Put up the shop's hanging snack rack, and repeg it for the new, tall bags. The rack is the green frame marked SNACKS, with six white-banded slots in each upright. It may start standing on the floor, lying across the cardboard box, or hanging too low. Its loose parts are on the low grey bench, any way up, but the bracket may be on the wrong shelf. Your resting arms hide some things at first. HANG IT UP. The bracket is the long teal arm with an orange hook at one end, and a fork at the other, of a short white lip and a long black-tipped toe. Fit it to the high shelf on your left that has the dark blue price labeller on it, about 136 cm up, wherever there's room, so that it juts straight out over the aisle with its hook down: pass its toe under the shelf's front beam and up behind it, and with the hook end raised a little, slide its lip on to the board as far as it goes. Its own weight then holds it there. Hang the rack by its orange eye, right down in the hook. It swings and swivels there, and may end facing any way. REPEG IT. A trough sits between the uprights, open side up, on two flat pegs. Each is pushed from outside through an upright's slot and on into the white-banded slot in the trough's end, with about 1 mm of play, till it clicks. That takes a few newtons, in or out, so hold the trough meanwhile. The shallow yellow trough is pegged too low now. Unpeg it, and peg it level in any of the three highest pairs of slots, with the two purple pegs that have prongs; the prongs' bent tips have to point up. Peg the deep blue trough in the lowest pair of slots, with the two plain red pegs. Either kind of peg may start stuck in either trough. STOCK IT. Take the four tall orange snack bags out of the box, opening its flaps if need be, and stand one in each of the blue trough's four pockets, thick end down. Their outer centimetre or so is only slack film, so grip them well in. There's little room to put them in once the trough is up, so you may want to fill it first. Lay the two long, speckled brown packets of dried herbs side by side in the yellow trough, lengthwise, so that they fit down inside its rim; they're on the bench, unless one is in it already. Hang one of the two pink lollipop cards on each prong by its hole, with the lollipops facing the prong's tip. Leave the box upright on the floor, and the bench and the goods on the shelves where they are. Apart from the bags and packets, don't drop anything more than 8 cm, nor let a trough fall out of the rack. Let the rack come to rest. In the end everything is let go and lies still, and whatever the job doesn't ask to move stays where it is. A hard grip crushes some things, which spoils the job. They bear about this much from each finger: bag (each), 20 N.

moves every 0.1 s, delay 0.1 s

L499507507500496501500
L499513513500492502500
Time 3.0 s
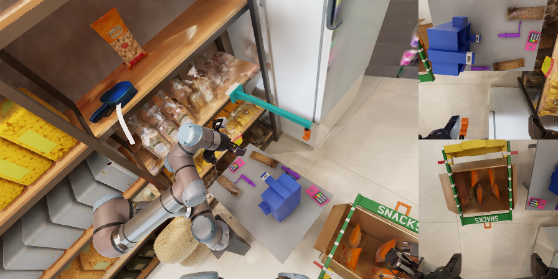C551 R574682251533588533431499572087 L467683364535588531433501574088

L495531529501482503495
L492546543502474505495
L486562552502466506492
L481574556502462507490
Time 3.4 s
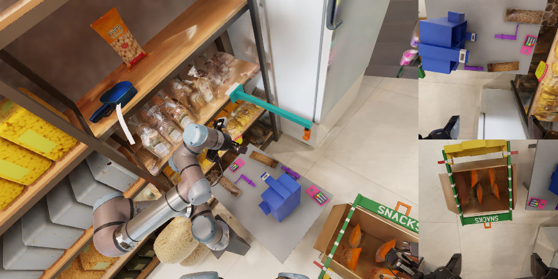C551 R574682251533588533431499572087 L466689370529589535424498565085

L475583553501460506494
L471590548501460506495
L468595538498461505495
L466599529496463505500
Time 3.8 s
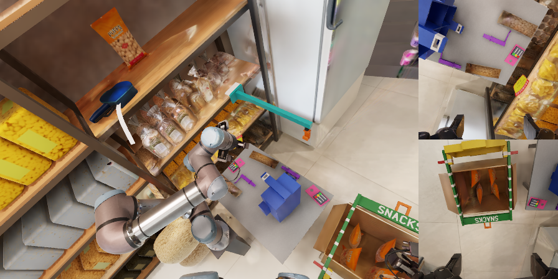C551 R574682251533588533431499572087 L461709383511590543408493538078

L466601516493465504494
L467603505490467503494
L470603492486470501494
L473604481483471499494
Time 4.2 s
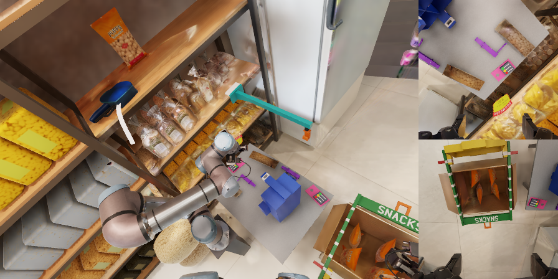C551 R574682251533588533431499572087 L453733388495592539401491509073

L478601468479473497500
L482599458476474495500
L490593446472475492500
L496588437469475490500
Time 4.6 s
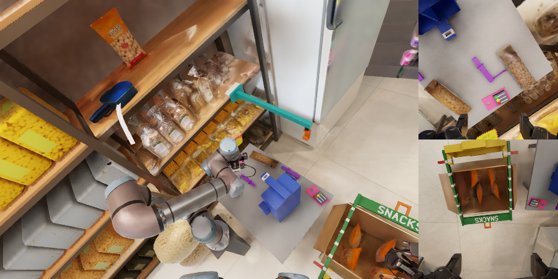C551 R574682251533588533431499572087 L448757382490597521401493488069

L506577430466476487500
L513567425465476485500
L522553423463477483500
L529541424463478482500
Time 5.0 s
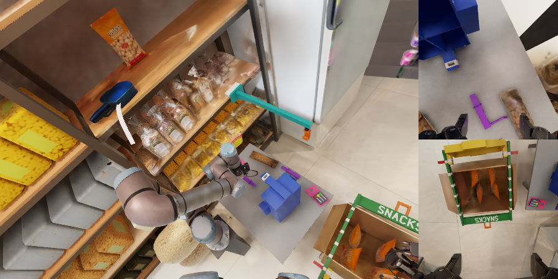C551 R574682251533588533431499572087 L449777366499600493405497469069

L535526427463479480500
L540514431463480479500
L542501439464481478500
L543491445466482478500
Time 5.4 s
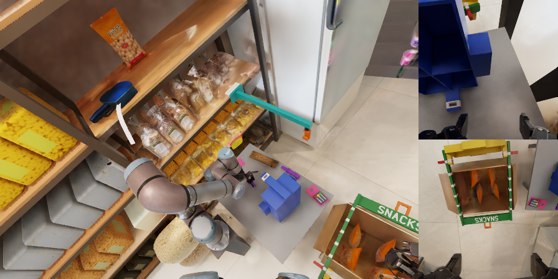C551 R574682251533588533431499572087 L456785348518592464411499453069

L537487458472485481500
L530485469477488485500
L520489480485492490500
L512492489491495494500
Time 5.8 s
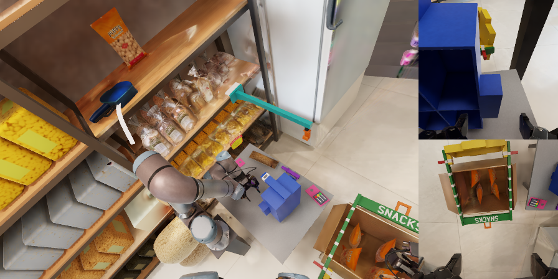C551 R574682251533588533431499572087 L466783336538576447418500442069

L506496494495497496500
L503498498498499498500
hold
hold
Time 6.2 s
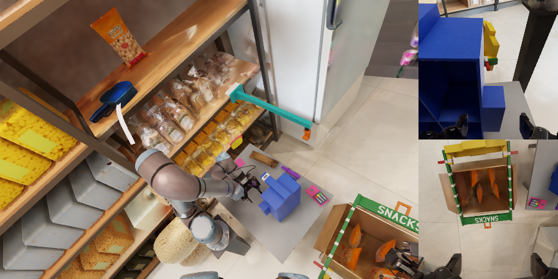C551 R574682251533588533431499572087 L468782334542571444420500440069

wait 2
L501502499
L503504497
L506509493
L508514488
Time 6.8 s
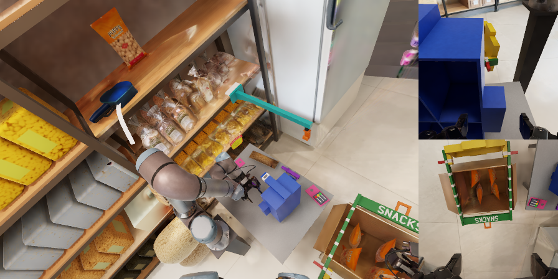C551 R574682251533588533431499572087 L468782334543571444420500440069

L511518485
L512521483
L513522481
L514523481
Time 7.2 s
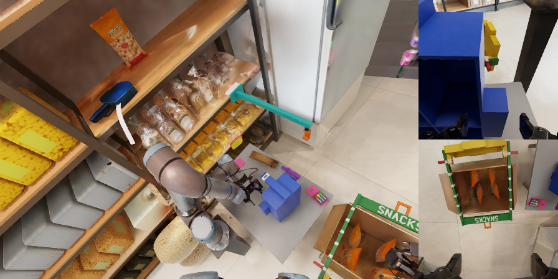C551 R574682251533588533431499572087 L470786331543571444420500440069

L514523481
L513523481
L511520483
L509516485
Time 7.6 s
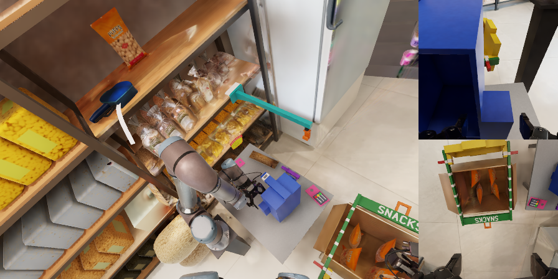C551 R574682251533588533431499572087 L474791327543571444420500440069

L506511490
L504507493
L502504496500500500460
L501502497500500500460
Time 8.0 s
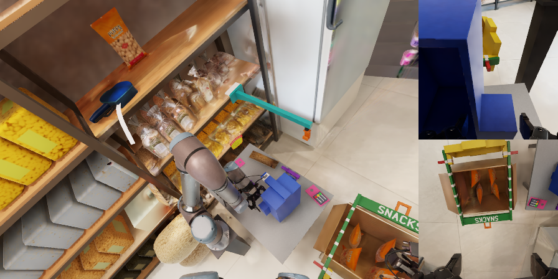C551 R574682251533588533431499572087 L476794324543571444420500440069

L500501498500500500460
hold
L500500499500500500460
L500500500500500500460
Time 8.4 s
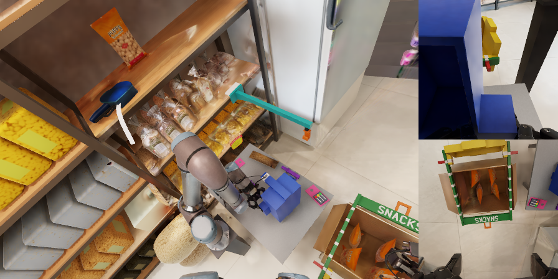C551 R574682251533588533431499572087 L476795324543571444420501440043

L500500500500500500460
L500500500500500500460
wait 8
R491502503500502502500 L500497500
R481504507499503503500 L500493500
R457509515498507507500 L501485500501500502490
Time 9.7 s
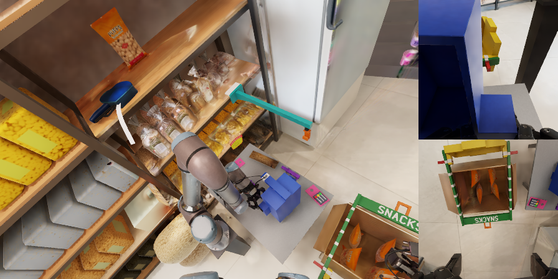C551 R574682251533588533431499572087 L476795324543571444420500440044

R436513522497511511500 L502478499503499504490
R416517527496514514500 L504475497509499510490
R403520531496517517500 L506474495515498515490
R399521531495518517500 L508478493520497520490
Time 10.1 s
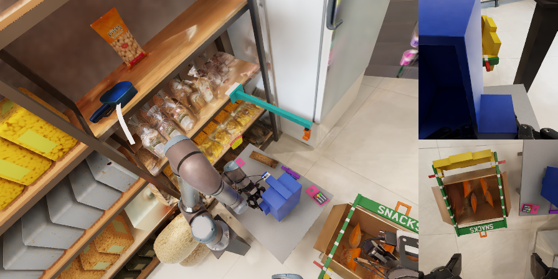C551 R560685256528592529437495578087 L476791323540574446420499439044

R398521530495518517500 L509482493524496523490
R414517524495515514500 L510488493527495525490
R429514518496512511500 L511493493528495525490
R453509511497508507500 L511500493529495526490
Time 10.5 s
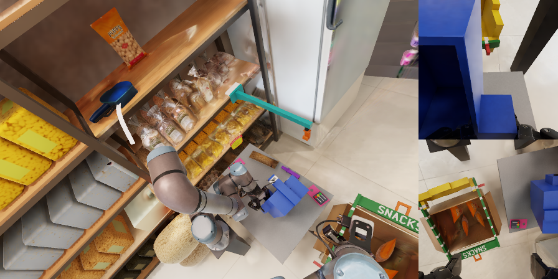C551 R537689264519596522450490586087 L478787321525589462423495437044

R471506507498505504500 L513505493529495526490
R485503503499503502500 L513512494529495526490
R493502502 L513518494530495526490
R497501501 L512525494530495526490
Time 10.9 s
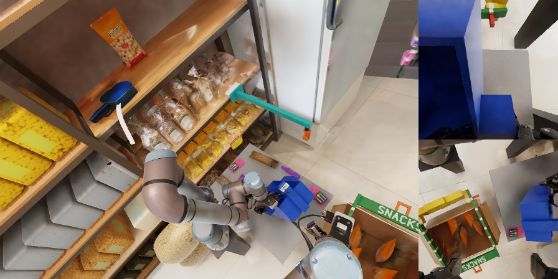C551 R528691266515597520455489589087 L480788320504599485427493432044

L512531495530496526490
L511539495530496526490
L511544496529496526490
L510551496529496527490
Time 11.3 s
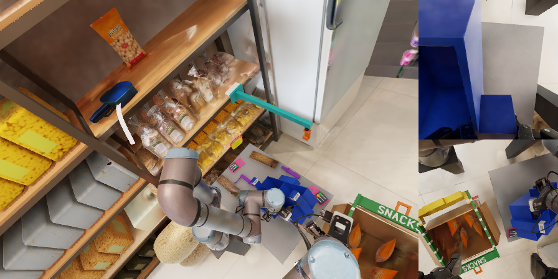C551 R527691266515597519456489589087 L483796318482598509431494428044

L509555497529496527490
L508559497529496526490
L507562498528496526490
L505554499524497521490
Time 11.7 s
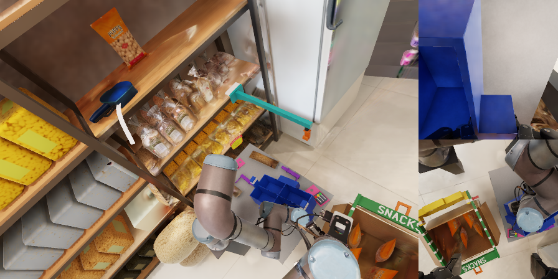C551 R527691266515597519456489589087 L485808317460586530435496424044

L503546499519497517490
L502531500513498512490
L501519500508499507490
L501510500504500504490
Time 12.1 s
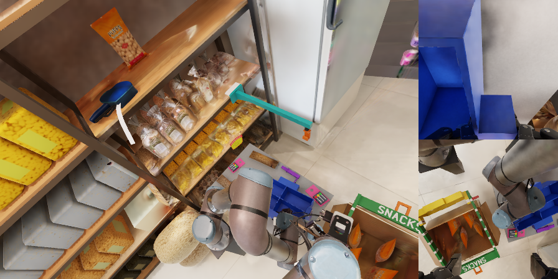C551 R528691266515597519456489589087 L486820317446573542437499422044

L501505500
L501502500
hold
hold
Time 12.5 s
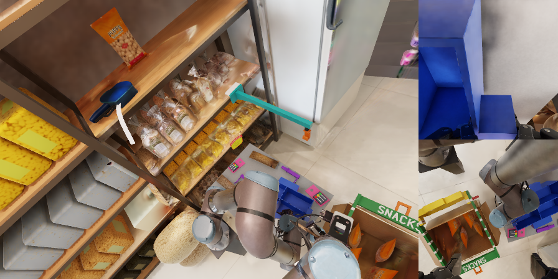C551 R528691266515597519456489589087 L486822317445571544437499422044

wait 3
L500502501
L500504501
L500509501
L499513501
L499514501500500499490
L500514501
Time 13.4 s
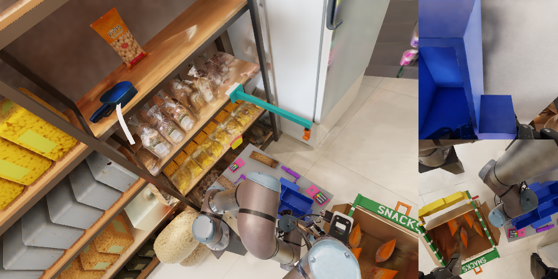C551 R528691266515597519456489589087 L486823317445570545437500422044

L500512501
L499509501
L499506501
L499503501
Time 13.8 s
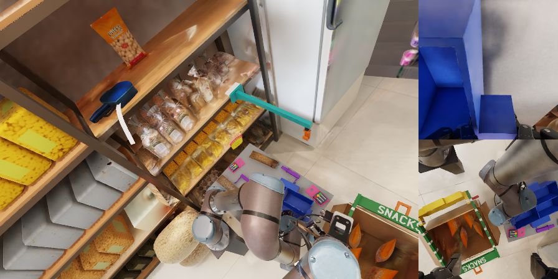C551 R528691266515597519456489589087 L486826317445571545437500422044

L499502501500499500525
L499502500500499500525
L499502500500499500525
L499501500500500500524
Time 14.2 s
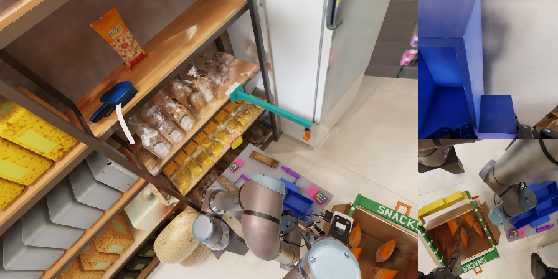C551 R528691266515597519456489589087 L486827317445571545437500422046

L500501500500500500521
L500501500500500500506
hold
hold
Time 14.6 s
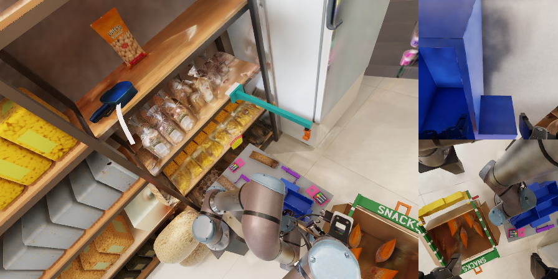C551 R528691266515597519456489589087 L486827317445571545437500422068

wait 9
L500494500
L501489500
L501474499
L502462498
L504453501498502500500
L507448503496503499500
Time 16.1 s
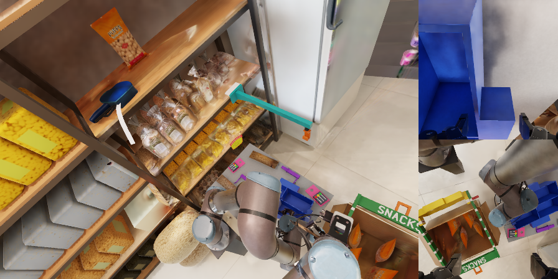C551 R528691266515597519456489589087 L486822317445571545437500422068

L516456519489513497500
L524464534483521495500
L532473557479534494500
L537480574477544493500
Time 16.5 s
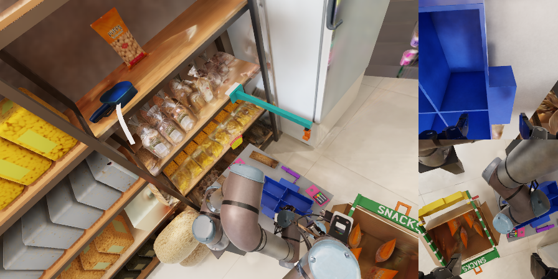C551 R528691266515597519456489589087 L490811321450575543431496428068

L536479589480552495500
L532476599485557496500
L525469605492559499500
L518463608499560502500
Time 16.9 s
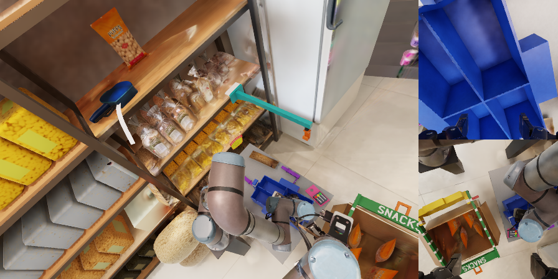C551 R528691266515597519456489589087 L499807340472585544408489463068

L509455609506559506500
L503449610512558509500
L496442609518556513500
L490437608522554517500
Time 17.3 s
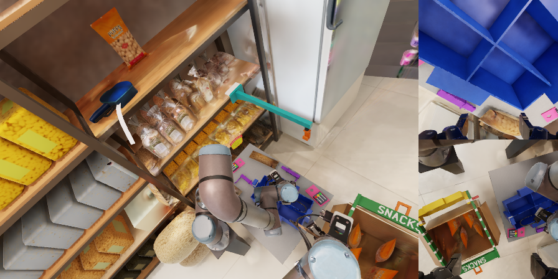C551 R528691266515597519456489589087 L503798364494585553401487509068

L485431605526550521500
L482426603529547524500
L479421601532543528500
L477418599534540531500
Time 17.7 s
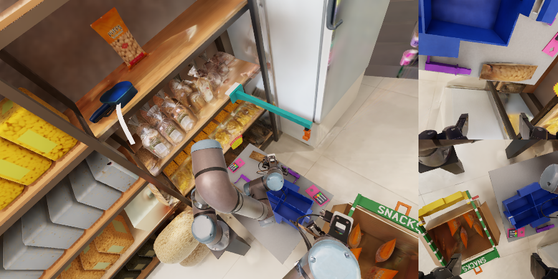C551 R528691266515597519456489589087 L501784388508574567415470543068

L475414596537535534500
L476410594538531536500
L476406592540526538500
L477403591541522539500
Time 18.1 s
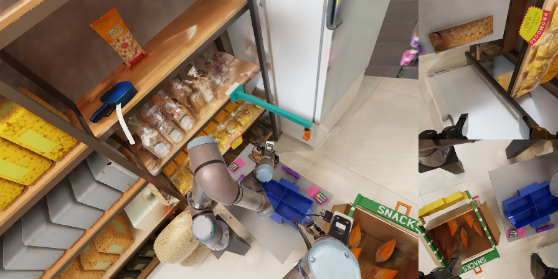C551 R528691266515597519456489589087 L497766409515557581440440553068

L478400589542517539500
L480397587543513539500
L482397583544508538500
L483397579544504537500
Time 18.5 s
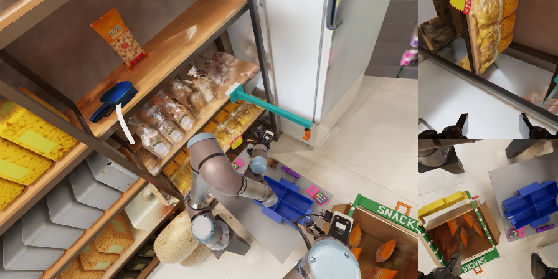C551 R528691266515597519456489589087 L494746428516535592467413538068

L485410566539501531500
L487424554533498526500
L489446537524498518500
L492467522515498511500
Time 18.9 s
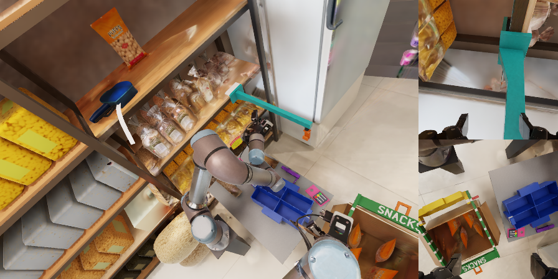C551 R528691266515597519456489589087 L491725444514508599492401509068

L495483511508499506500
L497492505504499503500
L499497502
hold
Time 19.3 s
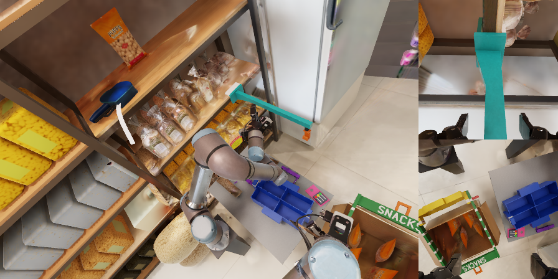C551 R528691266515597519456489589087 L490719448513499599499400500068

hold
hold
hold
hold
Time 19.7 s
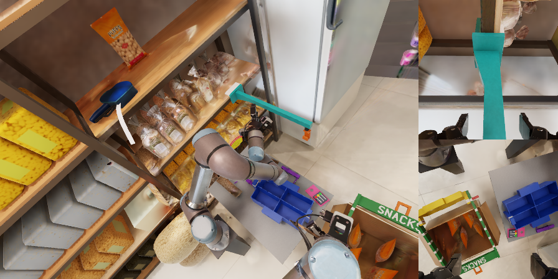C551 R528691266515597519456489589087 L490718448512499599499400499068

L500500503
L501500506
L502500513
L503499520
L504499526
L505499530
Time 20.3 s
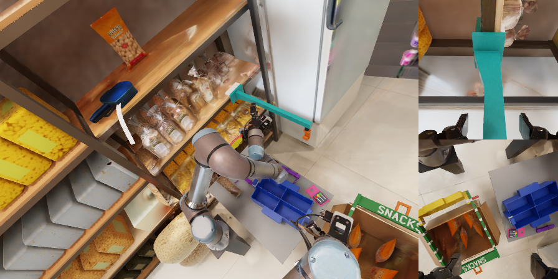C551 R528691266515597519456489589087 L490718450512499599499400499068

L505499532
L505499533
L504499528
L503499524
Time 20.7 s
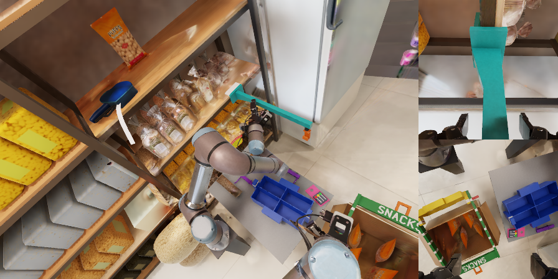C551 R528691266515597519456489589087 L491718458512499599499400499068

L502499516
L502499510
L501500506499501501460
L501500503499501501460
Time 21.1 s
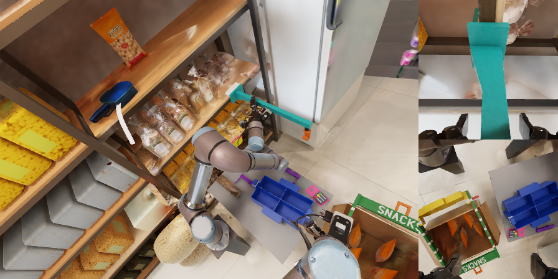C551 R528691266515597519456489589087 L492718462512499599499400499068

L501500501500501500460
hold
L500498500500500500460
L500499500500500500460
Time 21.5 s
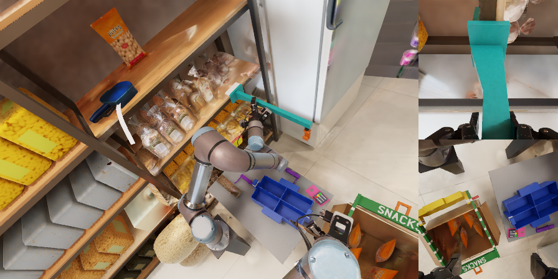C551 R528691266515597519456489589087 L492718463513499599500400499038

L500500500500500500464
L500500500500500500465
L500500500500500500464
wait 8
L500499500
L500498500499500500490
L501496499498500499490
L502493498497500498490
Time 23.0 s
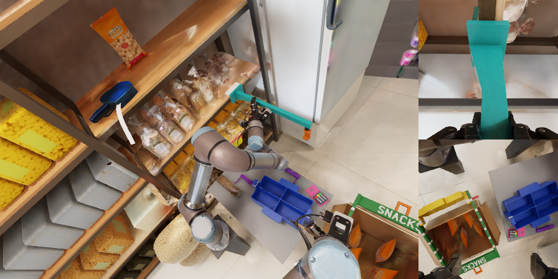C551 R528691266515597519456489589087 L492718463513500599500400500036

L503491496496500497490
L505489495496500497490
L508487492496500496490
L509486491496500496490
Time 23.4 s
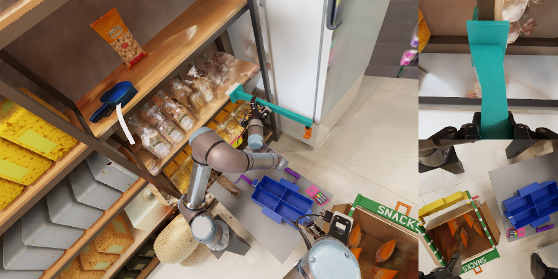C551 R528691266515597519456489589087 L493716462513502599498400503036

L510486489495500495490
L511486488495500495490
L512487487496500496490
L513488486496500496490
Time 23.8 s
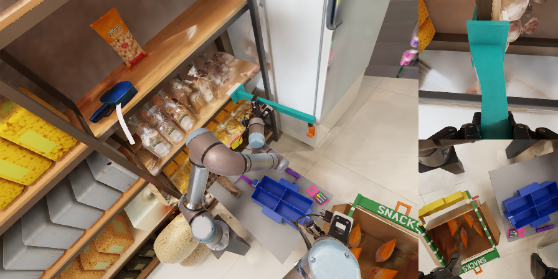C551 R528691266515597519456489589087 L495713460513506599494400507036

L514490485497500497490
L515492483498500498490
L516494483
L517496482499501498490
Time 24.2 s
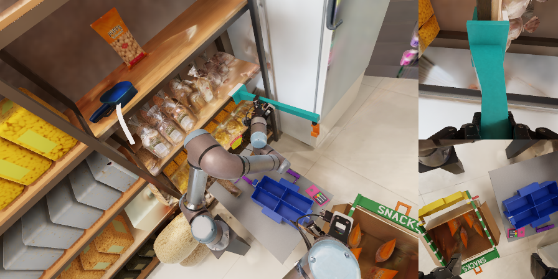C551 R528691266515597519456489589087 L498711457513508599492401510036

L516502483
L515507484
L513514486
L512520487
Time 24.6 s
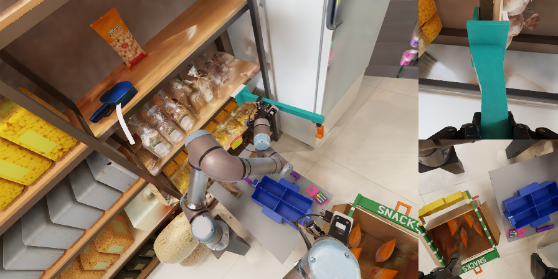C551 R528691266515597519456489589087 L502711453513509599491401510036

L514524486
L516525484
L522522477
L528518470
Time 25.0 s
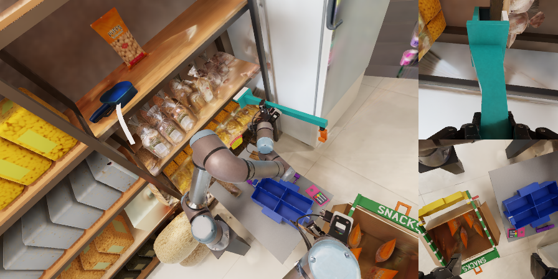C551 R528691266515597519456489589087 L505716450513509599491401510036

L534514464
L538511459
L539503459
L538497460
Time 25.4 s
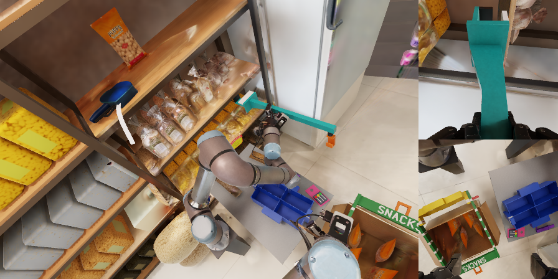C551 R528691266515597519456489589087 L512719442513509599490401510036

L533474470
L528452480
L522425491
L517407499
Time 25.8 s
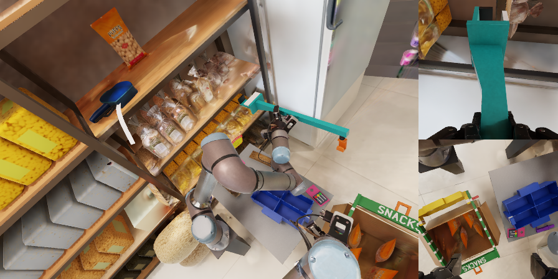C551 R528691266515597519456489589087 L520715434513509599491401510036

L513396504
L511389506
L510386508
L509384509
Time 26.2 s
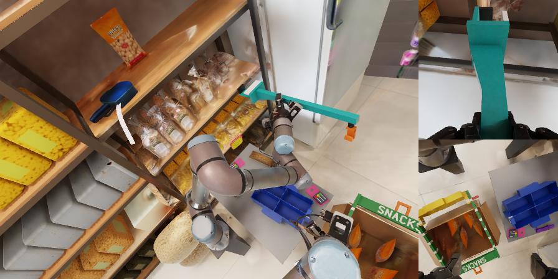C551 R528691266515597519456489589087 L524692435514509599491401510036

L508383509
L508383509
L507383509
L507383510
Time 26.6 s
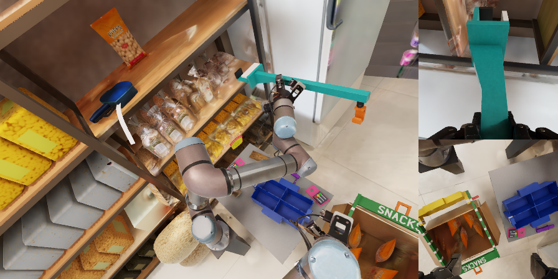C551 R528691266515597519456489589087 L527664437514509599491401510036

L507385509
L506388509
L505405507
L503423506
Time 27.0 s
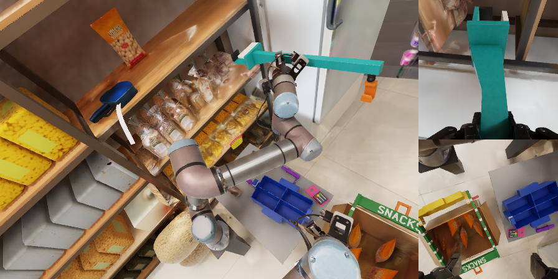C551 R528691266515597519456489589087 L529637440514509599491401510036

L501448503
L500468502
L500483501
L500491501
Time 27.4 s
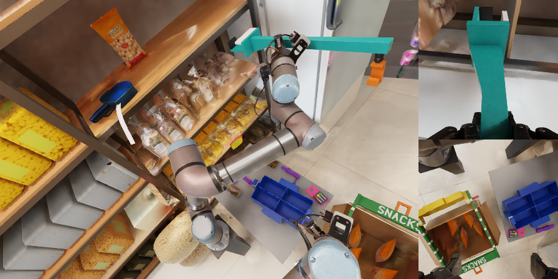C551 R528691266515597519456489589087 L529623441514509599491401510036

L500496500
hold
hold
hold
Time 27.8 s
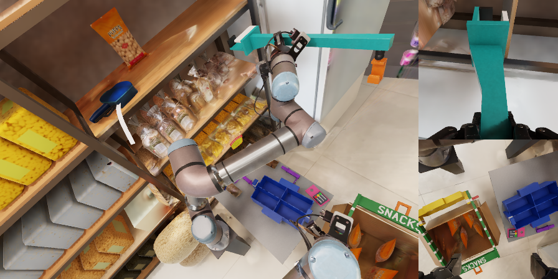C551 R528691266515597519456489589087 L529621441514509599490401510036

hold
hold
hold
hold
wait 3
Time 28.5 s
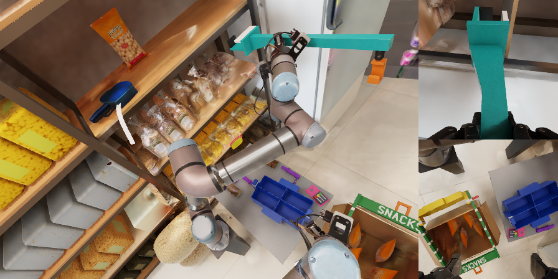C551 R528691266515597519456489589087 L529621441514509599490401510036

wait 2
L497499504
L494498507
L485497517
L476495525
L469494533
L464493537500499500490
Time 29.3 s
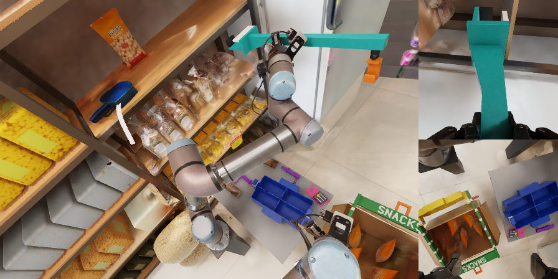C551 R528691266515597519456489589087 L527621444514509599491401510036

L462491539
L461489538
L467486533
L472484528
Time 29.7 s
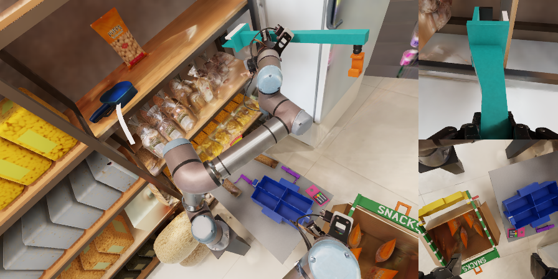C551 R528691266515597519456489589087 L518619453513509599491401510036

L479480521
L484478516
L487477513
L489477511
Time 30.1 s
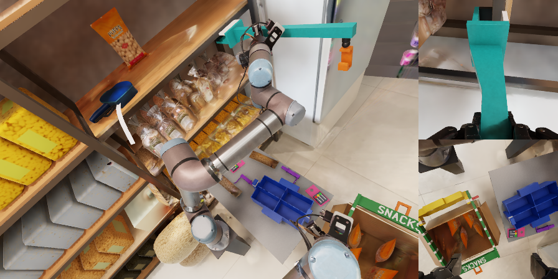C551 R528691266515597519456489589087 L513615458513509599491401510036

L488481512
L487485513501500500490
L486491514
L484496516501499501490
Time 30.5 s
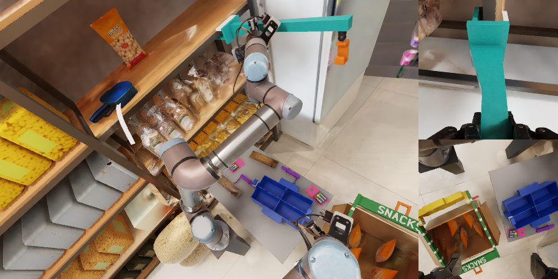C551 R528691266515597519456489589087 L510611461513509599491401510036

L484499516
L483502516502499501490
L484504516502500502490
L485506515503500502490
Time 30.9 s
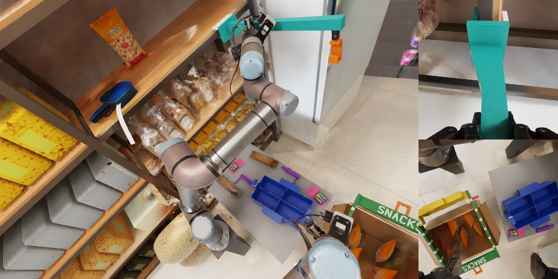C551 R528691266515597519456489589087 L507610465512508599492401509036

L487509514504500503490
L488511513504500504490
L488512512504500504490
L489512511504500504490
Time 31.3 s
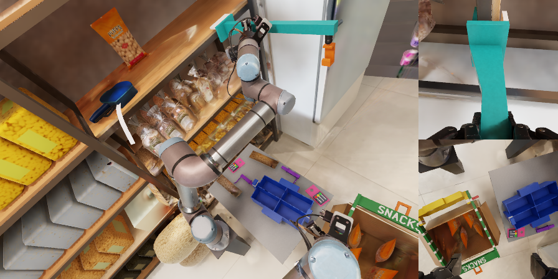C551 R528691266515597519456489589087 L504612468512506599494400507036

L490512510504500504490
L490512509505500504490
L492511508505500504490
L493510507504500504490
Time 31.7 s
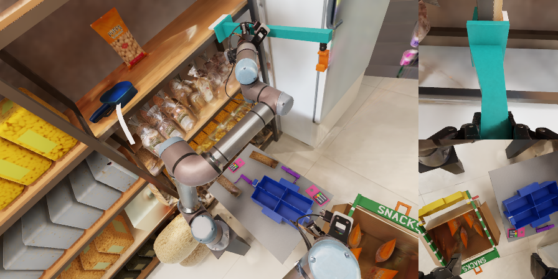C551 R528691266515597519456489589087 L502615471512503599497400503036

L495508505503500503490
L496506504503500502490
L497504502
L497503502
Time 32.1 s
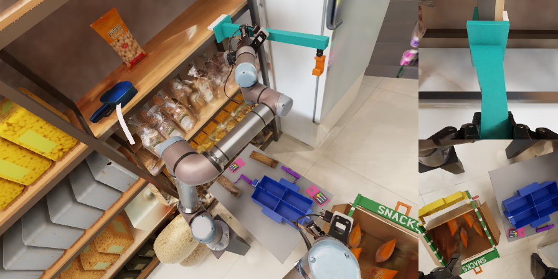C551 R528691266515597519456489589087 L501617472513500599500400500036

L497502502
L497502502
L498502502
L498502502
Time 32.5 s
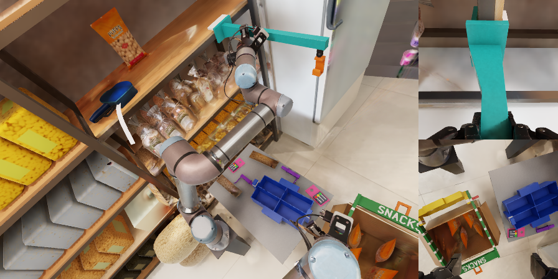C551 R528691266515597519456489589087 L501617472513499599500400499036

L498502502
L498502502
L498502502
L497502502
L497502502
L498502502
L498502502
L498502502499499501534
L498502502499499501534
L498502502499499501534
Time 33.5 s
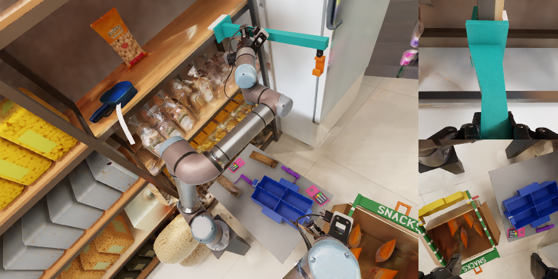C551 R528691266515597519456489589087 L501617472513499599500400499036

L497502502499499501534
L498501501500500500529
L499500501500500500515
L499500500
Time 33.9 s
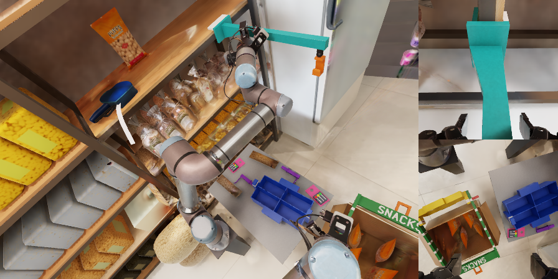C551 R528691266515597519456489589087 L500618472512499599501400499069

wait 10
R506507502500501500500 L499500495
R512514503500503501500 L499500490
R528532507499507502500 L498501476
R543548511499511502500 L497501464
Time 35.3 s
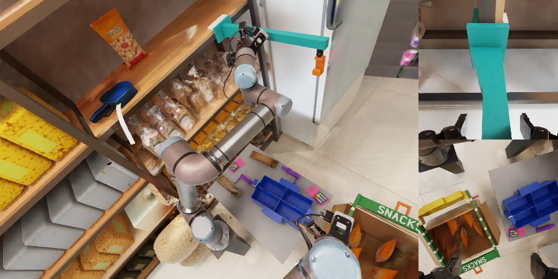C551 R529693266515597519456489589087 L500618471512499599501400499070

R555563514499514503500 L499510453498501500500
R564573516498516503500 L501518446497502501500
R569579517498517504500 L507539442493505501500
R571582517498518504500 L513557441490507502500
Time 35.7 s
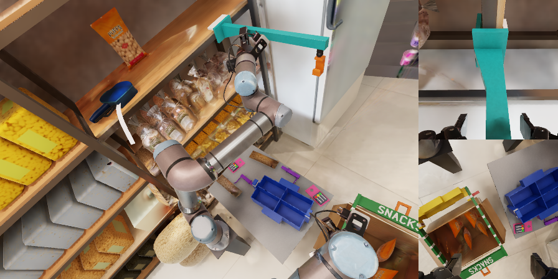C551 R541706270515597517466489593087 L499620461513501599501400500070

R572584517498519504500 L518573440487509502500
R572585517499519504500 L522583440485510503500
R573585517499519504500 L525589440483511503506
R573585517499519503500 L527592440483511503506
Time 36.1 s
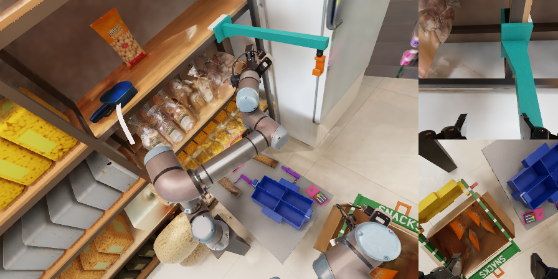C551 R558726274514598513481490598087 L503635447520510597503401510070

R573586517498519503500 L528594439482511504507
R572586517498519503500 L529594439482511504507
R572586517498519504500 L530594439482511504500
R573585517499519504500 L531594439482511504500
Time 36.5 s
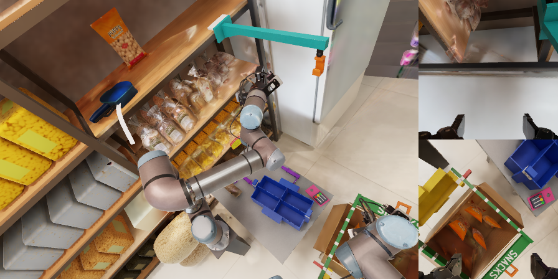C551 R576746279513599510497491600087 L510657432528525593507403524077

R573585517499519504500 L532594440482511504500
R574585517499518504500 L533593440481511504500
R574586517498518503500 L534593440481511504500
R574586518498518503500 L535593440481510504500
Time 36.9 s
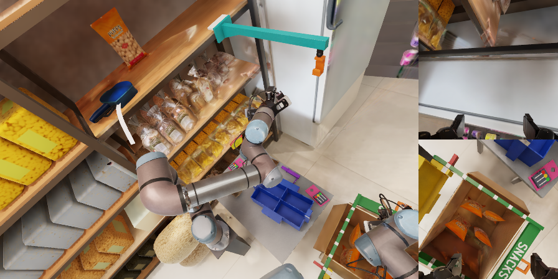C551 R593766283511599507513492599087 L518679418535540585513408537077

R574586518498519503500 L537593440481510504506
R573586518499519504500 L538592441481510504506
R573586518499519504500 L539593441481510504507
R573586518499519504500 L540593442480510504507
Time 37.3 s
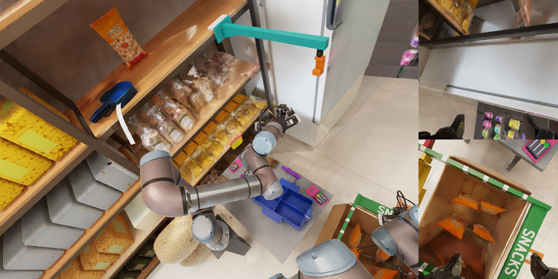C551 R611786287509600504528494596087 L527701404541553574519416550080

R573586518498519504500 L541592443480509504500
R574586517498519503500 L543592443480509505500
R574586517498519503500 L544592444480509505500
R573586517498519504500 L545592444480509505500
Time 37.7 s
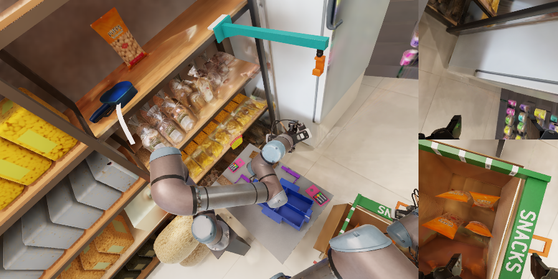C551 R629807292506600502543496590087 L537723390545566561526426561084

R571585517499518504500 L547592445480509504500
R569583516499518504500 L548591446481509504500
R557570513499515503500 L550590448481509504500
R546557510499512502500 L551589449481509504500
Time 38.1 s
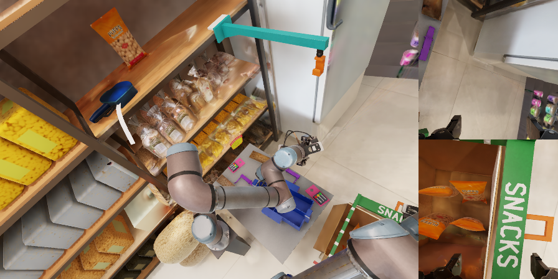C551 R646827296503600500556498583087 L548745377546576546534438570084

R530538507499508502500 L553589450480509504500
R518524504499505501500 L554589451480509504500
R509513501 L556589453480508503500
R504507500 L557589454480508503500
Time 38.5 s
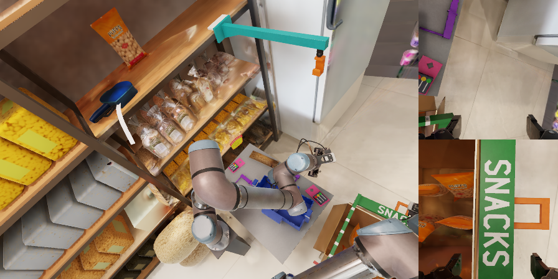C551 R655837299502600499562500578087 L560766365546584529541451577084

R502504499 L558589455481508503500
R501503499 L559589456481508503500
R500502499 L560589458481509503500
L561589459481509503500
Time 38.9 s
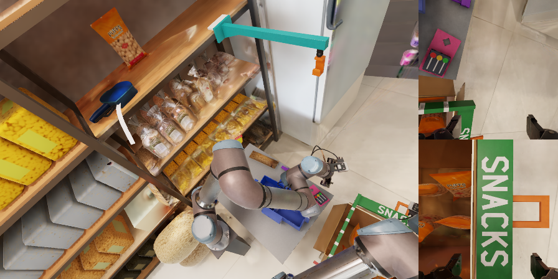C551 R656838299502600498563500577087 L574787354545588512548465581084

L562589461481509503500
L562590463481509503500
L563589465481508503500
L564589467481508503500
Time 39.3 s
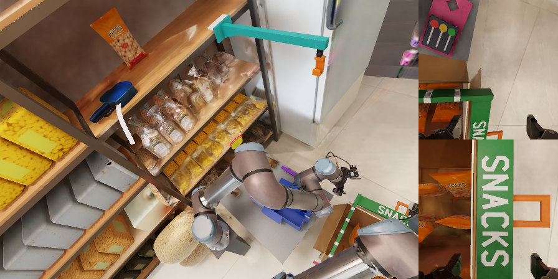C551 R656839298502600498563500577087 L590808345544590494554479581084

L563587470482508503500
L562585471483508503500
L551571477486507503500
L541558481488505502500
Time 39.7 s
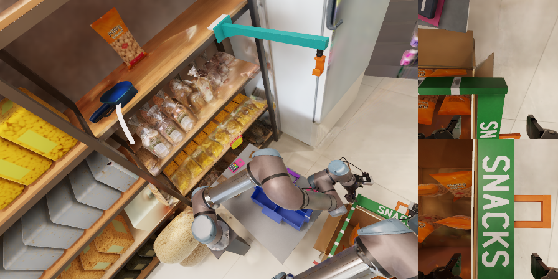C551 R656839298501600498563501577087 L605828337541589478560492580084

L526540488492504502500
R501498501 L515525493495502501500
L507515497
L503509499
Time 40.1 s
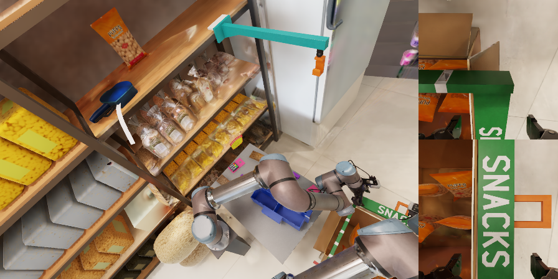C551 R656839298501600498563500577087 L613839333538587470563499578084

L500505500
L499504500
L499503500
L499502500
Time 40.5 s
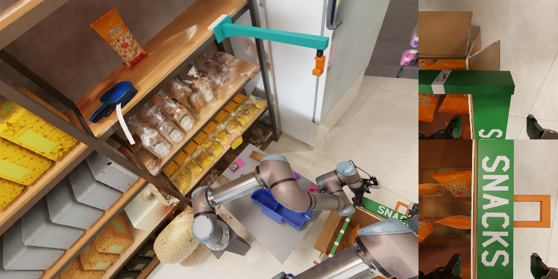C551 R656839298502600498563500577087 L614840333538587469563500577084

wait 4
R500504500 L501502499
R500507500 L502504498
R500514500 L506511496
R500522499 L509516494
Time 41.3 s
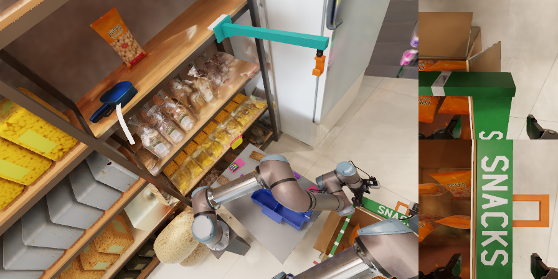C551 R656838299502600498563500577087 L614841333538587469563500578084

R500529499 L512522491
R500533499 L513525489
R500535499 L513527489
R500535499 L513528489
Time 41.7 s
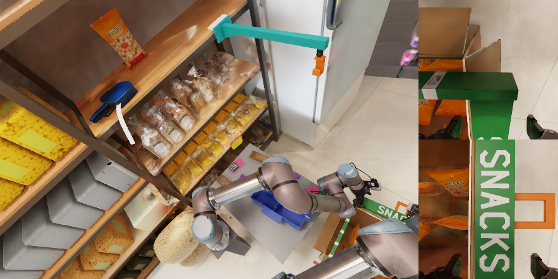C551 R656844299502600498563500577087 L616846332538587469563500578084

R500530499 L511524490
R500526499 L509520492
R500518499 L506514494
R500513499 L504509496
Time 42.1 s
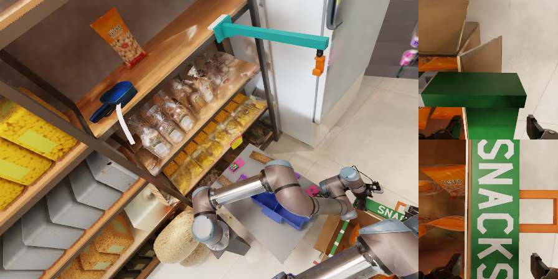C551 R656851299502600498563500577087 L618852330538587469563500578084

R499508498500500500460 L503505497500500500460
R499506498500500500460 L502503498500500500460
R499504498500500500460 L501501498500500500460
R499504498 L501501498
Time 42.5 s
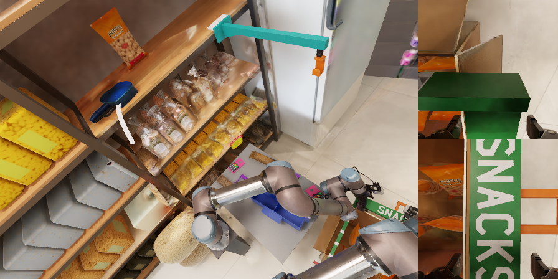C551 R657852299502600499563500577079 L619853329538587469563500578078

R499504498500500501460 L500500498500500500460
R499503498500500501460 L500500499500500500460
R499503499500500501460 L500500499500500500460
R499502499500500501460 L500500499500500500460
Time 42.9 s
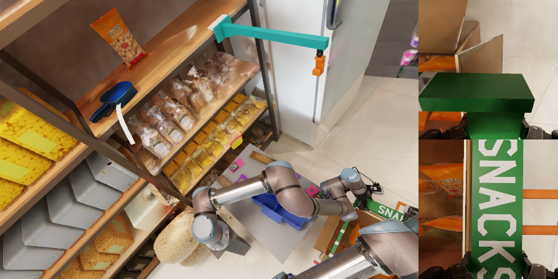C551 R657853299502600499563500578061 L619853329538587469563500578062

R499501499
R499501499
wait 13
R499498499 L500497500
R499495499 L500494500
R498488499 L500487500
R499480499 L500480500
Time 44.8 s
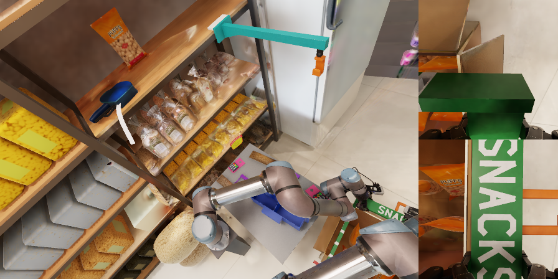C551 R656853298501600499563500578061 L619853328538587469563501578062

R499473499 L501472500
R499468500 L501469500
R499467500 L500468500
R500466500 L500468500
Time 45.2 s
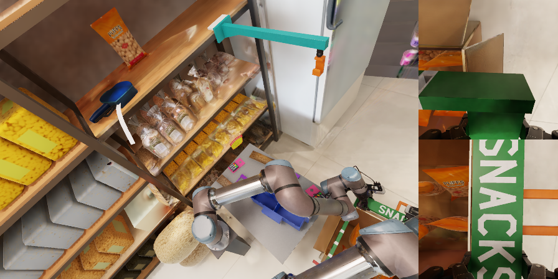C551 R656849298501600499563500577061 L619848328538587469563501577062

R500471500 L500472500
R500475500 L500477500
R501482500 L501484500
R501487500 L501490500
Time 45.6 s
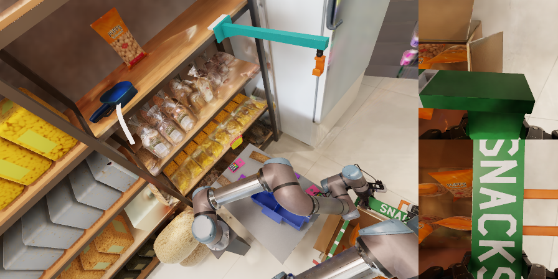C551 R655842298501600499563501577061 L618842328538587469563501577062

R501491501 L501494500
R501494501 L501496501
R501495501 L501497501
R501495501 L501498501
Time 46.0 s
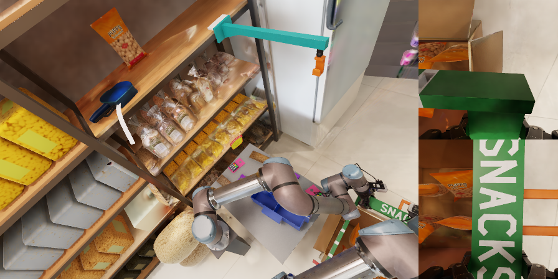C551 R655841297501600499563501577061 L618840328538587469563501577062

R501496501 L501498501
R501497501
R501498501
hold
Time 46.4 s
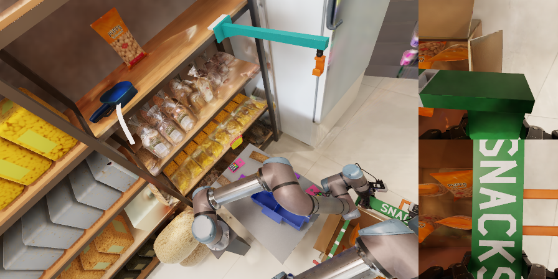C551 R656840297501600499563500577061 L619840328538587469563500578062

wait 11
R499489499 L500488500
R499477499 L500476500
R499477499 L500477500
R500478500 L501480500
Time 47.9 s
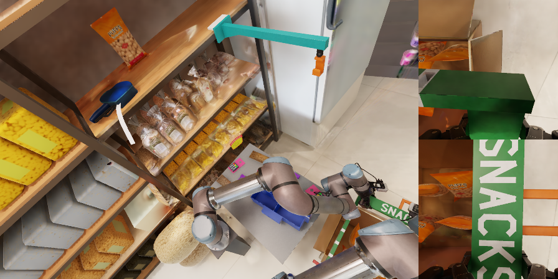C551 R656838298501600499563500578061 L618838328538587469563500578062

R500486500 L501487500
R500492500 L500493500
R500495500 L500496500
R500496500 L500497500
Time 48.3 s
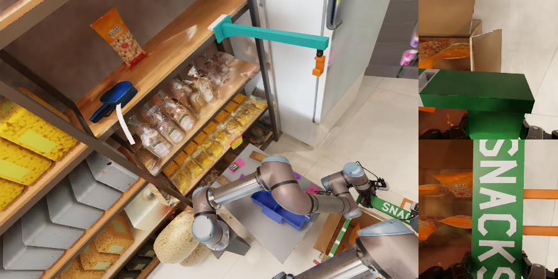C551 R656835298501600499563500578061 L618834328538587469563500578062

R500497500
R500498500
hold
hold
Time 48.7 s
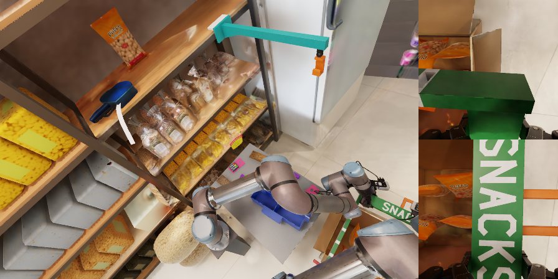C551 R656834298501600499563500578061 L618833328538587469563500578062

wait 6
R500498500 L500499500
R499496499 L500497499
R499488499501500499490 L499489499501500499490
R498480498 L498481498
R496466496502500497490 L497464496503501498490
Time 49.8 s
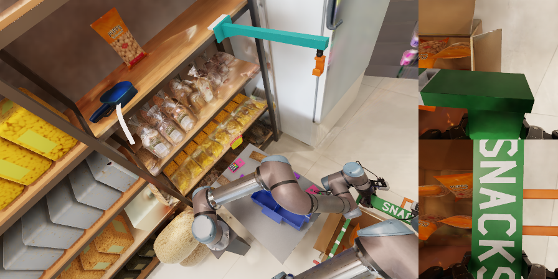C551 R655832298501600499563500577061 L618833328538587469563500578062

R495453494503500496490 L495452494504501497490
R490436490505500495490 L491435490505501495490
R486423486506501494490 L487422487507501494490
R480413481508501492490 L481412482508501492490
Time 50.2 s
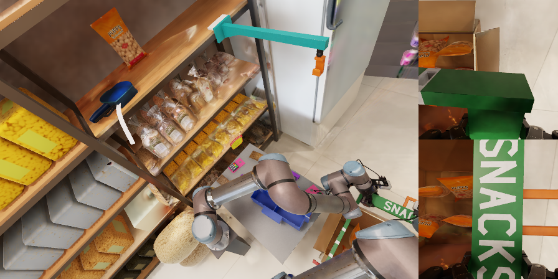C551 R654822296504600502563496577061 L617822327540587471563497577062

R475406477509501491490 L477406478509501491490
R471404473511501490490 L472404474511501489490
R467403470512501489490 L469404471512501489490
R464404468513501488490 L466404469513502487490
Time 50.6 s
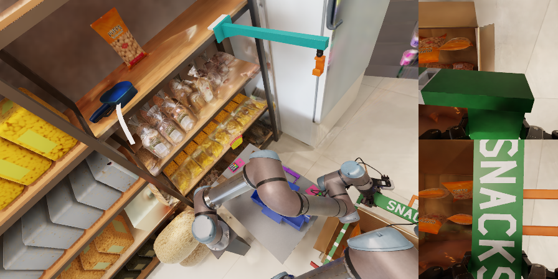C551 R649800291511599509563486576061 L612801322546586477563486576062

R462405466514501487490 L464405468514502487490
R462405466515502485490 L464405468515502485490
R462405467516502484490 L464405468517502484490
R465403470518502482490 L467403471518502482490
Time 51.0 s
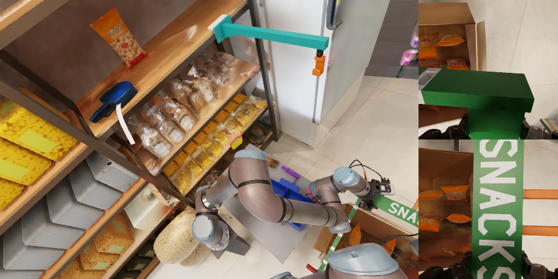C551 R640776283522596520562471573061 L604778315555582487562471573062

R468401473520502480490 L470402474520502481490
R476399481522502478490 L478399482522503479490
R483396488524502477490 L486396490524503477490
R492395499525502475490 L496395501525503476490
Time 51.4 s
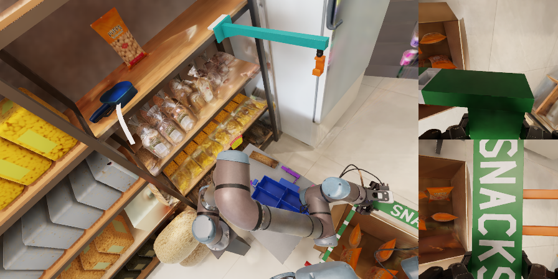C551 R633753277537587534557450565061 L597754309567574499556450566062

R500393508526503474490 L503394510526503475490
R503395520527503474490 L507396522527503474490
R504397529527503474490 L508397532527503474490
R499401541526502474490 L503402543526503475490
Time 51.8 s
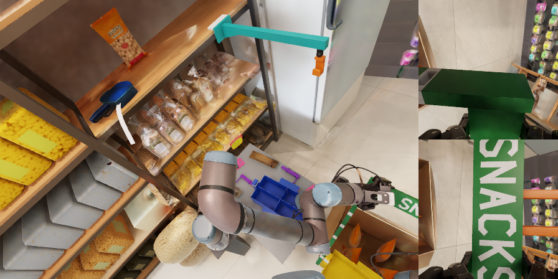C551 R632728278554568549546427551062 L597729312581557511545426551062

R495405550525502475490 L499406552525503476490
R487410559524501476490 L491412562524502478490
R481415566523501478490 L485416568523502479490
R474422571521501480490 L478422573521502481490
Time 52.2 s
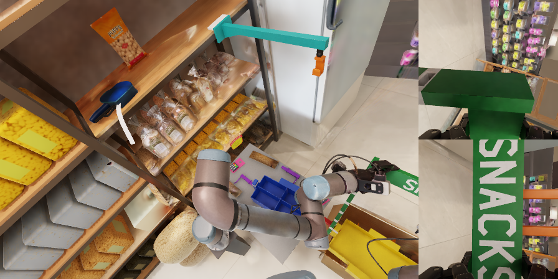C551 R631705289567544560530410533061 L598706323591536519529410533062

R468427574519501482490 L472426576519502483490
R461432576517501484490 L464432577517502485490
R455436577516501485490 L458436578516501486490
R449441578513501488490 L451441578513501488490
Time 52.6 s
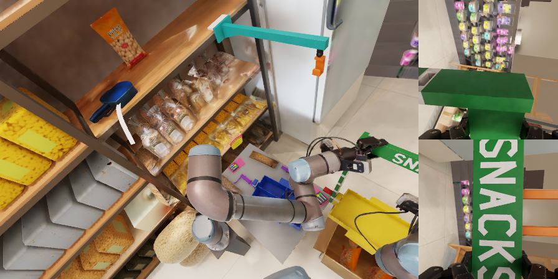C551 R624688306573523564515403518061 L592688341596519522515403518062

R444445577512501489490 L446445578512501490490
R439451577509501492490 L440451577509501493490
R436455577507501494490 L437455576507501495490
R433459577505500496490 L433461576505500496490
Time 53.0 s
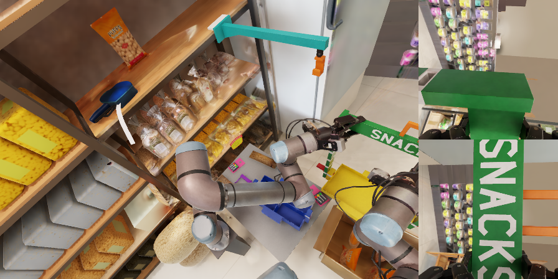C551 R612675325575510565507401508061 L580675361597508522506401508062

R431463577503500497490 L431465576503500498490
R430469579 L430470577
R430472580 L430474579
R432477583 L433479582
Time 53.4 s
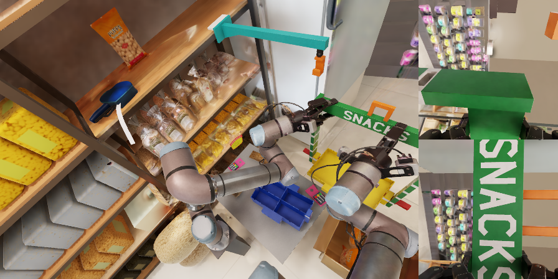C551 R596666344575507566504400506061 L563666379597505522504400505062

R434481585 L435483584
R437486589 L438488587
R440491591 L440493590
R443495591 L444496590
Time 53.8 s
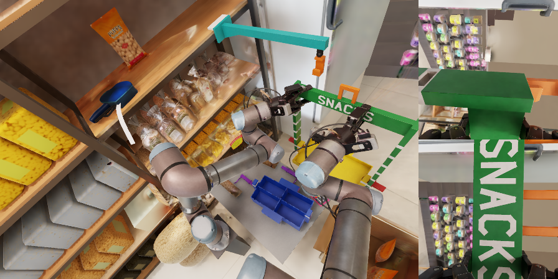C551 R580661364575506566503400505061 L548661400597505522504400505062

R445497590 L446498589
R454499576 L455500575
R462500562 L464501561
R474500541 L476501541
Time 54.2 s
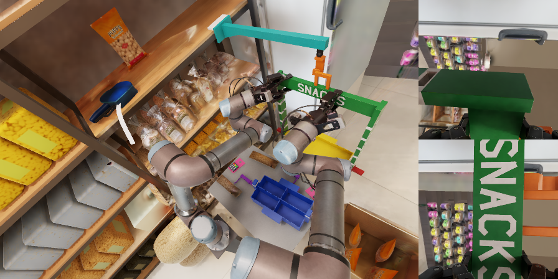C551 R568660385575506566503400505061 L535660420597505522504400505062

R484500525 L485501525
R491500514 L492501514
R495500507 L496501507
R498501504 L499501504
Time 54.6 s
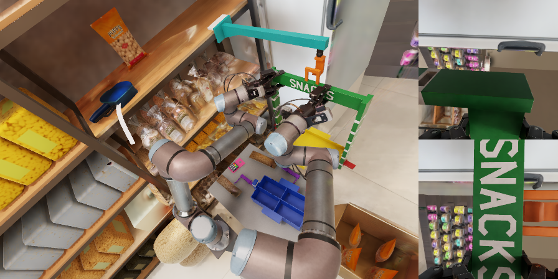C551 R563660392575506566503400505061 L531660428597505522504400505062

R499501502 L500501502
hold
hold
hold
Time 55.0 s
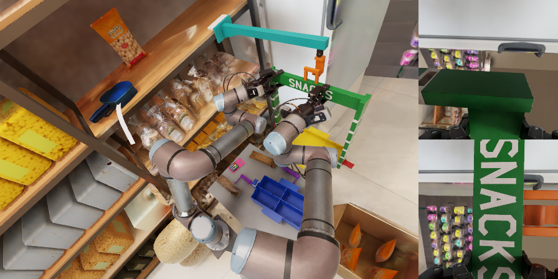C551 R562660393575506565503400505061 L530661429597505522504400505062

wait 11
R501499501
R501500501 L501500500
R503500502500499501490 L502501500
R505501503 L504501501499499501490
R508501505499499502490 L506501503
R510501508 L509501506
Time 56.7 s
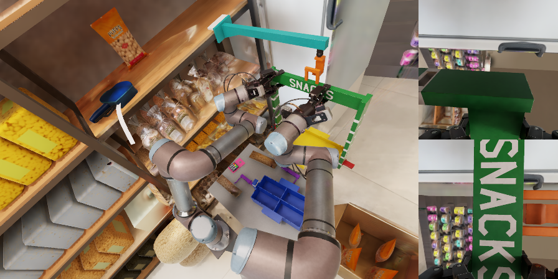C551 R563661393575506566504400505061 L531661429597505523504400505062

R512500511 L512500509
R515500513 L514500512
R516502515 L516502515
R516501516 L516502515
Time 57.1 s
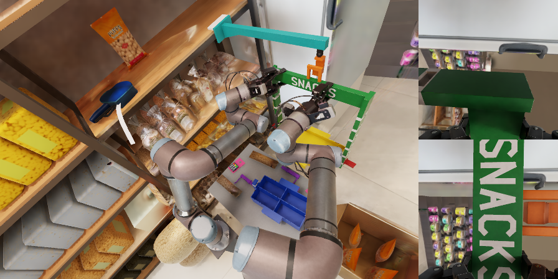C551 R566660395575507566505400506061 L533661430597506523505400506062

R514501514 L514502514
R511501512 L512502512
R508501508 L508502508
R505501506 L505502505
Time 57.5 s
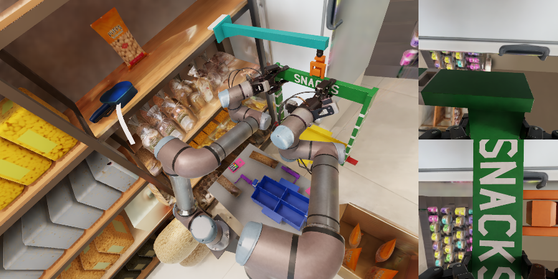C551 R569660398575508566505400506061 L537661433597506523505400506062

R503502504 L503502503
R502502503 L502502502
R501501502 L501502502
R501502501 L501502502
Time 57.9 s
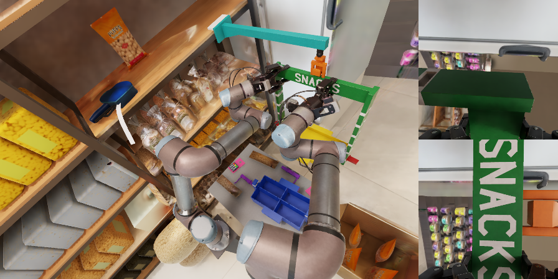C551 R570661399575508566505400506061 L538661434597506523505400506062

R500501501 L501502501
L501502501
L501502501
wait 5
R500502500 L500502500
R500504500 L500503500
R500508500 L500508500
R499512500 L499512500
R499516500 L499516499
R499518500 L498518499
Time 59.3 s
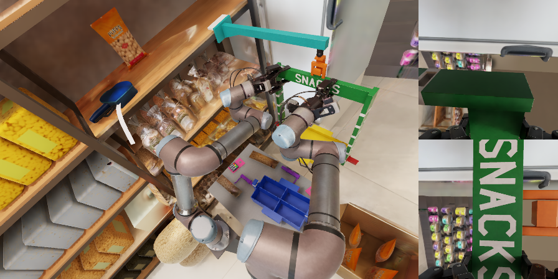C551 R570662399575508566505400506061 L538663435597506523505400506062

R499517500500498500490 L497517498500498500490
R498515500 L496515497
R499511501500496500490 L495512496500496500490
R500508501500495500490 L495508495500495500490
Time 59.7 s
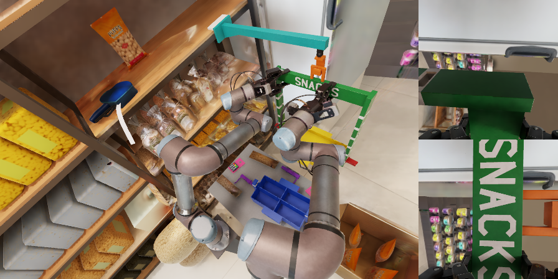C551 R570666400574508567505400506061 L537667434597506524505400506062

R501504502500493500490 L493504494500493500490
R502501503500491500490 L492501492500492500490
R502500505500488500490 L490499490500489500490
R503499506500485500490 L488499487500486500490
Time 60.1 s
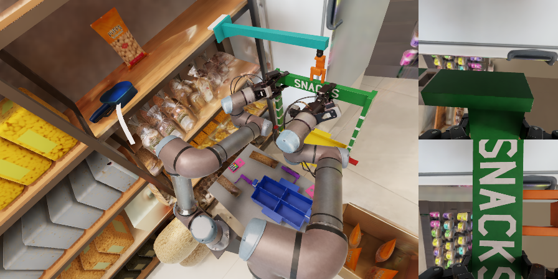C551 R571668400570508571505400506061 L536668433595506529505400506062

R503499508500482500490 L487499485500483500490
R504499509500480500490 L485499482500480500490
R503499510500478500490 L485499480500478500490
R503499511500477500490 L484499478500477500490
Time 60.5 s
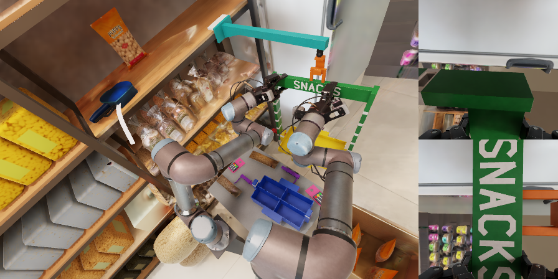C551 R572668402560508580504400507061 L533668430591506542504400507062

R502499512500477500490 L485499476500477500490
R501500512500476500490 L485499475500477500490
R500500511500477500490 L487499476500478500490
R499500511500478500490 L488500476500479500490
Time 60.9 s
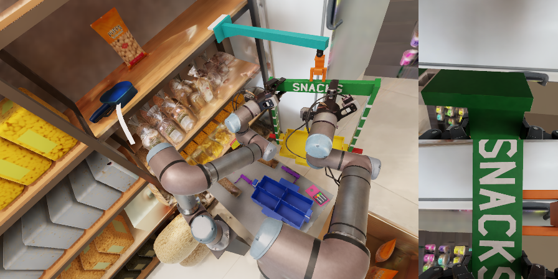C551 R573668405544508589503400508061 L530668425581507559503400508062

R499500510500481500490 L490500479500482500490
R498500509500483500490 L492500481500484500490
R498500507500487500490 L494500485500488500490
R498500506500489500490 L495500488500490500490
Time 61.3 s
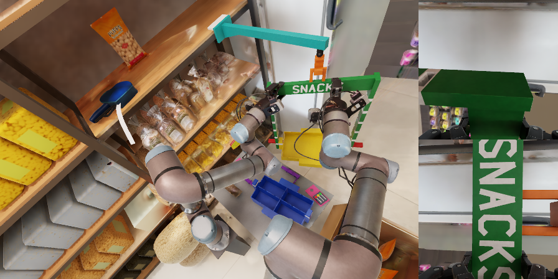C551 R574668407529508595502400508061 L527668420570507571502400508062

R498500504500492500490 L497500491500493500490
R498500503500495500490 L498499493500495500490
R498500502500497500490 L499499495
R498500501 L499500497
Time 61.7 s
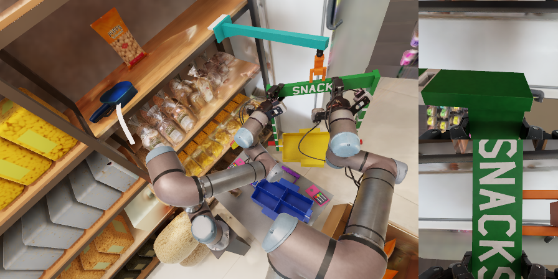C551 R574668408522508597501400508061 L526668418565507576501400508062

R498500501500499500526 L499500498500500500526
R498500501500499500526 L500500499500500500526
R498500501500499500526 L500500499500500500526
R498500501500499500526 L500500499500500500526
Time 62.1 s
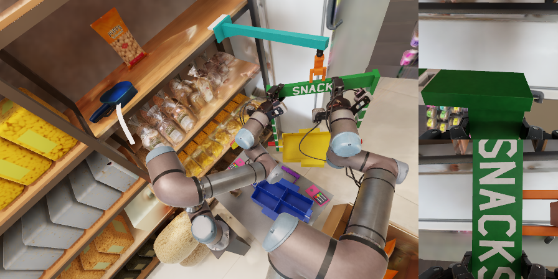C551 R574668408521508597501400508064 L527668418564507576501400508064

R500500500500500500520 L499499500500500500522
L498499501500500500508
hold
L498499500
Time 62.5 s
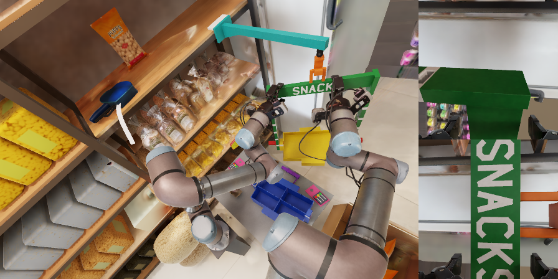C551 R573668409521508598501400508087 L527668417565507576501400508088

hold
hold
hold
hold
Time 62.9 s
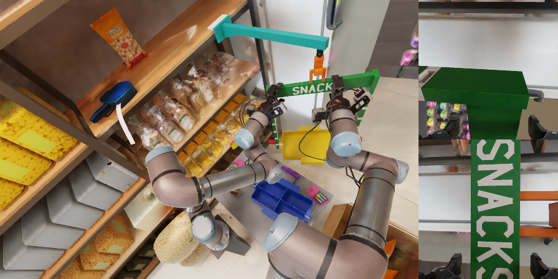C551 R573668409521508598501400508087 L526668417565507576501400508088

hold
hold
hold
hold
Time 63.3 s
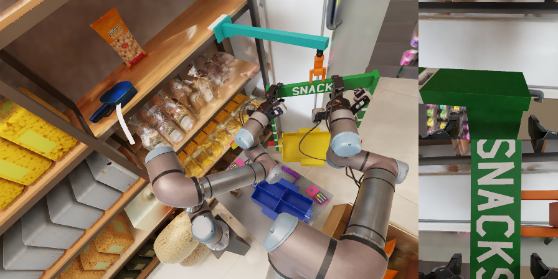C551 R573668408521508597501400508087 L526668417565507576501400508088

hold
hold
hold
hold
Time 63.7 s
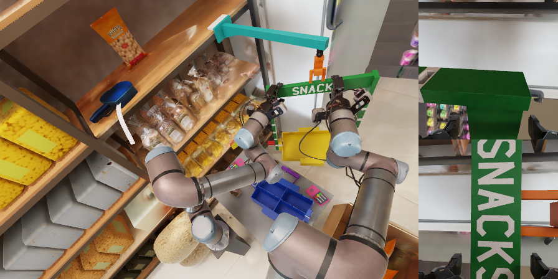C551 R573668408521508597501400508087 L526668417565507576501400508088

hold
hold
hold
hold
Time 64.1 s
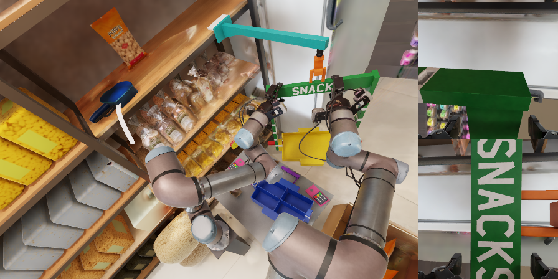C551 R573668408521508597501400508087 L526668417565507576501400508088

hold
hold
hold
hold
hold
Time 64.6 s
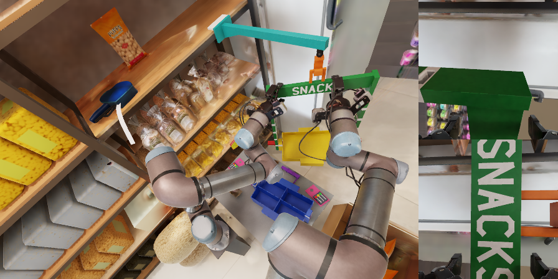C551 R573668408521508597501400508087 L526668417565507576501400508088

hold
R499500495 L497500496
R498499489 L493499492
R494498475 L484498481
R492495462 L476497472
R483504457500497497500 L466500464498500502500
R474513456499494495500 L459503460495501505500
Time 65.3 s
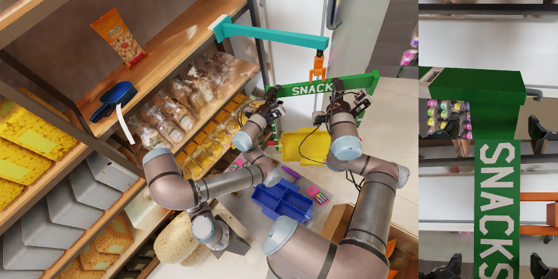C551 R572668404521508598501400508087 L523668414565507576501400508088

R458532465497488490500 L450511459489501512500
R444548473495482486500 L443519459484502518500
R432562481493478482500 L437526460480503523500
R425571486492474480500 L433532460477503526500
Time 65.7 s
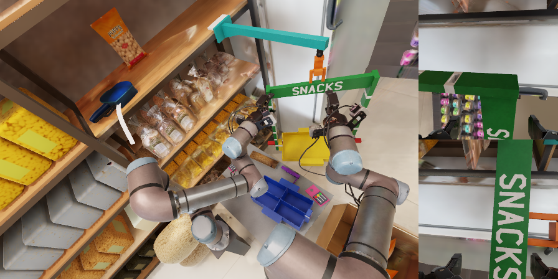C551 R563675395513509599494401510087 L512669404564518574510402515088

R420576489492473479500 L430535459475504528500
R417579491492471478500 L427537459473503529500
R416583492492471478500 L423539457472503530500
R416584493492471478500 L421539456471503531500
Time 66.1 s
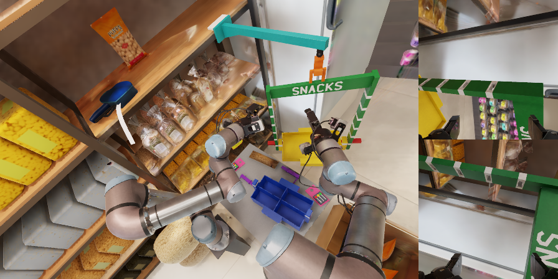C551 R545692393493516598474404514087 L497677395559546566532411534088

R416585493492471478500 L418539454470503532500
R416585493492471478500 L416539453469504533500
R416585492492471478500 L415538452469504533500
R417585492492471478500 L414537451469504534500
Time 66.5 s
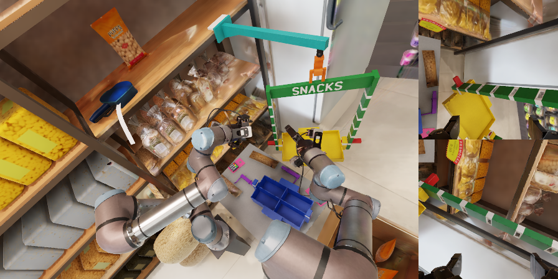C551 R525713391474526593453412511087 L478687385544575549555434551088

R417585492491471478500 L416535452469503533500
R417585492491471479500 L418534452470503532500
R417585491491471479500 L431527460475503526500
R417585491491471479500 L444522467479502521500
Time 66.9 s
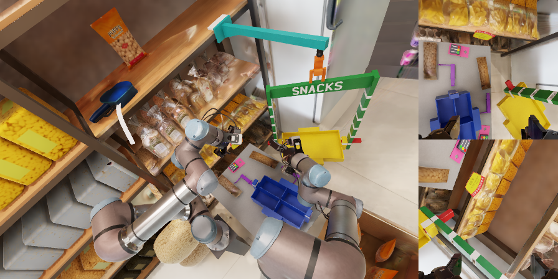C551 R505733390458539582436423504087 L458696373521594527571466562088

R417585491491471478500 L463514477486501514500
R417586491491471478500 L477508486491501509500
R417585491491470478500 L488504492495500505500
R418585491492470478500 L494502496498500502500
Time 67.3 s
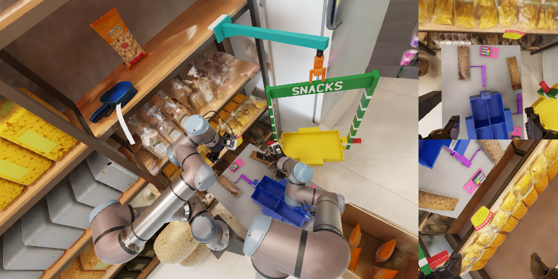C551 R485753388449553567424436492087 L448700367508599513575485564088

R418585491492470478500 L497501498
R418585491492470478500 L498500499
R419585491491471478500
R419585491491471478500
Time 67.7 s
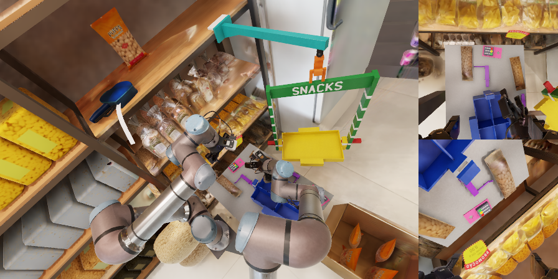C551 R465774386445567550417449476087 L447700367507599512575487565088

R419585491491471477500
R419585491491471477500
R419585491491471477500
R420585491491471478500
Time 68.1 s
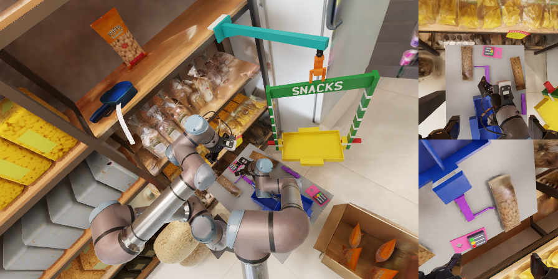C551 R446794384449580531416463460087 L446700366507599512575487565088

R422583491492471478500
R424581491492472479500
R436568492493476482500
R448555492494481486500
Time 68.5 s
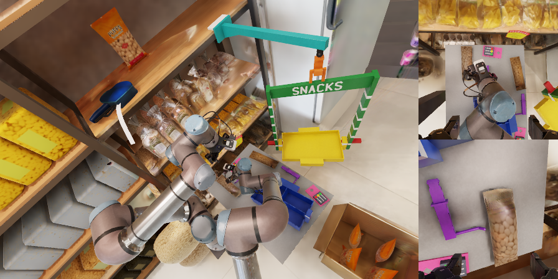C551 R427814383459590514422474443087 L446700366507599512575487565088

R465537494496487490500
R479522496498492494500
R489512498499496497500
R495506499
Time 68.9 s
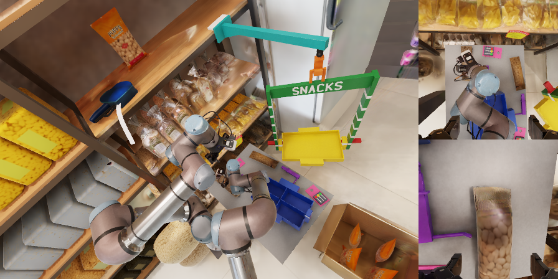C551 R417824381467594506428479434087 L446700366507599512575487565088

R498503499
R499502499
hold
hold
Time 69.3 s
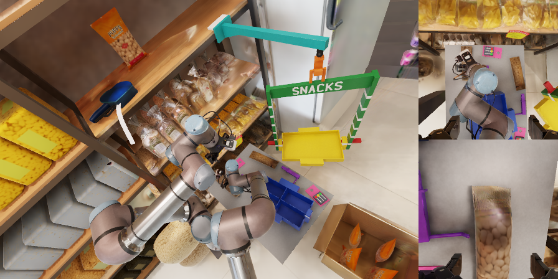C551 R417825381467594505429479433087 L446700366507599512575487565088

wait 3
R499503501
R499506501
R497514501
R495521502
R493528502
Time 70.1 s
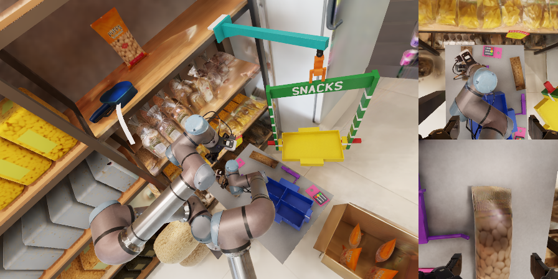C551 R416827381468594505429479433087 L446700366507599512575487565088

R491532502
R490534502
R489535502
R490531502
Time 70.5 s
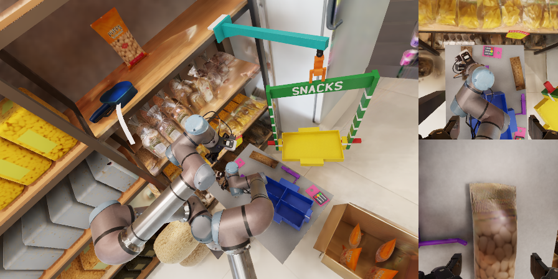C551 R414834381467594505429479433087 L446700366507599512575487565088

R491526502
R494518501
R496511501
R498506501500500500460
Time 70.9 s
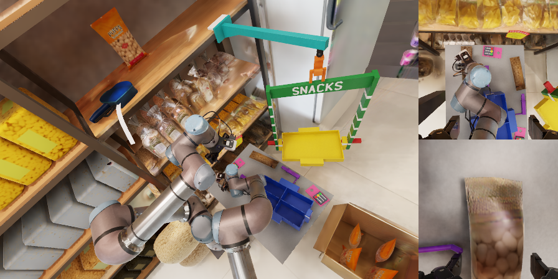C551 R412841381467594505429479433087 L446700366507599512575487565088

R499503501500500500460
R499501501500500500460
hold
R500500500500500500460
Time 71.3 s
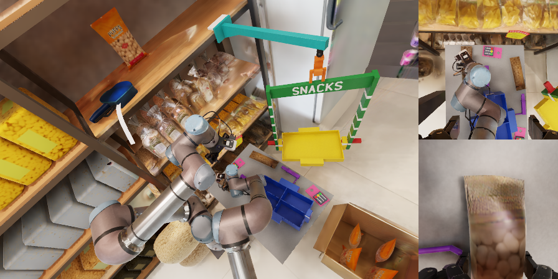C551 R412842382467594505429479433067 L446700366507599512575487565088

R500500500500500500460
R500500499500500500460
R500500499500500500460
hold
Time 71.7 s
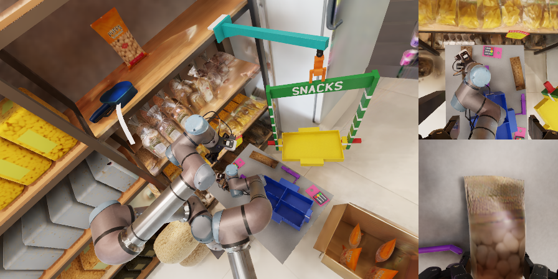C551 R412842382467594505429479433064 L446700366507599512575487565088

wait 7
R500492501
R500486501
R503468501500502500490
R507451501500504500490
R520436498499511499490
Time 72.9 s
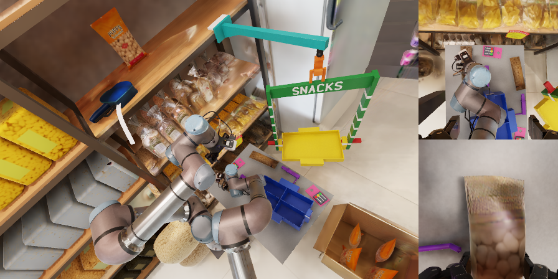C551 R412839381468594505428479433064 L446700366507599512575487565088

R534425496499519499490
R549418492498529499490
R560415488498536499490
R569415486499543499490
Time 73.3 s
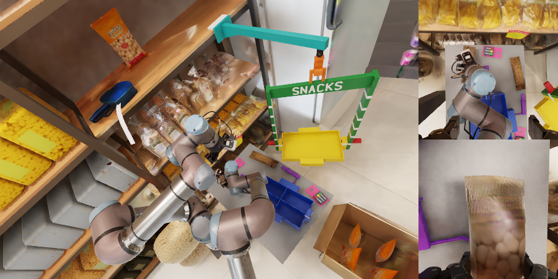C551 R418822380469595508420479444064 L446700366507599512575487565088

R574416483499548499490
R580419481499554498490
R584423480500559498490
R590429481500563498490
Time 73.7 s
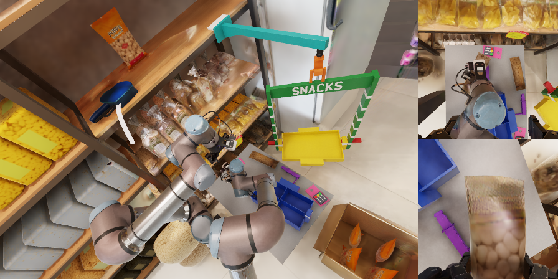C551 R435802376476595518404479479064 L446700366507599512575487565088

R594435483501567498490
R600444488502569498490
R605451493502569498490
R609461501503567498490
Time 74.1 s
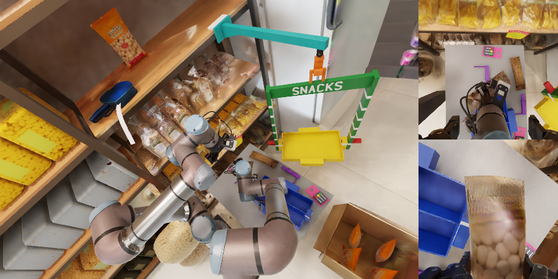C551 R457787372490596527407481532064 L446700366507599512575487565088

R612468507503565499490
R613475515503561499490
R613480521503557499490
R612484528503552499490
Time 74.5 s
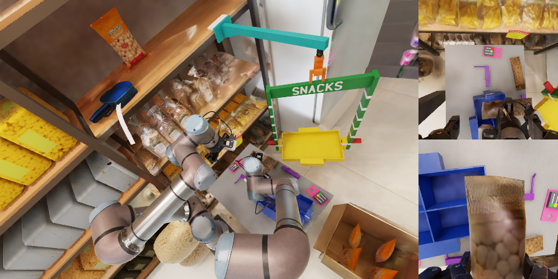C551 R483779373507595529437482576064 L446700366507599512575487565088

R612487533503548499490
R611492536503543499490
R610493540503540499490
R609494543503536500490
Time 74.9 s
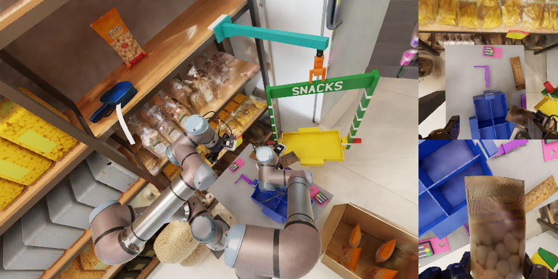C551 R510775380520595526472480594064 L446700366507599512575487565088

R609495545503534500490
R605495546502531500490
R603495546502529500490
R586496538502523500490
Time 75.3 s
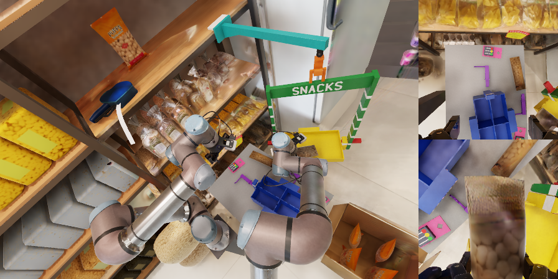C551 R535773391527594521500478597064 L446700366507599512575487565088

R570497531501518500490
R547499520501512500490
R529500512501507500490
R517501507500504500490
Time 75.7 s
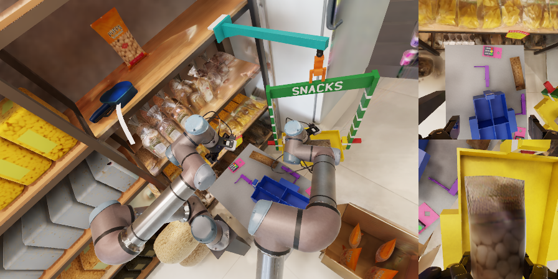C551 R553772399530594518516477596064 L446700366507599512575487565088

R509501503
R506501502
R504501501
R503501501
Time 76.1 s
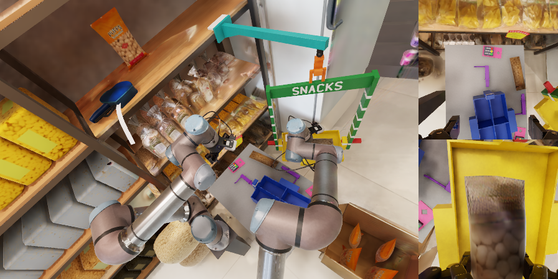C551 R555772400530594517518477595064 L446700366507599512575487565088

hold
hold
hold
hold
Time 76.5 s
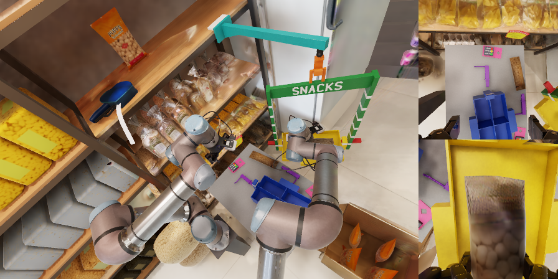C551 R556773400530594517519477595064 L446700366507599512575487565088

hold
R500502504
R501505508
R503512518
R504518528
R506523536
R506527542
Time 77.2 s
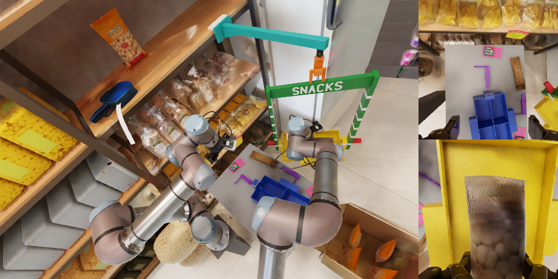C551 R557775404530594517519477595064 L446700366507599512575487565088

R507529542
R506530540
R505529533
R503529525
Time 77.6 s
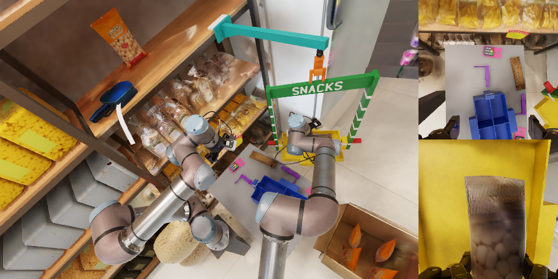C551 R559782414530594517519477595064 L446700366507599512575487565088

R501527518
R500526513
R500520508
R499516506
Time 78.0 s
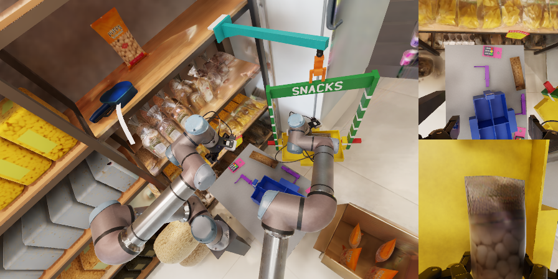C551 R560788419530594517519477595064 L446700366507599512575487565088

R499510504
R499506503
R499503502501500500514
R499501501501500500510
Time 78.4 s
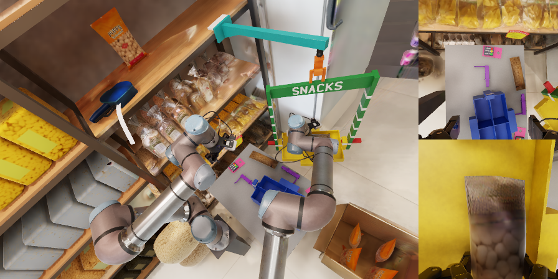C551 R560791420530594517519477595064 L446700366507599512575487565088

R498501501501500500510
R498501500500500500510
R498500500500500500506
hold
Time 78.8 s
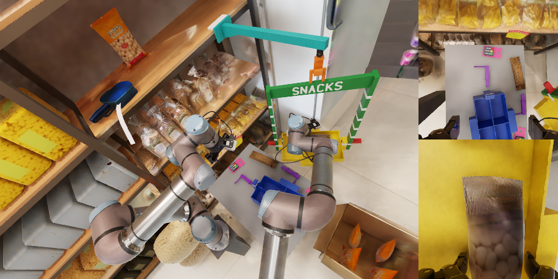C551 R560792420530594517519476595074 L446700366507599512575487565088

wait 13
R499495499
R497490498
R493478495
R489468493
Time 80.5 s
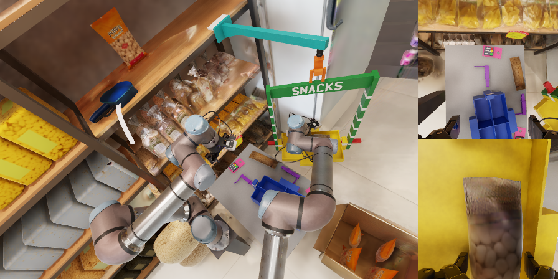C551 R560790420531594518519476595074 L446700366507599512575487565088

R486461487499501502495
R485457481499502504495
R488464462498505513488
R489473445497508520488
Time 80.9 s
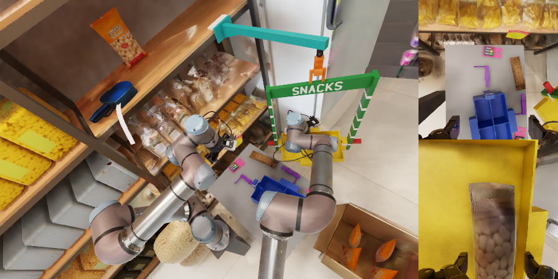C551 R557781417529594517520477595071 L446700366507599512575487565088

R488483425495507529487
R486491410494505534487
R487498406493498538493
R491503406494493540494
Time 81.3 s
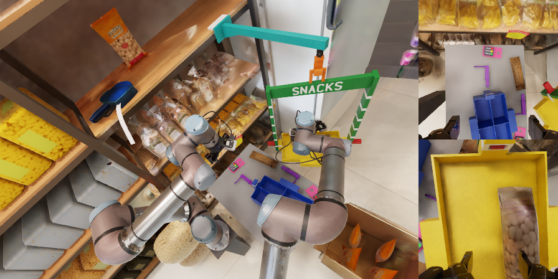C551 R554776402510599513529485595059 L446700366507599512575487565088

R510510425496489538500
R528515444498488536500
R537517466499490528500
R540517483500493521500
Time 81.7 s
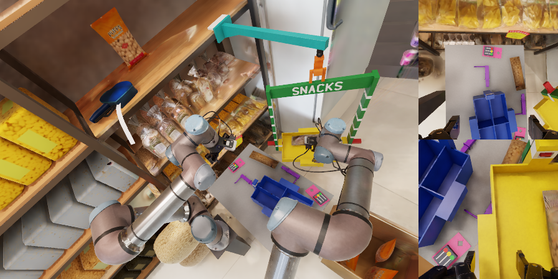C551 R556777383478597508524497597056 L446700366507599512575487565088

R530515492500496514500
R520511497500498508500
R511508498500499505500
R505506499
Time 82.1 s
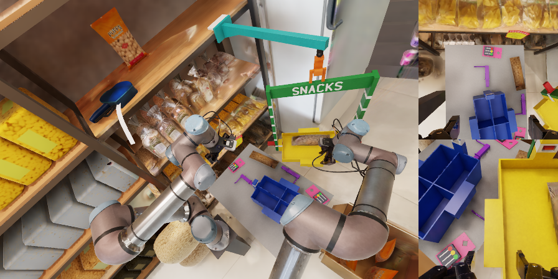C551 R564780380465593507520500598056 L446700366507599512575487565088

R502505499
R501504499
R500504499
R500503499
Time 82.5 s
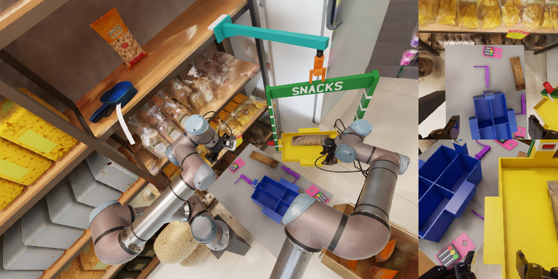C551 R565781380463593507519500598056 L446700366507599512575487565088

hold
hold
hold
hold
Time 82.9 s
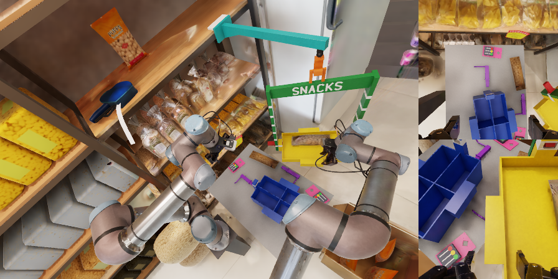C551 R565782379463593507519501598056 L446700366507599512575487565088

hold
R498502500
R498504501
R495510501
R493516502
R490523502
R489527502
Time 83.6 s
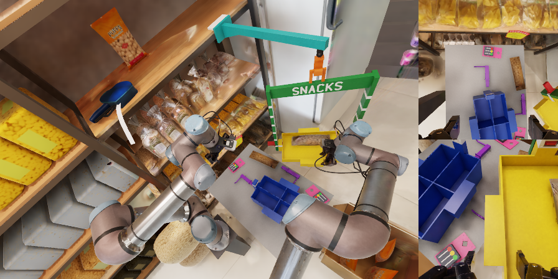C551 R564784380463593507519501598056 L446700366507599512575487565088

R488529502
R487530502
R488527501
R490523501
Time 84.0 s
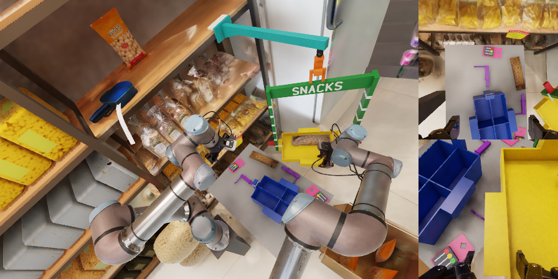C551 R562790380463593507519501598056 L446700366507599512575487565088

R492516501
R495510501
R497506501500499500460
R498503501500499500460
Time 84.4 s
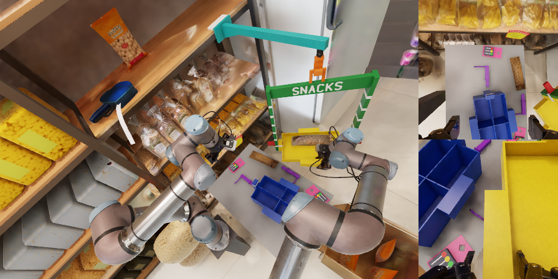C551 R560795380463593507519501598056 L446700366507599512575487565088

R498502501500499500460
hold
R499500501500500500461
R499500500500500500464
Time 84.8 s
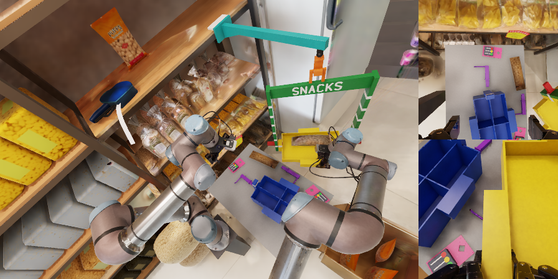C551 R559795380463593506519501598035 L446700366507599512575487565088

R500500500500500500464
R500500500500500500464
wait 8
L505506505499499499492
L509513510497497497492
L520529523494493494483
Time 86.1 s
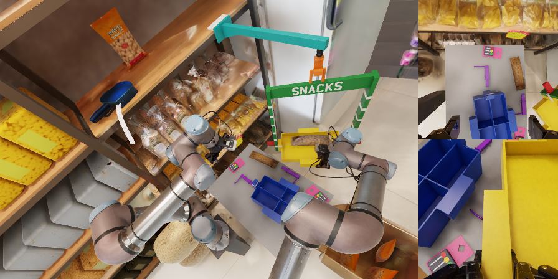C551 R559795380463593506519501598035 L447701367507599512575487565088

L529543534492489491483
L538556545489486488482
L544565553488484485483
L547571557487483484482
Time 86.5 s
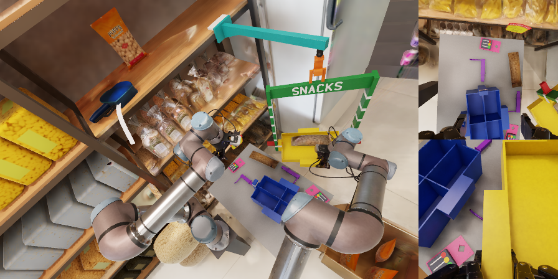C551 R559795380463593506519501598035 L453709374513599507569486571071

L548574560487482483484
L548576561486481483486
L548576561486481483488
L548576561486481483495
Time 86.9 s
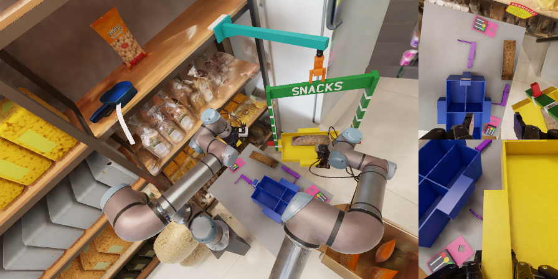C551 R559795380463593506519501598035 L465727388526597499556486582055

L548576561486481483500
L549576562486481483500
L549575562486481483500
L548574560487482484500
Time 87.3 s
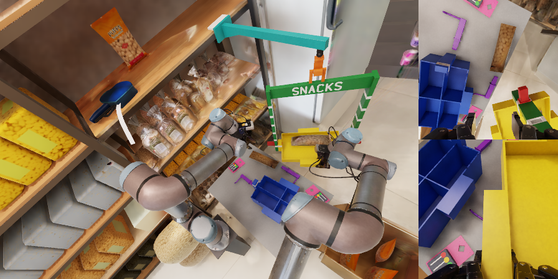C551 R559795380463593506519501598035 L477745402540591493540490591050

L547572559487482484500
L539561549489485487500
L531550539491488489500
L520534526494492493500
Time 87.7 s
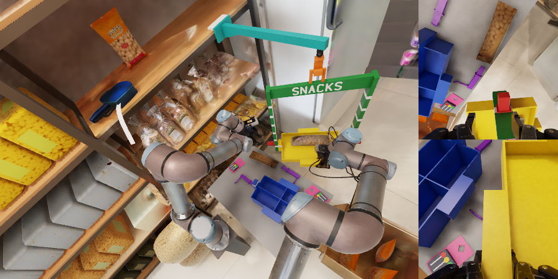C551 R559795380463593506519501598035 L489762416553584490525496597050

L512521516496495495500
L506511509498497498500
L503506505
L501503503
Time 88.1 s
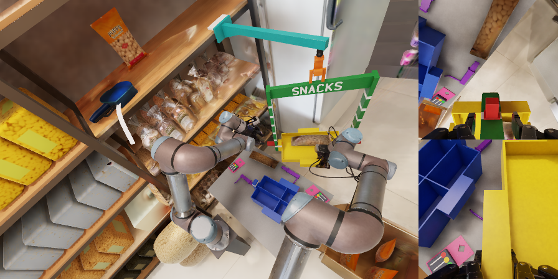C551 R559795380463593506519501598035 L493768421557581490520499598050

L500501502
L500501501
hold
hold
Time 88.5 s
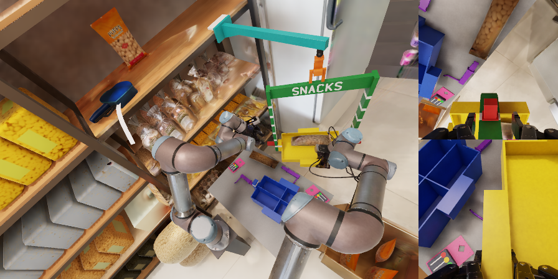C551 R559795380463593506519501598035 L493768422557581490519499598050

hold
L502501499
L504503499500500502500
L509508498500500504500
L513513496500500506500
L516518496500500505500
L518522495500500505500
L518524496500500503500
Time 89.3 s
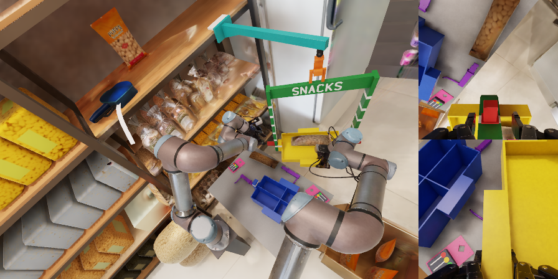C551 R559795380463593506519501598035 L495771421554584490519499598050

L519526496
L516523496
L514520497
L510514497
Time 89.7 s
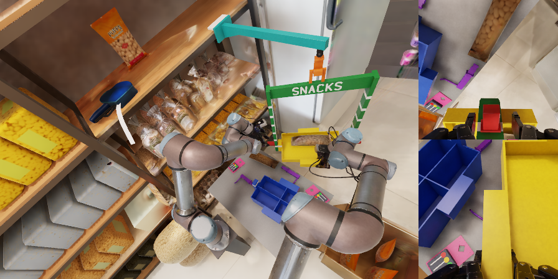C551 R559795380463593506519501598035 L499777420552585490519500598050

L507509498
L504505499500500500460
L502503499500500500460
L501501499500500500460
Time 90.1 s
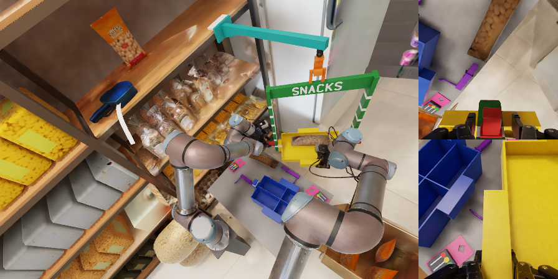C551 R559795380463593506519501598035 L501780420552585490519500598050

hold
L501500499500500500463
L501500499500500500476
L500500499500500500476
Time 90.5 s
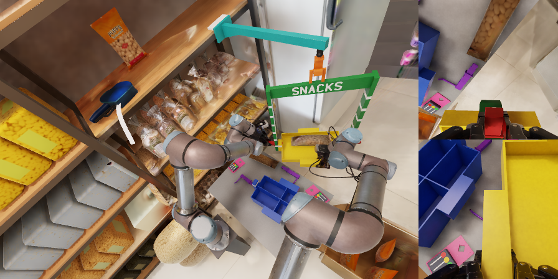C551 R559795380463593506519501598035 L501780420552585490519500598024

L500500499500500500476
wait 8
L500500501
L500501501500500498490
L500502501499501496490
L499503501499501494490
L496503501499501495490
L493503502499500495490
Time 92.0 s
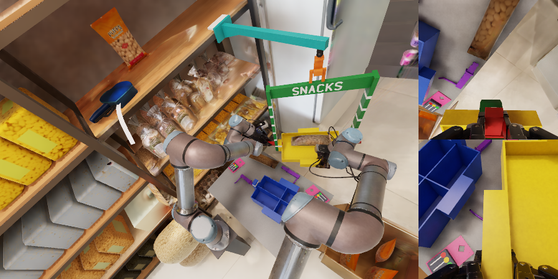C551 R559795380463593506519501598035 L501780420554583490519500598024

L488503502500500497490
L484502503
L478502504
L473502505
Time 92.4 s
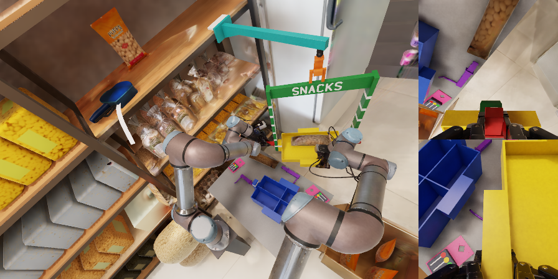C551 R559795380463593506519501598035 L499780420557581489519499598024

L468502506
L466501507
L465501507
L464501506
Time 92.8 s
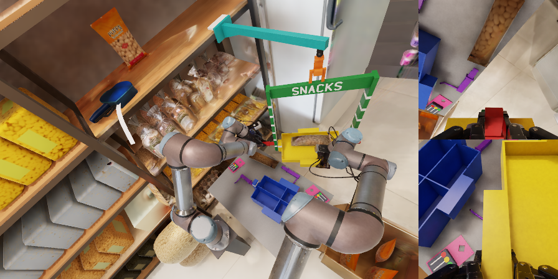C551 R559795380463593506519501598035 L492781421557581489519499598024

L462512501501505502490
L460522495502511504490
L455542483505521508490
L450558473506531511490
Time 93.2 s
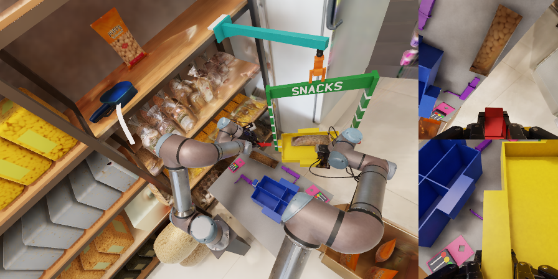C551 R559795380463593506519501598035 L483783422556582488523499597024

L445571462506539513490
L441577454506545513490
L437576447503550512490
L433574442501553511490
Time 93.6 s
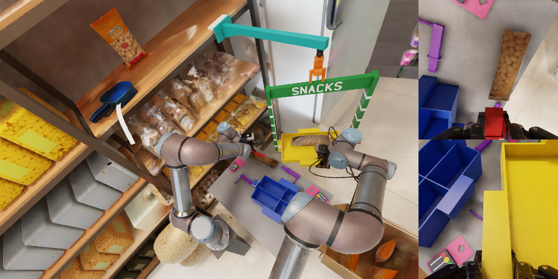C551 R559795380463593506519501598035 L471798414542588478551497586024

L430569438498556509490
L428565435495557507490
L425558432491559504490
L424553430488560502490
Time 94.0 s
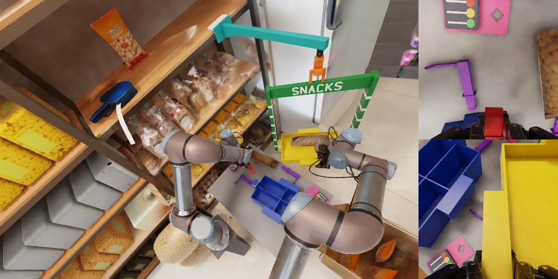C551 R559795380463593506519501598035 L454815400521591464584503555024

L422545428484561499490
L421539427481561496490
L429535435480554495490
L437534443481547494490
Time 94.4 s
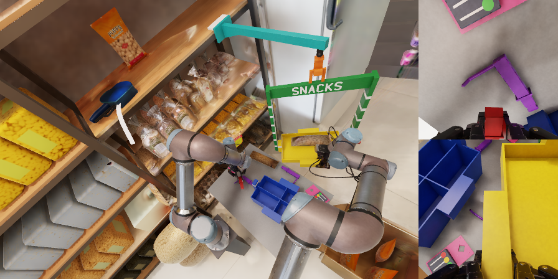C551 R559795380463593506519501598035 L436827383498586449600506507024

L454536459485533495490
L469539472490522497490
L482537483494513498490
L491534491497507499490
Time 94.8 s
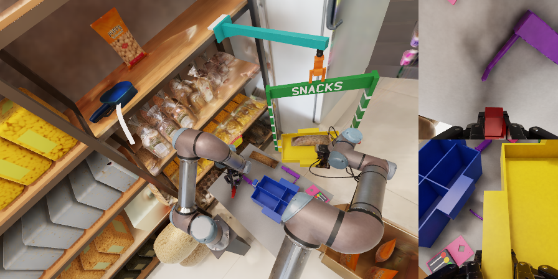C551 R559795380463593506519501598035 L424835372484579441597501475024

L496527496498503500490
L498520498
L499513499
L499508500
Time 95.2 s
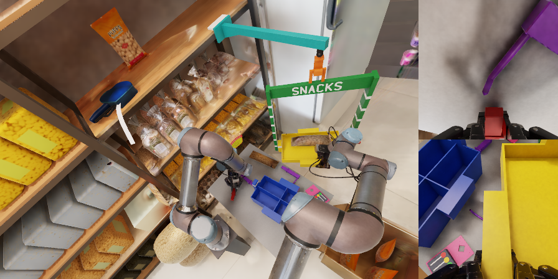C551 R559795380463593506519501598035 L422842371482578440596500471024

L500505500
L500503500
hold
hold
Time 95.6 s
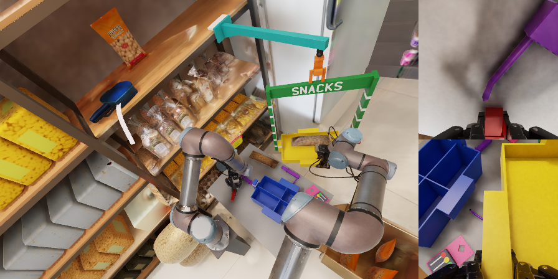C551 R559795380463593506519501598035 L422843371481577440596500471024

hold
hold
hold
L500499500500500500524
R499500500500501500490 L500499500500500500524
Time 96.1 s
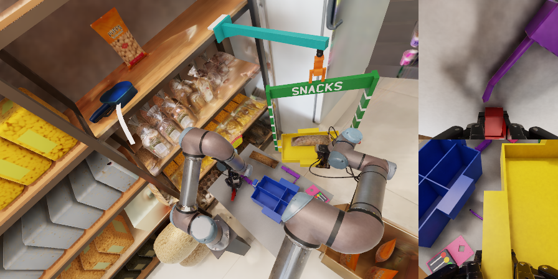C551 R559795380463593506519501598035 L422843371481577439596500471024

R498500500500503500490 L500499500500500500524
R496500500500504500490 L500499500500500500524
R494499500500507500490 L500497501500500500518
R491498501500509499490 L500495501
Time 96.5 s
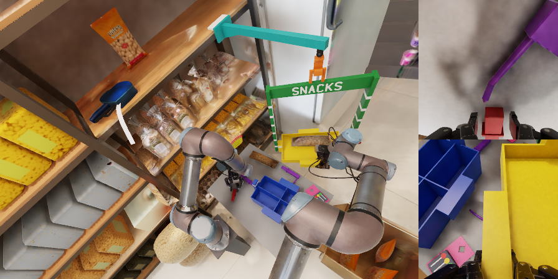C551 R559796380463593507521501598035 L422843371481577439596500471046

R487498501500512499490 L501487505
R485498501500514499490 L502478507
R482498502501517500490 L503469511
R480498503501519500490 L504462513
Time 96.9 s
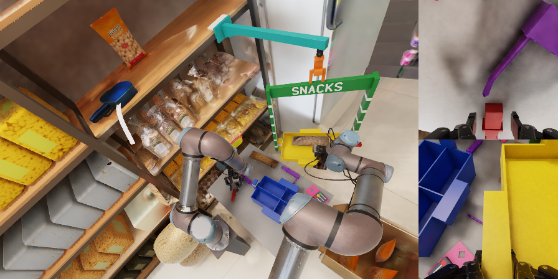C551 R556796380464593510530501596035 L422840371481577439596501471048

R478498504501521500490 L504465513
R477498505500523500490 L503470511
R476498506500523500490 L502479508
R477498507500523500490 L501487505
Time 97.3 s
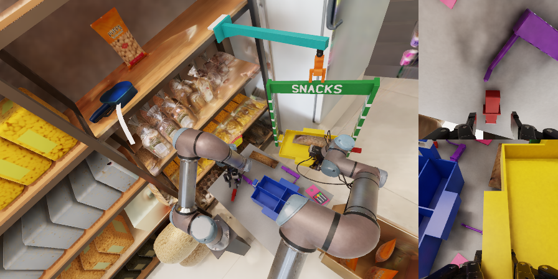C551 R551796381467593516545501589035 L423832374481577439596501471048

R478498507501522500490 L501493503
R479498508501521500490 L500497502
R482498508501519500490 L500498502
R484498507500517500490
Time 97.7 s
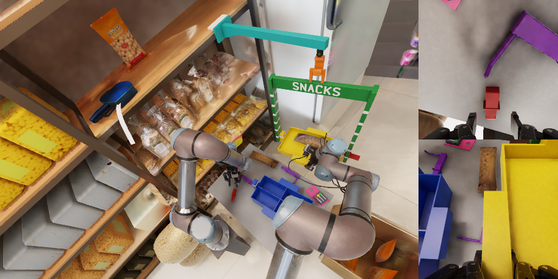C551 R546796382470593522561501579035 L423830375481577439596501471048

R488498506500513500490
R490498505500510500490
R493498504500507500490
R495498503500505500490
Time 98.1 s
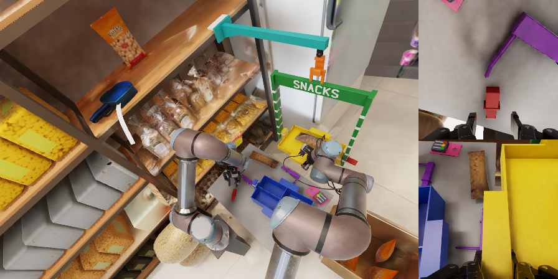C551 R543796384473593525570501571035 L423830375481577439596500471048

R497499502500503500490
R498499502
hold
hold
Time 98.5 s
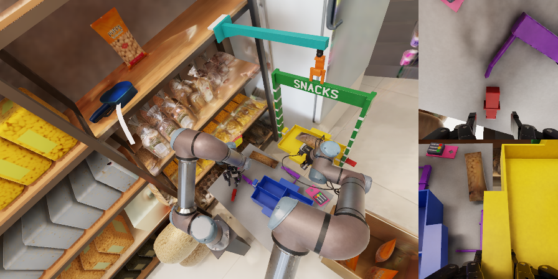C551 R542796384474593526573501569035 L423830375481577440596500471048

hold
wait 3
L507496502
L514492506501498500500
L532480514502496501500
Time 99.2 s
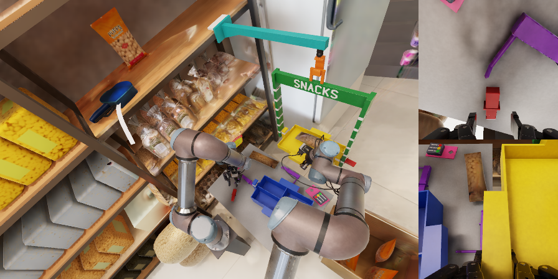C551 R542795384474593526573501568035 L423830375481577439596500471048

L549468523503494501500
L564457529504491502500
L574449533504489502500
L579443533505487502506
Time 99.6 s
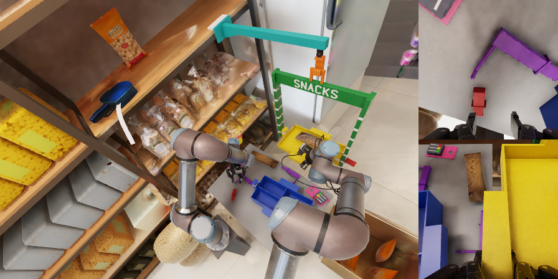C551 R542795385474593526573501568035 L433824380483578440597502476048

L582439533505485503506
L584436531506483503507
L585435529506482503507
L585434527507480503500
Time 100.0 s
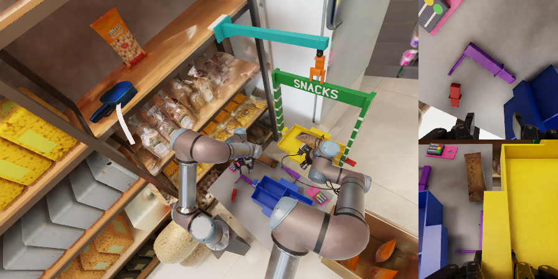C551 R542795385474593526573501569035 L452810388488581442599505488053

L586434525508478503500
L587435522509475503500
L589436519510473503500
L592441516511470503500
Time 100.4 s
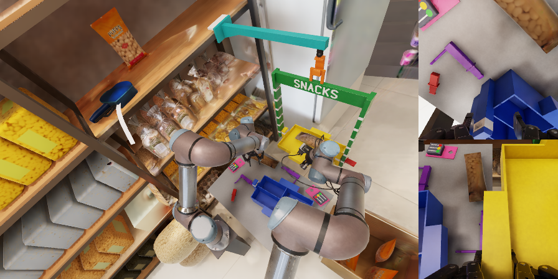C551 R542795384474593526573501569035 L473795394496584446599509506055

L595445513511468502500
L599456511512465501500
L603465509512463499500
L603480508511463498500
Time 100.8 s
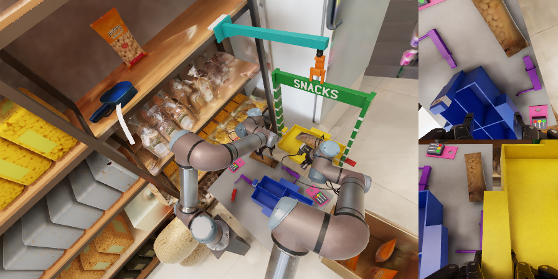C551 R542795384474593526573501569035 L495783397507589455594509533055

L602493507510463496500
L585501506508470496500
L569508504506476496500
L546507502504484497500
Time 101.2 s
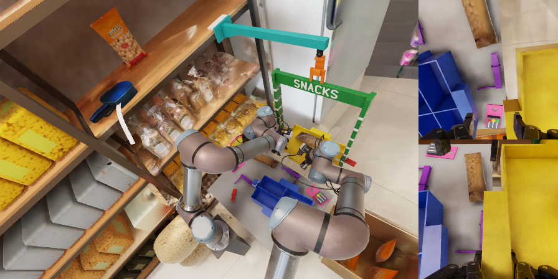C551 R542795384474593526573501569035 L519780399521592467580503560055

L528505501502490498500
L515502501501495499500
L508501500
L504500500
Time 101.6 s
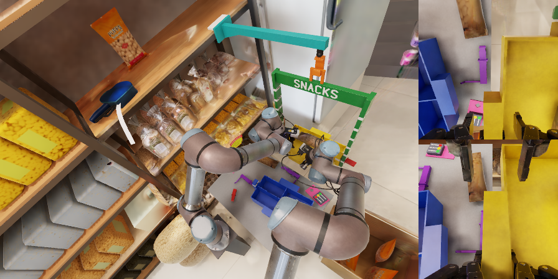C551 R542795384474593526573501568035 L527781400526592472574500568055

L503500500
hold
hold
hold
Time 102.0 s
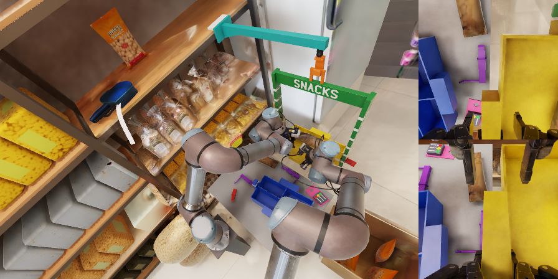C551 R542795384474593526573501568035 L528781400526592472573500568055

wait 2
L499502499
L500504499499500499500
L501510497
L502516496497499498500
L504521494497499498500
L505524494497499498500
L505525493
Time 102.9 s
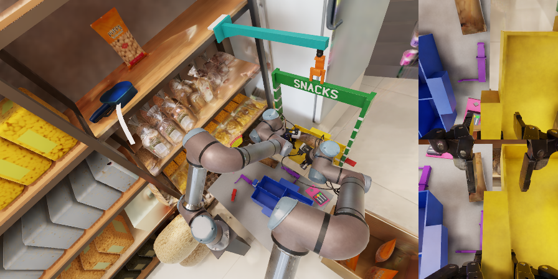C551 R542795384474593526573501568035 L529784399527592471573500568055

L506526492
L506526492
L507525491
L506522492
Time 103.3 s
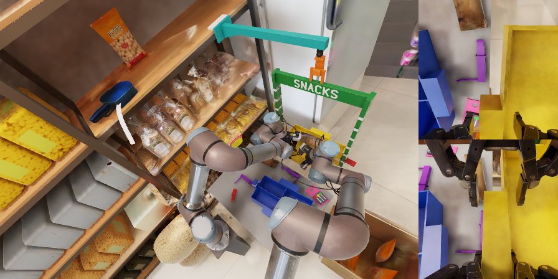C551 R542795384474593526573501568035 L530790397528591470573500569055

L505518493
L503513495
L502508497
L501505498500500500460
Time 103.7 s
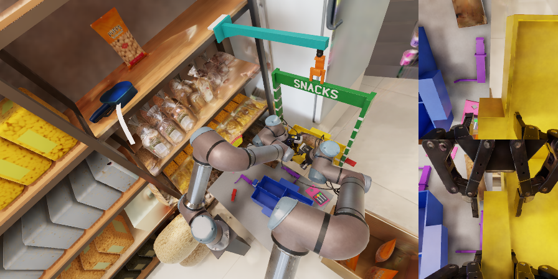C551 R542795384474593526573501568035 L532795396528591469573500569055

L500502498500500500460
L500501499500500500460
hold
L499501499500500500460
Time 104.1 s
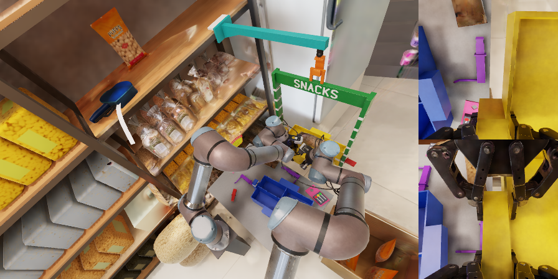C551 R542795384474593526573501568035 L532796395528591469573500568038

L499500500500500500465
L499500500500500500465
L499500500500500500465
hold
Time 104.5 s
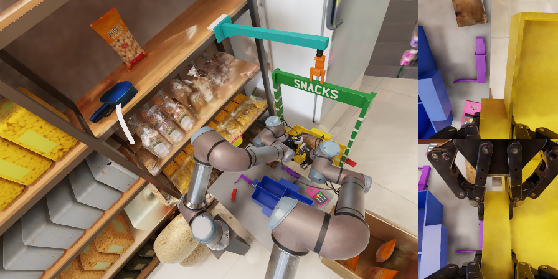C551 R542795384474593526573501568035 L532796395529591469573500568035

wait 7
R500500500501500500520
R500500500501500500520
R500500500501500500520
R500499500500500500520
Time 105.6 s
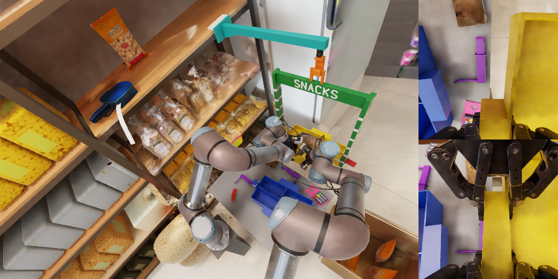C551 R542795384474593527573501568038 L532796395528591469573500568035

R501500499500500499514
R502500499
R502500499
hold
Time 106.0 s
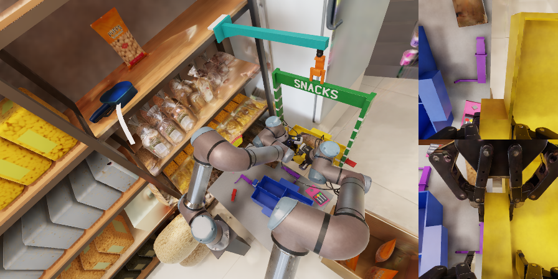C551 R542795385474593527573500569055 L532796395528591469573500568035

hold
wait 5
R501494498
R503488497
R507475492
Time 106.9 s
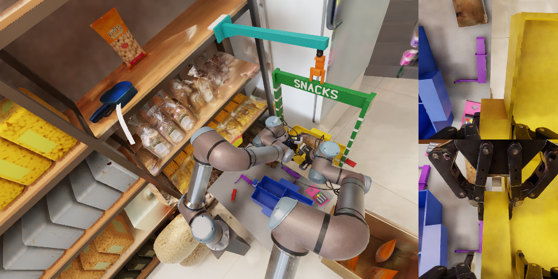C551 R542795384475593527573500569055 L532796395528591469573500568035

R510464488
R508458477
R506455466500501501500
R501456446501501501500
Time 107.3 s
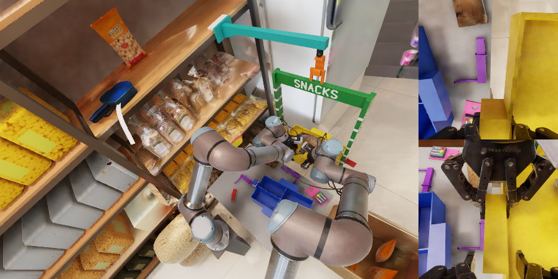C551 R544787382475593527573500569055 L532796395528591469573500568035

R497459430502501501500
R506460421504501502500
R516461417505501502500
R538464429507501503494
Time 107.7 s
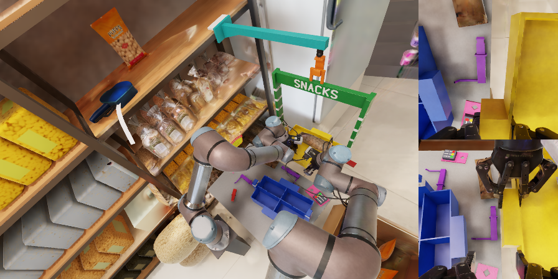C551 R544777367474592529573500568055 L532796395528591469573500568035

R557466443507501503494
R576472466507501503494
R589477484507500503490
R597483502506500503500
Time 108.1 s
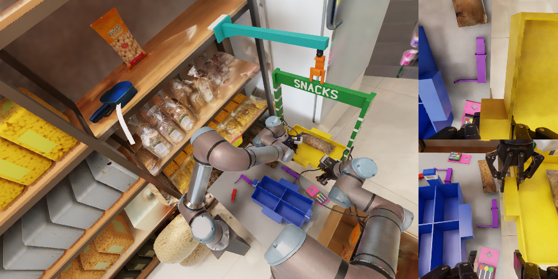C551 R556768353472590534574497568049 L532796395529591469573500568035

R602488515505499503500
R601495524504499503500
R599498529504499502500
R582501527503500502500
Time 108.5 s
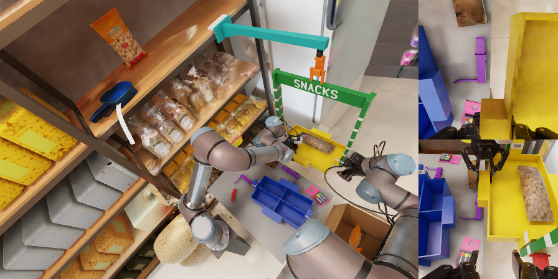C551 R580765355470588538573496568045 L532796395529591469573500568035

R566502523
R544503516
R527503510
R514503505
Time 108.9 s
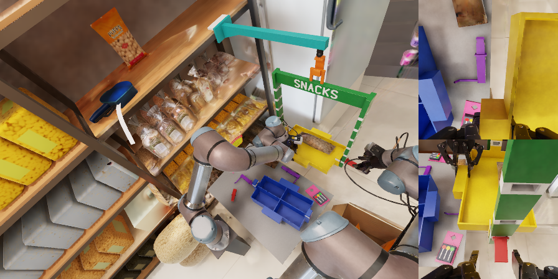C551 R597764361469586540573495568045 L532796395529591469573500568035

R507502502
R503502501
R501502500
hold
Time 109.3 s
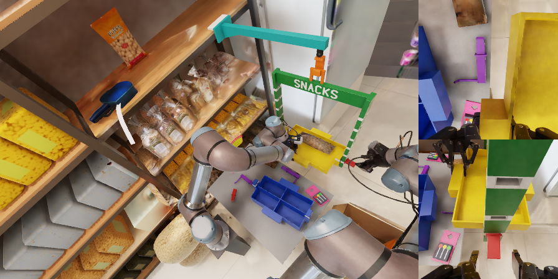C551 R600765362469586540574495568045 L532796395529591469573500568035

hold
hold
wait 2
R499502500501499501500
R500504501502499502500
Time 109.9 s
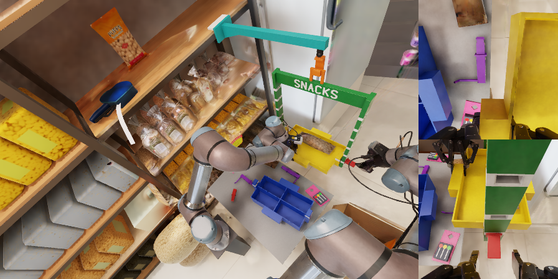C551 R600765362469586540574496568045 L532796395529591469573500568035

R500511501504499504500
R500518502505500507500
R498524503506500508500
R498527504507500509500
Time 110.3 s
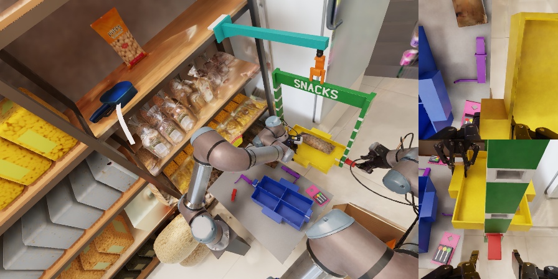C551 R600767362466584542573496568045 L532796395529591469573500568035

R495528506506500507500
R493528509504500506500
R491527511503500503500
R490526512
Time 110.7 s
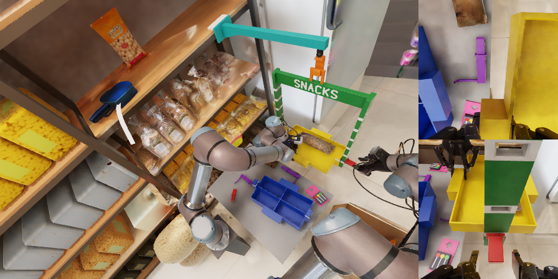C551 R599774363461580546574497568045 L532796395529591469573500568035

R490522512
R490518511
R493513508
R495508506
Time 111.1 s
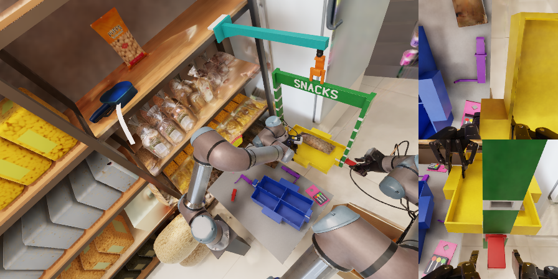C551 R597779366460579547574497568045 L532796395528591469573500568035

R497505504500500501460
R498503502500500501460
R498502502500500500460
R499500501
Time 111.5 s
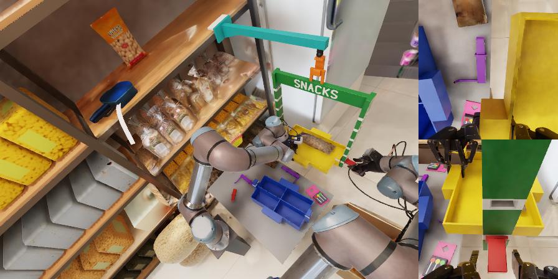C551 R596781367460578547574497568037 L532796395528591469573500568035

R499500501500500500471
R500500501500500500476
R500500501500500500476
R500500500500500500476
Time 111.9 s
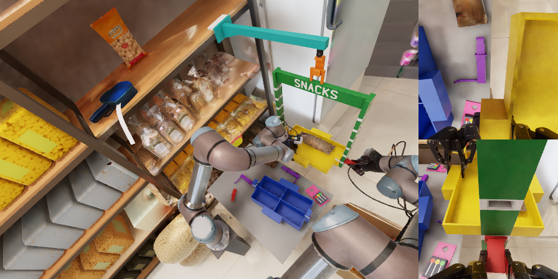C551 R595781367460578547574497568024 L532796395528591469573500569035

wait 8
R500499500499499500490 L500499498501499500490
L499497497502498501490
R501499501496498499490 L499496496502497501490
R502498502495497499490 L499493495503496502490
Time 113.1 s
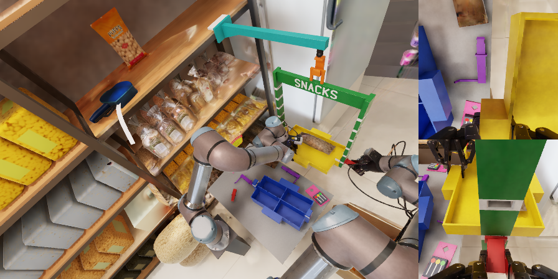C551 R595781367459579546573498568024 L532796395528591470572500569035

R503498501494497498490 L499494496503497501490
R504499499494497499490 L499496497502498501490
R507500495496498499490 L500497499
R510500492497499499490 L500498500
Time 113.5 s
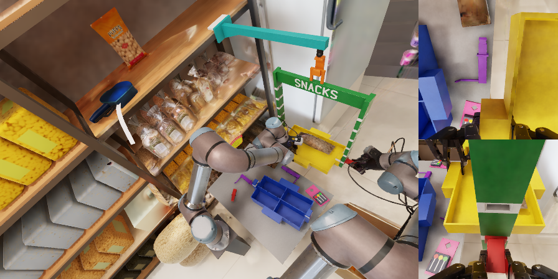C551 R596780367459581542572500570024 L531795394528592472571500571035

R514501487
R519501482
R523501478
R526500475
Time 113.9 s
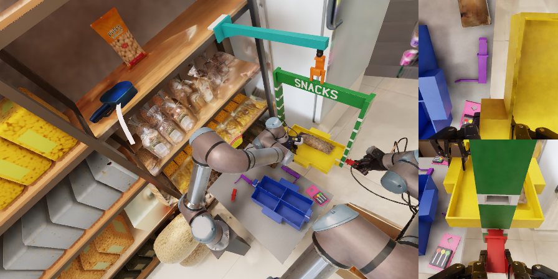C551 R599780364459582540571501570024 L531795394528592473570499571035

R527499473
R527499472
R510498476503497503490
R492497480506495506490
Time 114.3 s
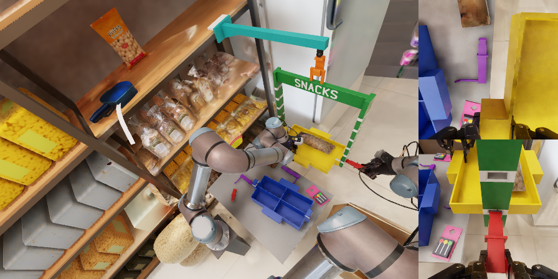C551 R605781358459582540571501570024 L531794394528592473570499571035

R457496486511491511490
R428493491515488516490
R404490494518486520490
R389486496520486522490
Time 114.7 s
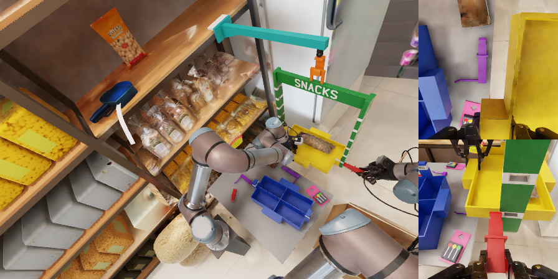C551 R597780354450575542566501575024 L531794394528592473570499571035

R380482496522488524490
R377479494522490526490
R376476492522494527490
R377473490521497528490
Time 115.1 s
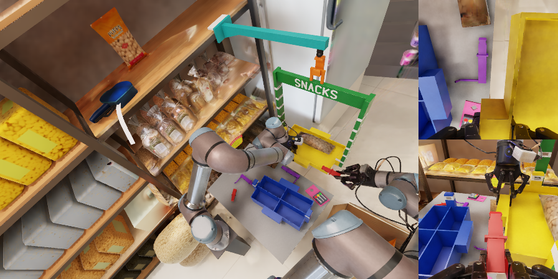C551 R569777353432556547557500582024 L531794394528592473570499571035

R377472488520501529490
R378470487518505530490
R379473485515510530490
R380476484513515530490
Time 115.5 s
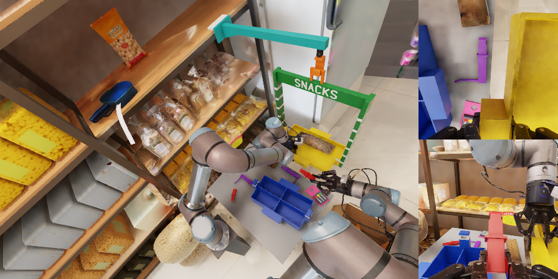C551 R539770351421529554556500583024 L531794394528592473570499571035

R382487481506521528490
R384498479501525526490
R402511478496524520490
R419520477491521512490
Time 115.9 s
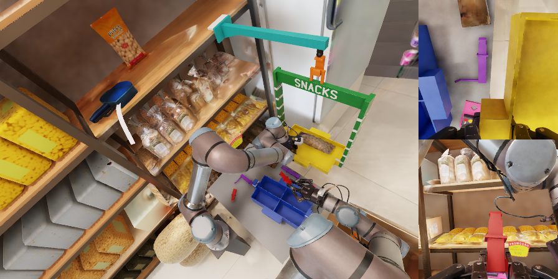C551 R510766347426505567567509574024 L531794394528592473570499571035

R423534472485522507490
R424552464478519499490
R421567455472517494490
R424580446469512487490
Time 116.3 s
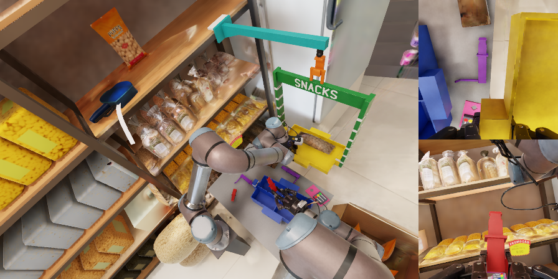C551 R490772341439505579578521559024 L531794394528592473570499571035

R427587439468506482490
R434592433468499477490
R440594429469493473490
R448597426472486468490
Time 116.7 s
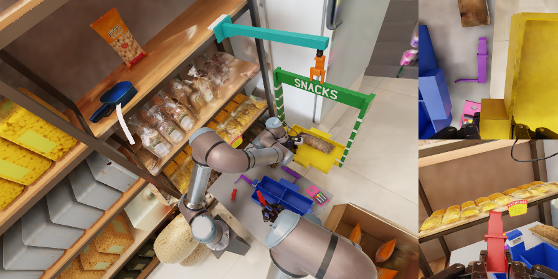C551 R473792328447533578585525547024 L531794394528592473570499571035

R455599425474480464490
R465599431478476463490
R474598438482473463490
R484588454487477471490
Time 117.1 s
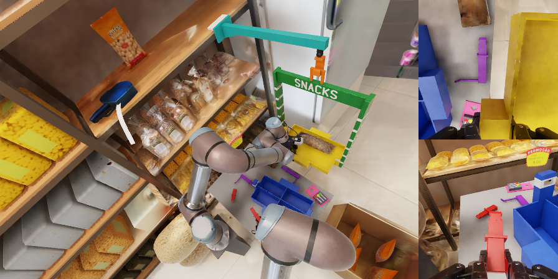C551 R461816312451563560583512555024 L531794394528592473570499571035

R491579467492482479490
R495564480495489487490
R498552488497494493490
R499537494499497496490
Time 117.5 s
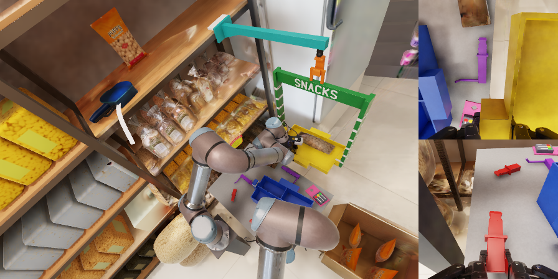C551 R458835303456577547574501567024 L531794394528592473570499571035

R500526497
R500516499
R500509500
R500505500
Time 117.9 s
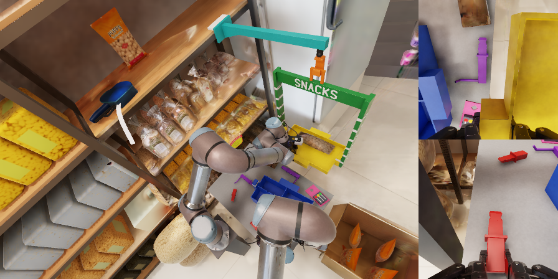C551 R458842302457578545573500568024 L531794394528592473570499571035

R500503500
hold
hold
hold
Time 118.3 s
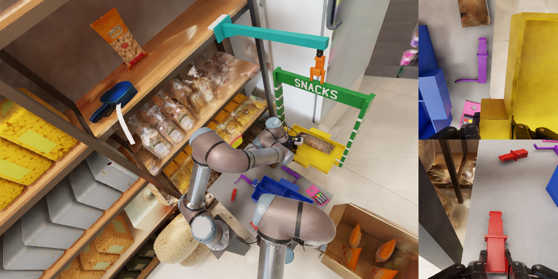C551 R458843302458578545573500568024 L531794394528592473570499571035

hold
hold
hold
R500499500500500500524
R500499500500500500524
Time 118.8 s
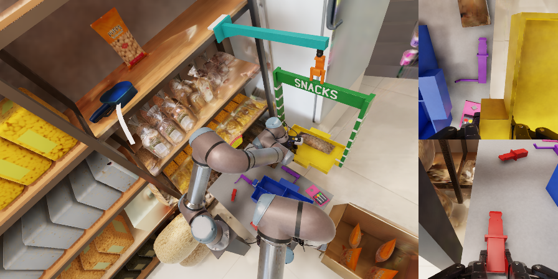C551 R458843302458578546573500568024 L531794394528592473570499571035

R500499500500500500524
R500500500500500500524
R500500500500500500516
hold
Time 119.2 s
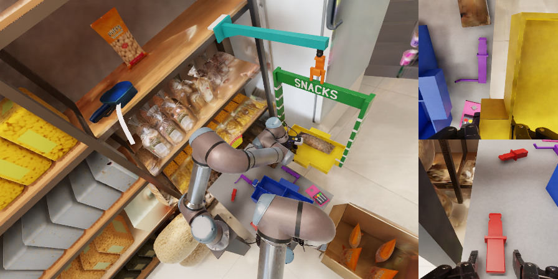C551 R458843302458578546573500568048 L531794394528592473570499571035

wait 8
R501494499 L500499500
R503488497
R506475494 L500495500
R508463492 L500492500
R500453497503501506500 L501485500
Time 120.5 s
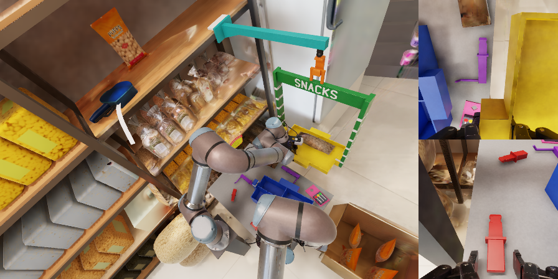C551 R458841301458578545573500568048 L531794394528592473570499571035

R491447503506503511500 L501479501
R475441515511504520500 L501471501
R463437526515505528500 L501464501
R458432535517505534500 L501458500
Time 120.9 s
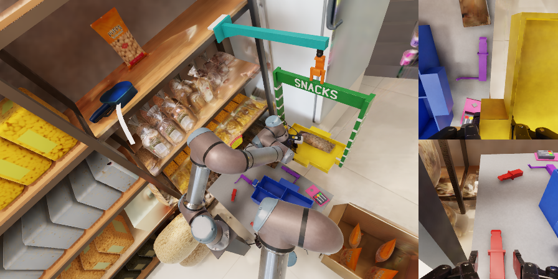C551 R456828301452573550574503567048 L531790394528592473570500571035

R456428540519503538500 L501453500
R463424543519500541500 L500450500
R471420544520496542500 L500448500
R486419545519490541500 L500447500
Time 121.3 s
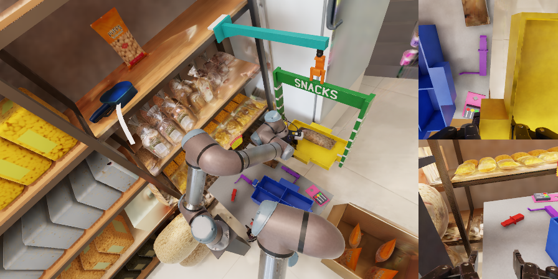C551 R446812311436547561574515566048 L531779394528592473570500571035

R500419547519485539500 L500447500
R522429548516478531500 L501447500
R540439549514472524500 L501447500
R547459541511474515500 L501447500
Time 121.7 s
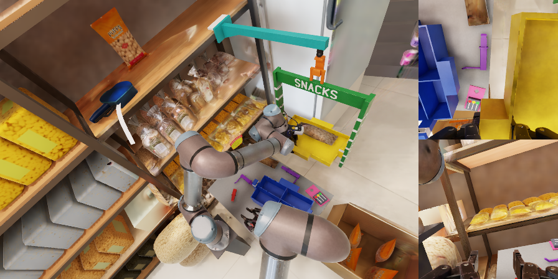C551 R445792323420512559560526576048 L531767394528592473570500571035

R549476534506478506500 L500459500
R542489525502484499500 L500472500
R553498529500483493500 L500471500
R566507536498485486500 L500466500
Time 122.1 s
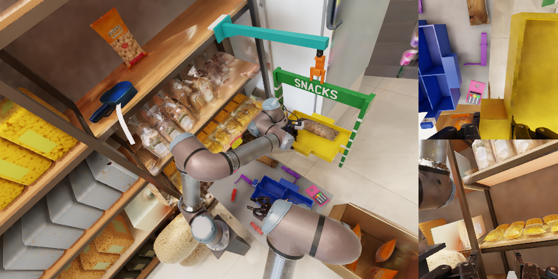C551 R456784332410500543541525587048 L531757394528592473570500571035

R579515543496485481500 L501458500
R589523548494489476500 L501453500
R595530550492492473500 L500452500
R597535551491496471500 L500458500
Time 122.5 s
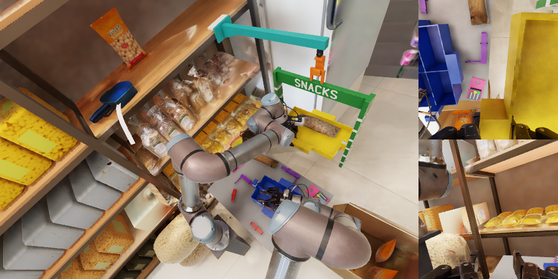C551 R472787341406514530533522592048 L532748394528592473570500571035

R598538552490500469500 L500465500
R597541554489504468500 L500476500
R597543555489506467500 L500485500
R594546556489510466500 L500492500
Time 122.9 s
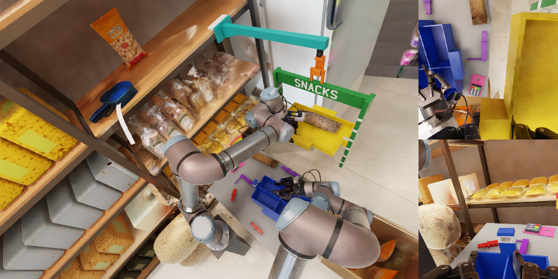C551 R495795354412539526536521591048 L532740394528592473570500571035

R592549558489512466500 L500496500
R586555559489515464500 L500498500
R580560561489518463500
R563566560490519463500
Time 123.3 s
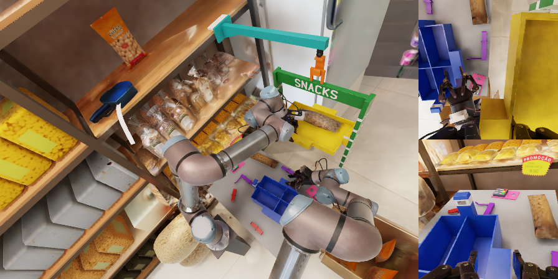C551 R517807367429565528549517585048 L532738394528592473570499571035

R550570559491520463500
R532562549494518468500
R519553539496515474500
R510537526498510483500
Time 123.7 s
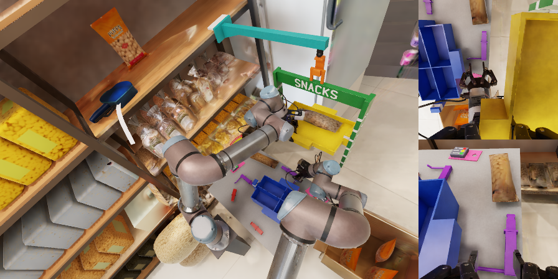C551 R530823380456585530565507575048 L532738394528592473570499571035

R505523516499506490500
R502513508500504494500
R501507504500502497500
R501504502
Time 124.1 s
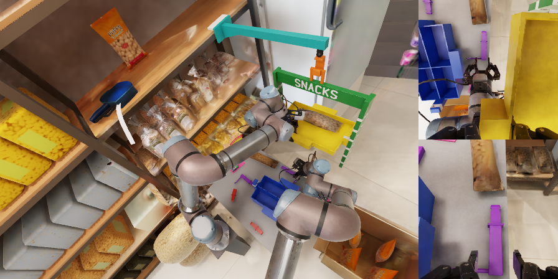C551 R531830385468589532571500571048 L532738394528592473570499571035

R501503500
R500503500
hold
hold
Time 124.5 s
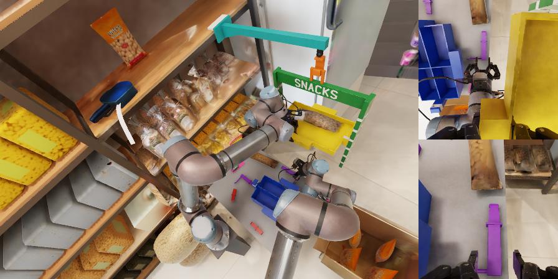C551 R531831386470590532571499570048 L532738394528592473570499571035

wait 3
R499501501
R499504502
R496511504
R494517506
R492522508
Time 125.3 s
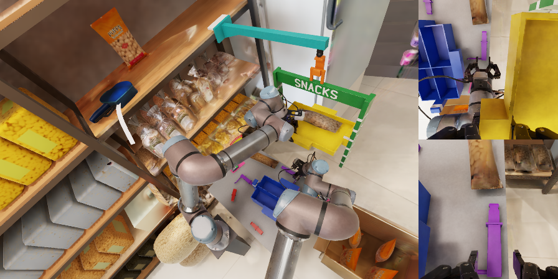C551 R531832386469590532571499570048 L532738394528592473570499571035

R491526509
R490528510
R490529510499501500500
R491526509
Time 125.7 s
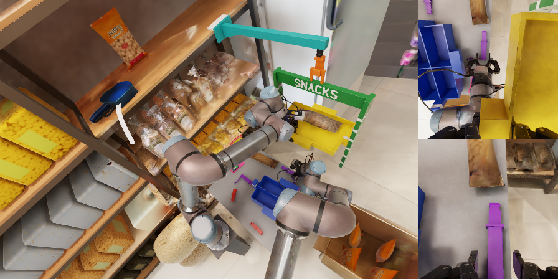C551 R529838388469590532571499570048 L532738394528592473570499571035

R493522508
R495515505
R497510503
R498505502500500500460
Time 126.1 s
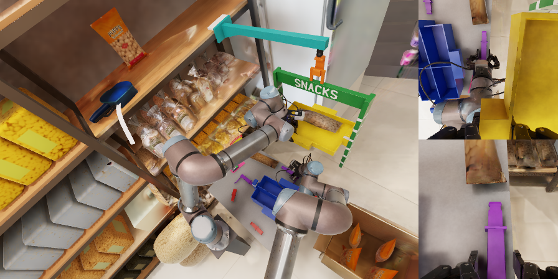C551 R527843390469590532572500570048 L532738394528592473570499571035

R499503501500500500460
R500501501500500500460
R500501500
R500500500500500500468
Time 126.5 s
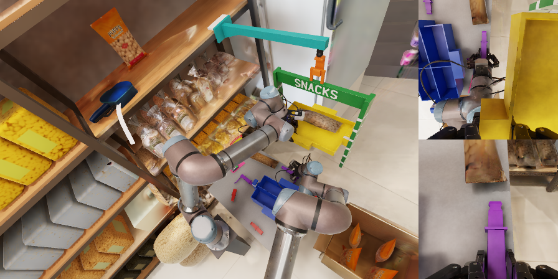C551 R527844390469590532572500570028 L532738394528592473570499571035

R500500500500500500475
R500500500500500500475
R500500500500500500475
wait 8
R501496501
R502492502
R509481505
R515470508
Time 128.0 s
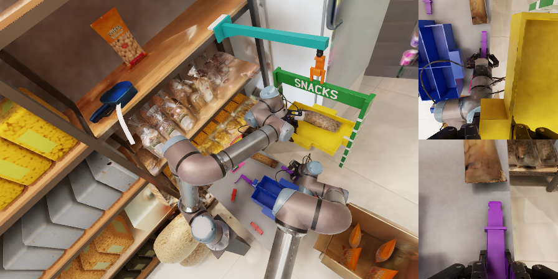C551 R527844390469590532572500570024 L532738394528592473570499571035

R532466500501502502490
R546467490503504505490
R558474470505503507490
R566480451506503509490
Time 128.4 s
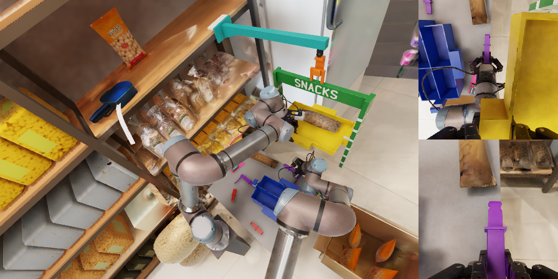C551 R533837390468589532572501569024 L532738394528592473570499571035

R567482435507500508490
R567482425508498508490
R563476419509495506490
R560470416509493506490
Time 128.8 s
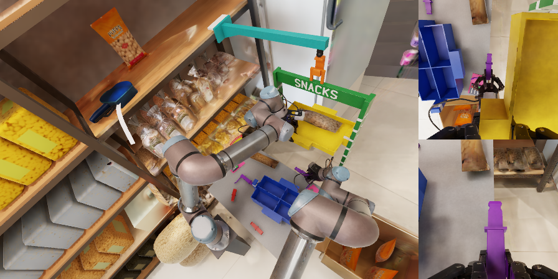C551 R549833376462585537573502569024 L532738394528592473570499571035

R558461417509492504490
R556453420508492503490
R554443427507492501490
R553434433505493500490
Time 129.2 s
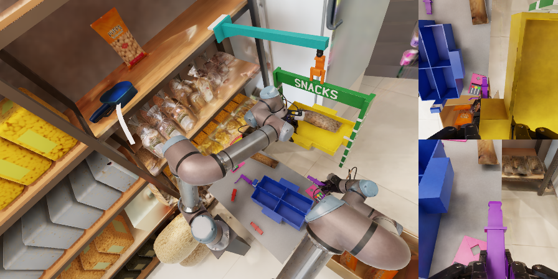C551 R563825357457581540568500573024 L532738394528592473570499571035

R552425443504494499490
R550417451502495498490
R549411463501497498490
R547406472499498497490
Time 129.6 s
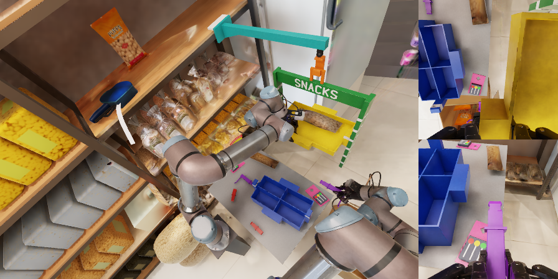C551 R575809343455579541564497577024 L532738394528592473570499571035

R546402484498500496490
R545399492497501495490
R543398501495503495490
R541397507494504494490
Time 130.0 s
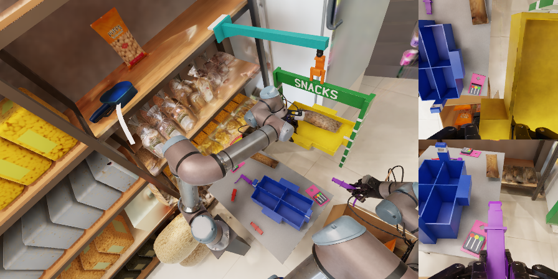C551 R586786338457581539563497577024 L532738394528592473570499571035

R539396514494505494490
R538396519493506494490
R536396525493506494490
R535397528492507494490
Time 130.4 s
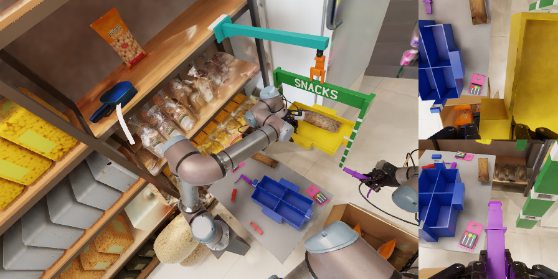C551 R596762341462585536566498575024 L532738394528592473570499571035

R532400531492508494490
R530403532492508494490
R524420528493507495490
R519436523494506497490
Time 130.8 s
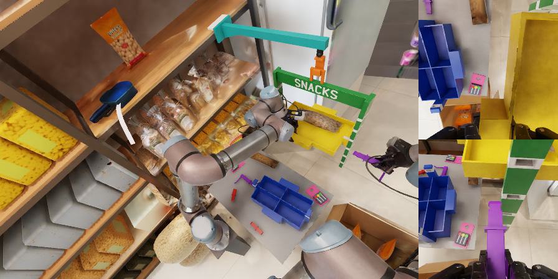C551 R605738348468589533570499571024 L532738394528592473570499571035

R512457515496504498490
R507474509498503499490
R503486505
R501493502
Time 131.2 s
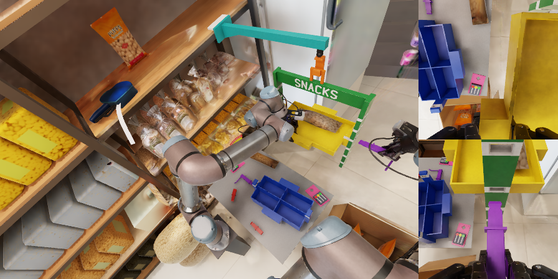C551 R608726353472591531573500568024 L532738394528592473570499571035

R500497501
hold
hold
hold
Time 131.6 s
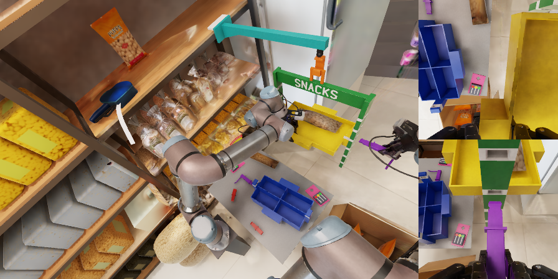C551 R608725353472591531574500568024 L532738394528592473570499571035

hold
R499500500
R499499501
R497499503
R495498506
R493498508
R492498509499499500490
R491499510
R491500510
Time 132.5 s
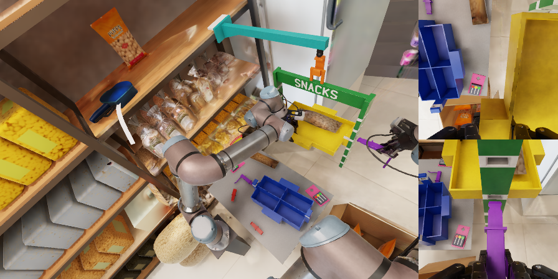C551 R607724355472591530574500568024 L532738394528592473570499571035

R491500510
R491500510 L500500501
R493501508 L500500502500501499490
R494501507 L500500502
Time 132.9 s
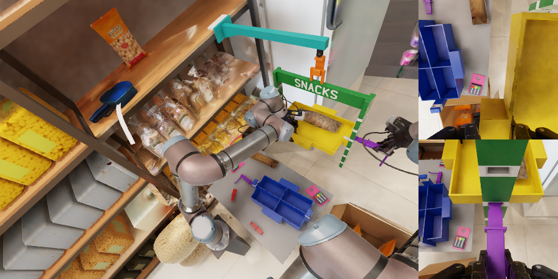C551 R605724357472591530573501568024 L532738394528592473570499571035

R496501505 L500500503500502499490
R498500503 L500500504500503499490
L500500504
L500501503
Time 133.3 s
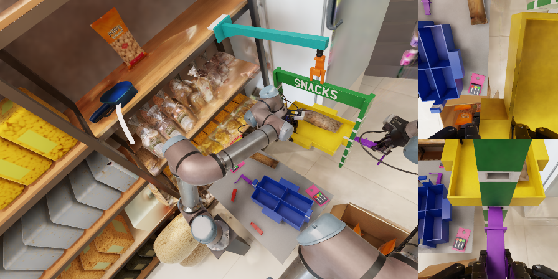C551 R603724358472591529573501568024 L532738395528592473572499570035

L500501502
hold
hold
hold
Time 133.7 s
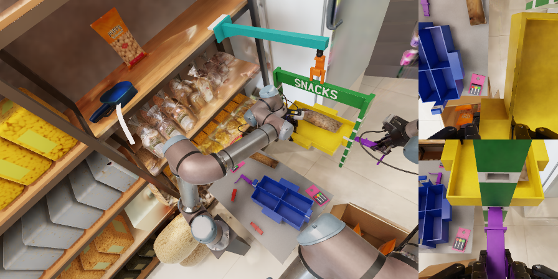C551 R603724358472591529573501568024 L531738395528592472573498569035

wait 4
R500501501
R499501501
R498502503501501500490
R496502505
R494502507
R492501508
R491500509
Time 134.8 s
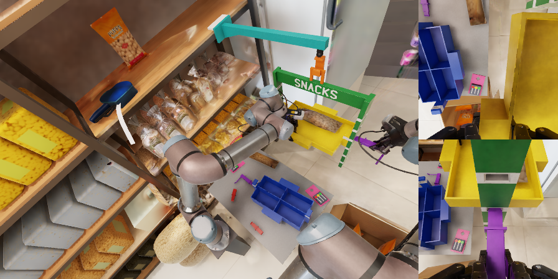C551 R603725360472591530574500568024 L532738395528592472573499569035

R490499510
R490499510
R490500510
R491500510
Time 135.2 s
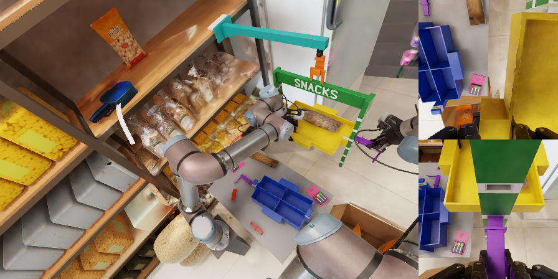C551 R601725362472591531574500568024 L532738395528592472573499569035

R491500510
R492500508
R493500507
R495500505
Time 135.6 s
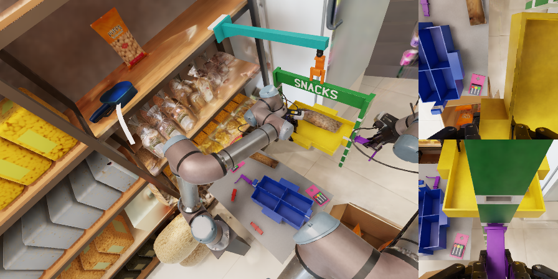C551 R599725364472591531574500567024 L532738395528592472573499569035

R497500503
R498500502
hold
hold
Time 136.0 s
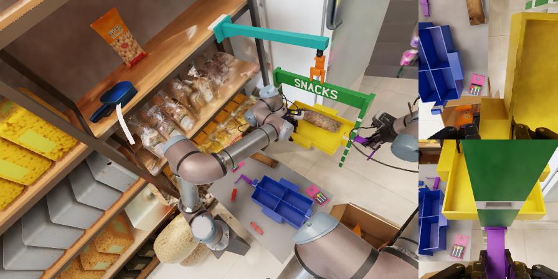C551 R598725365472591531574500567024 L532738395528592472573499569035

hold
hold
R500500500500500501525
R500500500500500501525
R500500500500500501525
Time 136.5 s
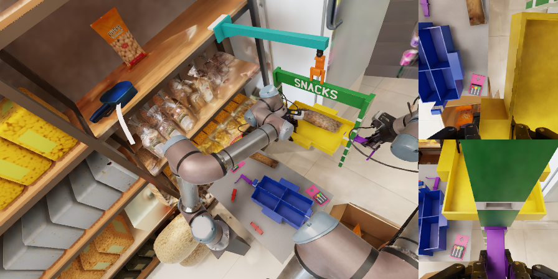C551 R598725365472591531574500567024 L531738396528592472573498569035

R500500500500500501525
R501500499500500500517
hold
hold
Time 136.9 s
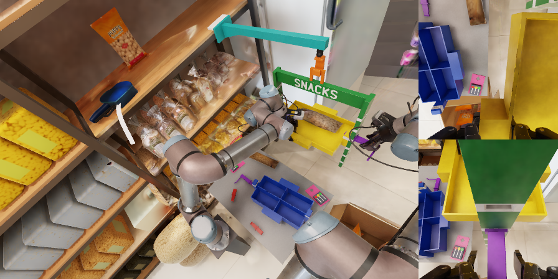C551 R597725365471591531574501568049 L532738395528592472573498569035

hold
hold
hold
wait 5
R501495499
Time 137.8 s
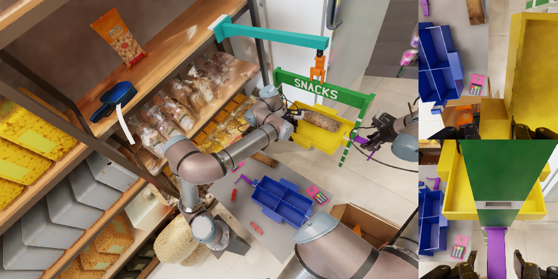C551 R598725365471591531574501567049 L532738395528592472573498569035

R503491497
R507478493
R511467489
R503462484
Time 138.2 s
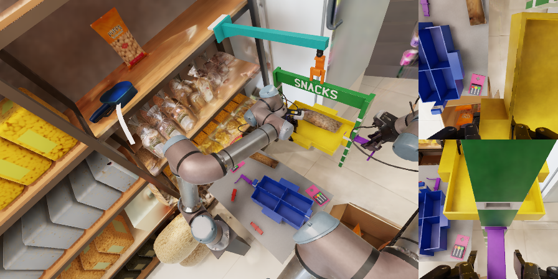C551 R598723364471591531574501567049 L532738395528592472573499569035

R495460480
R470469474
R447478469499500499500
R425490467498501499505
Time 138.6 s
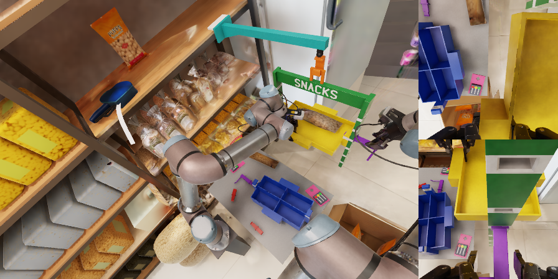C551 R597714360472591531574500567049 L532738395528592472573499569035

R408497467498501499505
R398504472498501499506
R393508477499501499506
R394513493
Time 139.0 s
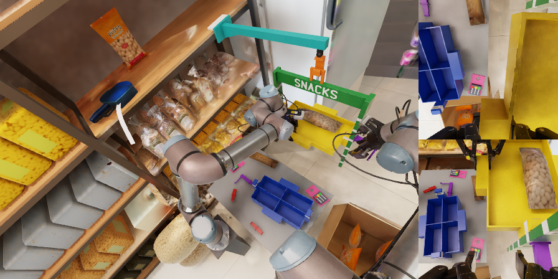C551 R577712352473592530574501567054 L531738395528592472573499569035

R396517507499500499500
R413522533
R428525554
R453528572499499499500
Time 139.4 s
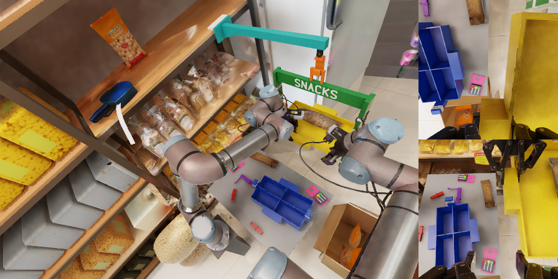C551 R553715354474592529575500567055 L531738395528592472573499569035

R473531584
R489527577
R498523566499499499500
R501517546
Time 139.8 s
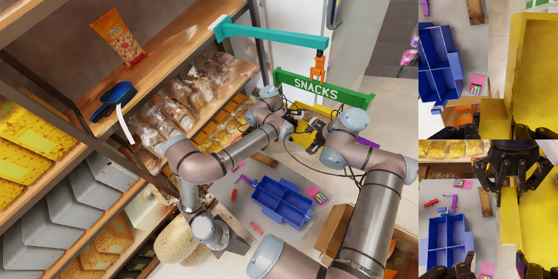C551 R545721371474592528574500567055 L531738395528592472573499569035

R501511529
R500508515
R500505508
R499504504
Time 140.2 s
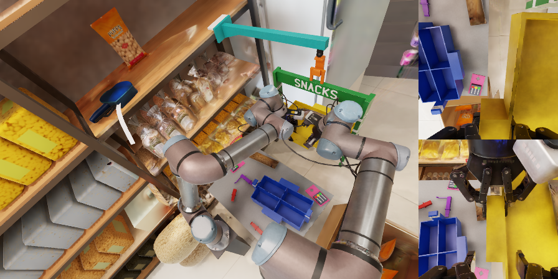C551 R545724380475593528574500567055 L531738395528592472573499569035

R499503502
hold
hold
hold
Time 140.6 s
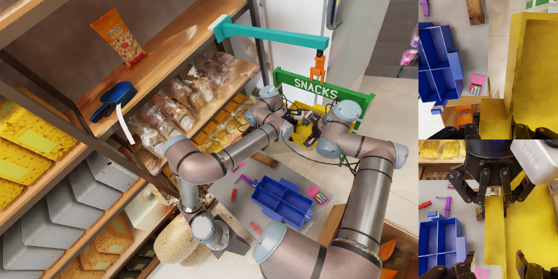C551 R545725381475593528574500567055 L531738395528592472573499569035

hold
hold
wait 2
R501498499
R501498500
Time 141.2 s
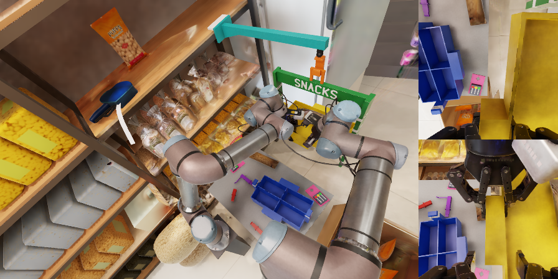C551 R545725381474593527574501567055 L531738395528592472573499569035

R501498500
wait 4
R499503501
R498505502
R497512504
R495519506
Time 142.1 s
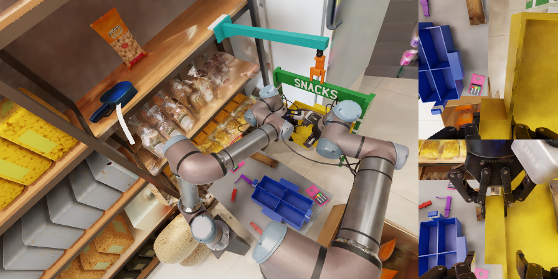C551 R545725381475593528574500567055 L531738395528592472573499569035

R492526507
R491531508
R490533509
R490534509500499500500
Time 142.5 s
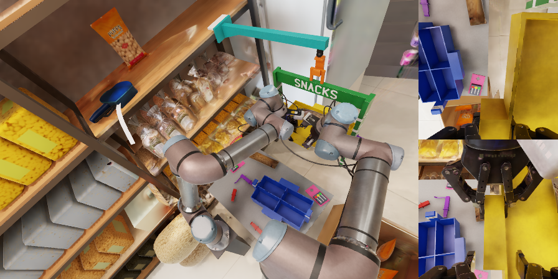C551 R544729382475593528574500567055 L531738395528592472573499569035

R491530508
R493527507
R494520505
R496514503
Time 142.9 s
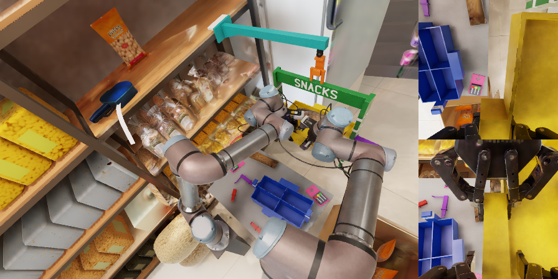C551 R542736384475592528573499568055 L531738395528592472573499569035

R497510501500500500460
R498507501500500500460
R498505500500500500460
R498504500
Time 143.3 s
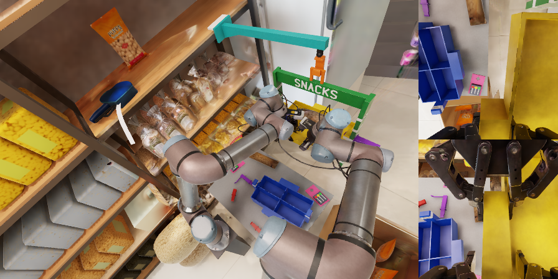C551 R542738385475592528573499568047 L531738395528592472573499569035

R499503500500500500461
R499502500500500500464
R499501500499500501464
R499501499499500501464
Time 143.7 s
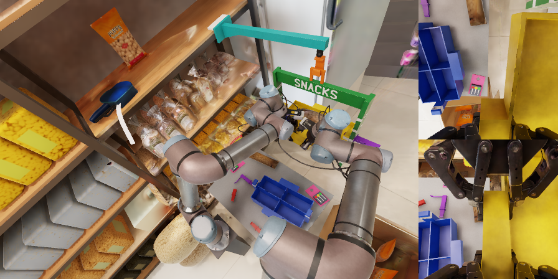C551 R542739385475592529573499568035 L531738396528592472573499569035

hold
hold
hold
hold
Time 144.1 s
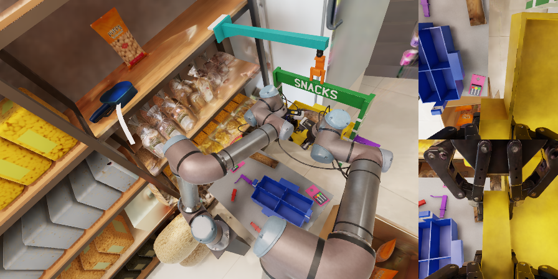C551 R542739385475592529573499568035 L531738396528592472573499569035

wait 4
L501499500500500499521
L501499500500500499521
L501499500500500499521
L501499500500500499521
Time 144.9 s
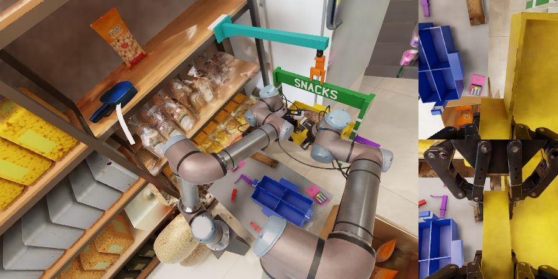C551 R542739385474592528573499568035 L532738395528592472573499569038

L499499500501500500516
R501497500
R501497500
R501497501
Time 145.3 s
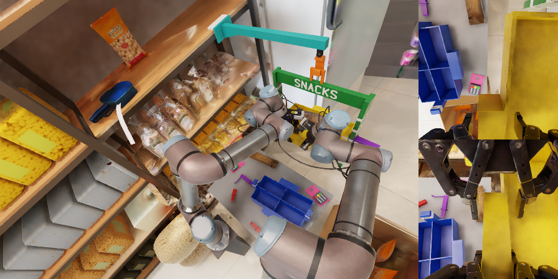C551 R541740385474592528573500568035 L532738396529592473573498569056

R501497501
R501498501
hold
hold
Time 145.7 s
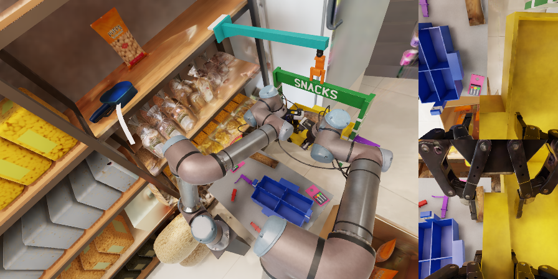C551 R541739385474592528573500568035 L531738395529592473573498569056

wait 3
L499494502
L497488504
L492475508
L488463512
L479457520503495502500
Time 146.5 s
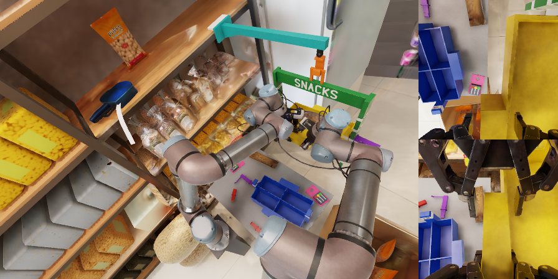C551 R542739385474592528573500568035 L531735396528592473573498569056

L471455526507491505500
L457460536513482509500
L445465543519474513500
L436472549522465515500
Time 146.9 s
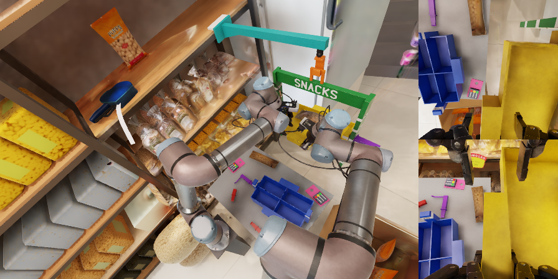C551 R542739385474592528573500568035 L525725402527594480568497573056

L429478552524459516500
L425485552525453515500
L423491551525449514500
R501500499500499500490 L422501549524445512500
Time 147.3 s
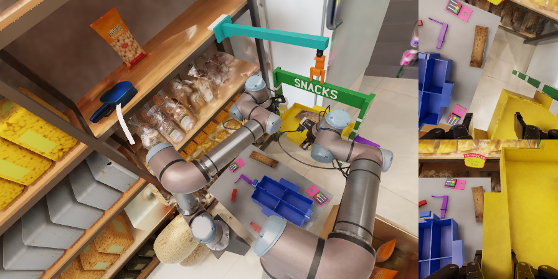C551 R542739385474592528573500568035 L509720414516599505542489590056

R502500499500498500490 L421509546523442510500
R504500497500495500490 L422525542521438507500
R507499497500493500490 L423538538519436504500
R510499496500489500490 L427556531515436501495
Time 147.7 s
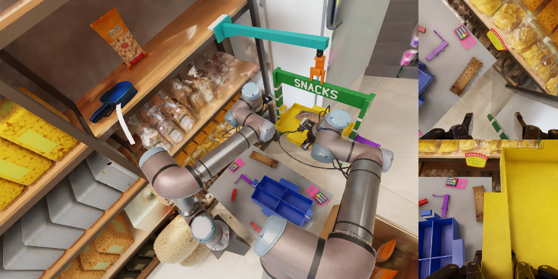C551 R542739384474592527572500569035 L490722425498596527498473596056

R512500495500487500490 L431569525512436498495
R516501494500483500490 L437583516508439496495
R518501493500481500490 L442591509505442494490
R521501493500478500490 L447597501501445492500
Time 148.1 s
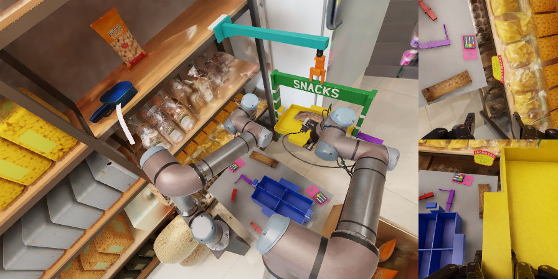C551 R544738383471593524564500577035 L474737431483593532450463579051

R523501493500477500490 L450600495498448491500
R524502494501476500490 L454602488495450490500
R525502495501475500490 L456603483493452489500
R524502496500476500490 L459603477491453488500
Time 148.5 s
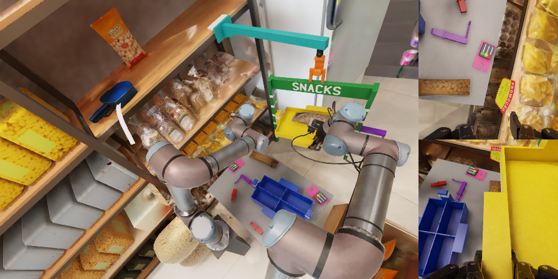C551 R550738381467593519549500587035 L462761431477595523419469549046

R524501497500477500490 L461603473489454488500
R521501498500480500490 L463602467487453487500
R519501499500482501490 L465601462485453486500
R515502500500486501490 L468599456483452485500
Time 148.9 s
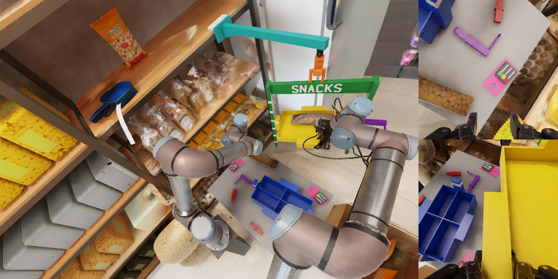C551 R555738380464593512531500595035 L453785425482598506403481516046

R512502500500489501490 L471597452481451484500
R509502500500492500490 L475592447479450483500
R506502500500494500490 L478587444477449483500
R504502500500497500490 L483577444477450482500
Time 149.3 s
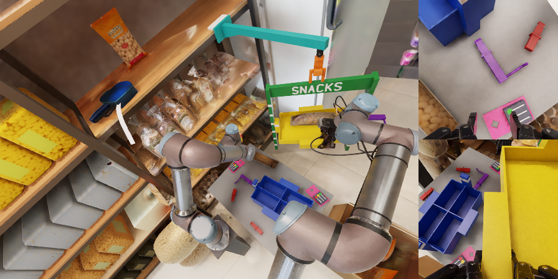C551 R558738380463592509521500598035 L446809414497599487403494478046

R503502501 L486568445476452482500
R502502501 L491552454480460484500
R501502501 L494539463483468487500
R501502501 L496524475489479491500
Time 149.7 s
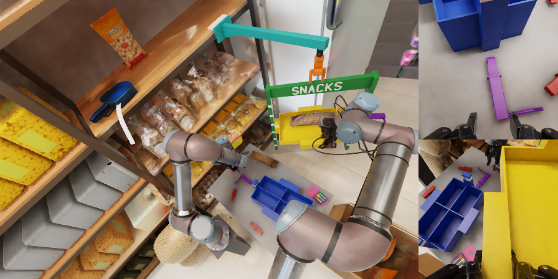C551 R559738380463592508519499598035 L442826401519594471418499443046

L498514485493487495500
L498508491496493497500
L499504495498497499500
L499502497
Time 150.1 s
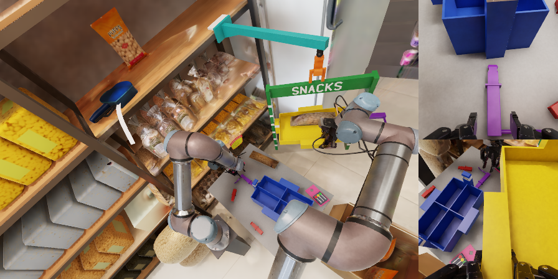C551 R559739380462592508519500598035 L442830397529590468427499432046

L499502499
hold
hold
hold
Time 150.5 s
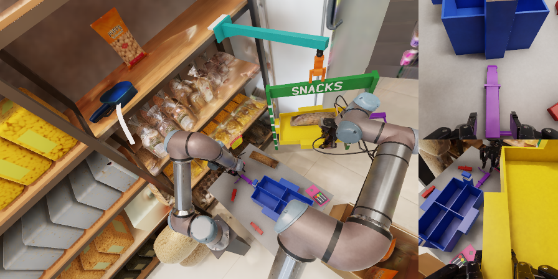C551 R559739380462592508519500598035 L441831396529590467427499431046

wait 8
L501502499
L502504498
L504511495
L505517492
L507523490
L508527489
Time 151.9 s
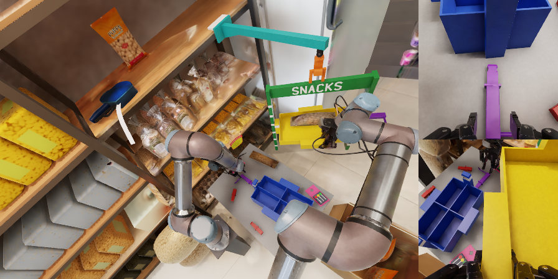C551 R559739380462592508519500598035 L442833396529590468427499432046

L509529488500499499500
L509530488
L508526489
L507523490
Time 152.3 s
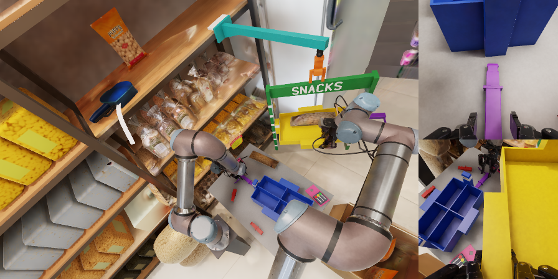C551 R559739380462592508519500598035 L444839393530590468427499431046

L505516493
L503511495
L502506497499500500460
L501503498499500500460
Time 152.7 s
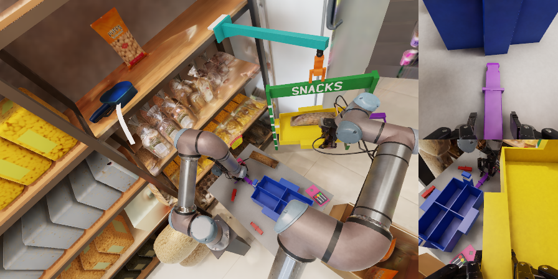C551 R559739380462592508519500598035 L445844392530590468428500431046

L501502498499500500460
hold
L501501499500500500467
L500500499500500500476
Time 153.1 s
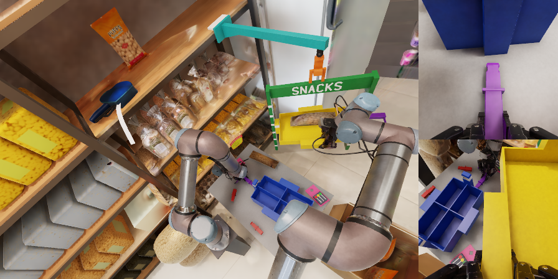C551 R559739380462592508519500598035 L445844391530590467428499431024

L500500499500500500476
L500500499500500500476
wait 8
L500495499
L500490500
L497477505501499503490
L495464511501498505490
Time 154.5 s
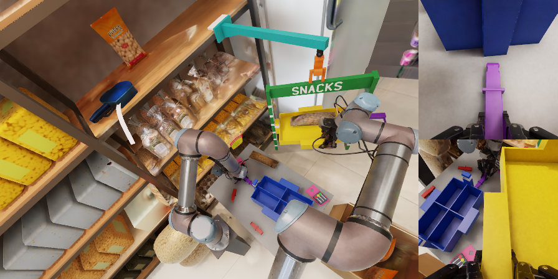C551 R559739380462592508519500598035 L445844391530590467428499431024

L488453527503495513490
L481444541504492520490
L484431551506491525490
L488420557507491528490
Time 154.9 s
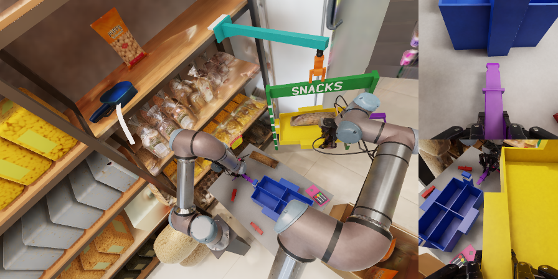C551 R559739380462592508519500598035 L443834396523592469431493428024

L500408551506492525490
L512400544506493521490
L524395534505494515490
L534393526504493510490
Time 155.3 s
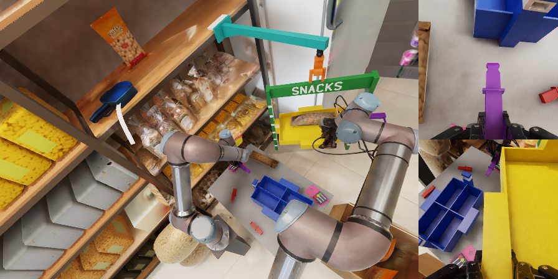C551 R559739380462592508519500598035 L442814409504597475438483423024

L541393520504492504490
L546393516504490500490
L550394513504488495490
L553395512504486492490
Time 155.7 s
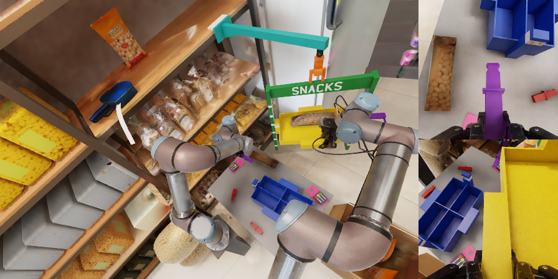C551 R559739380462592508519500598035 L452789414501598478444482419024

L554395512504483488490
L554395513504482486490
L552394515503480483490
L551393517503479481490
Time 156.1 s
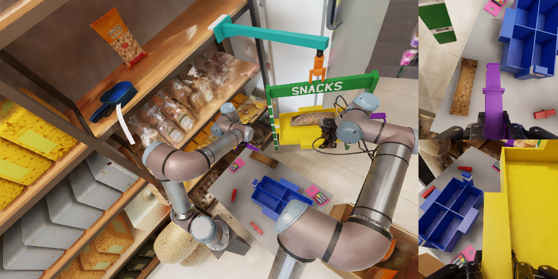C551 R559739380462592508519500598035 L465764417512598482454489412024

L547395519502478479490
L543396520502478479490
L533412517501481481490
L525427514501485485490
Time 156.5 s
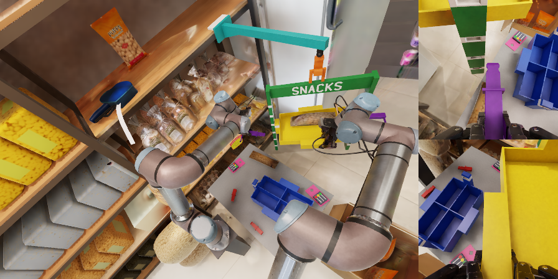C551 R559739380462592508519500598035 L477740422530595487470497405024

L516450510501490489490
L509468506501494493490
L504482504501497496490
L502490502
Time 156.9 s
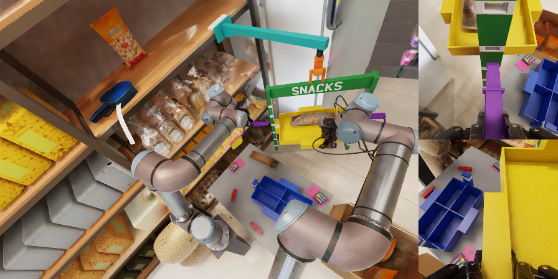C551 R559739380462592508519500598035 L482726424541591491479500402024

L500494502
L499496501
L499497501
L499498501
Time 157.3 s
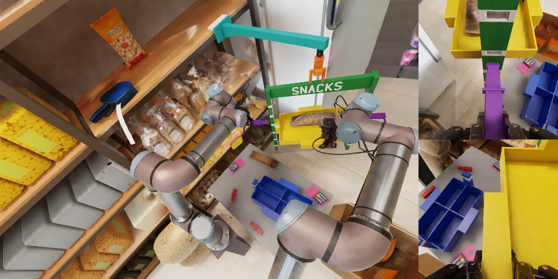C551 R559739380462592508519500598035 L482725424542590492480500402024

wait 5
L501501499
L502501499
L505501498
L507501497
L510501496
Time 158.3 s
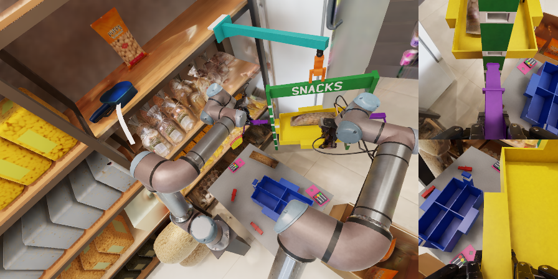C551 R559739380462592508519500598035 L482724425542590492480501402024

L511501496499500501490
L511501496
L512502496
L512502496
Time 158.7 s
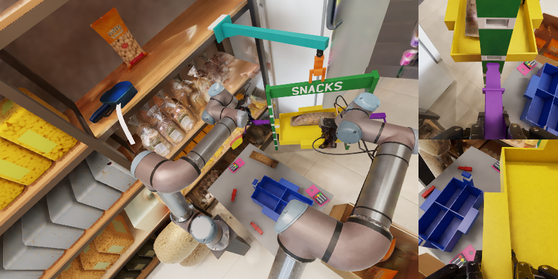C551 R559739380462592508519500598035 L484724424542591492480500402024

L513502497
R499499500501500501490 L513501497
R499499501502500502490 L513501498
R499498501502500502490 L511501498
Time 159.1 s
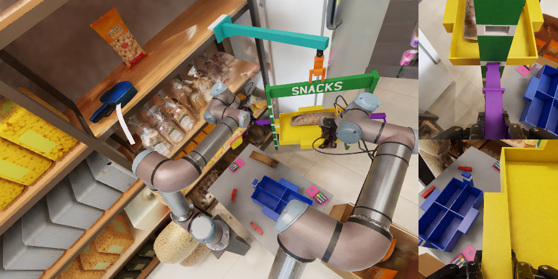C551 R559739380462592508519499598035 L487724423541591491480500402024

R499498501503500503490 L509501498
R499497501503500502490 L506501499
R499497501503500502490 L504501499
R499498501 L502501499
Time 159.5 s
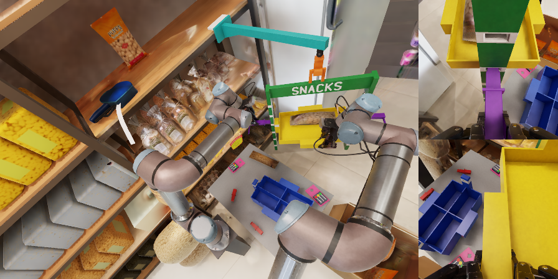C551 R558738381460591510519498598035 L489724423541591491480500402024

R500498501
hold
hold
hold
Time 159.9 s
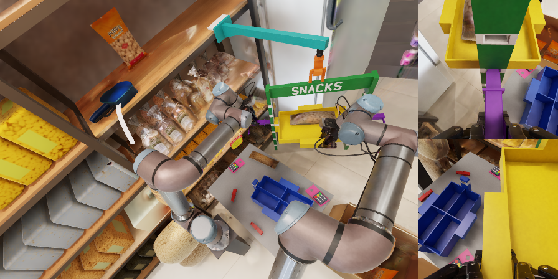C551 R558738381459591511519496598035 L490724423541591492480500402024

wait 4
L501501500
L501501500499500499490
L504501499
L506502498499500498490
L508501498
L510501497
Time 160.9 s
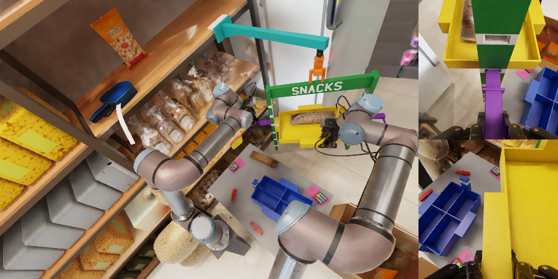C551 R558738381459591511519496598035 L490725422542590491480499402024

L512500497
L513500497
L513499497
L513499498
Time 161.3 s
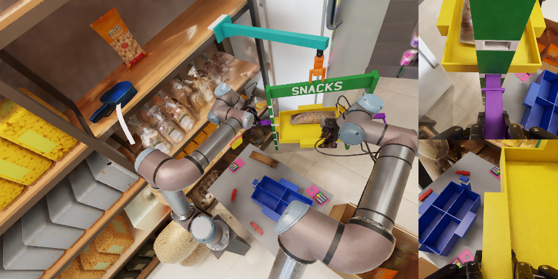C551 R558738381459591511519496598035 L493725421543590490480499402024

L513498498
L513498498
L511498499
L510498499
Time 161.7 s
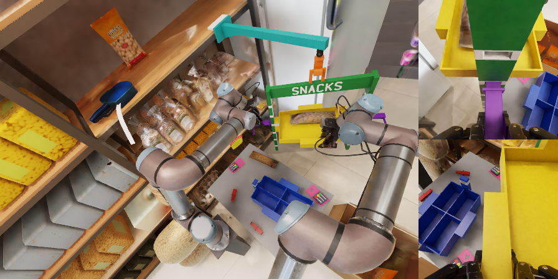C551 R558738381459591511519496598035 L496725421543590490480499402024

L507498500
L504498500
L503498500
L501498500
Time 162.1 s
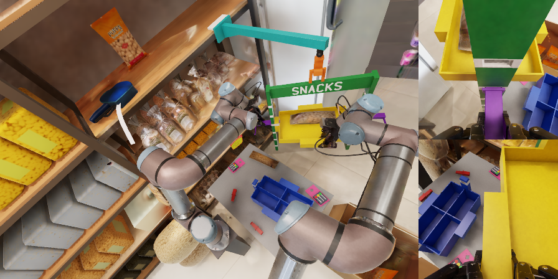C551 R558738381459591511519496598035 L497725420543590490480499402024

L501498501
hold
hold
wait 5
R500501500500500501520 L500501499500500500526
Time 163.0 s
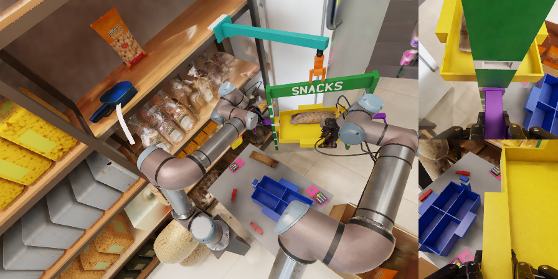C551 R558738381459591511519496598035 L498725421543590491480499402024

R500501500500500501520 L500501499500500500526
R500500500500500501520 L500501499500500500526
R500500500500500501520 L500501499500500500526
R501501500500500500514 L499501499500500500519
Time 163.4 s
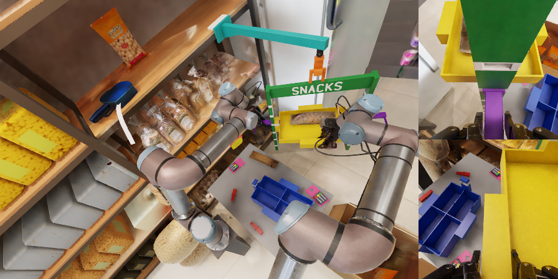C551 R558738381459590511519496598048 L498725421543590491480499402038

L499500500500500500505
R501502500
hold
hold
hold
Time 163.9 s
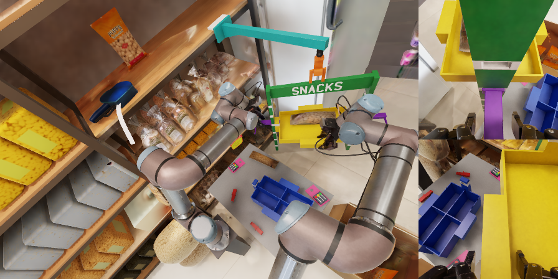C551 R558738381459590512519496598055 L498725420543590491480499402050

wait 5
L499498500
L498496500
L494487501
L490478502
L485469503
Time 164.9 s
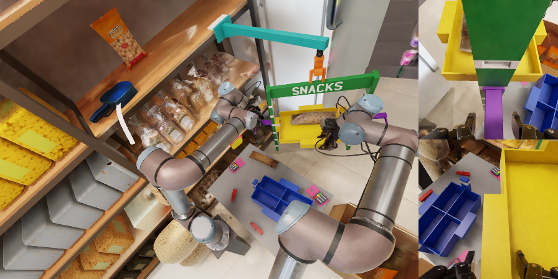C551 R558738381459590511519496598055 L497724421543590491480499402050

L482462504
L483465503
L485470503
L490479502
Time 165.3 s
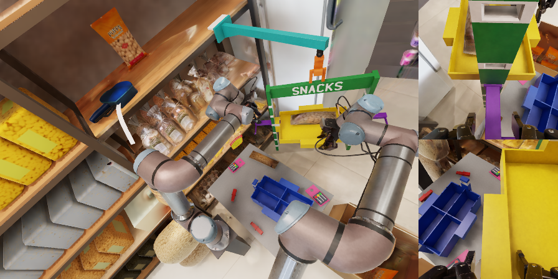C551 R558738381459590511519496598055 L493716422543590491480499402050

L494487501
L497493500
L498497500
hold
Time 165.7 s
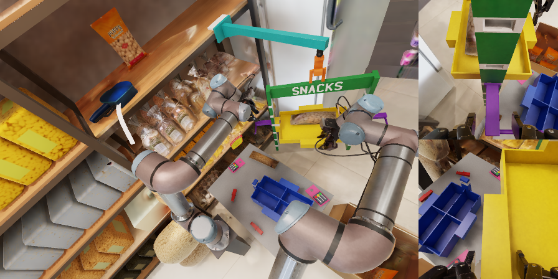C551 R558738381459590511519496598055 L491712422543590491480499402050

hold
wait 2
R507486498 L494503506502502502506
R513472497 L487505513504504504506
R519460495 L470519522509507508512
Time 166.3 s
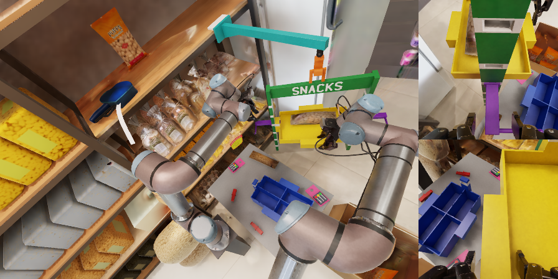C551 R558737381459590511519496598055 L491711422543590491479500402050

R524452493 L455532530512510511512
R519464494 L445553525514512513513
R514476495 L439569517515513514512
R508488497 L440584503514512512512
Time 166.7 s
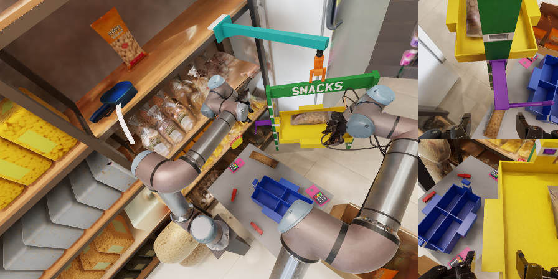C551 R563726380459590512519496598055 L482718428535594496472507404062

R505496498 L443593491512511511512
R503500499 L450598480510509509513
R502502499 L455602472509508508512
R501502500 L462604467507506506513
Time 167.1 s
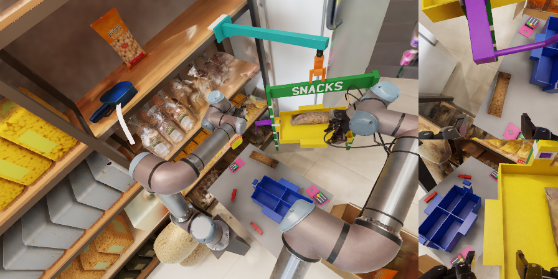C551 R564724379459590512519496598055 L468739427526596504462514408073

R500502500 L467605464506506505512
L474607462505505505508
L479609461505505504507
L486610463505505504500
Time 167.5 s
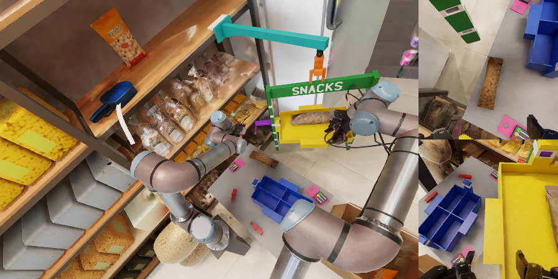C551 R565724379459590511519496598055 L460764420522597508457517411085

L492610464505505504500
L502610471504506504500
L510609476504506504500
L525604490504507505500
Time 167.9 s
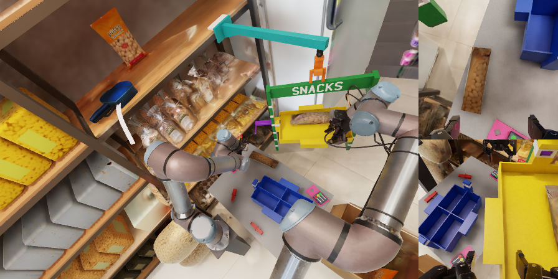C551 R565725379459590511519496598055 L458791412520597511453519414087

L537599502505507506500
L550583519505507506500
L560569533506507506500
L556549535505506505500
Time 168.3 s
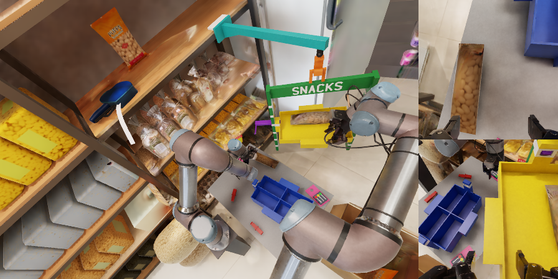C551 R565725379459590511519496598055 L466814412516598514447520418087

L549534534504505504500
L534521524503504503500
L521512515501503502500
L512507507
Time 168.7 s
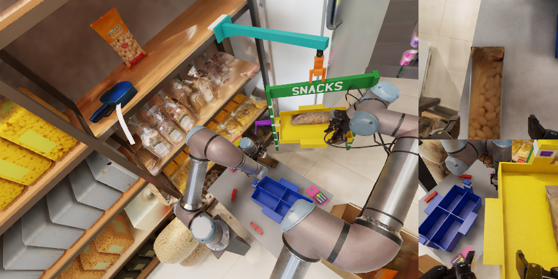C551 R564724379459590511519496598055 L478823420514598517443522421087

L506504503
L503503501
L501503500
L500502499
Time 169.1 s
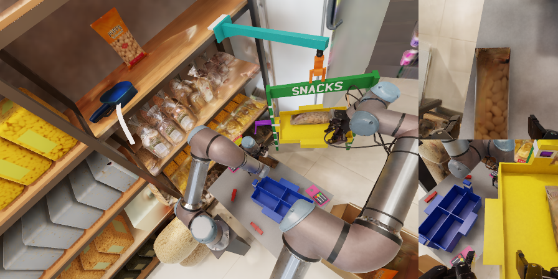C551 R564724379459590511519496598055 L480824422513598517442521422087

hold
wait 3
L500503500
L502506501
L504514504
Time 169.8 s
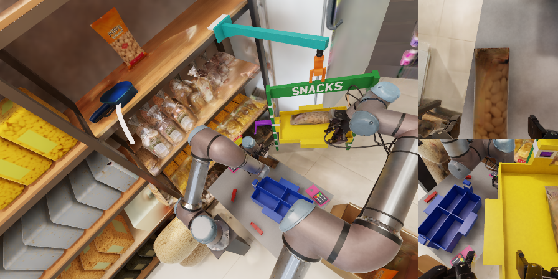C551 R564724379459590511519496598055 L480825421513598517441521422087

L506521506
L508528508
L508533508
L507535508
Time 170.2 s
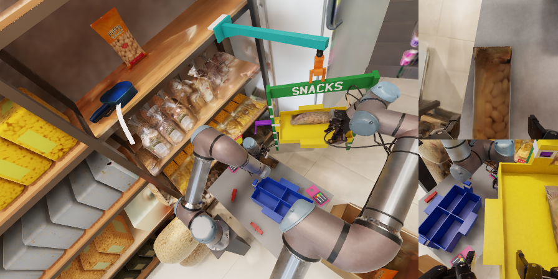C551 R564724379459590511519496598055 L481829422513598517441521422087

L507537508
L505532507
L504528506
L503519504
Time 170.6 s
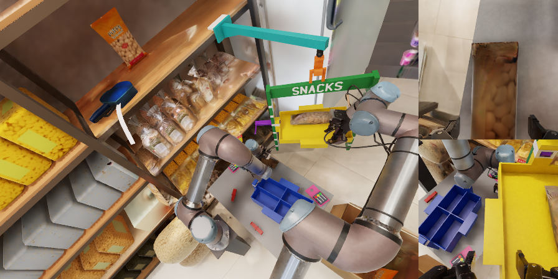C551 R564724379459590511519496598055 L483838424513598517441521422087

L502512503
L501507502500500500460
L501503502500500500460
L501501501500500500460
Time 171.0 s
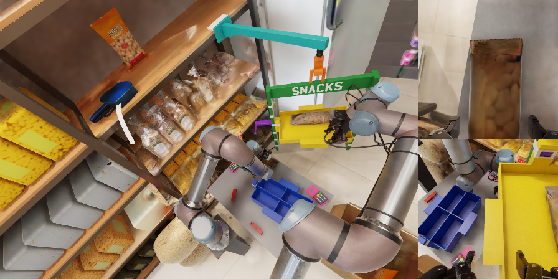C551 R564724379459590511519496598055 L483842425513598517441521422087

hold
L500499501500500500460
L499499500500500500460
L499499500500500500460
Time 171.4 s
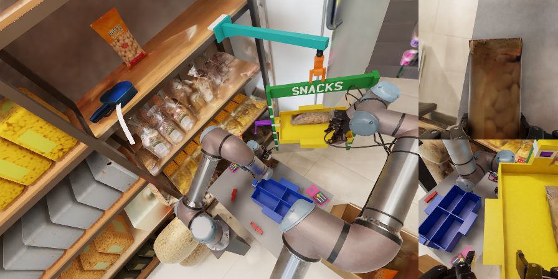C551 R564724379459590511519496598055 L484842425513598517441521422062

L499499500500500500460
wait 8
R501499493500501500500 L501493500
R502498486500502499500 L501486500
R504494465499505497500 L500469497
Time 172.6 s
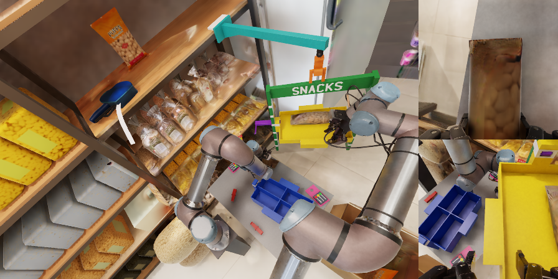C551 R564725379459590511519496598055 L483841425513598517441521422062

R506489446499508495500 L498454494
R507486425498512493500 L493439482
R507484410497514492500 L488429471499501499490
R507483399497515491500 L482422458
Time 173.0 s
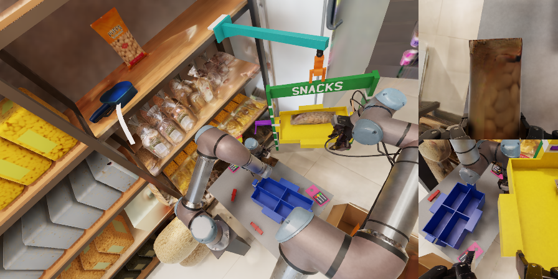C551 R566723368462592513525497597055 L483831423513598517441521422062

R507483393496516490500 L477419448498501498490
R507483390496516490500 L476416441498501498490
R507483389496517490500 L475415437498500498490
R507483389497517490500 L476414435498499498490
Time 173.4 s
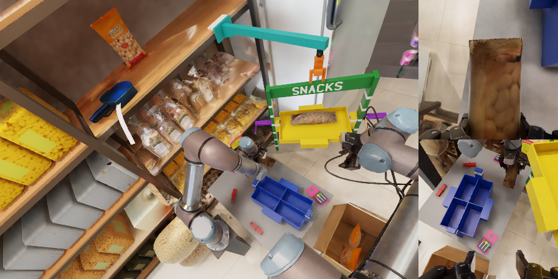C551 R568718343472595514537497593055 L478812412514598515441521422062

R507483389497517490500 L477414435498498498490
R507483389497517490500 L479413435498497498490
R507483389496517490500 L481413436498496498490
R507483389496517490500 L485412437498495498490
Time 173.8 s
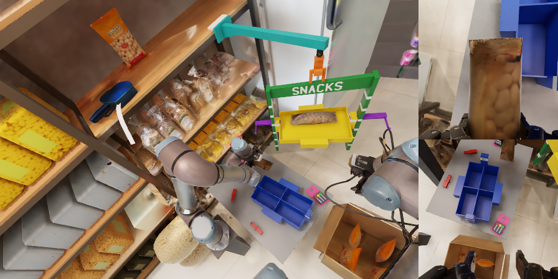C551 R569714316481597515549496587055 L473790397516598514443521421062

R507483389496517490500 L488411438499494499490
R507483389496517490500 L494410440499492499490
R507483389496516490500 L499408442500491499490
R507484389496516490500 L509407446501489499490
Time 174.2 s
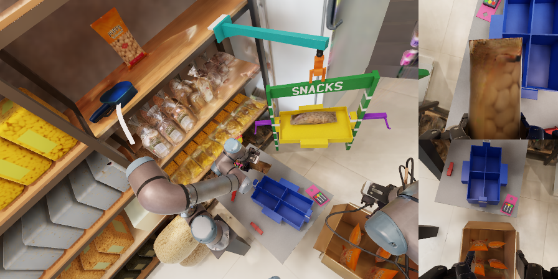C551 R571710289492599513561494579055 L470768383516598514447520418062

R506484389496516490500 L516407450501488500490
R506484389496516490500 L530408460502486500490
R506484389496517490500 L541409467503485500490
R505484392497516491500 L556416480504484500490
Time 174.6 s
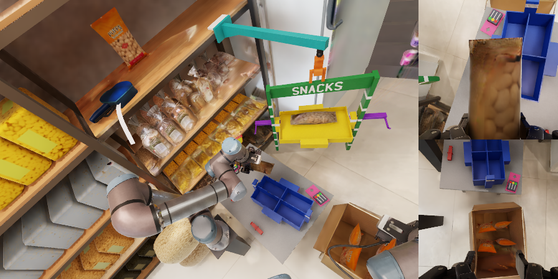C551 R574706263502599511570491571055 L474746371515598516456521413062

R505484394497516491500 L568422490505484500490
R503487412497513492500 L579433502505485500490
R502489429497511494500 L588443512505486500490
R500493453498507496500 L594455522506487500490
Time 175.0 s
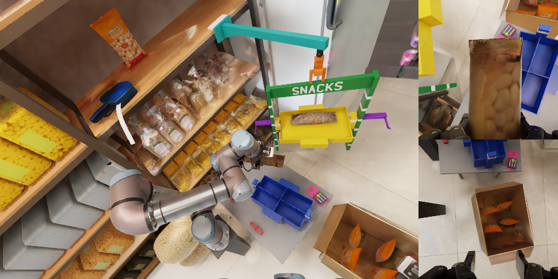C551 R575702238511599507578487562055 L489727368513597521467524409062

R500496471499505498500 L598464530506489501490
R499498484 L600473537506491501490
R499499492 L601480541506492501490
R499500496 L601487545506494500490
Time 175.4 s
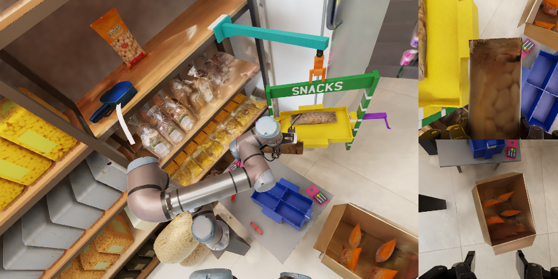C551 R575701229513599505580486558055 L512717374510596527476529407062

R499500499 L600491548506495500490
L597496550505496500490
L594499550505497500490
L578502544504498500490
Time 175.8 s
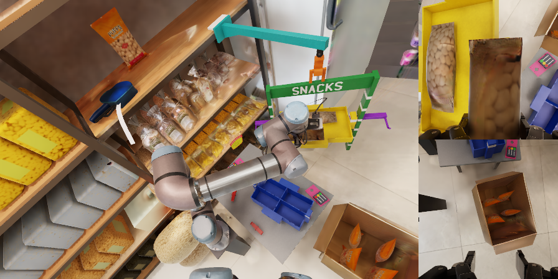C551 R575701228513599505581486557055 L536714385509594532480533408062

L563503536503498500490
L542503525
L526503515
L514502509
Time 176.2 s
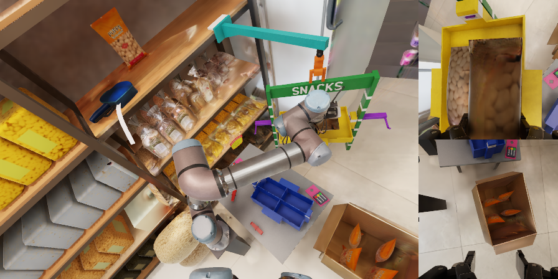C551 R575701228513599505581486557055 L552714394508593535482536408062

L507502504
L503502502
L502502501
L501502501
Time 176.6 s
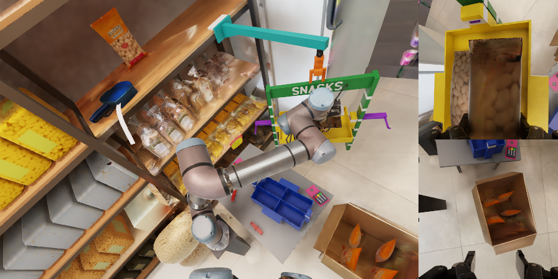C551 R575701228513599506581486557055 L554714396508593535482536408062

hold
hold
hold
hold
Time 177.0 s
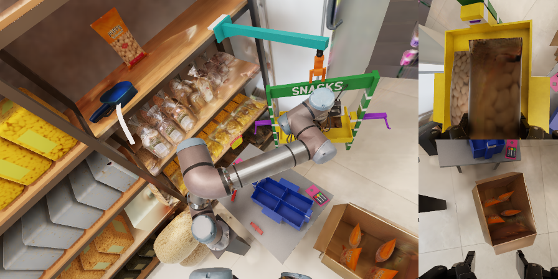C551 R575701228513599506581486557055 L555715396508593535482536408062

hold
L499504500
L499508501
L499520503
L499530504501501500490
L500537505
L500540506
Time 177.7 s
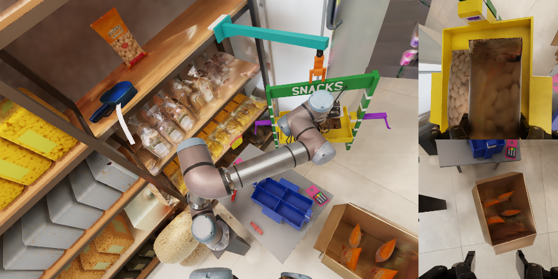C551 R575701228513599506581486557055 L554719396508593535482536409062

L500538506
L500534506
L500530506
L500526506
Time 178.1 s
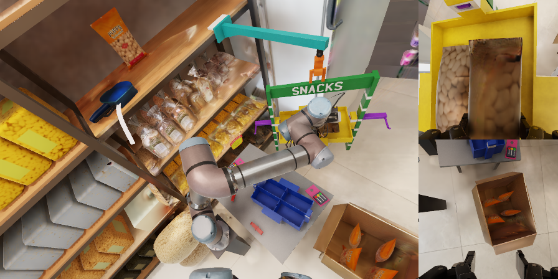C551 R575701228513599506581486557055 L554727398508593536482537409062

L500520505
L500515503
L500510502
L500506501
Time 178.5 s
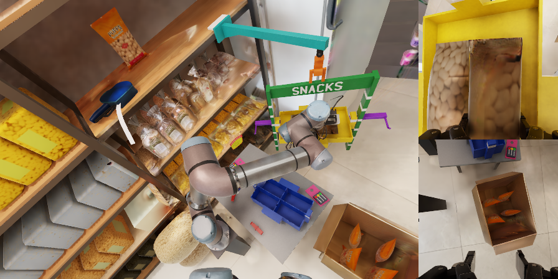C551 R575701228513599506581486557055 L555732399508593536482537409062

L500504500500500500514
L500503500500500500510
L500502500500500500510
L500501500500500500510
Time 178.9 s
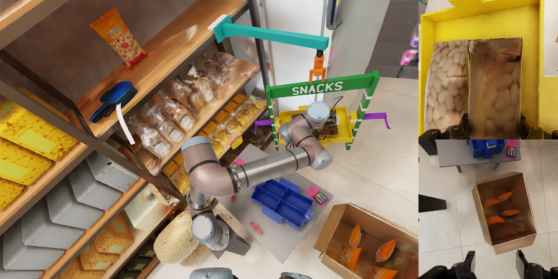C551 R575701228513599506581486557055 L555734399508593536482537409064

L500500500500500500507
hold
hold
hold
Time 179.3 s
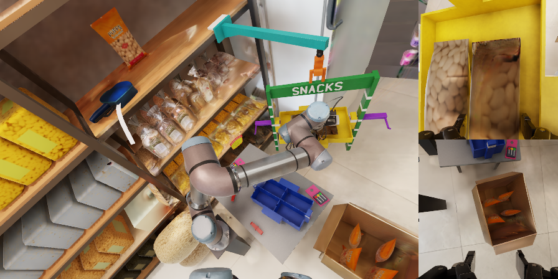C551 R575701228513599506581486557055 L555734399508593536482537409072

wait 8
R502508504499497500500 L500495498
R504517508498493500500 L500490496
R508539519495485500500 L499477491
R511559528493478501500 L498465486
R514577537491472501500 L492457482
R515589544490468501500 L486451479500502500500
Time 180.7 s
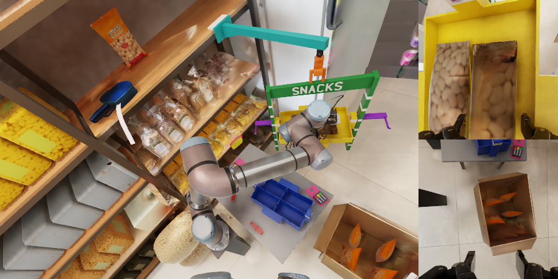C551 R577708232513599504574488566055 L554730398508593536482537409072

R515596548489466501495 L466455477499506502500
R515600550489464501495 L449460475498509503500
R515601551489464501493 L428469474497513504500
R515602551489463501490 L412475473496516505500
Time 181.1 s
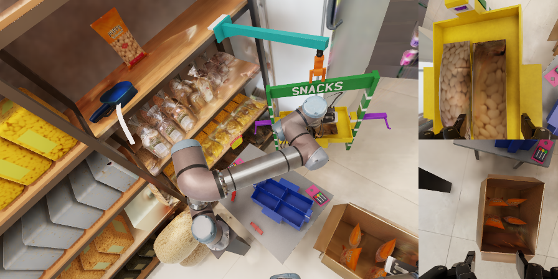C551 R581730243512599498553495584053 L547718393509593535478536409072

R514603551489463502500 L402480474496517505500
R514603551488463502500 L396482473495518506500
R514603551488463502500 L393484473495519506500
R514603551488463501500 L392485473495519506500
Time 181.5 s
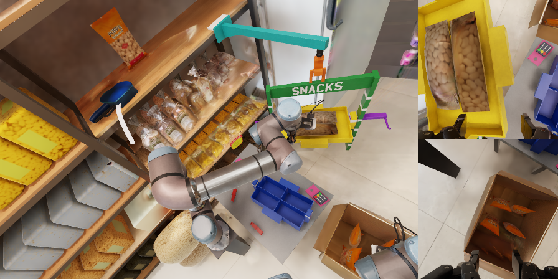C551 R586754255512599493525504597045 L525712387509595531464532412072

R514603551489463501500 L392485473495520506500
R515604550489463501500 L391485473495520506500
R515603550489463501500 L391485473495520506500
R516603551489462501500 L391485473495519506500
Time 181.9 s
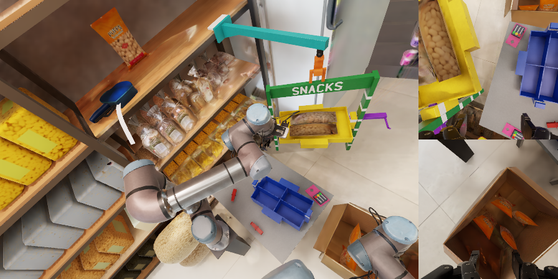C551 R590779267514598487495514599045 L499708380509596525449526418072

R516603551488462501500 L392485473495519505500
R516603551488462501500 L392486472495519505500
R516604551488463502500 L395486473495519505500
R515604551488463502500 L397486473495519505500
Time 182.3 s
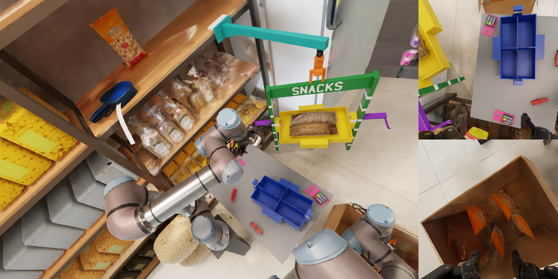C551 R594803279518597483464523591045 L473704374508598520435520427072

R515602549489464502500 L414489477496516505500
R514600548489465501500 L430491481497513504500
R511584540491470501500 L453495486498508503500
R508569532492476501500 L472498491498505502500
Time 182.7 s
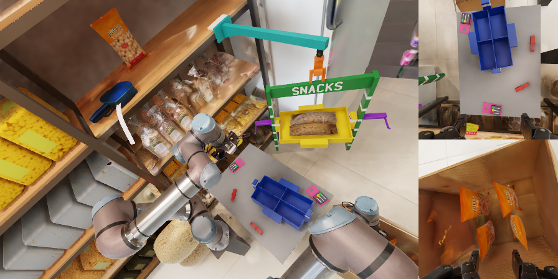C551 R598827291522595480439530573045 L452701369507599516425515436072

R505546521495484500500 L485499495
R502528513497490500500 L493500497
R501516507498495500500 L496501499
R500508503
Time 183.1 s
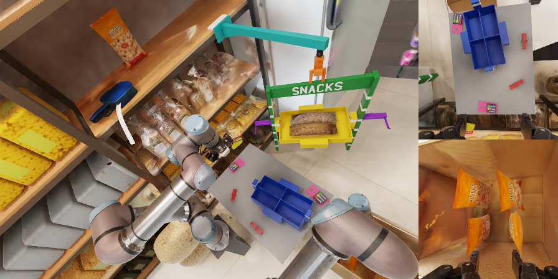C551 R600840297525594479428533561045 L446700367506599514423513438072

R499504501
R499502500
R499502500
hold
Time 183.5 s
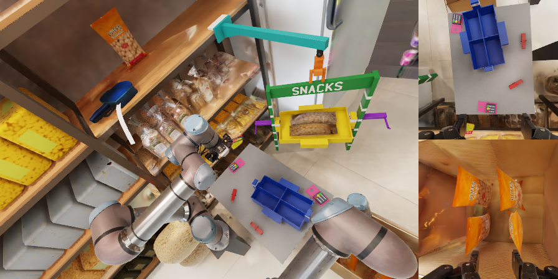C551 R600841298526594479427533560045 L446700367506599514422513438072

hold
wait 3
R506497496502498503500
R513495492504496505500
R529492483510492511500
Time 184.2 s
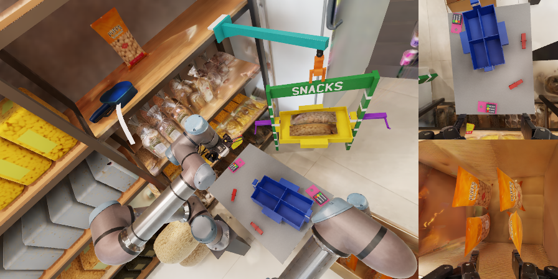C551 R600842298525594479427533560045 L446701367506599514423513438072

R544488476514488516500
R556493472518488521500
R563498469521489525500
R566508463520496525500
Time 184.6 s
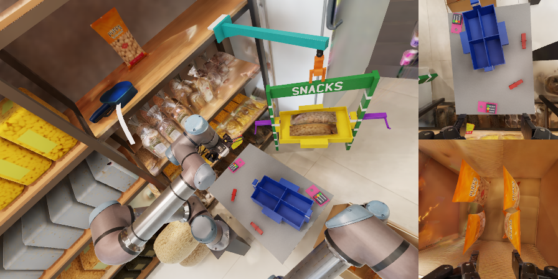C551 R609841293514598490419517556045 L446701367506599514423513438072

R567516457518502523500
R562520447514508519500
R558521439510511515500
R547516444506510510500
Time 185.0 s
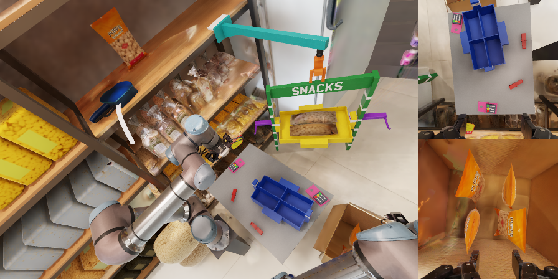C551 R624844283494600504418493556045 L446701367506599514423513438072

R537511451504509506500
R524507466502506503500
R515504478501504502500
R508502488
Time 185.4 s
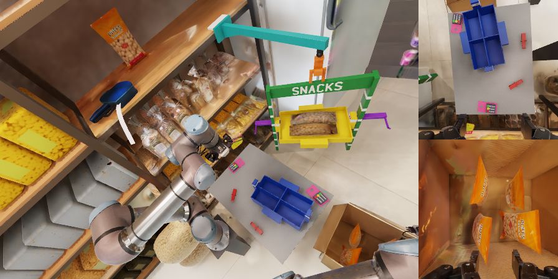C551 R634847271488599509423485562045 L446701367506599514423513438072

R504501494
R502500497
R501500498
hold
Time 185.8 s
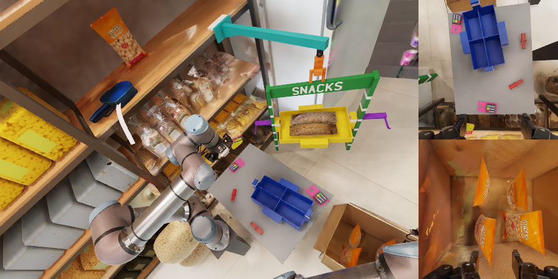C551 R635847269488599509424485563045 L446701367506599514423513438072

hold
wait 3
R499508501502501499500
R498517501503502498500
R495538500507504496500
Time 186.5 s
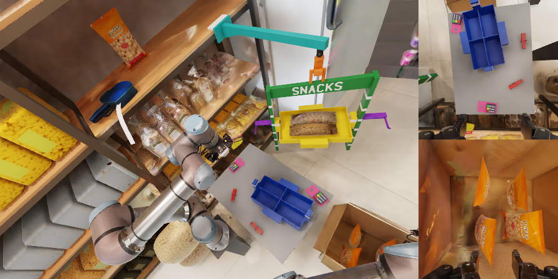C551 R635848269488599510424484563045 L446701367506599514423513438072

R491556500511507494500
R489571500514509492500
R487579499516510491500
R487570499514509492500
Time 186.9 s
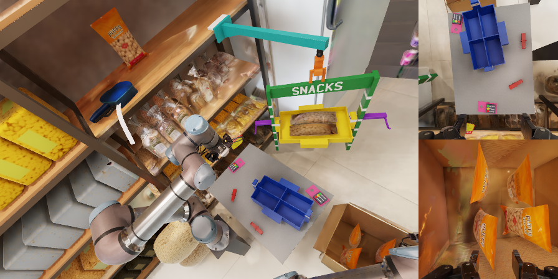C551 R634860269493598518426483565045 L446701367506599514423513438072

R488558499512507494500
R491539500508505496500
R494524500505503498500
R497513500503502499500
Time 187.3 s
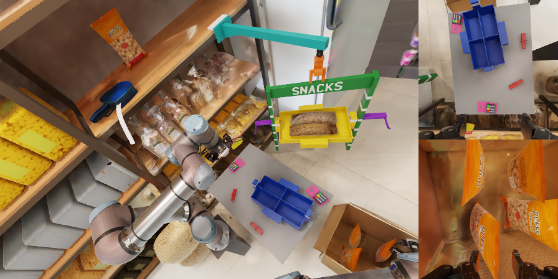C551 R631874269500596529429480568045 L446701367506599514423513438072

R499506500
R500503500
hold
hold
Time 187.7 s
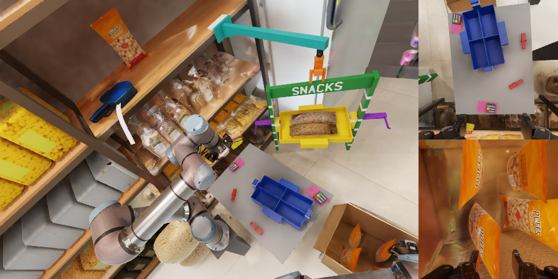C551 R631877269501595530430479568045 L446701367506599514423513438072

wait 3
R500504501
R500508503
R500520506
R500530510
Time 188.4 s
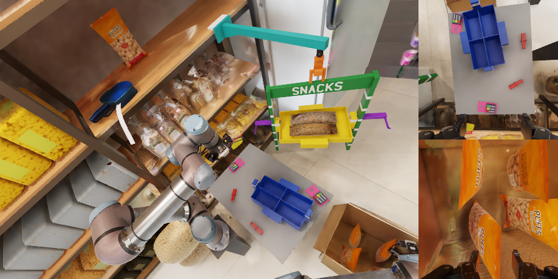C551 R631878269501595531430479569045 L446701367506599514423513438072

R500540514
R500547516
R500548516
R500548515499500499500
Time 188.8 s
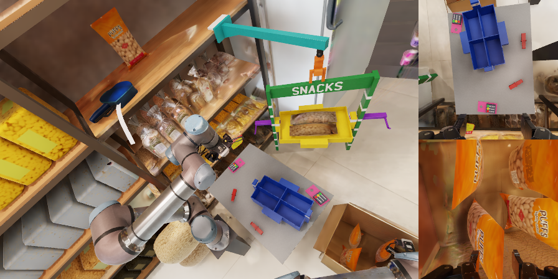C551 R631886272501595531430479569045 L446701367506599514423513438072

R501539511497500497490
R502532507496500496490
R503522502494500494488
R504515499492499492490
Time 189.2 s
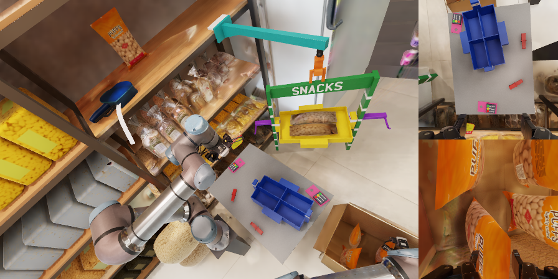C551 R632896274503596529430481569040 L446701367506599514423513438072

R505510497491499491500
R505506495491499491500
R505504496492500492500
R504503496494500494500
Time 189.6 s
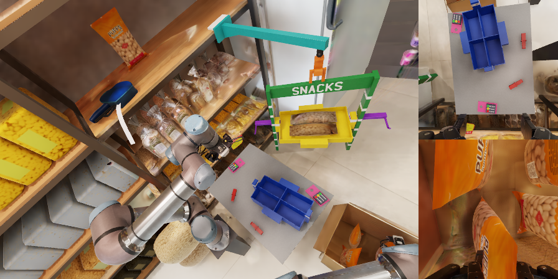C551 R633899274509597522429491570033 L446701367506599514423513438072

R502502498496500496500
R501501499497500497500
hold
hold
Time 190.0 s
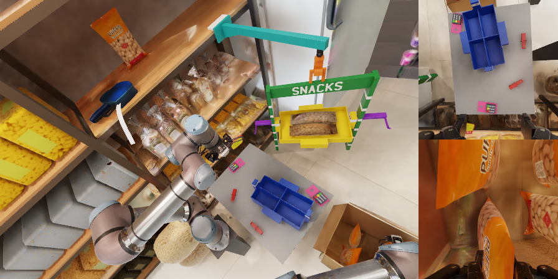C551 R634900273513597519429496570033 L446701367506599514423513438072

hold
hold
hold
hold
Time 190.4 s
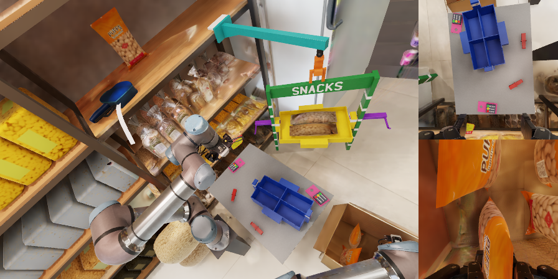C551 R634899273514597518429498570033 L446701367506599514423513438072

hold
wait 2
R500500500501500501482 L493498497500498500500
R500500500501500500482 L485497493500497500500
R499496501500500500482 L466493485499493501500
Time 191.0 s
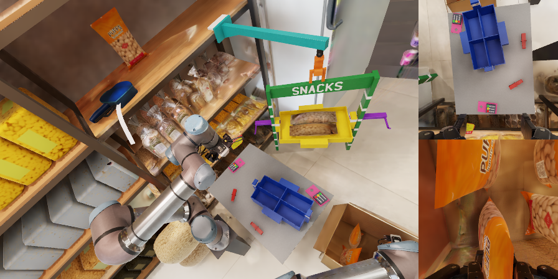C551 R634900273514597518429498570033 L446700367506599514423513438072

R498492502499500499490 L448491478498489502500
R498474503498500498500 L432489471497486503500
R499455505497500497500 L422487466497484504500
R500433505498500497500 L415486463496483504500
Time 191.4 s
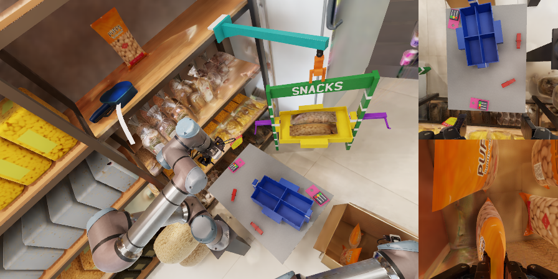C551 R632898273514597517429498570015 L435698363504599513428512432072

R501417504 L412485461496482504500
R499405503499499498500 L413485461496482504500
R497399502499498499500 L415485460496482503500
R489395504499494499500 L429487466497485503500
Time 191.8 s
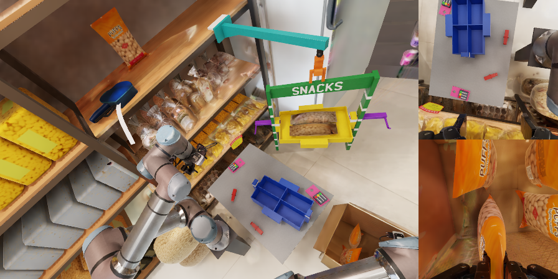C551 R632880274516597516428500570015 L414695354499599510438507422072

R481393505499489499500 L442490471498488502500
R472392507499485499500 L462493480498492501500
R464392509499481500500 L477496488499495501500
R458393510499479500500 L488498493
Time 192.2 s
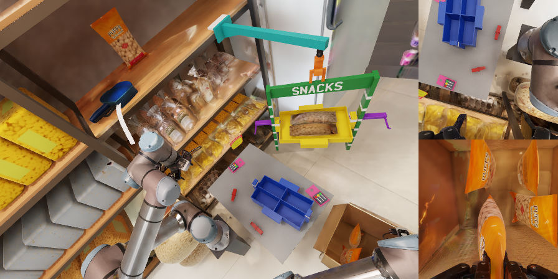C551 R628855275515598516423501564015 L400692347496600508447504415072

R454393511499478500500 L494499496
R450395511499477499500 L497499498
R447396512499477499500 L498500499
R443398513499476499500
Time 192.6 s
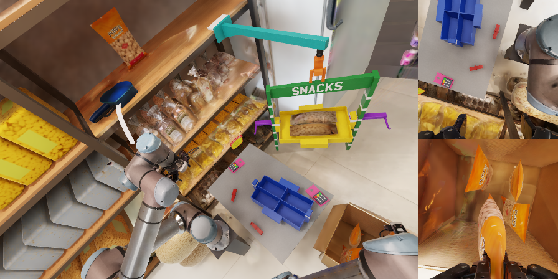C551 R618829278511598518413501550015 L397692346495600507448504415072

R441399513499476499500
R437401514498476499500
R435403514498476499500
R431406515498476499500
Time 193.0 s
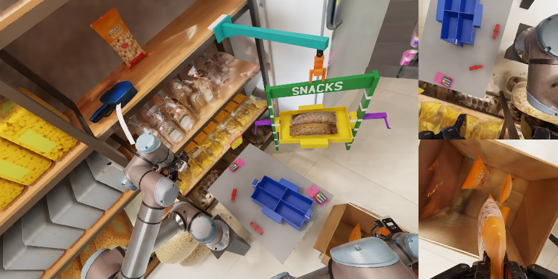C551 R604805281508598519405502531015 L397692346495600507448504414072

R429408516498476499500
R425412517499475499500
R423414518499475499500
R419419520498475499500
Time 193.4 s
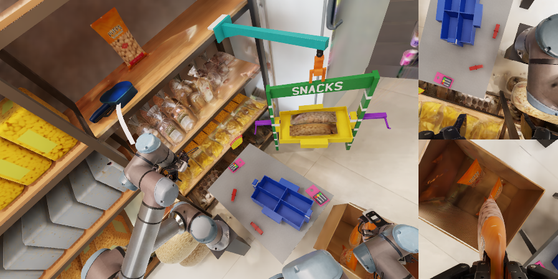C551 R588783285505598519401503512015 L397692346495600507448504414072

R416422522498475500500
R412427524498474500500
R409431525498474499500
R407436528498474499500
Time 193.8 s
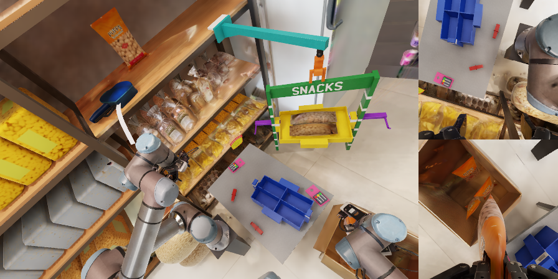C551 R568764290501598518400502491015 L397692346495600507448504414072

R404441530498474499500
R402449533498474499500
R400455536498474499500
R399464539498475499500
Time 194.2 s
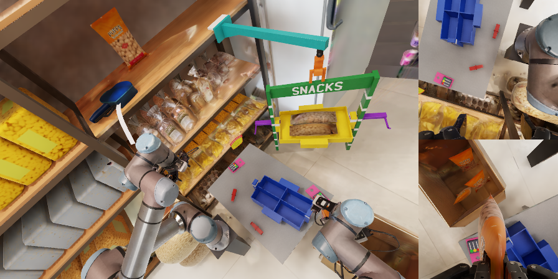C551 R545750298497599516405502469015 L397692346495600507448504415072

R398471543498475499500
R398480547498476499500
R398488551498476499500
R400500555498477499500
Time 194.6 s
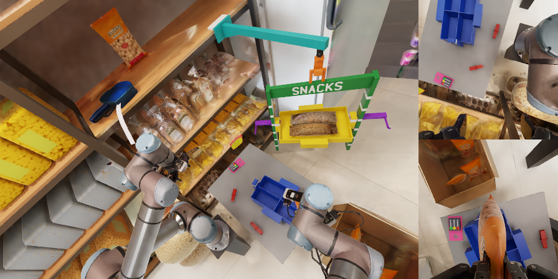C551 R521743308495599514413502450015 L397692346495600507448504415072

R402508559498477499500
R406518563498478499500
R410525567498479499500
R417533568498481499500
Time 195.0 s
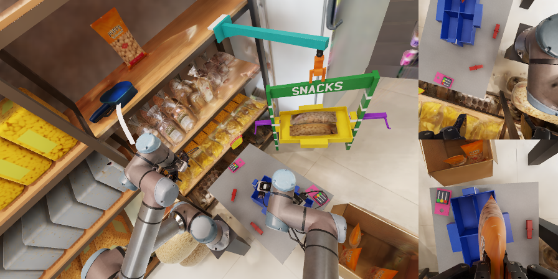C551 R497745322493599510425501434015 L397692346495600507448504415072

R423538569499482499500
R438536559499485499500
R451532549499488499500
R468522533500492500500
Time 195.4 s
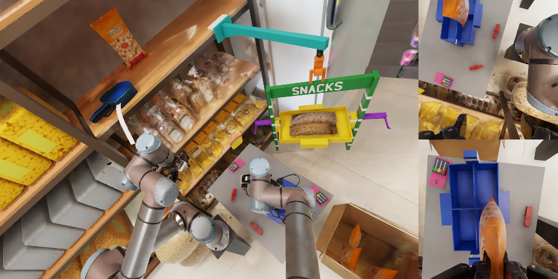C551 R479753338492599507435500424015 L397692346495600507448504415072

R481514521500495500500
R490507511
R495503506
R497500503
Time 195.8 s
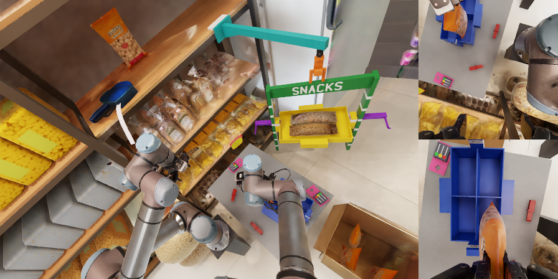C551 R473757344491599506439500421015 L397692346495600507448504415072

R498499502
R499499502
hold
hold
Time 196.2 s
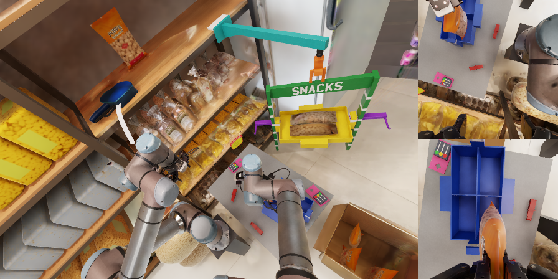C551 R473758345491599507440500420015 L397692346495600507448504415072

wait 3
R502501500
R504502500
R509506501
R514509502
R516512503
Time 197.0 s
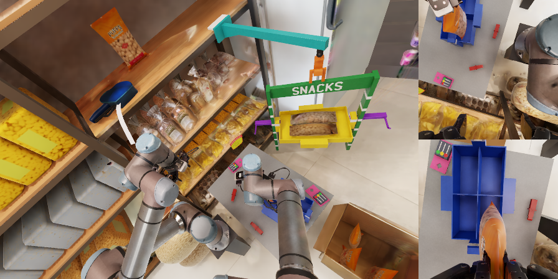C551 R473758345491599507440500420015 L397692346495600507448504415072

R517515503
R513516502
R509516502
R505515502
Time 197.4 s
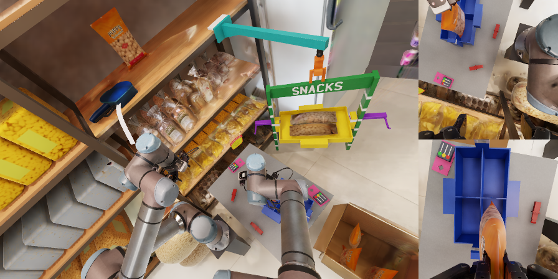C551 R477761346491599507440501420015 L397692346495600507448504415072

R501513502
R499512502
R497510503
R495509503
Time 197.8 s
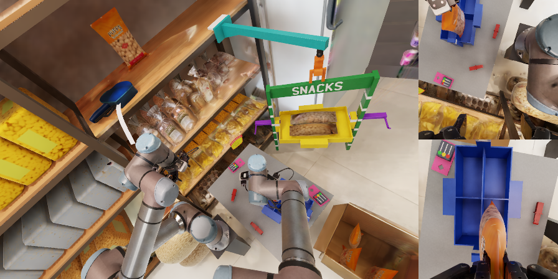C551 R478764347491599507440501420015 L397692346495600507448504415072

R494509503
R494509503
R495509504
R496511503
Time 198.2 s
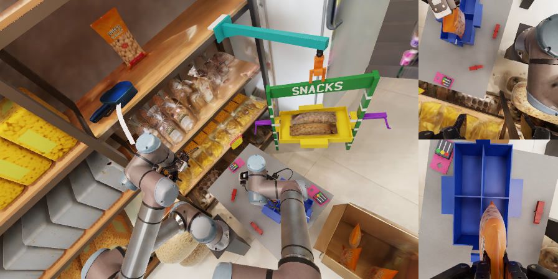C551 R476766347491599507440500420015 L397692346495600507448504415072

R498514502
R499518499
R500523497502500500500
R500530492503500500500
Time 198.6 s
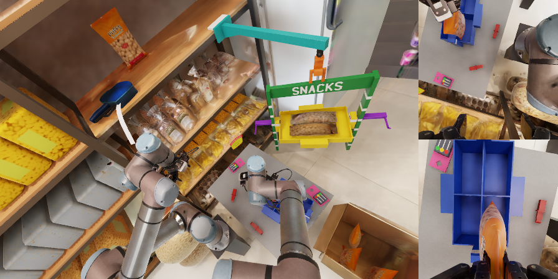C551 R476769348491599507440501420015 L397692346495600507448504415072

R501534490505500499500
R501538487506500499500
R501540486507500499500
R502540486507500500500
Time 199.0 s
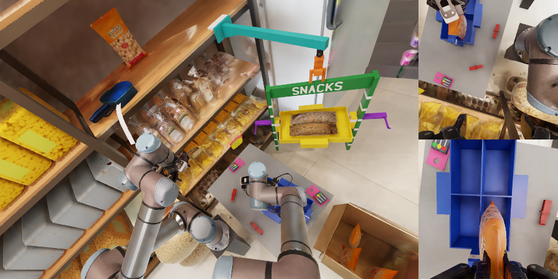C551 R476776346492599511440504420015 L397692346495600507448504415072

R502540486506500500500
R502536488505501500500
R501532490504501500500
R501525493
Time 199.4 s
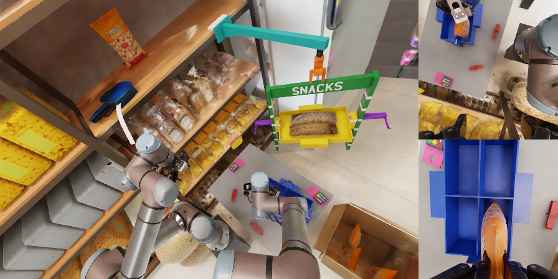C551 R476786343492598516440509420015 L397692346495600507448504415072

R500519495
R500512497
R500508498
R500505498500500500530
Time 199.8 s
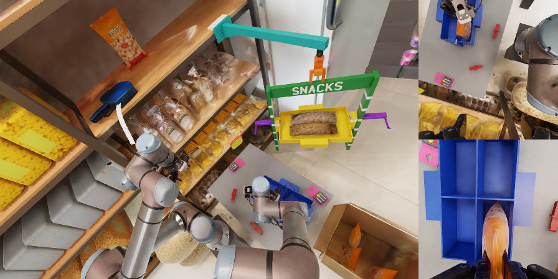C551 R476790342493598518440510421015 L397692346495600507448504415072

R500503498500500500530
R500502498499500500530
R500502498499500500530
R500501499499500500514
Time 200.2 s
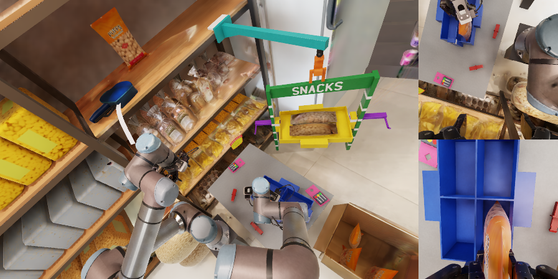C551 R476791342493598518440510421039 L397692346495600507448504415072

hold
hold
hold
hold
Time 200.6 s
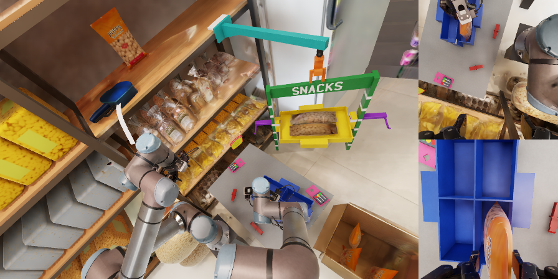C551 R476791342493598518440510421046 L397692346495600507448504415072

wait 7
R501495499
R501489498
R502475495
R503462493
R507452489
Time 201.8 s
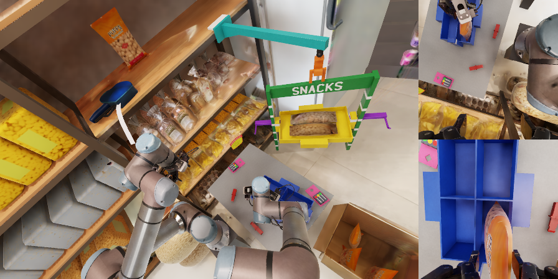C551 R476789342493598518440510421046 L397692346495600507448504415072

R511444486
R526443477499500501500
R540445470498501502500
R560457462497503502500
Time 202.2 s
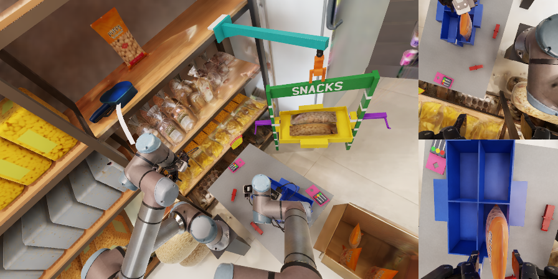C551 R479776339493598517440510421046 L397692346495600507448504415072

R576470458496505503500
R588490458496508503500
R595506459496511503500
R598523463496514503500
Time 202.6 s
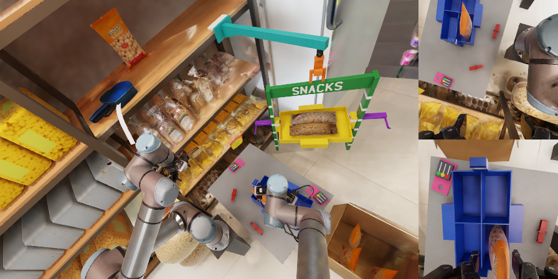C551 R496769330491598515437506423046 L397692346495600507448504415072

R598535467496516503500
R597546471497518503500
R595554474497520503500
R593561477497521503500
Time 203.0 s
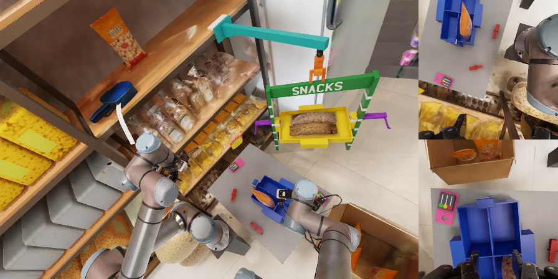C551 R520776322491599513427502431046 L397692346495600507448504415072

R591566480498522502500
R588571482498522502500
R586574483498523502500
R584577484498524502500
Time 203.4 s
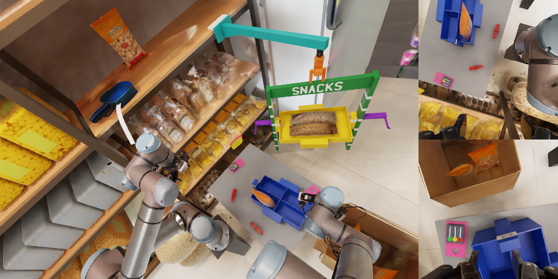C551 R542791317491599513416500445046 L397692346495600507448504415072

R582579485498525502500
R580582485498525502500
R578584486498526502500
R575587486499527503500
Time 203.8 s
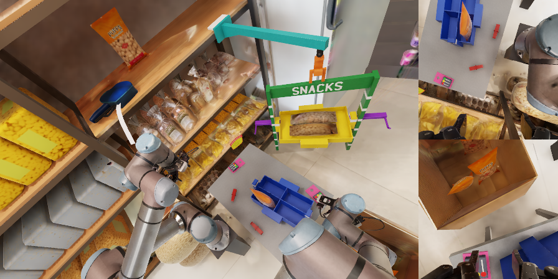C551 R562810314492599513407497463046 L397692346495600507448504415072

R574589486499527503500
R571591485499528503500
R568593485499529502500
R564595483499531502500
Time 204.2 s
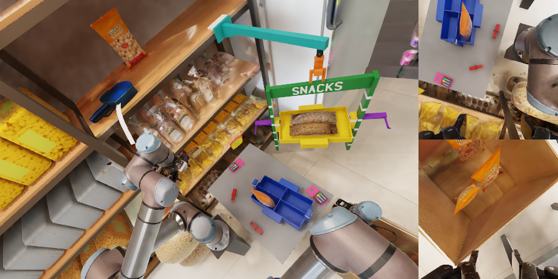C551 R579831310493599513401495485046 L397692346495600507448504415072

R561596482499532502500
R555599478500535502500
R550601475500537502500
R535598468500540502500
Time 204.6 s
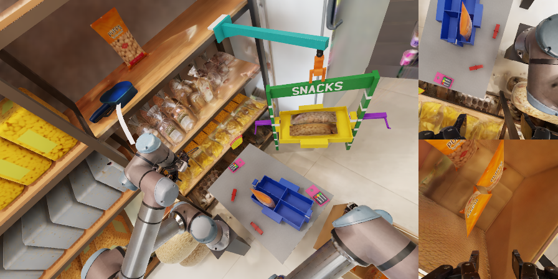C551 R594854306495599514401493512046 L397692346495600507448504415072

R522595463501542502500
R507576463501538502500
R497559466501532501500
R494538476501522501500
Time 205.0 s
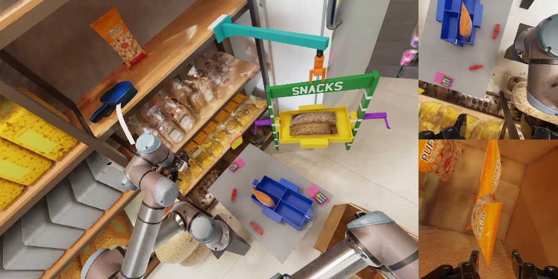C551 R601876298499599516410492543046 L397692346495600507448504415072

R495522484501514501500
R496512491500508501500
R498506495500504500500
R498503497
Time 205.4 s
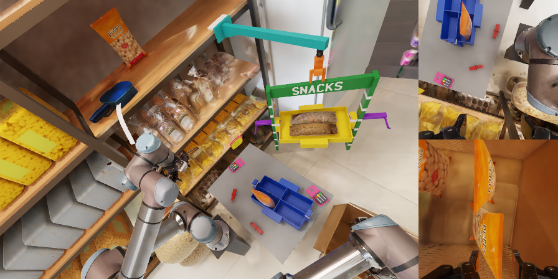C551 R600883294501599516417491556046 L397692346495600507448504415072

R499502498
R499501498
hold
hold
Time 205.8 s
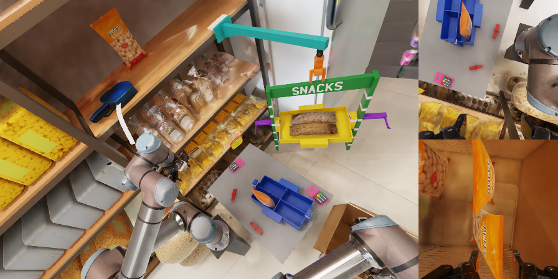C551 R599883294501599516418491557046 L397692346495600507448504415072

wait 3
R501504502
R501509502
R501521504
R500532506
R500541508
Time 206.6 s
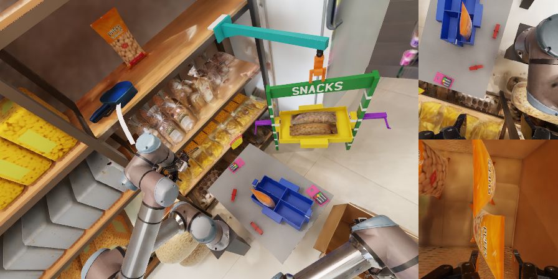C551 R600886294501599516418491557046 L397692346495600507448504415072

R500548509
R501549509
R501548509
R504540505500500500490
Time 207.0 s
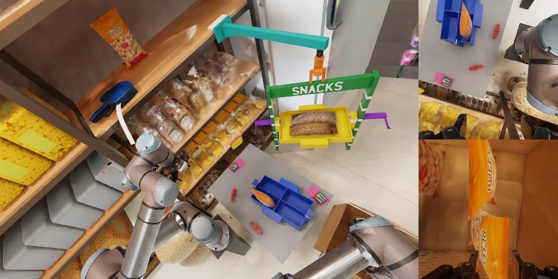C551 R600896295501599516418491557046 L397692346495600507448504415072

R508531501500500500490
R512520496500500501488
R517512492
R520506488
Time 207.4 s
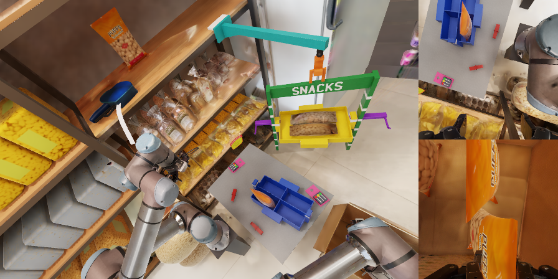C551 R601904296501599516418491557036 L397692346495600507448504415072

R521502488
R518500489
R515500491
R510499494
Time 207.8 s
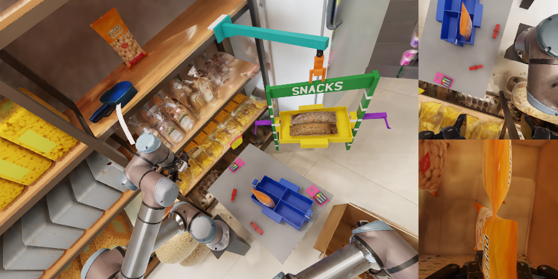C551 R606905293500599516418491557034 L397692346495600507448504415072

R507499497
R504499499
R503499500
R502499501
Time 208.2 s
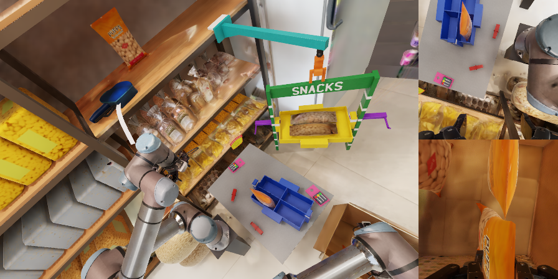C551 R608905292500599516418491557034 L397692346495600507448504415072

R502499501
hold
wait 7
R499500500499500500482
R499500500499500500482
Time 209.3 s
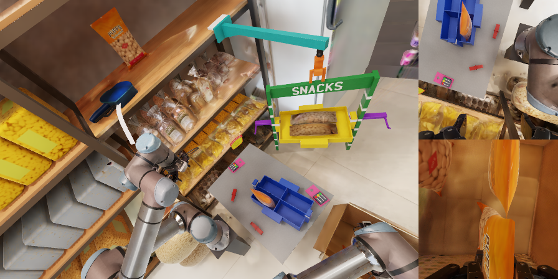C551 R608905292500599516418491557034 L397692346495600507448504415072

R499500500499500500482
R499501500
hold
hold
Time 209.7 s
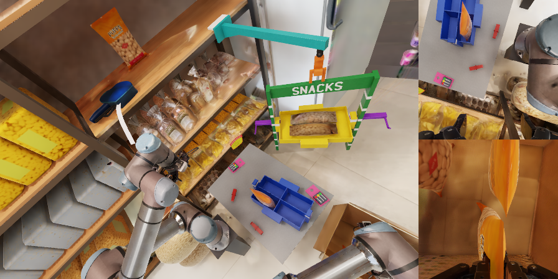C551 R608905292500599516418491557016 L397692346495600507448504415072

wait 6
R500494499
R500488500
R500467500
R502447501
R502427500
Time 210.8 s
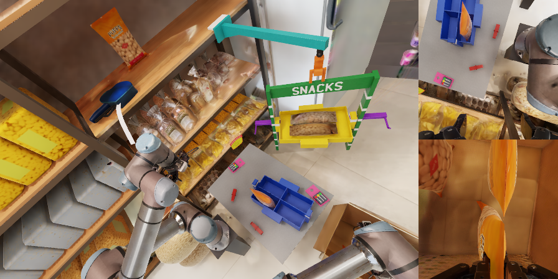C551 R608902292500599515418491557016 L397692346495600507448504415072

R502413500
R500404501500499500500
R498398501500498500500
R493393503500494500500
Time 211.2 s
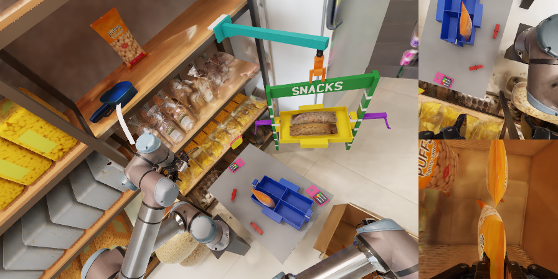C551 R608883292500599515418491557016 L397692346495600507448504415072

R488390505500491500500
R482388508499488500500
R478388510499486500500
R474388512499485499500
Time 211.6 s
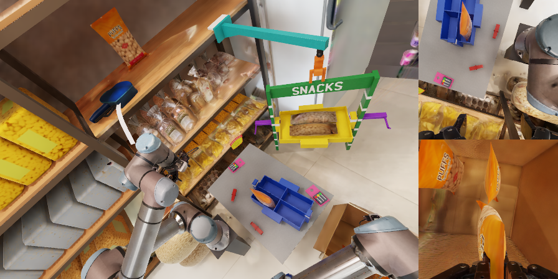C551 R606858293499599515415491552016 L397692346495600507448504415072

R471388512499484499500
R468389514499483499500
R465390515499483499500
R461391516499483500500
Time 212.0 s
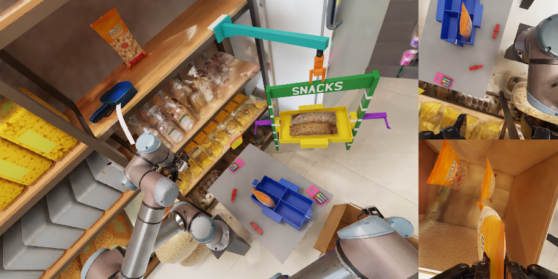C551 R600831296497599514409492540016 L397692346495600507448504415072

R458392517499482500500
R454395519498482500500
R450396521498481499500
R445400523498481499500
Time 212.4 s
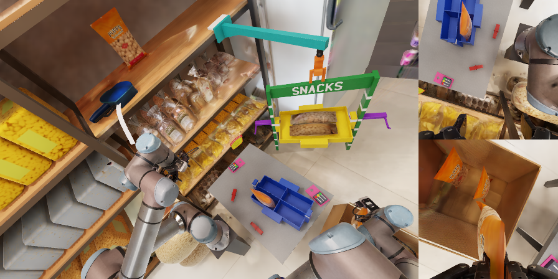C551 R590805301495599513404492526016 L397692346495600507448504415072

R441402525498481499500
R436407528498480499500
R433410531498480499500
R428416534498479499500
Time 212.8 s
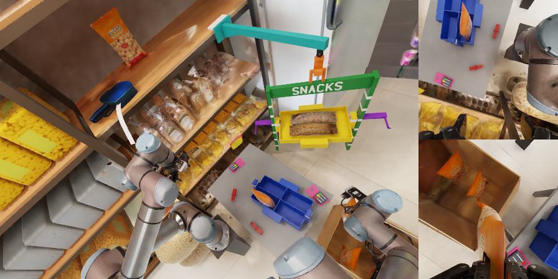C551 R577782307494599510401493511016 L397692346495600507448504415072

R423421536498478499500
R418430540498478500500
R414437543498477500500
R410447546498477500500
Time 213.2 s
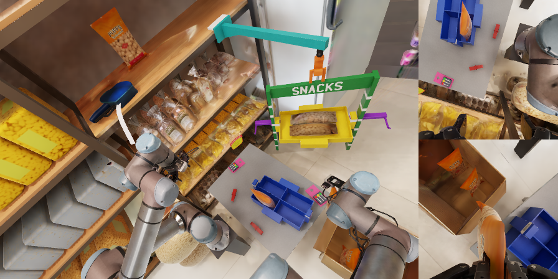C551 R559763316493599507400493493016 L397692346495600507448504415072

R407456549498476499500
R404467552498475499500
R403477555498474499500
R403490558498474499500
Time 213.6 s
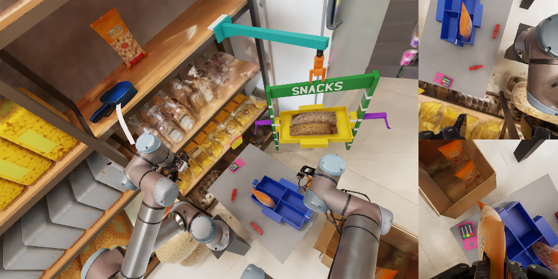C551 R537752328492600504404493473016 L397692346495600507448504415072

R404500561498473499500
R407511563497472499500
R409520565497471499500
R415528566497470500500
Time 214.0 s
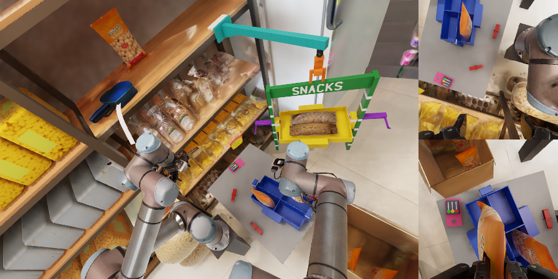C551 R514751343492600500412493453016 L397692346495600507448504415072

R419534565497470500500
R434533555498474500500
R448530545498479500500
R466521530499486500500
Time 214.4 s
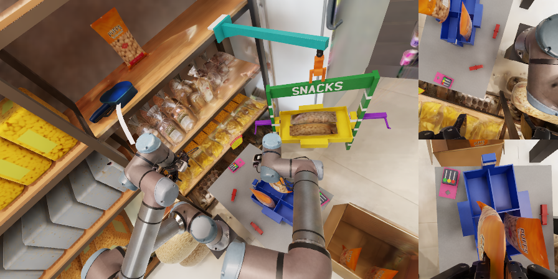C551 R495758358493600496426492433016 L397692346495600507448504415072

R479513518499491500500
R489507510500495500500
R495503505
R498502502
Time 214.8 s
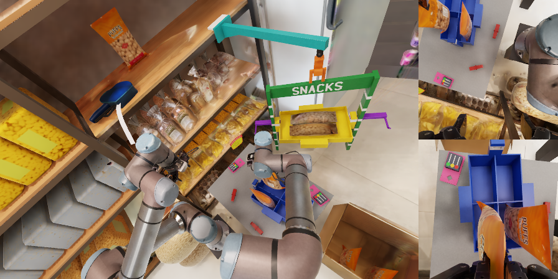C551 R489762364493600495432491427016 L397692346495600507448504415072

hold
hold
hold
hold
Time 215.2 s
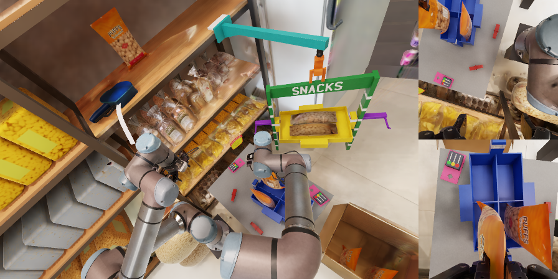C551 R489763365493600495433492426016 L397692346495600507448504415072

hold
R500502500
R500504500
R500509501
R499515501
R499518501
R499519501
R500518502
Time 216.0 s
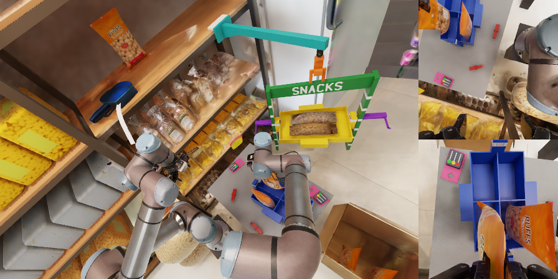C551 R489766365493600495433492426016 L397692346495600507448504415072

R500517502
R500514504
R500511505
R499508506
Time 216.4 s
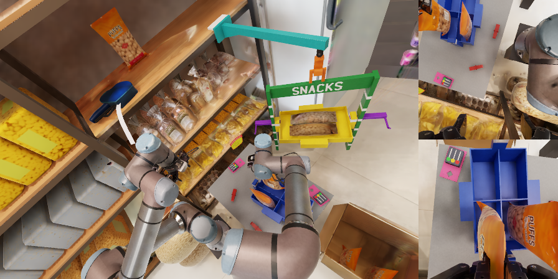C551 R489769366493600495433492426016 L397692346495600507448504415072

R499506508
R499505509
R499504509
R500505509
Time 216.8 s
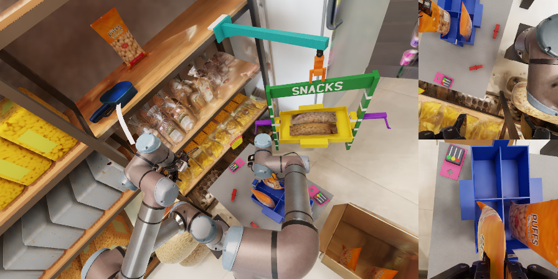C551 R488771367493600495433492426016 L397692346495600507448504415072

R500505509
R500508507
R500510505
R500513503
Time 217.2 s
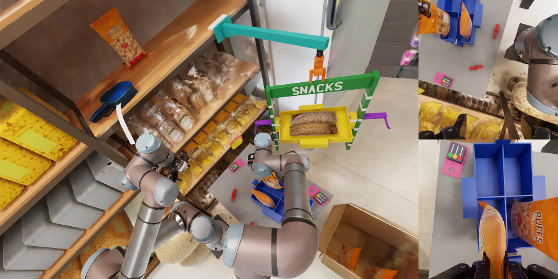C551 R488773369493600495433492426016 L397692346495600507448504415072

R501515502
R501514501
R501513500
R500509499
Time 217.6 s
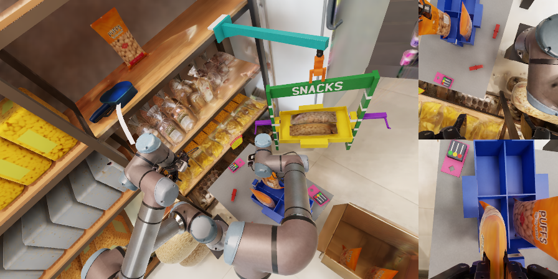C551 R488776370493600495433492426016 L397692346495600507448504415072

R500506499
R500504499
R500502499
hold
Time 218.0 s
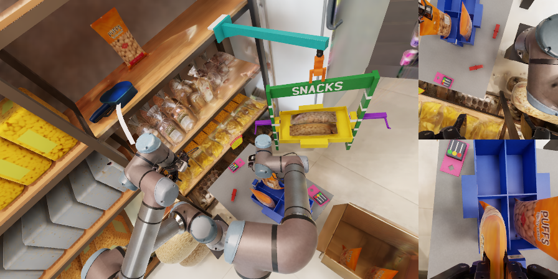C551 R488777370493600495433492426016 L397692346495600507448504415072

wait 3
R500503498501500500500
R500506496502500499500
R500513492505500499500
R500518487507500499500
R500523484510500499500
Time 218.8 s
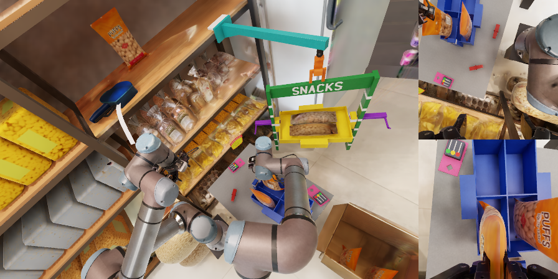C551 R488780369493600496433493426016 L397692346495600507448504415072

R501527480512499499500
R500529479513499499500
R500530478513499499500
R500530478513499499500
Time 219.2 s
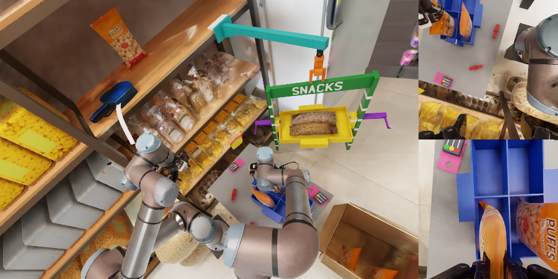C551 R488787364494600505433500426016 L397692346495600507448504415072

R500530479512499499500
R500527483510499499500
R500524487508500499500
R500518492505500500500
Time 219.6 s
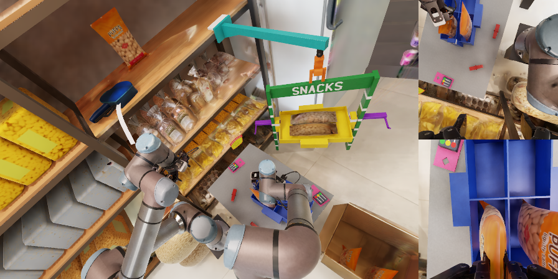C551 R488794359495599515434508425016 L397692346495600507448504415072

R500515495
R501510497
R501506499
R501503500500500500530
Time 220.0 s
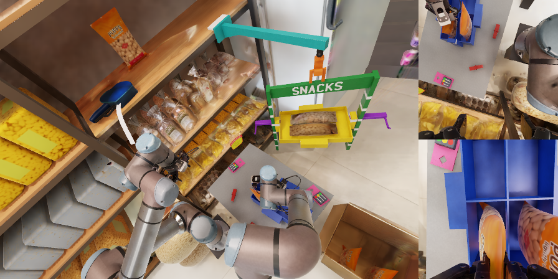C551 R488798358495598518434510426016 L397692346495600507448504415072

R500501500500500500530
R500500500500500500530
R500500500500500500529
R500500500500500500514
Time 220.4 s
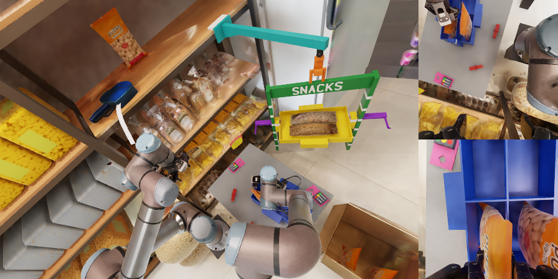C551 R488799357495598518434510426039 L397692346495600507448504415072

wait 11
R501494499
R501489498
R502475496
R502461494
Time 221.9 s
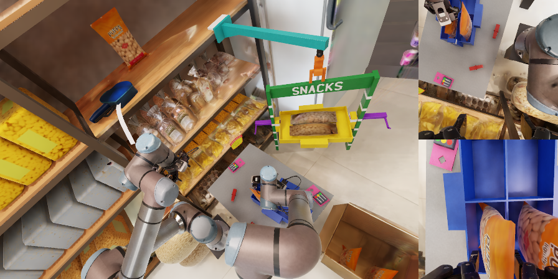C551 R488798357495598517434510426046 L397692346495600507448504415072

R505449492500498500500
R508441492
R524437491500491503500
R539436491499486506500
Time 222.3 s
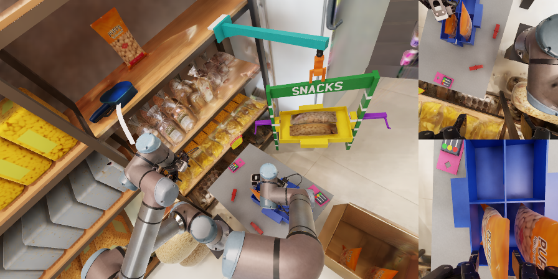C551 R489787356495598517434510425046 L397692346495600507448504415072

R560447485499478509500
R576458478499472511500
R584481467499469511500
R588501457499468510500
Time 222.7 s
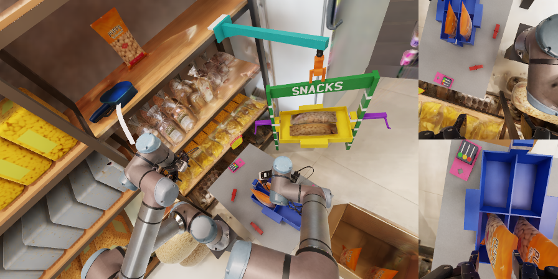C551 R502775352486598514447504415046 L397692346495600507448504415072

R586522449498469509500
R582537443498470508500
R576550439498472507500
R572560436498474506500
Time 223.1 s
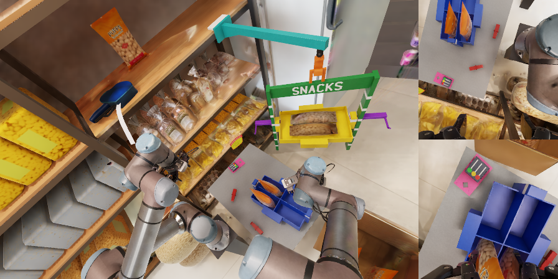C551 R523778341476597507470500404046 L397692346495600507448504415072

R567565435498476505500
R565569434498477504500
R562571434498478503500
R560573434498479503500
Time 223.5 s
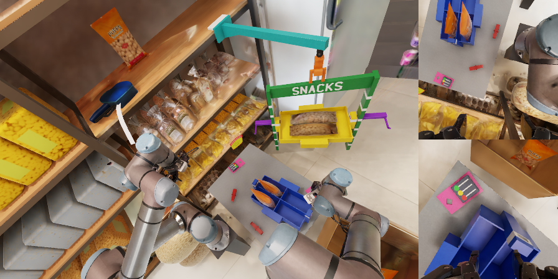C551 R540793326471596500491497400046 L397692346495600507448504415072

R559574434498480502500
R558575434498480502500
R557576433498481502500
R557576433498481502500
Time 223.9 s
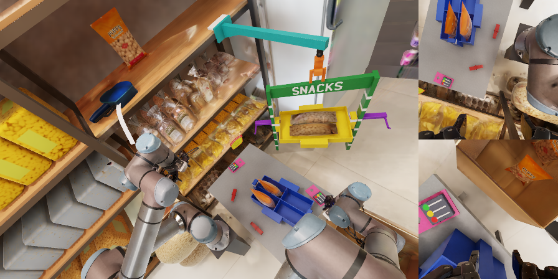C551 R554811310469595493508496400046 L397692346495600507448504415072

R556576433498482501500
R556576432498482501500
R557576432498482500500
R557575432498482500500
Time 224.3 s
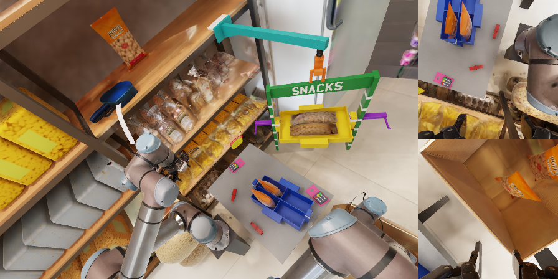C551 R568830294470594487524494403046 L397692346495600507448504415072

R558574432498482500500
R559573432498483500500
R560572431499483500500
R561570431499483500500
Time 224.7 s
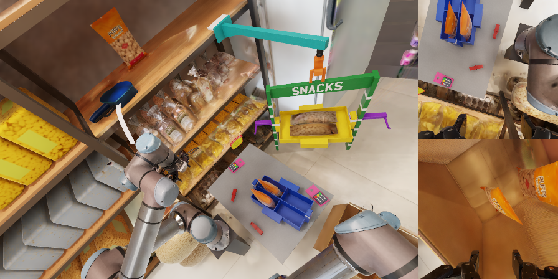C551 R582848277472594481538493408046 L397692346495600507448504415072

R563568430499482499500
R565565429500482499500
R566560430500482498500
R567555431500483498500
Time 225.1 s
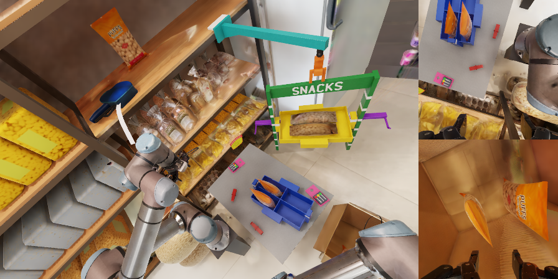C551 R597864261476594477551492414046 L397692346495600507448504415072

R557544441500485498500
R548534452500488498500
R532522467500492499500
R520513480500495499500
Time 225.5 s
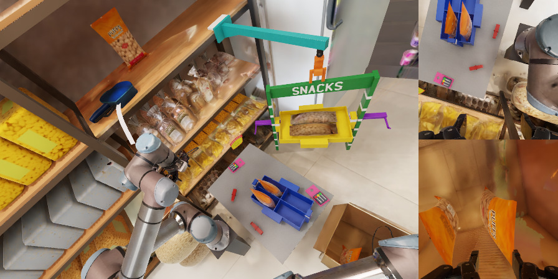C551 R611875246480595474561491421046 L397692346495600507448504415072

R511506489
R506503495
R503501498
R502501499
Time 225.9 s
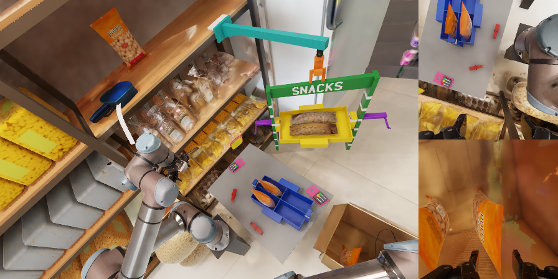C551 R614878243482595474564491423046 L397692346495600507448504415072

hold
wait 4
R499504499
R498508498
R496519495
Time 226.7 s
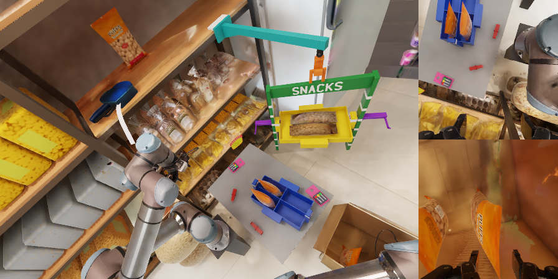C551 R615878242482595473564491424046 L397692346495600507448504415072

R494529492
R493538489
R491545488
R491546487500500500495
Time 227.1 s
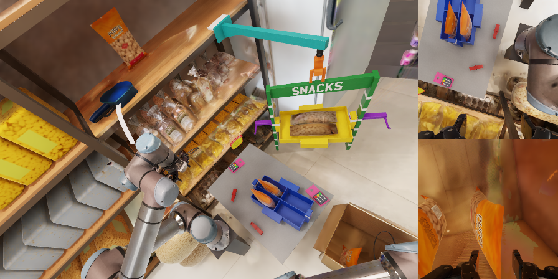C551 R614884241482595473564491423046 L397692346495600507448504415072

R490546488500500501495
R489539493501500501488
R488532498502500502488
R486522505504500503492
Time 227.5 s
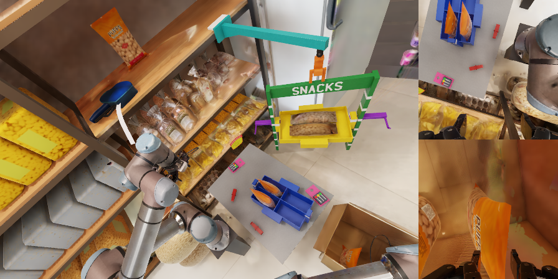C551 R611895238481595474564491423041 L397692346495600507448504415072

R485514511505500504493
R487508512505500504500
R489504512504500503500
R492502509503500503500
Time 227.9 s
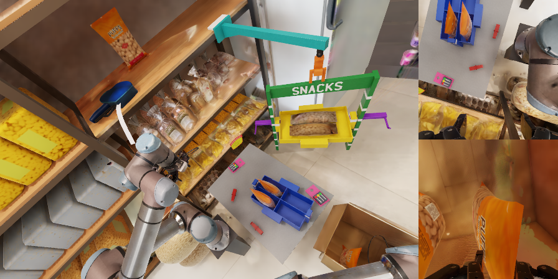C551 R608899240479595477564495423034 L397692346495600507448504415072

R494501506
R496501504
R497501503
R498500502
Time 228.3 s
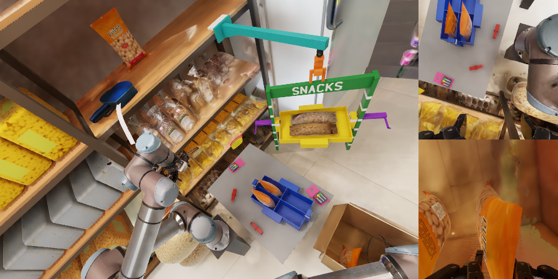C551 R607899241477595479564498423034 L397692346495600507448504415072

R499500502
hold
hold
hold
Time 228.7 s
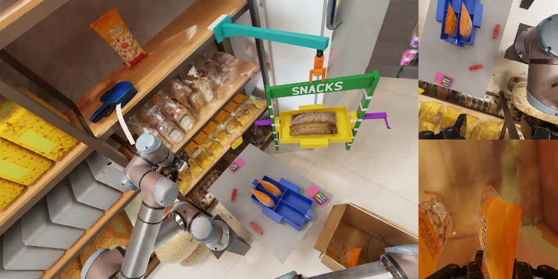C551 R606900242477595479564498423034 L397692346495600507448504415072

hold
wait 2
R500500499500500499483
R500500499500500499483
R500500499500500499483
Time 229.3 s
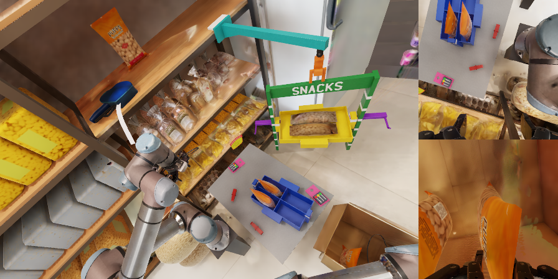C551 R606900242477595479564499423034 L397692346495600507448504415072

hold
hold
hold
hold
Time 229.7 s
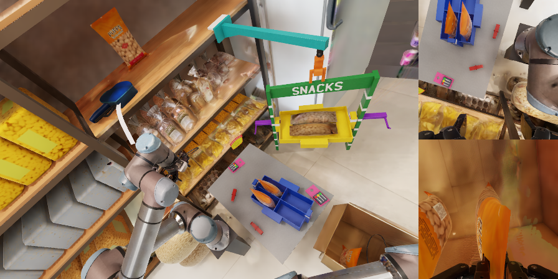C551 R606900242478595479564498423017 L397692346495600507448504415072

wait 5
R501496499501500501500
R503492498
R505474497502500502500
R507457496503500502500
R506436497502500502500
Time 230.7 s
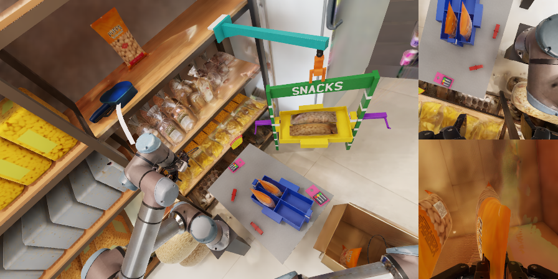C551 R607898241476595480564499423017 L397692346495600507448504415072

R504420498
R502409501
R500403504501501500500
R495400514501503500500
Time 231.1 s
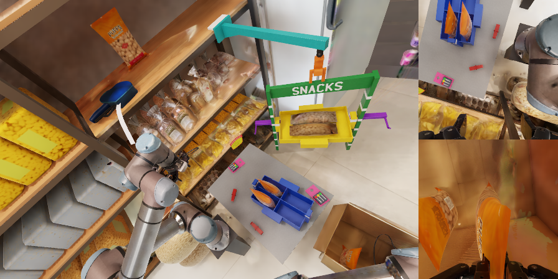C551 R608880240475595481564501423017 L397692346495600507448504415072

R491399523501505500500
R485398534500508501500
R480398541500510501500
R474398543500511501500
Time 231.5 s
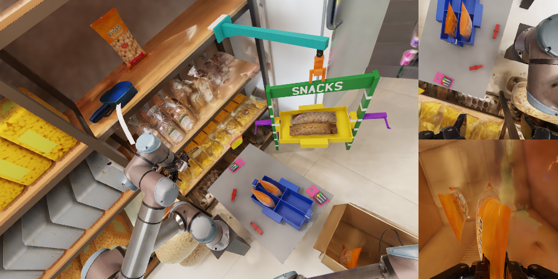C551 R606856245474595482561502421017 L397692346495600507448504415072

R469399544500512501500
R464399543500513501500
R460399541500514501500
R455400539500514501500
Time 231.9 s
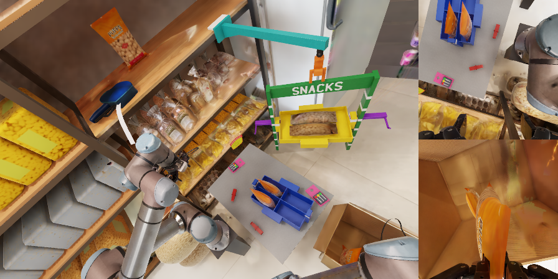C551 R600832255471595485553502415017 L397692346495600507448504415072

R452401536500514501500
R447402534500515502500
R444403531500515502500
R440405529500516502500
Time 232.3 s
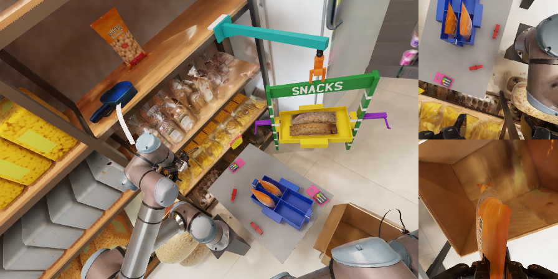C551 R589808264469594488542503409017 L397692346495600507448504415072

R437407527500516502500
R433409525500517501500
R430411524500517501500
R426413522500518501500
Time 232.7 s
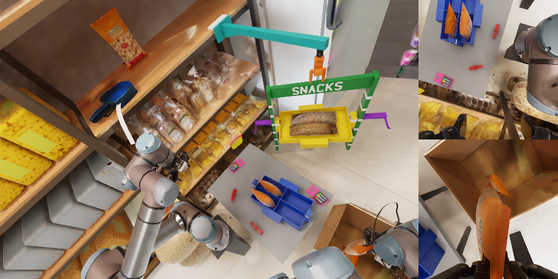C551 R574786270466594493529503404017 L397692346495600507448504415072

R423416521500519502500
R420419521501520502500
R417422520501521502500
R414427522500522502500
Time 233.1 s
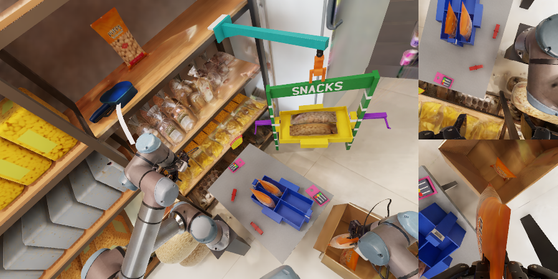C551 R557765276464593498514504401017 L397692346495600507448504415072

R411431523500523502500
R408439527500526502500
R405445531500528503500
R407461541500531503500
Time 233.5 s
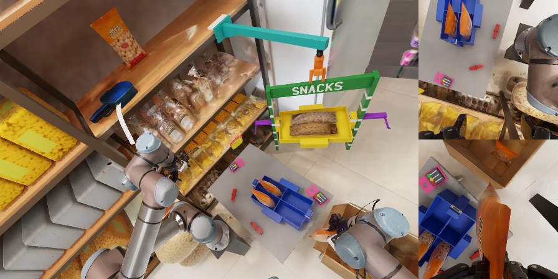C551 R536748282463593506494504400017 L397692346495600507448504415072

R409475549500534503500
R422498561500535504500
R435517571501536504500
R454535576501533504500
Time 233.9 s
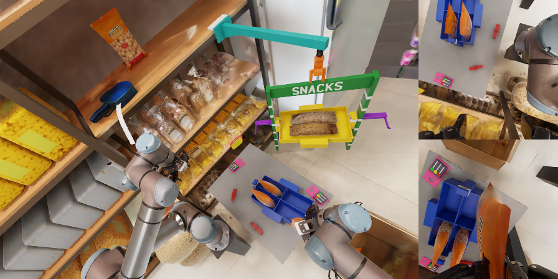C551 R515742293464592516467503406017 L397692346495600507448504415072

R470549578501530504500
R483548566501524503500
R491543554501518502500
R495530536500512501500
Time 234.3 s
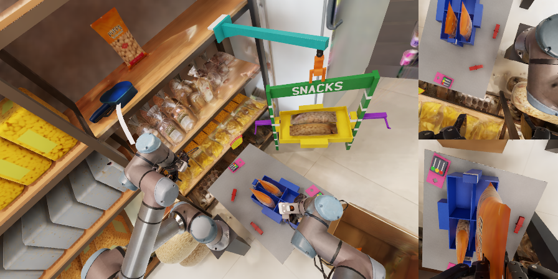C551 R507751311467591525444502417017 L397692346495600507448504415072

R497519522500507501500
R498510512500503501500
R499505506
R499502503
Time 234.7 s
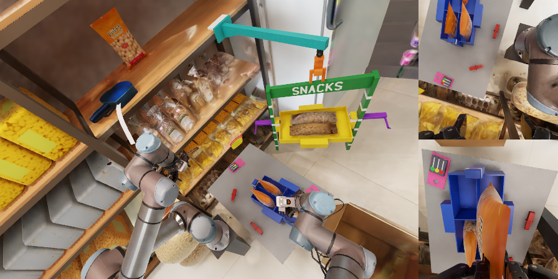C551 R506757318468591527438502422017 L397692346495600507448504415072

R499500502
hold
hold
hold
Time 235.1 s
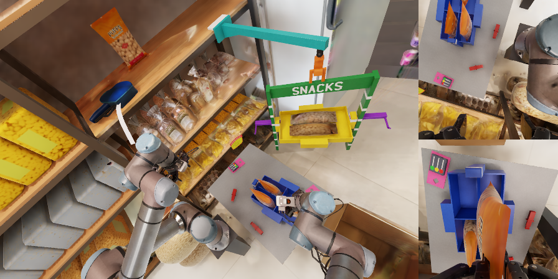C551 R506758318467590528438502422017 L397692346495600507448504415072

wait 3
R502501501
R503503502
R505506504
R507510506
R506514506
R505516505
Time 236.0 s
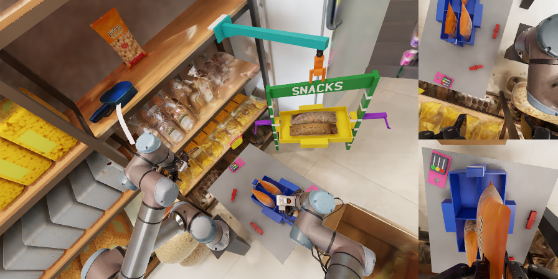C551 R507759319467590528438502421017 L397692346495600507448504415072

R504517503
R503517501
R503516498
R504514497
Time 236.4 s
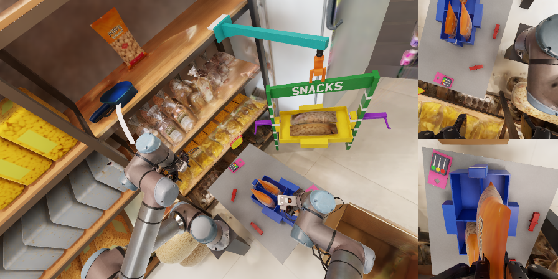C551 R508762320468590528438502421017 L397692346495600507448504415072

R505511496
R506509495
R507509495
R507509494
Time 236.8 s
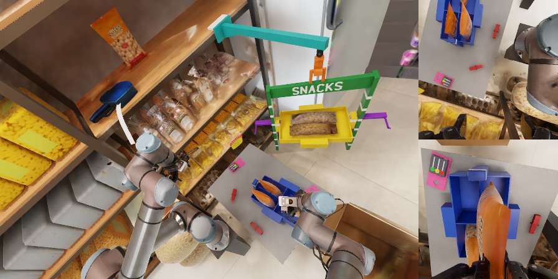C551 R509765320468590528438502421017 L397692346495600507448504415072

R505511495
R504513496
R502516498
R501518499
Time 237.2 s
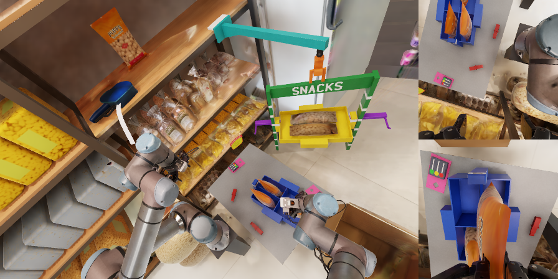C551 R510767319468590528438502421017 L397692346495600507448504415072

R497522500500501498500
R494526500500501497500
R489530500500501494500
R485534500500501492500
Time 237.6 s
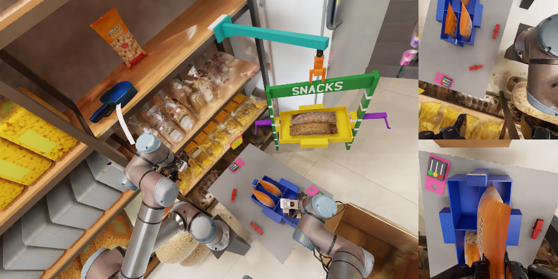C551 R510772319469591528438503422017 L397692346495600507448504415072

R482537500500501491500
R480538500500501490500
R479538500500501490500
R479538500500500490500
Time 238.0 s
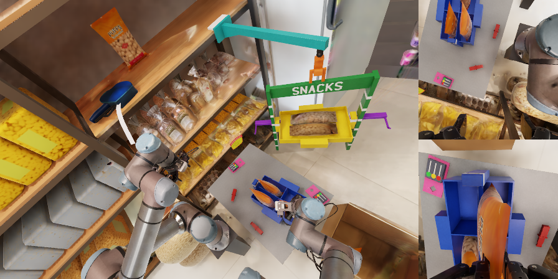C551 R506780319476593529438508422017 L397692346495600507448504415072

R483535500500500492500
R487532499500500494500
R491526499500500496500
R495520499
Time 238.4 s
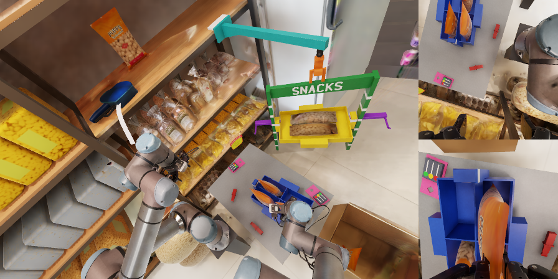C551 R502788320482594529438512422017 L397692346495600507448504415072

R497513499
R498508499
R499505498499501500529
R500504498499501500529
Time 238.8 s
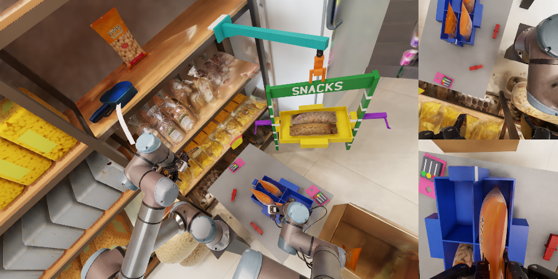C551 R501791320484594529439514422017 L397692346495600507448504415072

R500503498499501500529
R500502498499500500528
R500501499500500500513
hold
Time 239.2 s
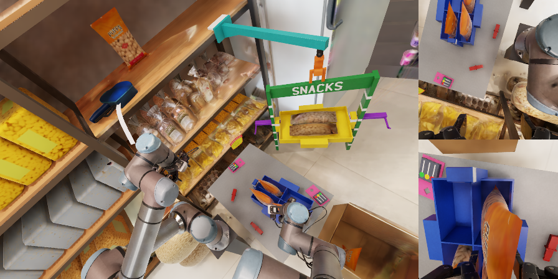C551 R501792319484594529438513423046 L397692346495600507448504415072

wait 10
R501495499
R502489497
R504476493
R506465489
R509456485499498500500
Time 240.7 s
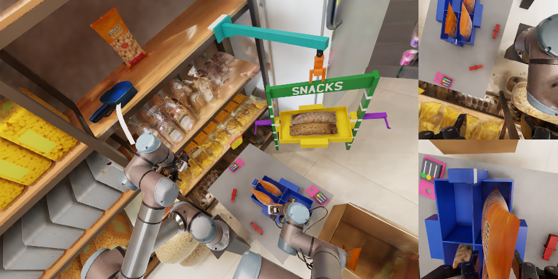C551 R501790319484594529438513423046 L397692346495600507448504415072

R512450481499496500500
R524456474499487499500
R535462469498478499500
R552481464498468499500
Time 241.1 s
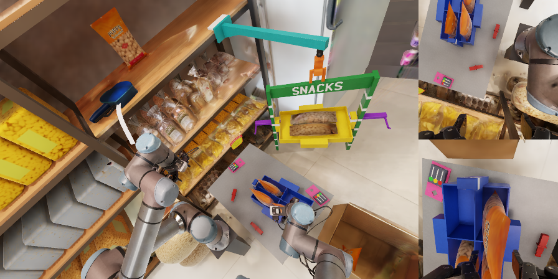C551 R504779314483595528442513420046 L397692346495600507448504415072

R565497460498461499500
R575518460498459499500
R582533461498458500500
R583549464498461500500
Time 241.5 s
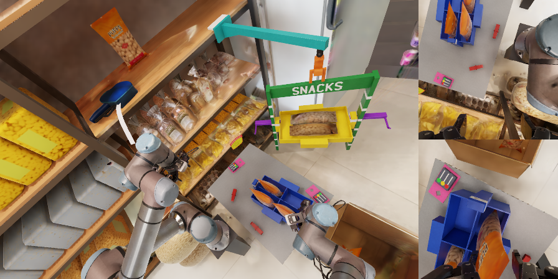C551 R519777306477595520468512406046 L397692346495600507448504415072

R584559467497464500500
R581568470498468500500
R579574473498471500500
R577579476498474500500
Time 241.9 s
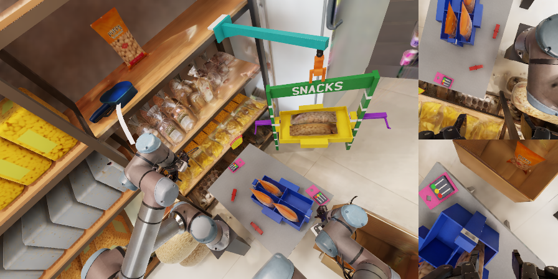C551 R539790298473596510498510401046 L397692346495600507448504415072

R575583478498475500500
R572586480498477500500
R570588481498478500500
R567590481499479500500
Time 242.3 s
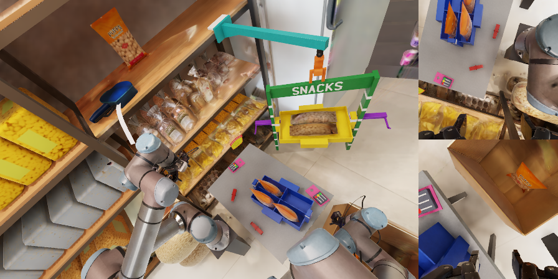C551 R557809293472596503519508402046 L397692346495600507448504415072

R565592482499479500500
R563594482499479500500
R561595482499479500500
R558597481499479500500
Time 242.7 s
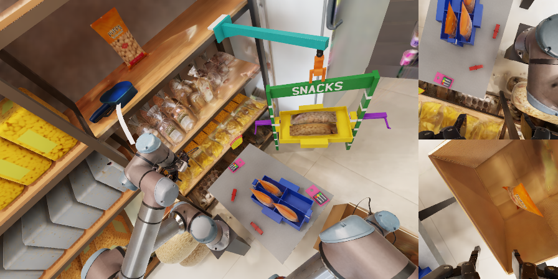C551 R573831288472596497536508407046 L397692346495600507448504415072

R556598480500478500500
R551600478500476499500
R547601476501474499500
R535599470502469498500
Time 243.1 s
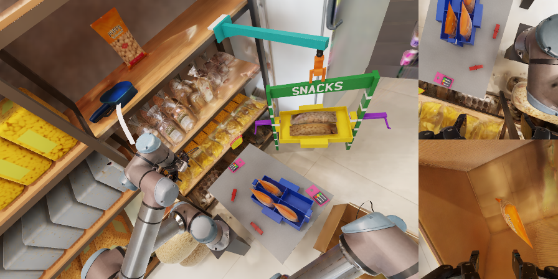C551 R587854284473596492552507415046 L397692346495600507448504415072

R525596465502465497500
R511578466502466497500
R501561469502469497500
R497539477502478498500
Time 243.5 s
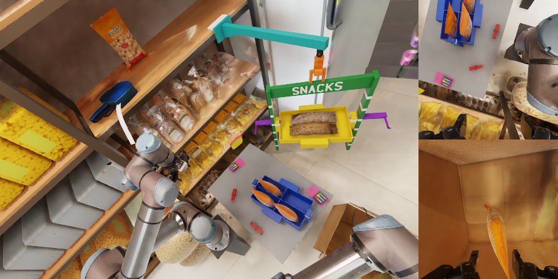C551 R594876277478597487573507432046 L397692346495600507448504415072

R496523485501486498500
R497513491500492499500
R497507495500496500500
R498504497
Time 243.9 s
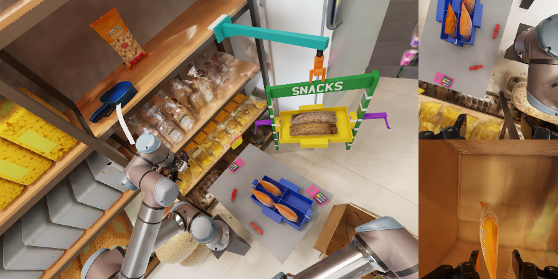C551 R594883273482597485582507444046 L397692346495600507448504415072

R498502498
R499502499
hold
hold
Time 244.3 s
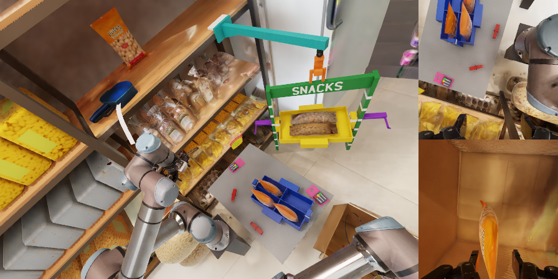C551 R594884272482597485583507445046 L397692346495600507448504415072

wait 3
R499504500
R498509499
R496521497
R495532496
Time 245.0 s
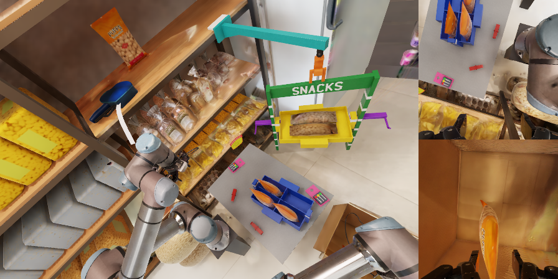C551 R593885272482597485583507445046 L397692346495600507448504415072

R493542494500501499494
R492549493500501499494
R491549493500501499488
R491546493500500500488
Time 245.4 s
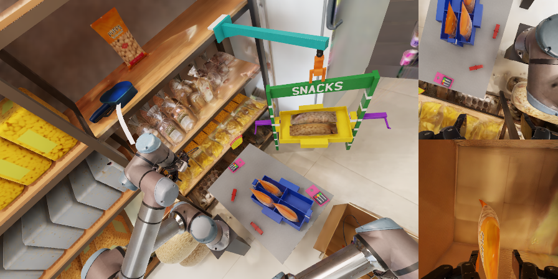C551 R592894271482597485583507444043 L397692346495600507448504415072

R493536494500500500494
R495527496500500500494
R497517497
R498510499
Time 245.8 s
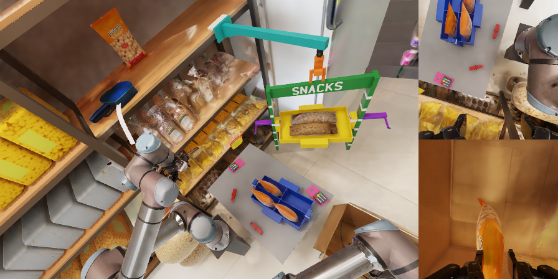C551 R590903269482597485583507444034 L397692346495600507448504415072

R499505499
R500503500
hold
hold
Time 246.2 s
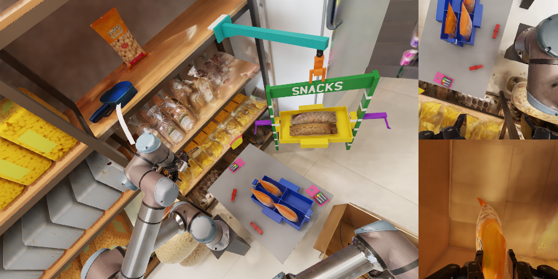C551 R589905269482597485583507444034 L397692346495600507448504415072

hold
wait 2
R500499500500500500478
R500499500500500500478
R500499500500500500478
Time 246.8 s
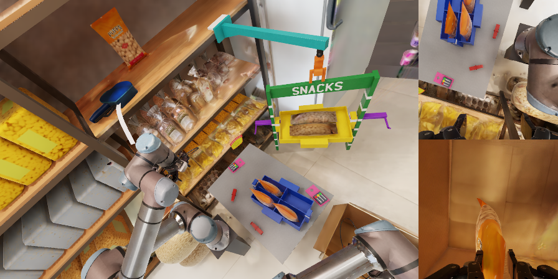C551 R590905269482597485583507444033 L397692346495600507448504415072

hold
R500499500500500500495
hold
hold
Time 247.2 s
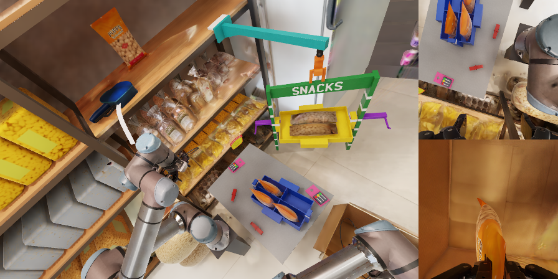C551 R589905269482597485583507444012 L397692346495600507448504415072

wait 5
R497499501499500499500
R495498503498500497500
R489494506496500494500
R484489510494500490500
R483474511494500490500
R484460511494500490500
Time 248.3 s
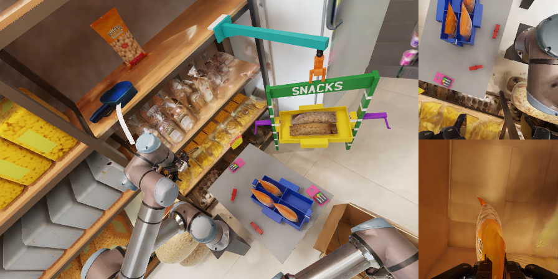C551 R587904270486597482583501444012 L397692346495600507448504415072

R488440509496500493500
R492424506498500495500
R496412504499500497500
R498404503
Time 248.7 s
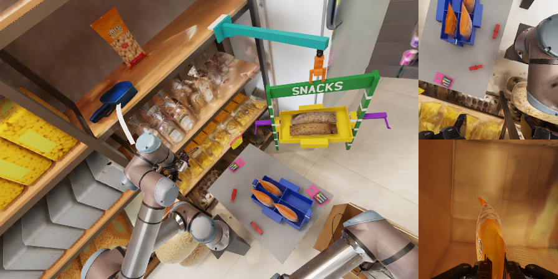C551 R585891272492597478583494444012 L397692346495600507448504415072

R499399505500503499500
R500396508500505499500
R500393513500508499500
R501392518500510499500
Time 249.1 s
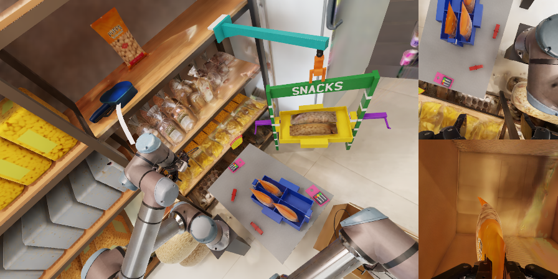C551 R585867273493597478581493442012 L397692346495600507448504415072

R500390522500512499500
R500390524500513499500
R499390527500514499500
R499390528500515499500
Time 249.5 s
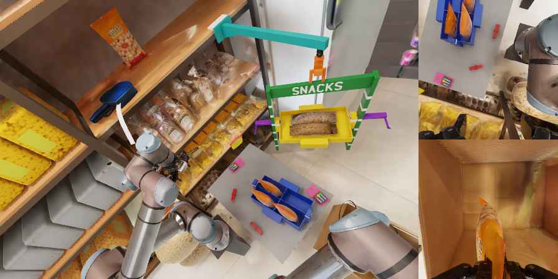C551 R586841278492597479576492435012 L397692346495600507448504415072

R497390531500516499500
R497390533501516499500
R495391536501517498500
R493391538501518498500
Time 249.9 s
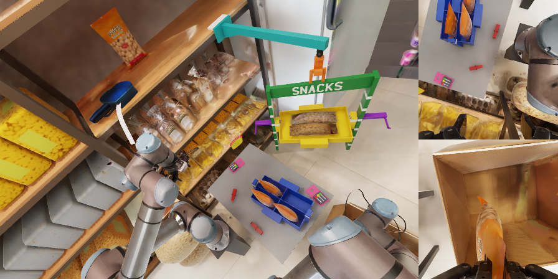C551 R586814285490597480566491426012 L397692346495600507448504415072

R489393541501519498500
R486394544501520498500
R481398549501523498500
R476401553501525498500
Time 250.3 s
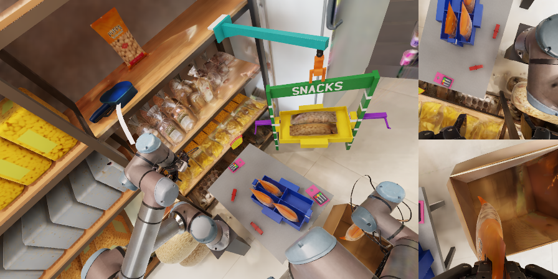C551 R584789295489598482554491416012 L397692346495600507448504415072

R467408559501529497500
R460414563501532497500
R447428566501536497500
R437440568501540497500
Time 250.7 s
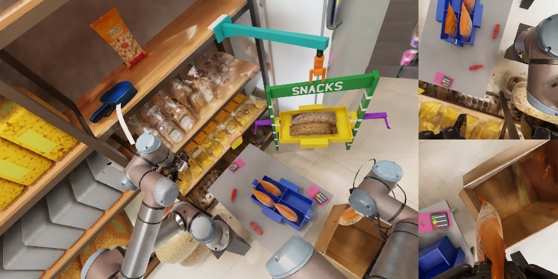C551 R577766309488598486533490406012 L397692346495600507448504415072

R424458567501544497500
R415473564501547497500
R407490557501550497500
R401503551501552497500
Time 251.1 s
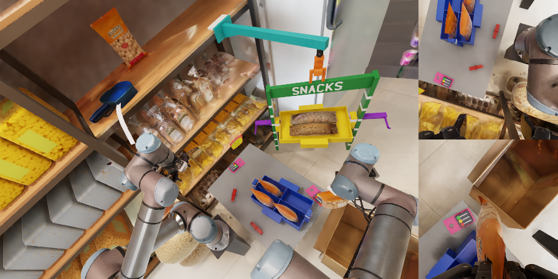C551 R560755325486599491497491400012 L397692346495600507448504415072

R399513542501552497500
R398520533501552497500
R414520523501544498500
R429518516501536498500
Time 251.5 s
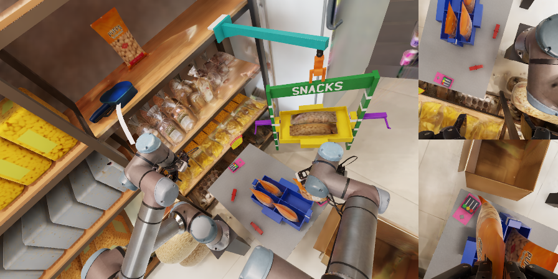C551 R537757335487599498456492411012 L397692346495600507448504415072

R452513509501524499500
R470508505501515500500
R484504503500508500500
R491502502500504500500
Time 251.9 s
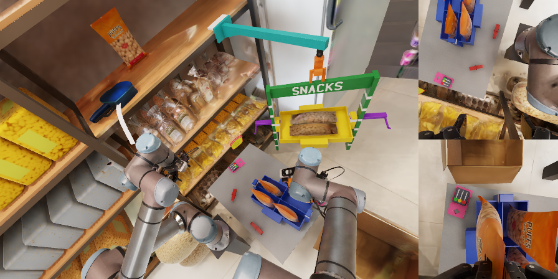C551 R524760338488599501436493424012 L397692346495600507448504415072

R496501501
R497501501
hold
hold
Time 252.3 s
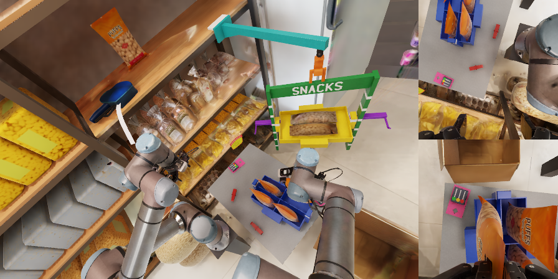C551 R522760339488599502434493426012 L397692346495600507448504415072

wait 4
R500502501
R499504502
R496508503
R494512505
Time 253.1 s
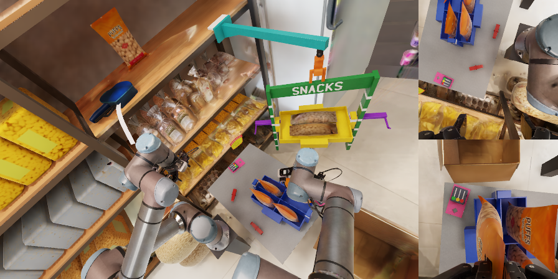C551 R522761339488599502434493425012 L397692346495600507448504415072

R494515505
R495517504
R497518503
R498518501
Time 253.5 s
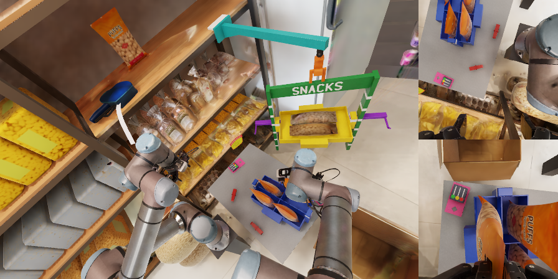C551 R520764340488599502434493425012 L397692346495600507448504415072

R498516501
R497515502
R496512503
R495510504
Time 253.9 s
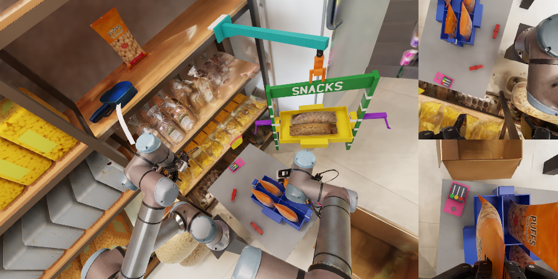C551 R520768340488599502434493425012 L397692346495600507448504415072

R494508504
R494506505
R494507504
R495508504
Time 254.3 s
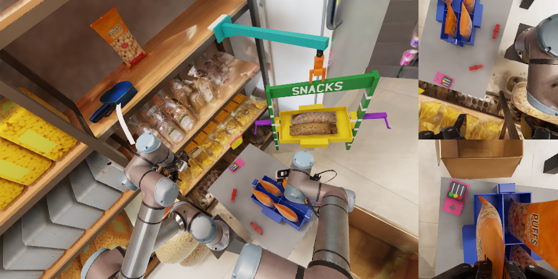C551 R519770341488599501434493425012 L397692346495600507448504415072

R496511503
R498514503
R499516501
R500517500
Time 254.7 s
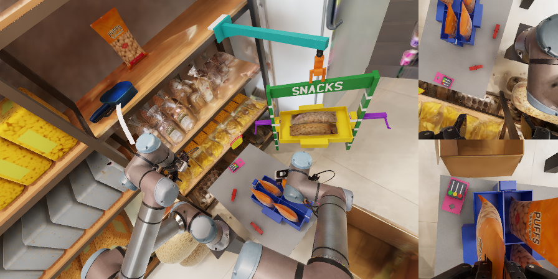C551 R518773342488599502434493425012 L397692346495600507448504415072

R500515500
R500512500
R500508500
R500505500
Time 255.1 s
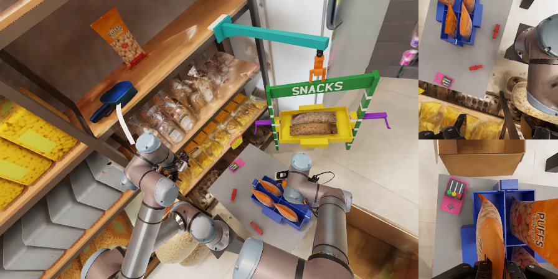C551 R518776342488599502434493425012 L397692346495600507448504415072

R500503500
hold
hold
hold
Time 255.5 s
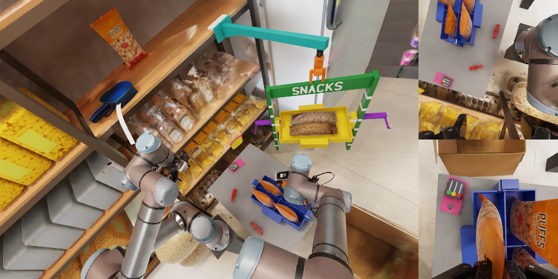C551 R518778342488599502434493425012 L397692346495600507448504415072

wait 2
R501503498501500500500
R502506496503500501500
R503514491506499501500
R505520486509499502500
R506526482511499502500
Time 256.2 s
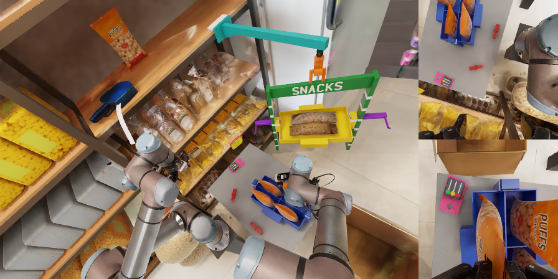C551 R518780341487599504434494425012 L397692346495600507448504415072

R507530479513499502500
R508532478514499502500
R508533478514499502500
R506531481512499502500
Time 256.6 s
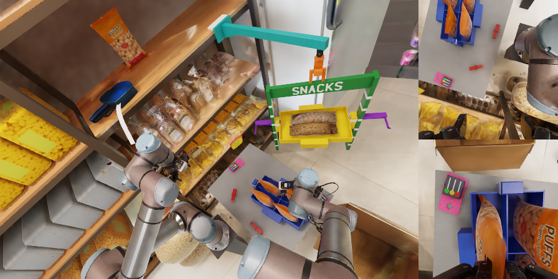C551 R520787336485598513434501425012 L397692346495600507448504415072

R505530484509499502500
R503524489506499501500
R502518493504499501500
R501511496
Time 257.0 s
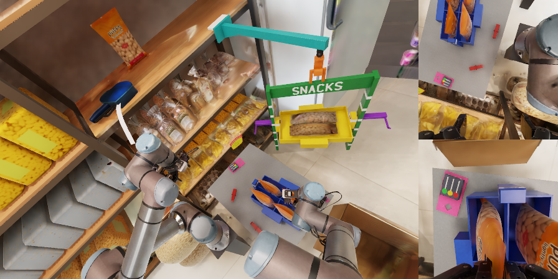C551 R521794332484596521435506424012 L397692346495600507448504415072

R501506498
R501503499500500500534
R501502500500500500534
R500501500500500500534
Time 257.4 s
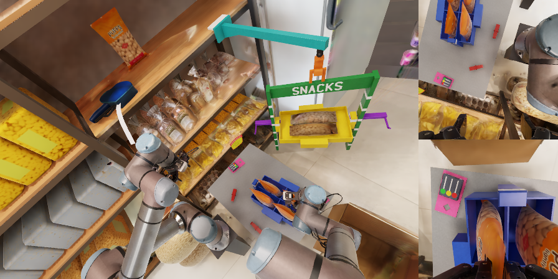C551 R521796332483596523435507424012 L397692346495600507448504415072

R501500500500500500533
R501500500500500500517
hold
hold
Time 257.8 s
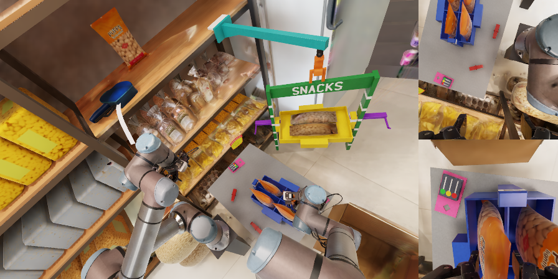C551 R521796332483596523435507424046 L397692346495600507448504415072

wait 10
R500495499
R501489498
R504476495
R506463492
R505454492500500501500
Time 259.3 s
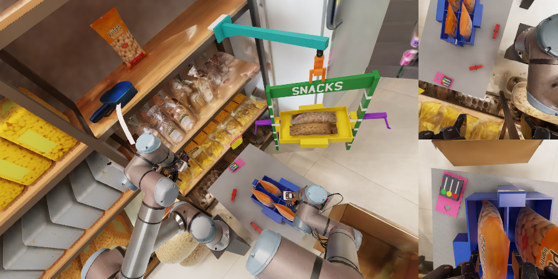C551 R521794331483596523435506424045 L397692346495600507448504415072

R504448492501500503500
R491449505502501511500
R479450518504501519500
R463451533505503529507
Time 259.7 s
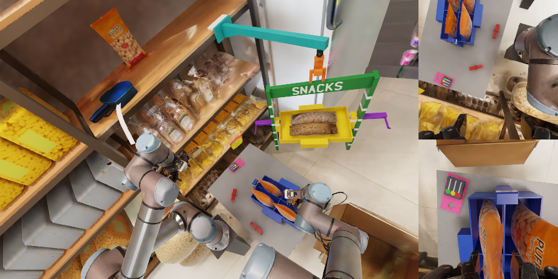C551 R522782330480595523435505424045 L397692346495600507448504415072

R451451543506504536507
R442449546506505542509
R437447546505506545509
R433445540504507547505
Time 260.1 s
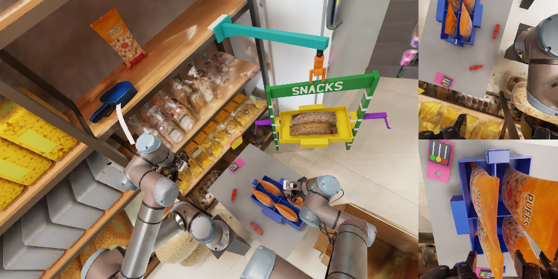C551 R511771339456585528434490426052 L397692346495600507448504415072

R431444535502508548505
R428445526500510549506
R426446519498511550505
R425452509495512551506
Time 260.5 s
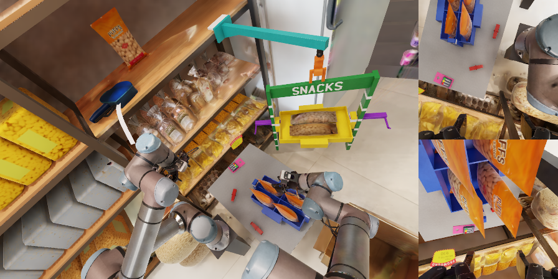C551 R494758348428560534438466430057 L397692346495600507448504415072

R426457502493513552505
R428469492489515552505
R430478486486516552505
R435494478483518552505
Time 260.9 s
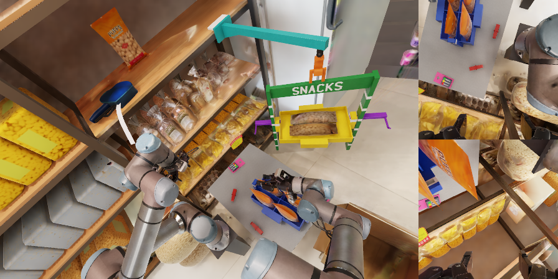C551 R476747349413527541452438438062 L397692346495600507448504415072

R439506471481519552505
R447523465479522551505
R454537461478523550505
R465550460478525547500
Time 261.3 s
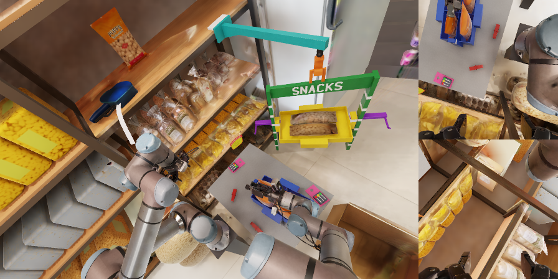C551 R460748343415496553476414455067 L397692346495600507448504415072

R474561461479527545500
R485570466482529541500
R493576471485530538500
R499583474487533533500
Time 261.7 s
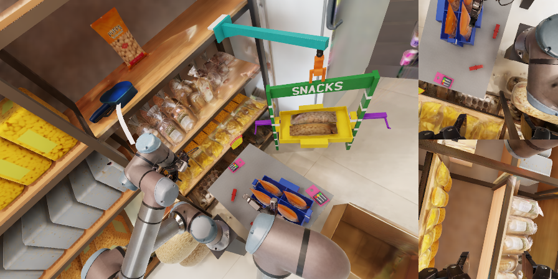C551 R453761335434477572504404472070 L397692346495600507448504415072

R502589476489535529500
R506596472488537521500
R510602468487539515500
R519603461484540506500
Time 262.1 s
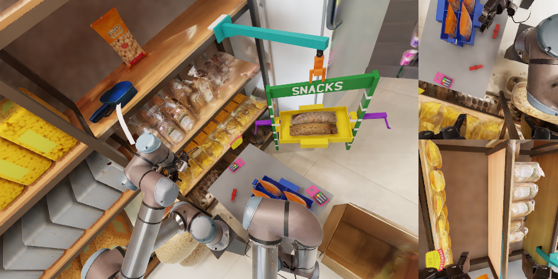C551 R453781330465471589522405478070 L397692346495600507448504415072

R527603455482541499500
R543595450480540493500
R556588447480540489500
R569574448481537487500
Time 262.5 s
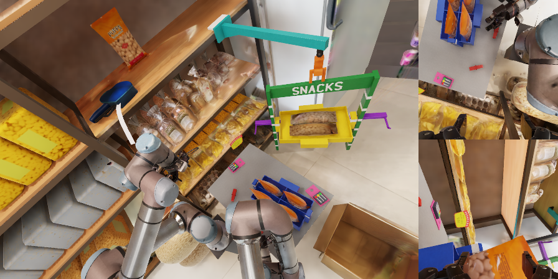C551 R459805320498484599518403484070 L397692346495600507448504415072

R577562451483535487500
R570546459487529489500
R559534467490523491500
R541521478493515494500
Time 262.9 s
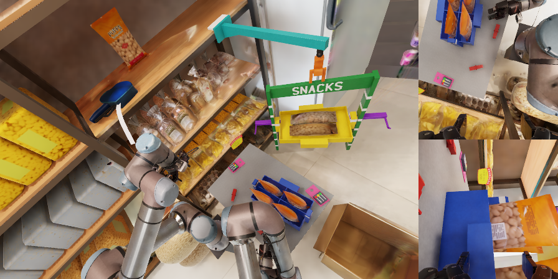C551 R476821309525496597505400495070 L397692346495600507448504415072

R525512487496509496500
R514506493498505498500
R507503496
R503502498
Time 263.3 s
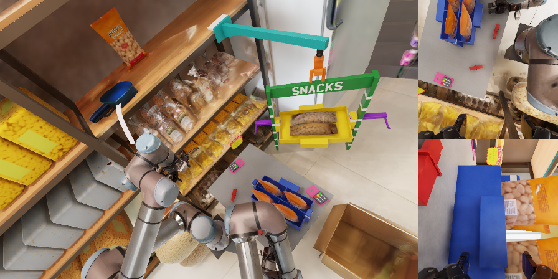C551 R484825305535499594501400499070 L397692346495600507448504415072

R501501499
hold
hold
hold
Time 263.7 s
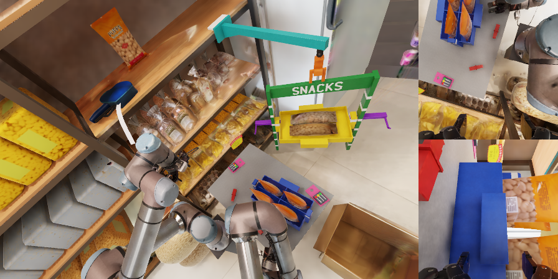C551 R484825305536499593500400499070 L397692346495600507448504415072

hold
R500499503
R502499505
R504498512
R507497519
R509497525
R511497528
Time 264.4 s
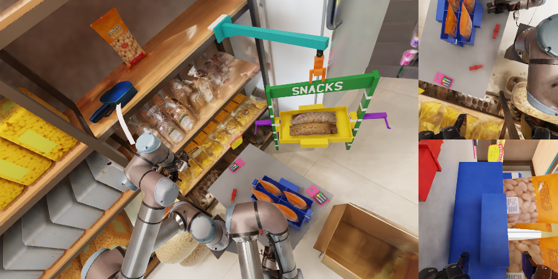C551 R485825307536500593500400499070 L397692346495600507448504415072

R512497530
R512498531
R511498528
R510498524
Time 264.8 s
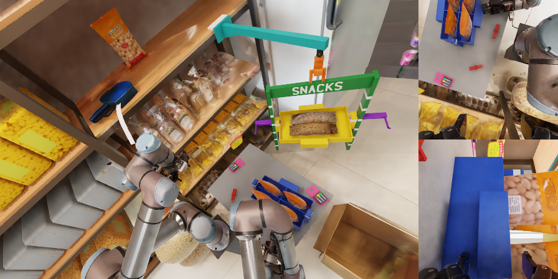C551 R487825313536500593500400499070 L397692346495600507448504415072

R507498518
R505498512
R503498507500500500460
R502499504500500500460
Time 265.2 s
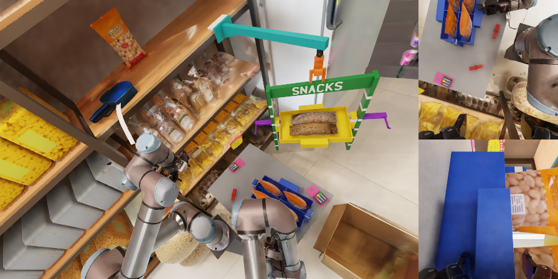C551 R489825318536500593500400499070 L397692346495600507448504415072

R501499502500500500460
R501499502
R501499501500500500460
R500499501500500500460
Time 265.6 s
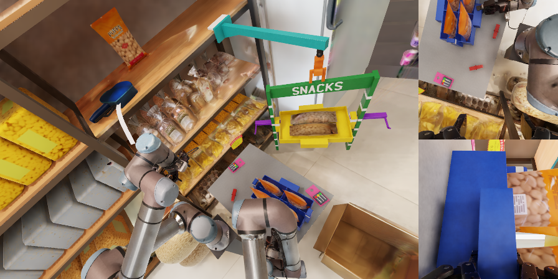C551 R489825319535500593500400500045 L397692346495600507448504415072

R500499500500500500460
R500499500501500500460
hold
hold
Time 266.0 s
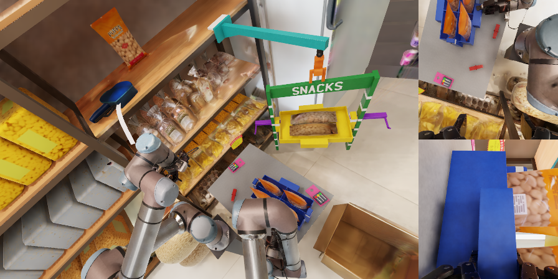C551 R489824319535500593500400500045 L397692346495600507448504415072

hold
hold
hold
hold
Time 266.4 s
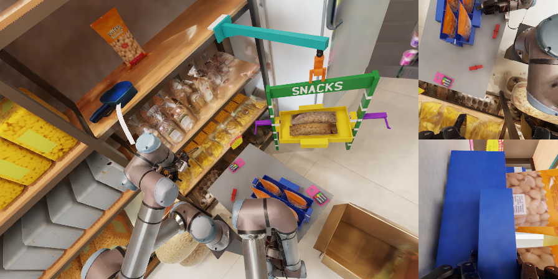C551 R489824319535499593500400499045 L397692346495600507448504415072

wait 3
R500497500
R500493500
R500482500
R501471501
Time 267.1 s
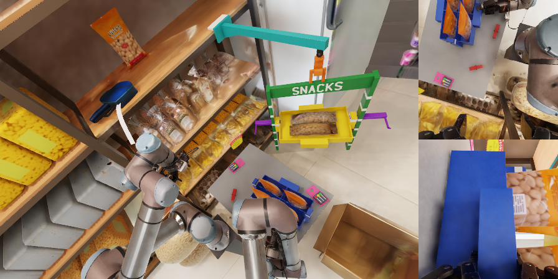C551 R489824319535499593500400499045 L397692346495600507448504415072

R506460507500498500490
R512453513500496500490
R522448522500493500490
R531446529501490500490
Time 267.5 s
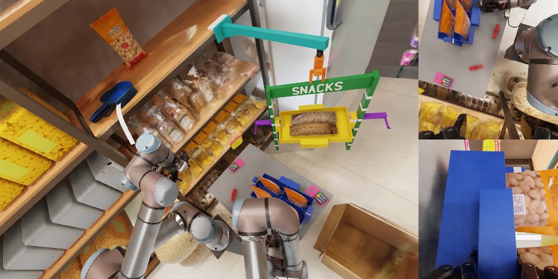C551 R491816320534500594500400500045 L397692346495600507448504415072

R538445533501488500490
R543444536501486500490
R548446536501484500490
R551447535501482500490
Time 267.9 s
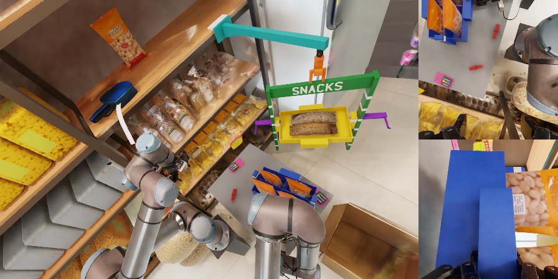C551 R499804328525500597501400500045 L397692346495600507448504415072

R556452533501479500490
R559457530501477499490
R564471526501475499490
R567483523501474499490
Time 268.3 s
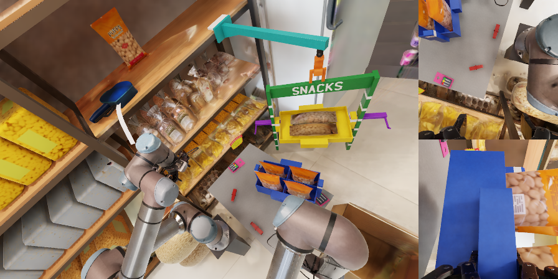C551 R512793336509500600501400500045 L397692346495600507448504415072

R567503520501477499490
R566519518500480499490
R561533521500485499490
R557544524500489499490
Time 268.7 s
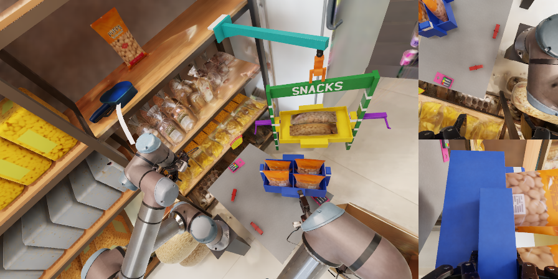C551 R527793342489500599501400500046 L397692346495600507448504415072

R553548530500494499490
R550549536
R547548542500501499490
R546546547500503500490
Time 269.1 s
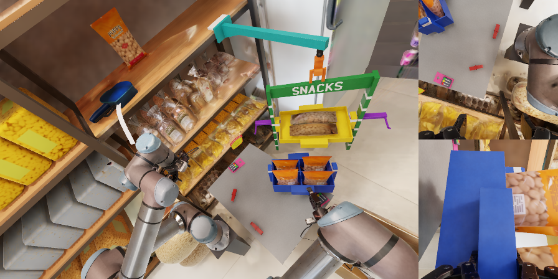C551 R540804349482500598500400500046 L397692346495600507448504415072

R543542550501505500490
R541539552501506500490
R534531545501505499490
R528524538500504499490
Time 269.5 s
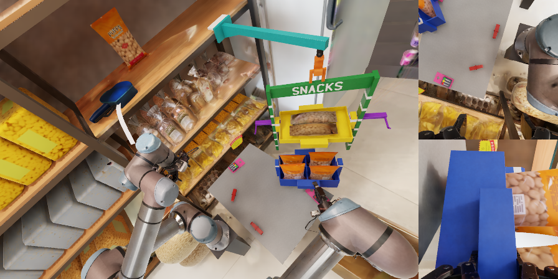C551 R551814360486500599501400500046 L397692346495600507448504415072

R518515526
R511508516
R506503509
R503501505
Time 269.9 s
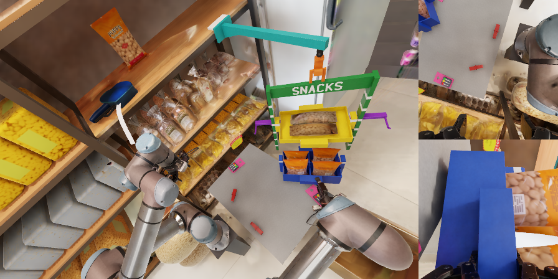C551 R556819367489500599500400500046 L397692346495600507448504415072

R501500503
R500499502
hold
hold
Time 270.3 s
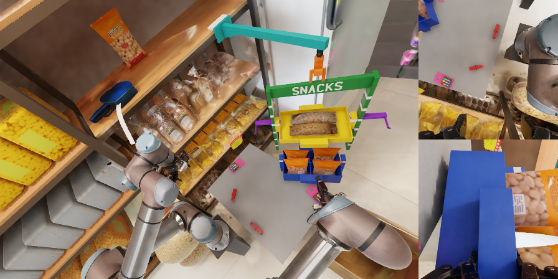C551 R557820368489500599500400500046 L397692346495600507448504415072

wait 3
L502508502498502499500
L504517505497505499500
L509539510492510498494
L513558515489515497494
L516577520485519495491
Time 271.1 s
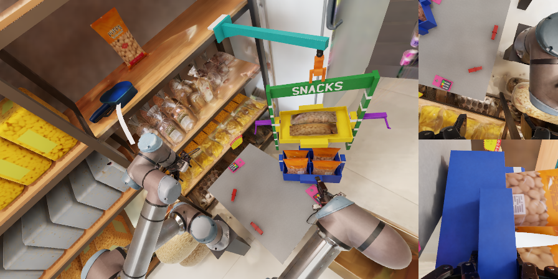C551 R557819368489500599500400500046 L398696347496600505445502417072

R501500501 L518589522483522494490
R502500506 L519597524482524494493
R503501511501501500490 L519601524481525493494
R505502520502501500490 L519603524481525493493
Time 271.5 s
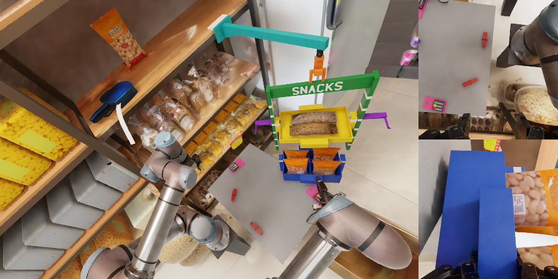C551 R557819368489500599500400500046 L403716352500600492431494428063

R506503526 L519603524480525493494
R506505531503500501490 L519603523480525493493
R507505534 L519603523480525493493
R507504534503500501490 L518603523480525493493
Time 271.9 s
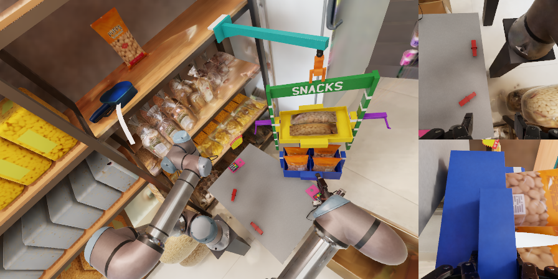C551 R559819374489498599499400498046 L408740359502597475417487446057

R506503532 L518604523481525493494
R505499525 L518603523481525493500
R503496519 L518603523481525493500
R501493512 L519603523480525493500
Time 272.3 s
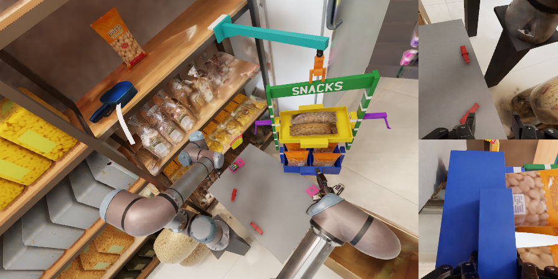C551 R560819382489495599500400495046 L412765365500591459407485467050

R500491506 L519602524481525493500
R500488503 L520603524480526494500
R500485502 L520604524481526494500
R500484501 L519604524480526494500
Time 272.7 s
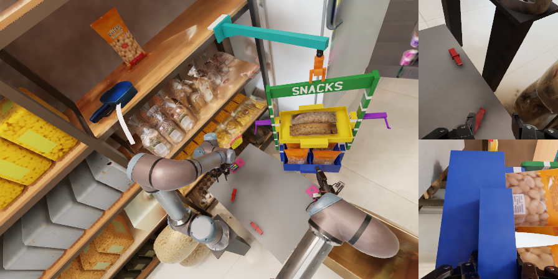C551 R561817384489495599500400495046 L417789371495584446401487489050

R499482501 L519604524480526493500
R499477500 L518602524481525493500
R499473500 L518600523481524493500
R499469500 L515584519484520495500
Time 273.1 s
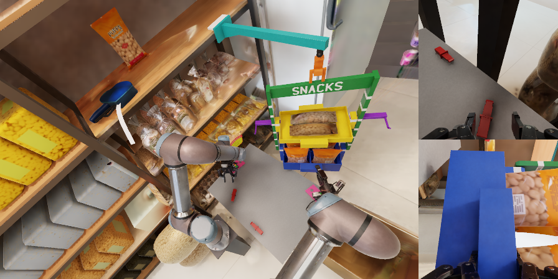C551 R561812384489495599500400495046 L421813377486574435401492513050

R499466500 L512569515487516496500
R499465500 L507547509491511497500
R499464500 L504529505495507498500
R499470500 L502516502497504499500
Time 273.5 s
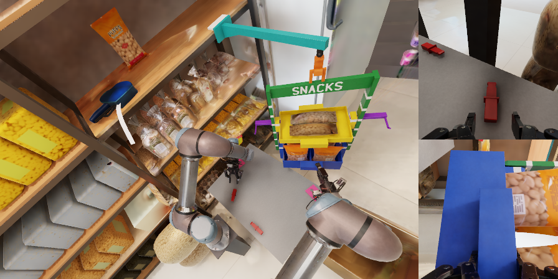C551 R561804384489495599500400495046 L425831381479567429404498527050

R499475500 L501508501
R499484500 L501504500
R499490500
R499495500
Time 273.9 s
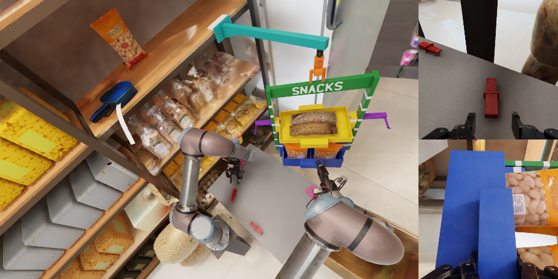C551 R561798384489495599500400495046 L425834381477566428404499529050

R499498500
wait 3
L499501498
L498503496
L497507491
L495512486
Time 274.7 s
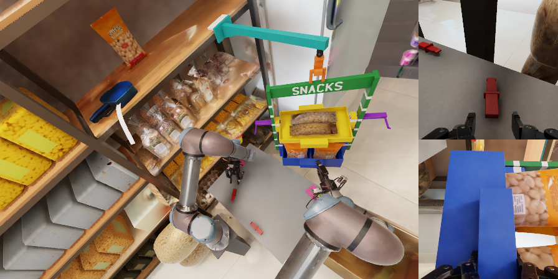C551 R560797384489495599500400495046 L425834381477566428405499530050

L494516482501500500500
L493519479
L493520477
L493520476
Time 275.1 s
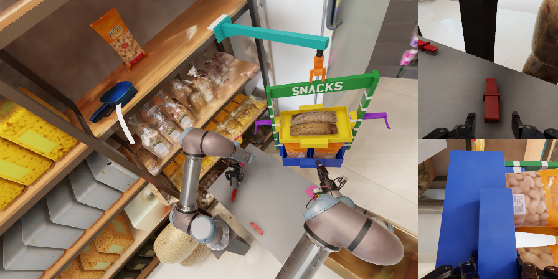C551 R560797384489495599500400495046 L423837377477566429405499530050

L494518479
L495515482501500500500
L496511487
L497507491
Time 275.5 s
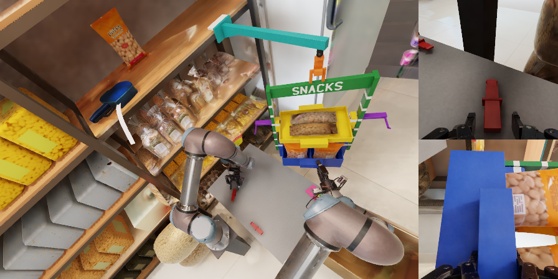C551 R560797384489495599500400495046 L422842372477567429405499530050

L499504495501500500460
L499502497500500500460
L500501498500500500460
hold
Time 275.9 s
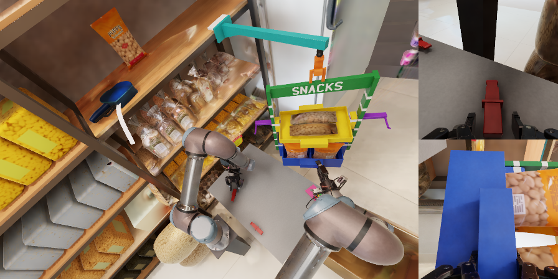C551 R560797384489495599500400495046 L421843371477567430405499530044

L500501499500500500463
L500500500500500500476
L500500500500500500476
L500500500500500500476
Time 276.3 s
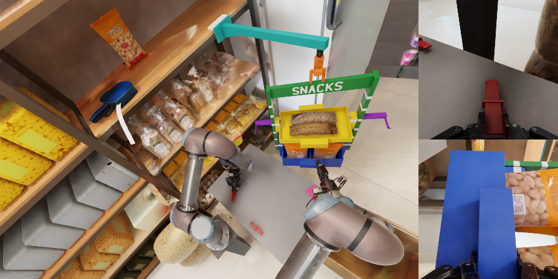C551 R560797384489495599500400495046 L421843370477567430405499530024

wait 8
L500495500
L500491500
L502479504502499501490
L505468509504497501490
L514466526511491504490
L523467542518485506490
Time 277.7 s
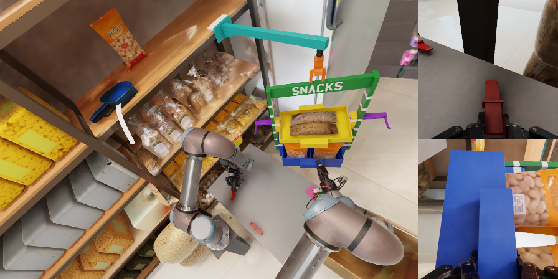C551 R560797384489495599500400495046 L422839371477568430404498529024

L534471561526477508490
L542475575531471509490
L548475585534466508490
L552473590534463506490
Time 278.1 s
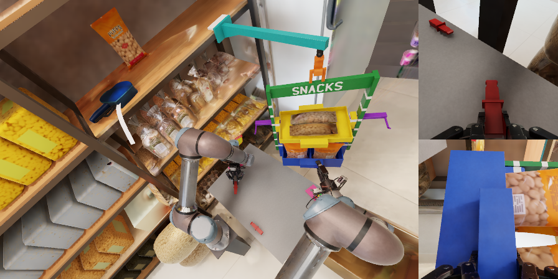C551 R560797384489495599500400495046 L429833383483579441401488512024

L554469591532459503490
L556466590530457500490
L559460587527455496490
L560456584524453493490
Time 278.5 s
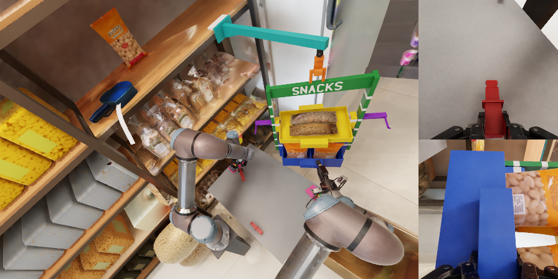C551 R560797384489495599500400495046 L442827404496592461404485476024

L563449576519451488490
L565445569514449484490
L567439554507450479490
L568435543501451475490
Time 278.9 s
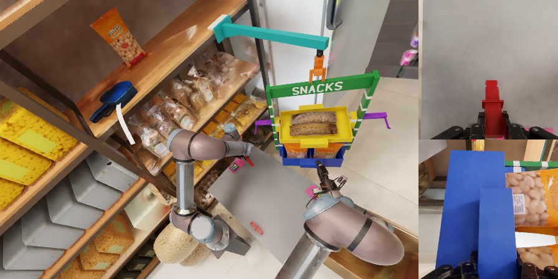C551 R560797384489495599500400495046 L457816422516597480421500438024

L567430525493455472490
L565426512488458469490
L560423497482464469490
L555422486478468469490
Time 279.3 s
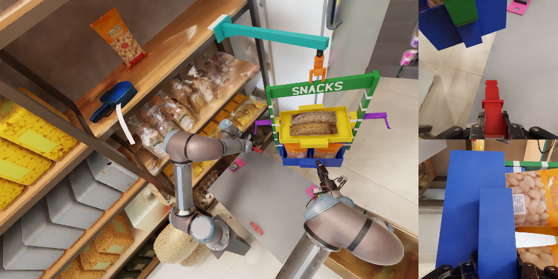C551 R560797384489495599500400495046 L473801430543590489453512413024

L543432482479476473490
L532443481481482478490
L520460486487489485490
L511475491492494491490
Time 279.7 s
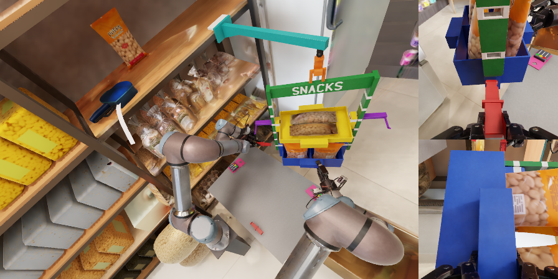C551 R560797384489495599500400495046 L485785426565575486475504403024

L505485496496497495490
L502492499498498498490
L501495500
L500496501
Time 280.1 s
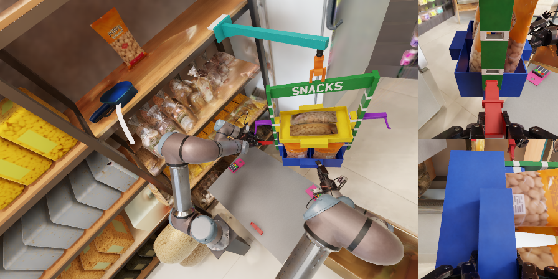C551 R560797384489495599500400495046 L487781424569570485479500402024

L500497501
L500498501
hold
hold
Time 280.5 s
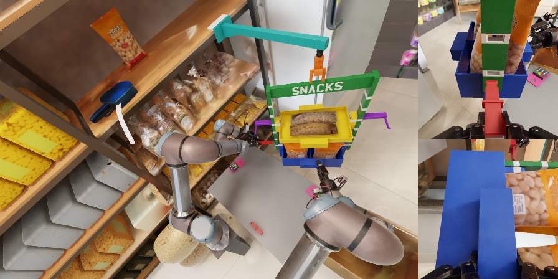C551 R560797384489495599500400495046 L487780424570570485480500402024

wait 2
L501501500
L502501499
L505501498500502500490
L508501497
L511501496
L512502495500502500490
L514502495
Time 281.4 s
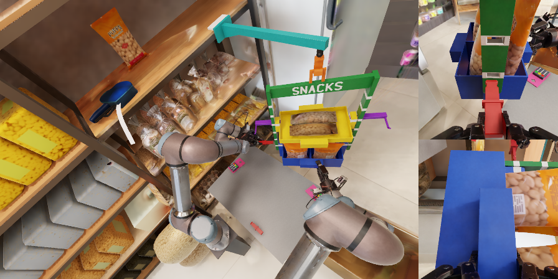C551 R560797384489495599500400495046 L488779424569570485479500402024

L514502496
L514502496
L514501496
R501500500 L512501497
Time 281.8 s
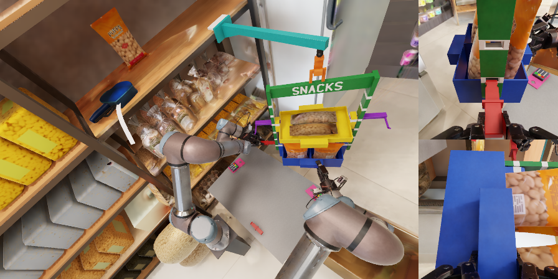C551 R560797384489495599500400495046 L491780423569570484478500402024

L510501497
L507502498
L505501498
L504501499
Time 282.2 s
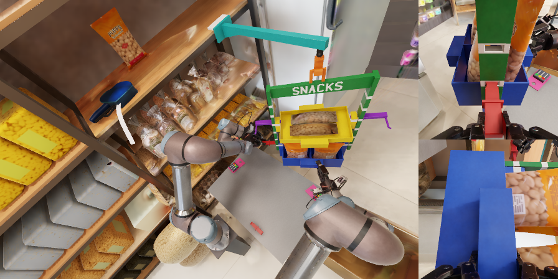C551 R561797384489495599500400495046 L494780422569570484478500402024

L503501499
L502501499
hold
hold
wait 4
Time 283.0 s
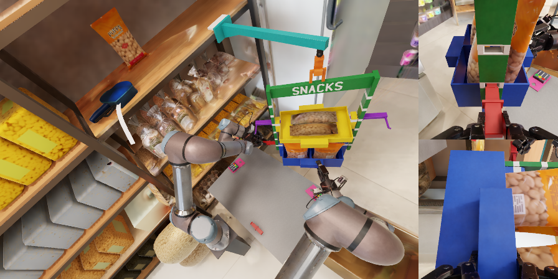C551 R561797384489495599500400495046 L494780422569570484478500403024

hold
L500500500
L501500500
L504500500499501501490
L507500499
L510500499
L511501498
L512501498
L513501498
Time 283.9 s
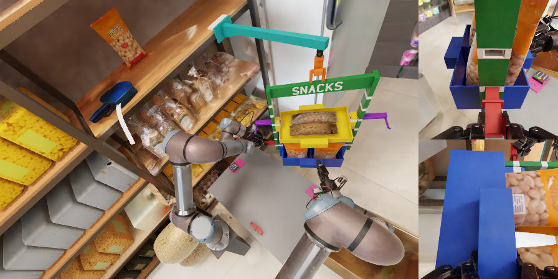C551 R561797384489495599500400495046 L497780422569571483477499403024

L514500498
L514500497
L514500497
L513500498
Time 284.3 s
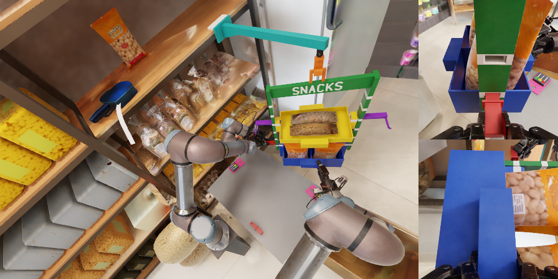C551 R561797384490495599500400495046 L500780421569571483477499403024

L511500498
L510500498
L506500499
L504500500
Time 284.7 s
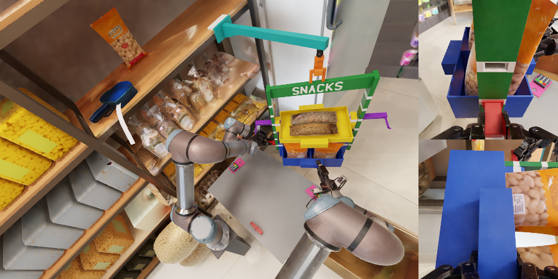C551 R561797384489495599500400495046 L503780420569571483477499403024

L502500500
hold
hold
hold
L501500500500500500526
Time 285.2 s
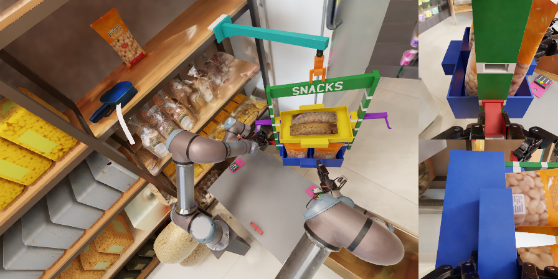C551 R561797384489495599500400495046 L503780421568571483477499403024

L501500500500500500526
L501500500500500500526
L501500499500500500526
L500500500500500500519
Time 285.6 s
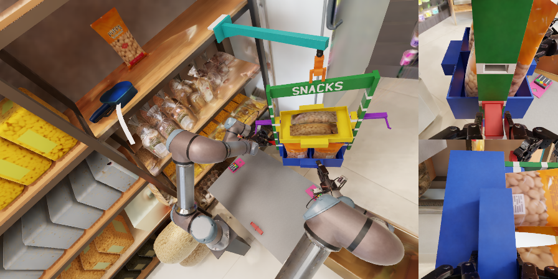C551 R561797384489495599500400495046 L503780420568571483477499403037

L500500500500500500506
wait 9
L497497501
L493493502
L484483504
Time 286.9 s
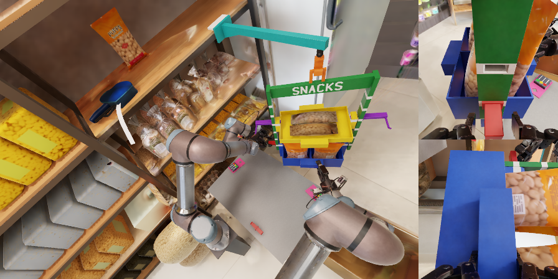C551 R561797384489495599500400495046 L503780420568571483477499403050

L475473507
L465477507502500504500
L459485507504500507500
L454508500510501516500
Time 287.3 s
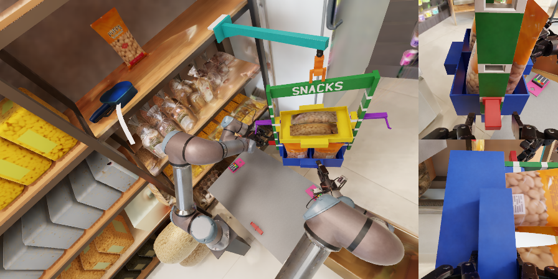C551 R561797384489495599500400495046 L498776422568572483477499403050

L451529492515502523500
L456540474522505529506
L463544458527509532506
L477536442532514533508
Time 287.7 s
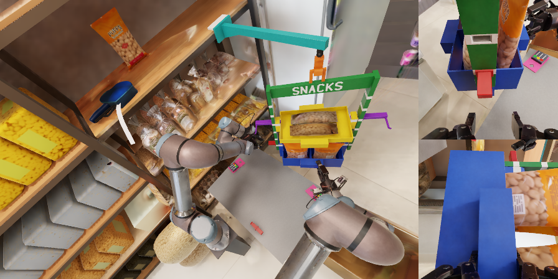C551 R561797384489495599500400495046 L487781419554583490475505403050

L488527430535519533508
L502517426536523534505
L512509426536525534500
L521505433534527536500
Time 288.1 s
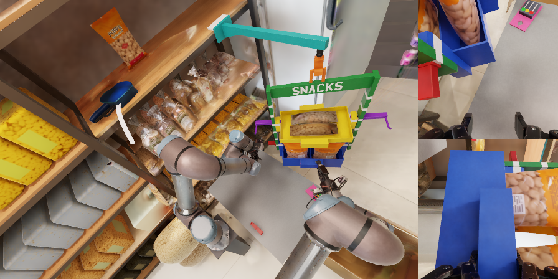C551 R561797384489495599500400495046 L484789403528595509457521412058

L527502441533527537500
L531500452532528538500
L532499460532528538500
L531498468532528539506
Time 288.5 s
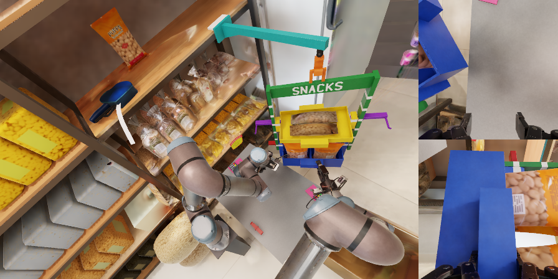C551 R561797384489495599500400495046 L490791388503595532431525432060

L530497474532528539506
L528497479532529539508
L526496483532530538508
L523496486531531538505
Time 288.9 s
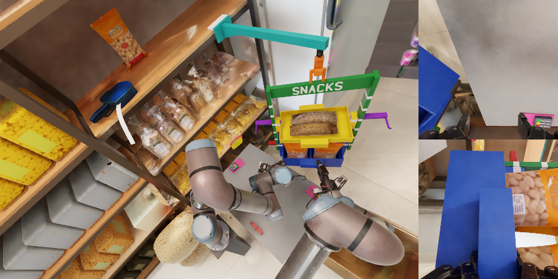C551 R561797384489495599500400495046 L496791382484581557411514456066

L520496489531531538500
L517496491531532539500
L515497493530532539500
L513496495530533539500
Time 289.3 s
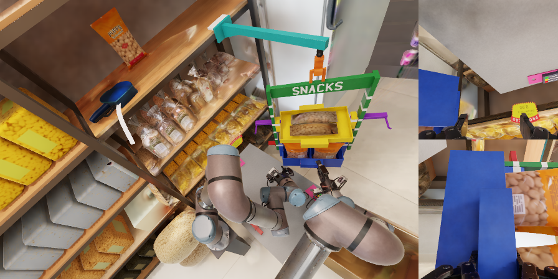C551 R561797384489495599500400495046 L501790379479556580402491481070

L511496496530533540500
L510496497529533541500
L509495498529533541500
L512495498529533542500
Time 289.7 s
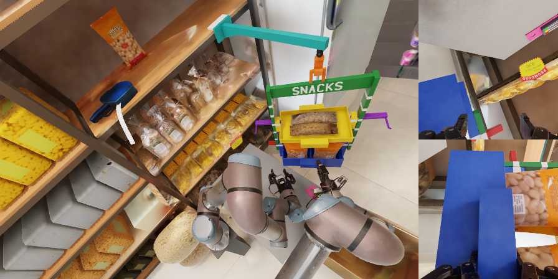C551 R561797384489495599500400495046 L503790378489529595408461501070

L514495499529532543500
L522497497528532545500
L530500496527532546500
L544507494526532547500
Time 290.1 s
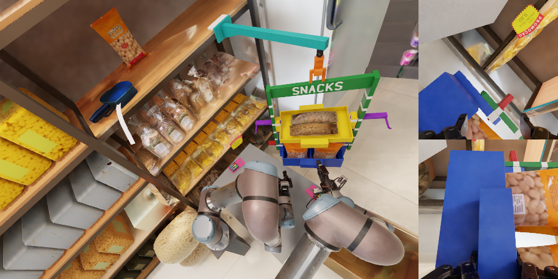C551 R561797384489495599500400495046 L507788378510505599430430510070

L556512493525532548500
L569521492522532547500
L579527491520531547500
L572528492515526539500
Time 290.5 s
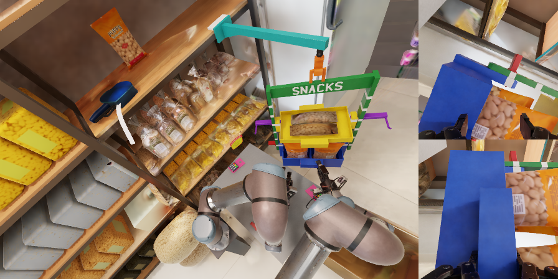C551 R561797384489495599500400495046 L519790377537493593465406507070

L562526493510521532500
L542519495506514521500
L525513497503508513500
L513507499502505507500
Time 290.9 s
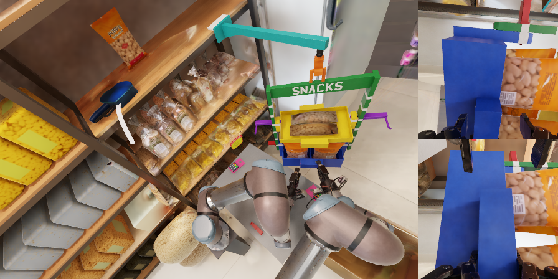C551 R561797384489495599500400495046 L534796375555497583494400500070

L506504500501502503500
L503502501
hold
hold
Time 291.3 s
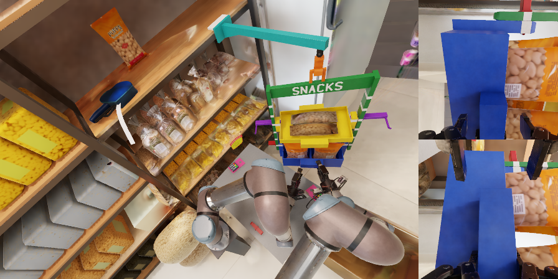C551 R561797384489495599500400495046 L537797374558498582498400499070

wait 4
L501499502
L503499504
L507499510
L511499515
L515499520
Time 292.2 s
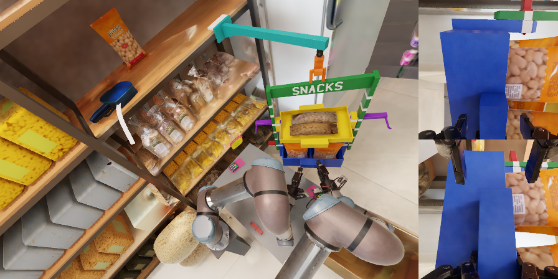C551 R561797384489495599500400495046 L538797376557498582498400499070

L517499523
L518500525
L518500526
L516500523
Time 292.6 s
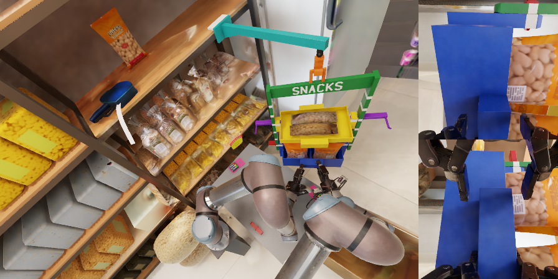C551 R561797384489495599500400495046 L541797381557498582498400499070

L514500520
L510500514
L507500509
L504500505499500501460
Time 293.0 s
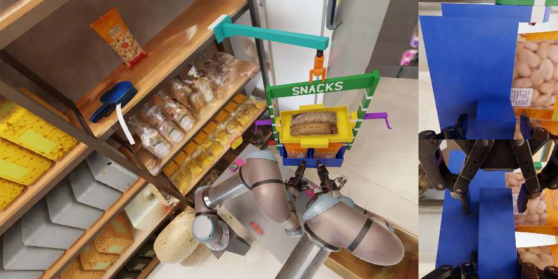C551 R561797384489495599500400495046 L545797386557498582498400499070

L502500502499500501460
L501500501499500501460
hold
L501499500500500500460
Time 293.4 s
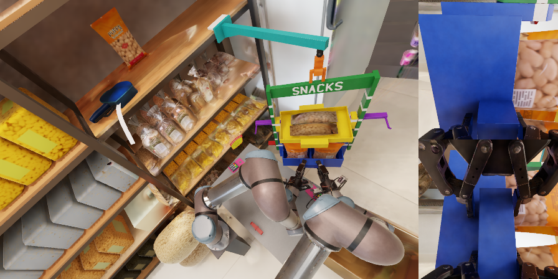C551 R561797384489495599500400495046 L545797387557499582499400500051

L499498499500500500460
L499498499500500500460
L499498499500500500460
hold
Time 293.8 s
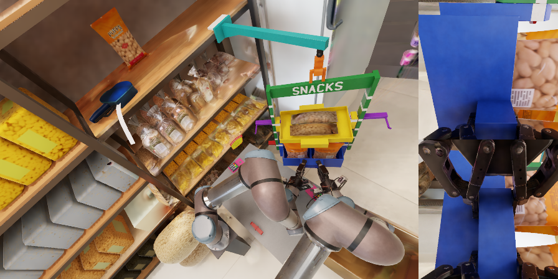C551 R561797384489495599500400495046 L545797387557500582499400500046

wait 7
R500501499501500500524
R500501499501500500524
R500501499501500500524
R500501499500500500524
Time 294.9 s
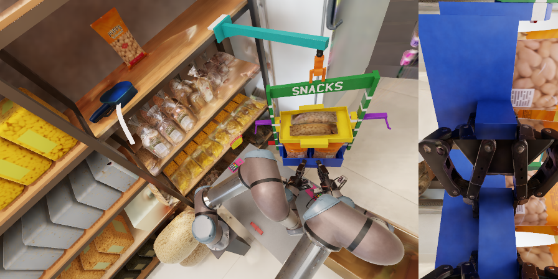C551 R561797384489495599500400495049 L545797387557500582499400500046

R499502499499500500518
R499503499
R499503499
R499502499
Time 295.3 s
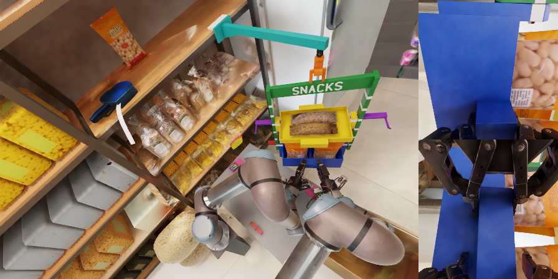C551 R561797384489495599499400495070 L545797387557500582499400500046

hold
hold
hold
hold
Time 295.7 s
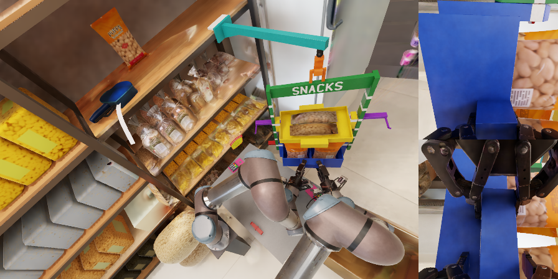C551 R560797384489495599499400495070 L545797387557499582499400500046

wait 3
R501499495
R502500490
R503500477
R505501465
R502502457500500501500 L499500501500502500490
R499503453499500502500 L498500502500503500490
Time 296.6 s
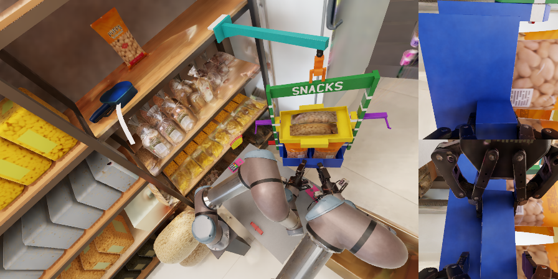C551 R561798379489495599500400495070 L545797387557499582499400500046

R494504459497500504500 L496500503500506500490
R490505466496500504500 L494500504500508500490
R488505475495500505500 L492500505500511499490
R487505482495500505500 L490500507500514499490
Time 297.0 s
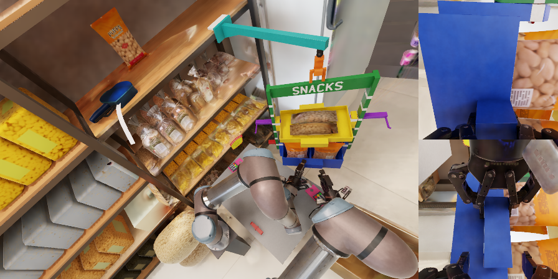C551 R560799369489497599502400497070 L545797387561500579499400500046

R487505486495501504500 L488500509500516499490
R487504488496501504500 L486500510500519500490
R488504489496501504500 L485500511500521500490
R488504490496500504500 L484500512500522500490
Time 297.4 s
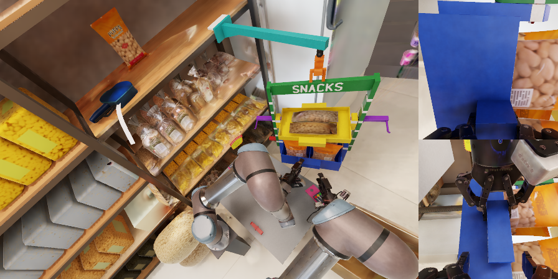C551 R557800365490500599506400501070 L542797389571499571499400500046

R488504490496500504500 L485499513500523500490
R487505490496500504500 L485499513500523500490
R487505490496500504500 L486499513500522500490
R487505490495500504500 L487499513500521500490
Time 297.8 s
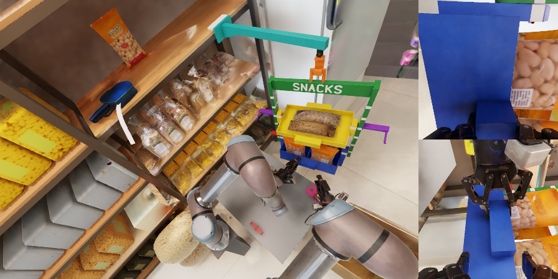C551 R554801362490503599509401504070 L539797392583500556499400501046

R486505489495500505494 L489499512500518500490
R484505488494500505494 L490499511500516499490
R473510480491501509490 L492500509500513500490
R462514472487501513490 L493500508500510500490
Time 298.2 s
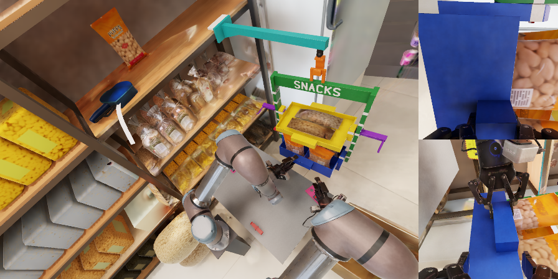C551 R551802360490507599513401509067 L536797395591499542499400501046

R446520459482501518492 L495502505500507500490
R433525449477501522493 L496501504500505500490
R423528441474501525493 L497501502500503500490
R417530436472501527493 L498501502
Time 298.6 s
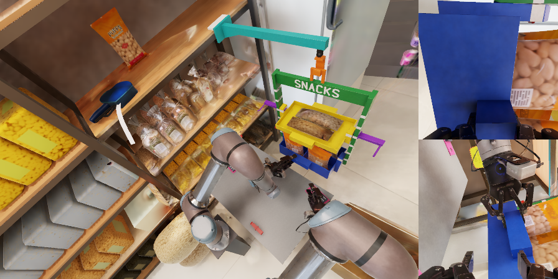C551 R539807351489519598527406521058 L535796397593499536499400501046

R414531434471501528493 L499501501
R412531432471502528494
R411531431470502529500
R411531431470502529500
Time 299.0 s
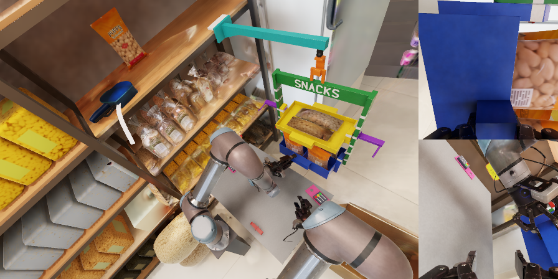C551 R519814335483538591547422541051 L535796397594499534499400501046

R411531431470501529500
R411531431470501529500
R411532430470501529500
R411532429470501529500
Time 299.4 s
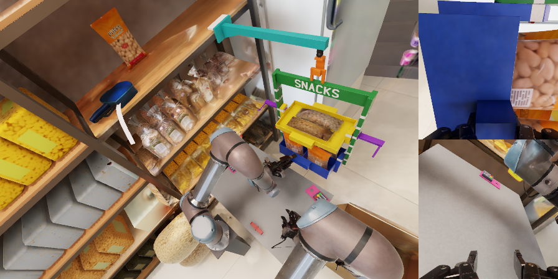C551 R498822319473554580564448557050 L535797397594499534499400501046

R413531431470501528500
R415529432471501527500
R429524443475501523500
R442519453480501519500
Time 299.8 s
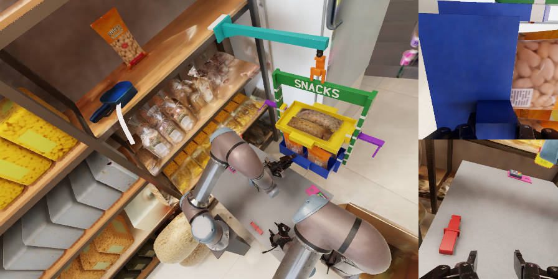C551 R477829303460564566573479565050 L535797397594499534499400501046

R461513468486501512500
R476508480491501508500
R487505488495500504500
R493503493498500502500
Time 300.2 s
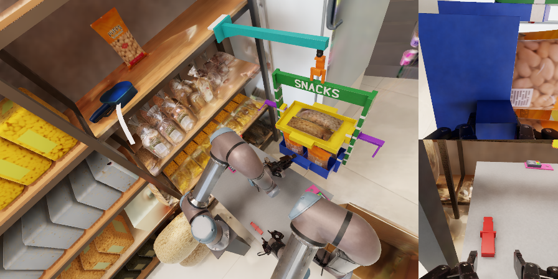C551 R467833295452566557575497566050 L535797397594499534499400501046

R496502496
R497501498
hold
hold
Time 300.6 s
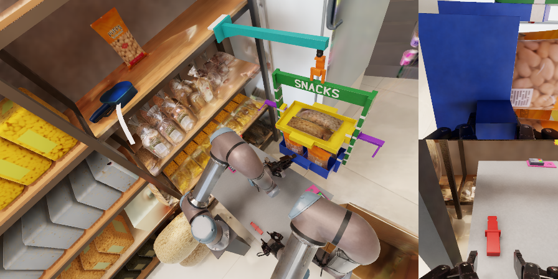C551 R465833293451567557575499566050 L535797397594499534499400501046

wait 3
R499502502
R498504503
R495508507
R492513511
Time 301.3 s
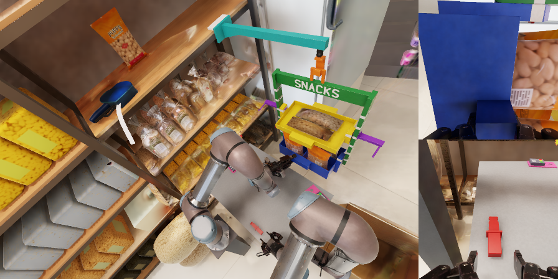C551 R465834294451566557575499566050 L535797397594499535499400501046

R489517515
R487520517
R486521519499499500500
R485522519
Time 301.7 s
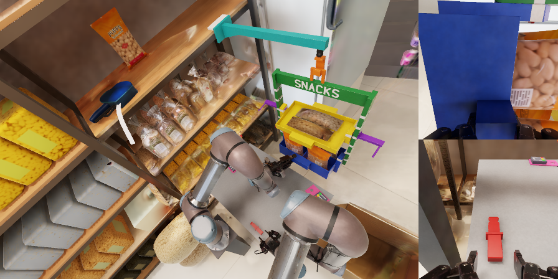C551 R462837297451566557575499566050 L535797397594499535499400501046

R487519517
R488517515
R492512511
R495508507
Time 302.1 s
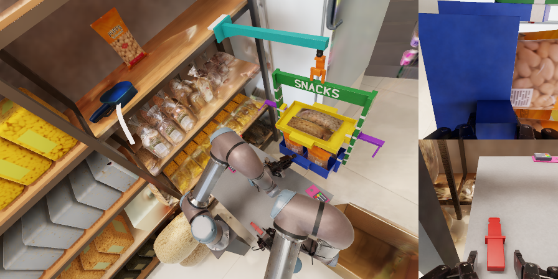C551 R459842301450567556574500567050 L535797397594499535499400501046

R498504504500500499460
R499502502500500499460
R500501501500500499460
hold
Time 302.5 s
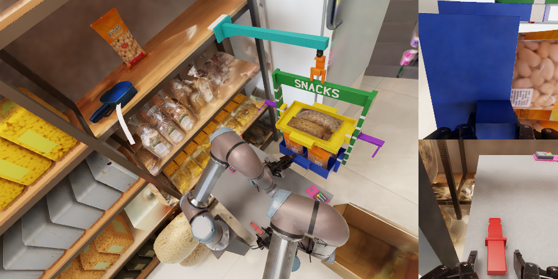C551 R457843302450567555574499567041 L535797397594499535499400501046

R501500501500500500466
R501500501500500500475
R501500501500500500476
R501500501500500500476
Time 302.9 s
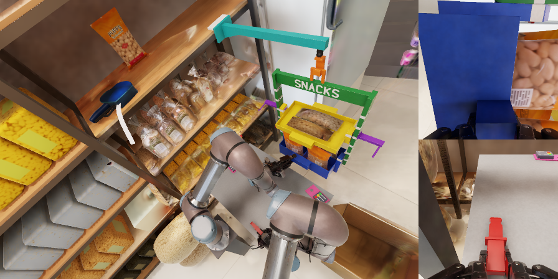C551 R457843302451567555574499567024 L535797397594499535499400501046

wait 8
R501495501
R501490501
R505478506502502500490
R507467509503504501490
R521461526509510505490
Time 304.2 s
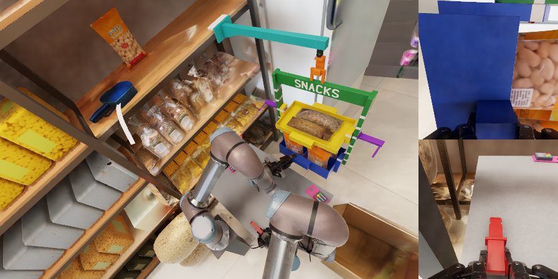C551 R458841303451567556574499567024 L535797397594499535499400501046

R534459541515515508490
R550455554522517514490
R562453561527518519490
R573448558532512523490
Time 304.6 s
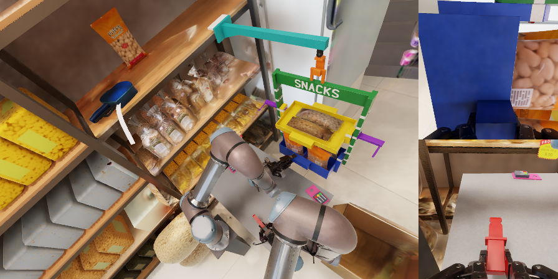C551 R465832311454557568581497558024 L535797397594499535499400501046

R581444552535506524490
R588444538536497523490
R593444525537490520490
R598448510536481516490
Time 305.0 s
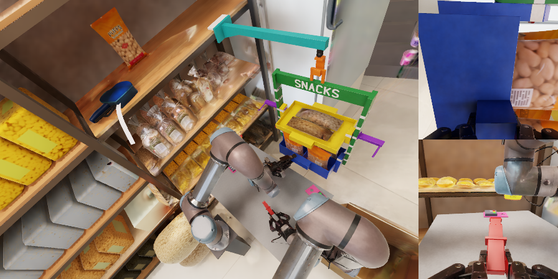C551 R484819325451526583586498551024 L535797397594499535499400501046

R602452498535475511490
R604458489531469506490
R606463483528465501490
R607466484521463496490
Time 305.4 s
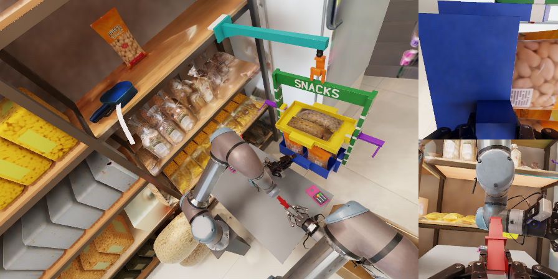C551 R507806328435495576576489565024 L535797397594499534499400501046

R608467486515462492490
R608469494506464486490
R608471501498466481490
R608475511488473476490
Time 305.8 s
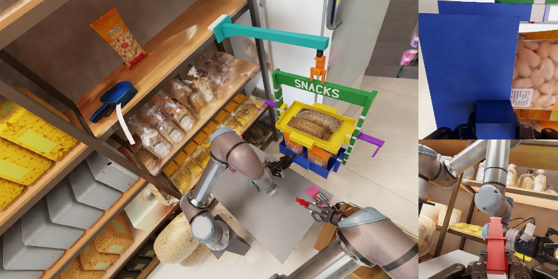C551 R533798325414490551552475582024 L535797397594499535499400501046

R608477520482479471490
R609480528476490468490
R609482534473499467490
R609482539471509467490
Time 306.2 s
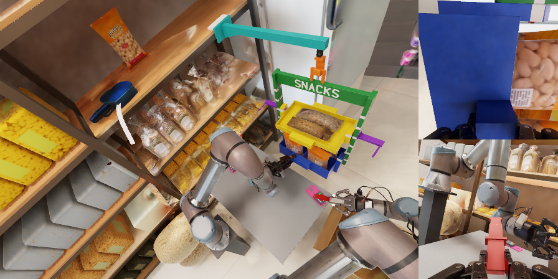C551 R558793330407515533529478593024 L535797397594499535499400501046

R610482542471517468490
R608479545473525471490
R607475548475531473490
R598471554478535477490
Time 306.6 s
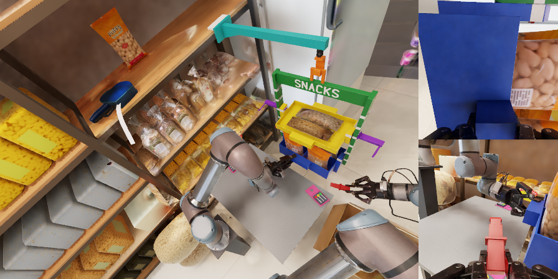C551 R584790340419547535535492593024 L535797397594499535499400501046

R590468558481538480490
R570470554486533485490
R551473548490527489490
R532480533494518493490
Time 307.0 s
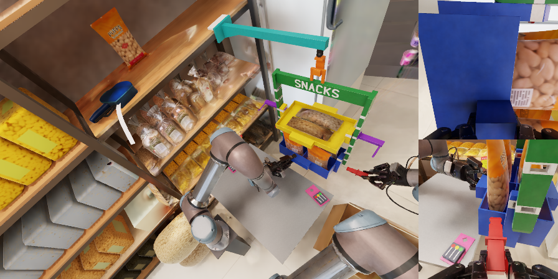C551 R606783353441566545560499580024 L535797397594499535499400501046

R519487521497511496490
R510492511499506498490
R505496505499503499490
R503498502
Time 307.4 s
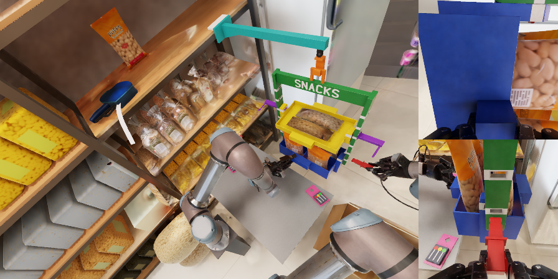C551 R611780359449571549569499573024 L535797397594499535499400501046

R502499501
hold
hold
hold
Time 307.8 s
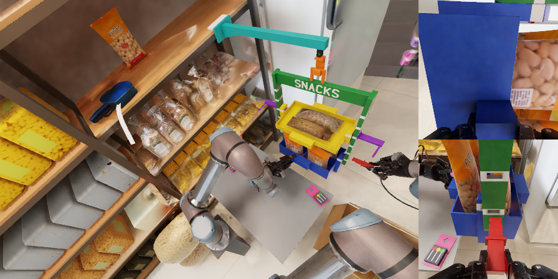C551 R612779360450571550570499572024 L535797397594499534499400501046

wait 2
R498500500
R497500500
R495500502500499500490
R493500504500498500490
R491500506
R490500507
R490500508
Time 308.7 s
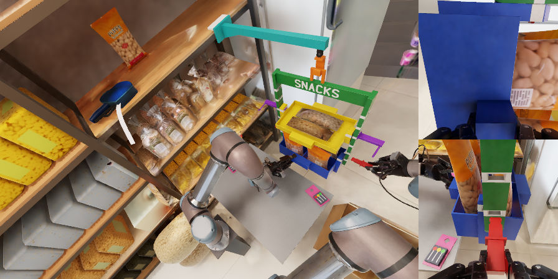C551 R611779360450571549569499573024 L535797397594499535499400501046

R490501508
R490501509 L501501501500500499490
R490501509 L502501502
R491500508 L504502503501500497490
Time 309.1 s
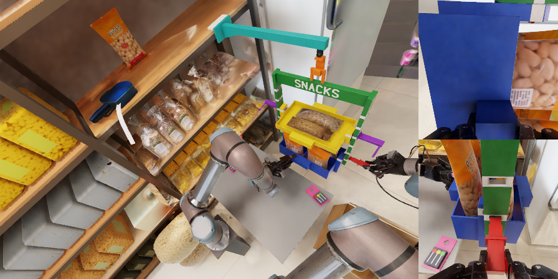C551 R609779362449571549568499573024 L535797397594499535499400501046

R493500506 L505503504502500496490
R495500504 L506503504502500496490
R496500503 L506503504502500496490
R498500502 L505502503501499497490
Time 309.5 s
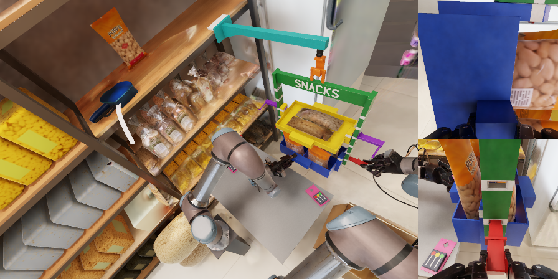C551 R607779364449571548568499573024 L536797398594496534496400499046

L503502501
L502502500500498499490
L502502498
L501502498500498500490
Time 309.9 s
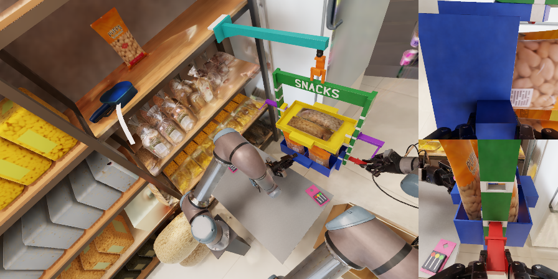C551 R607779364449571549568499573024 L537797398593494535494400499046

L501502498500498500490
L500501498
hold
hold
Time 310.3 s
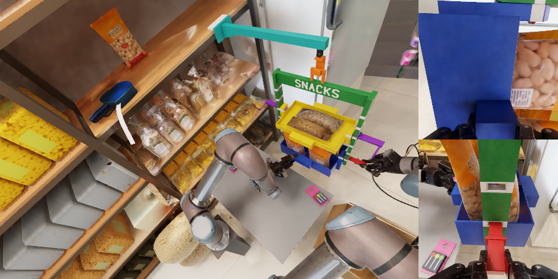C551 R607779364449571549568499573024 L538797398593493537494400498046

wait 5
R499500500
R498499500
R496499502
R494499503
R492499505
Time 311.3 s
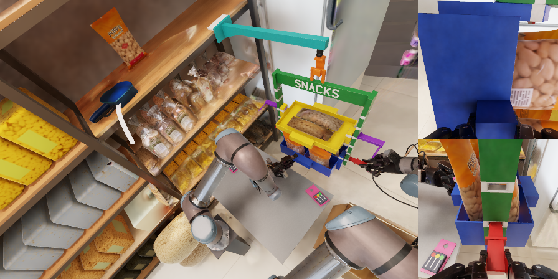C551 R606779364449571549568499573024 L537797398593494537494400498046

R490499508
R489499509
R489499510
R489499510
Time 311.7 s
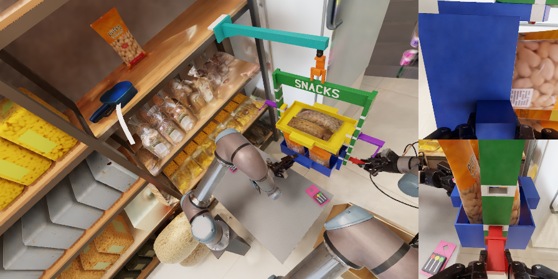C551 R605779366449571549568499573024 L537797398593494537494400498046

R489499510
R489499510
R489499510
R491499509
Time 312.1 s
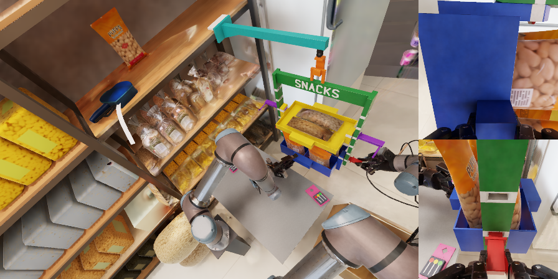C551 R602779368449571549568499573024 L537797398593494537494400498046

R492500508
R494500506
R495500504
R497500503
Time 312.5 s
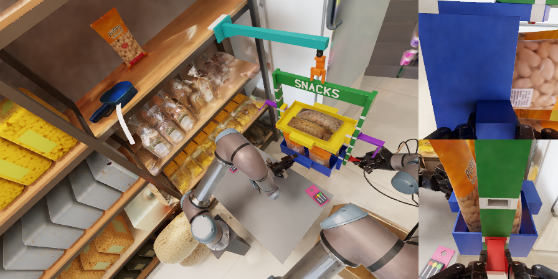C551 R601779369449571549568499573024 L537797398593494537494400498046

R497500502
R498500502
R498500501
R498500501
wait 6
R500500500501500500526 L500500500500499500524
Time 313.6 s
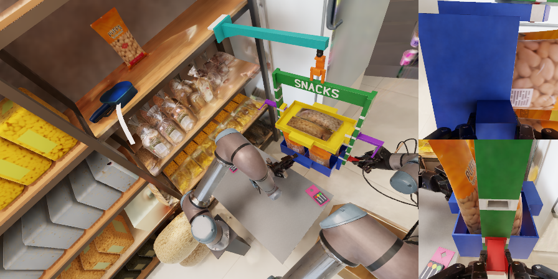C551 R600779370449571549568499573024 L537797398593494537494400498046

R500500500501500500526 L500500500500499500524
R500500500501500500526 L500500500500499500524
R501500500500500500526 L501500499500500500524
R502500499500500499517 L500501499500500500520
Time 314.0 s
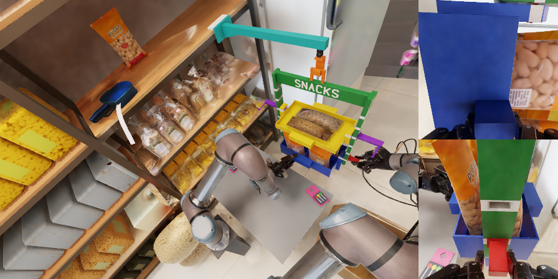C551 R600779370449571549568499573041 L537797398592493538493400498057

L500501499500500500506
hold
hold
hold
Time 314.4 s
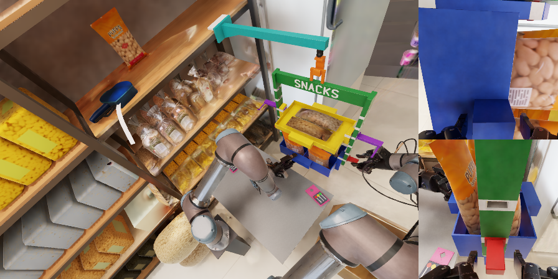C551 R600779370449571549568498573050 L538797398592493538493400498070

hold
hold
hold
hold
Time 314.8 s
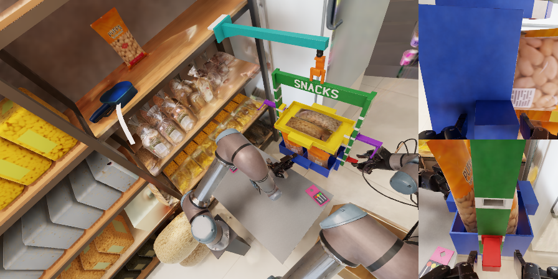C551 R600779370450571549568498573050 L537797398592493538493400498070

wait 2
R500498499
R502497498
R507489493
R512482488
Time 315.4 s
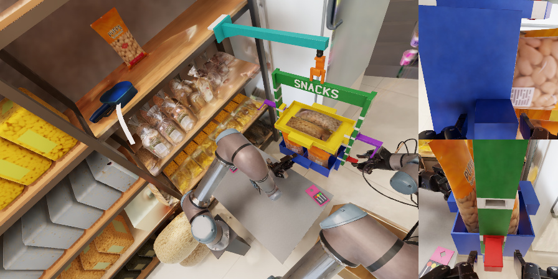C551 R600779370450571549568498573050 L537797398592493538493400498070

R518475483
R522469480
R520471481
R518475484
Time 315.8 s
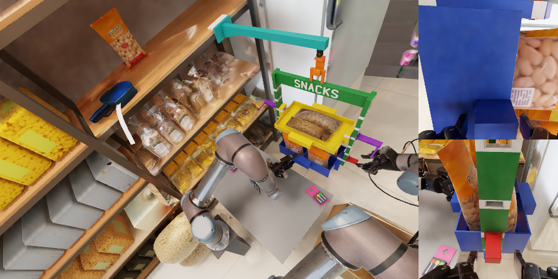C551 R604774366449571549568498573050 L537797398592493538493400498070

R512482489
R508489493
R504494496
R503497498
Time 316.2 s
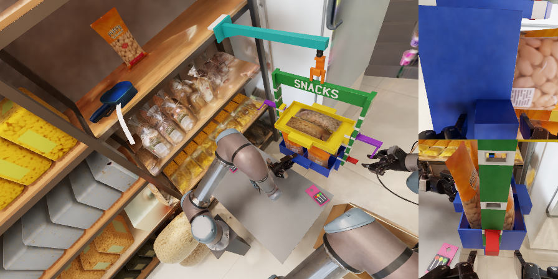C551 R607769363449571549568498573050 L537797398592493538493400498070

R502498499
hold
hold
hold
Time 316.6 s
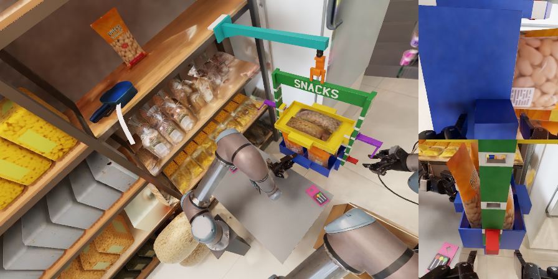C551 R608768362450571549568498573050 L538797398592493538493400498070

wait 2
R500509495498501500508 L486501494
R500517490496501499508 L472502489
R499540478491504498516 L459503483
R497559468487506496516 L451504479
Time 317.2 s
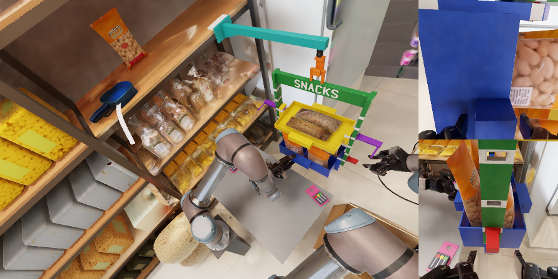C551 R608770362450572548569499573054 L535798397592493538493400498070

R488577462483508495517 L460503483
R480589459480510493516 L472503488
R466593463478511492516 L483503493
R453594467477511491516 L491503496
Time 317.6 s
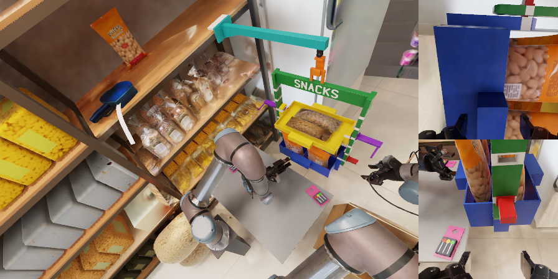C551 R606787353456580541573505568070 L525798393592493538493400498070

R439590474477511489508 L495502498
R429586478477511487508 L497502498
R419580483477510484500 L499502499
R412574485477509481500
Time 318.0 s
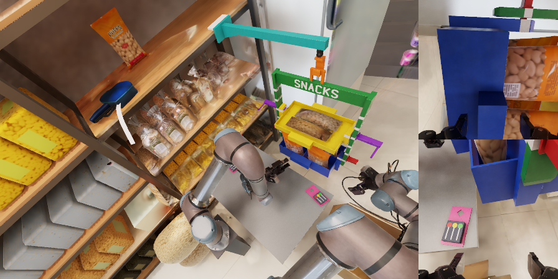C551 R593808347467590528579511560082 L524798392592493538493400498070

R408565487477508478500
R406557489478507475500
R419543491482506477500
R433531492486504479500
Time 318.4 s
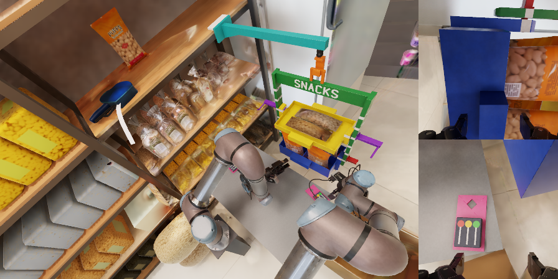C551 R572824344485598512585507552082 L523799392592493538493400498070

R455520494491503485500
R472512496494502491500
R484508497497501495500
R491505498
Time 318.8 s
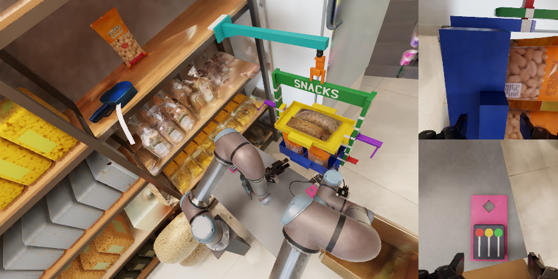C551 R560829343499600503587500550082 L524799392592493538493400498070

R494504498
R496504498
R497503498
R498502499
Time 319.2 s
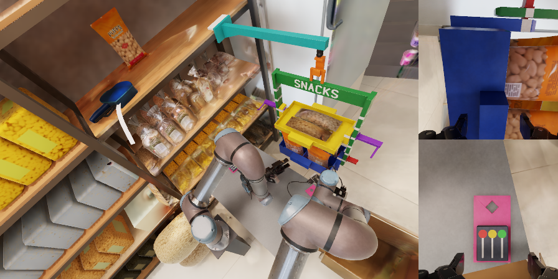C551 R558830343500600502587499549082 L524799392592493538493400498070

hold
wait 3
R501502500
R501505500
R501513501
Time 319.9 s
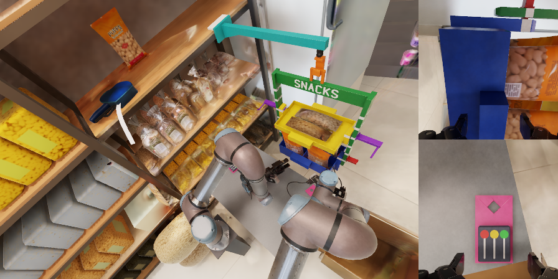C551 R558831342500600502587499549082 L524799392592493538493400498070

R501519501
R502525502
R501529501
R501530501
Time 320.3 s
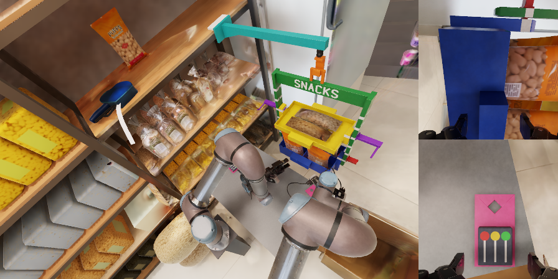C551 R558835342500600502587499549082 L524798392592493538493400498070

R501531501499500500500
R501527501
R501523501
R501516501
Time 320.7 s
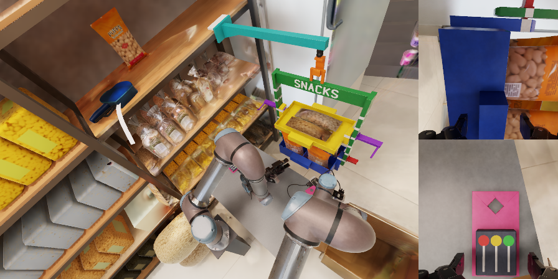C551 R558842342500600501587500549082 L524798392592493538493400498070

R501510501
R501505501500500499460
R501502501500500499460
R501501501500500499460
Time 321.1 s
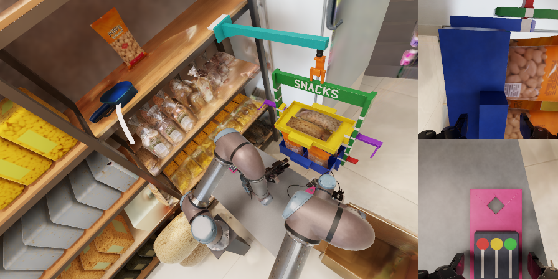C551 R558845342500600501587500549082 L524798392592493538493400498070

hold
R500499501500500500460
R500499500500500500460
R500499500500500500460
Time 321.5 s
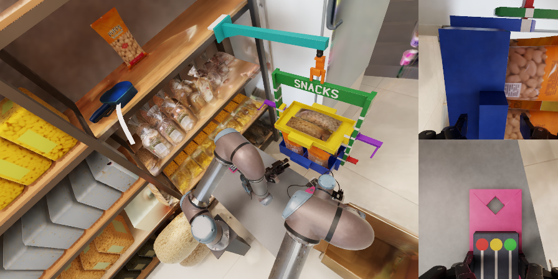C551 R558846343501600501587499549056 L524798392592493538493400498070

R500499500500500500460
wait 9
R500495500
R500490500
R498475500502501499490
R496461499503503498490
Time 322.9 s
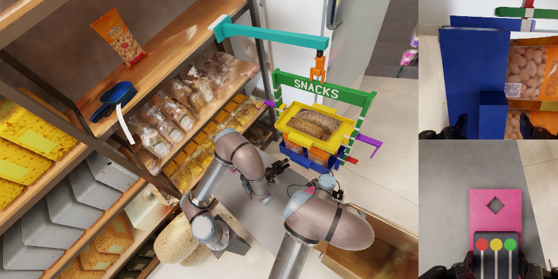C551 R558844343501600501587499549056 L524798392592493538493400498070

R488442498509508495490
R480427496515513492490
R474414494522519491490
R470405491527523490490
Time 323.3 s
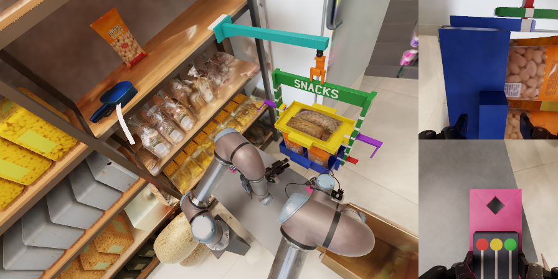C551 R556832342505600507589493544056 L524798392592493538493400498070

R471399489530525491490
R472395487532526492490
R478393486532526494490
R483391485533527495490
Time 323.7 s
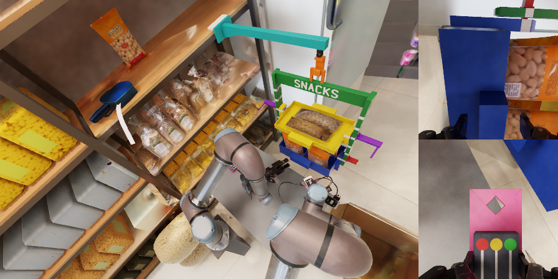C551 R549808340516595528595477522056 L524798392592493538493400498070

R491390485534527497490
R498389486535527498490
R510391487536528499490
R521392488536529500490
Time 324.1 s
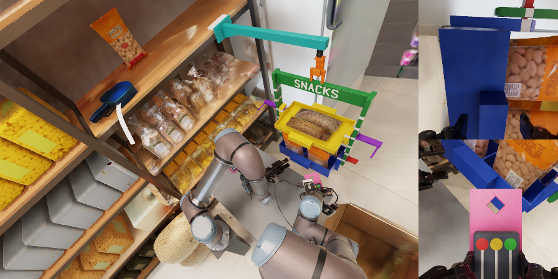C551 R546782337528583548596472493056 L524798392592493538493400498070

R535397491537529500490
R547401494538530501490
R563412498538529500490
R575421502537529500490
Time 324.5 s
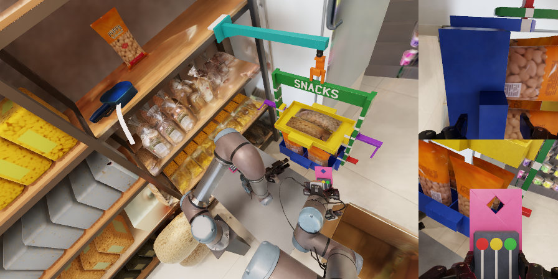C551 R554757335542566562590479462056 L524798392592493538493400498070

R584436505535527499490
R591448509533525499490
R580465509527520499490
R568476508522516499490
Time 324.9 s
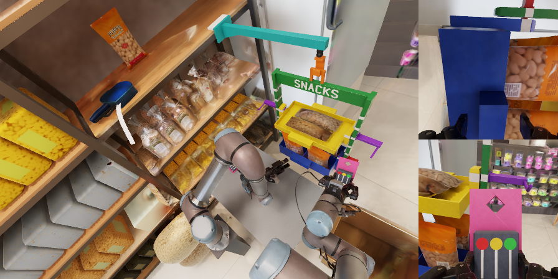C551 R573740336557546568578493438056 L524798392592493538493400498070

R546487505514510499490
R529493503509506499490
R516497501504504499490
R509499500
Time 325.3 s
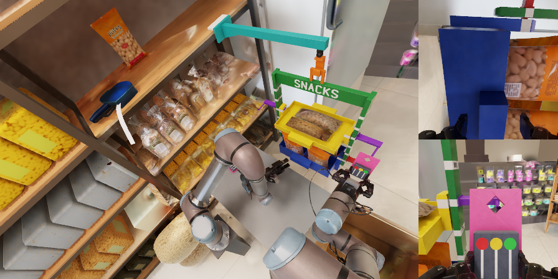C551 R585735338565536567572502430056 L524799392592493538493400498070

R505500500
R503501500
hold
hold
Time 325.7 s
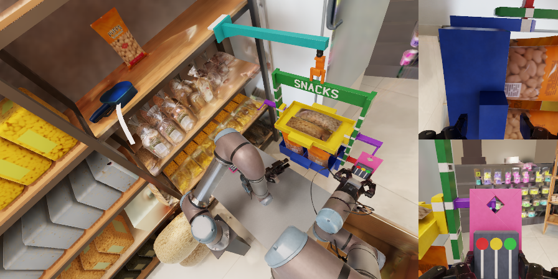C551 R587735338566535567570503429056 L524798392592493538493400498070

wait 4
R499501501
R500502501
R502504503498499500490
R504506505
R507508507
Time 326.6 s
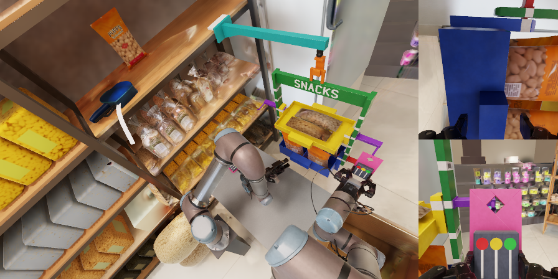C551 R587736338566535566570502429056 L524798392592493538493400498070

R509510509
R510511510
R511511511500500499490
R512511511501500498490
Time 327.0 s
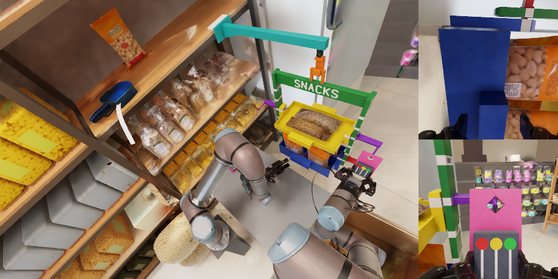C551 R589738340566536566571501429056 L524798392592493538493400498070

R512510511502500497490
R512509510503500496490
R511508510504500496490
R511506509505500495490
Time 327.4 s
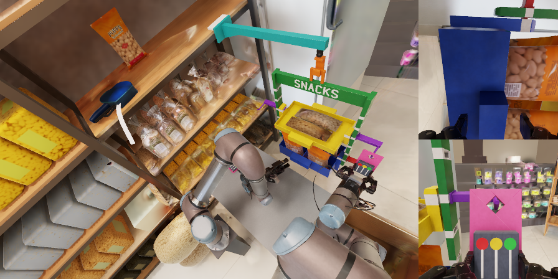C551 R591740343566534567571501430056 L524798392592493538493400498070

R510504509506501494490
R510503508506501494490
R510502508507501493490
R509502508507500493490
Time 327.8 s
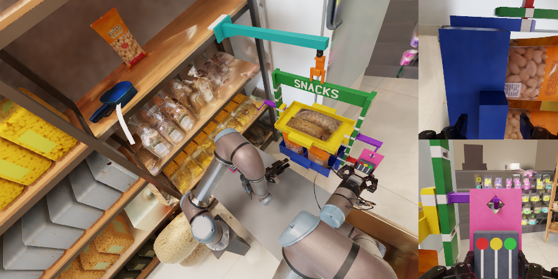C551 R594741345568528568571501429056 L524798392592493538493400498070

R508502508507500493490
R508503508507500493490
R509503508507500493490
R509504508507500493490
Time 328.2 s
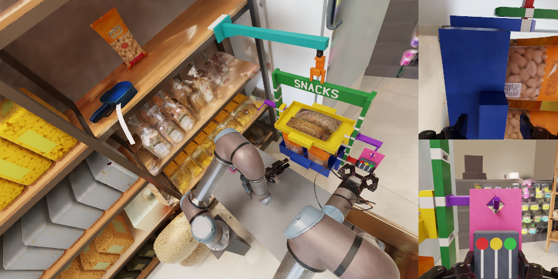C551 R596742347569519570571501429056 L524798392592493538493400498070

R509505508506500494490
R507504506505500495490
R506504505504500496490
R504502503503500497490
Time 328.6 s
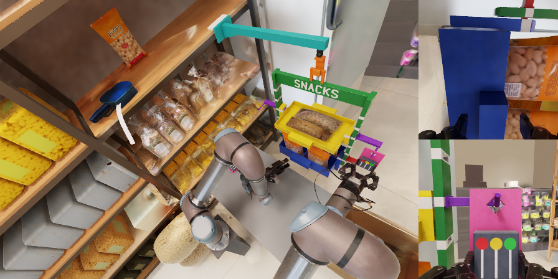C551 R597743349570512570571501429056 L524798392592493538493400498070

R503502502
R502501501
hold
hold
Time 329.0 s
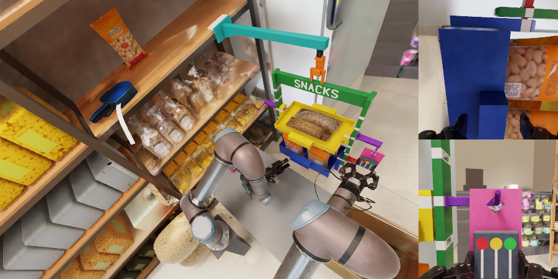C551 R598743350570510571571501429056 L524798392592493538493400498070

hold
hold
hold
R501500499500500500516 L495500501497497498500
R501500499500500500516 L490500502494494496500
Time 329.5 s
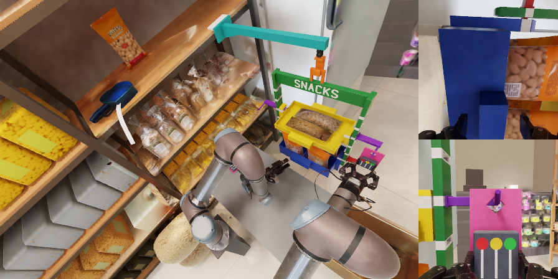C551 R598743350570509571571501429056 L524798392592493538493400498070

R499500498500500500516 L482500507486486490500
R497499497500500500516 L475501510480479485500
R489499489500500500511 L472501515475472479500
R481497482 L470501519473468474500
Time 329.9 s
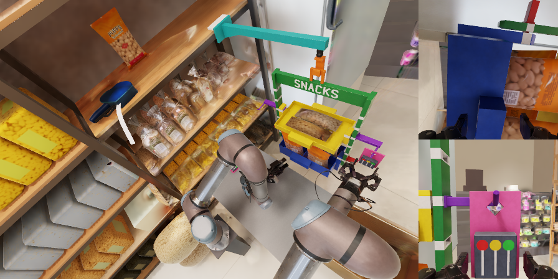C551 R598744349570509571571501429072 L520798394587491548486401507070

R471495471 L469501520473465470505
R463493464 L469502520473464467505
R459493459 L468503519475464464506
R457492457 L467504517477464463506
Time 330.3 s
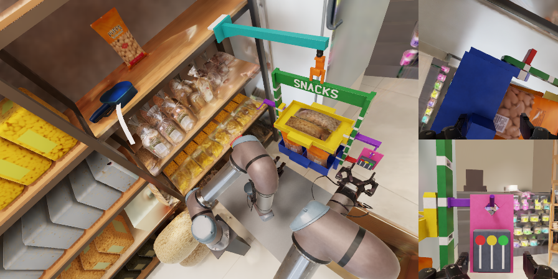C551 R593743343570509571571501429072 L513798399567486573460411521072

R462493463 L467506514479464461500
R469494470 L467507512480464460500
R478495480 L467509510482464459500
R486496488 L467511508482464459500
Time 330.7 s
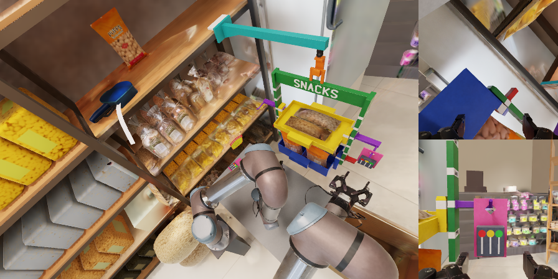C551 R584742334570509571571501429072 L505799403537485592428433518076

R492497494 L468512506483464458500
R495498497 L470513505483464458500
R497498499 L471514505484463458505
R498499500 L472515505484463458505
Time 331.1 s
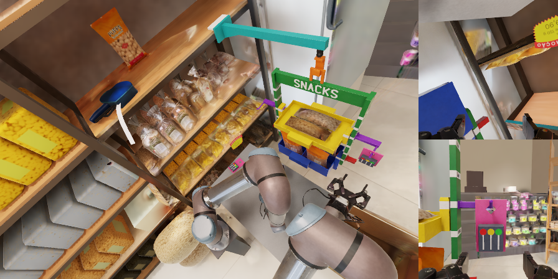C551 R581741332570509571571501429072 L497802406503492600407463500076

L472516506484463458506
L472517507484463458506
L471519509484464458500
L471520510484463459500
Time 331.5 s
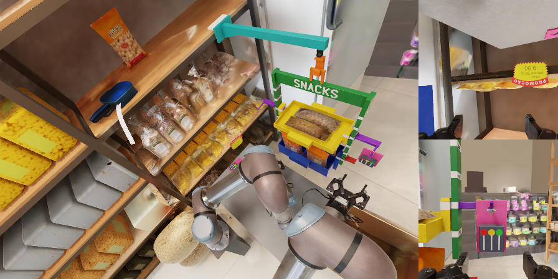C551 R581741332570509571571501429072 L490805407472509596404495473081

L469521511484463459500
L467521512484463460500
L464522512484462460500
L462523513485461461500
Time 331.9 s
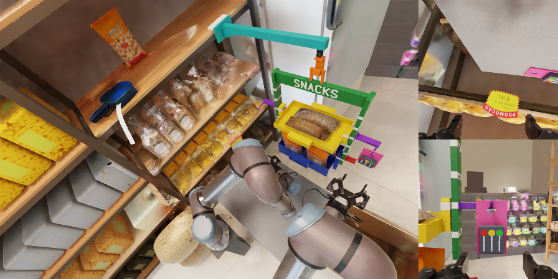C551 R581741332570509571571501429072 L482810410452534580420519444081

L458524513485460462500
L454524514485459463500
L449525515485458465500
L445525515485457466500
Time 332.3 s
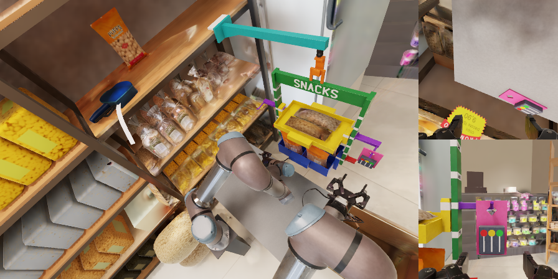C551 R581741332570509571571501429072 L471816413444560556452531418081

L439524515485456467500
L434524515485455468500
L428523514486454469500
L423522514486453470500
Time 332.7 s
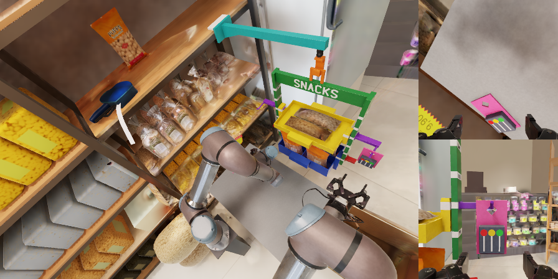C551 R581741332570509571571501429072 L456823417448581526493527404081

L421519513487453471500
L420516512487454472500
L432512510490461476500
L444508507492468480500
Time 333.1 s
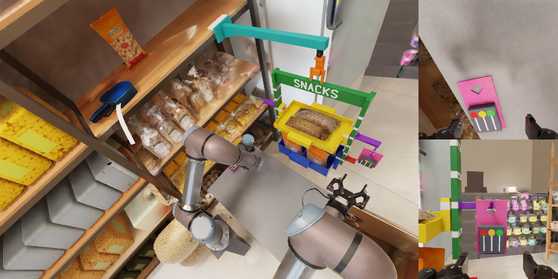C551 R581741332570509571571501429072 L437828420464593499535512407081

L462506504495479487500
L477503503497487492500
L488502502498493496500
L494501501499497498500
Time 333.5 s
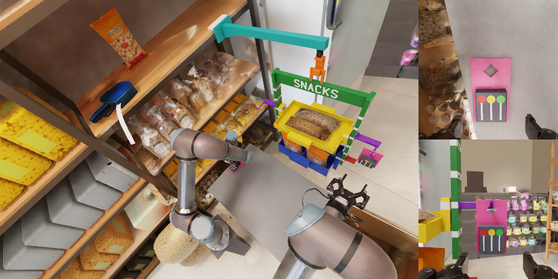C551 R581741332570509571571501429072 L427830421478597488555502416081

L497501500
hold
hold
hold
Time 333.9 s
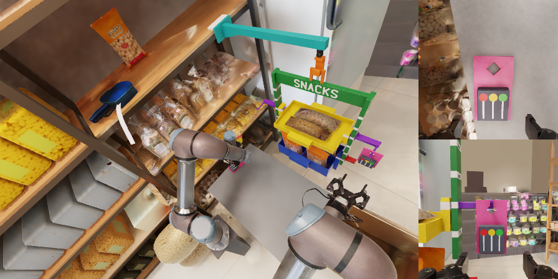C551 R581741332570509571571501429072 L426830421480597486557500418081

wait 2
L500502500
L500505500
L499512499
L497519498
L496525497
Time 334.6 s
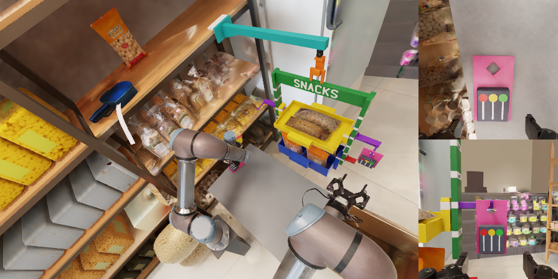C551 R581741332570509571571501429072 L425831421480597486557500418081

L495529496
L494530496
L494531496
L495527497
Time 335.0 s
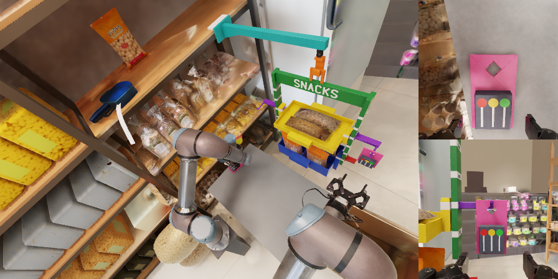C551 R581741332570509571571501429072 L424838420480597486556500417081

L496523497
L497516498
L498510499
L499505500500499500460
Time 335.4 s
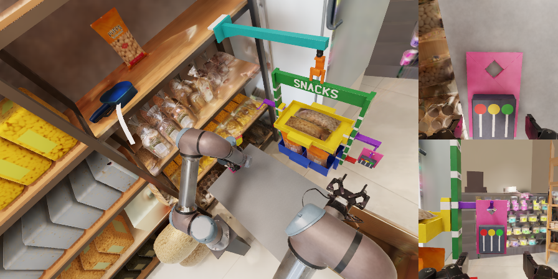C551 R581741332570509571571501429072 L423843419480597486556500417081

L499502500500499500460
L499501500500499500460
hold
L500499500500500500460
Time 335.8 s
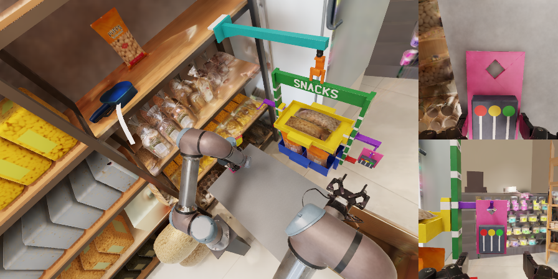C551 R581741332570509571571501429072 L423845419480597486557500418062

L500499500500500500460
L500499500500500500460
L500499500500500500460
hold
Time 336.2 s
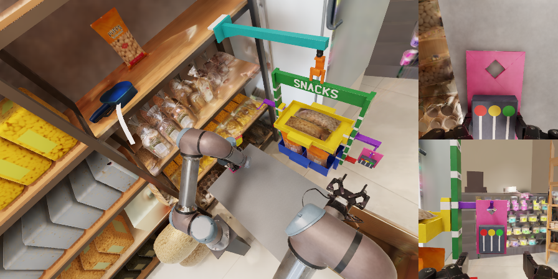C551 R581741332570509571571501429072 L423844419480597486557500418056

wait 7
L501495500
L501490500
L501474497500500499490
L501460494501500498490
L502442481503500494490
L503429470505499490490
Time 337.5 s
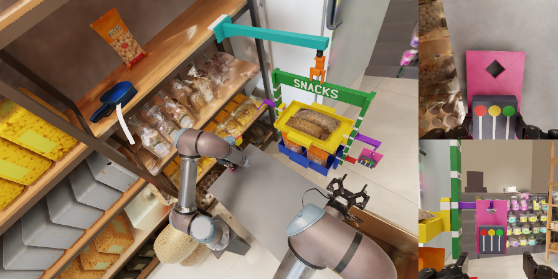C551 R581741332570509571571501429072 L423839419481597486557500418056

L508418460508499486490
L513411453510498483490
L520406452513497481490
L527404453514497480490
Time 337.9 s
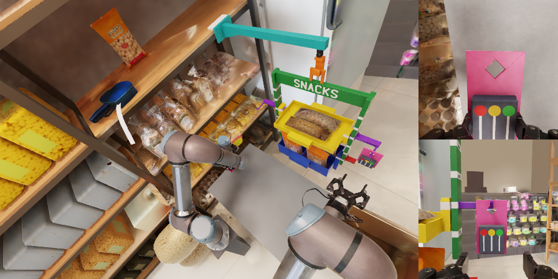C551 R581741332570509571571501429072 L425820411491599492558499419056

L534402460516496480490
L540401466517496481490
L547402475518497481490
L552402483519497482490
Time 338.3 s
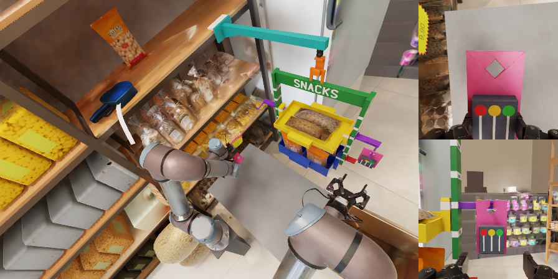C551 R581741332570509571571501429072 L432796401507600505560500420056

L557404494520499481490
L561405503520500481490
L564409515520501480490
L567412525520502480490
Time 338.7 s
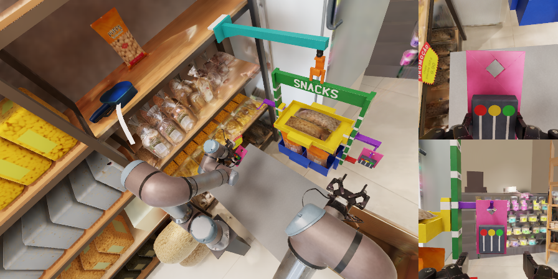C551 R581741332570509571571501429072 L445773399522595521562503422056

L568417538519504479490
L569421549518506478490
L567428561517509476490
L565436570515511475490
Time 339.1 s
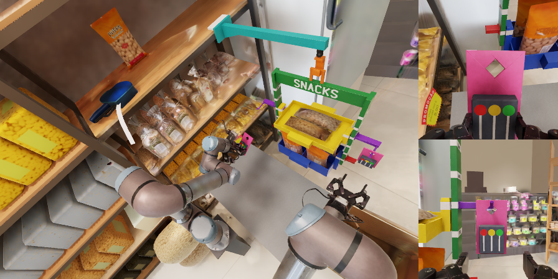C551 R581741332570509571571501429072 L462753407539585535560505420056

L558446578513512475490
L553454584512513475490
L541466574509512479490
L530476563507511482490
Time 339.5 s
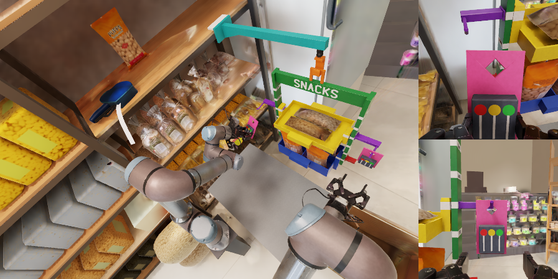C551 R581741332570509571571501429072 L476739425559571539553502415056

L519486543505508488490
L511493526503505493490
L505497514501502496490
L503499507
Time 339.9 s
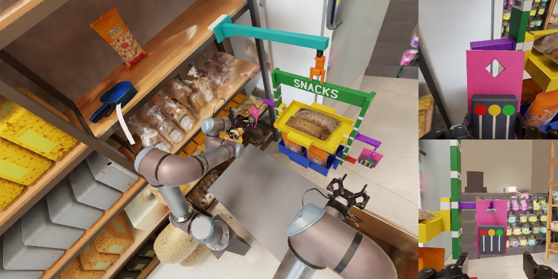C551 R581741332570509571571501429072 L482734437570561537547500412056

L501500504
L501501502
hold
hold
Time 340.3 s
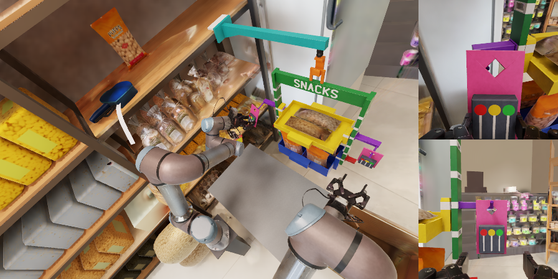C551 R581741332570509571571501429072 L483734438571560537547500412056

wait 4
L500500501501501500490
L500500502
L502502504501502499490
L503503507501502498490
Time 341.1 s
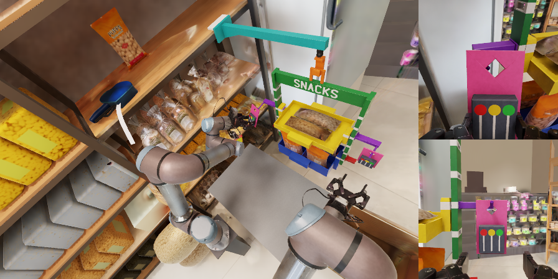C551 R581741332570509571571501429072 L483734438571560537547500412056

L505505509501502498490
L507507511
L509508511
L510510512501500498490
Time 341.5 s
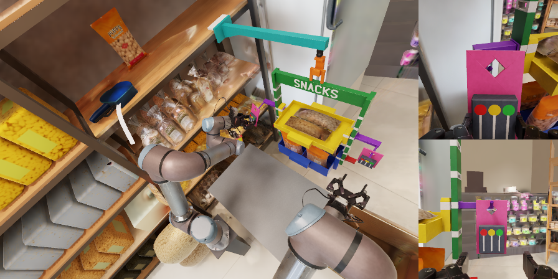C551 R581741332570509571571501429072 L484735440572559536545500411056

L511510511501499498490
L512511511502498497490
L512510510502497496490
L512509509503496496490
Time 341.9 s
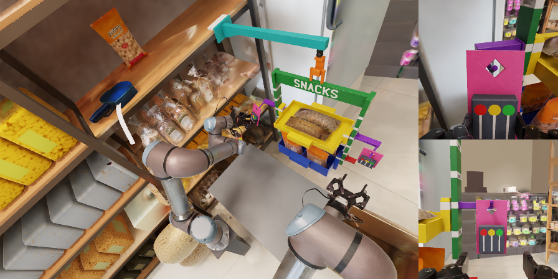C551 R581741332570509571571501429072 L486738443573557538546500411056

L511507508503495495490
L510505507503494495490
L509504506504494494490
L508504505504494494490
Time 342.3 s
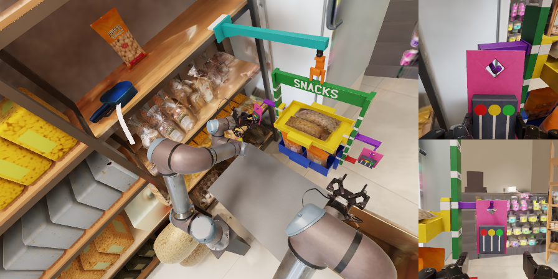C551 R581741332570509571571501429072 L489739445573553542549501413056

L508503504504493494490
L508503504504493494490
L508503504504493494490
L508502504504493494490
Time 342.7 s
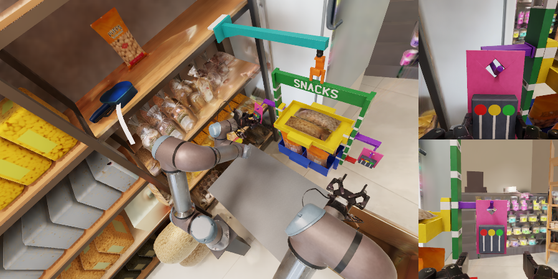C551 R581741332570509571571501429072 L491740446573548548554501416056

L508503504504494494490
L508503504504494494490
L508503504504494494490
L508504504504493494490
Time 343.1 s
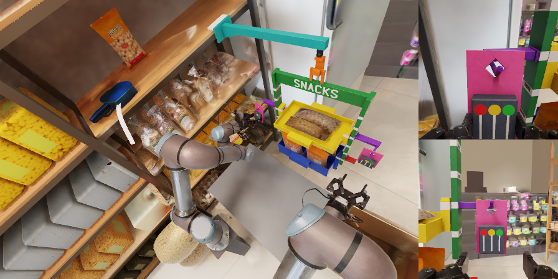C551 R581741332570509571571501429072 L492741447573543553559501419056

L508504504504493494490
L508505504504494494490
L506504504504495495490
L505504503503496496490
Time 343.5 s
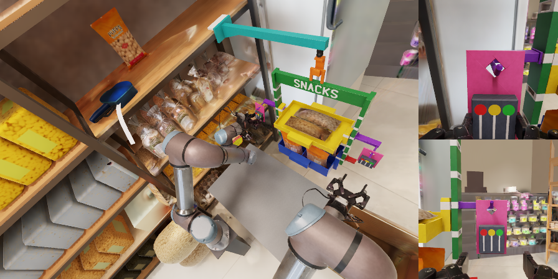C551 R581741332570509571571501429072 L494741448572537559563501422056

L503503502502497497490
L502501501
L502501501
hold
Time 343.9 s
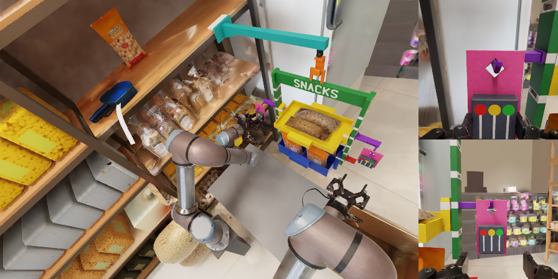C551 R581741332570509571571501429072 L495742449571534562565501424056

hold
hold
hold
hold
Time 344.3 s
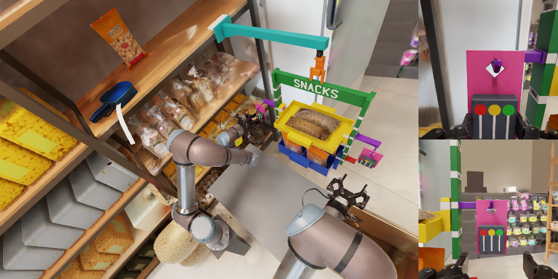C551 R581741332570509571571501429072 L495742449571533562566501425056

hold
L500500500500500501516
L500500500500500501516
L500499500500500500516
L499498500500500500516
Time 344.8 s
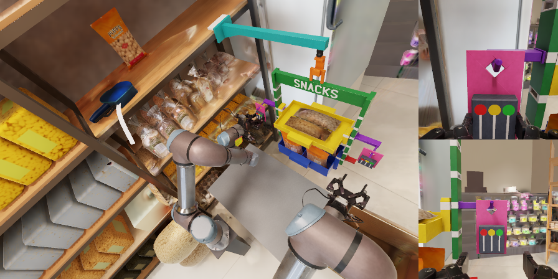C551 R581741332570509571571501429072 L495743449571534562566501425057

L499498500500500500513
hold
hold
hold
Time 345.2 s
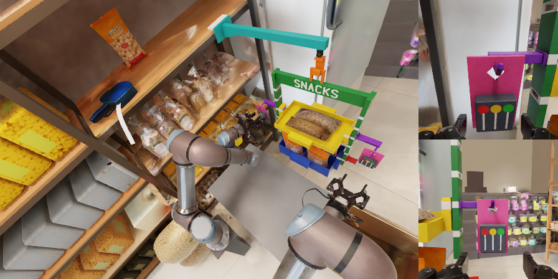C551 R581741332570509571571501429072 L496742449571534562566501425072

hold
hold
hold
hold
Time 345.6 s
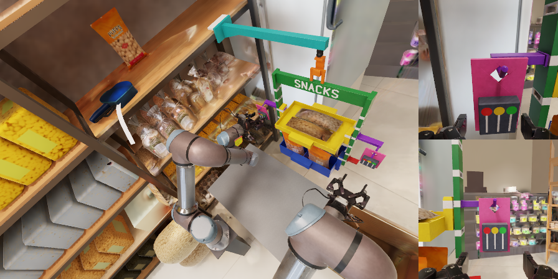C551 R581741332570509571571501429072 L495742449571534562566501425072

L500500499
L499500498
L493497493
L487493488
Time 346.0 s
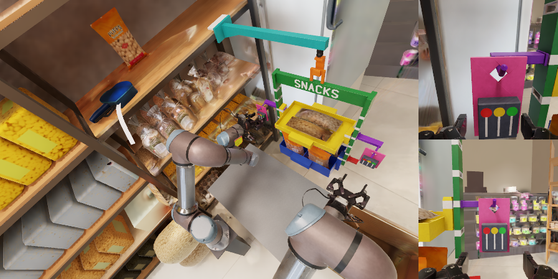C551 R581741332570509571571501429072 L495742449571534562566501425072

L478488480
L470485474
L465482469
L461481466
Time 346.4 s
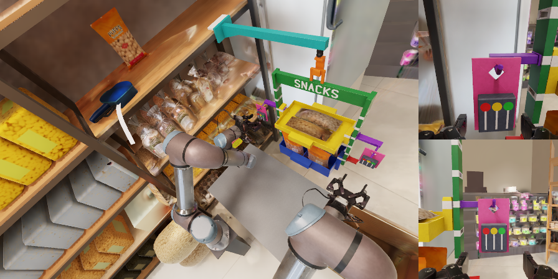C551 R581741332570509571571501429072 L490740445571534562566501425072

L461481466
L462481466
L468484472
L474487477
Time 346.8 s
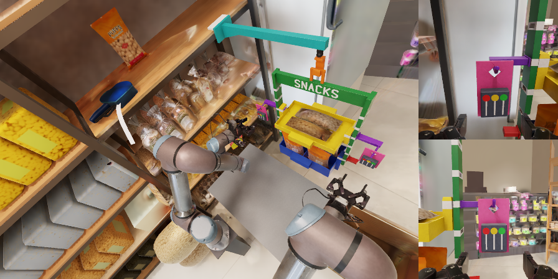C551 R581741332570509571571501429072 L481736437571534562566501425072

L483492485
L490495491
L495497495
L497498498
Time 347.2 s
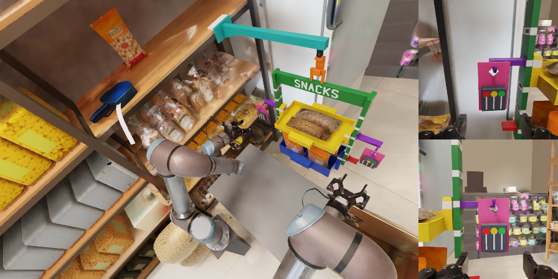C551 R581741332570509571571501429072 L476733433571534562566501425072

L499499499
hold
hold
hold
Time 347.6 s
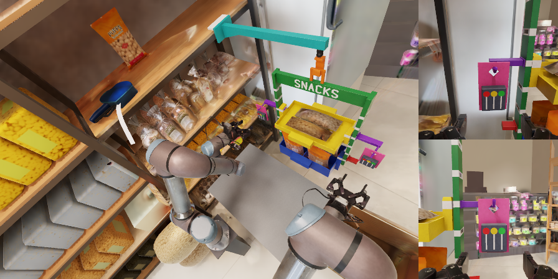C551 R581741332570509571571501429072 L476733432571534562566501425072

hold
hold
hold
hold
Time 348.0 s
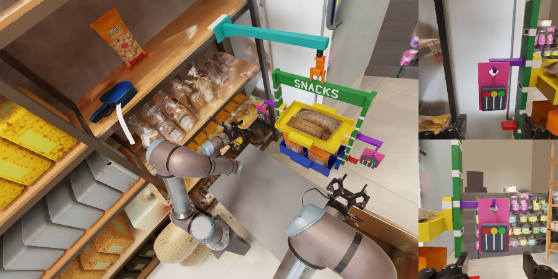C551 R581741332570509571571501429072 L476733432571534562566501425072

hold
hold
hold
hold
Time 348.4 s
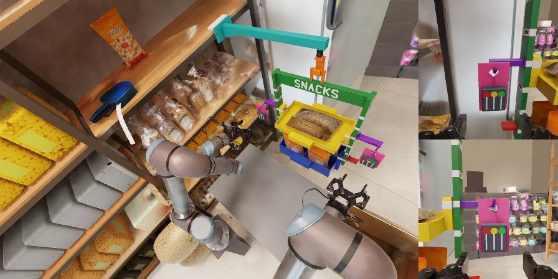C551 R581741332570509571571501429072 L476733432571534562566501425072

hold
hold
hold
hold
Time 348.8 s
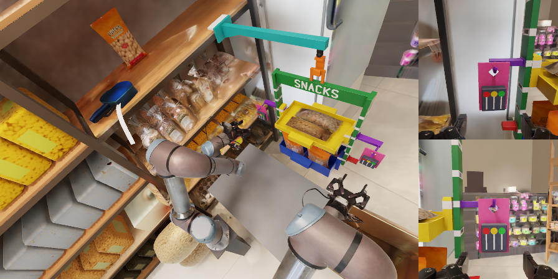C551 R581741332570509571571501429072 L476733432571534562566501425072

done
